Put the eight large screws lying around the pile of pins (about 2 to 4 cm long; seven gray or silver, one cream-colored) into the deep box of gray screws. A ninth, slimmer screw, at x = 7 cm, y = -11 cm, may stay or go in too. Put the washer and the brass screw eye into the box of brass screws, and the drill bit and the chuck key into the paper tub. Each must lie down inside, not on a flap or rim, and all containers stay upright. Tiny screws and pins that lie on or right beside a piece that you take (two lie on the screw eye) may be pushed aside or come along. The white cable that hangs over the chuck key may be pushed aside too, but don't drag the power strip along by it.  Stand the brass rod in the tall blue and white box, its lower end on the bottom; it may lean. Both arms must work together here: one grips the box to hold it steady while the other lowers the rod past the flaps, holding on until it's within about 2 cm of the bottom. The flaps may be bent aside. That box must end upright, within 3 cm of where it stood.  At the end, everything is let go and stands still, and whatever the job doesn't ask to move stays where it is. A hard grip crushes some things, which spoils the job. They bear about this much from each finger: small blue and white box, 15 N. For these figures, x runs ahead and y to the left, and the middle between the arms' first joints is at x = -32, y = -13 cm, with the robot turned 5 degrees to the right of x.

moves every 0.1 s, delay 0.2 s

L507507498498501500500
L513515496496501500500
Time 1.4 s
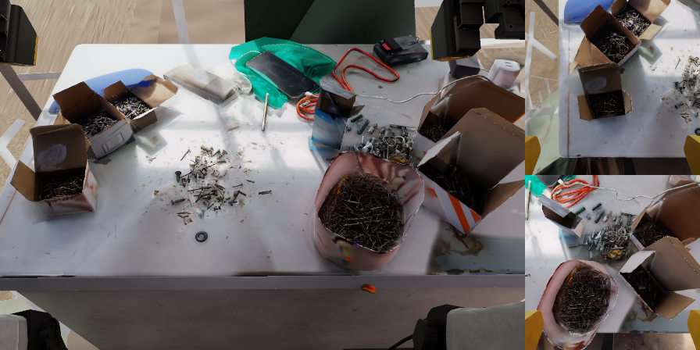C552 R562561345495586550600504504094 L420564339498587550600501501094

L520523494495501500488
L524524492495500500488
L525524491496499501495
L525524491496499501484
L524526492495498501484
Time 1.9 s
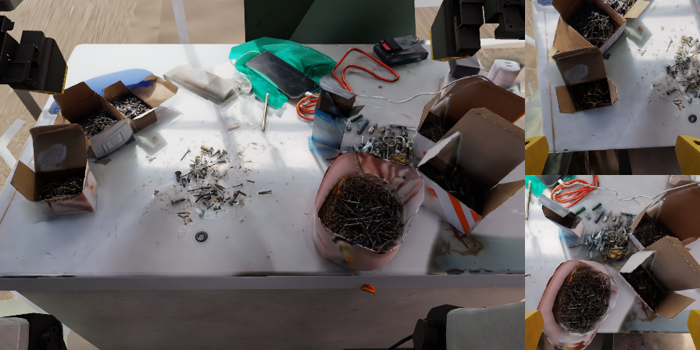C552 R562561345495586550600504504094 L428574337502591541600500496083

L524526492495498501492
L517518494497497501500
L517518494497497501484
L519520494497497501484
L524526493495499501492
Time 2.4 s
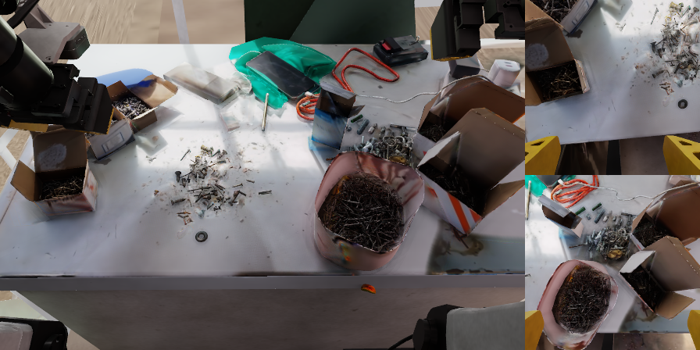C552 R562561345495586550600504504094 L439586333503595531600499492063

L517520495497498501500
L518521496496497501489
L520525496495498501489
L525531494493499501495
L518524495495498501500
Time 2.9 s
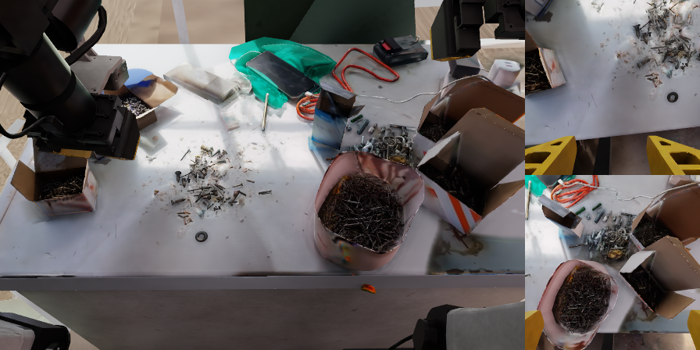C552 R562561345495586550600504504094 L448595330503597525599499489043

L519524495495498501489
L522526496495498501489
L526532494493499502495
L519525495494498502500
L519524495495498501500
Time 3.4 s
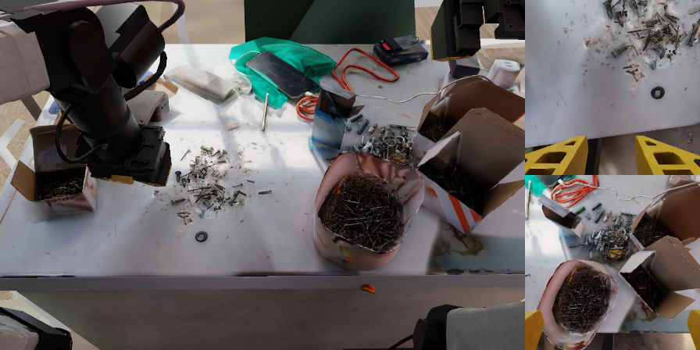C552 R562561345495586550600504504094 L458607328503599515599499487030

L522526495495499500500
L524531493493500501500
L519525493494499501500
L515521495495498500500
L513519496497498499500
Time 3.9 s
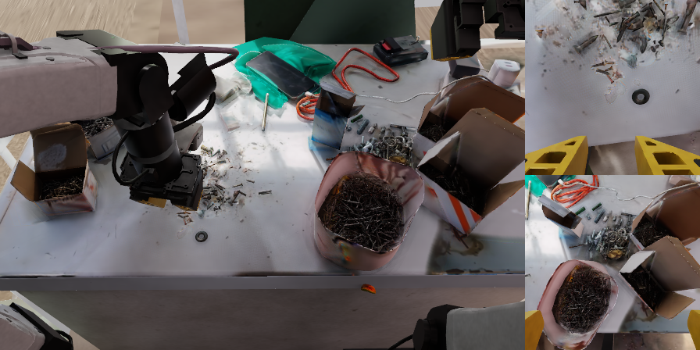C552 R562561345495586550600504504094 L467618325500600507599501484030

L512519496497499499500
L510517495496499500500
L509514496497499500500
L507510497
L505509497
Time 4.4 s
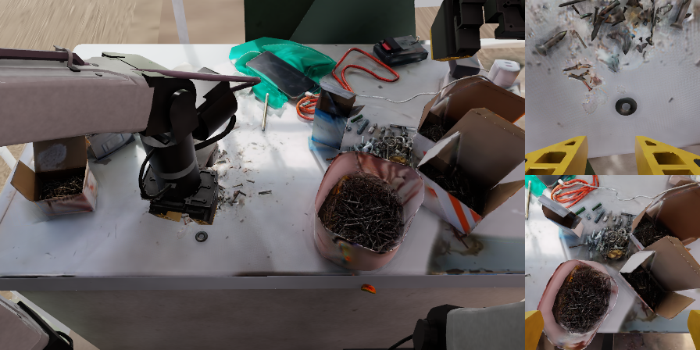C552 R562561345495586550600504504094 L471625324499600503599501484030

L504509498
L503510498498499499500
L503511498
L503510498
L502507498
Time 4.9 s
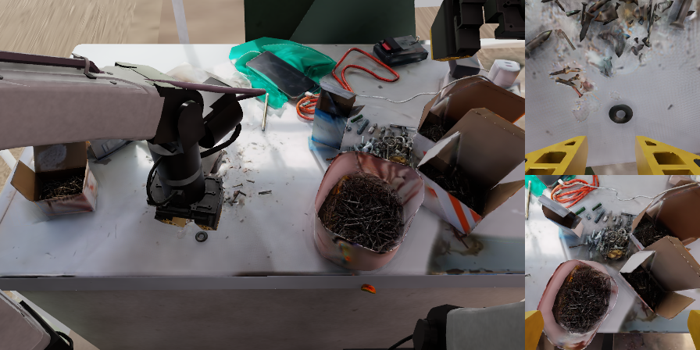C552 R562561345495586550600504504094 L472629324500600502599501485030

L502504499
L502503500
L503502500
L502502500
L502502499
L502502500
L502501499
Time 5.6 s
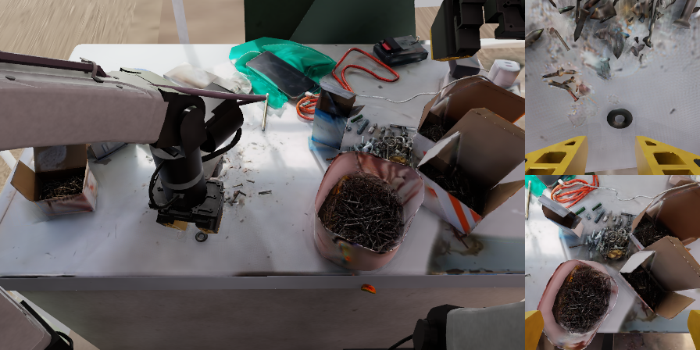C552 R562561345495586550600504504094 L472630324500600501599500485030

hold
hold
hold
hold
L502502499
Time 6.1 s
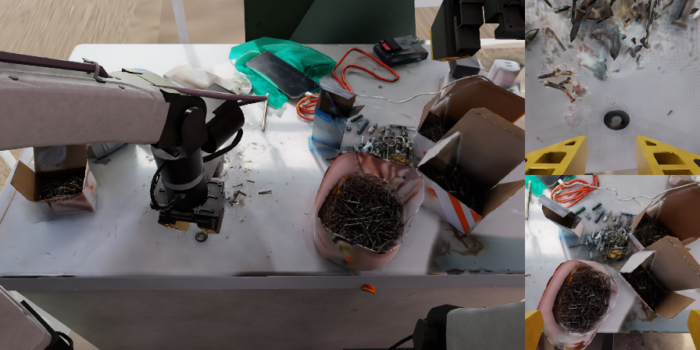C552 R562561345495586550600504504094 L473631323500600501599500485030

L504503498
L503506498
L501509499
L499509500
L499509499
L499508500
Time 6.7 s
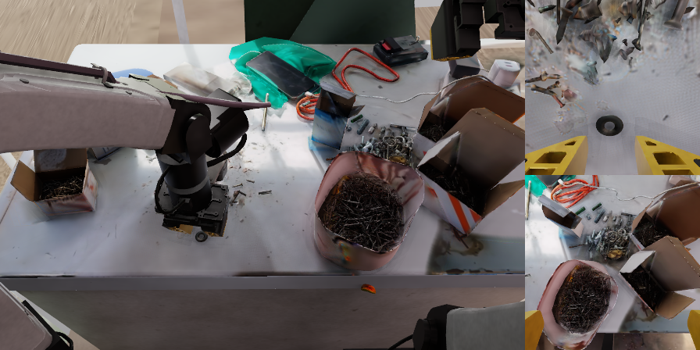C552 R562561345495586550600504504094 L474633323501600501599499485030

L499508499
L499507499
L499507499
L499506499
L499506499
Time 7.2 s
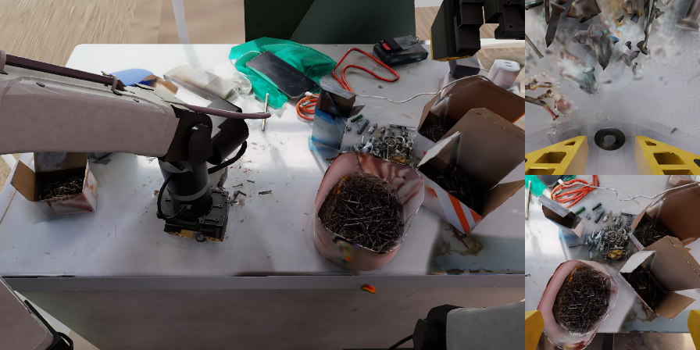C552 R562561345495586550600504504094 L474636323501600501599500485030

L498505498
L498505498
L498505498
L498505498
L498505498
L498505498
L498505498
L498505498
L498505498
L498505498
L498505498
L498505498
L498505498
L498505498
L498505498
L499505499499501501489
L499505499499501501489
L500504499499501501476
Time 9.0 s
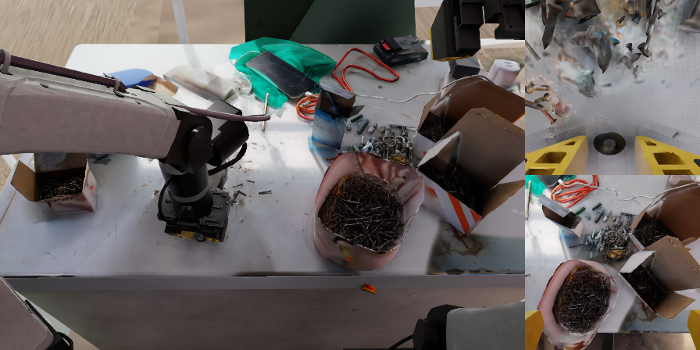C552 R562561345495586550600504504094 L474637323501600501599500486027

L500504498499501500480
L500503498499501500482
L500503498499501501482
L500503498499501500482
L500503498
L500503498
L500503498
L500503498
L500503498
L499503498
L500503498
L500503498
L500503498
L500503498
L500503498
L500503498
L500501499
L500498499
L501494499
L501490499
L502485501
L502480502
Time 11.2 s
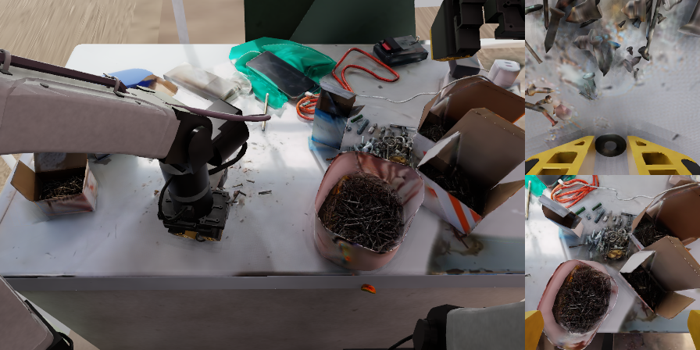C552 R562561345495586550600504504094 L474637323500600501599500486019

L498471508504504498490
L494462513507507497490
L479453519510513495490
L464449523512518494490
L459454523513520495490
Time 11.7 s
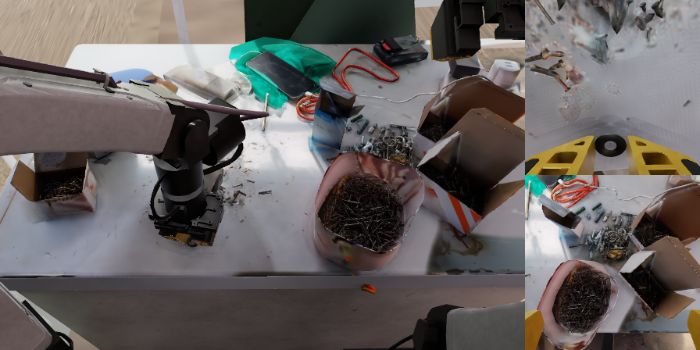C552 R562561345495586550600504504094 L471632320498600497598501482019

L461460520512522496490
L463466516510522498490
L474474511508518499490
L474473512508518498490
L470471513509518497490
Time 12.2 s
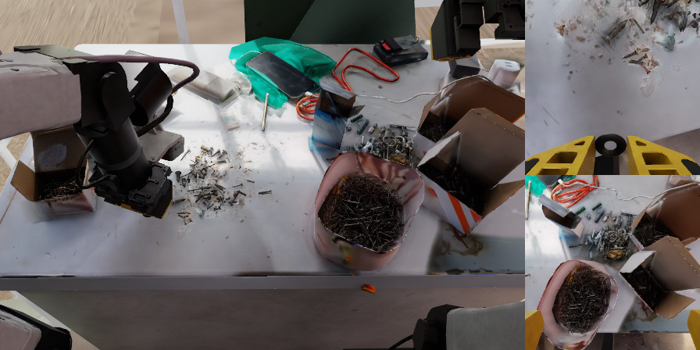C552 R562561345495586550600504504094 L455620326503600506594499466019

L463467516510519496490
L476470515510517497490
L476472515510519496490
L471473514509520495490
L466472516509519495490
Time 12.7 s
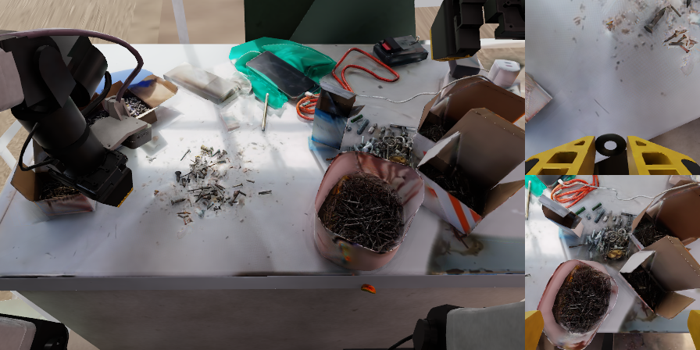C552 R562561345495586550600504504094 L442615328508599509588498452019

L466476518509522495490
L465482519508524494490
L475487514506520495490
L478493516506521494490
L477498518505522493490
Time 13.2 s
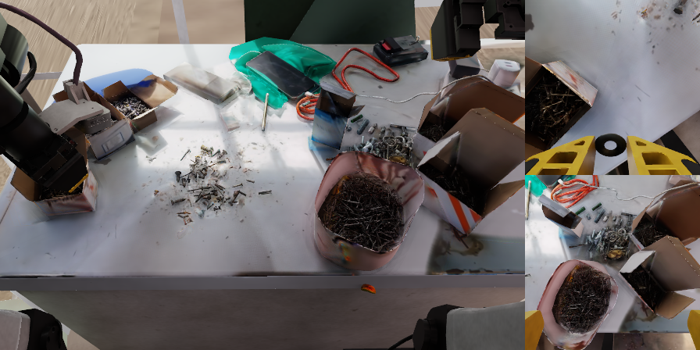C552 R562561345495586550600504504094 L427611333516598511578494438019

L477508520504522492490
L484513519503521493490
L492505515505517495490
L494504515506513496490
L494503515507510497490
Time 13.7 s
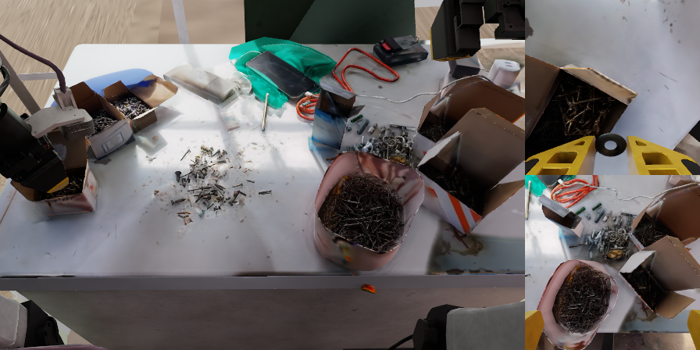C552 R562561345495586550600504504094 L420619337527596502561484423019

L494506515505508498490
L495505511505506498490
L495502510505504499490
L496501508505503499490
L497500505503502499490
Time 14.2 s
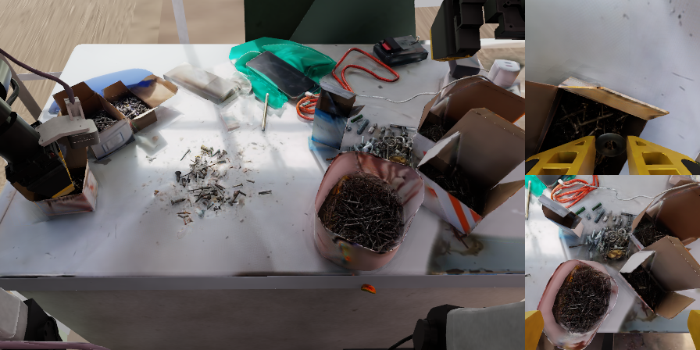C552 R562561345495586550600504504094 L419624339531595500552483416019

L498499502502502498490
L498498501
L498497502
L497496502
L497496502502500499514
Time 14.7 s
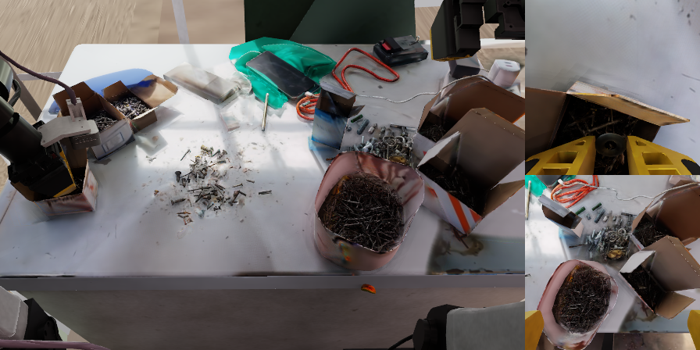C552 R562561345495586550600504504094 L419626341531595500550484415019

L498496502502500500509
L499491503
L499487502502500500492
L499487503502500501493
L498488505503500501500
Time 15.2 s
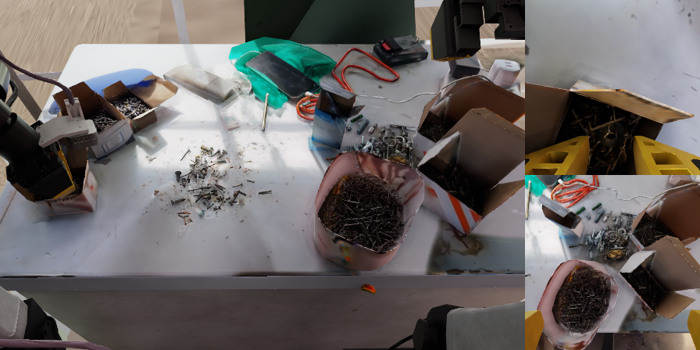C552 R562561345495586550600504504094 L419626340532595501550484415026

L498489505503500501500
L498489505503500501500
L498489505503500502500
L498490505503500502500
L498492504503500501500
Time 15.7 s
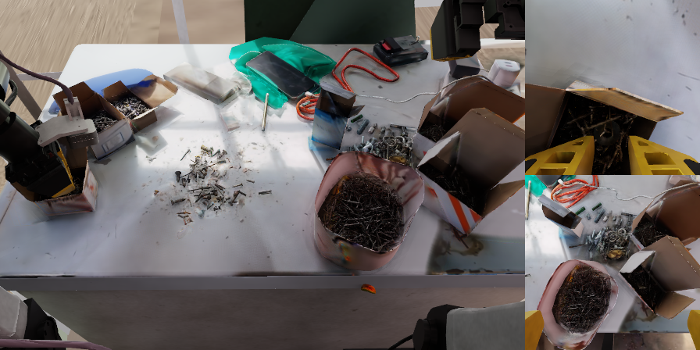C552 R562561345495586550600504504094 L419625340533595500550483415021

L499493502
L499495501
L499497501
hold
hold
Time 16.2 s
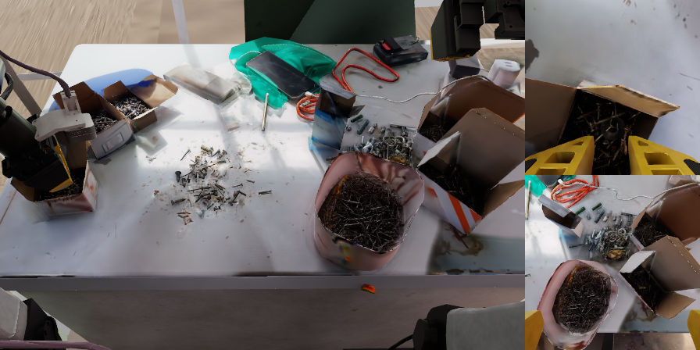C552 R562561345495586550600504504094 L418623341532595503550486414021

L502491499500500501500
L504482499501501502500
L508472500502502504500
L512467501503503506500
L519471501503503508505
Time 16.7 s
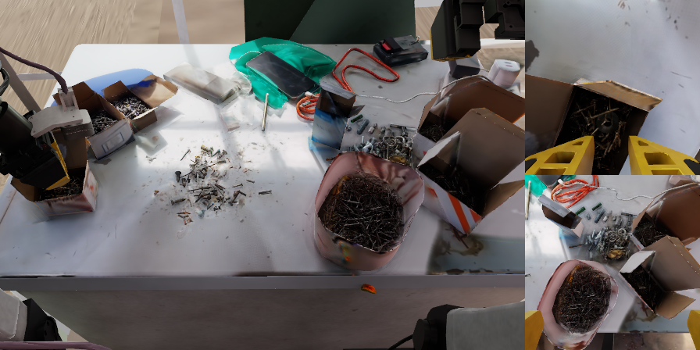C552 R562561345495586550600504504094 L419619341532595503550486414021

L523475501503502509505
L527485499501501509500
L530492499500500510500
L533505499498499510500
L534515499497498510500
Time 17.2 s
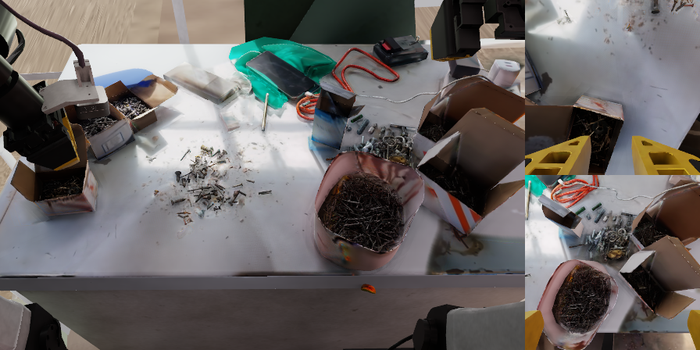C552 R562561345495586550600504504094 L429607341525597507543496410026

L528520497496497509500
L527528494495496509489
L527532494495496510489
L529536493493496510495
L517530493493495508500
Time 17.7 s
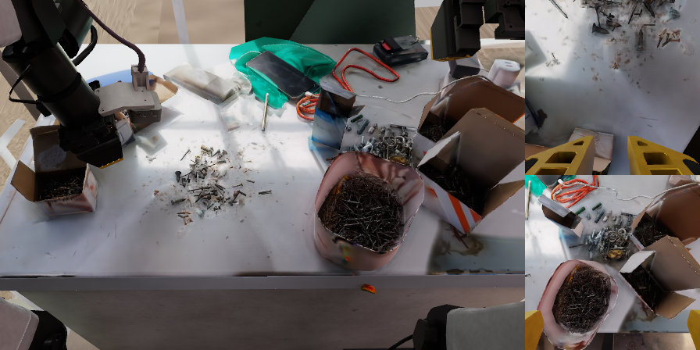C552 R562561345495586550600504504094 L444609343517598508538501408018

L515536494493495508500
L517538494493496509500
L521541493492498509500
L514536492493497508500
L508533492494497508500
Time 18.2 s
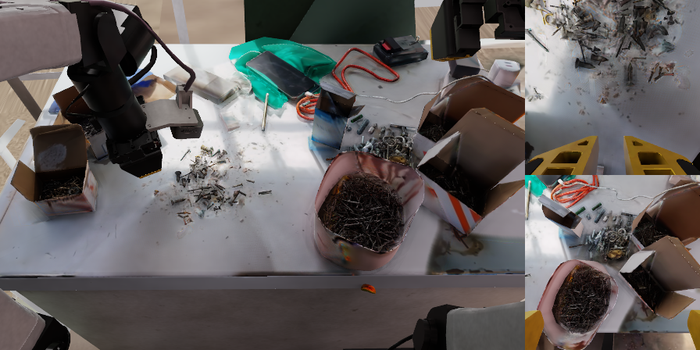C552 R562561345495586550600504504094 L455616343511599506537501407015

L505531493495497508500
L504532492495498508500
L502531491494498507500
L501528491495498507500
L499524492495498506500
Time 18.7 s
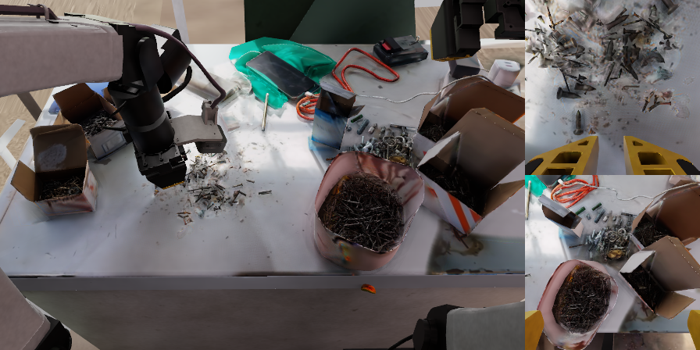C552 R562561345495586550600504504094 L461623343508600503537500407015

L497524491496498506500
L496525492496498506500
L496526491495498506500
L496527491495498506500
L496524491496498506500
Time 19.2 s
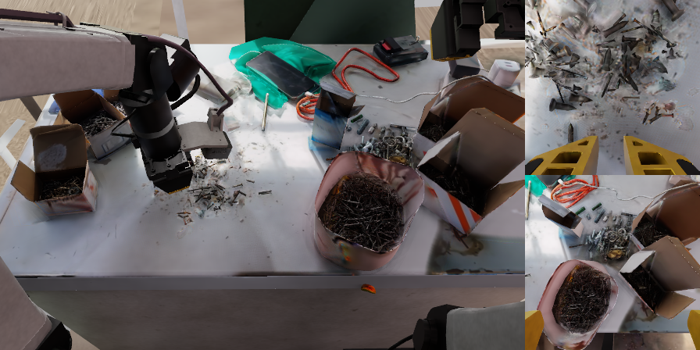C552 R562561345495586550600504504094 L462626343506600503537500407015

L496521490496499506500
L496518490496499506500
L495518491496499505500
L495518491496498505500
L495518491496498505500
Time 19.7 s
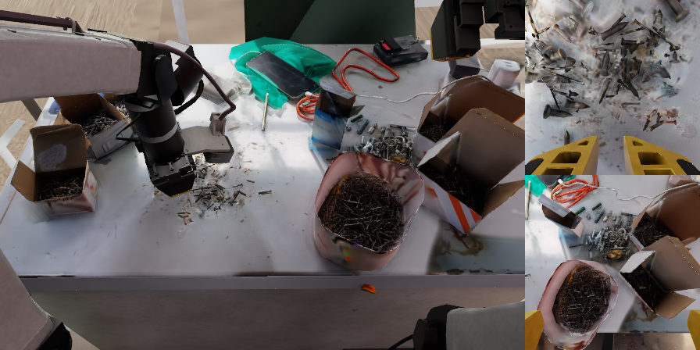C552 R562561345495586550600504504094 L463628343506600503537500407015

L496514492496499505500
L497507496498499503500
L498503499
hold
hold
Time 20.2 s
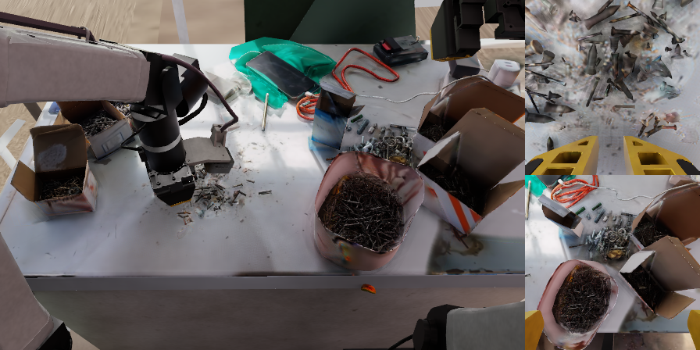C552 R562561345495586550600504504094 L462632341502600499539498408015

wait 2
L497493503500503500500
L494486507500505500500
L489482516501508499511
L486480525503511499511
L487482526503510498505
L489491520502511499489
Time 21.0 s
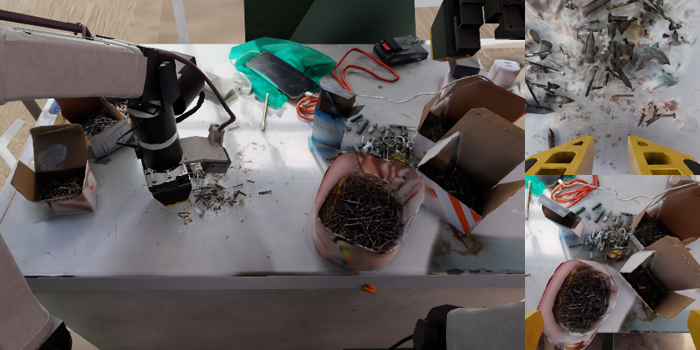C552 R562561345495586550600504504094 L460631342501600497536497407023

L491498518502510499489
L492500516502509499495
L493499516502508499500
L494497517503507499500
L496498516503506499500
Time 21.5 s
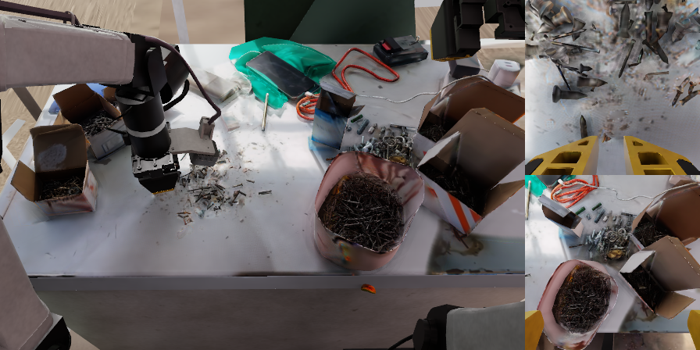C552 R562561345495586550600504504094 L455631346500600496527496404015

L497499514503505499500
L498500513504504499500
L499499512504503498500
L498498509502502499500
L497498506
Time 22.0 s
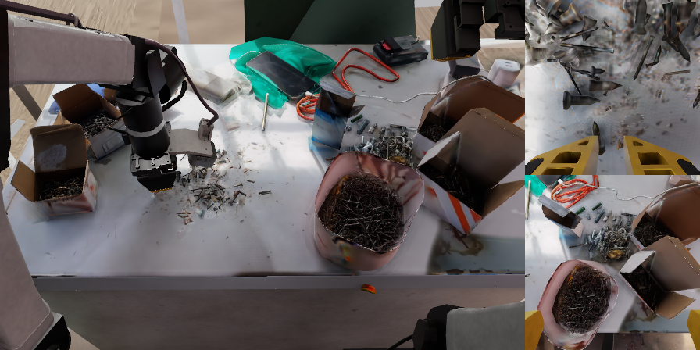C552 R562561345495586550600504504094 L454633348500600497523497403015

L498497505
L498496506
L498495506
L498495506
L499495506
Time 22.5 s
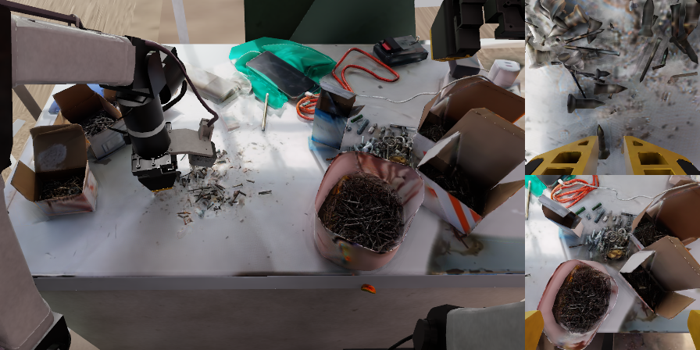C552 R562561345495586550600504504094 L454634349500600497522497403015

L501495506
L501497504
L501498502
hold
hold
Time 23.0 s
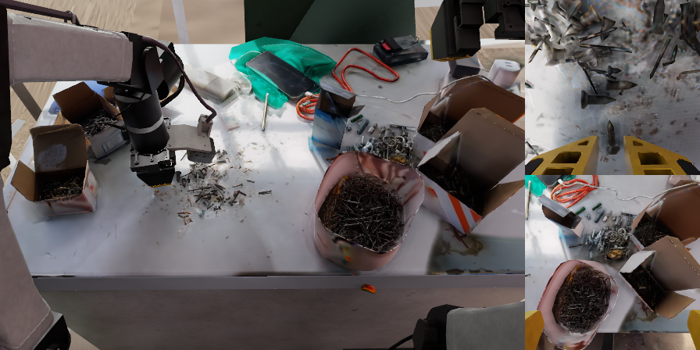C552 R562561345495586550600504504094 L453633351501600499521499402015

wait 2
L499504499
L498507499
L498507498
L499510496
L499512495
L499514493
L498515490
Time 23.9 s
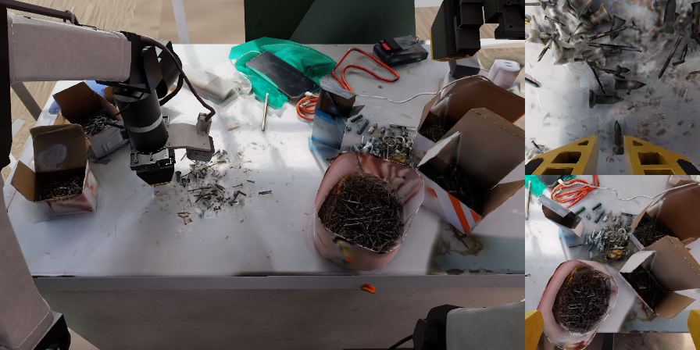C552 R562561345495586550600504504094 L453633352501600500522500402015

L498515488497500500500
L498514489497500500500
L498512489497500500500
L498510489496500500500
L499510489496500500500
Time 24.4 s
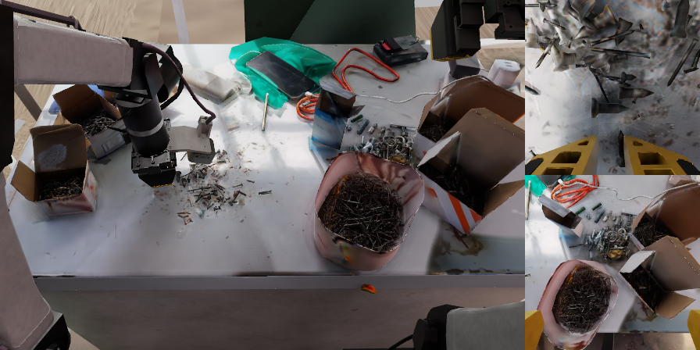C552 R562561345495586550600504504094 L453635353502600502522501402015

L499509489496500500500
L499509489497500500500
L499509490497500500500
L499509490496500500500
L499508490496500500500
L499508490496500500500
L499509490496500500500
L499509490496500500500
L499508490496500500500
L499508490496500500500
L499508490496500500500
L499508490496500500500
L499508490496500500512
L499508490496500500512
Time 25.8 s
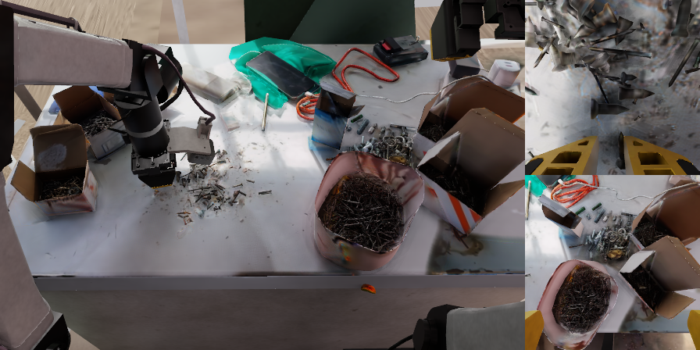C552 R562561345495586550600504504094 L453635352502600502522501402015

L499508489496501501506
L500508489496501501500
L500509489496501501500
L500509489496501501500
L499509490496500501500
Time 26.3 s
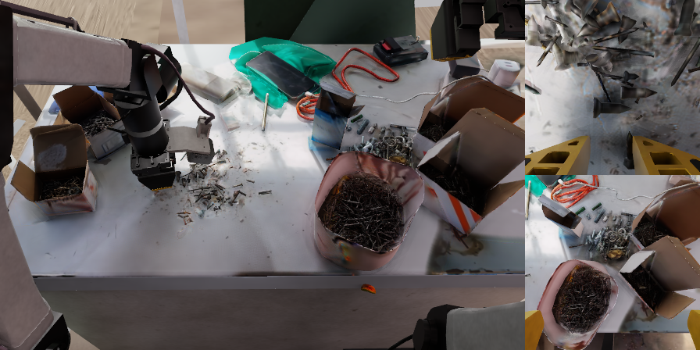C552 R562561345495586550600504504094 L453635353502600502522502402026

L499509489496500501500
L500508489496501501500
L500508489496501501500
L499509489496500501500
L499509490496500501500
L499508489496500501500
L500508489496501501500
L500509489496501501500
L500509490496500501500
L499509489496500501500
L499508489496500501500
L499509489496500501500
L500507489496501501500
L500507489496501501500
L500504489496501501500
L500502490496500500500
L500499488496500500500
L500497485495501501500
L501496485496501501500
L502495487497501500500
L502495490
L503493495
L503492498
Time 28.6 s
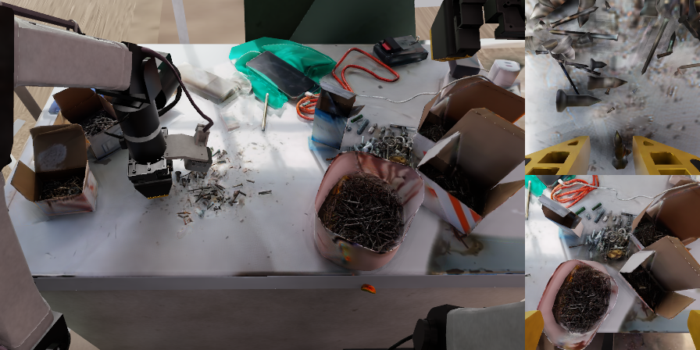C552 R562561345495586550600504504094 L452636348500600495522495403027

L503492499
L503492499
L503492499
L503492500
L503493501
L502495501
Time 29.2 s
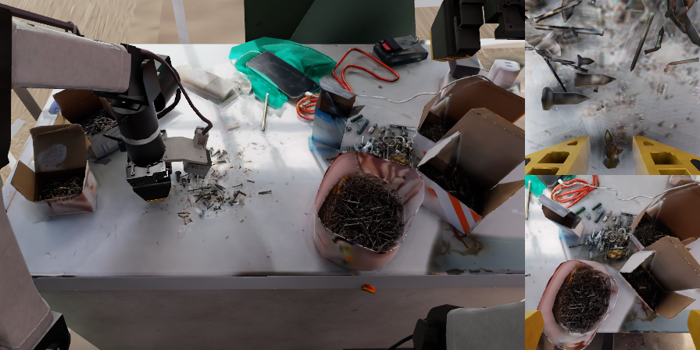C552 R562561345495586550600504504094 L452636347501600495522495403027

L501498500
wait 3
L500502501501500500500
L500504502503500500500
L500506501
L500506501
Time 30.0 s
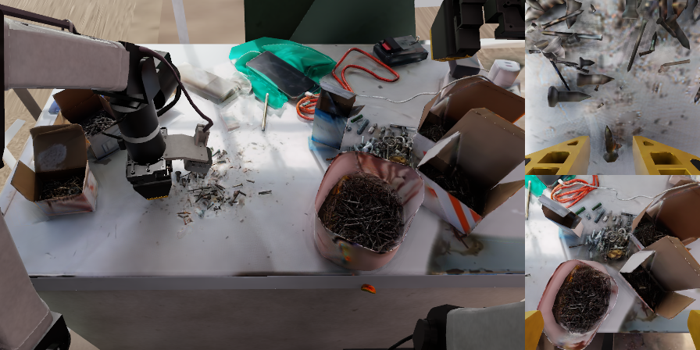C552 R562561345495586550600504504094 L452635346501600496521496402027

L499505502
L499505502
L499504503
L499503502
L499503502
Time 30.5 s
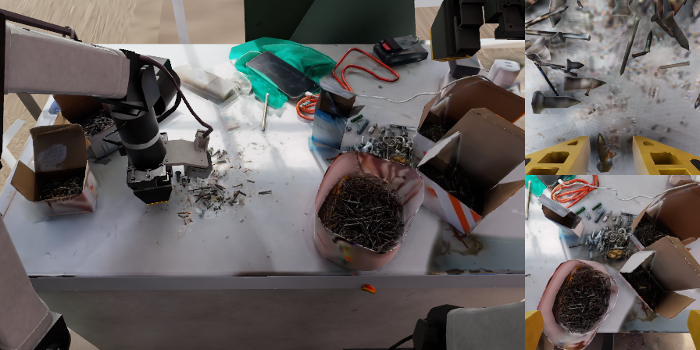C552 R562561345495586550600504504094 L452637346501600497521497402027

L499503503
L499503502
L499503502
L499503502
L499503501
L499503501
L499503500
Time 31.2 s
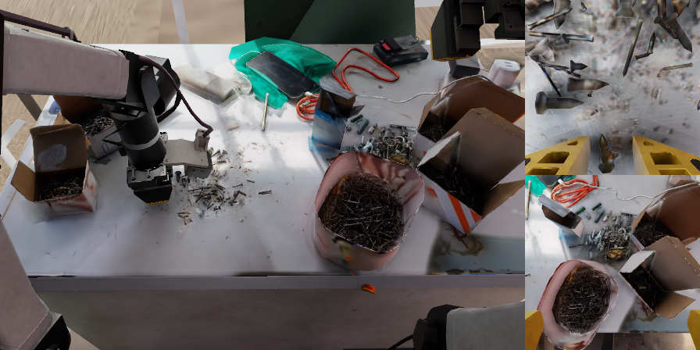C552 R562561345495586550600504504094 L452637346502600498521498402027

L499503500
L499503500
L499503500
L499503500
L499503500
L499503500
L499503500500500501480
L500502500499500501480
L500502497498500501492
L500500500500500500500
hold
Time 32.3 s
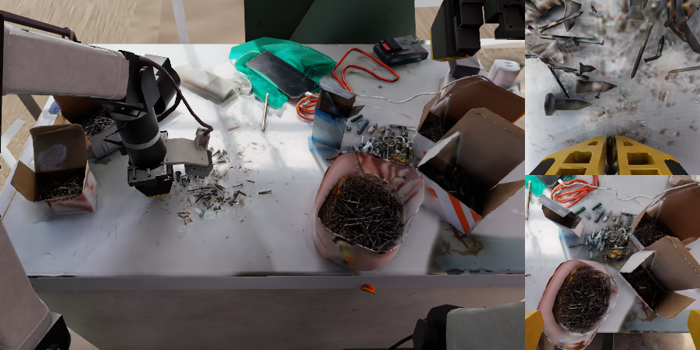C552 R562561345495586550600504504094 L452637347502600500521500402005

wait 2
L499499498499500500496
L498498497498500501500
L498494498
L499490500
L499484501
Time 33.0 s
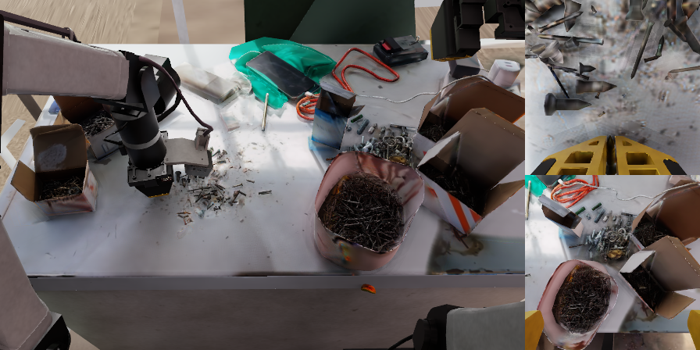C552 R562561345495586550600504504094 L452637347502600500521499402004

L500479504
L498470514503496499497
L495462523505492498497
L487455537506486496497
L477453545505480495497
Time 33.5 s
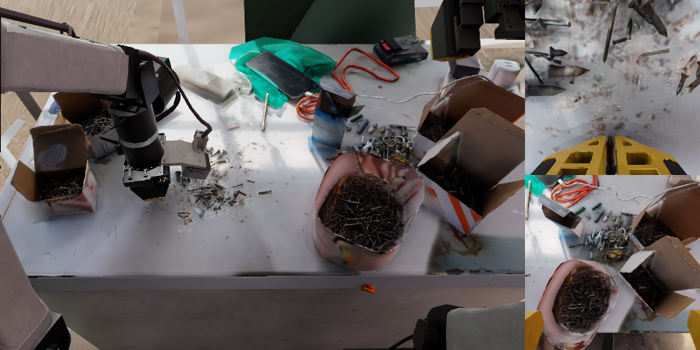C552 R562561345495586550600504504094 L452634344500600493522493403004

L474459546504479495497
L477471541501481495497
L480478534499483495497
L480480535500483495497
L478480536502482495497
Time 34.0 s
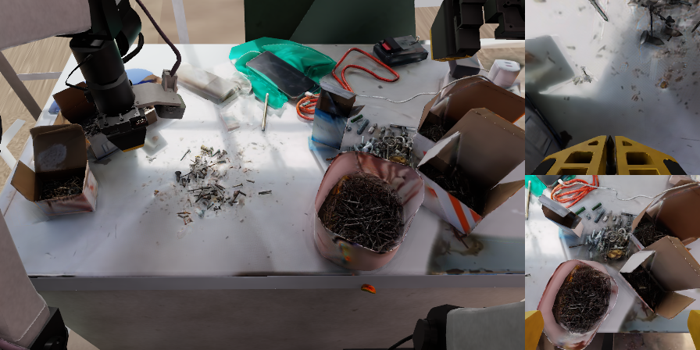C552 R562561345495586550600504504094 L442619358504600496544495410004

L478482534502483495497
L475487532501482494497
L472492532501480494497
L475496527501483494497
L475505522500482494497
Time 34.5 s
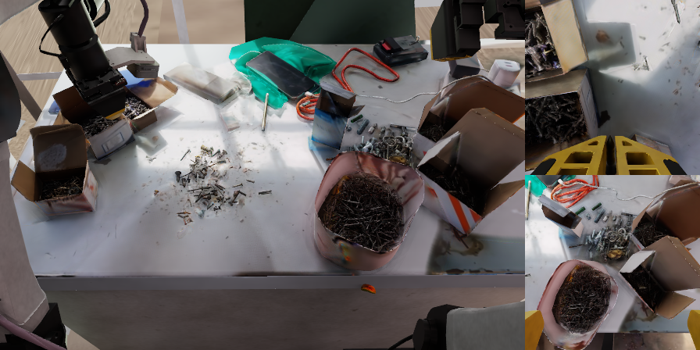C552 R562561345495586550600504504094 L432613371509600498562493422004

L475512520500482494497
L480511515500486495497
L485516511499488495497
L492516510500490496497
L495514510501492496497
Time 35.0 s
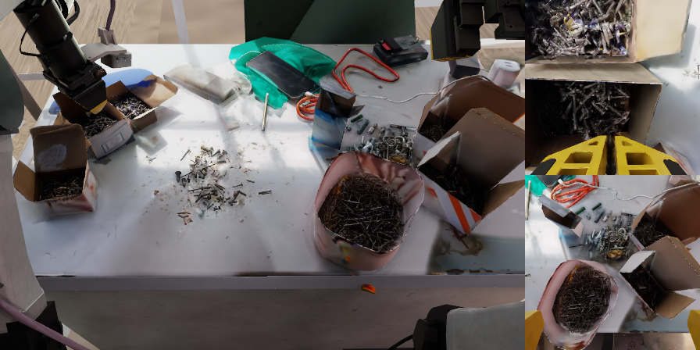C552 R562561345495586550600504504094 L421618377514599497577488437004

L497515506500495497497
L498517502499497497497
L499517499498498497497
L499513498498498497497
L499508499498498497497
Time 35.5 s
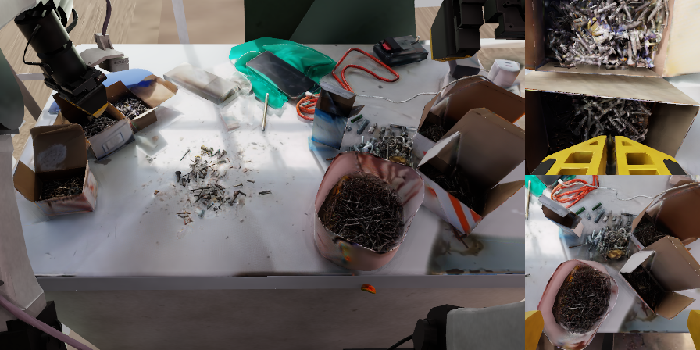C552 R562561345495586550600504504094 L420623380515599500581488442004

L499505500499498498497
L499505500499498498497
L499505499499498498514
L499505499499498498512
L499495499
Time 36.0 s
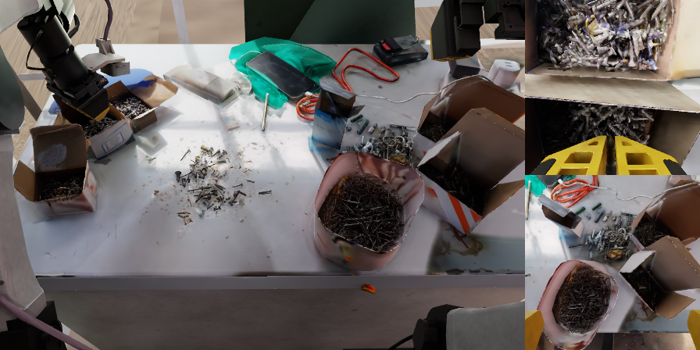C552 R562561345495586550600504504094 L420625379516599500581487443005

L499486500499499499493
L500485503500500499493
L499486507503500500500
L499491506503500500500
L499493504
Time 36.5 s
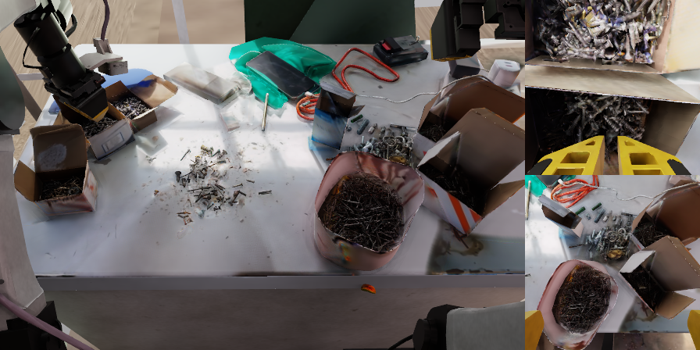C552 R562561345495586550600504504094 L420623379517598498581484444007

L499493504
L499493504
L499494503
L500496502
L500497501
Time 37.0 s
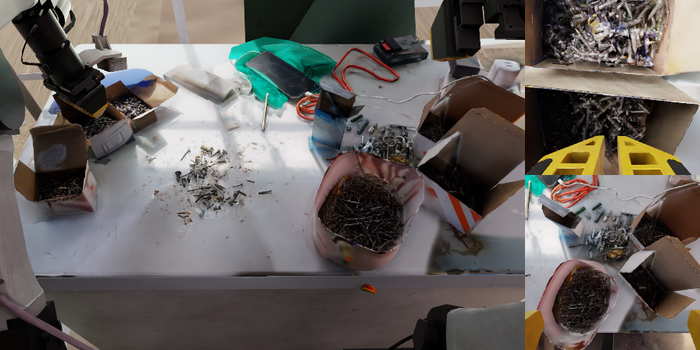C552 R562561345495586550600504504094 L419622379517599499582485444007

L500498501
hold
hold
L504491498499495501500
L507482497499490502500
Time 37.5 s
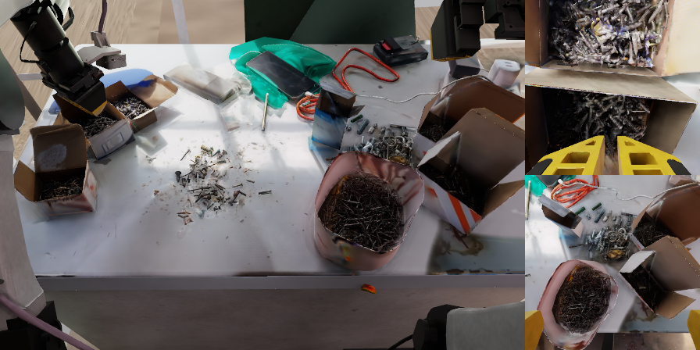C552 R562561345495586550600504504094 L419621380517599500582486444007

L514477496499483503500
L519474496500478505500
L525473495500476506521
L528471493501474508521
L527477491500473508510
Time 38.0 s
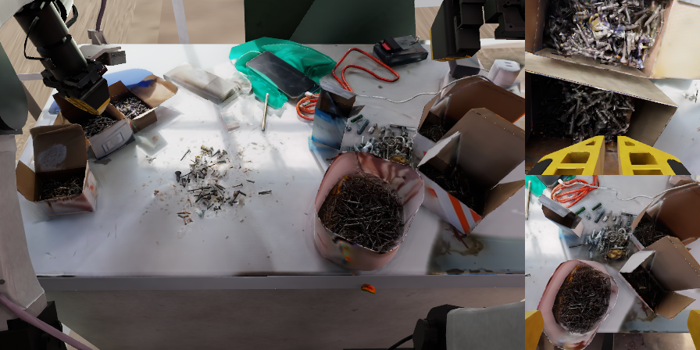C552 R562561345495586550600504504094 L423619378517599498590484459012

L525484490499471508500
L524491489499471507500
L524493490499470507500
L524494491501470507500
L525494493502470507500
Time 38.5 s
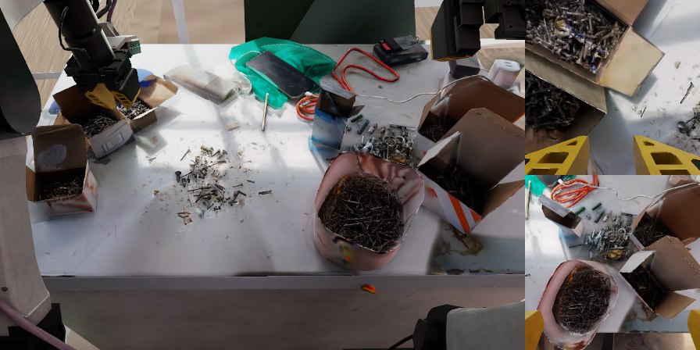C552 R562561345495586550600504504094 L436614376512599499599488489027

L524496492501470507500
L524498492501470507500
L523501493501470506500
L523503492501470506500
L523503493502470505490
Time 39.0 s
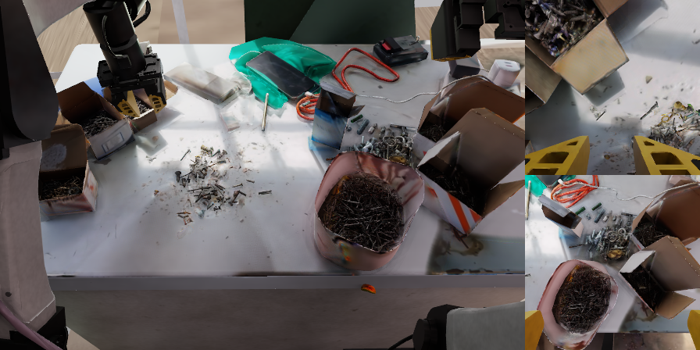C552 R562561345495586550600504504094 L448617374507600499597494524027

L523505493502470505490
L523506493501470505495
L522507492501470505500
L522510493501470505500
L522514492500470505500
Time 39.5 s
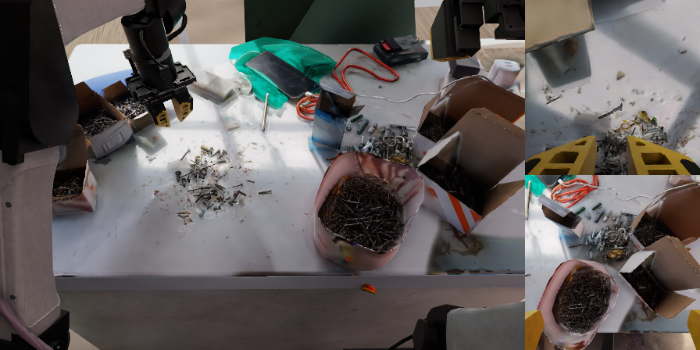C552 R562561345495586550600504504094 L459621373504600500583496555018

L520516492499472505500
L516519492498474505500
L510520492498479505500
L506522493497483505500
L504521493498486505500
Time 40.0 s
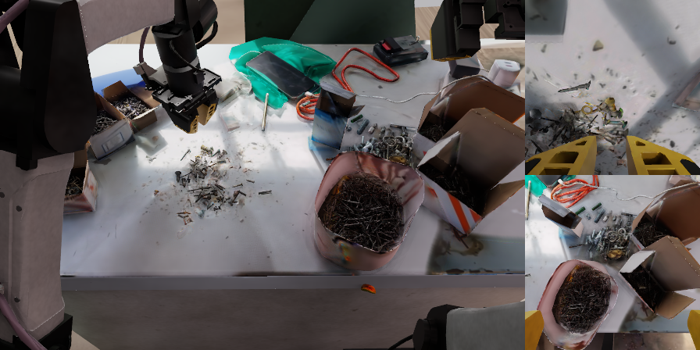C552 R562561345495586550600504504094 L470623372504600502561496579018

L503520493498489505500
L502518492498491505500
L500517493498494505500
L498518494498496505500
L498519493498497505500
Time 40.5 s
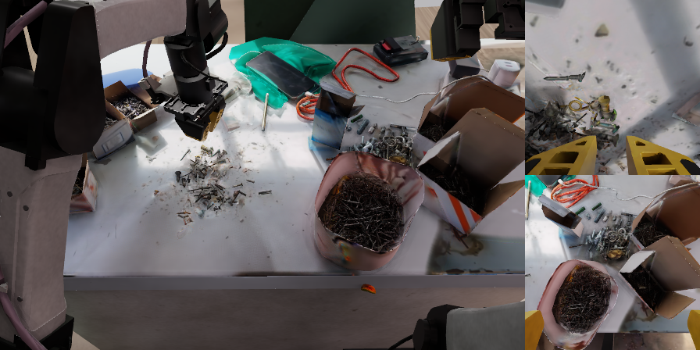C552 R562561345495586550600504504094 L473627372504600501548498588018

L497519493498498505500
L497516493498499505500
L497513493499500505500
L497511493499500505500
L497510493499500505500
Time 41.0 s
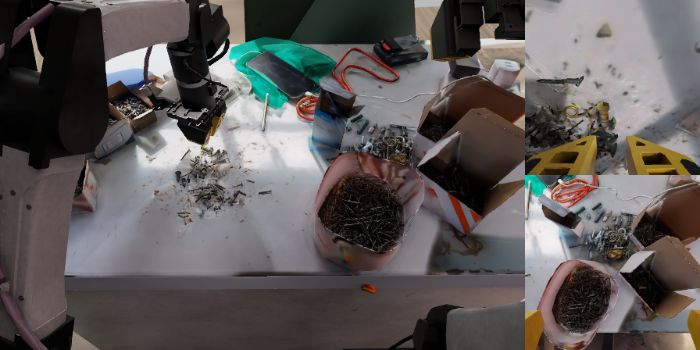C552 R562561345495586550600504504094 L473630372503600500544498590018

L497509494499501505500
L497508493499501505500
L498506495499501504500
L498504497
L498502500
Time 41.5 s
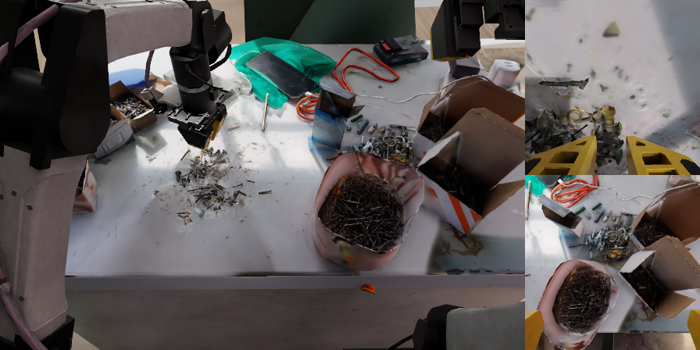C552 R562561345495586550600504504094 L473632371501600499544500590018

L499502500
hold
hold
hold
hold
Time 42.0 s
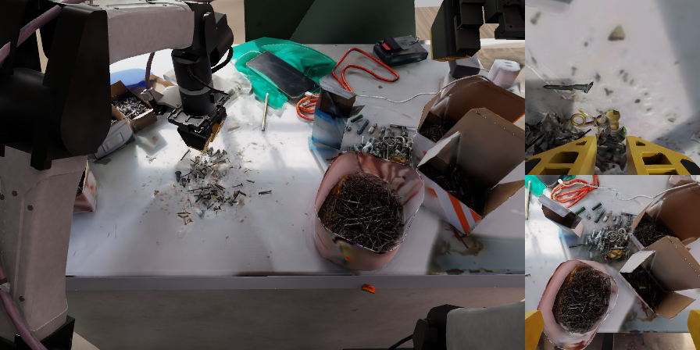C552 R562561345495586550600504504094 L472633371499600499545501590018

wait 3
L501500501
L502502501
L502504501
L502506501
L501507500
L500508498
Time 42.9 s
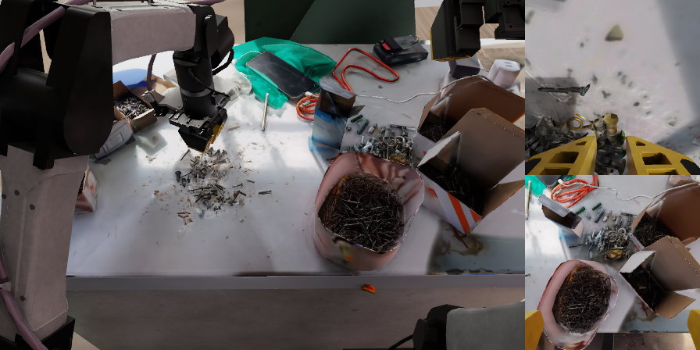C552 R562561345495586550600504504094 L473634371499600500545501589018

L499509497
L499508496
L499507496
L500506497
L500504497
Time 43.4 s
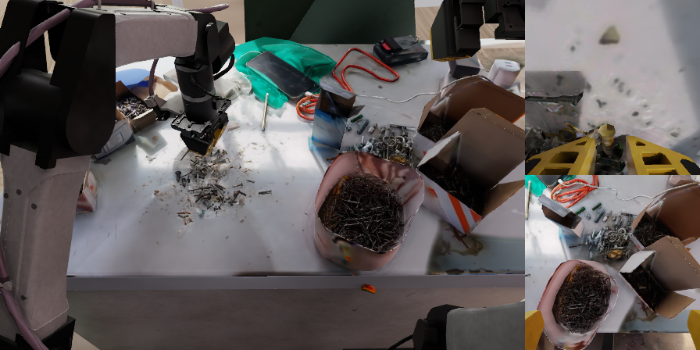C552 R562561345495586550600504504094 L473637371499600500545501589018

L500504497
L500504497
L500504497
L500504497
L500504497
L500504497
L500504497
L500504497
L500504497
L500504497
L500504497
L500504497
L500504497
L500504497
L499504498499500500490
L499504499499500500490
L499503497498500500489
L499503497498500500493
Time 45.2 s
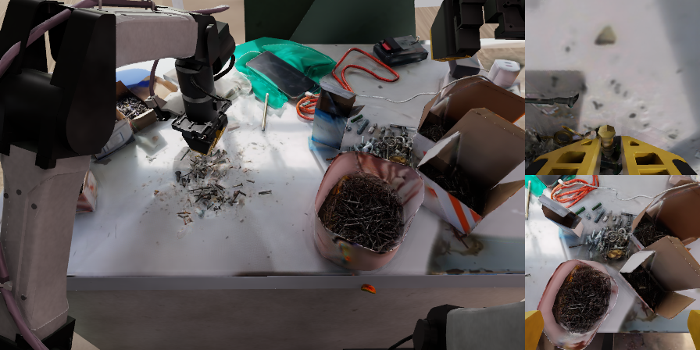C552 R562561345495586550600504504094 L473637372499600501545500590009

L498503497498500500495
L499502497498500500495
L499503497498500500495
L499502498
L499502499
L499502499
L500502499
L500502499
L500502499
L500502499
L500502499
L500502499
L499502499
L499502499
L500502499
L500500499
L500498500
L500494500
L500490501
L501485502
L502479505
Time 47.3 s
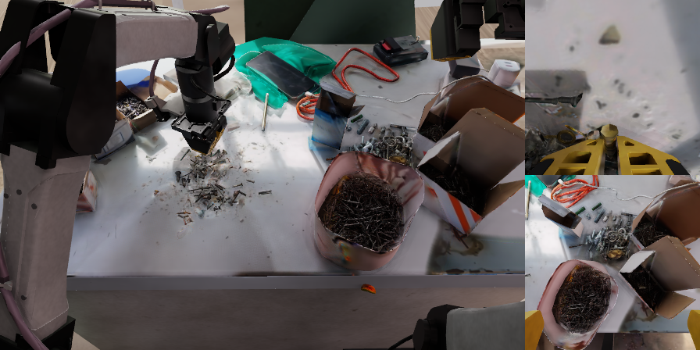C552 R562561345495586550600504504094 L473637371499600499545501590006

L500473507503504499495
L498467512504508498495
L492463515504516498495
L486463516504521498495
L479466517504525498495
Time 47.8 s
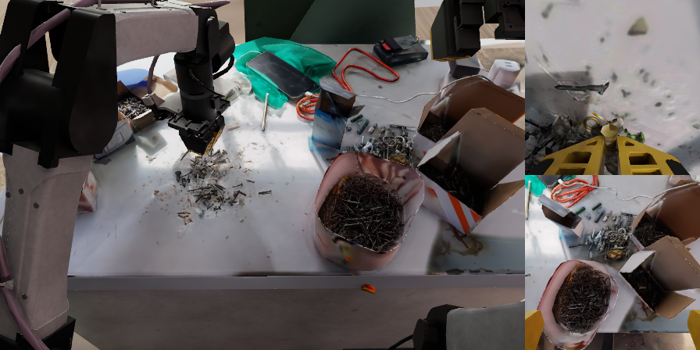C552 R562561345495586550600504504094 L472633368497600493548508587006

L475468516503527499495
L473469516503529499495
L473469516504530500495
L471470516505531501495
L470470515506531501495
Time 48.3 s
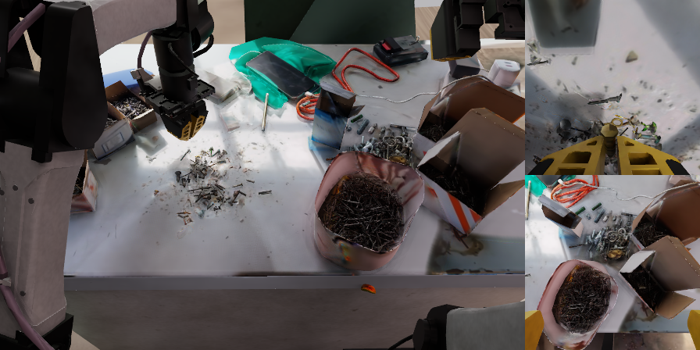C552 R562561345495586550600504504094 L463625369497599489570510571006

L468471515507531502495
L467470514507531502495
L466468514508531501495
L466465515510532501495
L466463515510532500495
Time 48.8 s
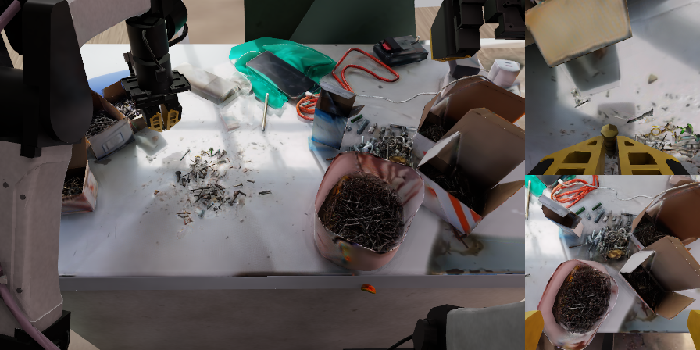C552 R562561345495586550600504504094 L452622371494599488590510543006

L466461514511532500495
L466460514511532500495
L466460514511531501495
L466463514511532501495
L466465515512532501495
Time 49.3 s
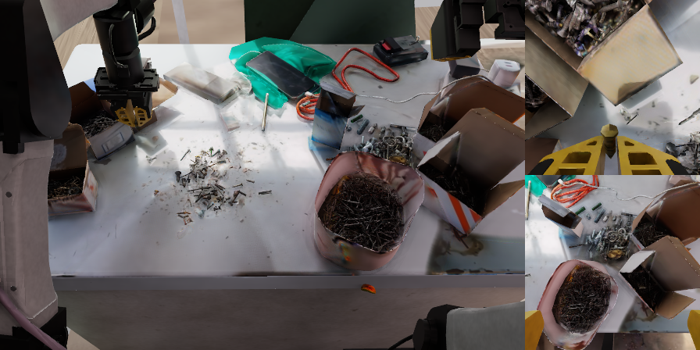C552 R562561345495586550600504504094 L439621372494599489599507509006

L466467515512532501495
L466470513511531502495
L467477511510531502495
L469482511510531502495
L473485510509530502495
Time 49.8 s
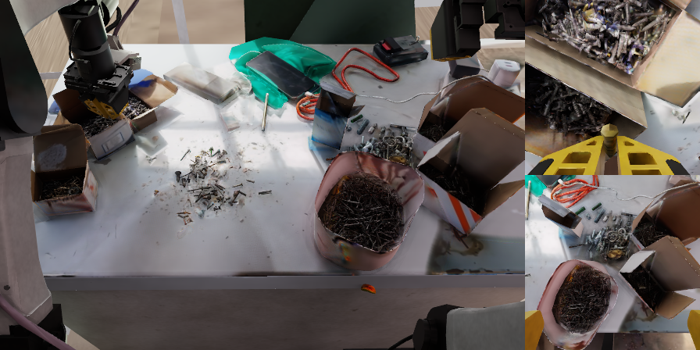C552 R562561345495586550600504504094 L427620376495600496597504475006

L477486510509528502495
L485490509509523502495
L490493507508517502495
L494488505507511502495
L495485506508507502495
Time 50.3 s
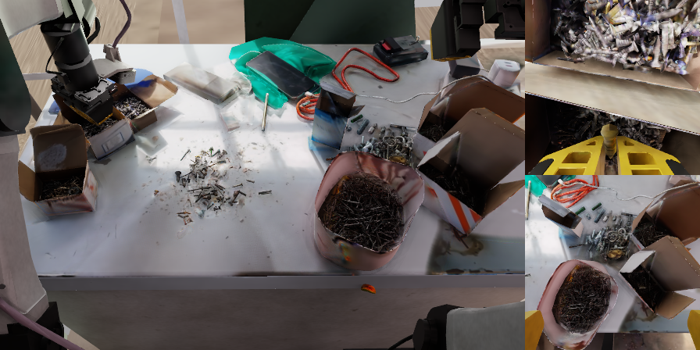C552 R562561345495586550600504504094 L418628379495600501585505447006

L495485507508504502495
L495486506507503502495
L495486505506502501495
L495485505506501501495
L495486505506501501495
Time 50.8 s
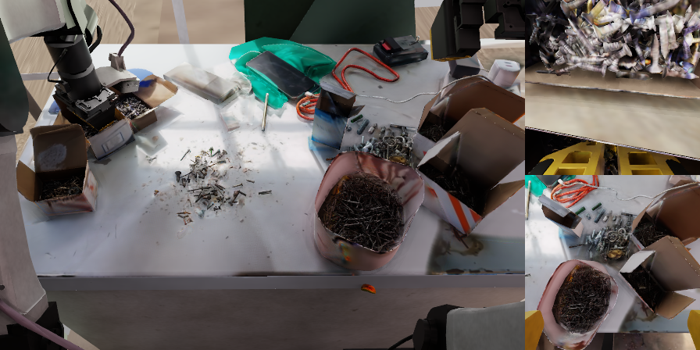C552 R562561345495586550600504504094 L418630379495600503581506441006

L495486505505501501495
L495486505505501501514
L495486505505500501510
L496479504505500501500
L499473502504501501493
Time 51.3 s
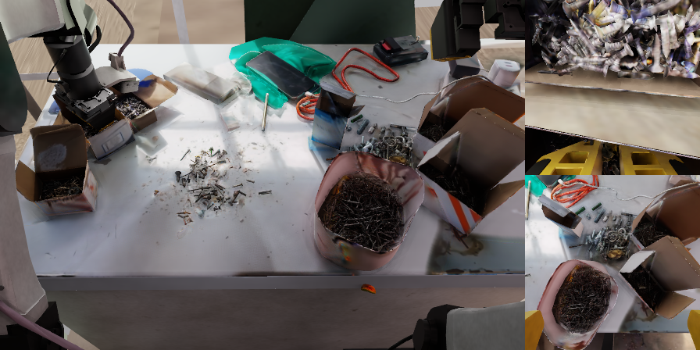C552 R562561345495586550600504504094 L417630380494600504580507441013

L499474503504501501494
L499475505504500501500
L498477507505500501500
L498478509506500501500
L498478510506500501500
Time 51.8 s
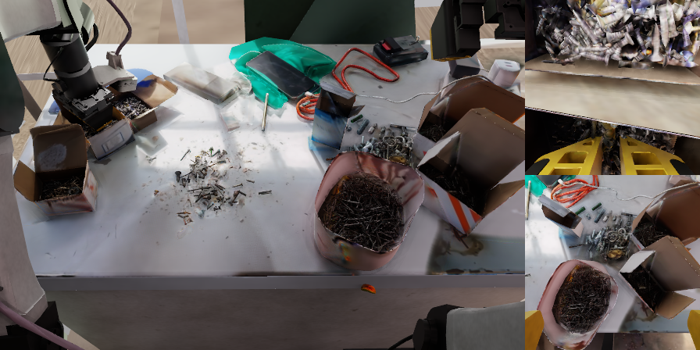C552 R562561345495586550600504504094 L417629379494600503580506440010

L498478509506500501500
L498481508505500501500
L499486505504500501500
L499494502
hold
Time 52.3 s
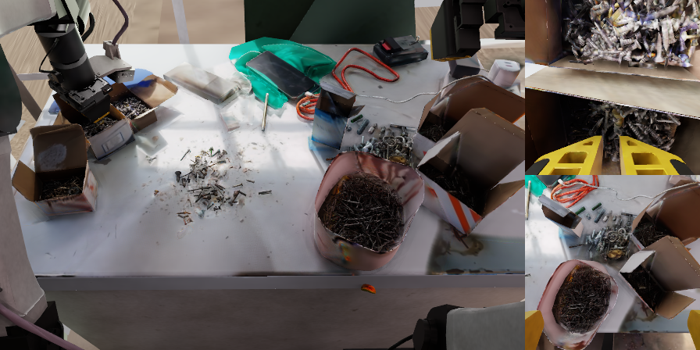C552 R562561345495586550600504504094 L417624381494599508580510441010

L500502499
L500502499
L500502499
L500502499
L500502499
L500502499
L501502499
L500502499
L500502499
L502491498
L504481497
L515471495500499499500
L525464495501499498500
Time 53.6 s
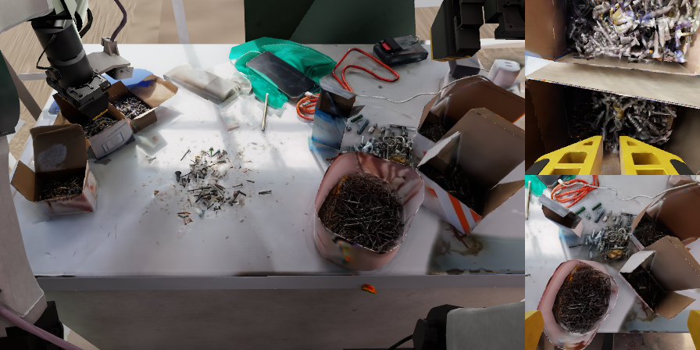C552 R562561345495586550600504504094 L417623380494600507580509441009

L535469491502497498514
L543477491503496498514
L539486490502495498507
L538500482498494497500
L539509479497493497500
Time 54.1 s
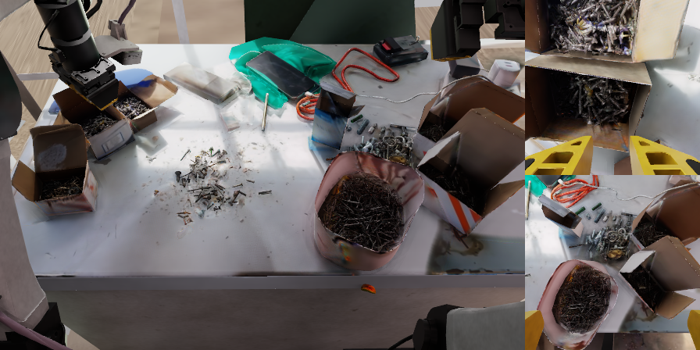C552 R562561345495586550600504504094 L426612376495600507580508440023

L538510480497494497500
L540509482498494497500
L541509482499493497500
L543511480499493497500
L534509485500494497500
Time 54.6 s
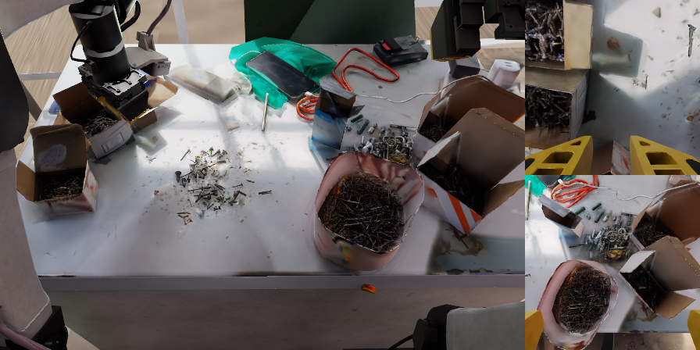C552 R562561345495586550600504504094 L440614368495600503582505443023

L533510484499493497500
L535511482499493497500
L541513479499493497500
L534510483499494497500
L533510483499493497490
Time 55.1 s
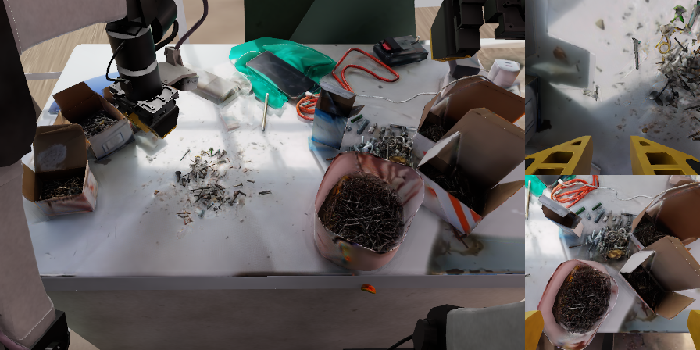C552 R562561345495586550600504504094 L453617362496600502584504446023

L535511482499493498490
L539513479499492498495
L533511482499494498500
L532512482498493498500
L534513481498492497500
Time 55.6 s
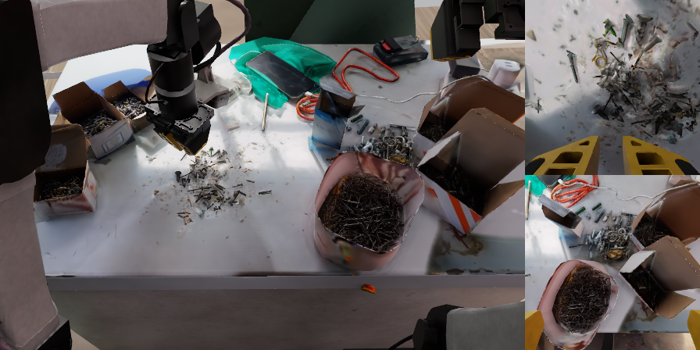C552 R562561345495586550600504504094 L467621356497600502586503448014

L535515480498492498500
L530514481498494498500
L524515484497494498500
L519517485497494499500
L518517486497495499500
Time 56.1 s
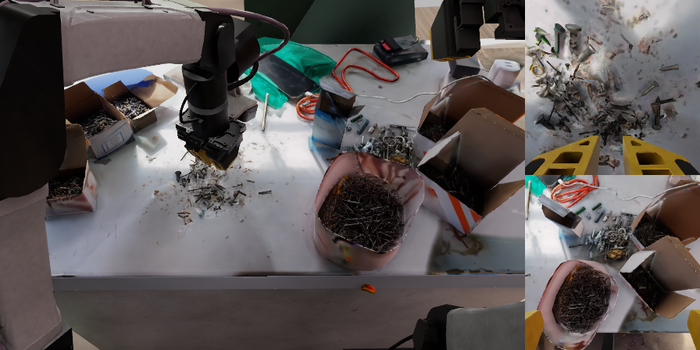C552 R562561345495586550600504504094 L479624350499600502588502452014

L517518485496496500500
L514518487496496500500
L511517489496496501500
L507520490496497501500
L506523490495497501500
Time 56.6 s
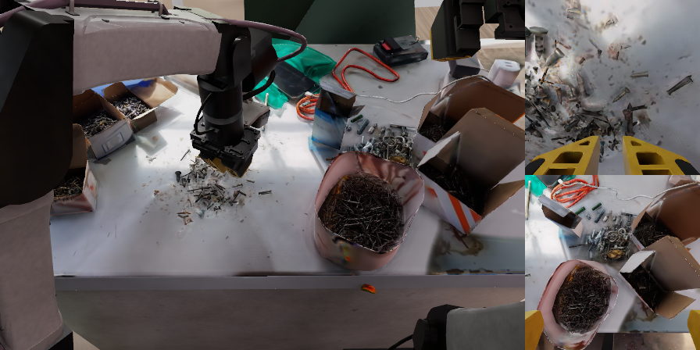C552 R562561345495586550600504504094 L485625348501600504589501455014

L504525490495498501500
L505526490495498501500
L504524490495498502500
L504521490494499502500
L503519490495499502500
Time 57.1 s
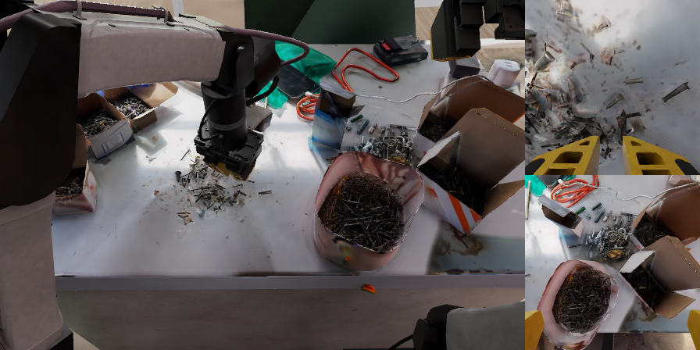C552 R562561345495586550600504504094 L486627348502600504590500456014

L502518491495499502500
L502517491495499502500
L502517491495499502500
L502514492496499501500
L501508496
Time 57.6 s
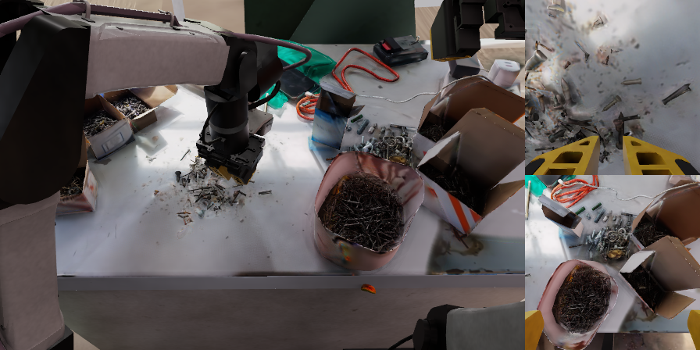C552 R562561345495586550600504504094 L486629347501600502590500457014

L501503499
hold
hold
hold
hold
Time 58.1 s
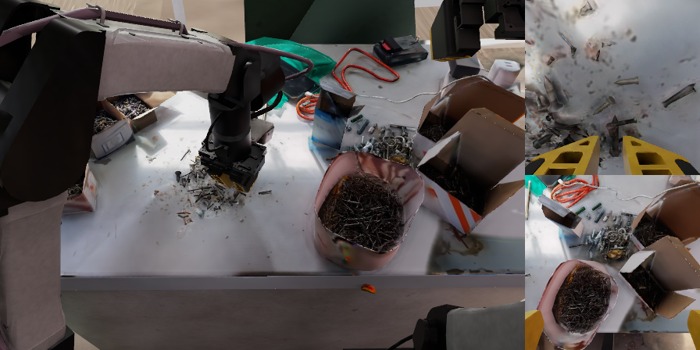C552 R562561345495586550600504504094 L487632345500600500591500458014

hold
L501502499
L503505497
L502507497
L501508497
L499508499
L499508499
L499507499
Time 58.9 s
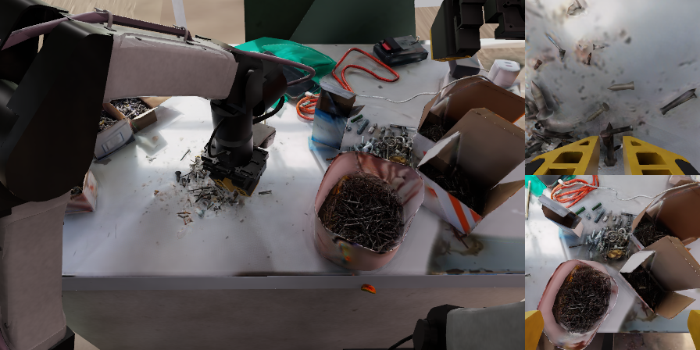C552 R562561345495586550600504504094 L487634345501600500590499457014

L499507498
L499505499
L499504499
L499504499
L499504499
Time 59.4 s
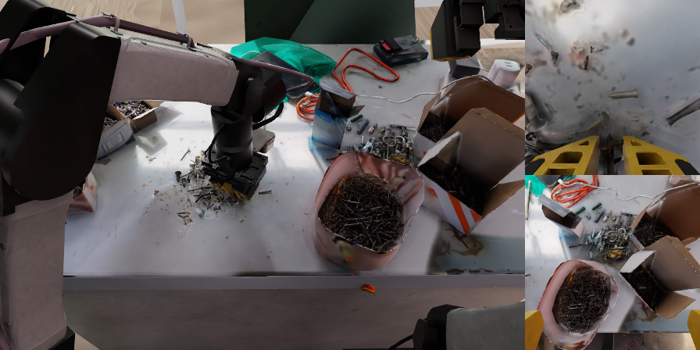C552 R562561345495586550600504504094 L487637345501600500590499457014

L499504498
L499504498
L499504498
L499504498
L499504498
L499504498
L499504498
L499504498
L499504498
L499504498
L499504498
L499504498
L499504498
L499504499500500501493
L499504499500500501493
L499503498499500500492
L499503498499500500495
L499503498
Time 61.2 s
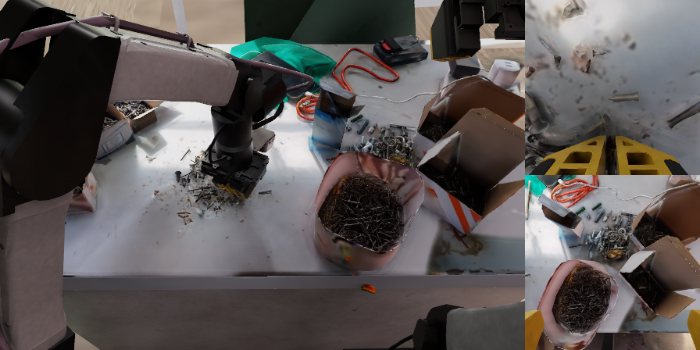C552 R562561345495586550600504504094 L487637345501600501591500458004

L499502498
L499502498
L499502498
L499502498
L499502497
L499502498
L499502498
L499502498
L499502498
L499502498
L499502498
L499502498
L499502498
L499502498
L499500498
L500498499
L500494499
L500490499
L501485500
L501480500
L496472508501501499497
L492464516502503497497
L484461527503504495497
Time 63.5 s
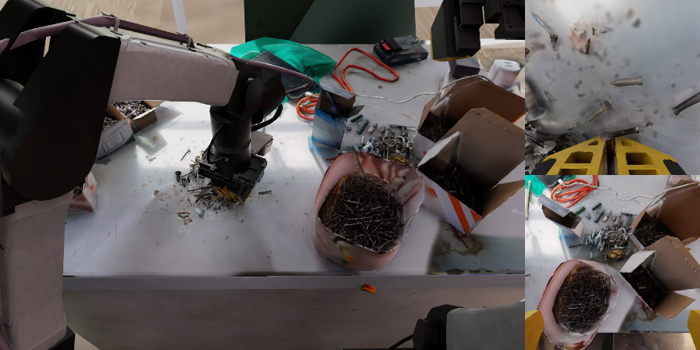C552 R562561345495586550600504504094 L486637342498600496591500458004

L475462533504506494497
L470463534504507495497
L469464532504508495497
L469465532504509494497
L467467532504510495497
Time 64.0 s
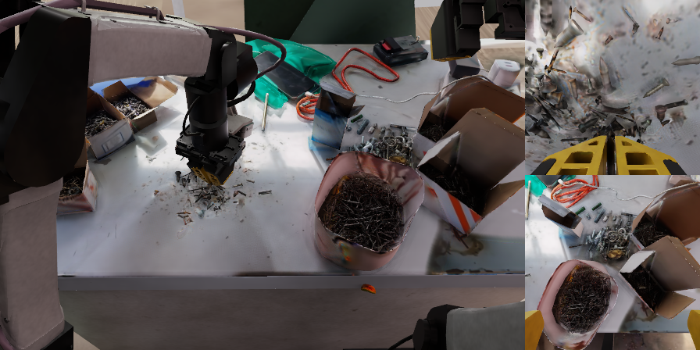C552 R562561345495586550600504504094 L476630348499600491590497457004

L478473525504509496497
L478476525504509496497
L473478524502509497497
L466477528501508497497
L473480524503507497497
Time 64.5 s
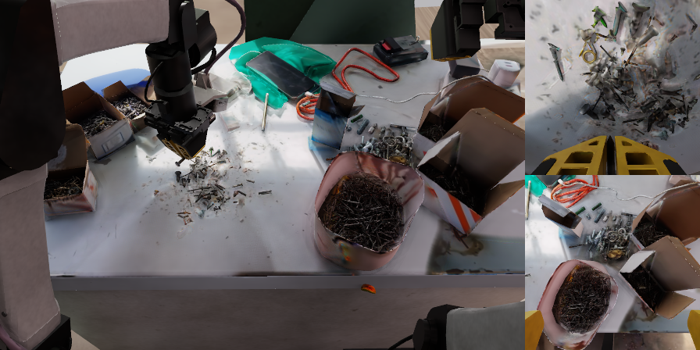C552 R562561345495586550600504504094 L465623356502600491587494451004

L474480524504508497497
L471479524504508497497
L465477528505508497497
L472481523505506498497
L471482522506507498497
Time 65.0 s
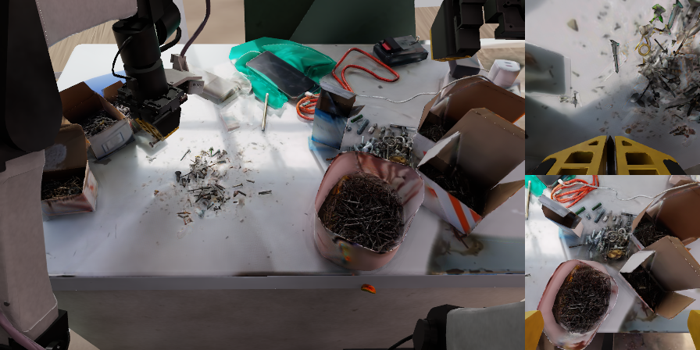C552 R562561345495586550600504504094 L453619363504599489584491447004

L468481522507508498497
L463480525508509498497
L469481519507506498497
L469485519507507497497
L467488519507508497497
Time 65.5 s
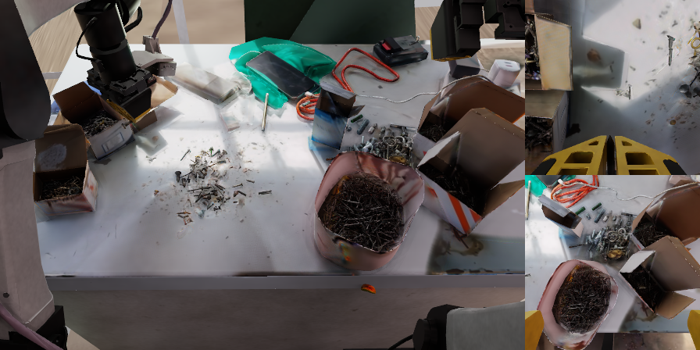C552 R562561345495586550600504504094 L440616371505600493581492443004

L461490523508508496497
L469489517507506497497
L472496516506507496497
L473502518506508496497
L476505518506508496497
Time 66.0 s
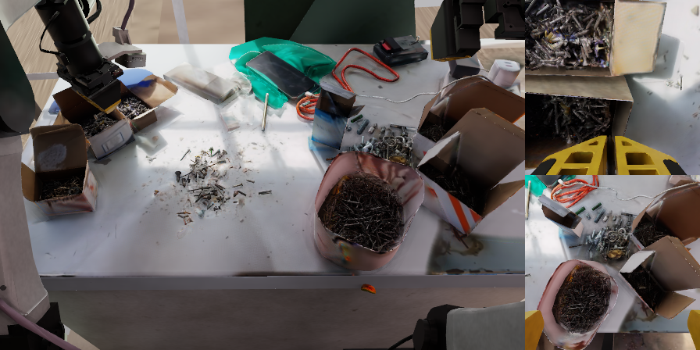C552 R562561345495586550600504504094 L427617376509600497579491439004

L480510513505506497497
L486509511506505498497
L493507507505504498497
L496509501502503498497
L495507500
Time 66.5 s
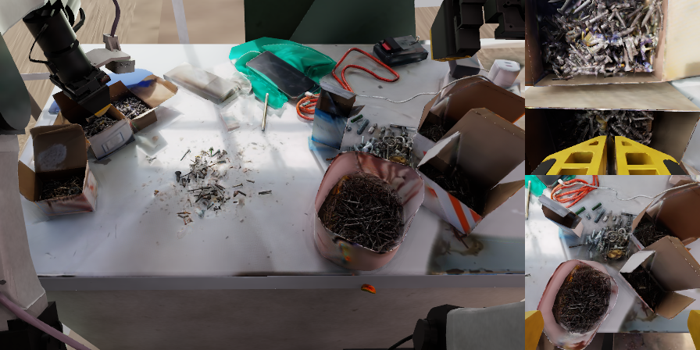C552 R562561345495586550600504504094 L420624381512599500575491434004

L495505500
L495500500
L495496501
L495495501
L495495501
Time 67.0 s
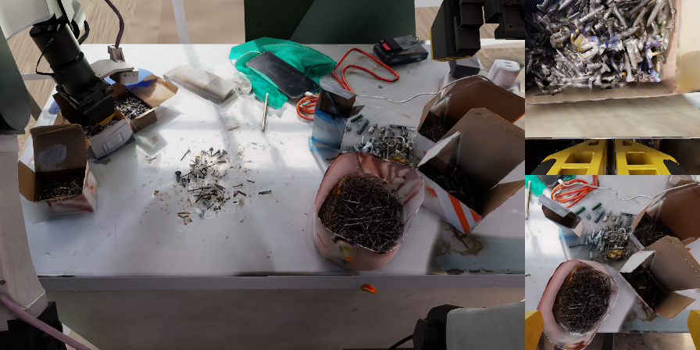C552 R562561345495586550600504504094 L421628381513599500574491433004

L495495501501501499514
L495495501501501499512
L495489502
L494483502501500501493
L495483504502500501493
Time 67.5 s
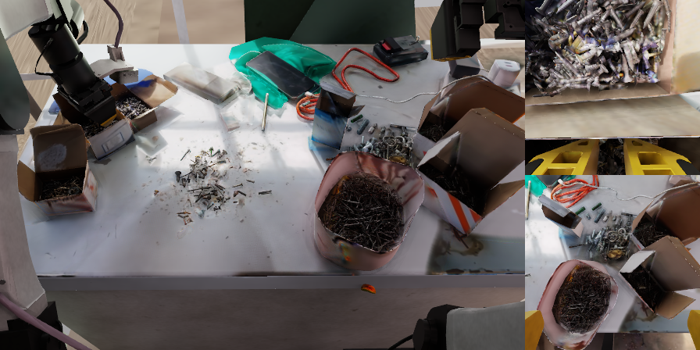C552 R562561345495586550600504504094 L421628381514599500573489433015

L497487506503501501500
L498490505
L498491504
L498491504
L498491504
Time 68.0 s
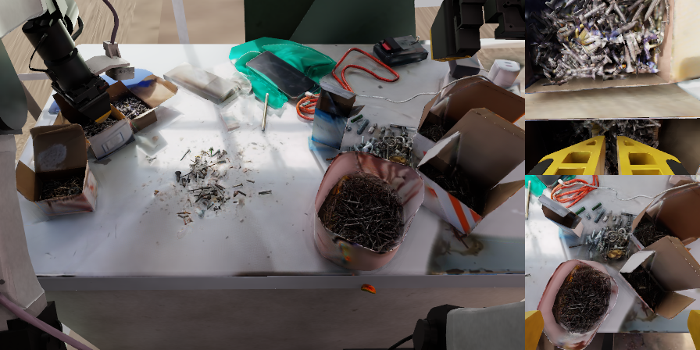C552 R562561345495586550600504504094 L420626381515599500573489433006

L498492504
L499495503
L499497502
hold
L500491499
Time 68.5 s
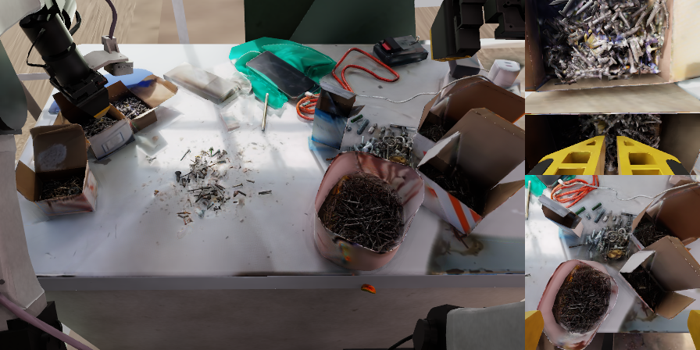C552 R562561345495586550600504504094 L419624382514599502573491432006

L500484499
L506478498500502502500
L511476496501504503500
L521477490500506504500
L531474486501508505500
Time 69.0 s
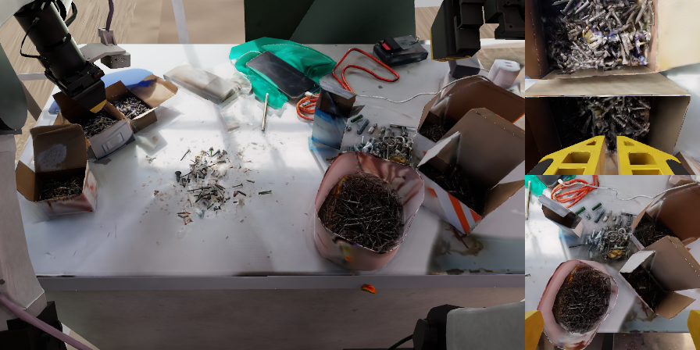C552 R562561345495586550600504504094 L420620381514599500573490432006

L540473483503510505518
L543477479502510504518
L541488477501508504509
L540497477501507504500
L527499483501504503500
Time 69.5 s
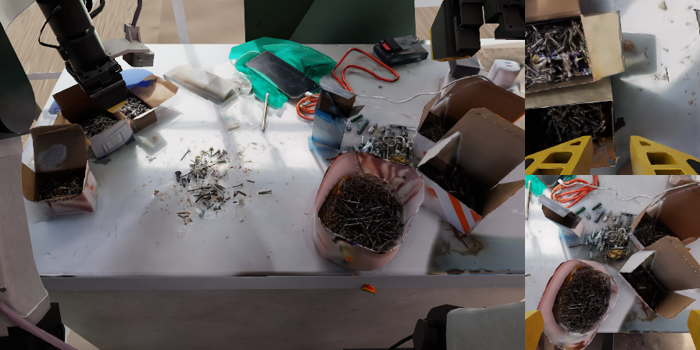C552 R562561345495586550600504504094 L432613375510599497564492424024

L527500483501503503500
L531501483502504502500
L532502481502504503500
L538503479502505502500
L538504479502505502500
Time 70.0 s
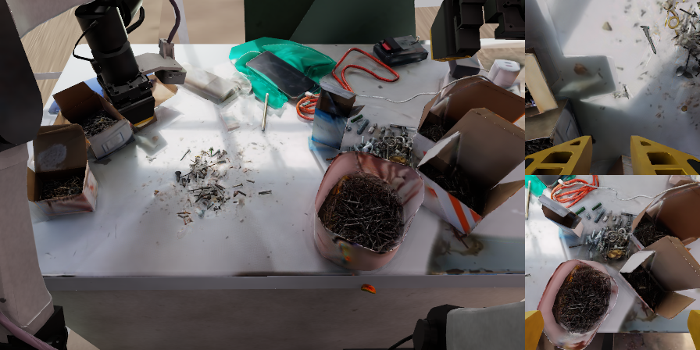C552 R562561345495586550600504504094 L445616369506600496556493418024

L537506477502505502500
L527503483502503502500
L526503482502502502489
L529504482503503501489
L535506478502504501495
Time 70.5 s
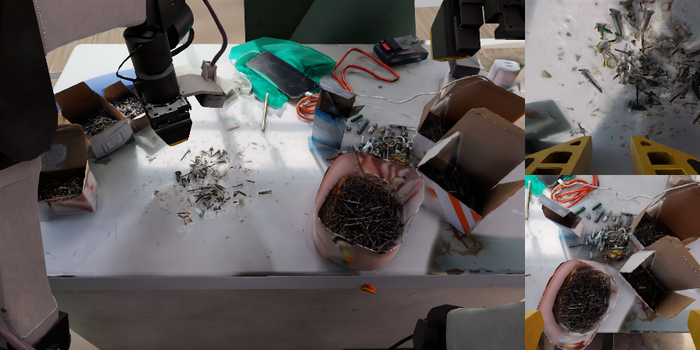C552 R562561345495586550600504504094 L460620362505600496547494412021

L528503482501503501500
L527504482502503501500
L528507482502503501500
L529509480502503502500
L525506483502503501500
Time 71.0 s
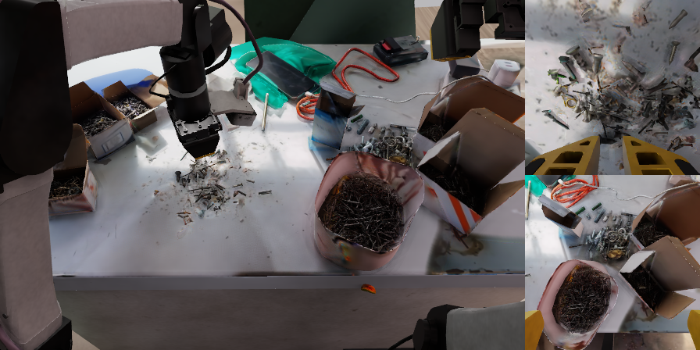C552 R562561345495586550600504504094 L472624357503600496540496408013

L519507485501502501500
L514509487501501502500
L512510488
L512511487500501502500
L509511488
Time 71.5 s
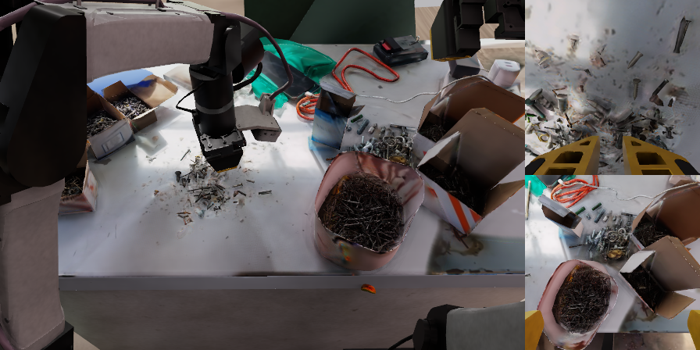C552 R562561345495586550600504504094 L481626353503600498533498406013

L506511490
L503513490
L502515491499500502500
L501518490498500503500
L501518490498500503500
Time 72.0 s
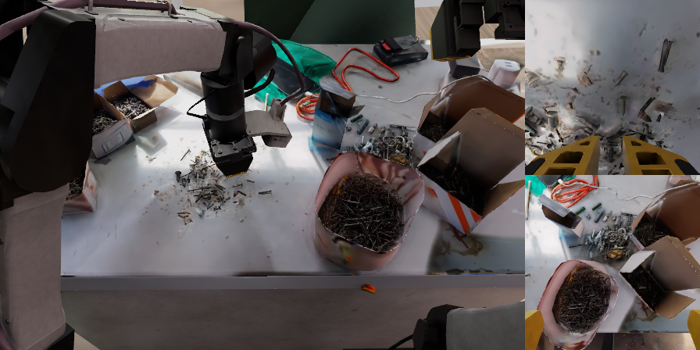C552 R562561345495586550600504504094 L485628352503600500532499405013

L500517490498500503500
L499515491498499502500
L499512491498499502500
L499511491498499502500
L498511492498499503500
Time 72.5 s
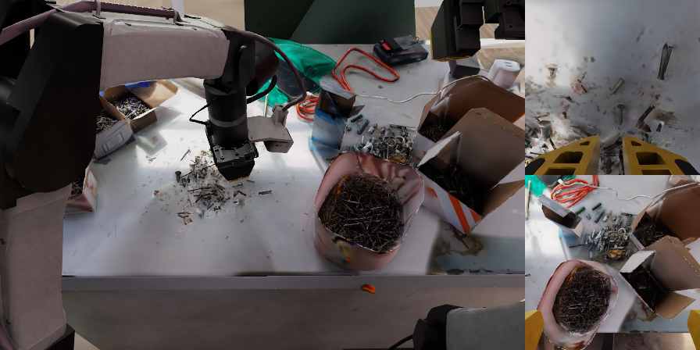C552 R562561345495586550600504504094 L486630352503600500531499405013

L498511492498499503500
L499508493
L500505496
L500502498
hold
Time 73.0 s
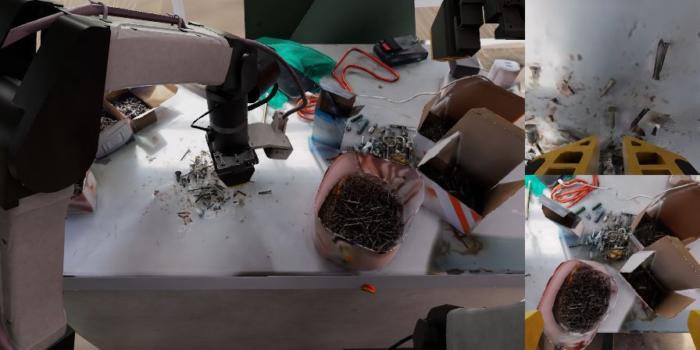C552 R562561345495586550600504504094 L485632350502600498531498405013

hold
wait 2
L501502501
L502503501
L502506501
L502507500
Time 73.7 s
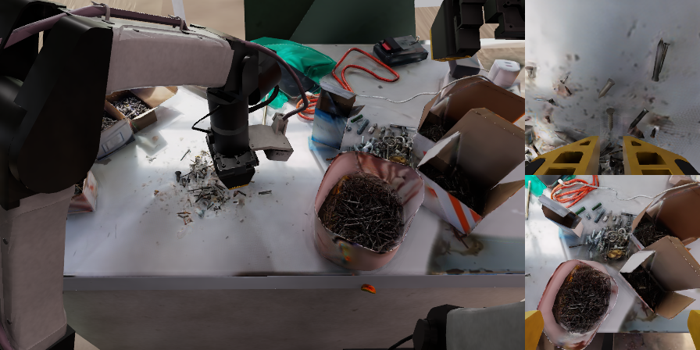C552 R562561345495586550600504504094 L485633350501600498532498405013

L500508499
L499508499
L499508499
L499507499
L499506498
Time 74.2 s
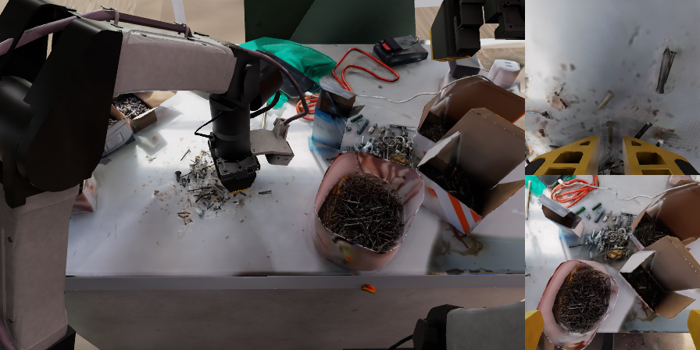C552 R562561345495586550600504504094 L486636350501600499532498405013

L499505499
L499504499
L499504499
L499504499
L499504499
L499504499
L499504499
L499504499
L499504499
L499504499
L499504499
L499504499
L499504499
L499504499
L499504499
L499504499
L499504499499500500493
L500504499499500500493
L499504498499500500492
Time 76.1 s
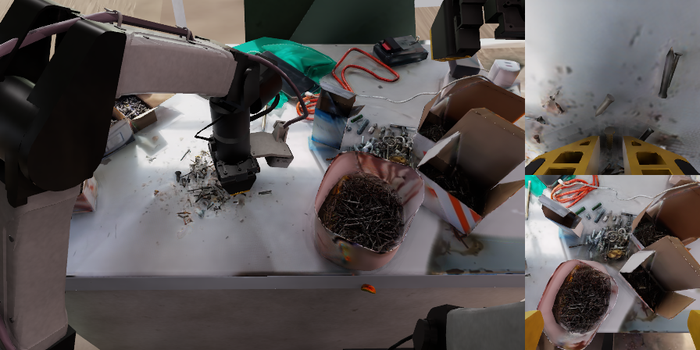C552 R562561345495586550600504504094 L486637350501600499532499405011

L499503498
L499503497
L499503497
L499503497
L499503498
L499503498
L499503497
L499503498
L499503497
L499503498
L499503498
L499503497
L499503498
L499503498
L499503498
L499503498
L500500498
L500498499
L500494499
L501490500
L501485500
L502480502
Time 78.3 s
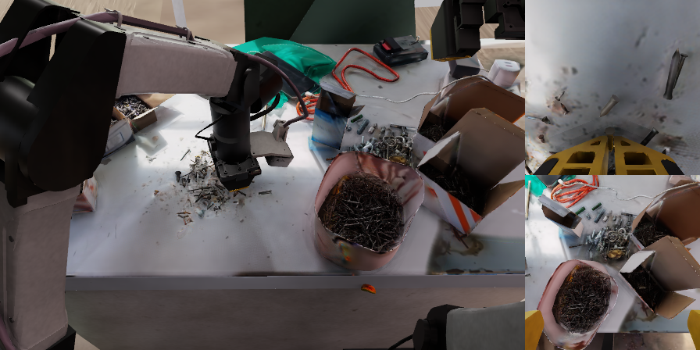C552 R562561345495586550600504504094 L486637350500600500532500405002

L497473509501498498499
L492466516503497497499
L484464523504495496499
L474463528504493495499
L472462529504494494499
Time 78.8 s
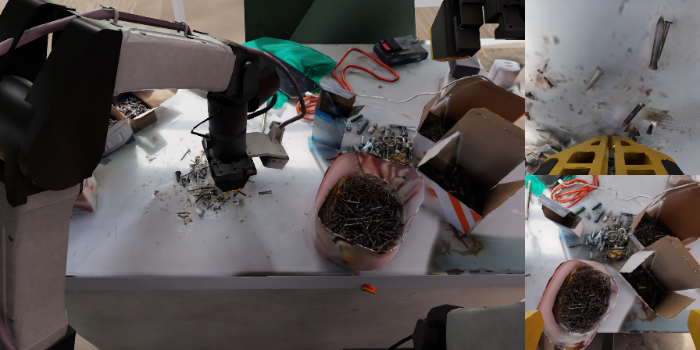C552 R562561345495586550600504504094 L482634348497600493533495406002

L471462529505495494499
L472462528506497494499
L470461528506497494499
L468461528506496495499
L468462529506496495499
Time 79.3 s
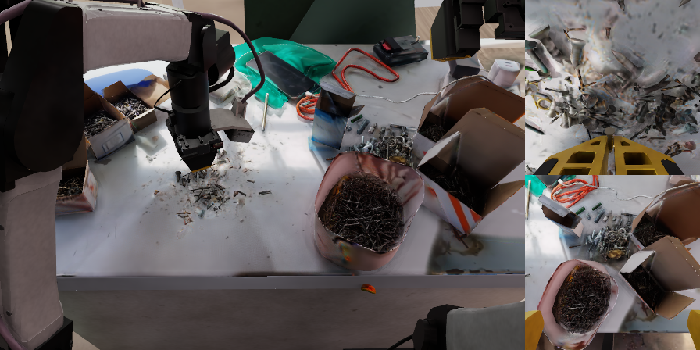C552 R562561345495586550600504504094 L467629355498599490545492411002

L467465528506496495499
L466468527505497496499
L465472526503497496499
L465476526503497496499
L465478526504496496499
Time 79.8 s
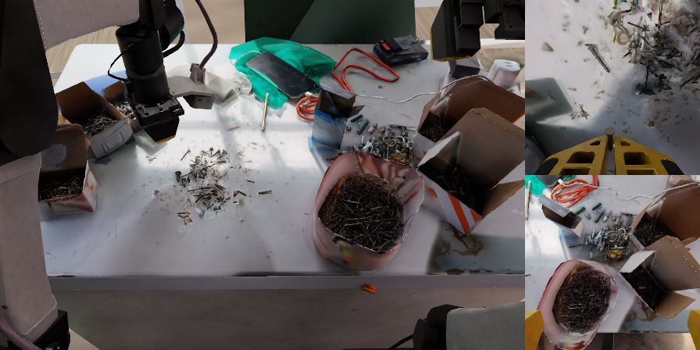C552 R562561345495586550600504504094 L452620363501600491553492416002

L464478525505496497499
L464477524505496497499
L462482524506496497499
L461487524507495497499
L461490523507495497499
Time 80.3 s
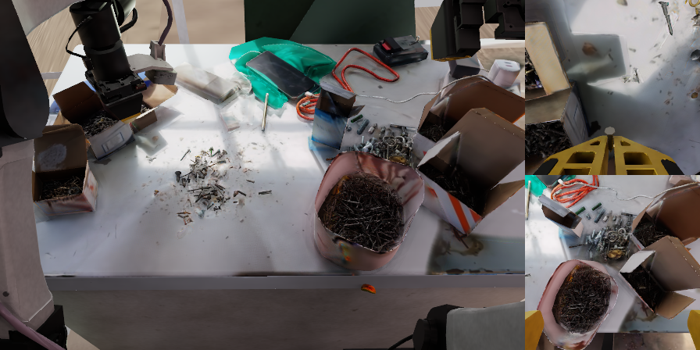C552 R562561345495586550600504504094 L436616371503600491561491422002

L464498521505496497499
L468505519503497497499
L477506515502498497499
L486508511502499497499
L493507508503500497499
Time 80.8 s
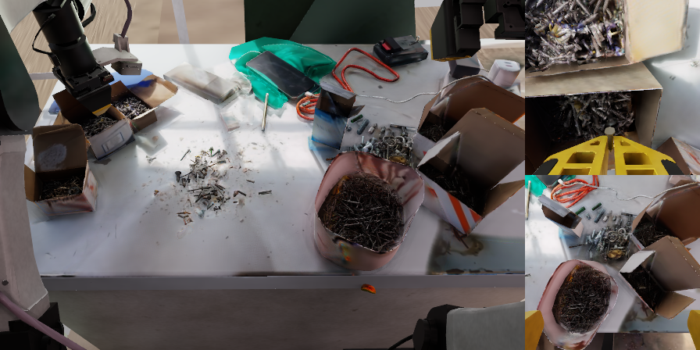C552 R562561345495586550600504504094 L421620378505600493569491428002

L496505508503501498499
L497507504502501498499
L497509502
L497506501
L497501501
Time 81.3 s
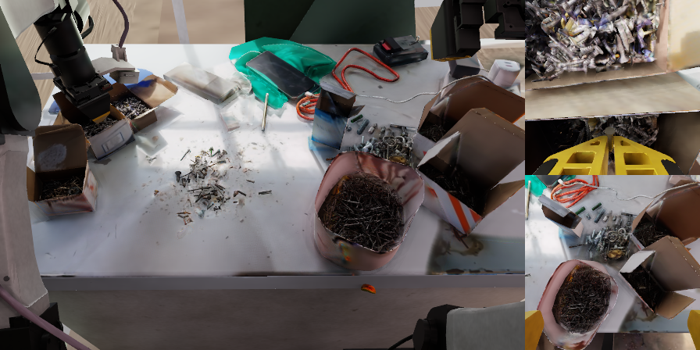C552 R562561345495586550600504504094 L419626379506600492570490429002

L497497501
L497496502502501498499
L497495502502501498499
L497494502502501498514
L497494502502501498514
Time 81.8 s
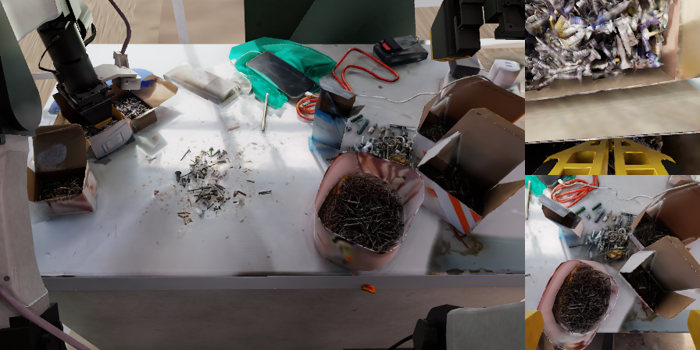C552 R562561345495586550600504504094 L419629379506599491570490429002

L498487502
L499480503502501499493
L500481505503501500492
L500485507504501500500
L500490504
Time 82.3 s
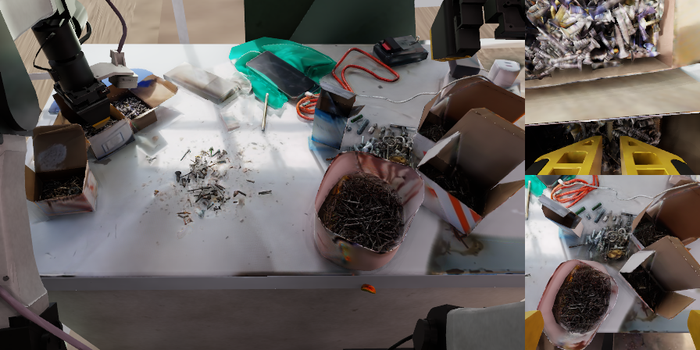C552 R562561345495586550600504504094 L418627379508599491569488429007

L500490504
L500491504
L500491504
L500491504
L500493503
L500496502
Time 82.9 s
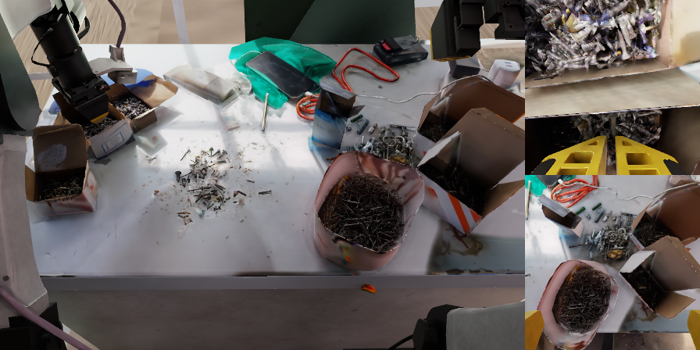C552 R562561345495586550600504504094 L418626380508599493568489428004

L500497500
L500497500
L500498500
L500498500
L500498500
L500498500
L500498500
L500498500
L500498500
hold
L501488500501499501500
L503478499502498501500
L513469497504496503500
L524463495506495504500
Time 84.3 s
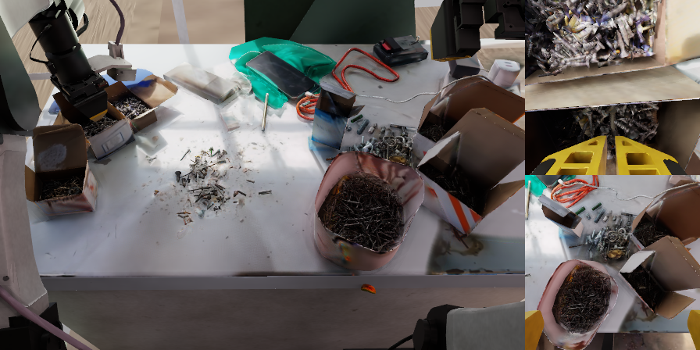C552 R562561345495586550600504504094 L418624379508599492568489428004

L534468489504493505522
L542481484500492505522
L537496483497491505511
L534507483496490504500
L533510482496489504500
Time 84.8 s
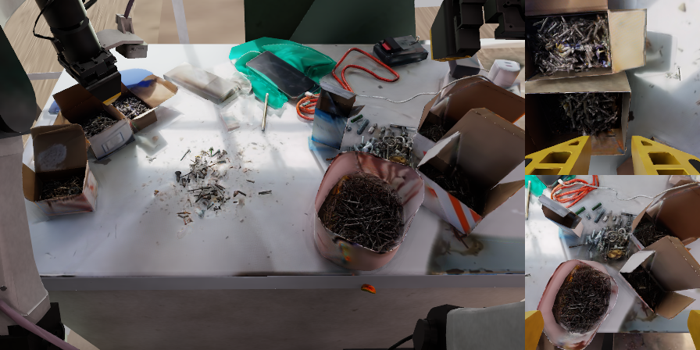C552 R562561345495586550600504504094 L430611377506600500571496430025

L531509485498490504500
L534509485500490504500
L535511484500490504500
L536513482500490504500
L526512486499491504500
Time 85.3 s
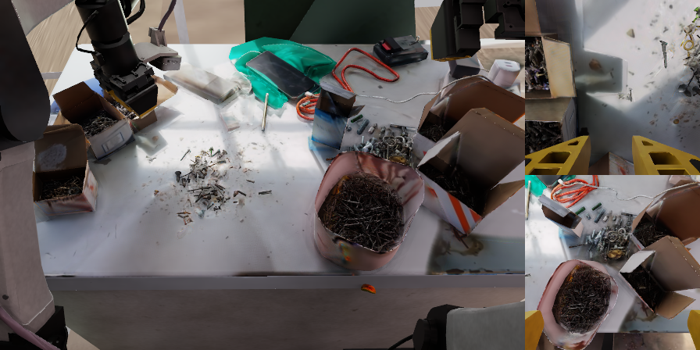C552 R562561345495586550600504504094 L445614371505600497576495435026

L526513486499491503489
L529515486500490503489
L534517483500490503495
L527513485500492503500
L526514485500491503500
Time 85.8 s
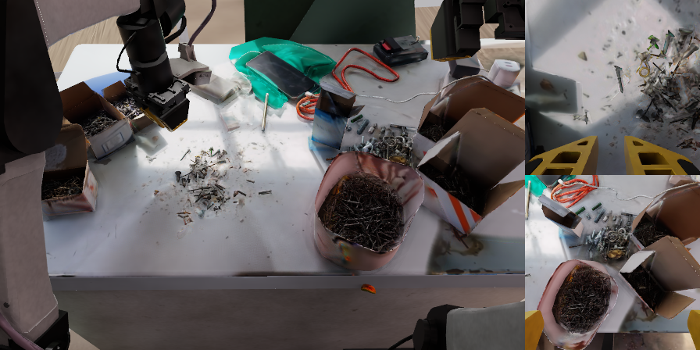C552 R562561345495586550600504504094 L458618367504600498581495441016

L528515486500491503500
L529517485500490504500
L525515486500492504500
L519517487499492504500
L514519490499492503500
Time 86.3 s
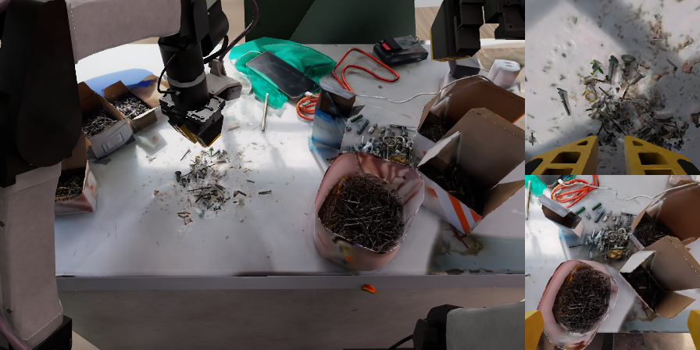C552 R562561345495586550600504504094 L472623362504600499584496446016

L511520491499493503500
L510520489498494504500
L508520489498495504500
L505519491498495504500
L502520492498496504500
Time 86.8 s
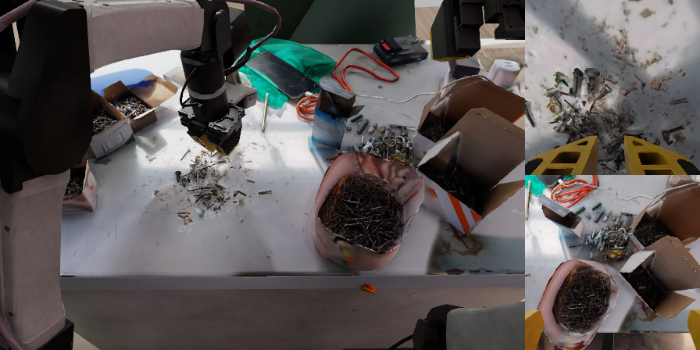C552 R562561345495586550600504504094 L479625360505600501587496450016

L500521493498497504500
L499523493497497505500
L499523493497498505500
L499524493497498505500
L498523492497498505500
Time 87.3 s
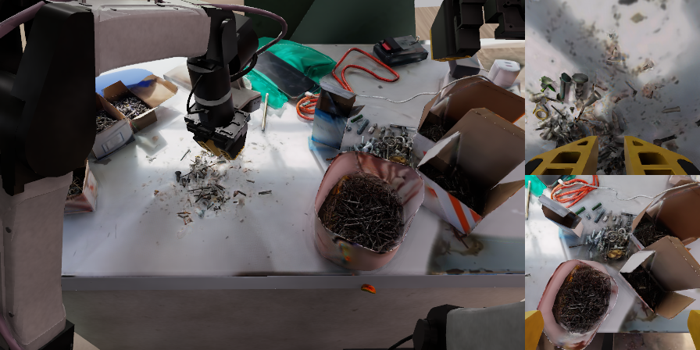C552 R562561345495586550600504504094 L481627359505600502588496452016

L497522492496498505500
L497521492496498505500
L497520493496498505500
L497520493496499505500
L497520493496499505500
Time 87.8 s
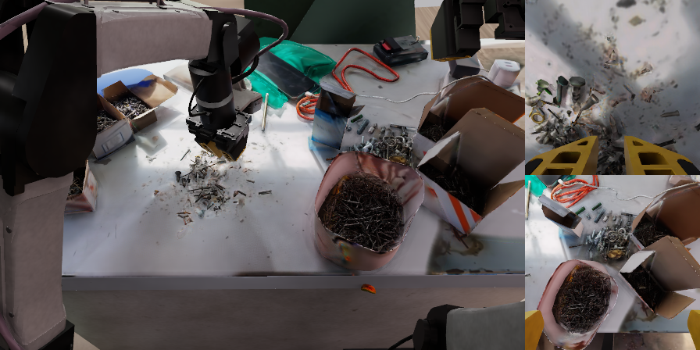C552 R562561345495586550600504504094 L482628359506600502588496453016

L497517493497499505500
L497510496499499503500
L498504500
hold
hold
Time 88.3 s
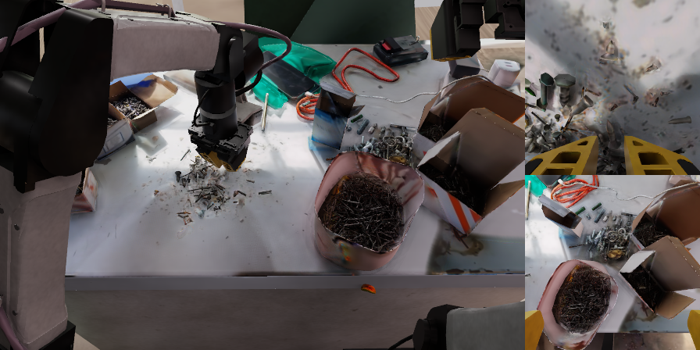C552 R562561345495586550600504504094 L481633357502600499589498454016

hold
hold
L500503499
L500507498
L500506498
L500506498
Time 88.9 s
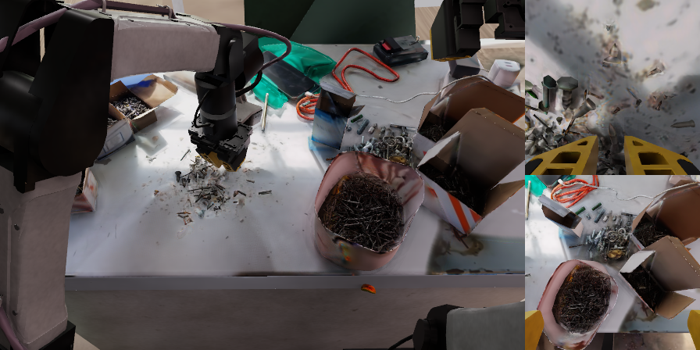C552 R562561345495586550600504504094 L481633357501600500589499454016

L501506499
L500508498
L500508497
L500507497
L500506498
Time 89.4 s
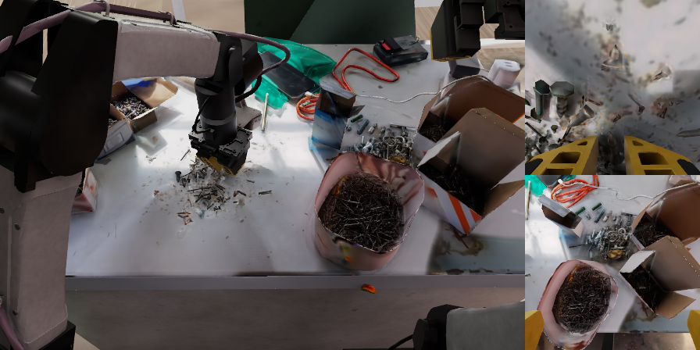C552 R562561345495586550600504504094 L481636357502600500589499454016

L501504499
L501504498
L501504498
L501504498
L501504498
L501504498
L501504498
L500504498
L501504498
L501504498
L501504498
L500504498
L501504498
L500504498
L500504498
L500503499499500500491
L500503499499500500491
L500503499499500500491
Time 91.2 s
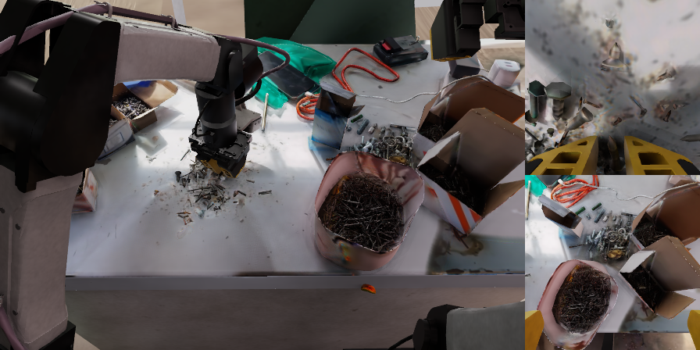C552 R562561345495586550600504504094 L481637357501600500589499454013

L500503498498500500495
L501503497
L501502497
L501502498
L501502498
L501502498
L501502500
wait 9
L501500500
L502497501
L502494501
L502490501
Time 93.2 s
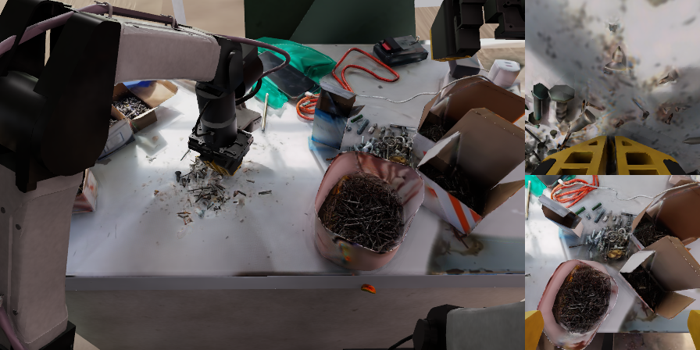C552 R562561345495586550600504504094 L481637357501600501589500454004

L502484501
L502479502
L497471509503501497497
L491464515505502496497
L481461519505503495497
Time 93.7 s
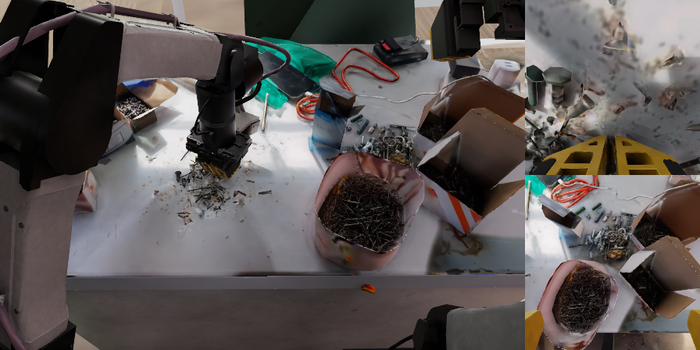C552 R562561345495586550600504504094 L479636355498600496589500454004

L471459524506504495497
L467457526507504494497
L466456526508506494497
L467455525508507493497
L466453525509507493497
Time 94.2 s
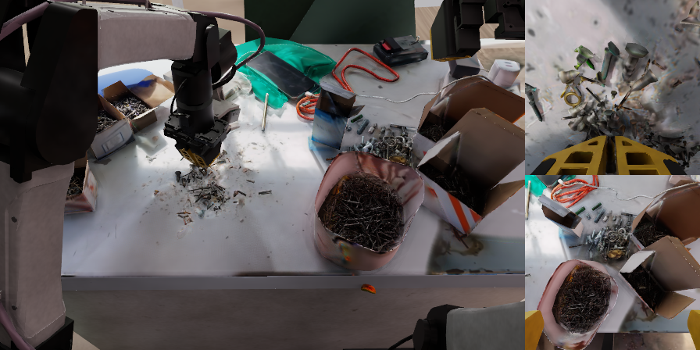C552 R562561345495586550600504504094 L469631358498600491589498455004

L477458521510506494497
L477459520510507495497
L473459520509507495497
L466457523509507495497
L472463520509505496497
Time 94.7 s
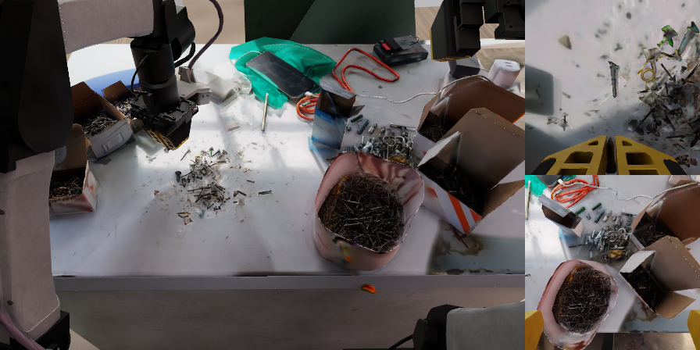C552 R562561345495586550600504504094 L456626363501600491587495452004

L472468519508506496497
L470471517506506496497
L465471521506507496497
L471478517505505497497
L470484516506506497497
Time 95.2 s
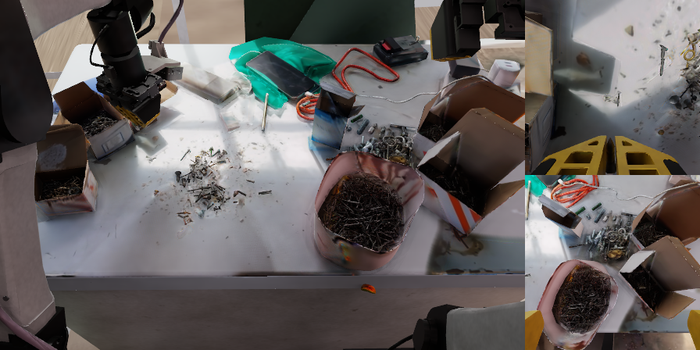C552 R562561345495586550600504504094 L443617369504600494586494449004

L468485516506506497497
L463485518507506497497
L470485515507505498497
L472493514506505498497
L473500515504506497497
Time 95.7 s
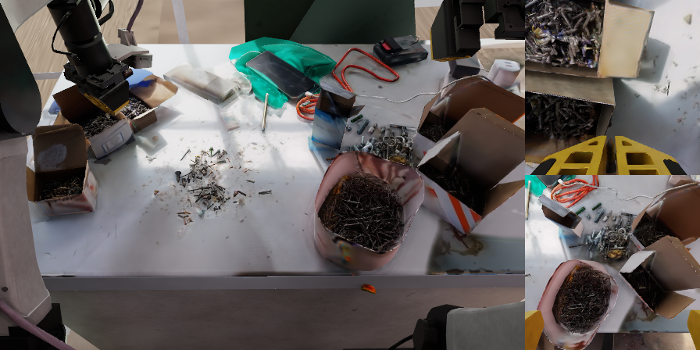C552 R562561345495586550600504504094 L429616375506600495585493447004

L474503515504506497497
L478508511503505498497
L486507509504504498497
L493504509504504498497
L496504506504503498497
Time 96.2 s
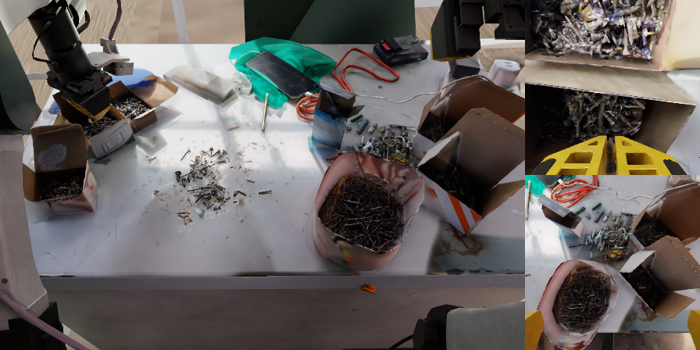C552 R562561345495586550600504504094 L420623378507600493583490445004

L496505504503502498497
L496503501503502498497
L496500500503502499497
L496496500502501499497
L496493500503501499497
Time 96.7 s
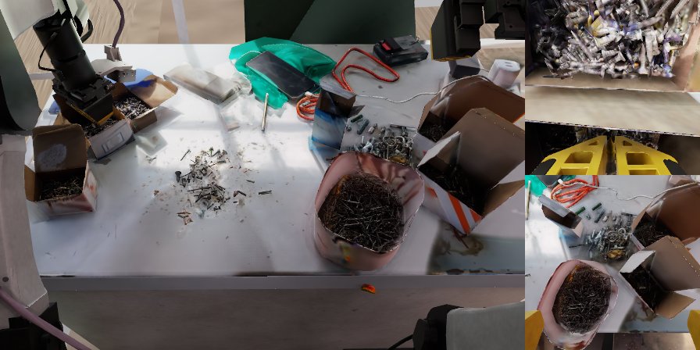C552 R562561345495586550600504504094 L419628380508600494582491443004

L496493501503501499497
L497493500503501499514
L497493500503501499512
L497487500
L499480499501501499493
L499480501502501500493
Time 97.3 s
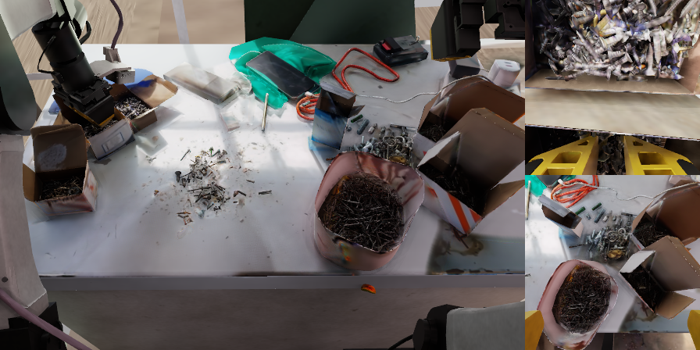C552 R562561345495586550600504504094 L419629380508600496581491443015

L498481506504501500500
L498483509505500501500
L498484509505500501500
L498485508505500500500
L498485507505500500500
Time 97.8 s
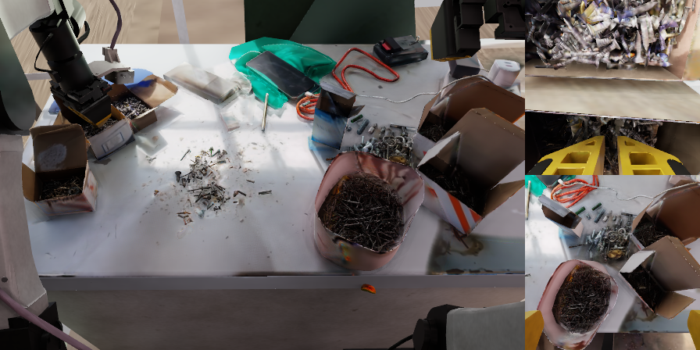C552 R562561345495586550600504504094 L419627378509599493581489442007

L498487506504500500500
L499490504
L500492503
L501495501
L500495501
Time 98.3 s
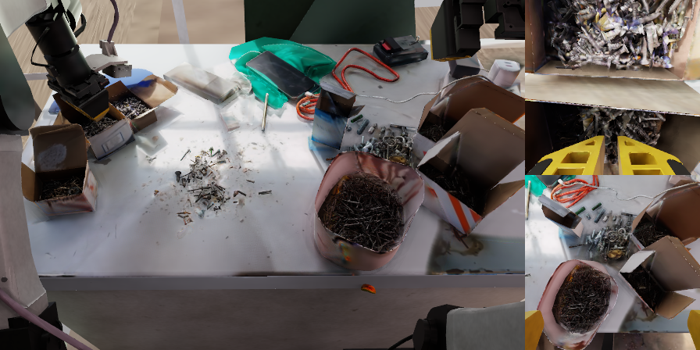C552 R562561345495586550600504504094 L418625380509600496581491442007

L500495501
L500495501
L500496501
L500497500
hold
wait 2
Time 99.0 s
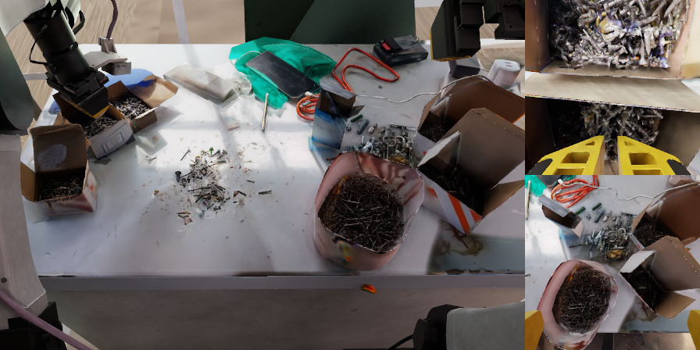C552 R562561345495586550600504504094 L418624380509600497581491442007

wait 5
L501495499
L501488499500499501500
L504481498501496502500
L507476500503493503500
L513474497503490504500
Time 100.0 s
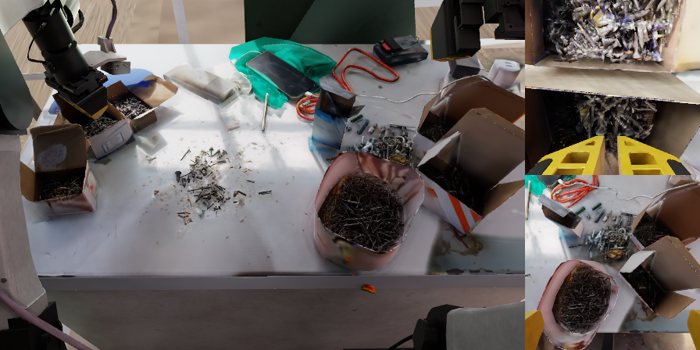C552 R562561345495586550600504504094 L419622379509599496581490442007

L517476494502488505500
L523481490500487505523
L526490485497486505523
L526499481496484505511
L525504480496484505500
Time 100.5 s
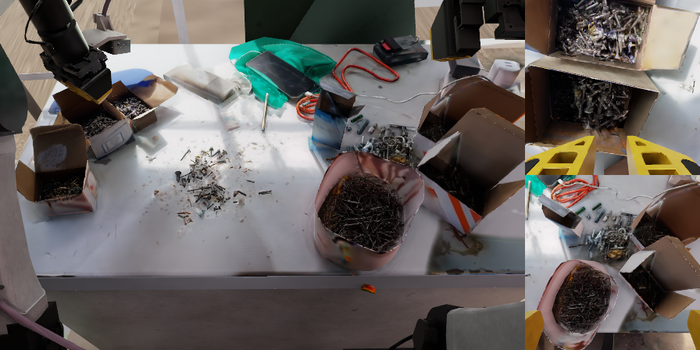C552 R562561345495586550600504504094 L424612378507600503587495450024

L525506480497483505500
L525507483498483506500
L526511482498482505500
L527515482498482505500
L528520479498481504490
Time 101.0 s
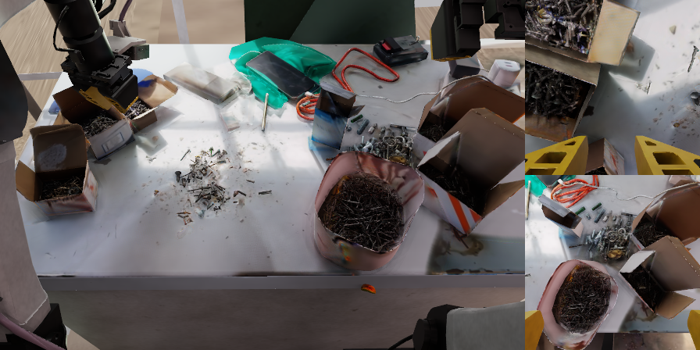C552 R562561345495586550600504504094 L436611371505600500593496465029

L529523477498480504490
L520519482498483504494
L520520482498483503500
L521523483499482503500
L523525480498482503500
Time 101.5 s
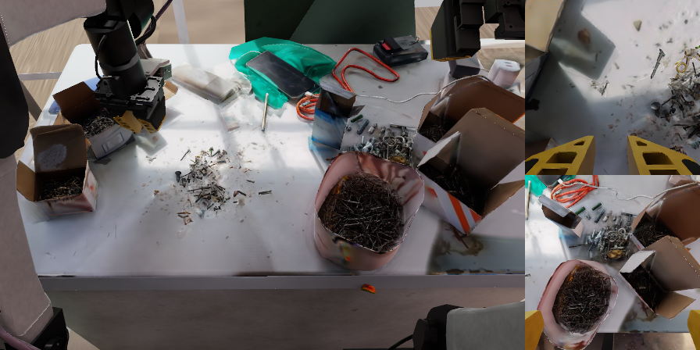C552 R562561345495586550600504504094 L448617363503600500598497482019

L517520484498486503500
L512518487498487503500
L509518490499488503500
L509518489499489503500
L509517489498491503500
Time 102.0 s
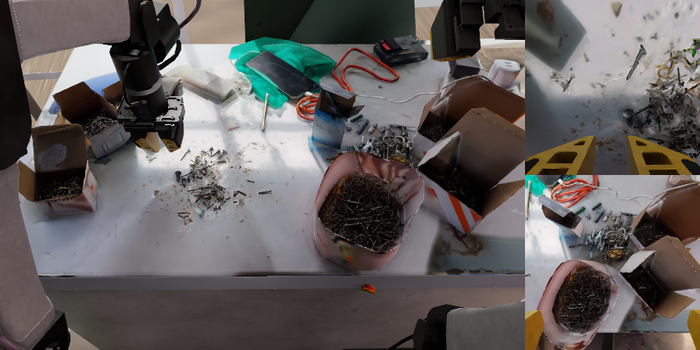C552 R562561345495586550600504504094 L456624359503600500600497497019

L507515490498492503500
L504511493499494503500
L502512494499495503500
L501513495499496503500
L501515495499497503500
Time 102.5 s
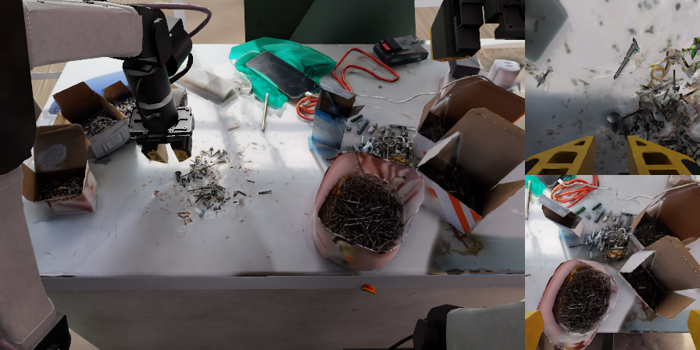C552 R562561345495586550600504504094 L459628356503600500600497506019

L501516494499497503500
L500515493498497503500
L500512493498498503500
L500510495498498503500
L500509495498499503500
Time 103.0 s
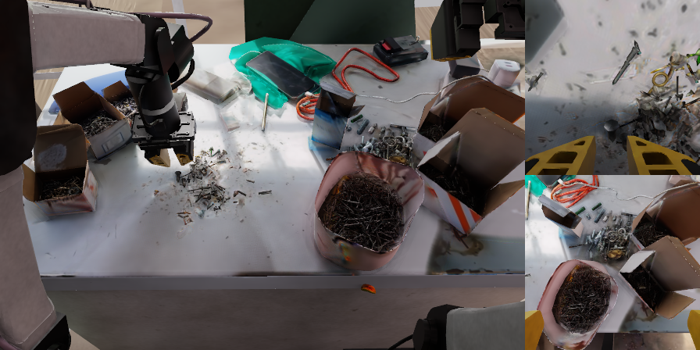C552 R562561345495586550600504504094 L459630356503600501600497508019

L500509495498499503500
L500509495498499503500
L499508496498499503500
L498507497498499502500
L497506498
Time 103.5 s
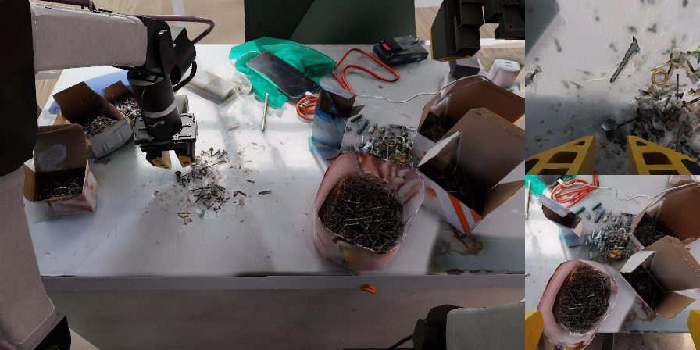C552 R562561345495586550600504504094 L460631356503600501600497509019

L498506498
L498505499
L499505499
L499503500
L500502500
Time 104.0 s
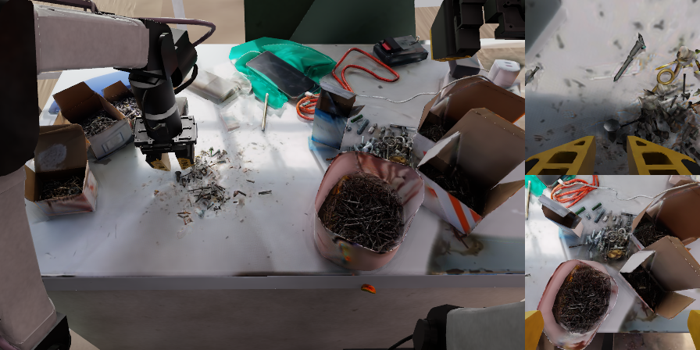C552 R562561345495586550600504504094 L460632355501600500600499509019

hold
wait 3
L501501501
L501503501
L501505501
L501506500
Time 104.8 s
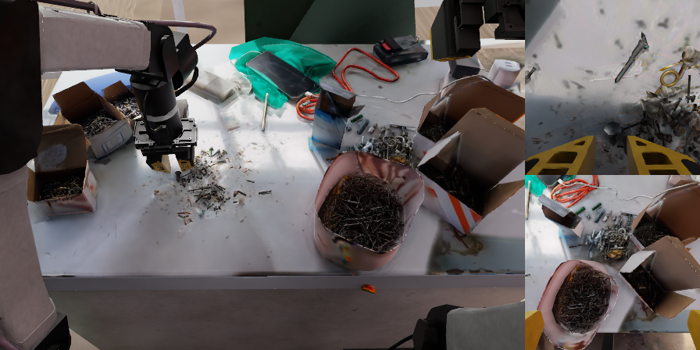C552 R562561345495586550600504504094 L459633355501600499600499509019

L501508498
L500509497
L500509497
L500508496
L500507497
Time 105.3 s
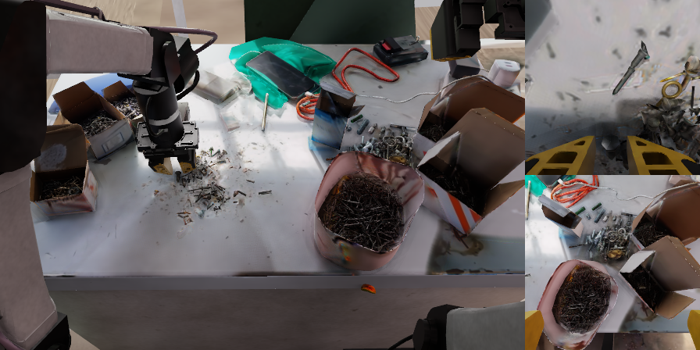C552 R562561345495586550600504504094 L460635356501600500600499509019

L500506497
L500505497
L500505496
L500504496
L500504496
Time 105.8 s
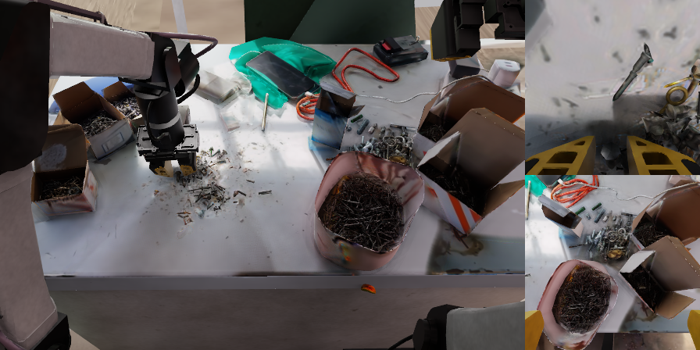C552 R562561345495586550600504504094 L460637356501600501600499509019

L500504496
L500504496
L500504496
L500504496
L500504496
L500504496
L500504496
L500504496
L500504496
L500504496
L500504496
L500504497499500501488
L500503498499500501488
L500503498
L501503497
L501503497498500500490
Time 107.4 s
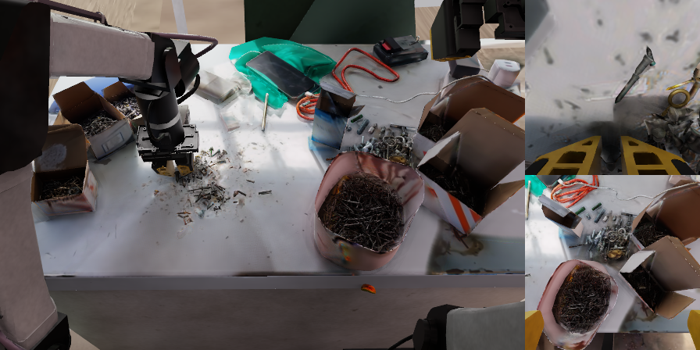C552 R562561345495586550600504504094 L459637356500600501600499510011

L501502497498500500490
L501502498498500500490
L501502498
L501502499
L502502499
L502502499
L501502500
L501502499
L502502500
L502502500
L502502500
L501502499
L501502499
L501502499
L502500500
L502497501
L502494501
L502490501
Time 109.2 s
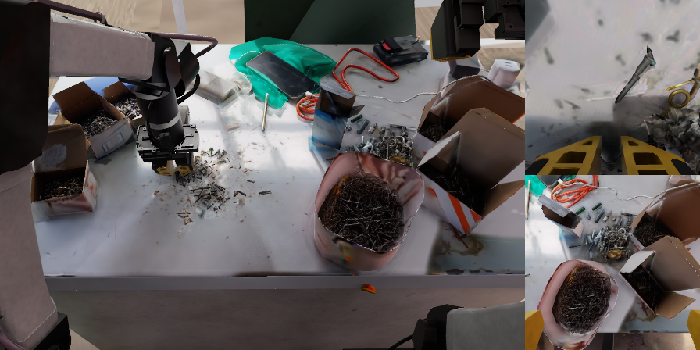C552 R562561345495586550600504504094 L459637356500600501600500510011

L502484501
L503479503
L499470512504505498490
L495461519506508497490
L483453529508516496490
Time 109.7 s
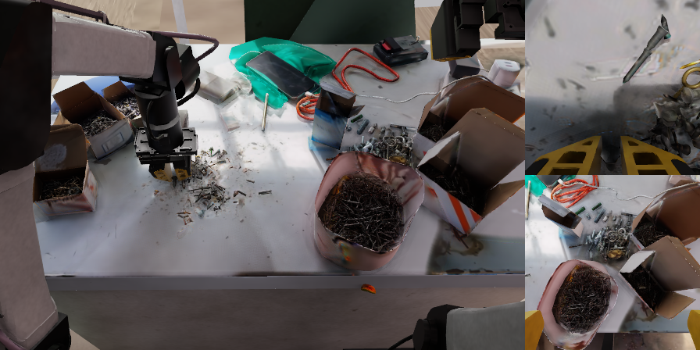C552 R562561345495586550600504504094 L459636352498600495600502510011

L471449535508521495490
L461448541509525495490
L458451541509529495490
L461461537507530495490
L464467534506529495490
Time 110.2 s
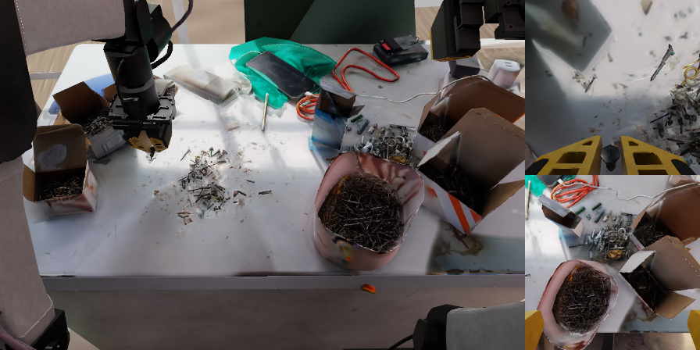C552 R562561345495586550600504504094 L449623361500600496600500493011

L471472530506526495490
L471477529507525495490
L468481530507525495490
L471483527507522495490
L470492524507522495490
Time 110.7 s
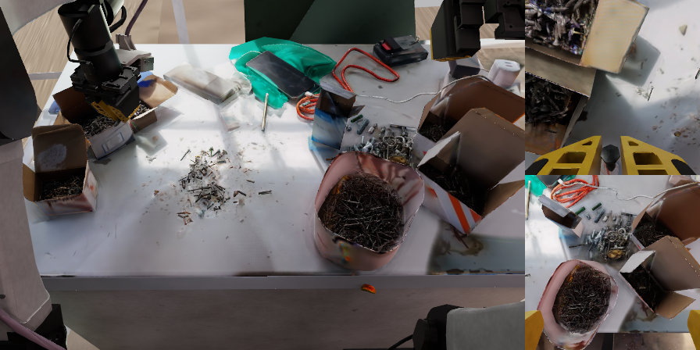C552 R562561345495586550600504504094 L434616372503600496594495465011

L471498522507523495490
L476498519506520496490
L481502515506517496490
L488503512506514496490
L492502510506511496490
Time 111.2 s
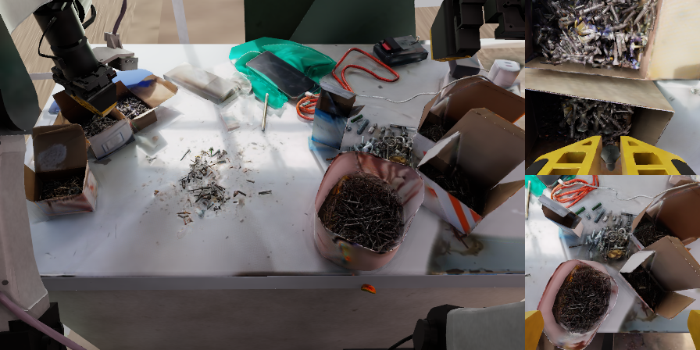C552 R562561345495586550600504504094 L422621378507600495583492445011

L494503508505508497490
L496504504504505497490
L497504502503503498490
L497499502503502498490
L497494503503502498490
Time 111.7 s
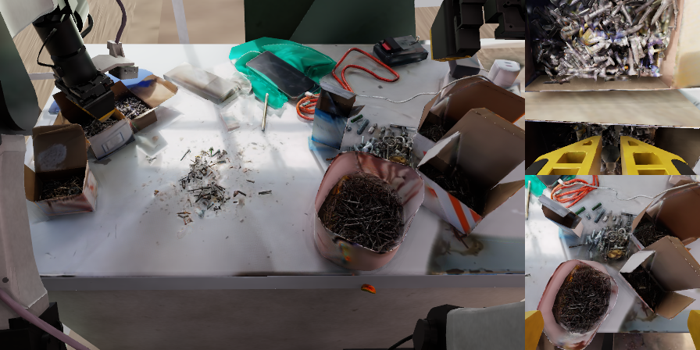C552 R562561345495586550600504504094 L420626381508600496577491437011

L497492503504502498490
L497492504504501498490
L497492503504501498514
L497490503504501498510
L497484503503501498500
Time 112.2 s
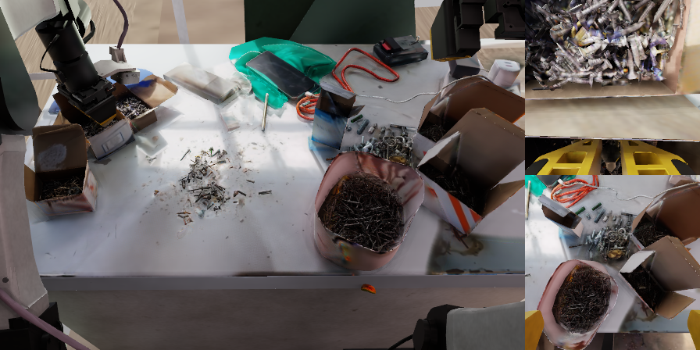C552 R562561345495586550600504504094 L420628380508600496577491437012

L498477503503501499492
L499478505504501500493
L500482508505500500500
L500485506504500500500
L500485506504500500500
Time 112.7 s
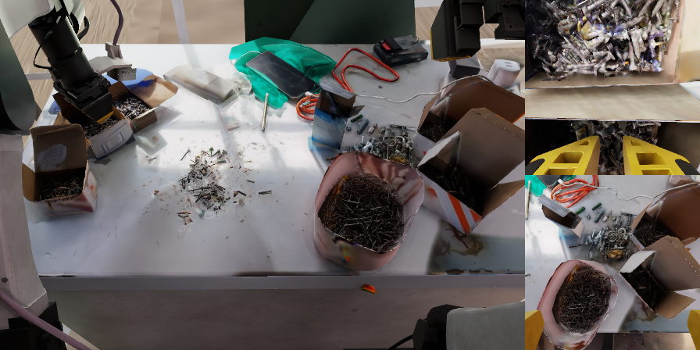C552 R562561345495586550600504504094 L420626380510599496576490436014

L499486506504500500500
L500487506504500500500
L500489504503500500500
L500491502
L499493502
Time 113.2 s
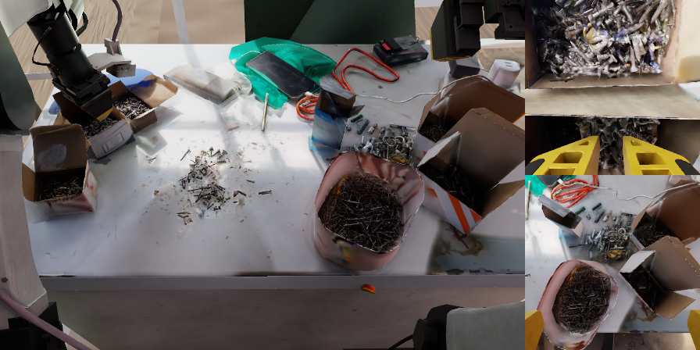C552 R562561345495586550600504504094 L420625381510599498576491436014

L499494502
L499496501
L500497500
L500498500
L500498500
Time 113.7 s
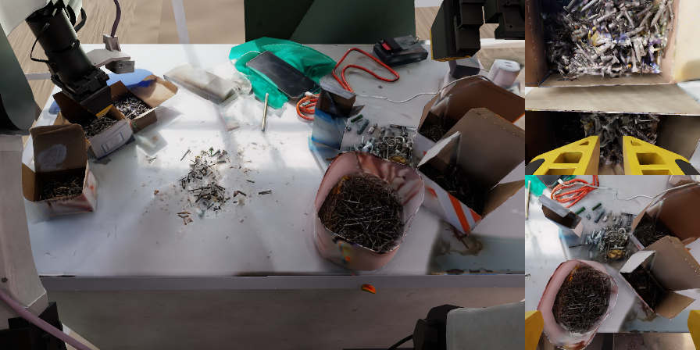C552 R562561345495586550600504504094 L419623382510599499576491436014

L500498500
L500498500
L500498500
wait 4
L502492498500499501500
L505483497500498501500
L516474495501495503500
L526470494503492504500
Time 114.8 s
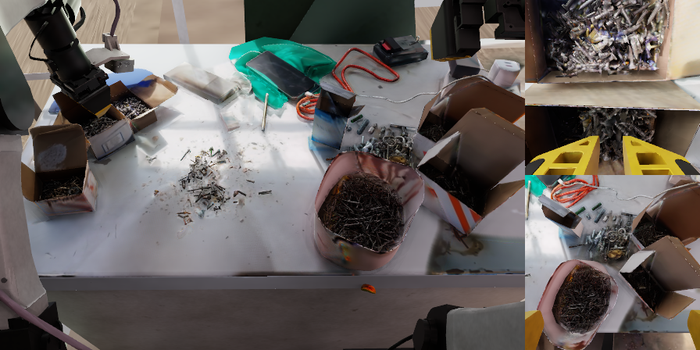C552 R562561345495586550600504504094 L420622381510599498576491436014

L536476491502489505518
L542487485498488506518
L535501485495488505509
L532513484494487506500
L532518483494486506500
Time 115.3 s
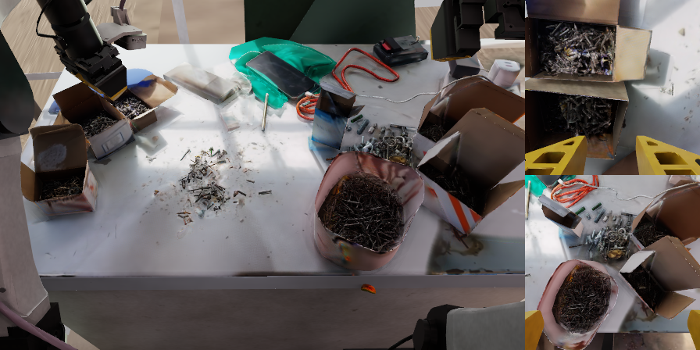C552 R562561345495586550600504504094 L432609379508600504580496441031

L529516485496488506500
L532517487498488505489
L532521487498487504489
L534525485497486504495
L523521488497489504500
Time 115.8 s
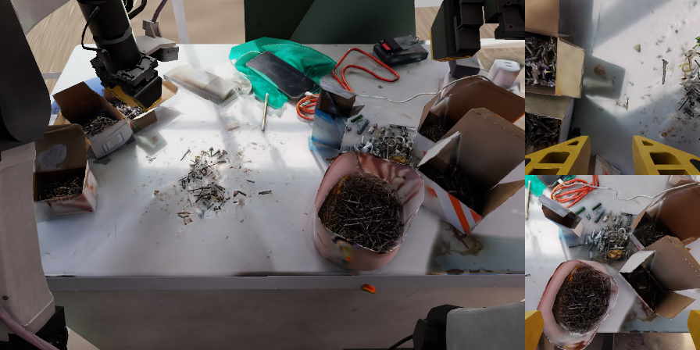C552 R562561345495586550600504504094 L446612373505600501586496450024

L522523488497489504500
L524526490499489504500
L526529488498489504500
L521524487497491504500
L515523489497491504500
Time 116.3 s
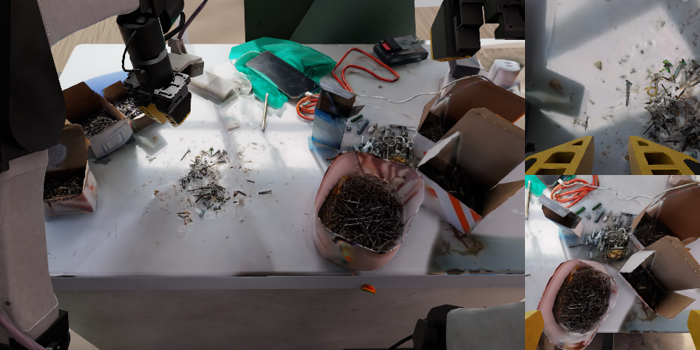C552 R562561345495586550600504504094 L458619370505600501591496459021

L511524492498491504500
L509526492498492504500
L509525491497494504500
L506524491497495504500
L503522492497496504500
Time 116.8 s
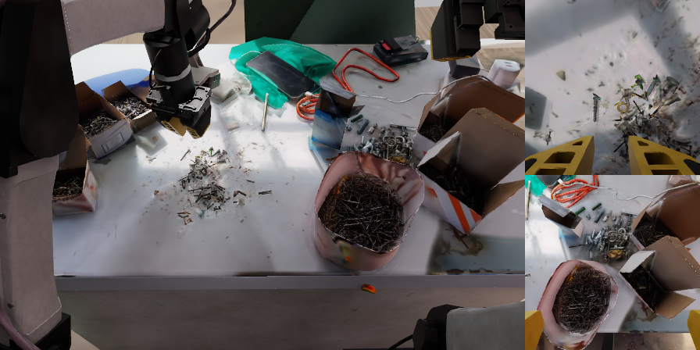C552 R562561345495586550600504504094 L465624368505600502594496466021

L501523492496496504500
L501523493497497504500
L501525493497497504500
L501527491496498505500
L500525492496498505500
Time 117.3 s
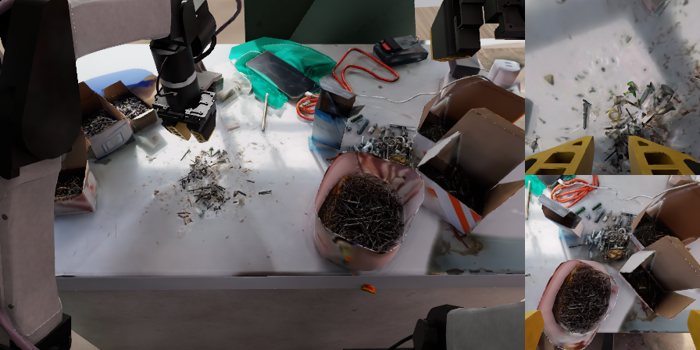C552 R562561345495586550600504504094 L467626368505600503595496469021

L499523492496498505500
L498522492495499505500
L497521492495499505500
L497521493496499505500
L498521493496499505500
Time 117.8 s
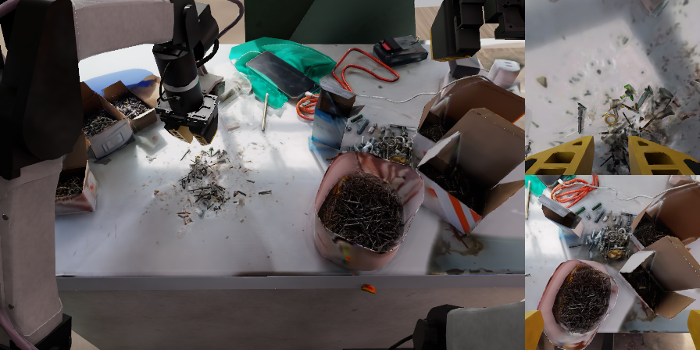C552 R562561345495586550600504504094 L468627368505600503595496470021

L498520493496499504500
L498515495496499503500
L498509498
L499503500
hold
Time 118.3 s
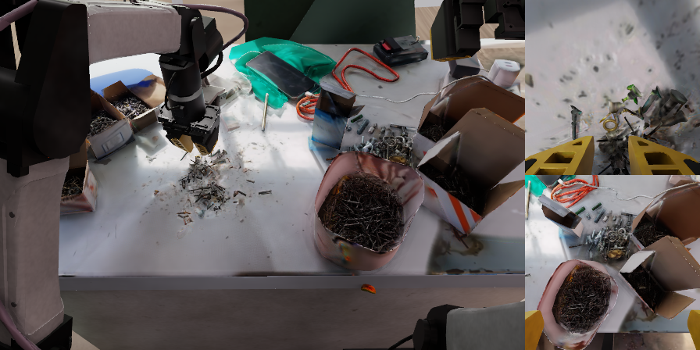C552 R562561345495586550600504504094 L467632366501600499596498471021

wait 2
L501503499
L502506498
L502507498
L502507498
L501508498
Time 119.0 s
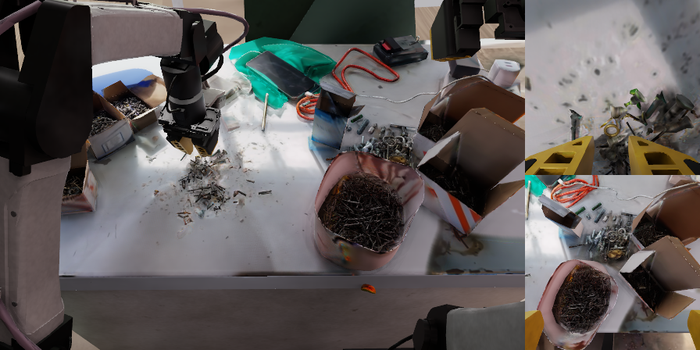C552 R562561345495586550600504504094 L467634366501600499596499471021

L501509497
L500510497
L500508497
L500507497
L501505498
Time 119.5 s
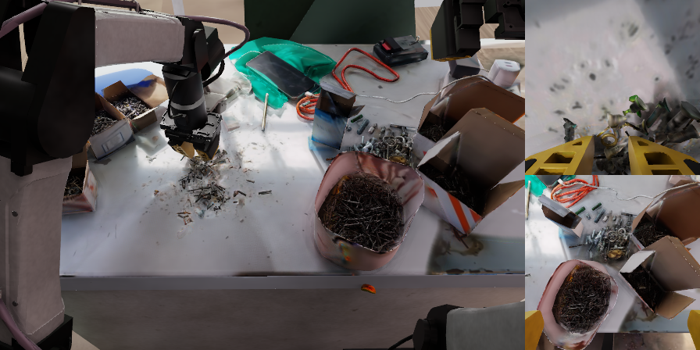C552 R562561345495586550600504504094 L468636365501600500596499471021

L501504498
L501504498
L501504498
L501504498
L501504498
L500504498
L500504498
L501504498
L501504498
L501504498
L501504498
L501504498
L501504498
L501504498
L500503499500500500489
L500503499500500500489
L500503498499500499484
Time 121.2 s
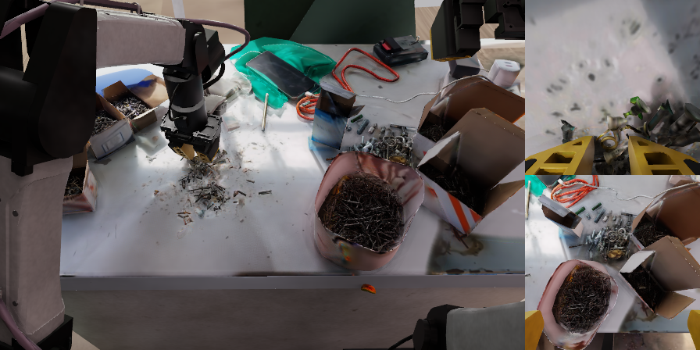C552 R562561345495586550600504504094 L467637365500600500596500471018

L501503497498500499488
L501502497498500499489
L500502497499500500489
L500502497499500500489
L500502497
L501502497
L501502497
L501502497
L500502497
L501502497
L500502497
L500502497
L500502497
L500502497
L500502497
L500502497
L501500499
L501498501
L503494503
L504490507
L506484511
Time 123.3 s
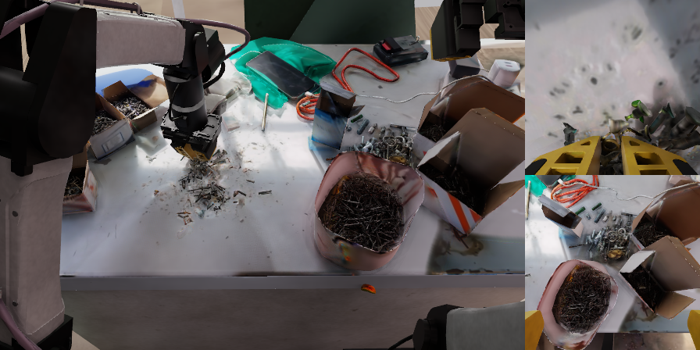C552 R562561345495586550600504504094 L467637366500600501596500471012

L508479516
L500472516504498498490
L491467513505496498490
L472460503505493499490
L458449499507491499490
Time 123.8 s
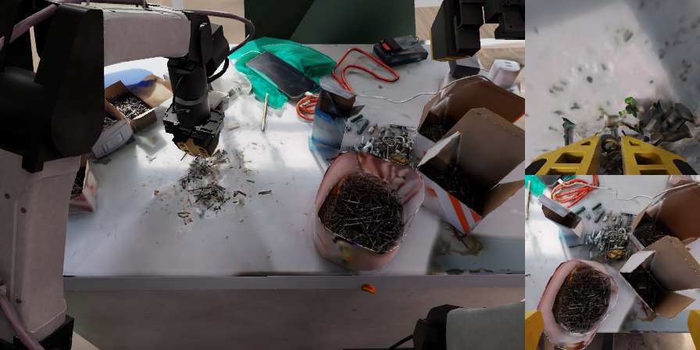C552 R562561345495586550600504504094 L468635365499600496596500471012

L452444496509490499490
L455447495509491499490
L463457493507494500490
L463464490505495501490
L461464490505496501490
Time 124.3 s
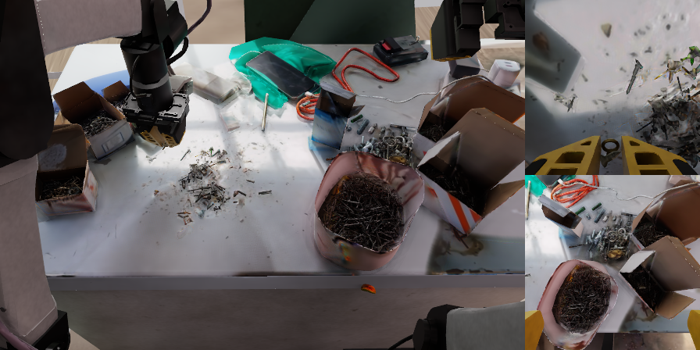C552 R562561345495586550600504504094 L454623362500600498599500484012

L464465492506497502490
L462464492506497502490
L461465489506496502490
L463468490506497502490
L461470488506496502490
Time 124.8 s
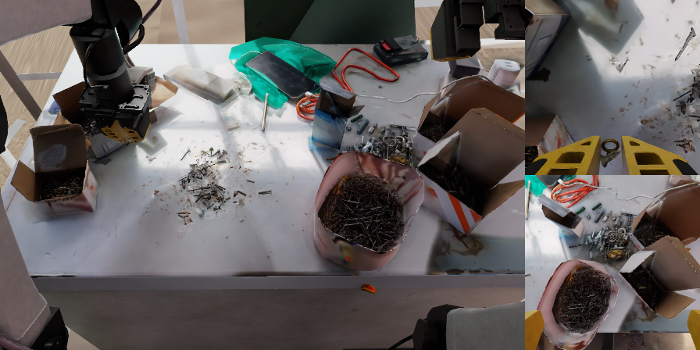C552 R562561345495586550600504504094 L441616357499600498600501492012

L460473485506496502490
L463476485506497503490
L464484483507496503490
L464491481508496504490
L469493484507497504490
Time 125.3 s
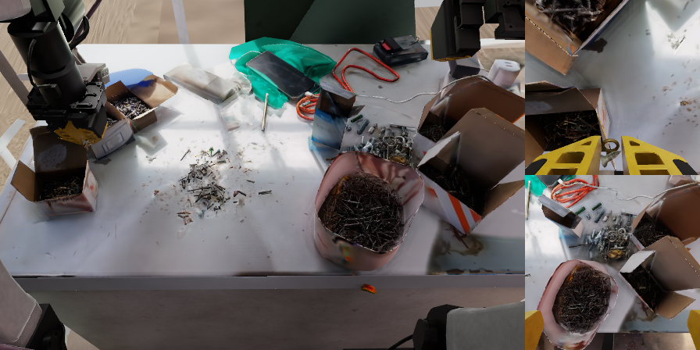C552 R562561345495586550600504504094 L427611351498600500600502502012

L474500485508496504490
L478508487509496505490
L482506487507496504490
L485506490506497504490
L488506495507497504490
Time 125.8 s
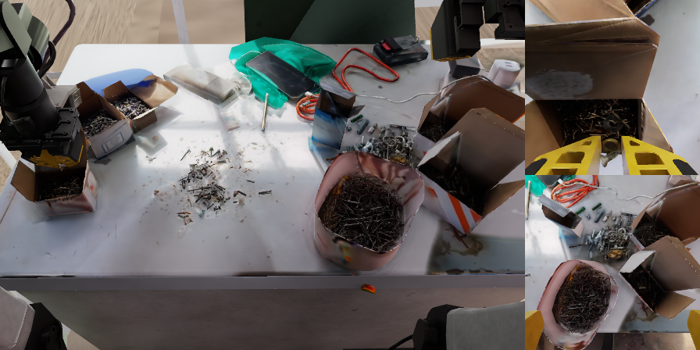C552 R562561345495586550600504504094 L418618344495600505599504510012

L489504496506497504490
L491502498505498503490
L491498502505498503490
L491496503505498503490
L492494502504498503490
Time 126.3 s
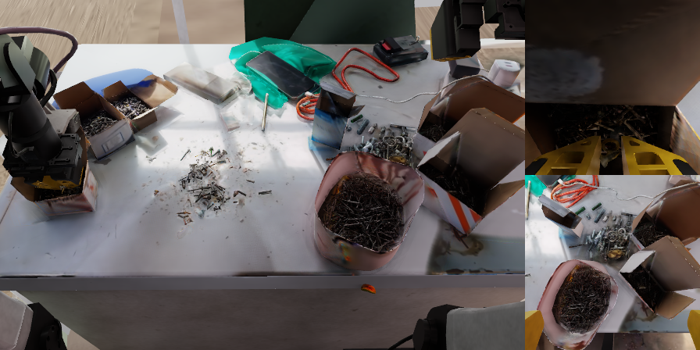C552 R562561345495586550600504504094 L416626341494600507599506512012

L492492500503498503490
L492491499503498502490
L492491499502498502490
L492491499502498502514
L492491500502498502509
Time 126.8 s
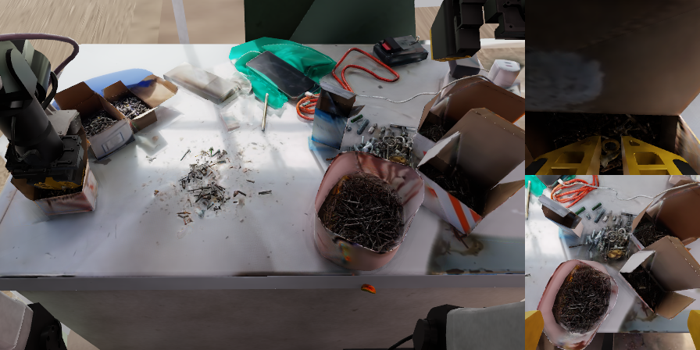C552 R562561345495586550600504504094 L416627342493599509599506512012

L493485501502499502500
L496479501502500502492
L498481505503501501494
L498483511505501501500
L497485514506501501500
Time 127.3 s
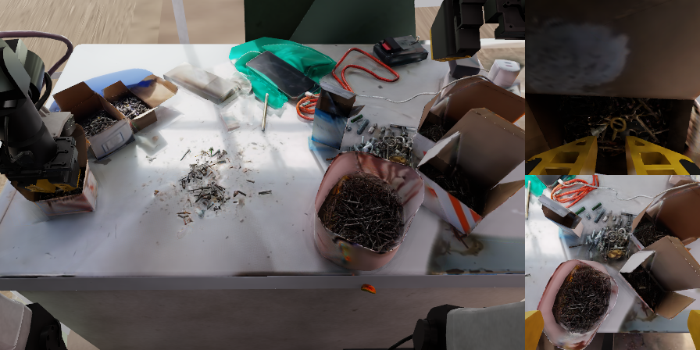C552 R562561345495586550600504504094 L415626339492599507599507514016

L498486512505501501500
L498486512505501501500
L498486512505501501500
L498489510504501501500
L499494506
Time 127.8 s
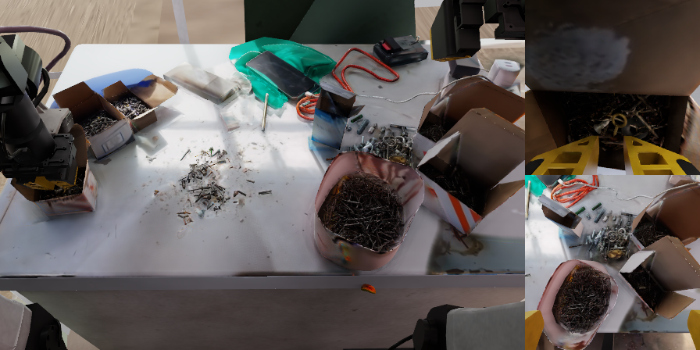C552 R562561345495586550600504504094 L415624340491599508599507514015

L500498502
hold
L503486502499504499500
L506472505499507498500
L516461514499513497500
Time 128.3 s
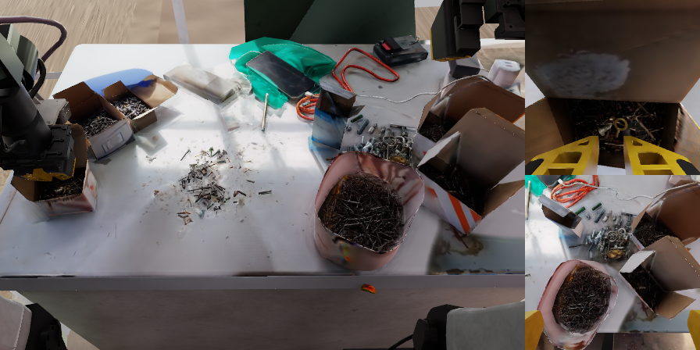C552 R562561345495586550600504504094 L414621341491599510599507514015

L526458519499518496500
L537474522499521495505
L544493523497521495505
L544507517494519494500
L544515515494517495500
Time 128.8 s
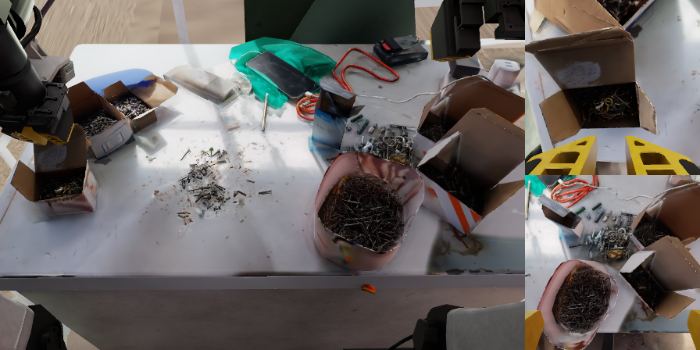C552 R562561345495586550600504504094 L420604346493599511600507497018

L544518515495515496500
L546521514495515497500
L535519510495511497500
L534520511496510497500
L537521514497511497500
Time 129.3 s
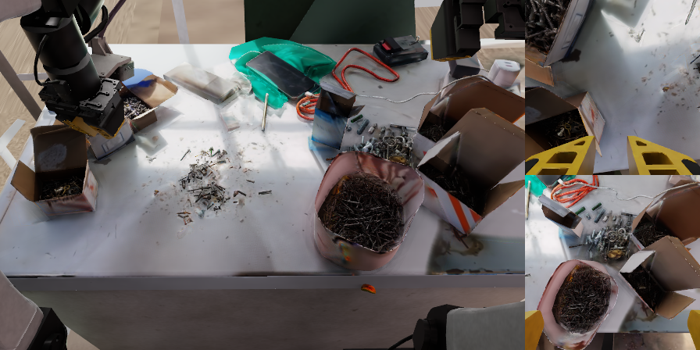C552 R562561345495586550600504504094 L437607352497600507597504475019

L543524516497513497500
L535522511496510497500
L534522510496510498490
L537523512497511498490
L544526514497514498495
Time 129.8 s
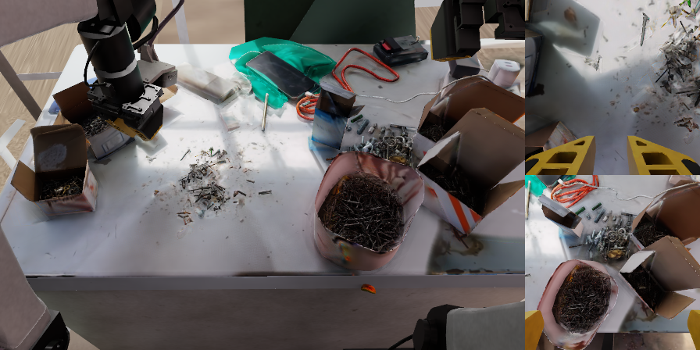C552 R562561345495586550600504504094 L449612356499600504593503462017

L535524509496511498500
L534524509496511498500
L536525511496511498500
L540528511496512498500
L533526506496510498500
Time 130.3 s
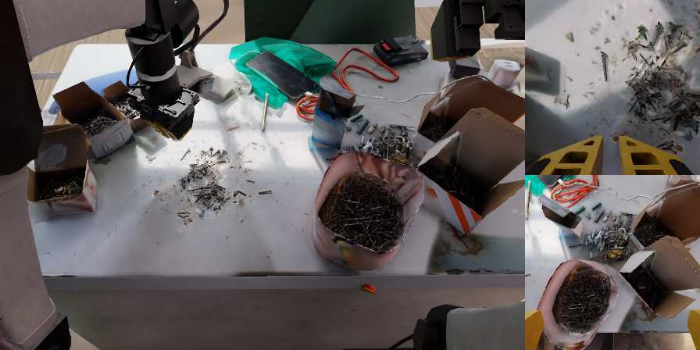C552 R562561345495586550600504504094 L461617362499600504586503450009

L527525505496509498500
L523523505497508498500
L523524505497508498500
L521524502496507499500
L519522501496506499500
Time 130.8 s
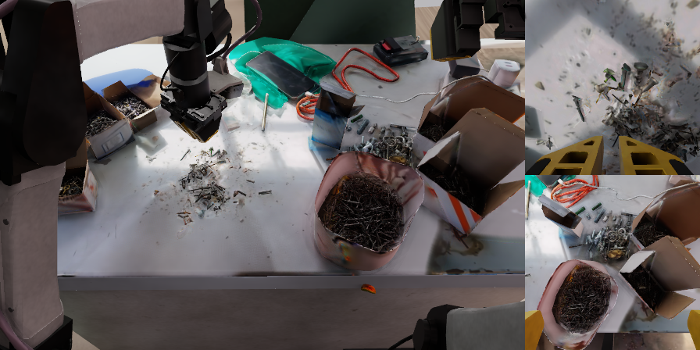C552 R562561345495586550600504504094 L470623365500600503580502440009

L516519500497505499500
L512520499497504498500
L510521499497504498500
L509523497496503499500
L509526495495503499500
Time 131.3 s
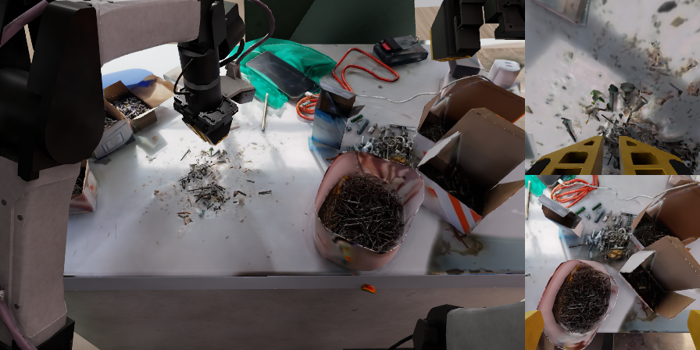C552 R562561345495586550600504504094 L474626367500600503577502436009

L509525494495503499500
L508523493495503499500
L507521492495503499500
L507520491494502500500
L506521490494502500500
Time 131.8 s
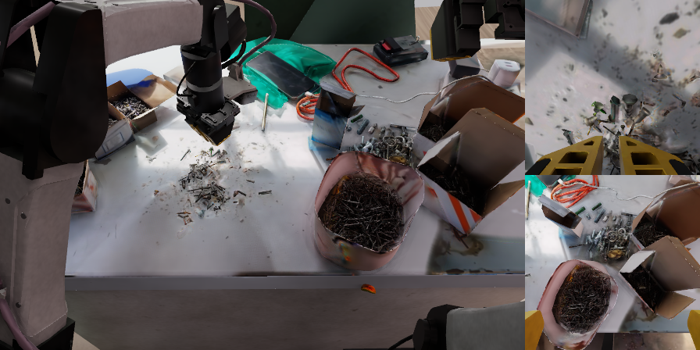C552 R562561345495586550600504504094 L475627369500600504576502436009

L506521490494502500500
L505517491495502500500
L502511493496501500500
L501505496
L500502499
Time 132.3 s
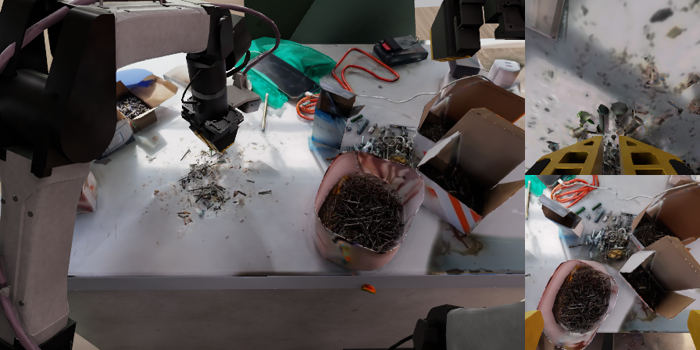C552 R562561345495586550600504504094 L476631367500600500575500434009

hold
hold
hold
hold
hold
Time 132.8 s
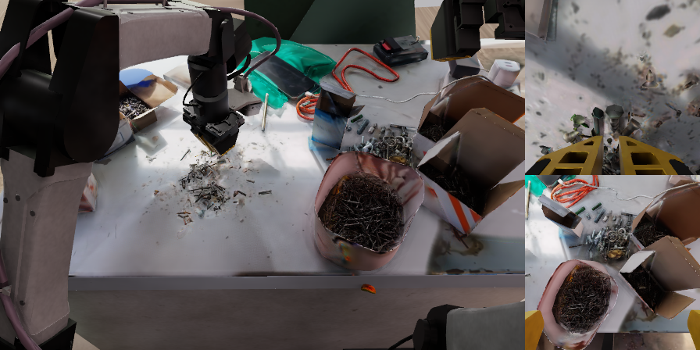C552 R562561345495586550600504504094 L477632366501600499575499434009

L501502499
L503503499
L503506499
L502508499
L500509499
L500509499
L500509499
L500508499
L500507499
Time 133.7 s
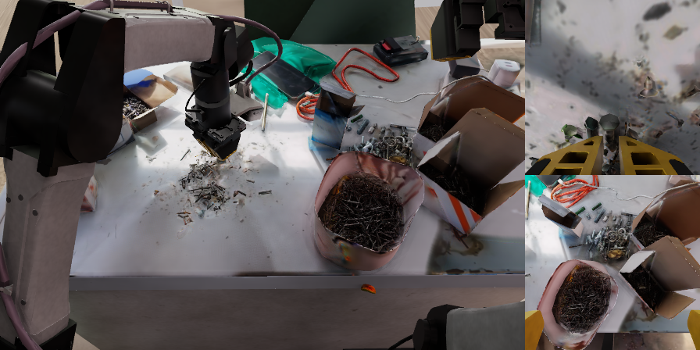C552 R562561345495586550600504504094 L477635366500600499575499433009

L500505499
L500504500
L500504499
L500504499
L500504499
L500504499
L500504499
L500504499
L500504499
L500504499
L500504499
L500504499
L500504499
L500504499
L500504499
L500504499
L500504500
L500504499
L500503500501499500491
L500503500501499500491
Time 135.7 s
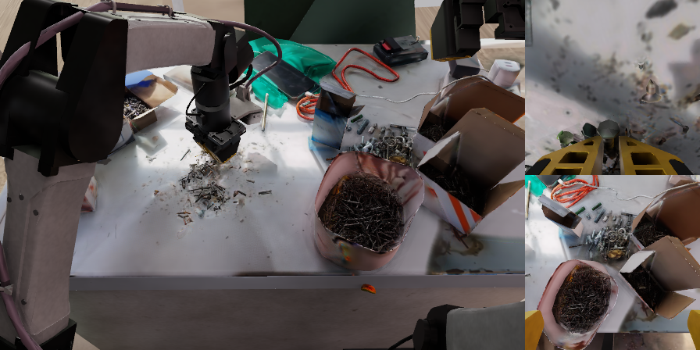C552 R562561345495586550600504504094 L477637366500600498575499433009

L501503498
L500503498
L500503498
L500503498
L501503498
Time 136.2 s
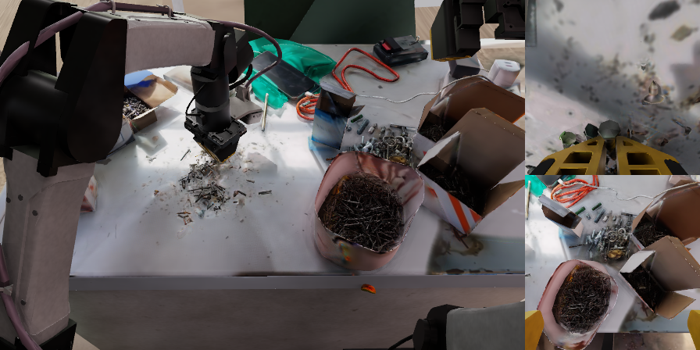C552 R562561345495586550600504504094 L477637366500600499575500433005

L501503498
L500503498
L500503498
L500503498
L501503498
L500503498
L500503498
L500503498
L500503498
L501503498
L501501499
L501498500
L501494500
L501490500
L502485502
L502480502
L497472508503499499496
L492465512505499499496
L480461516507498499496
L470458519508498499496
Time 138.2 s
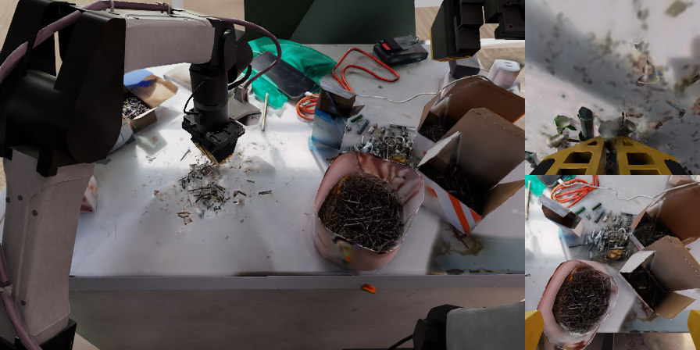C552 R562561345495586550600504504094 L476635363498600495575498433005

L464455522510498500496
L461453523511499500496
L461453522511500501496
L459455521511500502496
L456456522511500502496
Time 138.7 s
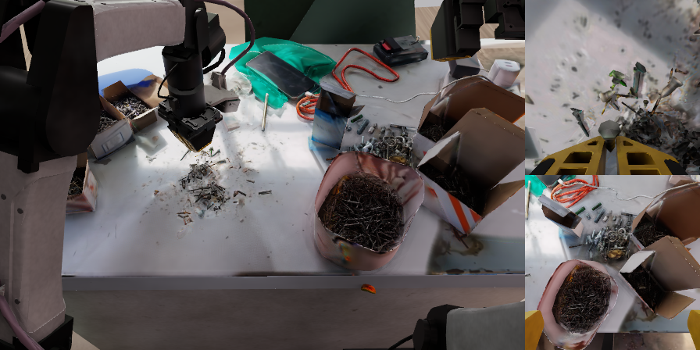C552 R562561345495586550600504504094 L465629366498600494576497436005

L455457521511500503496
L454457520511500503496
L454458519511500503496
L453459518510500504496
L453460518510500504496
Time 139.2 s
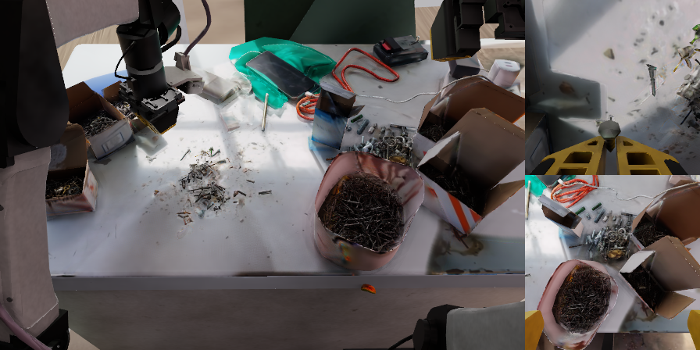C552 R562561345495586550600504504094 L449623370497600497578500437005

L452466518509500504496
L451473517508500504496
L450479516506500505496
L453492514503500506496
L457504513500500506496
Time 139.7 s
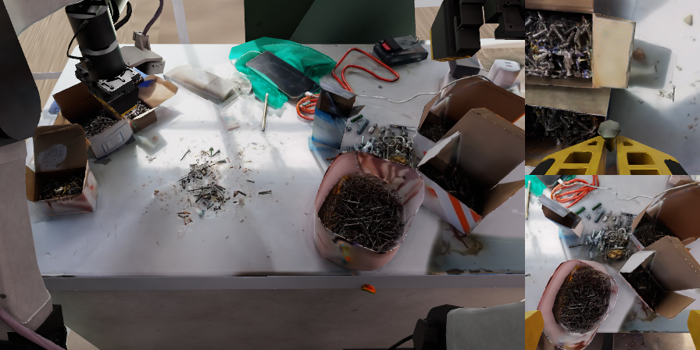C552 R562561345495586550600504504094 L432616376496600502579505439005

L465510510499500506496
L474512508500500505496
L481509507502500504496
L485508506502500504496
L488512500499500503496
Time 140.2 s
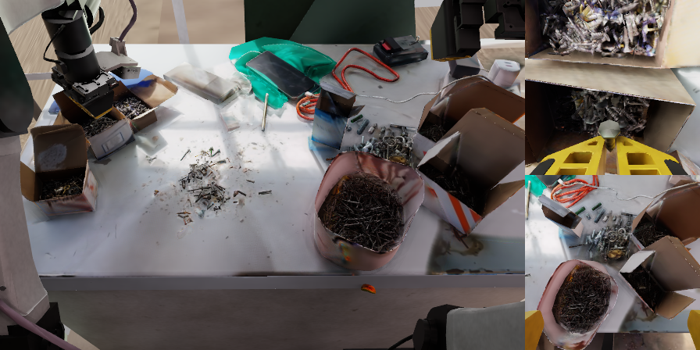C552 R562561345495586550600504504094 L420621378492600500579506440005

L489513499499499503496
L490511499500499503496
L490505499500499503496
L490501498500499503496
L490498500500499503496
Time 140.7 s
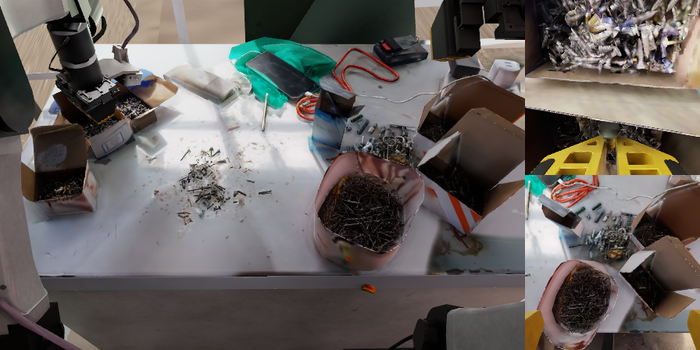C552 R562561345495586550600504504094 L419626379492600501579507439005

L490498500500499503496
L490497500500499503514
L490497500501499503511
L491491500
L494485500500499502493
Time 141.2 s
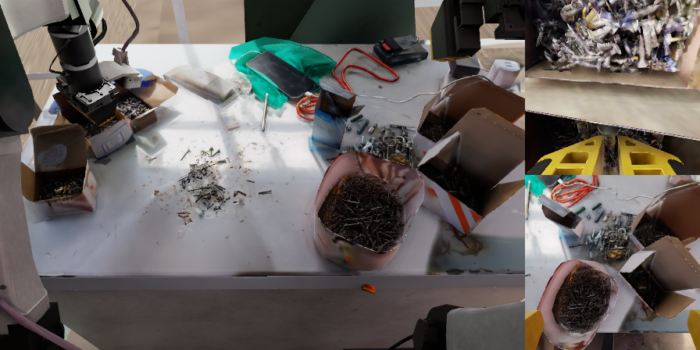C552 R562561345495586550600504504094 L418627379491600501579508439012

L497485502501500501493
L499487506503500501500
L499491506503500500500
L499491506
L499491506
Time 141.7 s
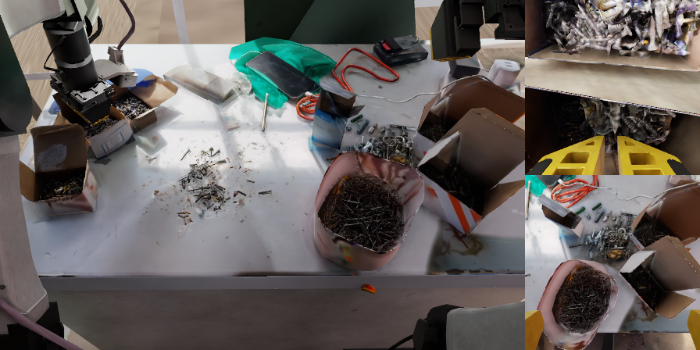C552 R562561345495586550600504504094 L417625378489599499579508439007

L499491506
L500494503
L500496502
L500498501
L500498501
hold
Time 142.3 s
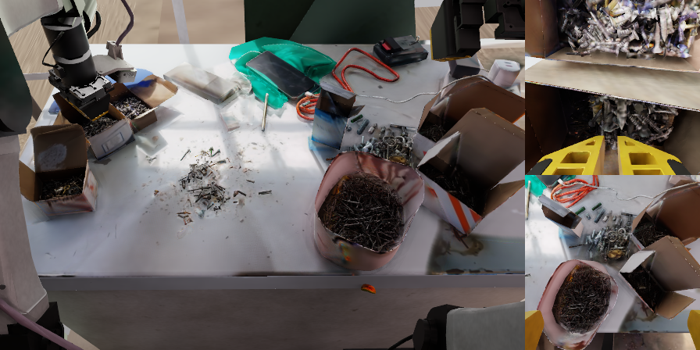C552 R562561345495586550600504504094 L416624380489599501579510440007

hold
L501493500
L501486500
L506480499500497500500
L510477497500495499500
L520478493500492499500
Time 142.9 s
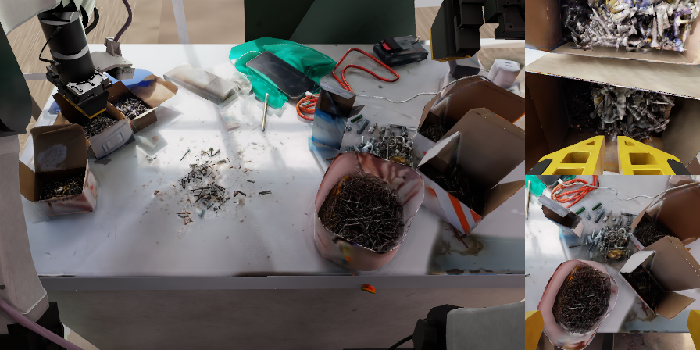C552 R562561345495586550600504504094 L416621379489599500579509440007

L527479489500490498500
L537481485501489498520
L542480484503488498520
L543484479504486498509
L543492474503486497500
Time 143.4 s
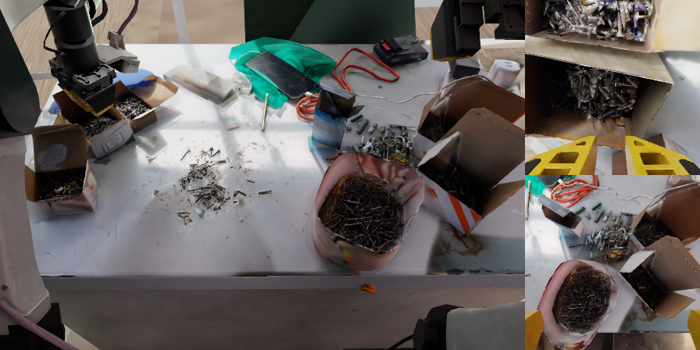C552 R562561345495586550600504504094 L423616375490599495584506446022

L542502471502485497500
L541507472503485496500
L530504478502488497500
L529505478502488496489
L531508477503487496489
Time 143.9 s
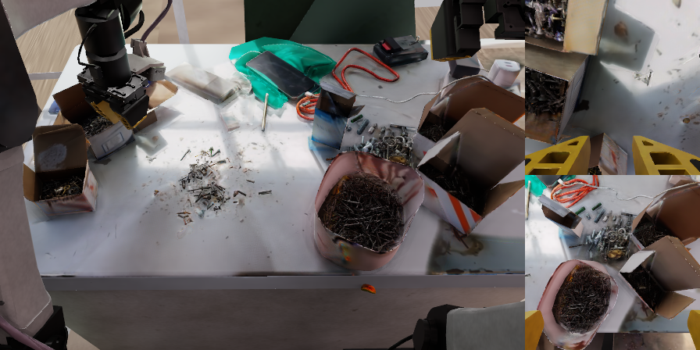C552 R562561345495586550600504504094 L438616366492600496590506456026

L536512471502486496495
L539513470502486495500
L537514471502486495500
L532513473502486496500
L523508478501488497500
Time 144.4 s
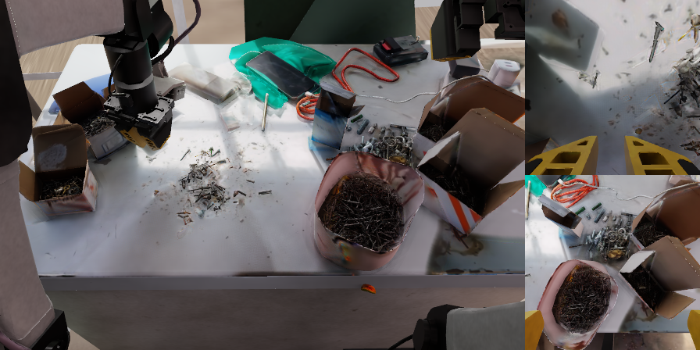C552 R562561345495586550600504504094 L450622358495600498595504468016

L518508482501489497500
L516508485502491497500
L515508484501492497500
L514506484501493497500
L512504487501494497500
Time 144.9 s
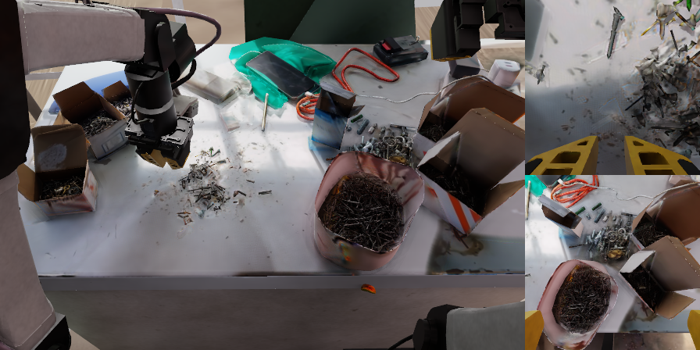C552 R562561345495586550600504504094 L458628352497600499598502478016

L510502489501495498500
L508503491501496498500
L506504491501497498500
L505506491501498498500
L505506491
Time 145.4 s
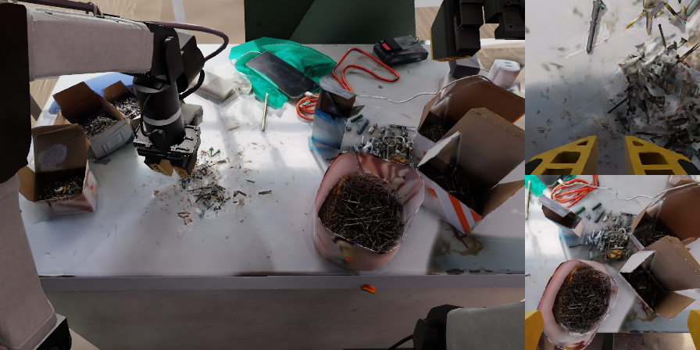C552 R562561345495586550600504504094 L461630351499600499599501483016

L505504491
L505501491
L505500491
L505500492
L505500492
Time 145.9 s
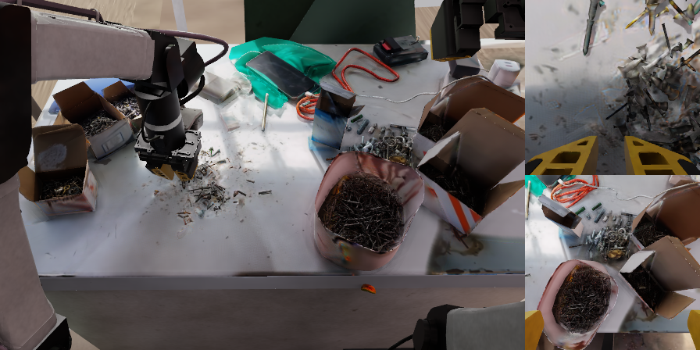C552 R562561345495586550600504504094 L461632350499600500599501483016

L505500492
L504498494
L502497498
L501498499
hold
hold
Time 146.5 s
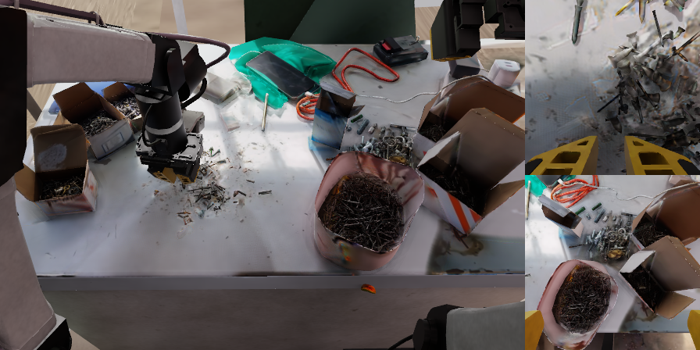C552 R562561345495586550600504504094 L462632348500600500599500484016

hold
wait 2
L500502500
L501504500
L501506500
L501508500
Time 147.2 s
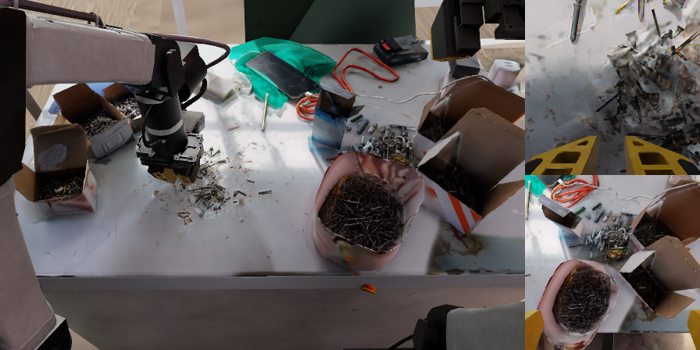C552 R562561345495586550600504504094 L462632348501600500599499484016

L500510499
L499511498
L499512497
L498513497497499501500
L498513497497499501500
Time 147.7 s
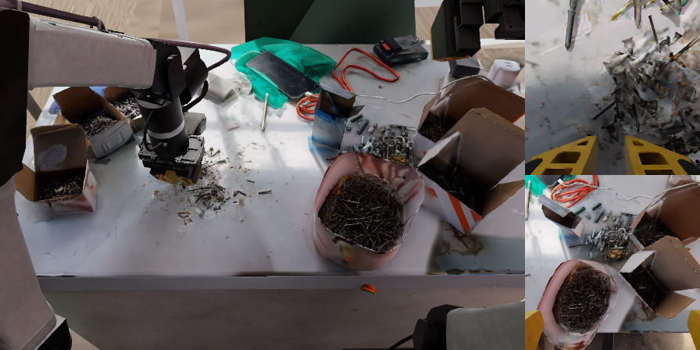C552 R562561345495586550600504504094 L463634349501600502599499484016

L498513496497499501500
L498513496497499501500
L498512496497500501500
L499510497497500501500
L499509497496500501500
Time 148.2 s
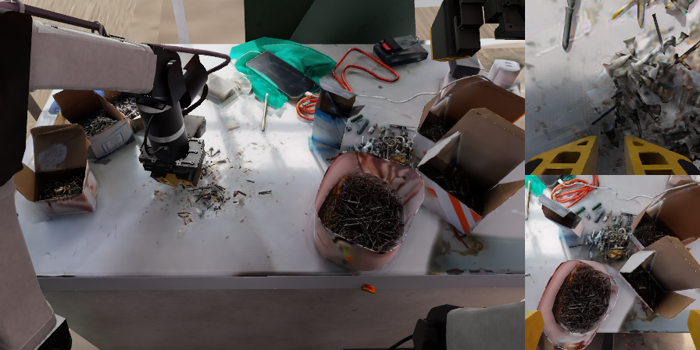C552 R562561345495586550600504504094 L463635349501600503599499485016

L499509497497500502500
L499509497497500502500
L499508498497500501500
L498506499
L498503499
L498503499
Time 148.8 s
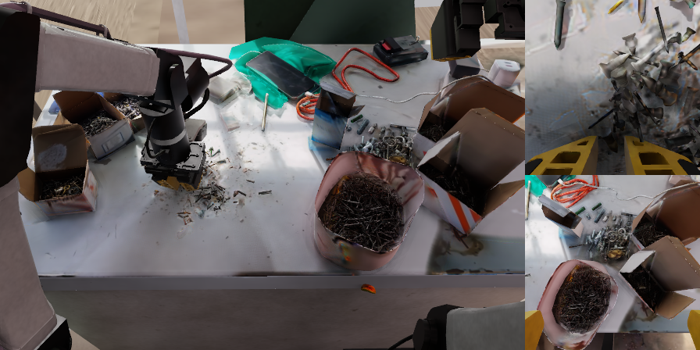C552 R562561345495586550600504504094 L463637348501600501599499485016

L498503499
L498503499
L498503499
L498503499
L498503499
L498503499
L498503499
L498503500
L499503499499500501491
L500503500499500501491
L501502499499500500490
L500502499499500500495
hold
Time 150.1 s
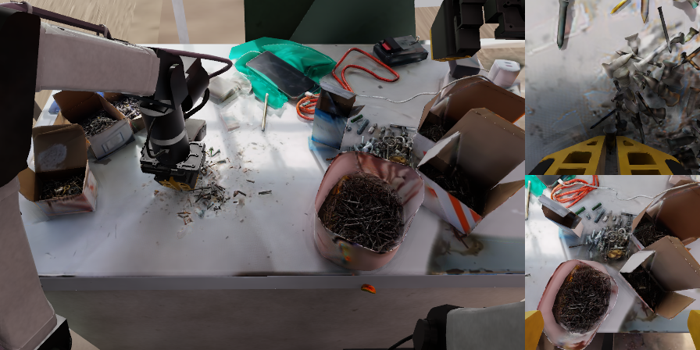C552 R562561345495586550600504504094 L462637348500600501599500485005

L501501500
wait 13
L501499501
L501497502
L501493502
L502489502
L502484502
L502479505
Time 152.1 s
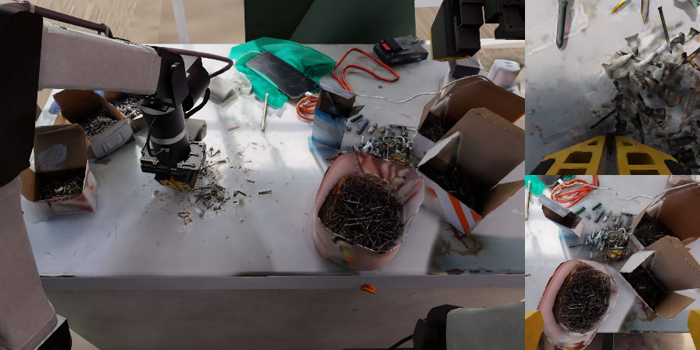C552 R562561345495586550600504504094 L462637348500600500599500485005

L497471513504502499496
L492464519505504499496
L484461526507507499496
L475462531508510499496
L471464532507511500496
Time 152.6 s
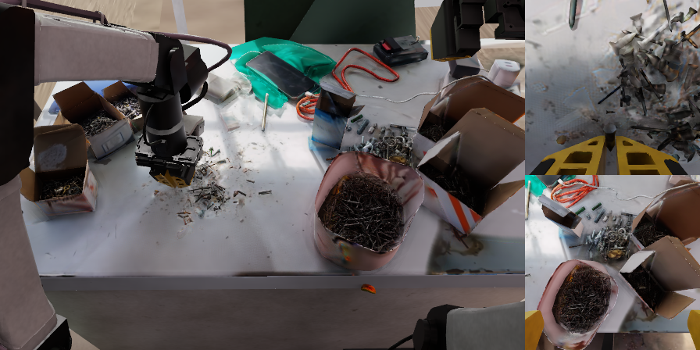C552 R562561345495586550600504504094 L461632347499600495599501484005

L469466532507513500496
L469470532506514501496
L466472531505514502496
L475477524505512502496
L474477524506512502496
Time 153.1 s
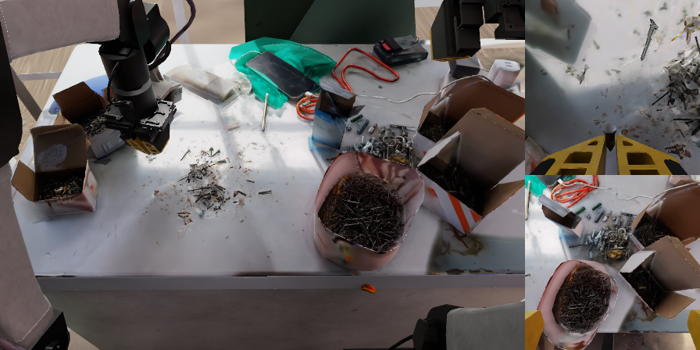C552 R562561345495586550600504504094 L449622358500600497597499475005

L471476524506512503496
L464474529506513503496
L471478522505510503496
L471482523505511503496
L468485524505512503496
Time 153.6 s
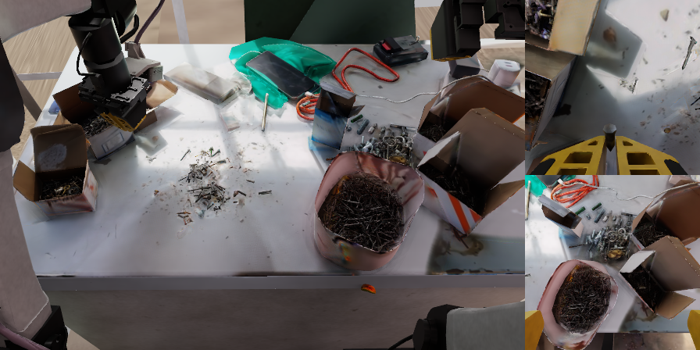C552 R562561345495586550600504504094 L438617366500600499594500465005

L462486529506513502496
L469486520505511502496
L472494518505512502496
L472501519505513502496
L472505520505512502496
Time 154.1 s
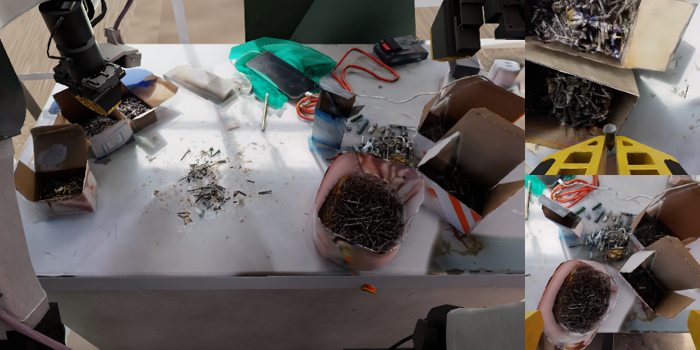C552 R562561345495586550600504504094 L427616374500600501590501456005

L476510517505510502496
L484509513506508502496
L490506509505507502496
L494509501502505502496
L495509499501504502496
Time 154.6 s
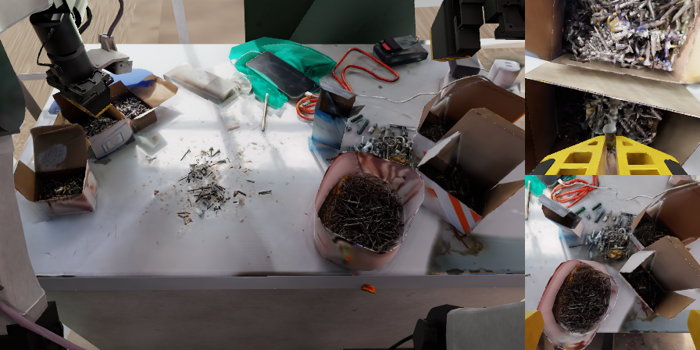C552 R562561345495586550600504504094 L419623380499600505585503447005

L495508498
L495502499
L495499499
L495499498
L495499498
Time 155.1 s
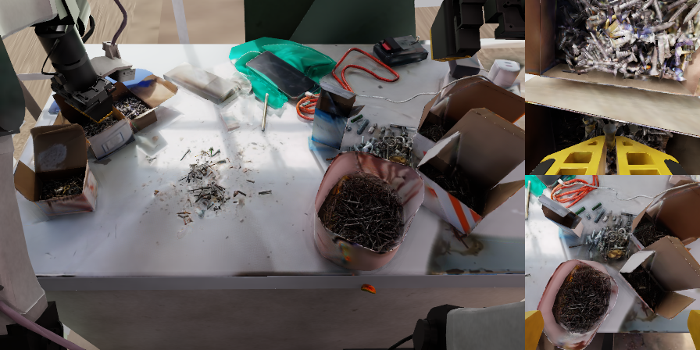C552 R562561345495586550600504504094 L418627381499600506583504445005

L495499498500501501514
L495497499501501501511
L496493501501500501507
L499490501
L500487502
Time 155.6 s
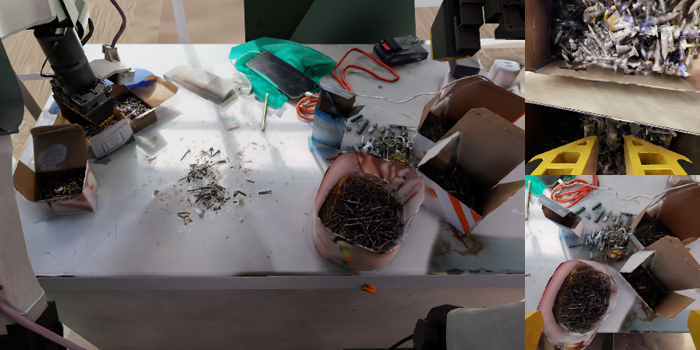C552 R562561345495586550600504504094 L418628380499600505583503444015

L500484504
L499481506503500501500
L499481508504500501500
L499484507504500501500
L500485507504500501500
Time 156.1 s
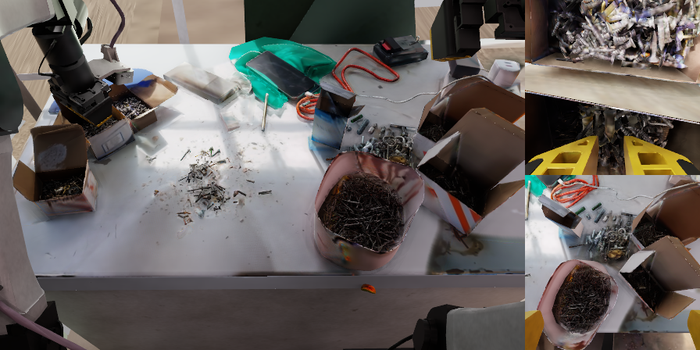C552 R562561345495586550600504504094 L418627379499600503583502444015

L500486506504500501500
L500486506504500501500
L500486506504500501500
L500486506504500501500
L500488505503500500500
L501491502
L501493502
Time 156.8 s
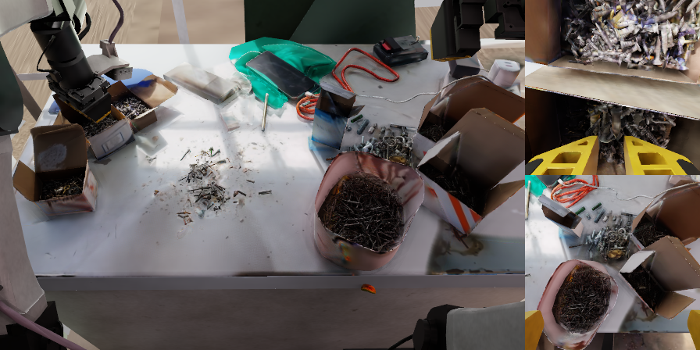C552 R562561345495586550600504504094 L417625380499600505583504444015

L501495501
L501495501
L501495501
L500496500
L500498500
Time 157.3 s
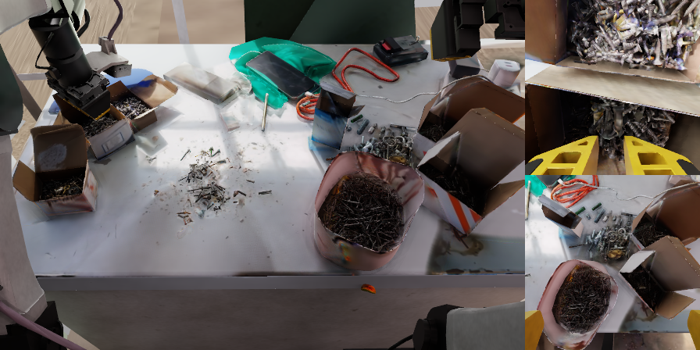C552 R562561345495586550600504504094 L417624381499600506583505444015

hold
hold
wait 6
R494505504501500500500 L500486500
R489510507502501500500 L500471500499500500500
R490511505 L500474504
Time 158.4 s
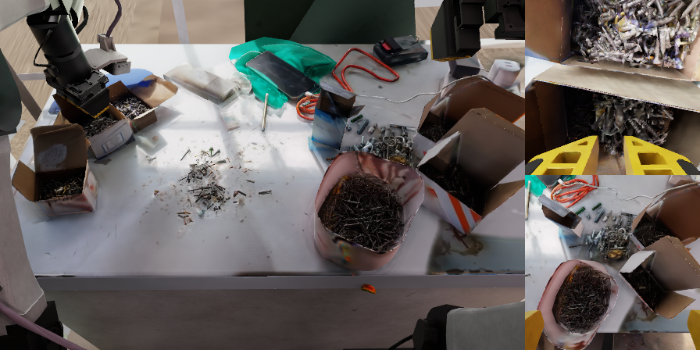C552 R562561345495586550600503504094 L417622380499600506583505444015

R485516505501502500493 L499480507
R479520510504503499493 L500485501
R477522510504503499500 L500485503
R478525509503505499485 L499493504
R479525511503506499485 L499500503
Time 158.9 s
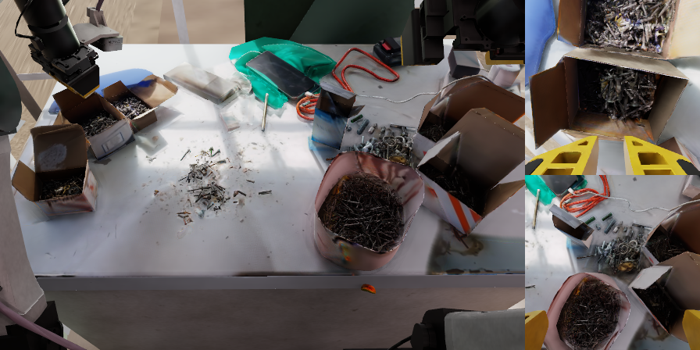C552 R554567350493584554600504507087 L417609380498600508583506444015

R476527512504506499493 L500505502
R486519506502506499500 L499512503497500500500
R487520506502506499485 L499517503496500500500
R484521511504506498485 L500518501495500499500
R477528513504505498493 L500518501495500499500
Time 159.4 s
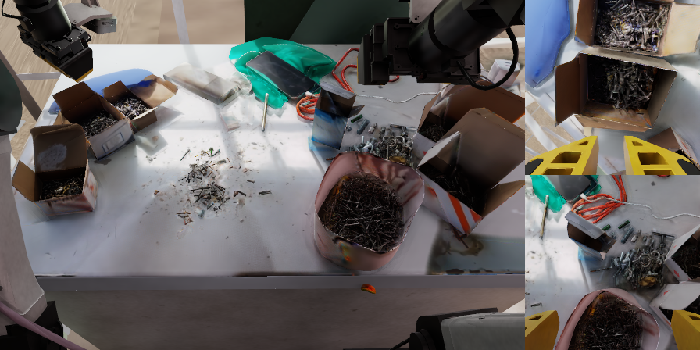C552 R544577356495581559600503505069 L417602381498599510583507444015

R486523508501505498500 L500518502496500499500
R487526509500506498485 L500519502496500500500
R483528513502506498485 L500516501496500500500
R476534516503505498493 L500511499497500500500
R486529509500505497500 L500506499
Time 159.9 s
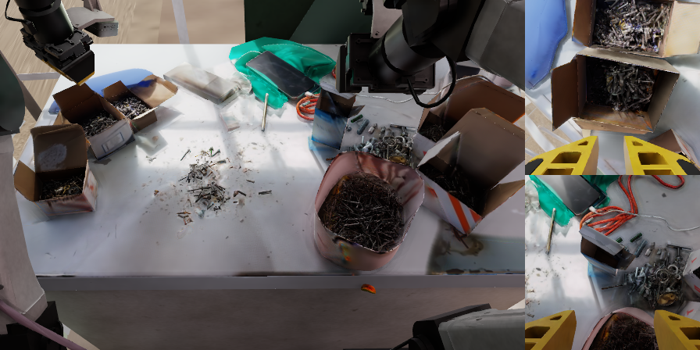C552 R535584362496576565600502503047 L417604381498600508583506444015

R487528508500505497489 L500502499
R483527512503505497489 L500502499
R477533515503504497495 L500502499
R487530508500504496500
R488528508500505496489
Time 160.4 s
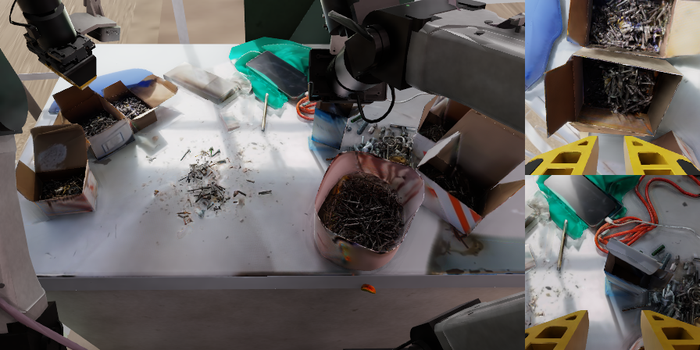C552 R525592368497572569600502502033 L417606381499600506583505444015

R483526511503505497489
R476532514504505497495
R486529507501504497500
R488529507501505497500
R485528511503505497500
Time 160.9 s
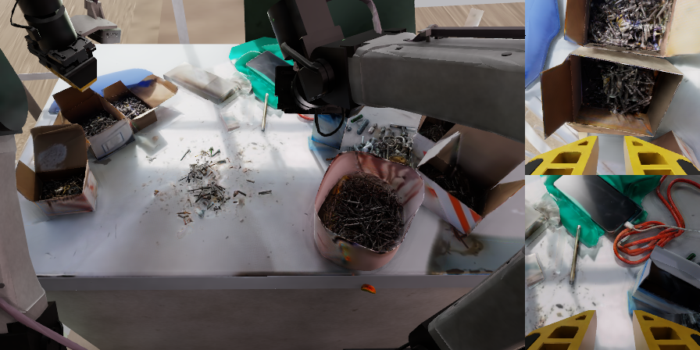C552 R515602374499569572600501500022 L417607381498600506583505444015

R477534513503504497500
R485527508501503497500
R487523511503503498500
R484519516505503500500
R481525516504503500500
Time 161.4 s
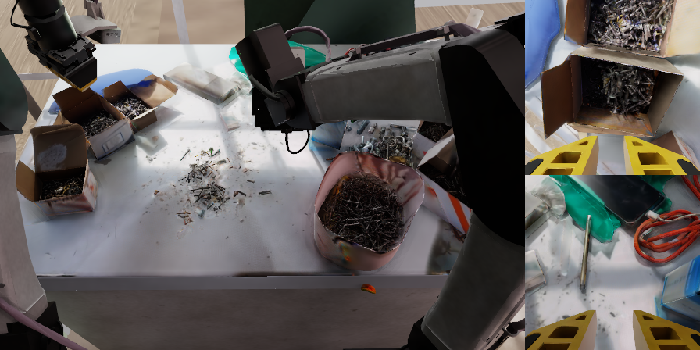C552 R507613378502567574600499499022 L417607381498600506583505444015

R485520512502502499500
R488512513504502500500
R490507514505502501500
R490509513504502501500
R492511510
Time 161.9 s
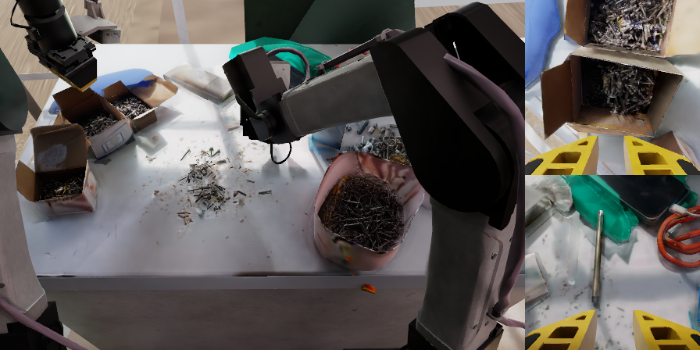C552 R502622383502565576600500498022 L417607381498600506583505444015

R492508509503501500500
R493503508503501501500
R495503507
R495505507
R496507507
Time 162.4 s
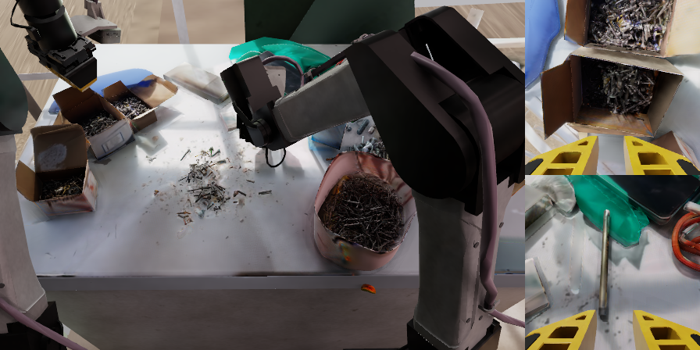C552 R501627385501563577600501498022 L417607381498600506583505444015

R496508507
R496505506
R497502506
R497499505
R497499505
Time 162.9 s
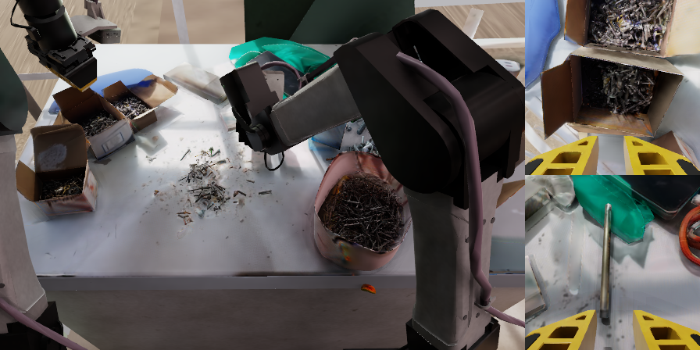C552 R500629386502564577600501498022 L417607381498600506583505444015

R497499505
R497499505
R498499504
R499499503
R499499502
hold
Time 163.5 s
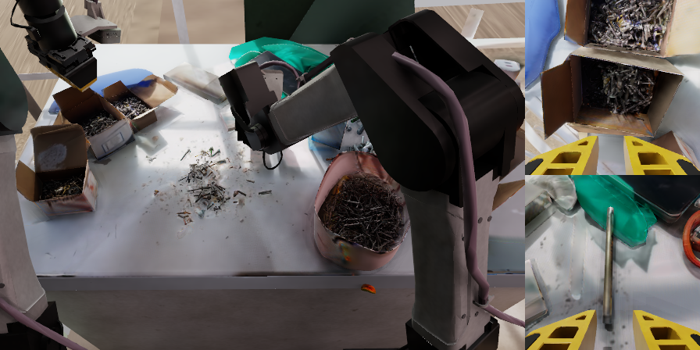C552 R500629387502563578600501497022 L417607381498600506583505444015

hold
hold
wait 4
R497501501
R495503502
R496505502
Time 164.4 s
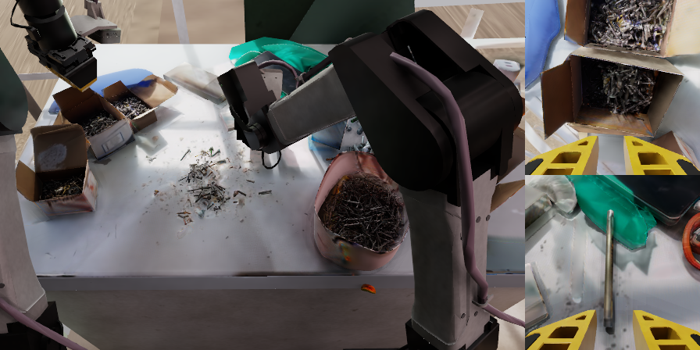C552 R499629387502562578600501497022 L417607381498600506583505444015

R498507502
R500507502
R501508502
R502507502
R502507501
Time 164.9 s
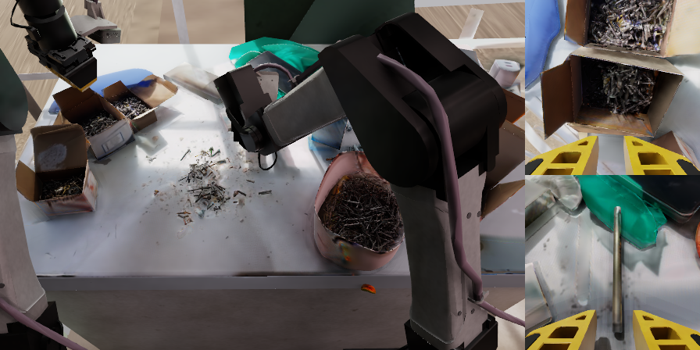C552 R498632388502562578600501497022 L417607381498600506583505444015

R503508500
R503508500
R504508499
R504507498
R505505498
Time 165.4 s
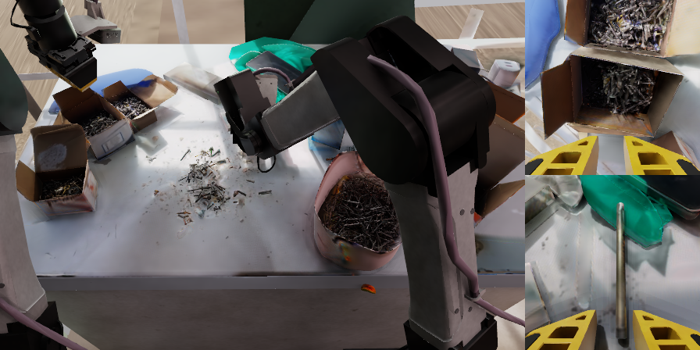C552 R497634389501561579600502497022 L417607381498600506583505444015

R505505498
R505505498
R505505498
R505505498
R504505498
R503505497
R503505497
R503505497
R503505497
R503505497
R502505497
R502504497
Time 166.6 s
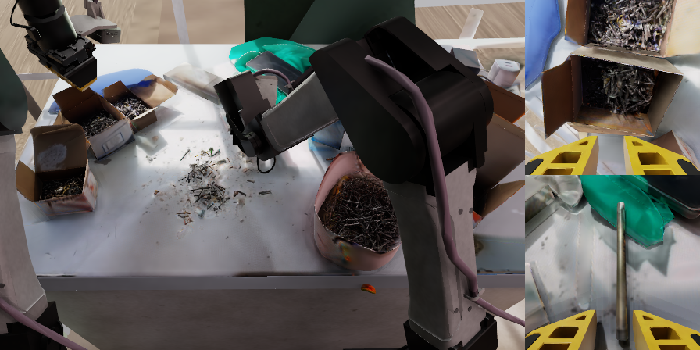C552 R497634389501561579600502497022 L417607381498600506583505444015

R502504497
R502504497
R502504497
R502504497
R502504497
R502504497
R502504498
R502504498
R502504497
R501503498499500499485
R501503499499500499485
R500503499499500500495
R500502499
R500502499499500500496
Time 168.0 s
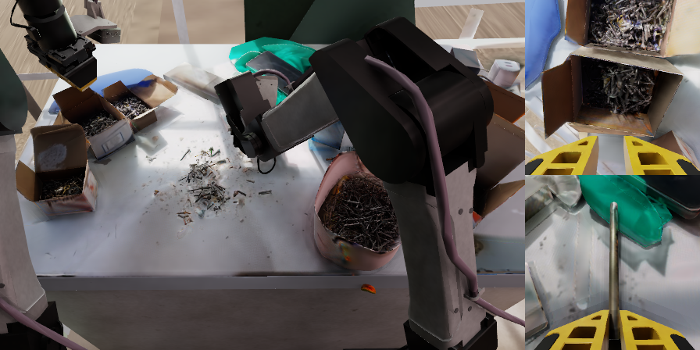C552 R497634389502561579600501497005 L417607381498600506583505444015

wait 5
R499498500
R499496500
R499492499
R499488498
R498483497
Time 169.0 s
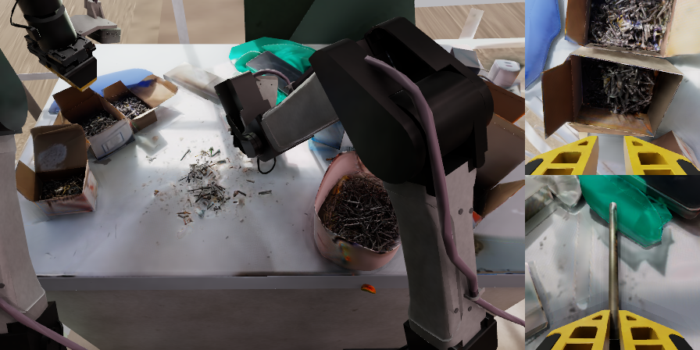C552 R498634389502561579600501497004 L417607381498600506583505444015

R497477497
R496471495499502503497
R496466494497504505497
R494459494494508509497 L506501500501502498500
R491454495493511512497 L512501501503504497500
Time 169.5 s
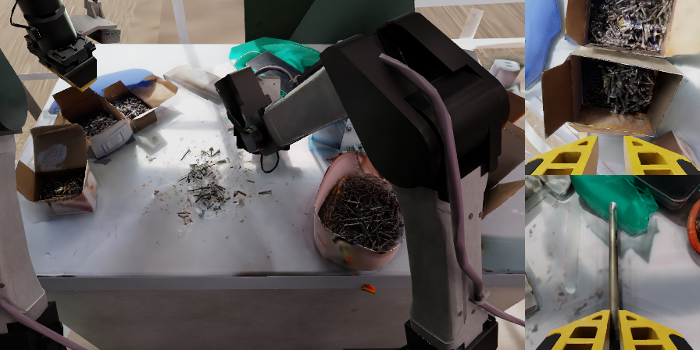C552 R500632385506567574600497495004 L417607381498600506583505444015

R489451497492513516497 L523503501506509494500
R486449500493515519497 L534503501508514492500
R484447504494516521497 L546504500509518488500
R484447507495516522497 L552505501509520486500
R486448512496517523497 L553506500508521484500
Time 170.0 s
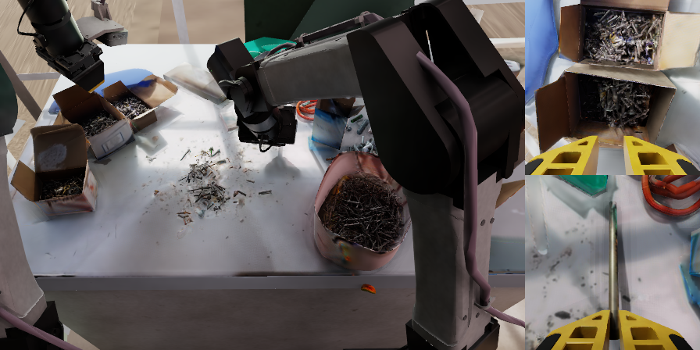C552 R504627376515584552598494481004 L422608382502599515579508439015

R488453512495517522497 L554507500508521484500
R489459511494516521497 L554507500508521483500
R488464510493515521497 L555506499508521482500
R489466509493514521497 L555505499507522482510
R489465509493514521497 L556504498506522481510
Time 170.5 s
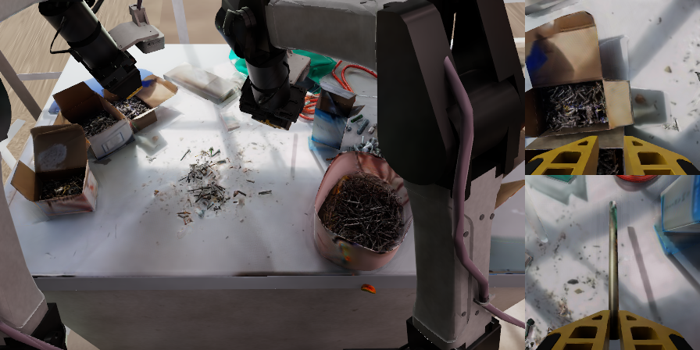C552 R505616372510595529592503460004 L440611384522594526564506423015

R489465509493514522497 L556504498506522481513
R489465509494514523497 L556505498506522480508
R490465508494514523497 L556506497504522480512
R491465506494513523497 L556508496503522479509
R492465507495514523497 L556514497501522479513
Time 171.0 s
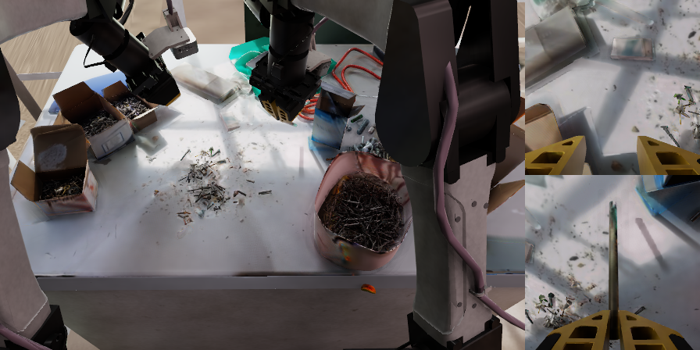C552 R507610369494600507580509441004 L459612386546584528544506410034

R493465506496514523497 L555521496499522479509
R495464506497515523497 L555523496497522479512
R497462505498516523497 L555517498499522478509
R495465507502511517497 L540507501500516483500
R498461505504513516497 L540503502501516482500
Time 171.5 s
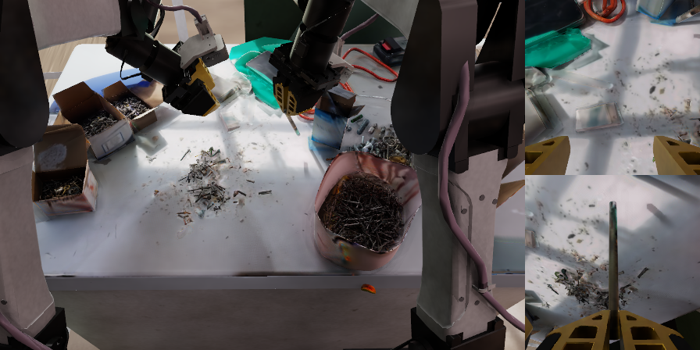C552 R510605367473596493563512423004 L478616386569570517522502402055

R501457502504515517497 L543503503501517481500
R502459502505512514497 L536506502499514484500
R505455503507514514497 L540511498497515484500
R506455502507516514497 L543509499497516482500
R505459502508513511497 L535508499498514485500
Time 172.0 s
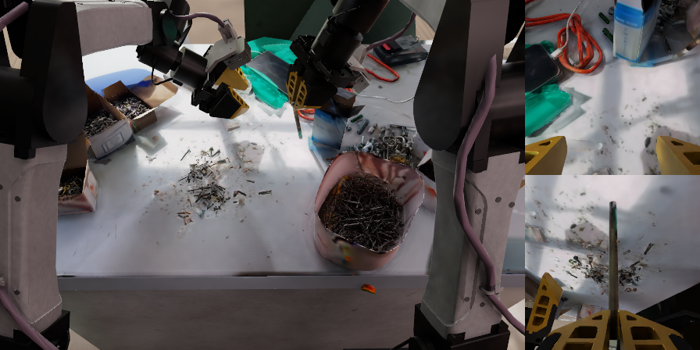C552 R513601365457590490545512412004 L493617387582557505505502400058

R508457504509516511497 L538510496496515484500
R509456503509518512497 L541509497496516482500
R507460503508515510497 L533509499497513485500
R510457504509516510497 L534512495496512486500
R511457504510519510497 L535511495497511486500
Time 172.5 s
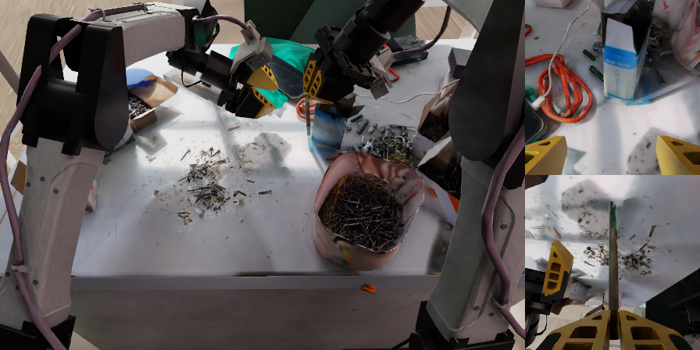C552 R518595364447585498524513404004 L506618388589544490488500401058

R516455502510522510497 L533511494497509488500
R518452501510524510497 L529514491496507491500
R518452501510524510497 L518512493495504493500
R517455501510524510497 L510510496495503495500
R514460502509521509497 L504511496493502496500
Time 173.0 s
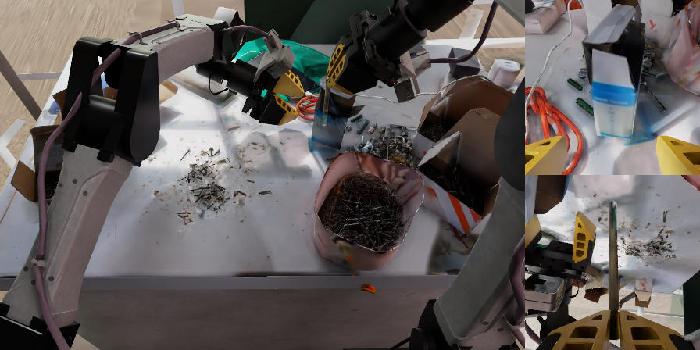C552 R525588363442580515495516401004 L518620386592535480478503403058

R511464501509518508497 L503512497494501497500
R507471503509513506497 L503512498494501497500
R504476504509509505497 L502513497493501497500
R502484507509505503497 L502513497494501498500
R502488508509503502497 L501508498496501499500
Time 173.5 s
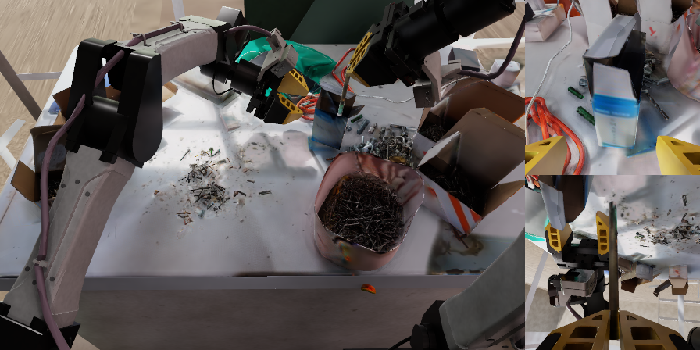C552 R531583363442575531470516406004 L519620386592532479477503403058

R502488508510501501497
R502487509510500501497 L501494501
R502485509510500501497 L501495501
R501486509510500501497
R501487509510499501497
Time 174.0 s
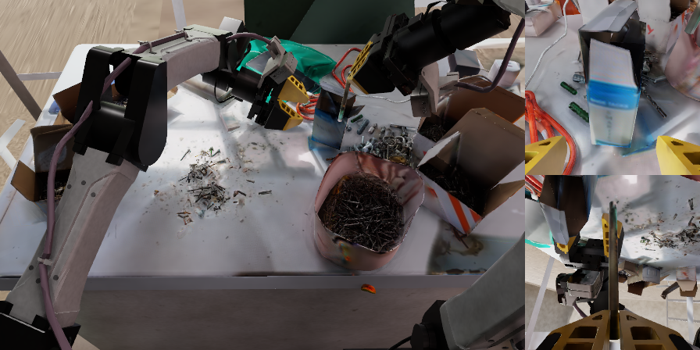C552 R532587364442575533466515407004 L520623386593530477476499403058

R501488509509499500497
R501488510510499500497
R501488510510499500497
R501486508509499500497
R500484508509499500497
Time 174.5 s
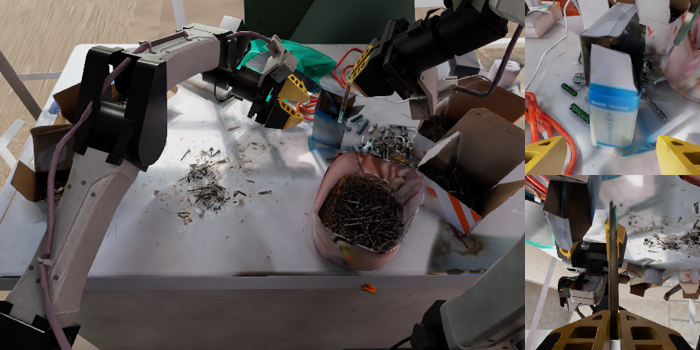C552 R533589365442574534465516408004 L520622386593530477476499403058

R500483509509499500497
R500483509509499500497
R500483508509499500497
R500484506508499500497
R500485504506499500497
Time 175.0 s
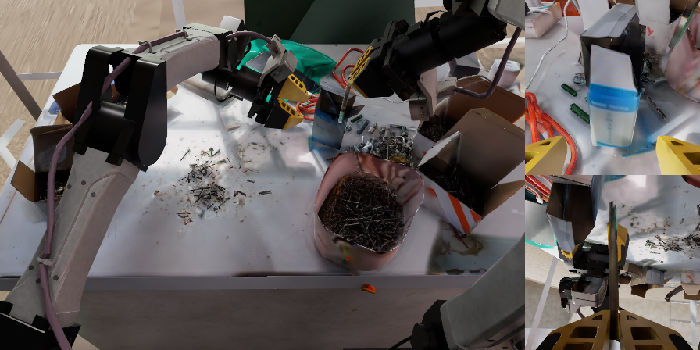C552 R533590366442573536465517408004 L520622386593530477476499403058

R500486503505499500497
R500487503505499500497
R500488502504500500497
R500491501503500500497
R500493501
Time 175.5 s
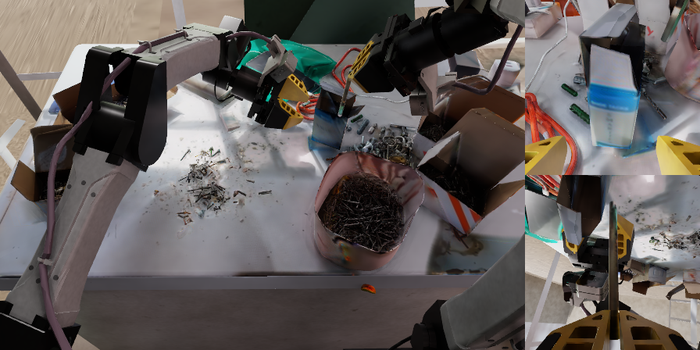C552 R533588367442572538466520408004 L520622386593530477476499403058

R500497501
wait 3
L504502499
L509503497
L515505494
L516508491496499501500
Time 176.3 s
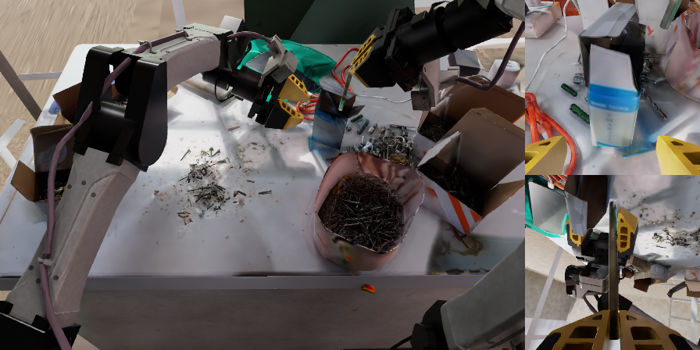C552 R533586367442571539466522409004 L521622386593530477476501403058

L512504491495498502500
L509497493495497502495
L507490496496497501495
L506484497497497500500
L507481497
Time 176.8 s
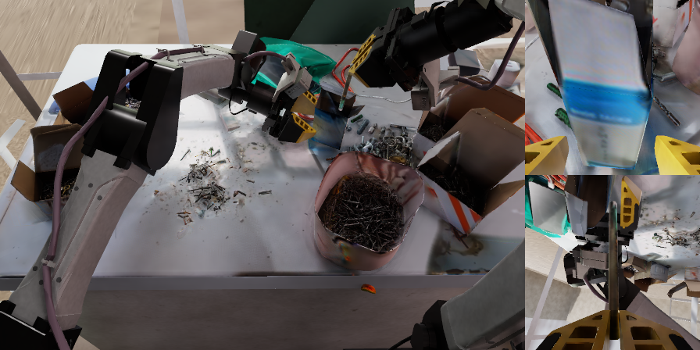C552 R533586367442571539466523409004 L527630383592530476475500403055

L505481497
L505482497
L505484497
L504484497
L502483497
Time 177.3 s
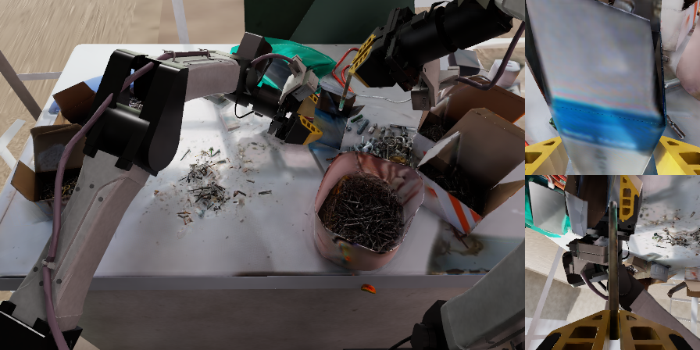C552 R533586367442571539466523409004 L530630383593530477476499403053

L500482499
L499480500
L499480500
L499480500
L499482501
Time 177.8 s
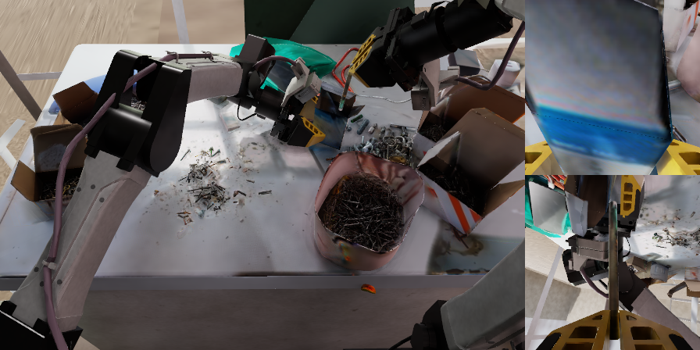C552 R533586367442571539466523409004 L531631382593530477477497403053

L499489501
L499498500
L499504499
L499504500
L499503500
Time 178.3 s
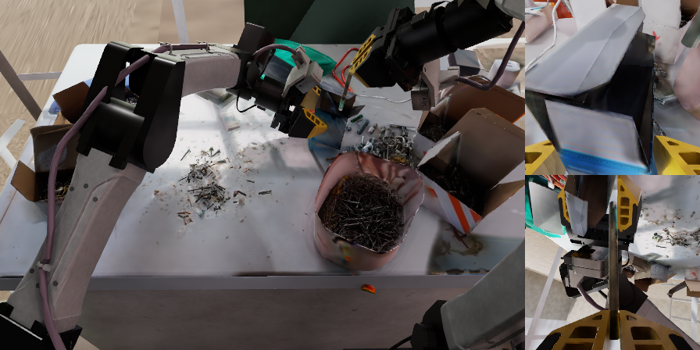C552 R533586367442571539466522409004 L531625382593529478477499403053

L499502501
L499502501
hold
L500501500501500500495
L500502500500500500495
L500502500500500501495
L500502500500500501495
L500502500500500500495
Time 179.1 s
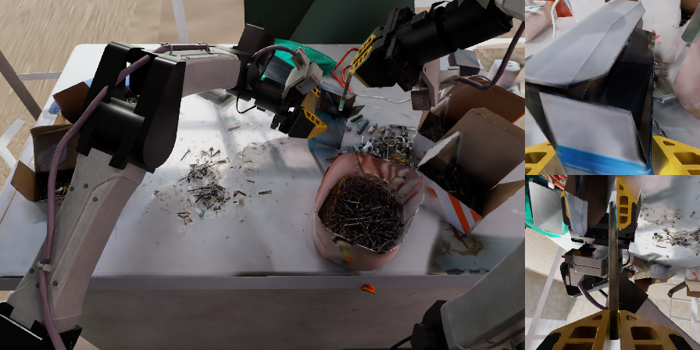C552 R533586367442571539466522409004 L531625382593529478478499403048

L500501500501500500495
hold
hold
hold
hold
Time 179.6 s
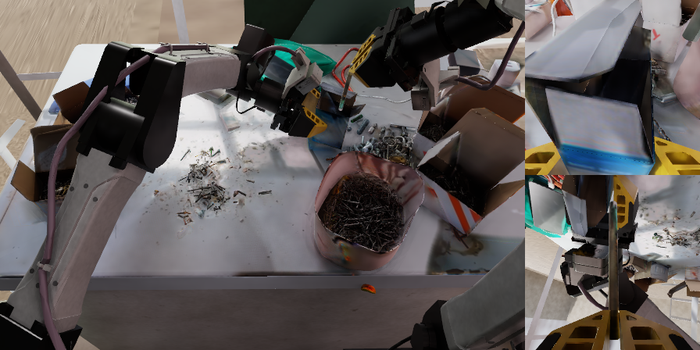C552 R533586367442571539466522409004 L531626382593530478478498403041

hold
hold
hold
hold
hold
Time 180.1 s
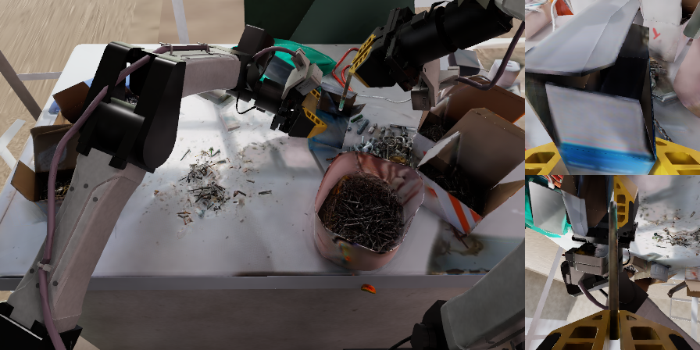C552 R533586367442571539466522409004 L531626382593530478478498403041

L500498500500500500495
L500498501500500500495
L500499501500500500495
L500498500500500500495
L500499500500500500495
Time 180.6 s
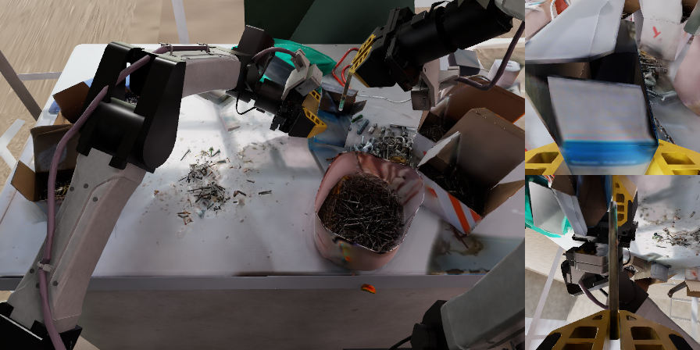C552 R533586367442571539466522409004 L531626382593530478478499403037

L500499500500500500495
L500498500500500500509
L500499500
hold
hold
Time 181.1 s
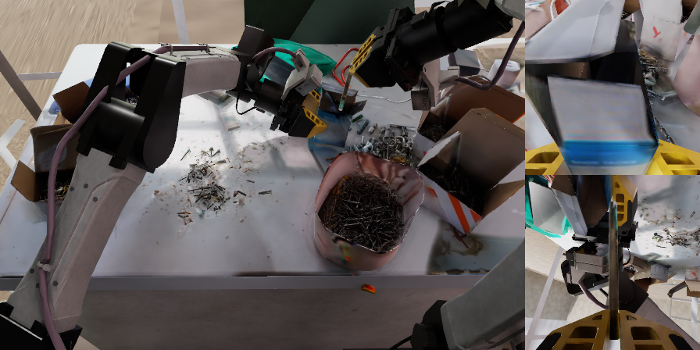C552 R533586367442571539466522409004 L531626382593530478478499403037

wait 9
R503502503501500499497
R506504505503501498497
R507505509
R506509510499500498497
R505513510496500499497
R504514513496499499497
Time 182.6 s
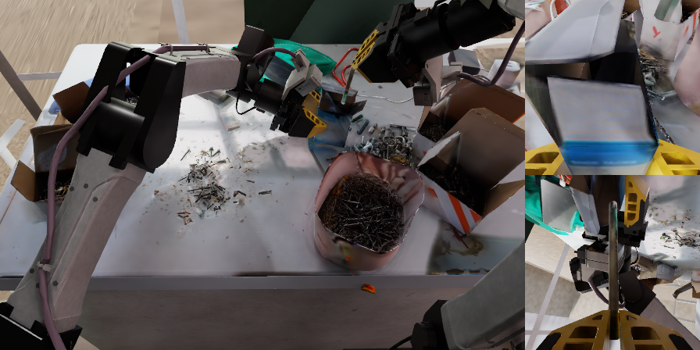C552 R534585370442570543465526410004 L531626382593530478478499403037

R504513512497499499497
R504512512497499499497
R503513511497499500497
R503514510
R502516507
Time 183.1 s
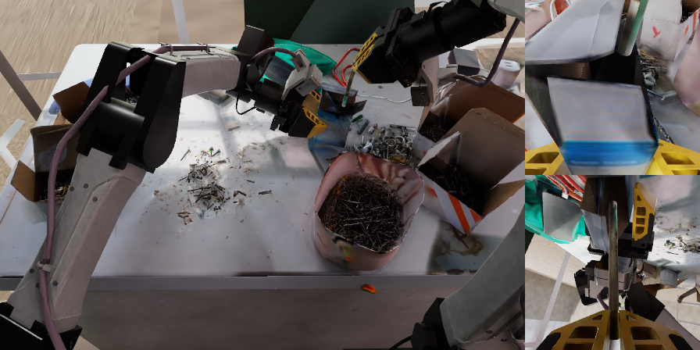C552 R536589374442571540464522409004 L531626382593530478478499403037

R501516506
R500521502503498499497
R499528496504498498497
R498534489503499498497
R498529487505499497497
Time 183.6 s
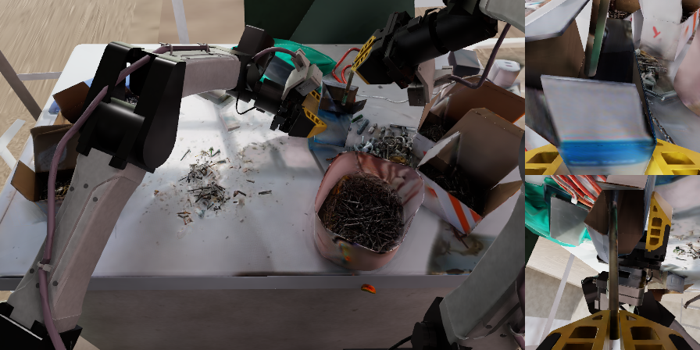C552 R536594378443570542464525410004 L531626382593530478478499402037

R498516488504499497497
R498512490504499497497
R498511492504499497497
R498513492503499497497
R498510493501499497497
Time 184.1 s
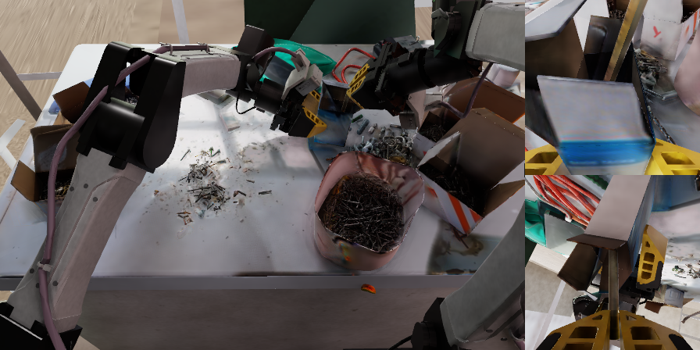C552 R536604376443568546464530412004 L531626382593530479478499402037

R499509494501500497497
R499509494501499497497
R498511494501499497497
R499511495
R499512496
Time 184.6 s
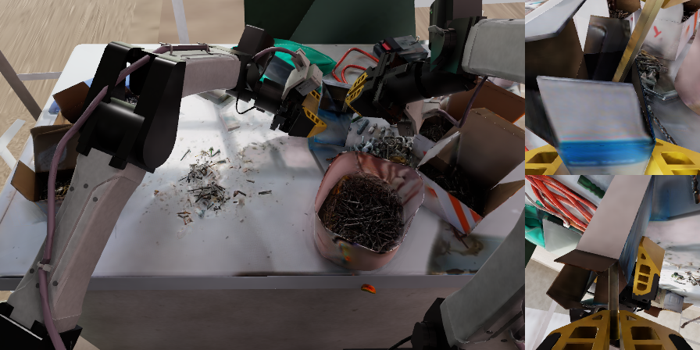C552 R536607376444568548464532412004 L531626382593531479478499402037

R499510496
R499509496
R499508496
R499508496
R499508496
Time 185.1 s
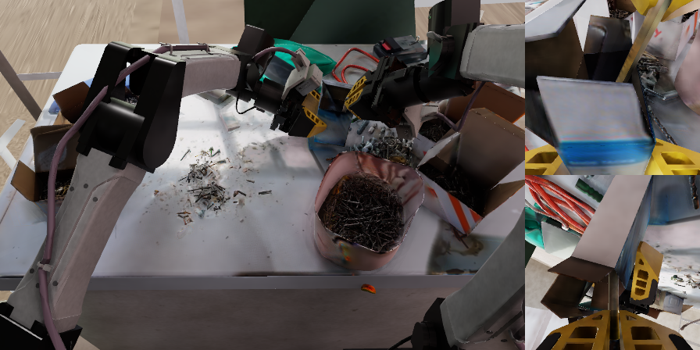C552 R536608376444567548464533413004 L531626382593531479478499402037

R499507496
R498506496
R499504497
R499503497
R500503497
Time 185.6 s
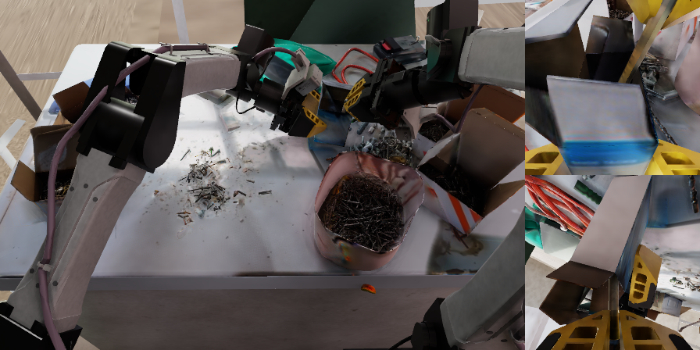C552 R536609375444567548465534413004 L531626382593531479478499402037

R500502498
R500502498
R500502498
R500502498
R500502498
R500502498
R500502498
R500502499
hold
R500501499500500501514
R499501498500500501510
R499500497499500501506
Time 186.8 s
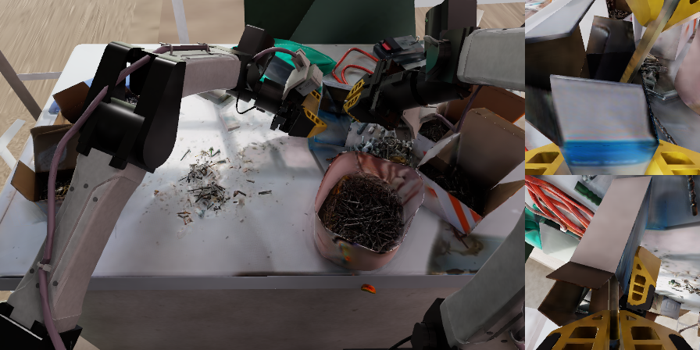C552 R536609375445568549466535413005 L531626382593531479478499403037

R498495500
R498494499
R499492499
R500489498
R500487497
R500485497502499502500
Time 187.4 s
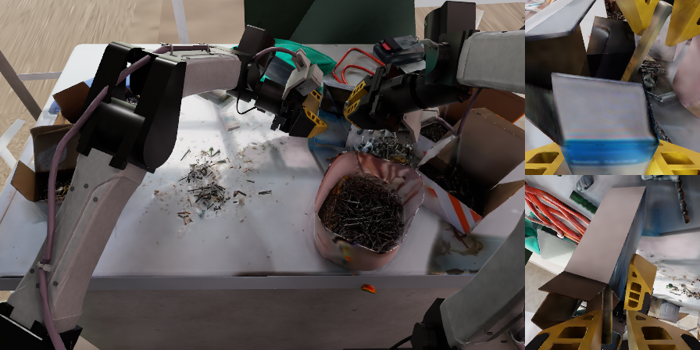C552 R537611374447570548466534412014 L531626381593530478477499403037

R499485498503499503500 L500502502
R498486500503499503500 L499502503
R498487501503498504500 L498503504
R498487501503498504500 L498503504
R498487501503498504500 L498503504
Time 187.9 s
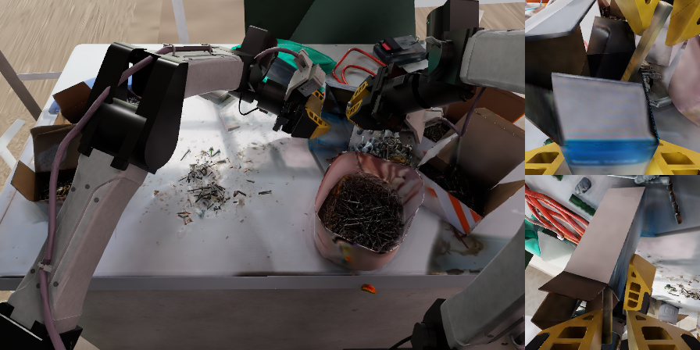C552 R537610373448571548466534412014 L532625380593529476476498403037

R497487501503498504500 L498503504
R496487501503498504500 L498503504
R496487501503498504500 L498502504
R496488501503498503500 L498502504
R496490502503499502500 L498502504
R498494504
R502498506 L501499498
R503500506 L502499498
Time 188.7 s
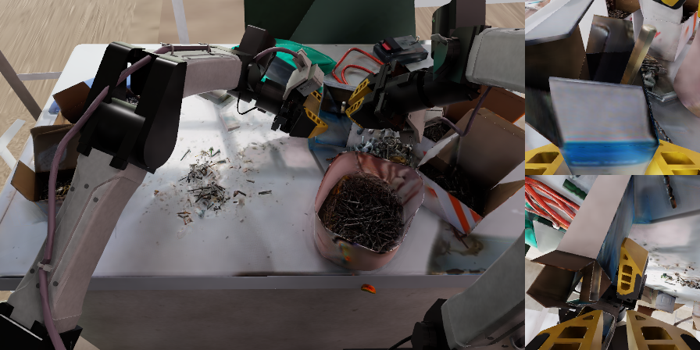C552 R536607371444568547466532412014 L531626382593531478478498402037

R503500506 L502499498
R502501505 L502499498
R502501504 L501499498
R502501503 L501499498
R502501502 L501499498
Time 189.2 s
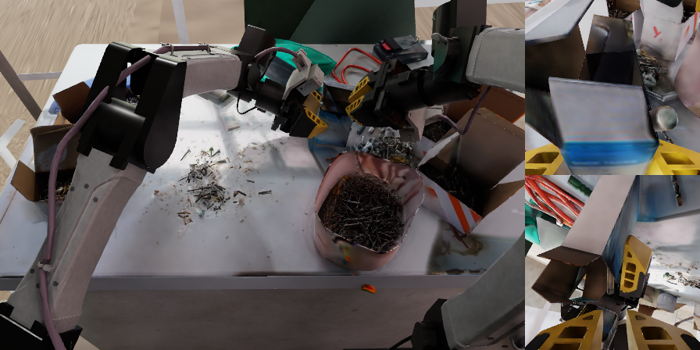C552 R536607372444568548466534412014 L531626382593531479478498402037

R501500502 L501499498
L502499498
L501499498
L501499498
R499502500 L501499498
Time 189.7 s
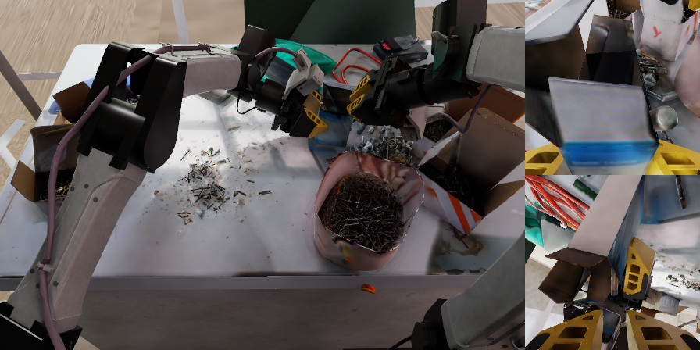C552 R537607373446568549465535413014 L531626382593531479478498402037

R500502500 L501499498
R500502500
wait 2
R504497501497497499494
R509491503495495497494
R517486512495490493500 L500499499499501499521
R524484520496487489500 L500499500499501499521
R528487527498484485500 L500500500500500500511
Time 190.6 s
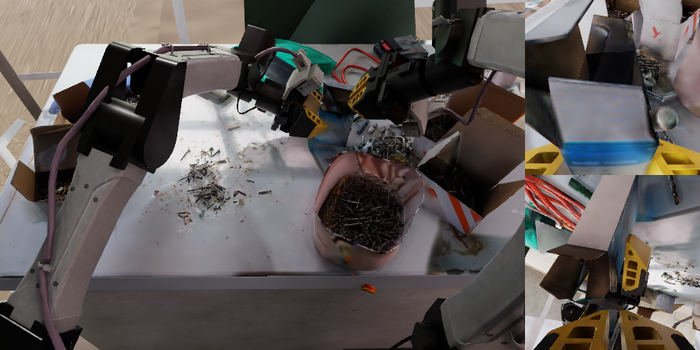C552 R537604373445572542468529410006 L531626382593530478478499403042

R528491528500482482500
R525497527502481479500 L497502502
R524501525503481478500 L494501502
R521504521504481478500 L487497504
R518506520504481478500 L479493506
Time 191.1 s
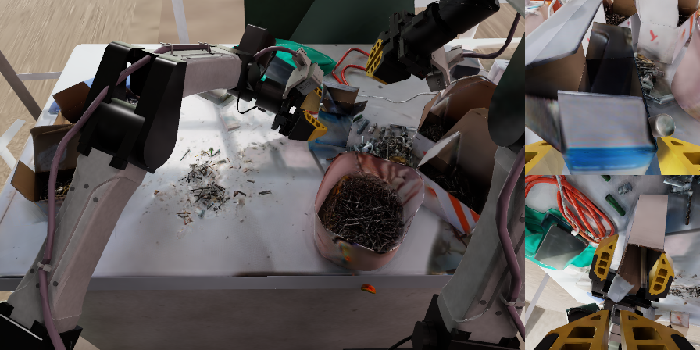C552 R545597384452584527491526404006 L531625381593530477477499403058

R513508515504480479500 L471484512502497499500
R510510512504481481500 L469480514504495498500
R509510508503484485500 L472477511504494499500
R508510504501487488500 L478478505502495499500
R506510501500489490500 L483484502500496500500
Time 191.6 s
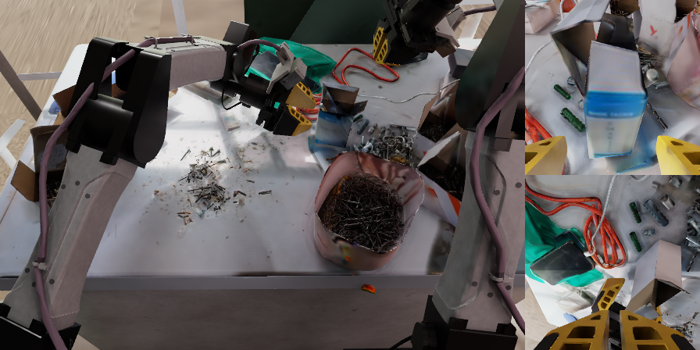C552 R550597392467591524519531407006 L522623384593530480480497402058

R505510500500490492500 L486492500498496500500
R503509499499492494500 L486496500497496501500
R503508499499493495500 L487497500497496501500
R503508498498494495500 L488495500497497501500
R502509498498494495500 L489495500497497501500
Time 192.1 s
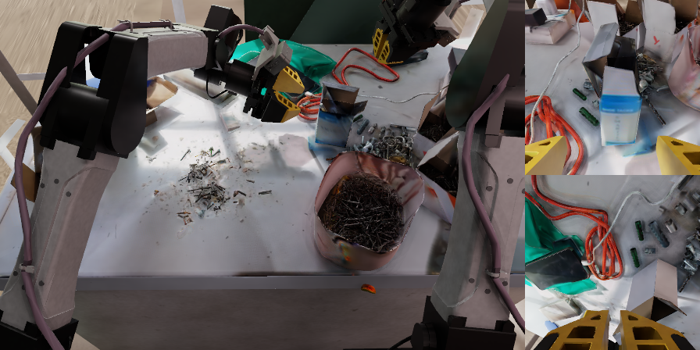C552 R551598394474593524532532411006 L517617386594529485484502401058

R502509498498494496500 L489495500497497501500
R502509498498495496500 L489496500496497501500
R502508498498496497500 L491498499496497501500
R502507497498497498500 L493500498496498501500
R501507497497498498500 L495501497496498501500
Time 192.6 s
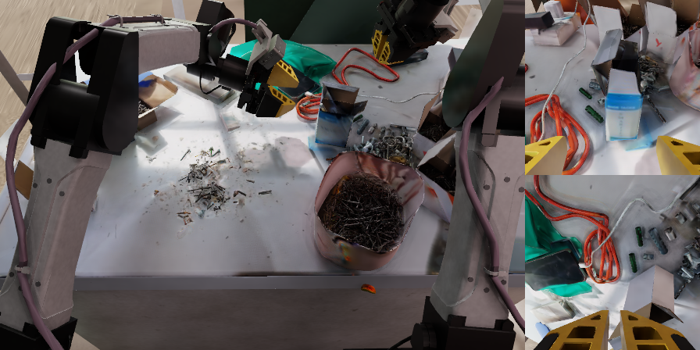C552 R551598395476594524538532413006 L515614387595529488486503401058

R501507497497498498500 L495501498496498501500
R501506498 L495501498496498501500
R501504499 L496501498497498501500
L496500499497498501500
L497500500
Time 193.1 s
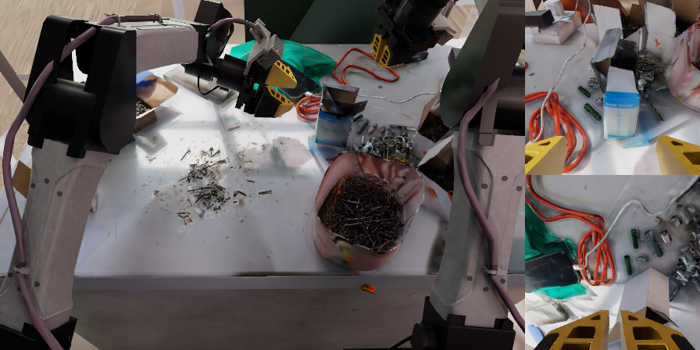C552 R552600394477595521540529413006 L514614386595529488487501401058

hold
hold
hold
hold
R500502501501494497500 L492491503501498501500
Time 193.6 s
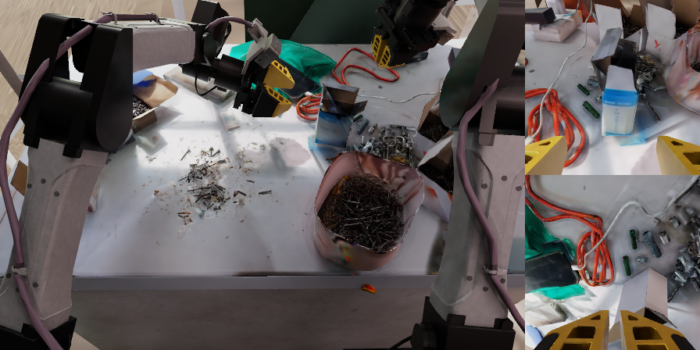C552 R552600394477595521541529413006 L513614386595529488488498401058

R501505502503488494500 L484481505501496501500
R501506502503482492500 L482477505501495500500
R502507501503479490500 L484478505501496500500
R503508499502478490500 L492490502
R505506497502477490500
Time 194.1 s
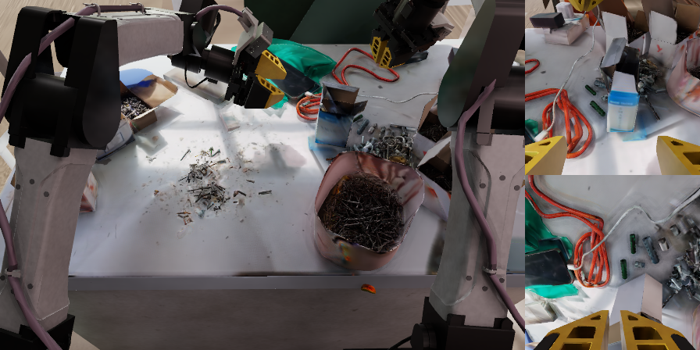C552 R552601395480596521552528419006 L508608387595529492492500400058

R506504495502477490500 L501503500
R507505493501477490500 L501502500
R506505491500478490500 L501502500
R506503489500478490500 L502502501
R506500489500478491500 L502502501
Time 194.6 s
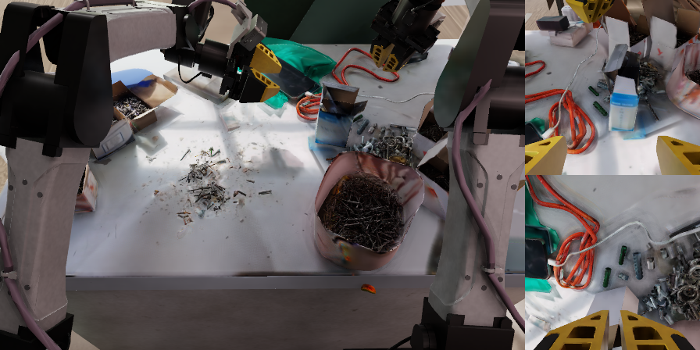C552 R553602394486597519575523438006 L507606388595530493493499400058

R507497489501478491500 L501501501
R507493489502478491500 L501502501
R507492488502477491500 L502501501
R507487490503477492500 L501501501
R506484491504477492500 L501501501
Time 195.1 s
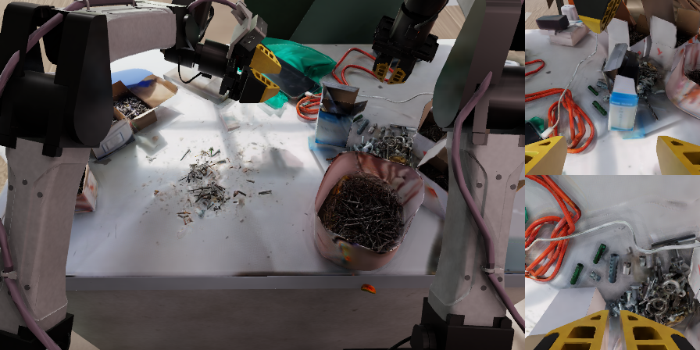C552 R555608391492599512591512460006 L507606387595530493494498400058

R506485491503478492500 L501502501
R506487491502478493500 L501502501
R506489491501478493500 L500503501
R506491491500478493500 L500504500
R505492490500478493500 L500505500
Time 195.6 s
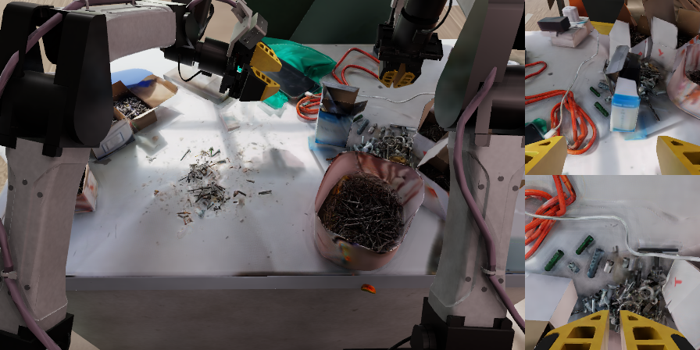C552 R557608389497600509599504486006 L507605388595530494494499400058

R504494490499478493500 L500505500
R504495491498478493500 L500504500
R504495493498478493500 L500504500
R504498493497479494500 L500504500
R504501493496479494500 L500503500
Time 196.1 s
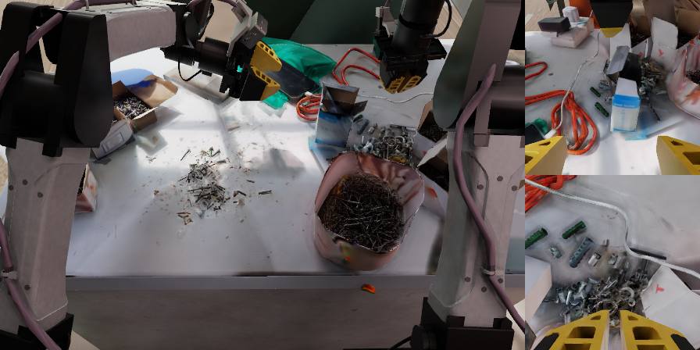C552 R559610388503600505599496514006 L507606388595530494494499400058

R504506493494479494500
R504510492493479494500
R504515492491479494500
R504521491490479495500
R504525491489480496500
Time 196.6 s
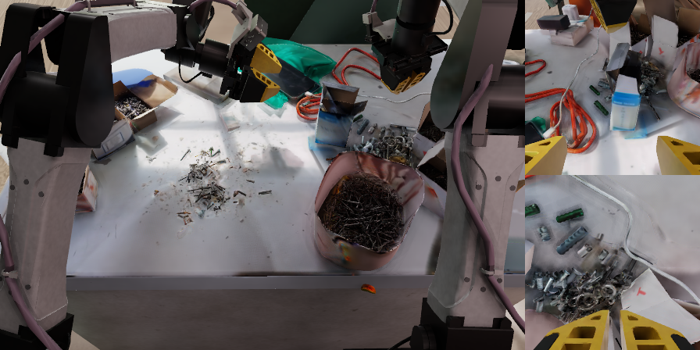C552 R560610387509599504592490539006 L507606388595530494494499400058

R503526490488480497500
R503524492489482498500
R503523492489483499500
R503521493491485500500
R504519495492486501500
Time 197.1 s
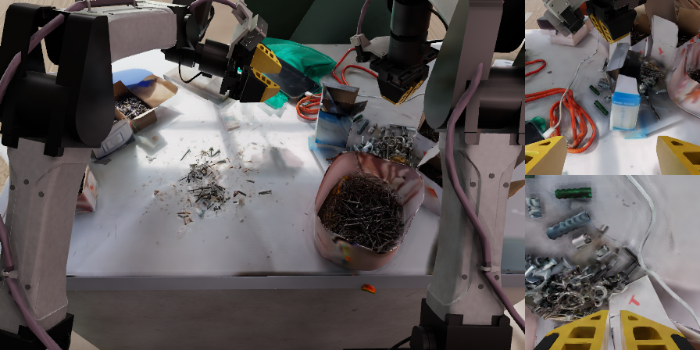C552 R561617386514599496579491561006 L507606388595530494494499400058

R504517495493488501500
R506518496493489502500
R507517498494490502500
R508516500495490503500
R510513503497490504500
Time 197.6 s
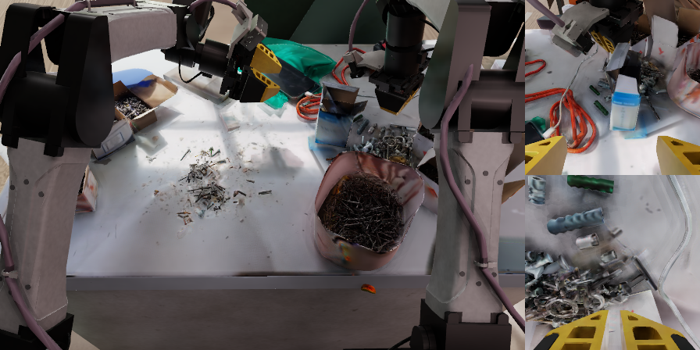C552 R561622385514599491567497574006 L507606388595530494494499400058

R511510506499490505500
R511508508500491505500
R509508508501492505500
R506507507501494505500
R506507506501495505511
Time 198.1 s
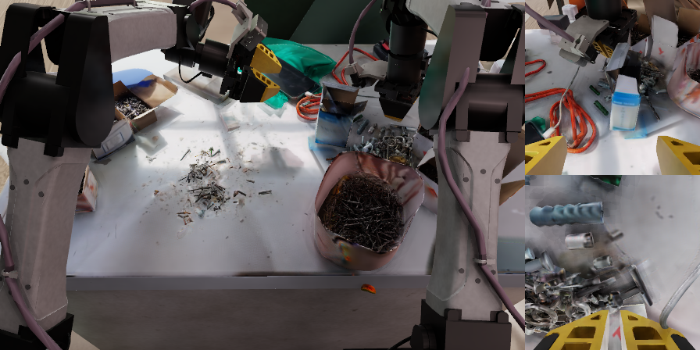C552 R564627386514598488557502582006 L507606388595530494494499400058

R506507506501496505511
R505505505501497505505
R506505505501498505500
R505504506501498505500
R505504505501499504500
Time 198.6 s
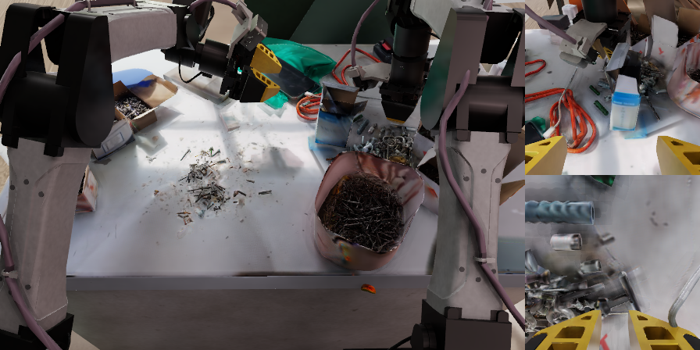C552 R566629387512599489550504586016 L507606388595530494494499400058

R503504503501500504500
R502503501500501503500
R502502500500501503500
R503502501501501503500
R503502500501501503500
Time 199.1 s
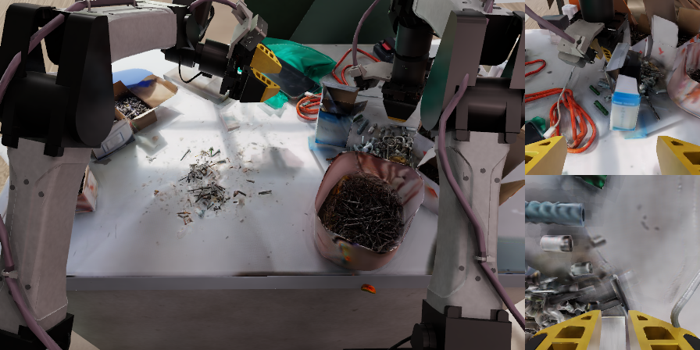C552 R566629389510599490548504588016 L507607388595530494494499400058

R502502499
R501502498
R499502498
R499502498
R500501498
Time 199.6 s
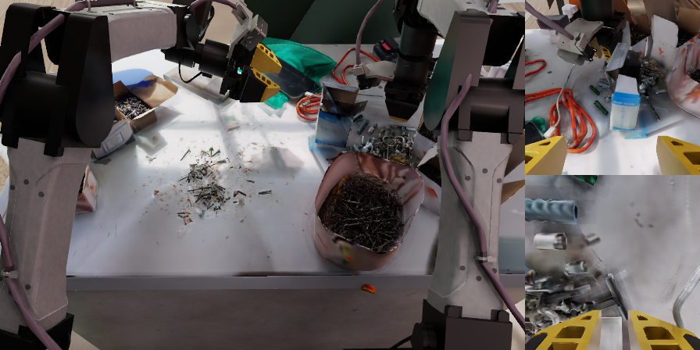C552 R567629389508599491548504587016 L507607388595530494494499400058

hold
hold
hold
R500498500
R500498500
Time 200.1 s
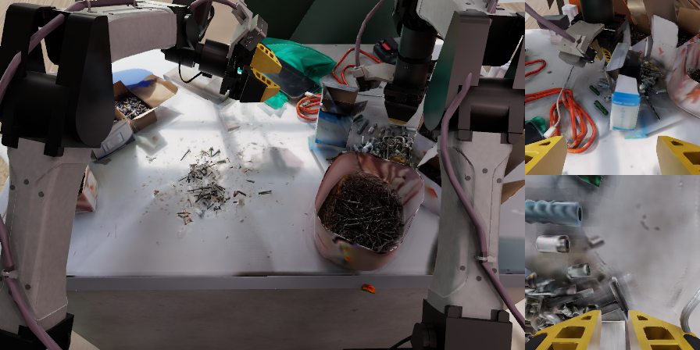C552 R567630389507599490548506587016 L507607388595530494494499400058

R500498500
R500497501
R501497500
R498499502
R495501503
R495503504
R496505504
R497507504
R497510502
R497512500
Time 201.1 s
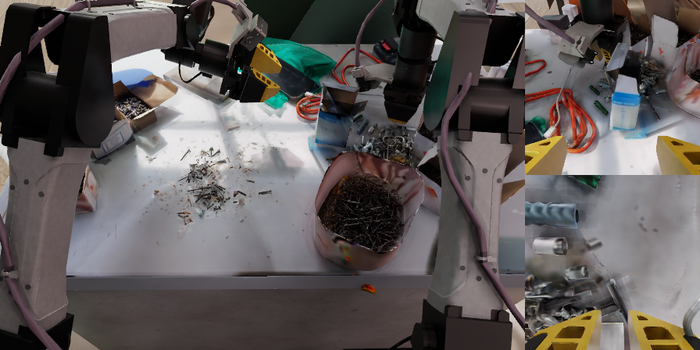C552 R567631389507599491548505587016 L507607388595530494494499400058

R496514498
R496513498
R496513498
R496512497
R496511497
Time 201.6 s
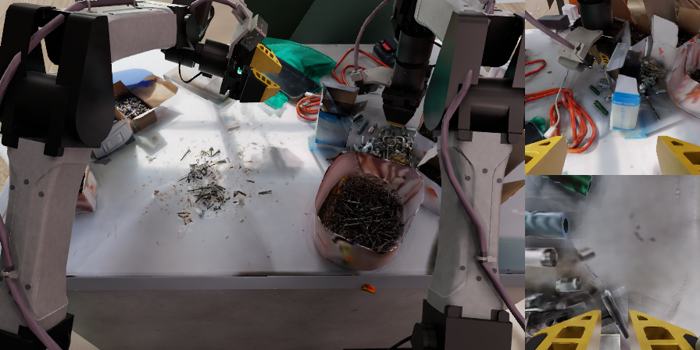C552 R567633390508599491548504588016 L507607388595530494494499400058

R496508498
R497506499
R497504500
R496504499
R497504499
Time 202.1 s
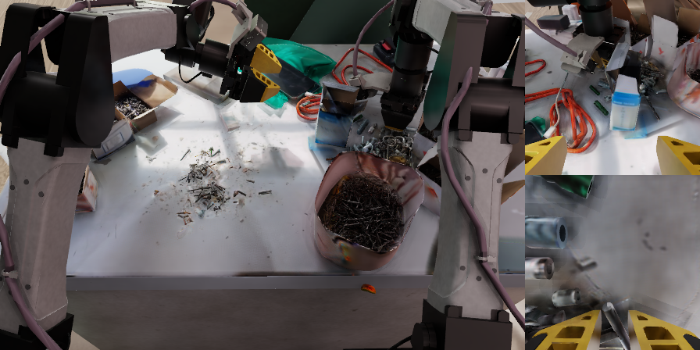C552 R567636389507599491548505587016 L507607388595530494494499400058

R496504499
R497504499
R497504499
R497504499
R497504499
R497504499
R497504499
R497504499
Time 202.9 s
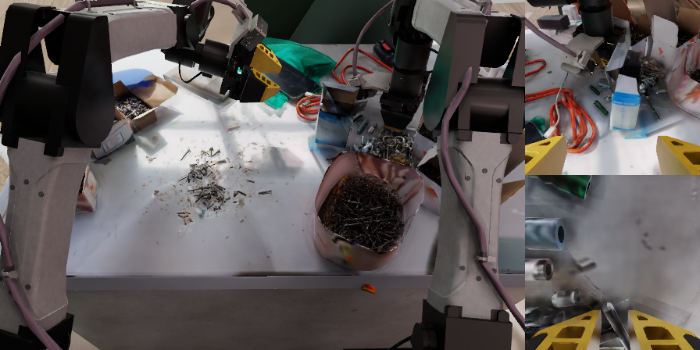C552 R567636389508599491549504587016 L507607388595530494494499400058

R497504499
R497504499
R498503499499499501491
R500503499499499501491
R499502498498499501491
R499502497498499501494
R499501498498499501495
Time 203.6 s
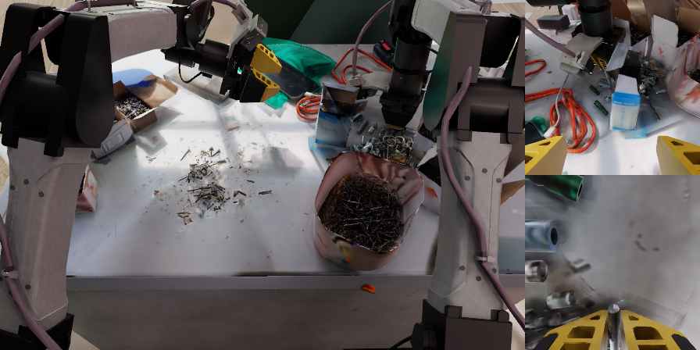C552 R567636390509599492549503587006 L507607388595530494494499400058

R499501498498499501495
R499501499
R499501499
R499501499
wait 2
R500501502
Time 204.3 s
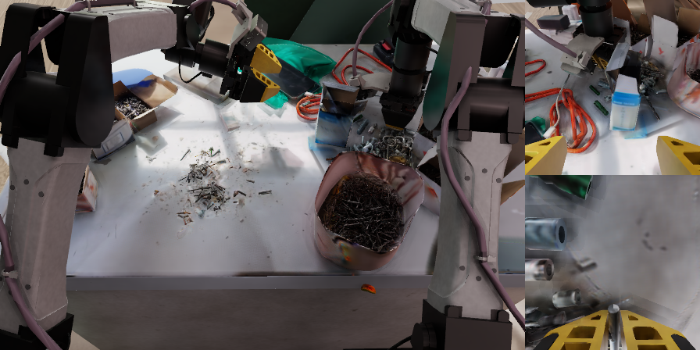C552 R567636389508599490549504587006 L507607388595530494494499400058

hold
hold
hold
R500498502
R500496502
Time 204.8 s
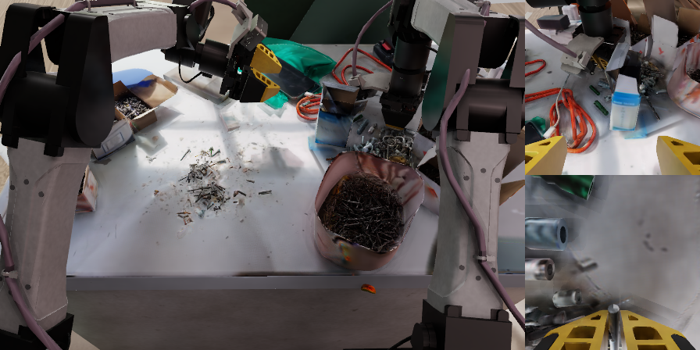C552 R567636389508599490548505587006 L507607388595530494494499400058

R501492502
R501488501
R501483501
R502480502
R503480503503500499495
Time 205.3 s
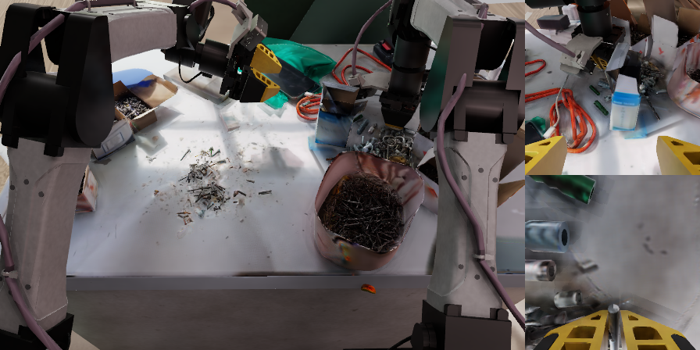C552 R566635389507599488548507587006 L507607388595530494494499400058

R501484501503501500495
R498486498502502501495
R496485496501503502495
R495483495501503503495
R496483497502503502495
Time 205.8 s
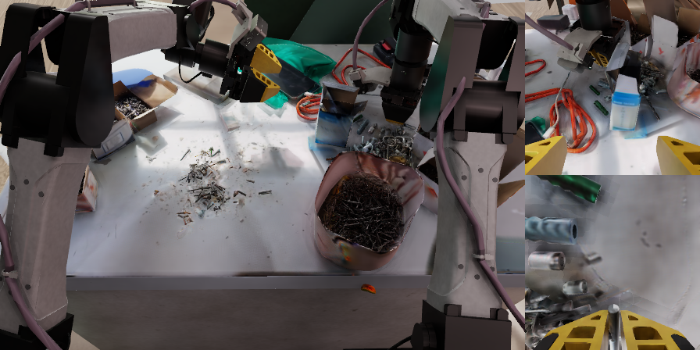C552 R566633389505599488548508587006 L507607388595530494494499400058

R498483500503503501495
R500483500503503500495
R501483500504503499495
R502483501504503499495
R502483501503502499495
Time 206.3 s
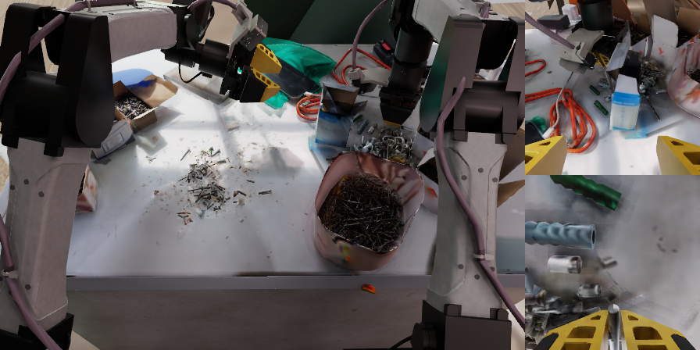C552 R564633388502599486549511587006 L507607388595530494494499400058

R502484501503502499495
R502484501504501499495
R502485503504501499495
R502489501
R502498500
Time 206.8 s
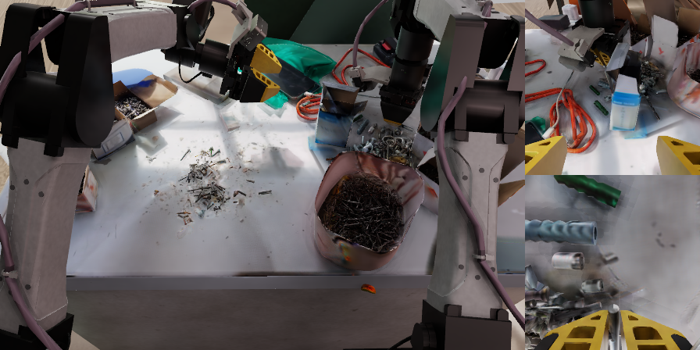C552 R564631388502599488550510586006 L507607388595530494494499400058

R501503500
R501504500
R501504500
R501504500
R501504500
R501503500
R501503500
R501503500
R500503500
R496499497500502503495
R491496495500503507495
R489492493500505509495
R486488492500505512495
R486483493502505513495
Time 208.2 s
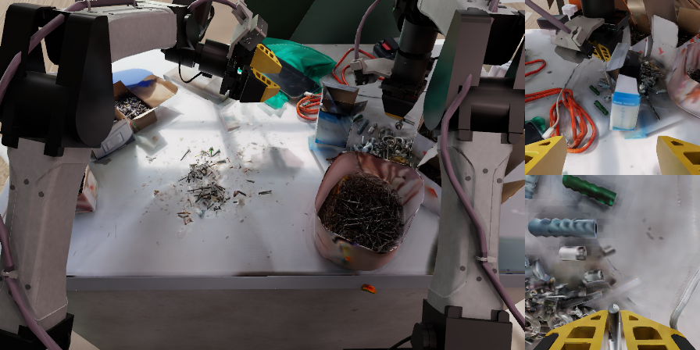C552 R563628388500599490552508585006 L507607388595530494494499400058

R487479493503505514495
R490475495504505514495
R491474496505505514495
R491475496505505515495
R491475496505504515495
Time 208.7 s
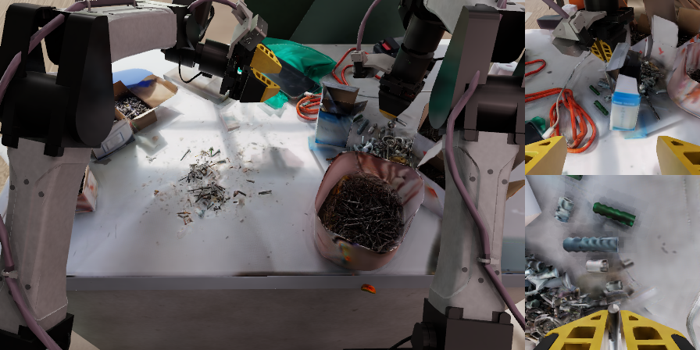C552 R559625387487599491554514583006 L507607388595530494494499400058

R491474498506504515495
R492474498506503515495
R492473499507503516495
R493473499507502516495
R493472499508501516495
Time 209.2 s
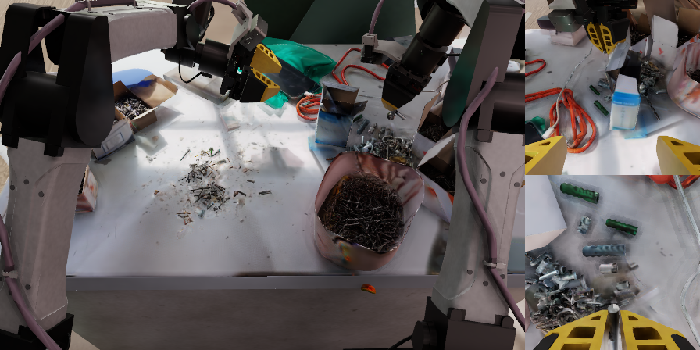C552 R558619387472596497557519580006 L507607388595530494494499400058

R493472500508500515495
R493470500509500515495
R493469501510499515495
R493466500510499515495
R492465499511498514495
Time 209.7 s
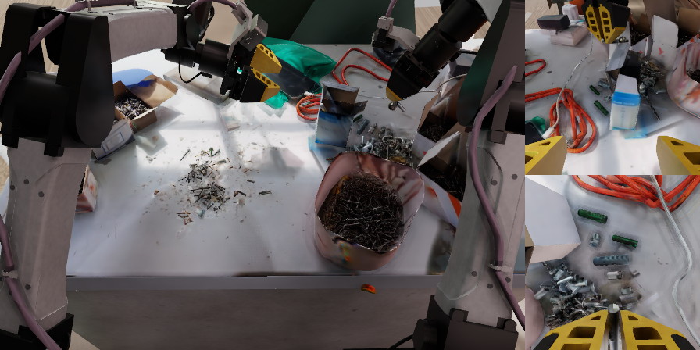C552 R557613388458591504556522580006 L507607388595530494494499400058

R488460495512496511495
R484456489512494508495
R481459480510492500495
R479465474507491493495
R479475467503491486495
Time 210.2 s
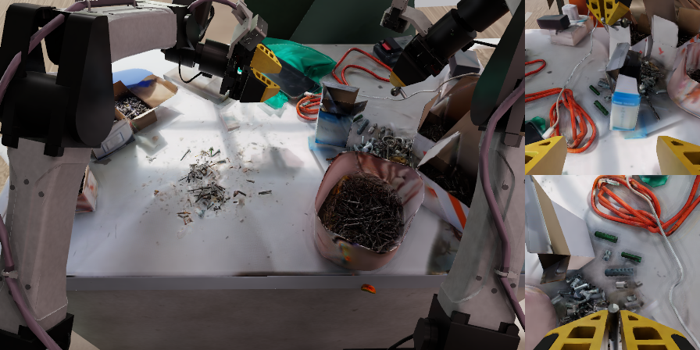C552 R556603387449585512553520583006 L507607388595530494494499400058

R480484463500491481495
R485493459496494478495
R489499457494497476495
R491506456493500477495
R493509456493501477495
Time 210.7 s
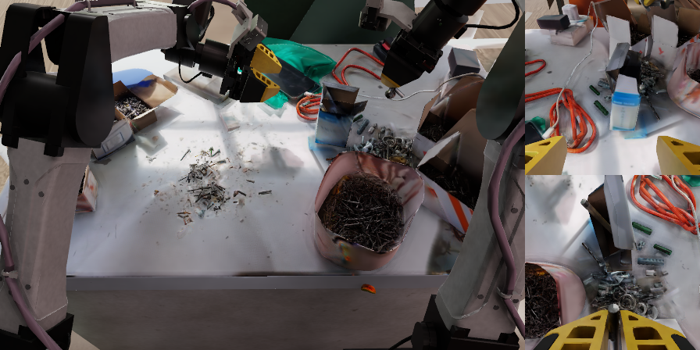C552 R547596374466594507545510589006 L507607388595530494494499400058

R497507467495502482495
R498510469497503483495
R497513466497503484495
R494515461496502484495
R494518463499502485495
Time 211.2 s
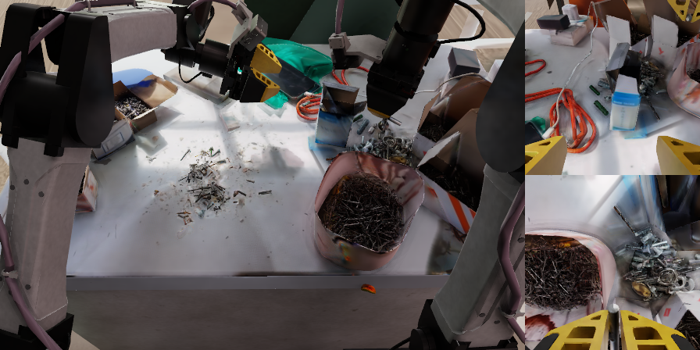C552 R543601359491599496546507588006 L507607388595530494494499400058

R496522465502503485495
R498519471503503488495
R501520479503503491495
R502524486503503493495
R503531489502502495495
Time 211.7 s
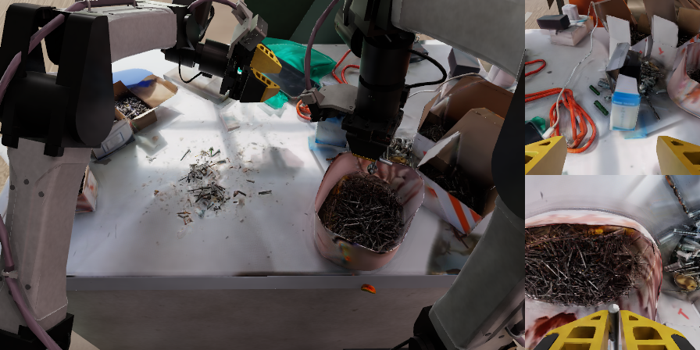C552 R539610346508600495547501588006 L507607388595530494494499400058

R503531491501501496495
R503526492
R502522493
R501520493
R501516493
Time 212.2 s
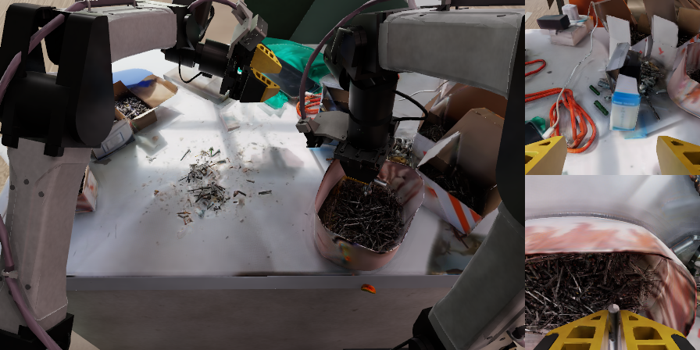C552 R539621344512599498549496587006 L507607388595530494494499400058

R501513492497500499495
R501510493497500499495
R501510493497500499495
R501510493497500499495
R501510493497500499514
R501510493497499499510
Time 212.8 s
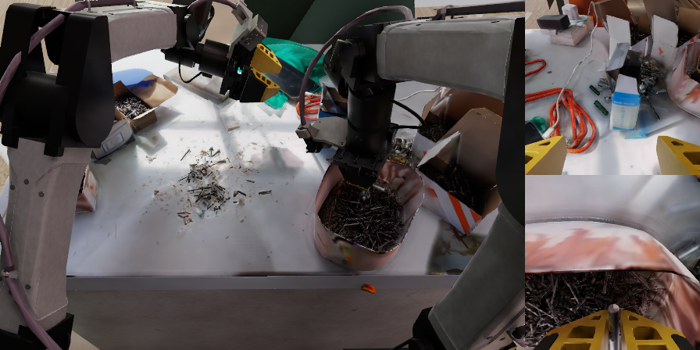C552 R539623344512599499549495587006 L507607388595530494494499400058

R500504494497499499507
R500498497
R499493498
R499490500
R499488502
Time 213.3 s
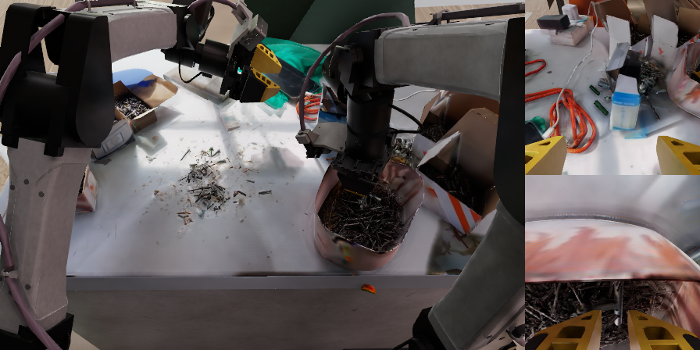C552 R540625343513599497549496587016 L507607388595530494494499400058

R498485505
R497485507503500501500
R497487508504500501500
R497489508504500501500
R497489507504500501500
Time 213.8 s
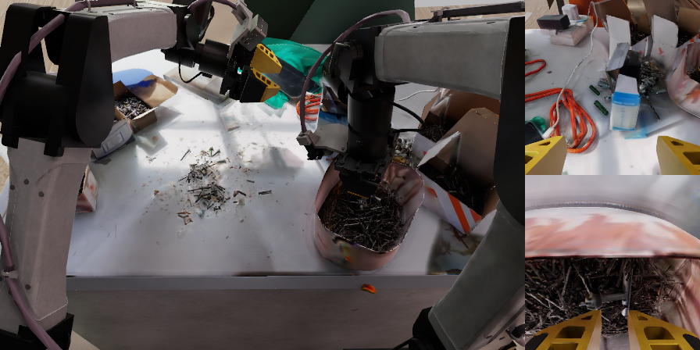C552 R540624341514599494549499587016 L507607388595530494494499400058

R497489507504500501500
R497489507504499501500
R498490506503499501500
R499493503
R500494502
R500496501
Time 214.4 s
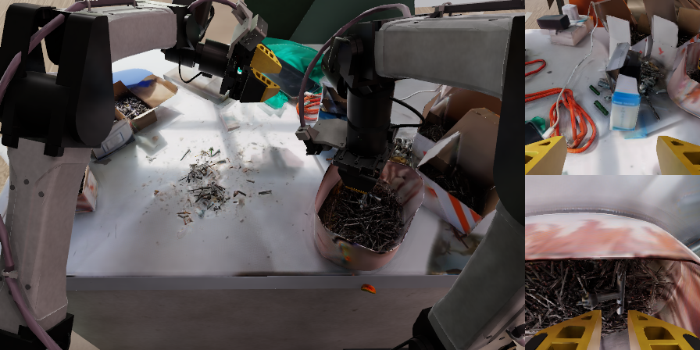C552 R539622343513599496549497587016 L507607388595530494494499400058

R500497501
hold
hold
R501488500 L502503495500497501500
R501476500500501500500 L505507490500495502500
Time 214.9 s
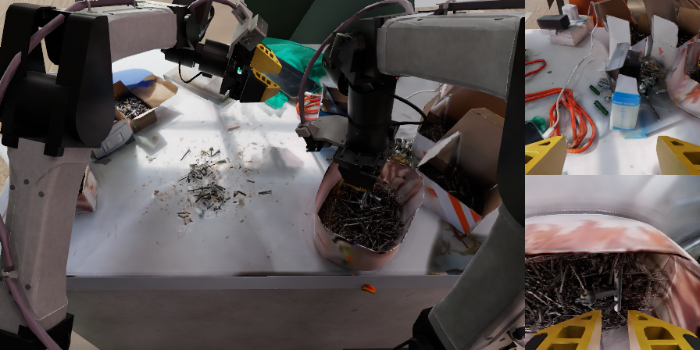C552 R539621343513599497549496587016 L507607388595530494494499400058

R504471504503506503500 L506512481497491505495
R508472507505512505500 L510506476497488507495
R515476506504518507500 L512500474497487507495
R520479507504523509500 L512501475497486507495
R521481508505525511500 L510507476496484508495
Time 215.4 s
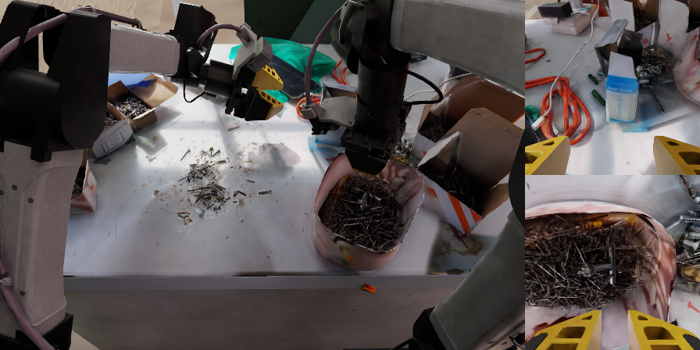C552 R541611343512599498552495585016 L509614384595532501501502400053

R521481508505525511500 L509512477495483509495
R521481507506525511500 L512513477495484509495
R521482507506526511500 L514511479497484509495
R521482507507526511500 L518510482499486508495
R521482508507526510500 L521509485499487508495
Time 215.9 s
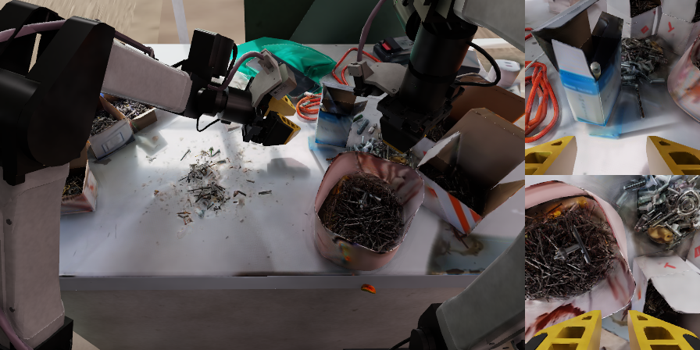C552 R552602347502600505576495565016 L516620373590541513514500401044

R521482508508526510500 L522507490500489507495
R521482509508526510500 L522505494500491507495
R522482508509526509500 L520505499500493506495
R521482508509525508500 L519505503500495505495
R514488506506518507500 L513503507501496503495
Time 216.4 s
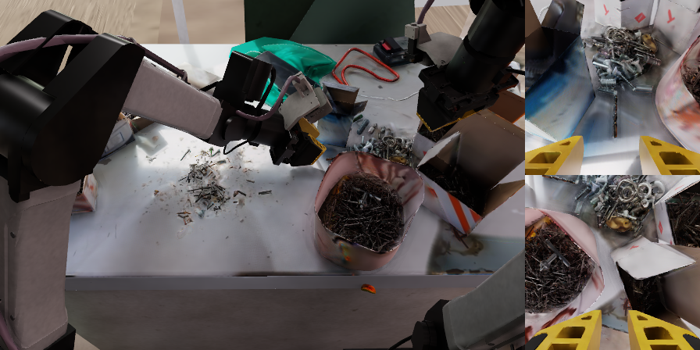C552 R563594350497599516593497538016 L527625366585549519522500402034

R513489508506517506500 L510507507500497504495
R513491508506516506500 L510510505499498504495
R514491508507517505500 L511508505500499503495
R510493507506513504500 L509506503500499502495
R508493506505511504500 L505505503500498502495
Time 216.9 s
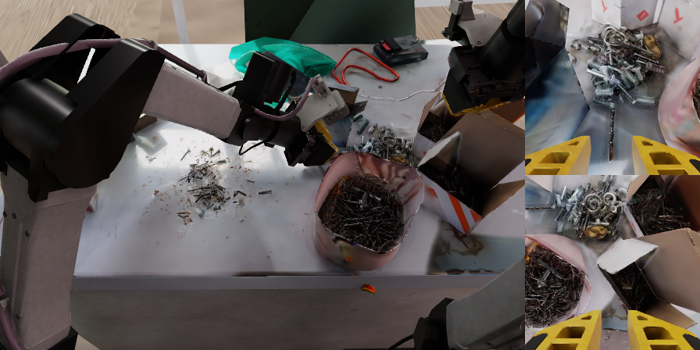C552 R570588352497597524599499516016 L532627367583553519523500403025

R508493507505510504500 L503506503501498502495
R509493507505510503500 L502507503501498502495
R509494507505510503500 L502507503501499502495
R507495506504508503500 L502505503
R508495506504508503500 L503502503
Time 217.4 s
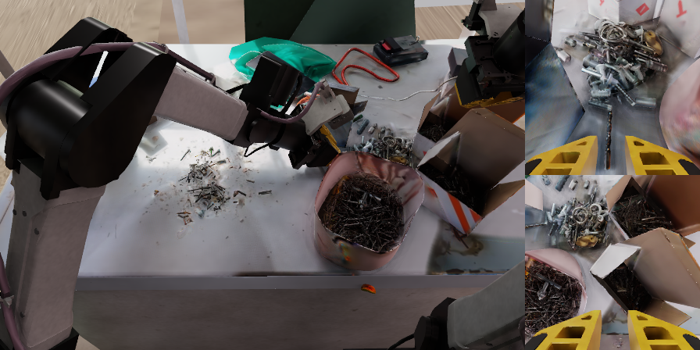C552 R573586353498596529600500505016 L533630367582554518522499403016

R508494506505509503500 L502500503
R507495506504507503500 L502500503
R504497505503506502500 L502500502
R503498504503504502500 L502501502
R502499504502503502500 L502501502
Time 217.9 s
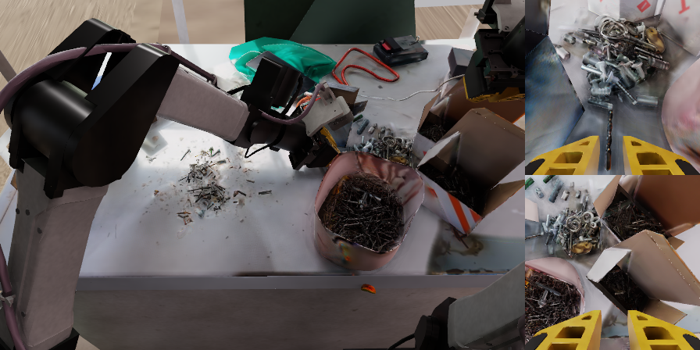C552 R575584353500595532600501498016 L534631367582554518522499403014

R502500504502503502500 L501500502
R502500504502503502500
R502500503502502502500
hold
hold
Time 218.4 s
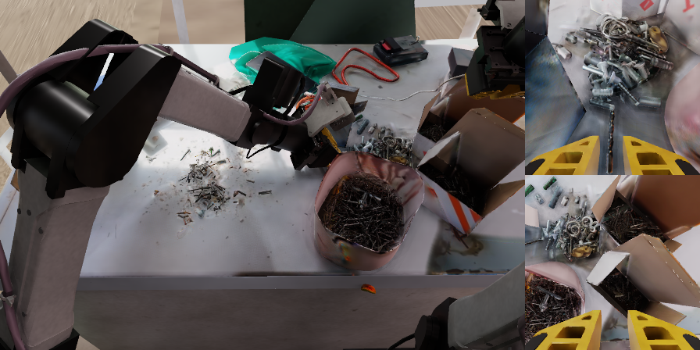C552 R575583354500594533600501496016 L534631367581555520523500403014

hold
hold
hold
hold
hold
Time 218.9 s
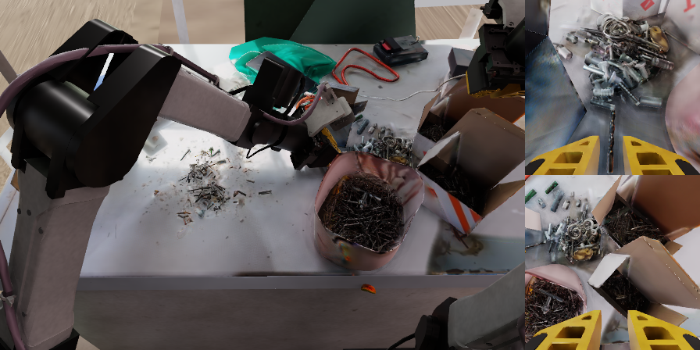C552 R576583355499594535600503495016 L534631367581555520524500403014

R500502499
hold
R500502499
R500502499 L500503500
R500502499 L501507501
L500511500
R500502499 L499514499
L499513499
L498512498
L498512497
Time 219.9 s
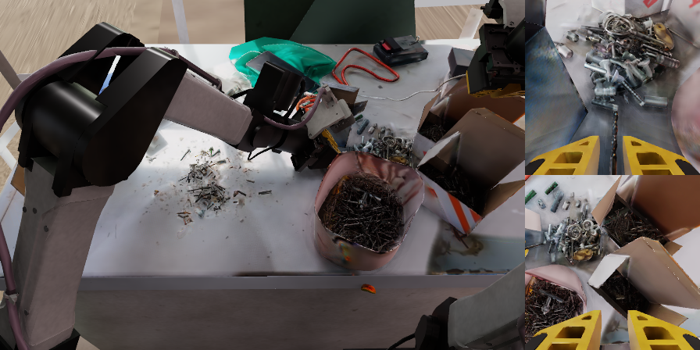C552 R576583355499594535600503495016 L535633368581554520523501403014

L497512496
L496514496
L496516495
L495516494497500501500
L495515494497500502500
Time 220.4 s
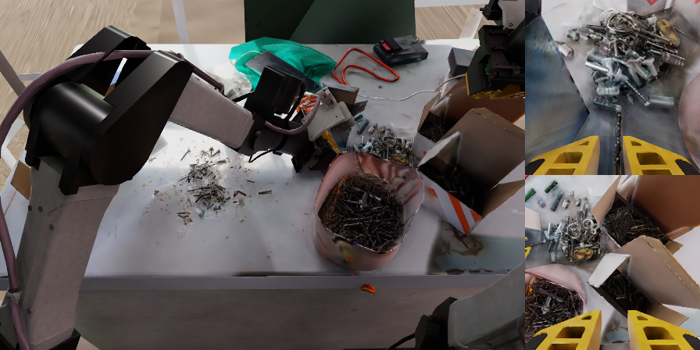C552 R576584354499594534600503495016 L535634369582553521523502403014

L495513493497500502500
L494513493496500502500
L494512493496500502500
L494512493496500502500
L494512493496500502500
L495512493497500502500
L495510494497500501500
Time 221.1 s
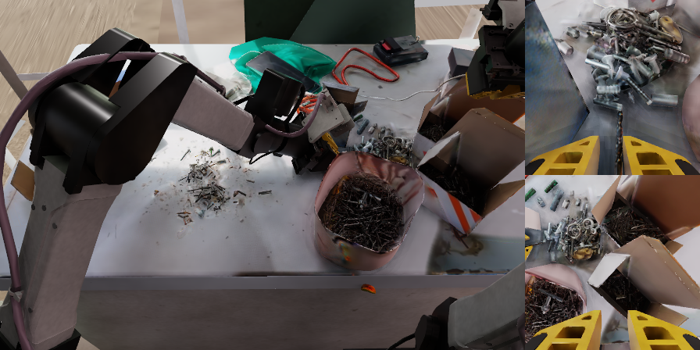C552 R576584354499594534600503495016 L535636369582553521523503403014

L496508495
L496508495497500501500
L496508495497500502500
L497507495497500502500
L497507496
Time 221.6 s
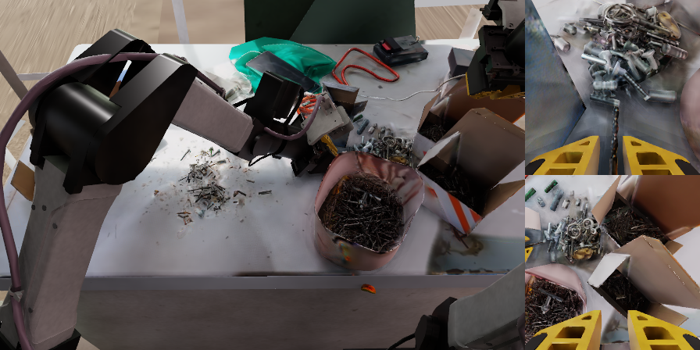C552 R576584354499594534600503495016 L535636369582553521523502403014

L497506497
L497506498
L497506498
L498505498
L498505498
L498505498
L497505498
L497505498
L498505498
L498505498
L498505498
L498505499499499501493
L499504499499499501493
L499503501499499501492
L498503502
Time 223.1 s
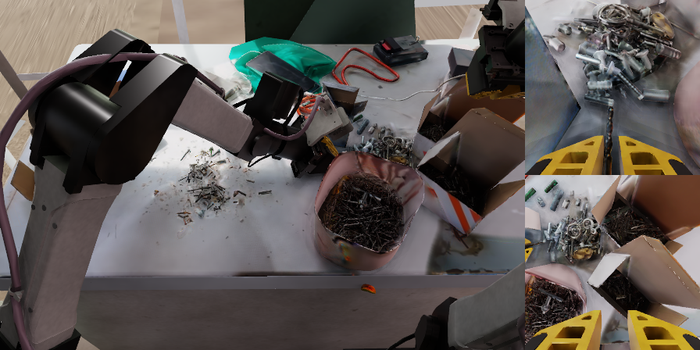C552 R576584354499594534600503495016 L535636368583552519522501402006

L498503503
L498502503500498502500
L499502503500498502500
L499502503500498502497
L498502503500498502497
L498502503500498502497
L498502503500498502497
L498502503500498502497
L499502503500498502497
L499502503500498502497
L498502503500497502497
L498502503500497502497
L498502503500498502497
L498502503
L499502503
L499499504500498502497
L499497504500497502497
L500493505501497502497
L500489505501498501497
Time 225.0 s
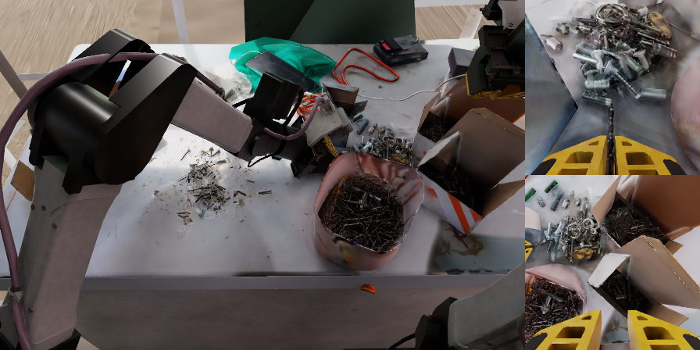C552 R576584354499594534600503495016 L535636367583553518521500402004

L500483505
L501478506
L500476508501497499497
L500474509501497497497
L499472509500497495497
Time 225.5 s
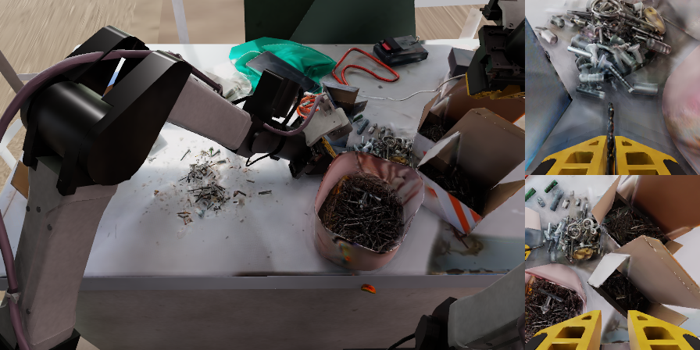C552 R576584354499594534600503495016 L534636365582556516521497402004

L499469508500498494497
L497467507499498493497
L496465508500498493497
L495463508500497493497
L495460508500497492497
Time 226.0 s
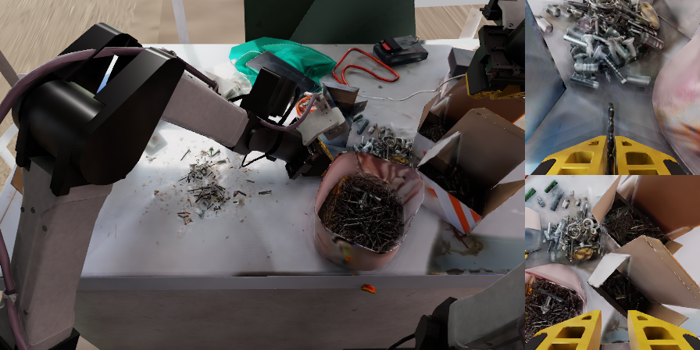C552 R576584354499594534600503495016 L532636363581557513523490403004

L495457509501497491497
L495454509501497491497
L495450509501497491497
L495446509502497490497
L500446511505498490497
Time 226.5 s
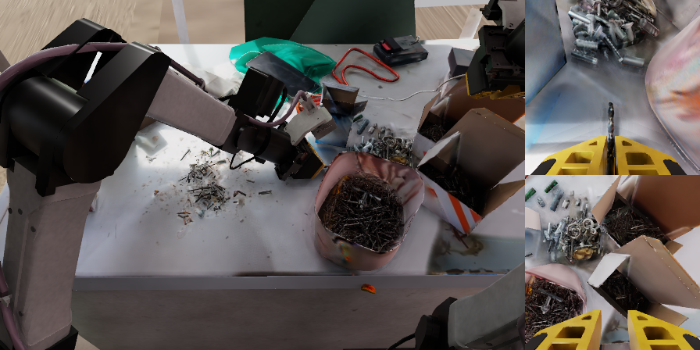C552 R576584354499594534600503495016 L527636361581558510526479406004

L504450513507499490497
L507455513508500491497
L507458513508501492497
L507457514509500492497
L507457514509500492497
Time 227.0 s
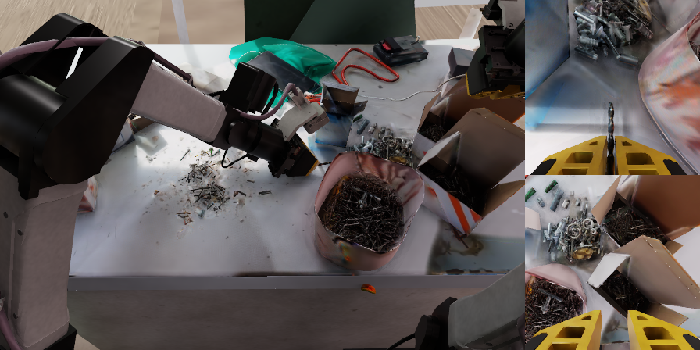C552 R576584354499594534600503495016 L524633360582557509528474408004

L507460514509500493497
L507470511507500494497
L506482509504500496497
L503492505
L501497503
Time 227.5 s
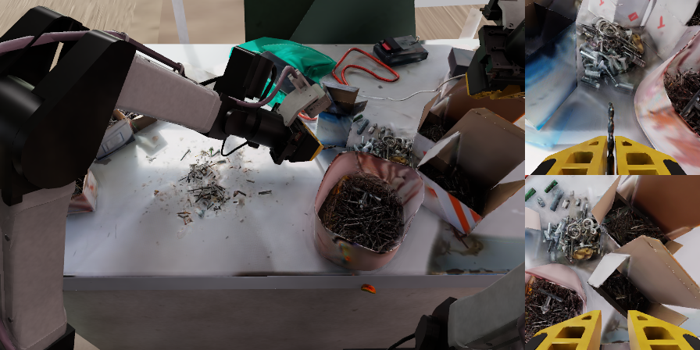C552 R576584354499594534600503495016 L526624363585551512527479406004

hold
hold
L495493498497500500497
L490486496494499500497
L490478495492499501497
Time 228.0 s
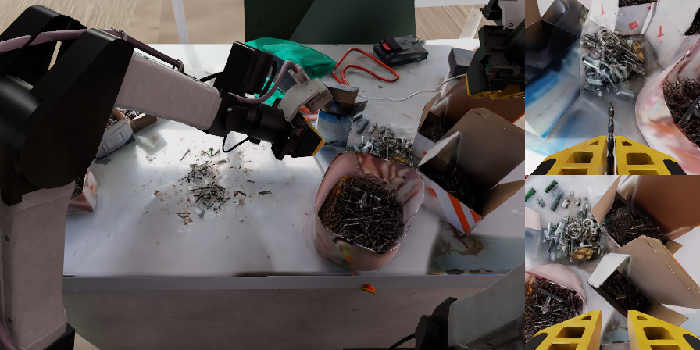C552 R576584354499594534600503495016 L526622363586550513526479406004

L493470496493500502497
L498471497494502502497
L501474498496503503497
L502480498497504504497
L503484498498505504497
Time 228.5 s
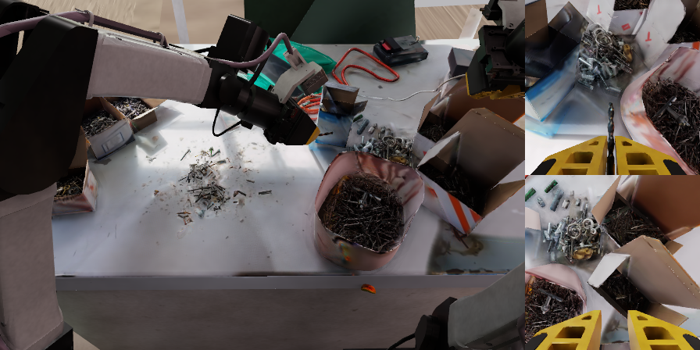C552 R576584354499594534600503495016 L522614362583555507529468410004

L504486498499505504497
L505491498499506504497
L505496497498506505497
L506501497498507505497
L507508497497507506497
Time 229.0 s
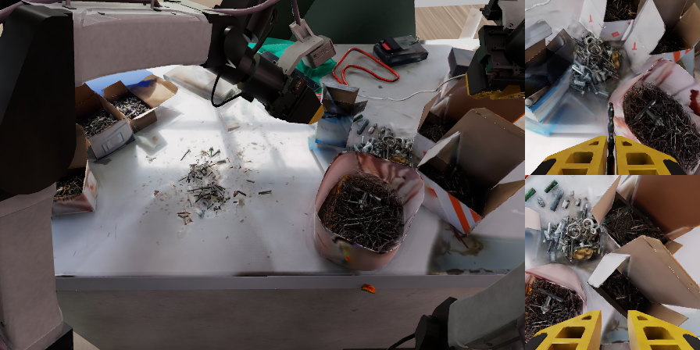C552 R576584354499594534600503495016 L522603361581559502528464411004

L507513496496507507497
L507514496496507507497
L508513495497507507497
L510512494498508507497
L510513494498508508497
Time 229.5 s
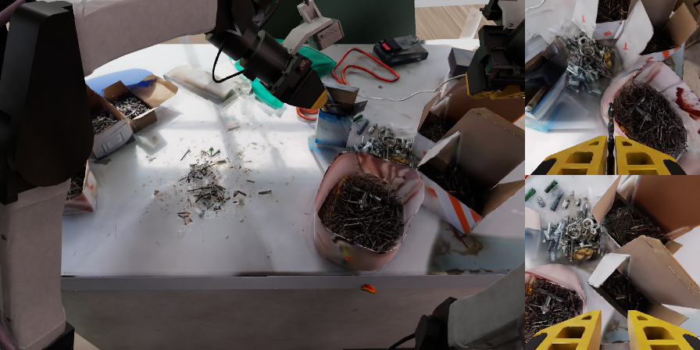C552 R576584354499594534600503495016 L523597361577563495526462411004

L511514493498508509497
L511515493498508510497
L513516490499508512497
L516517488500508512497
L520521481502507513497
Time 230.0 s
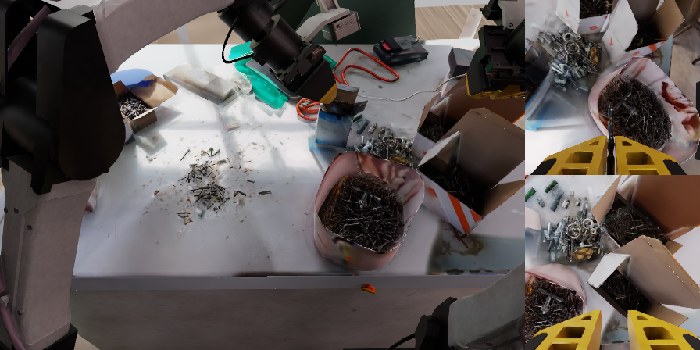C552 R576584354499594534600503495016 L525593358572569487523460411004

L523525476504505515497
L523530471506501515497
L521531470507496513497
L514530470507492512497
L508523471508489510497
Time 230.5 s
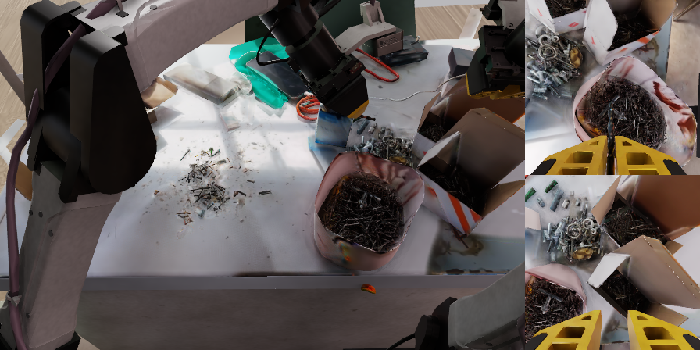C552 R576584354499594534600503495016 L535595350563576488519469407004

L506520474509488509497
L505523475509487509497
L503529478509487509497
L501534481509486510497
L496536488506488510497
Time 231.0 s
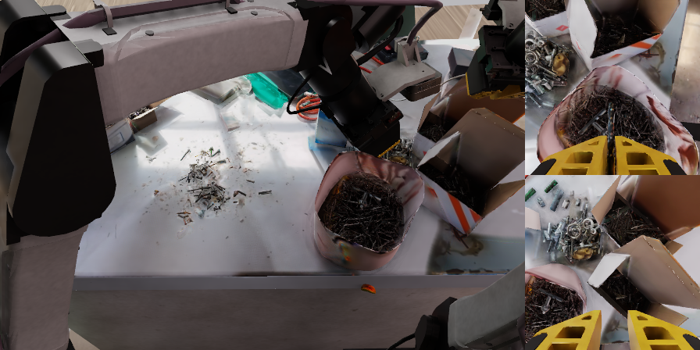C552 R576584354499594534600503495016 L543599339561579504529483406004

L493536494505490509497
L491539498503493507497
L490542499502495506497
L490543496501497506497
L491542494500498507497
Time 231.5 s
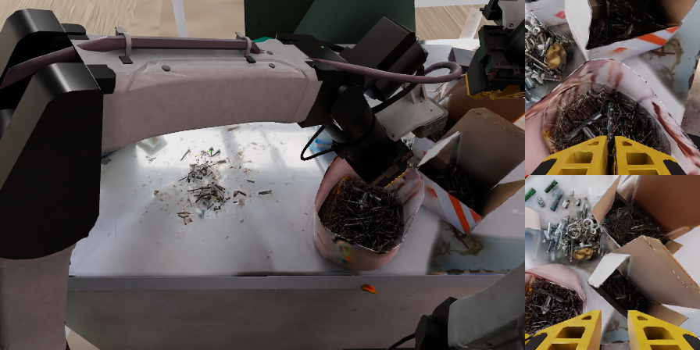C552 R576584354499594534600503495016 L546609336557580516539491408004

L491537493499499507497
L492536493499499507497
L492538493499499507497
L492539493499499507497
L491537493498500508497
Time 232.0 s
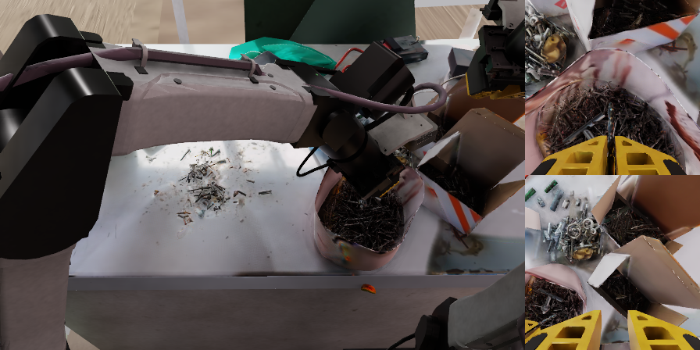C552 R576584354499594534600503495016 L545615337558579518540492409004

L491535492498500509497
L492533492498500509497
L491533493498499509497
L492533493498500508514
L492534492498500508512
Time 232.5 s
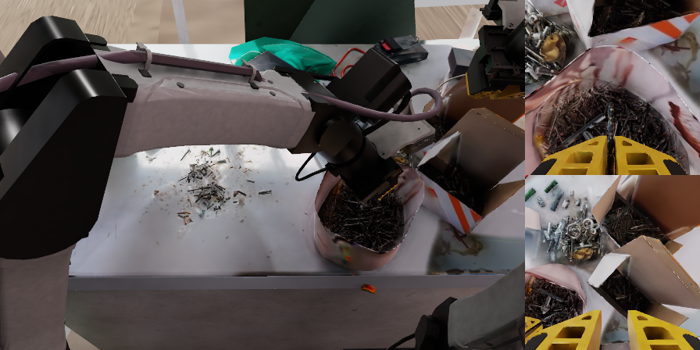C552 R576584354499594534600503495016 L545616337559579519540492409004

L493522494498500507508
L495503497499500505500
L498492500
L502488503
L505486504503500497500
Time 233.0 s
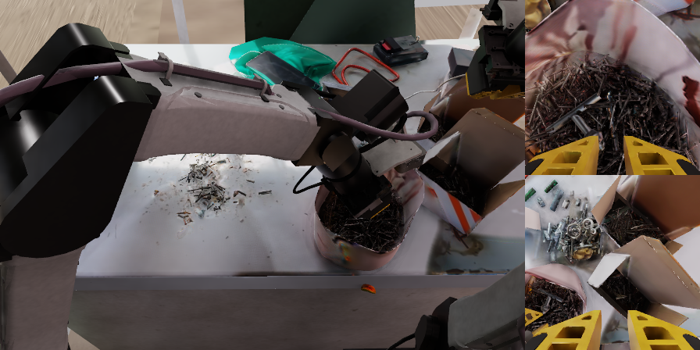C552 R576584354499594534600503495016 L542624334552584516541492409015

L505486504503500497500
L505486504503500497500
L505486504502500497500
L506486503502500497500
L505487503502500497500
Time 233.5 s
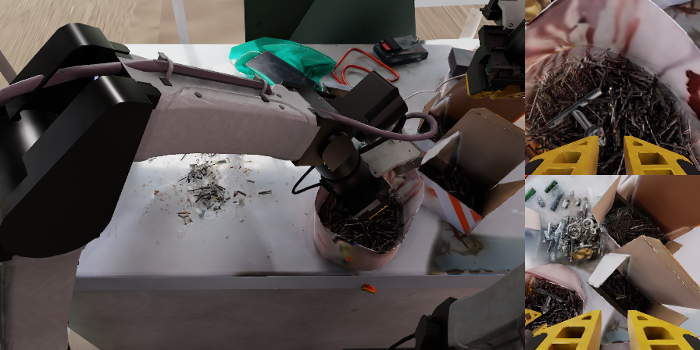C552 R576584354499594534600503495016 L542624334551585516541492409015

L503490502
L502493501
L502493501
L501494500
L500495500
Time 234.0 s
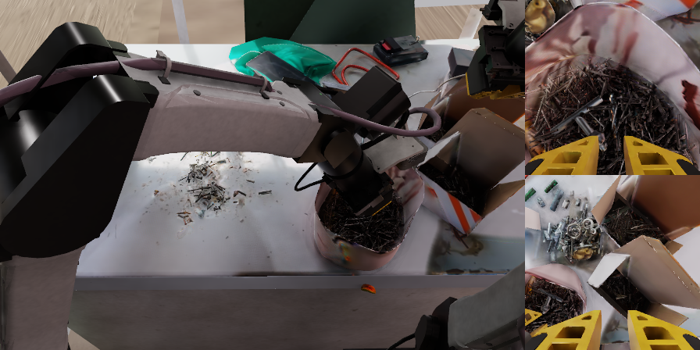C552 R576584354499594534600503495016 L543623335552584517541493409015

L500496500
hold
hold
L500487500
L500473500
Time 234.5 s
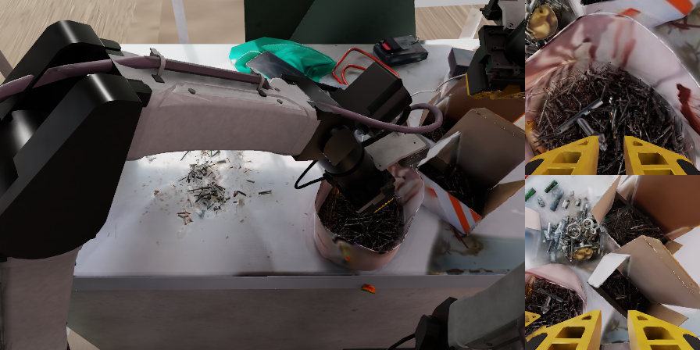C552 R576584354499594534600503495016 L543621335553583517541493409015

L501464501
L503460502
L502470501
L500481501
L499494500
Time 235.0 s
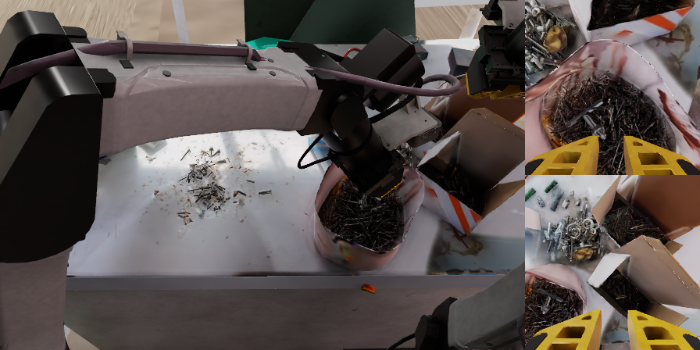C552 R576584354499594534600503495016 L543609335553583517541493409015

hold
L499502500
L499502500
L499502500
hold
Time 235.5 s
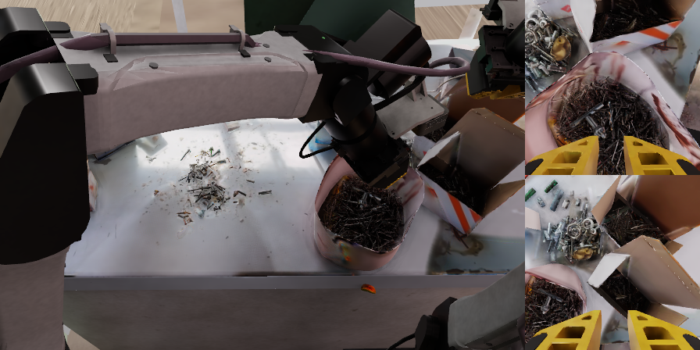C552 R576584354499594534600503495016 L544606335554582518541493409015

L499502500
hold
hold
hold
hold
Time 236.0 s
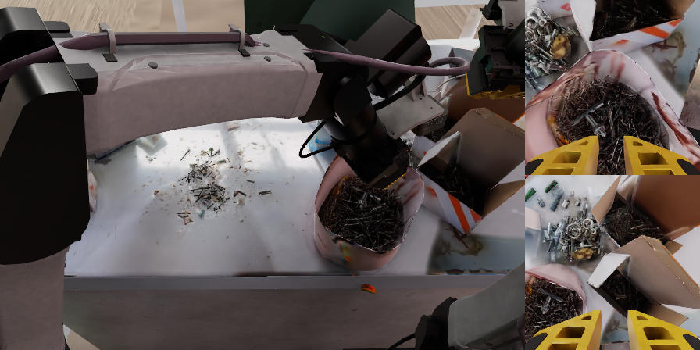C552 R576584354499594534600503495016 L543606335553583518541493409015

hold
hold
hold
hold
hold
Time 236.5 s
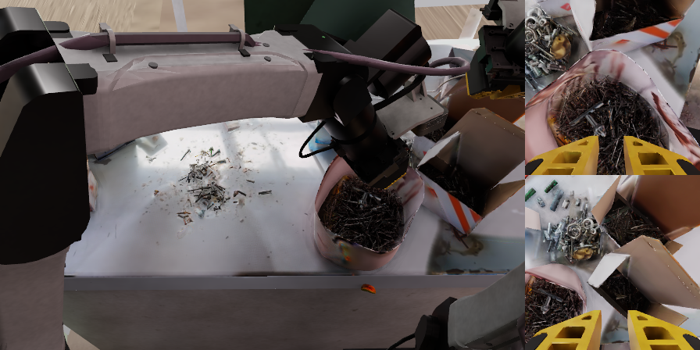C552 R576584354499594534600503495016 L543606335553583517541493409015

hold
hold
hold
hold
hold
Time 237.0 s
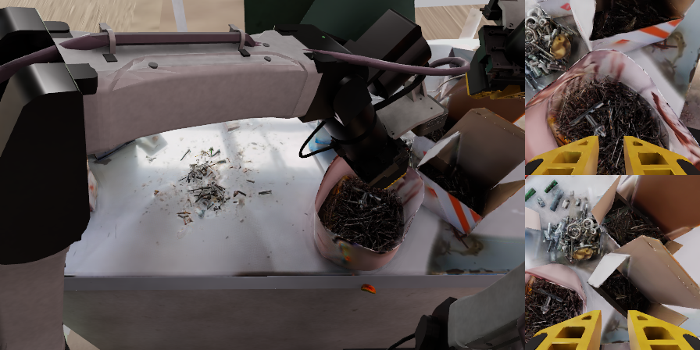C552 R576584354499594534600503495016 L543606335553583517541493409015

done
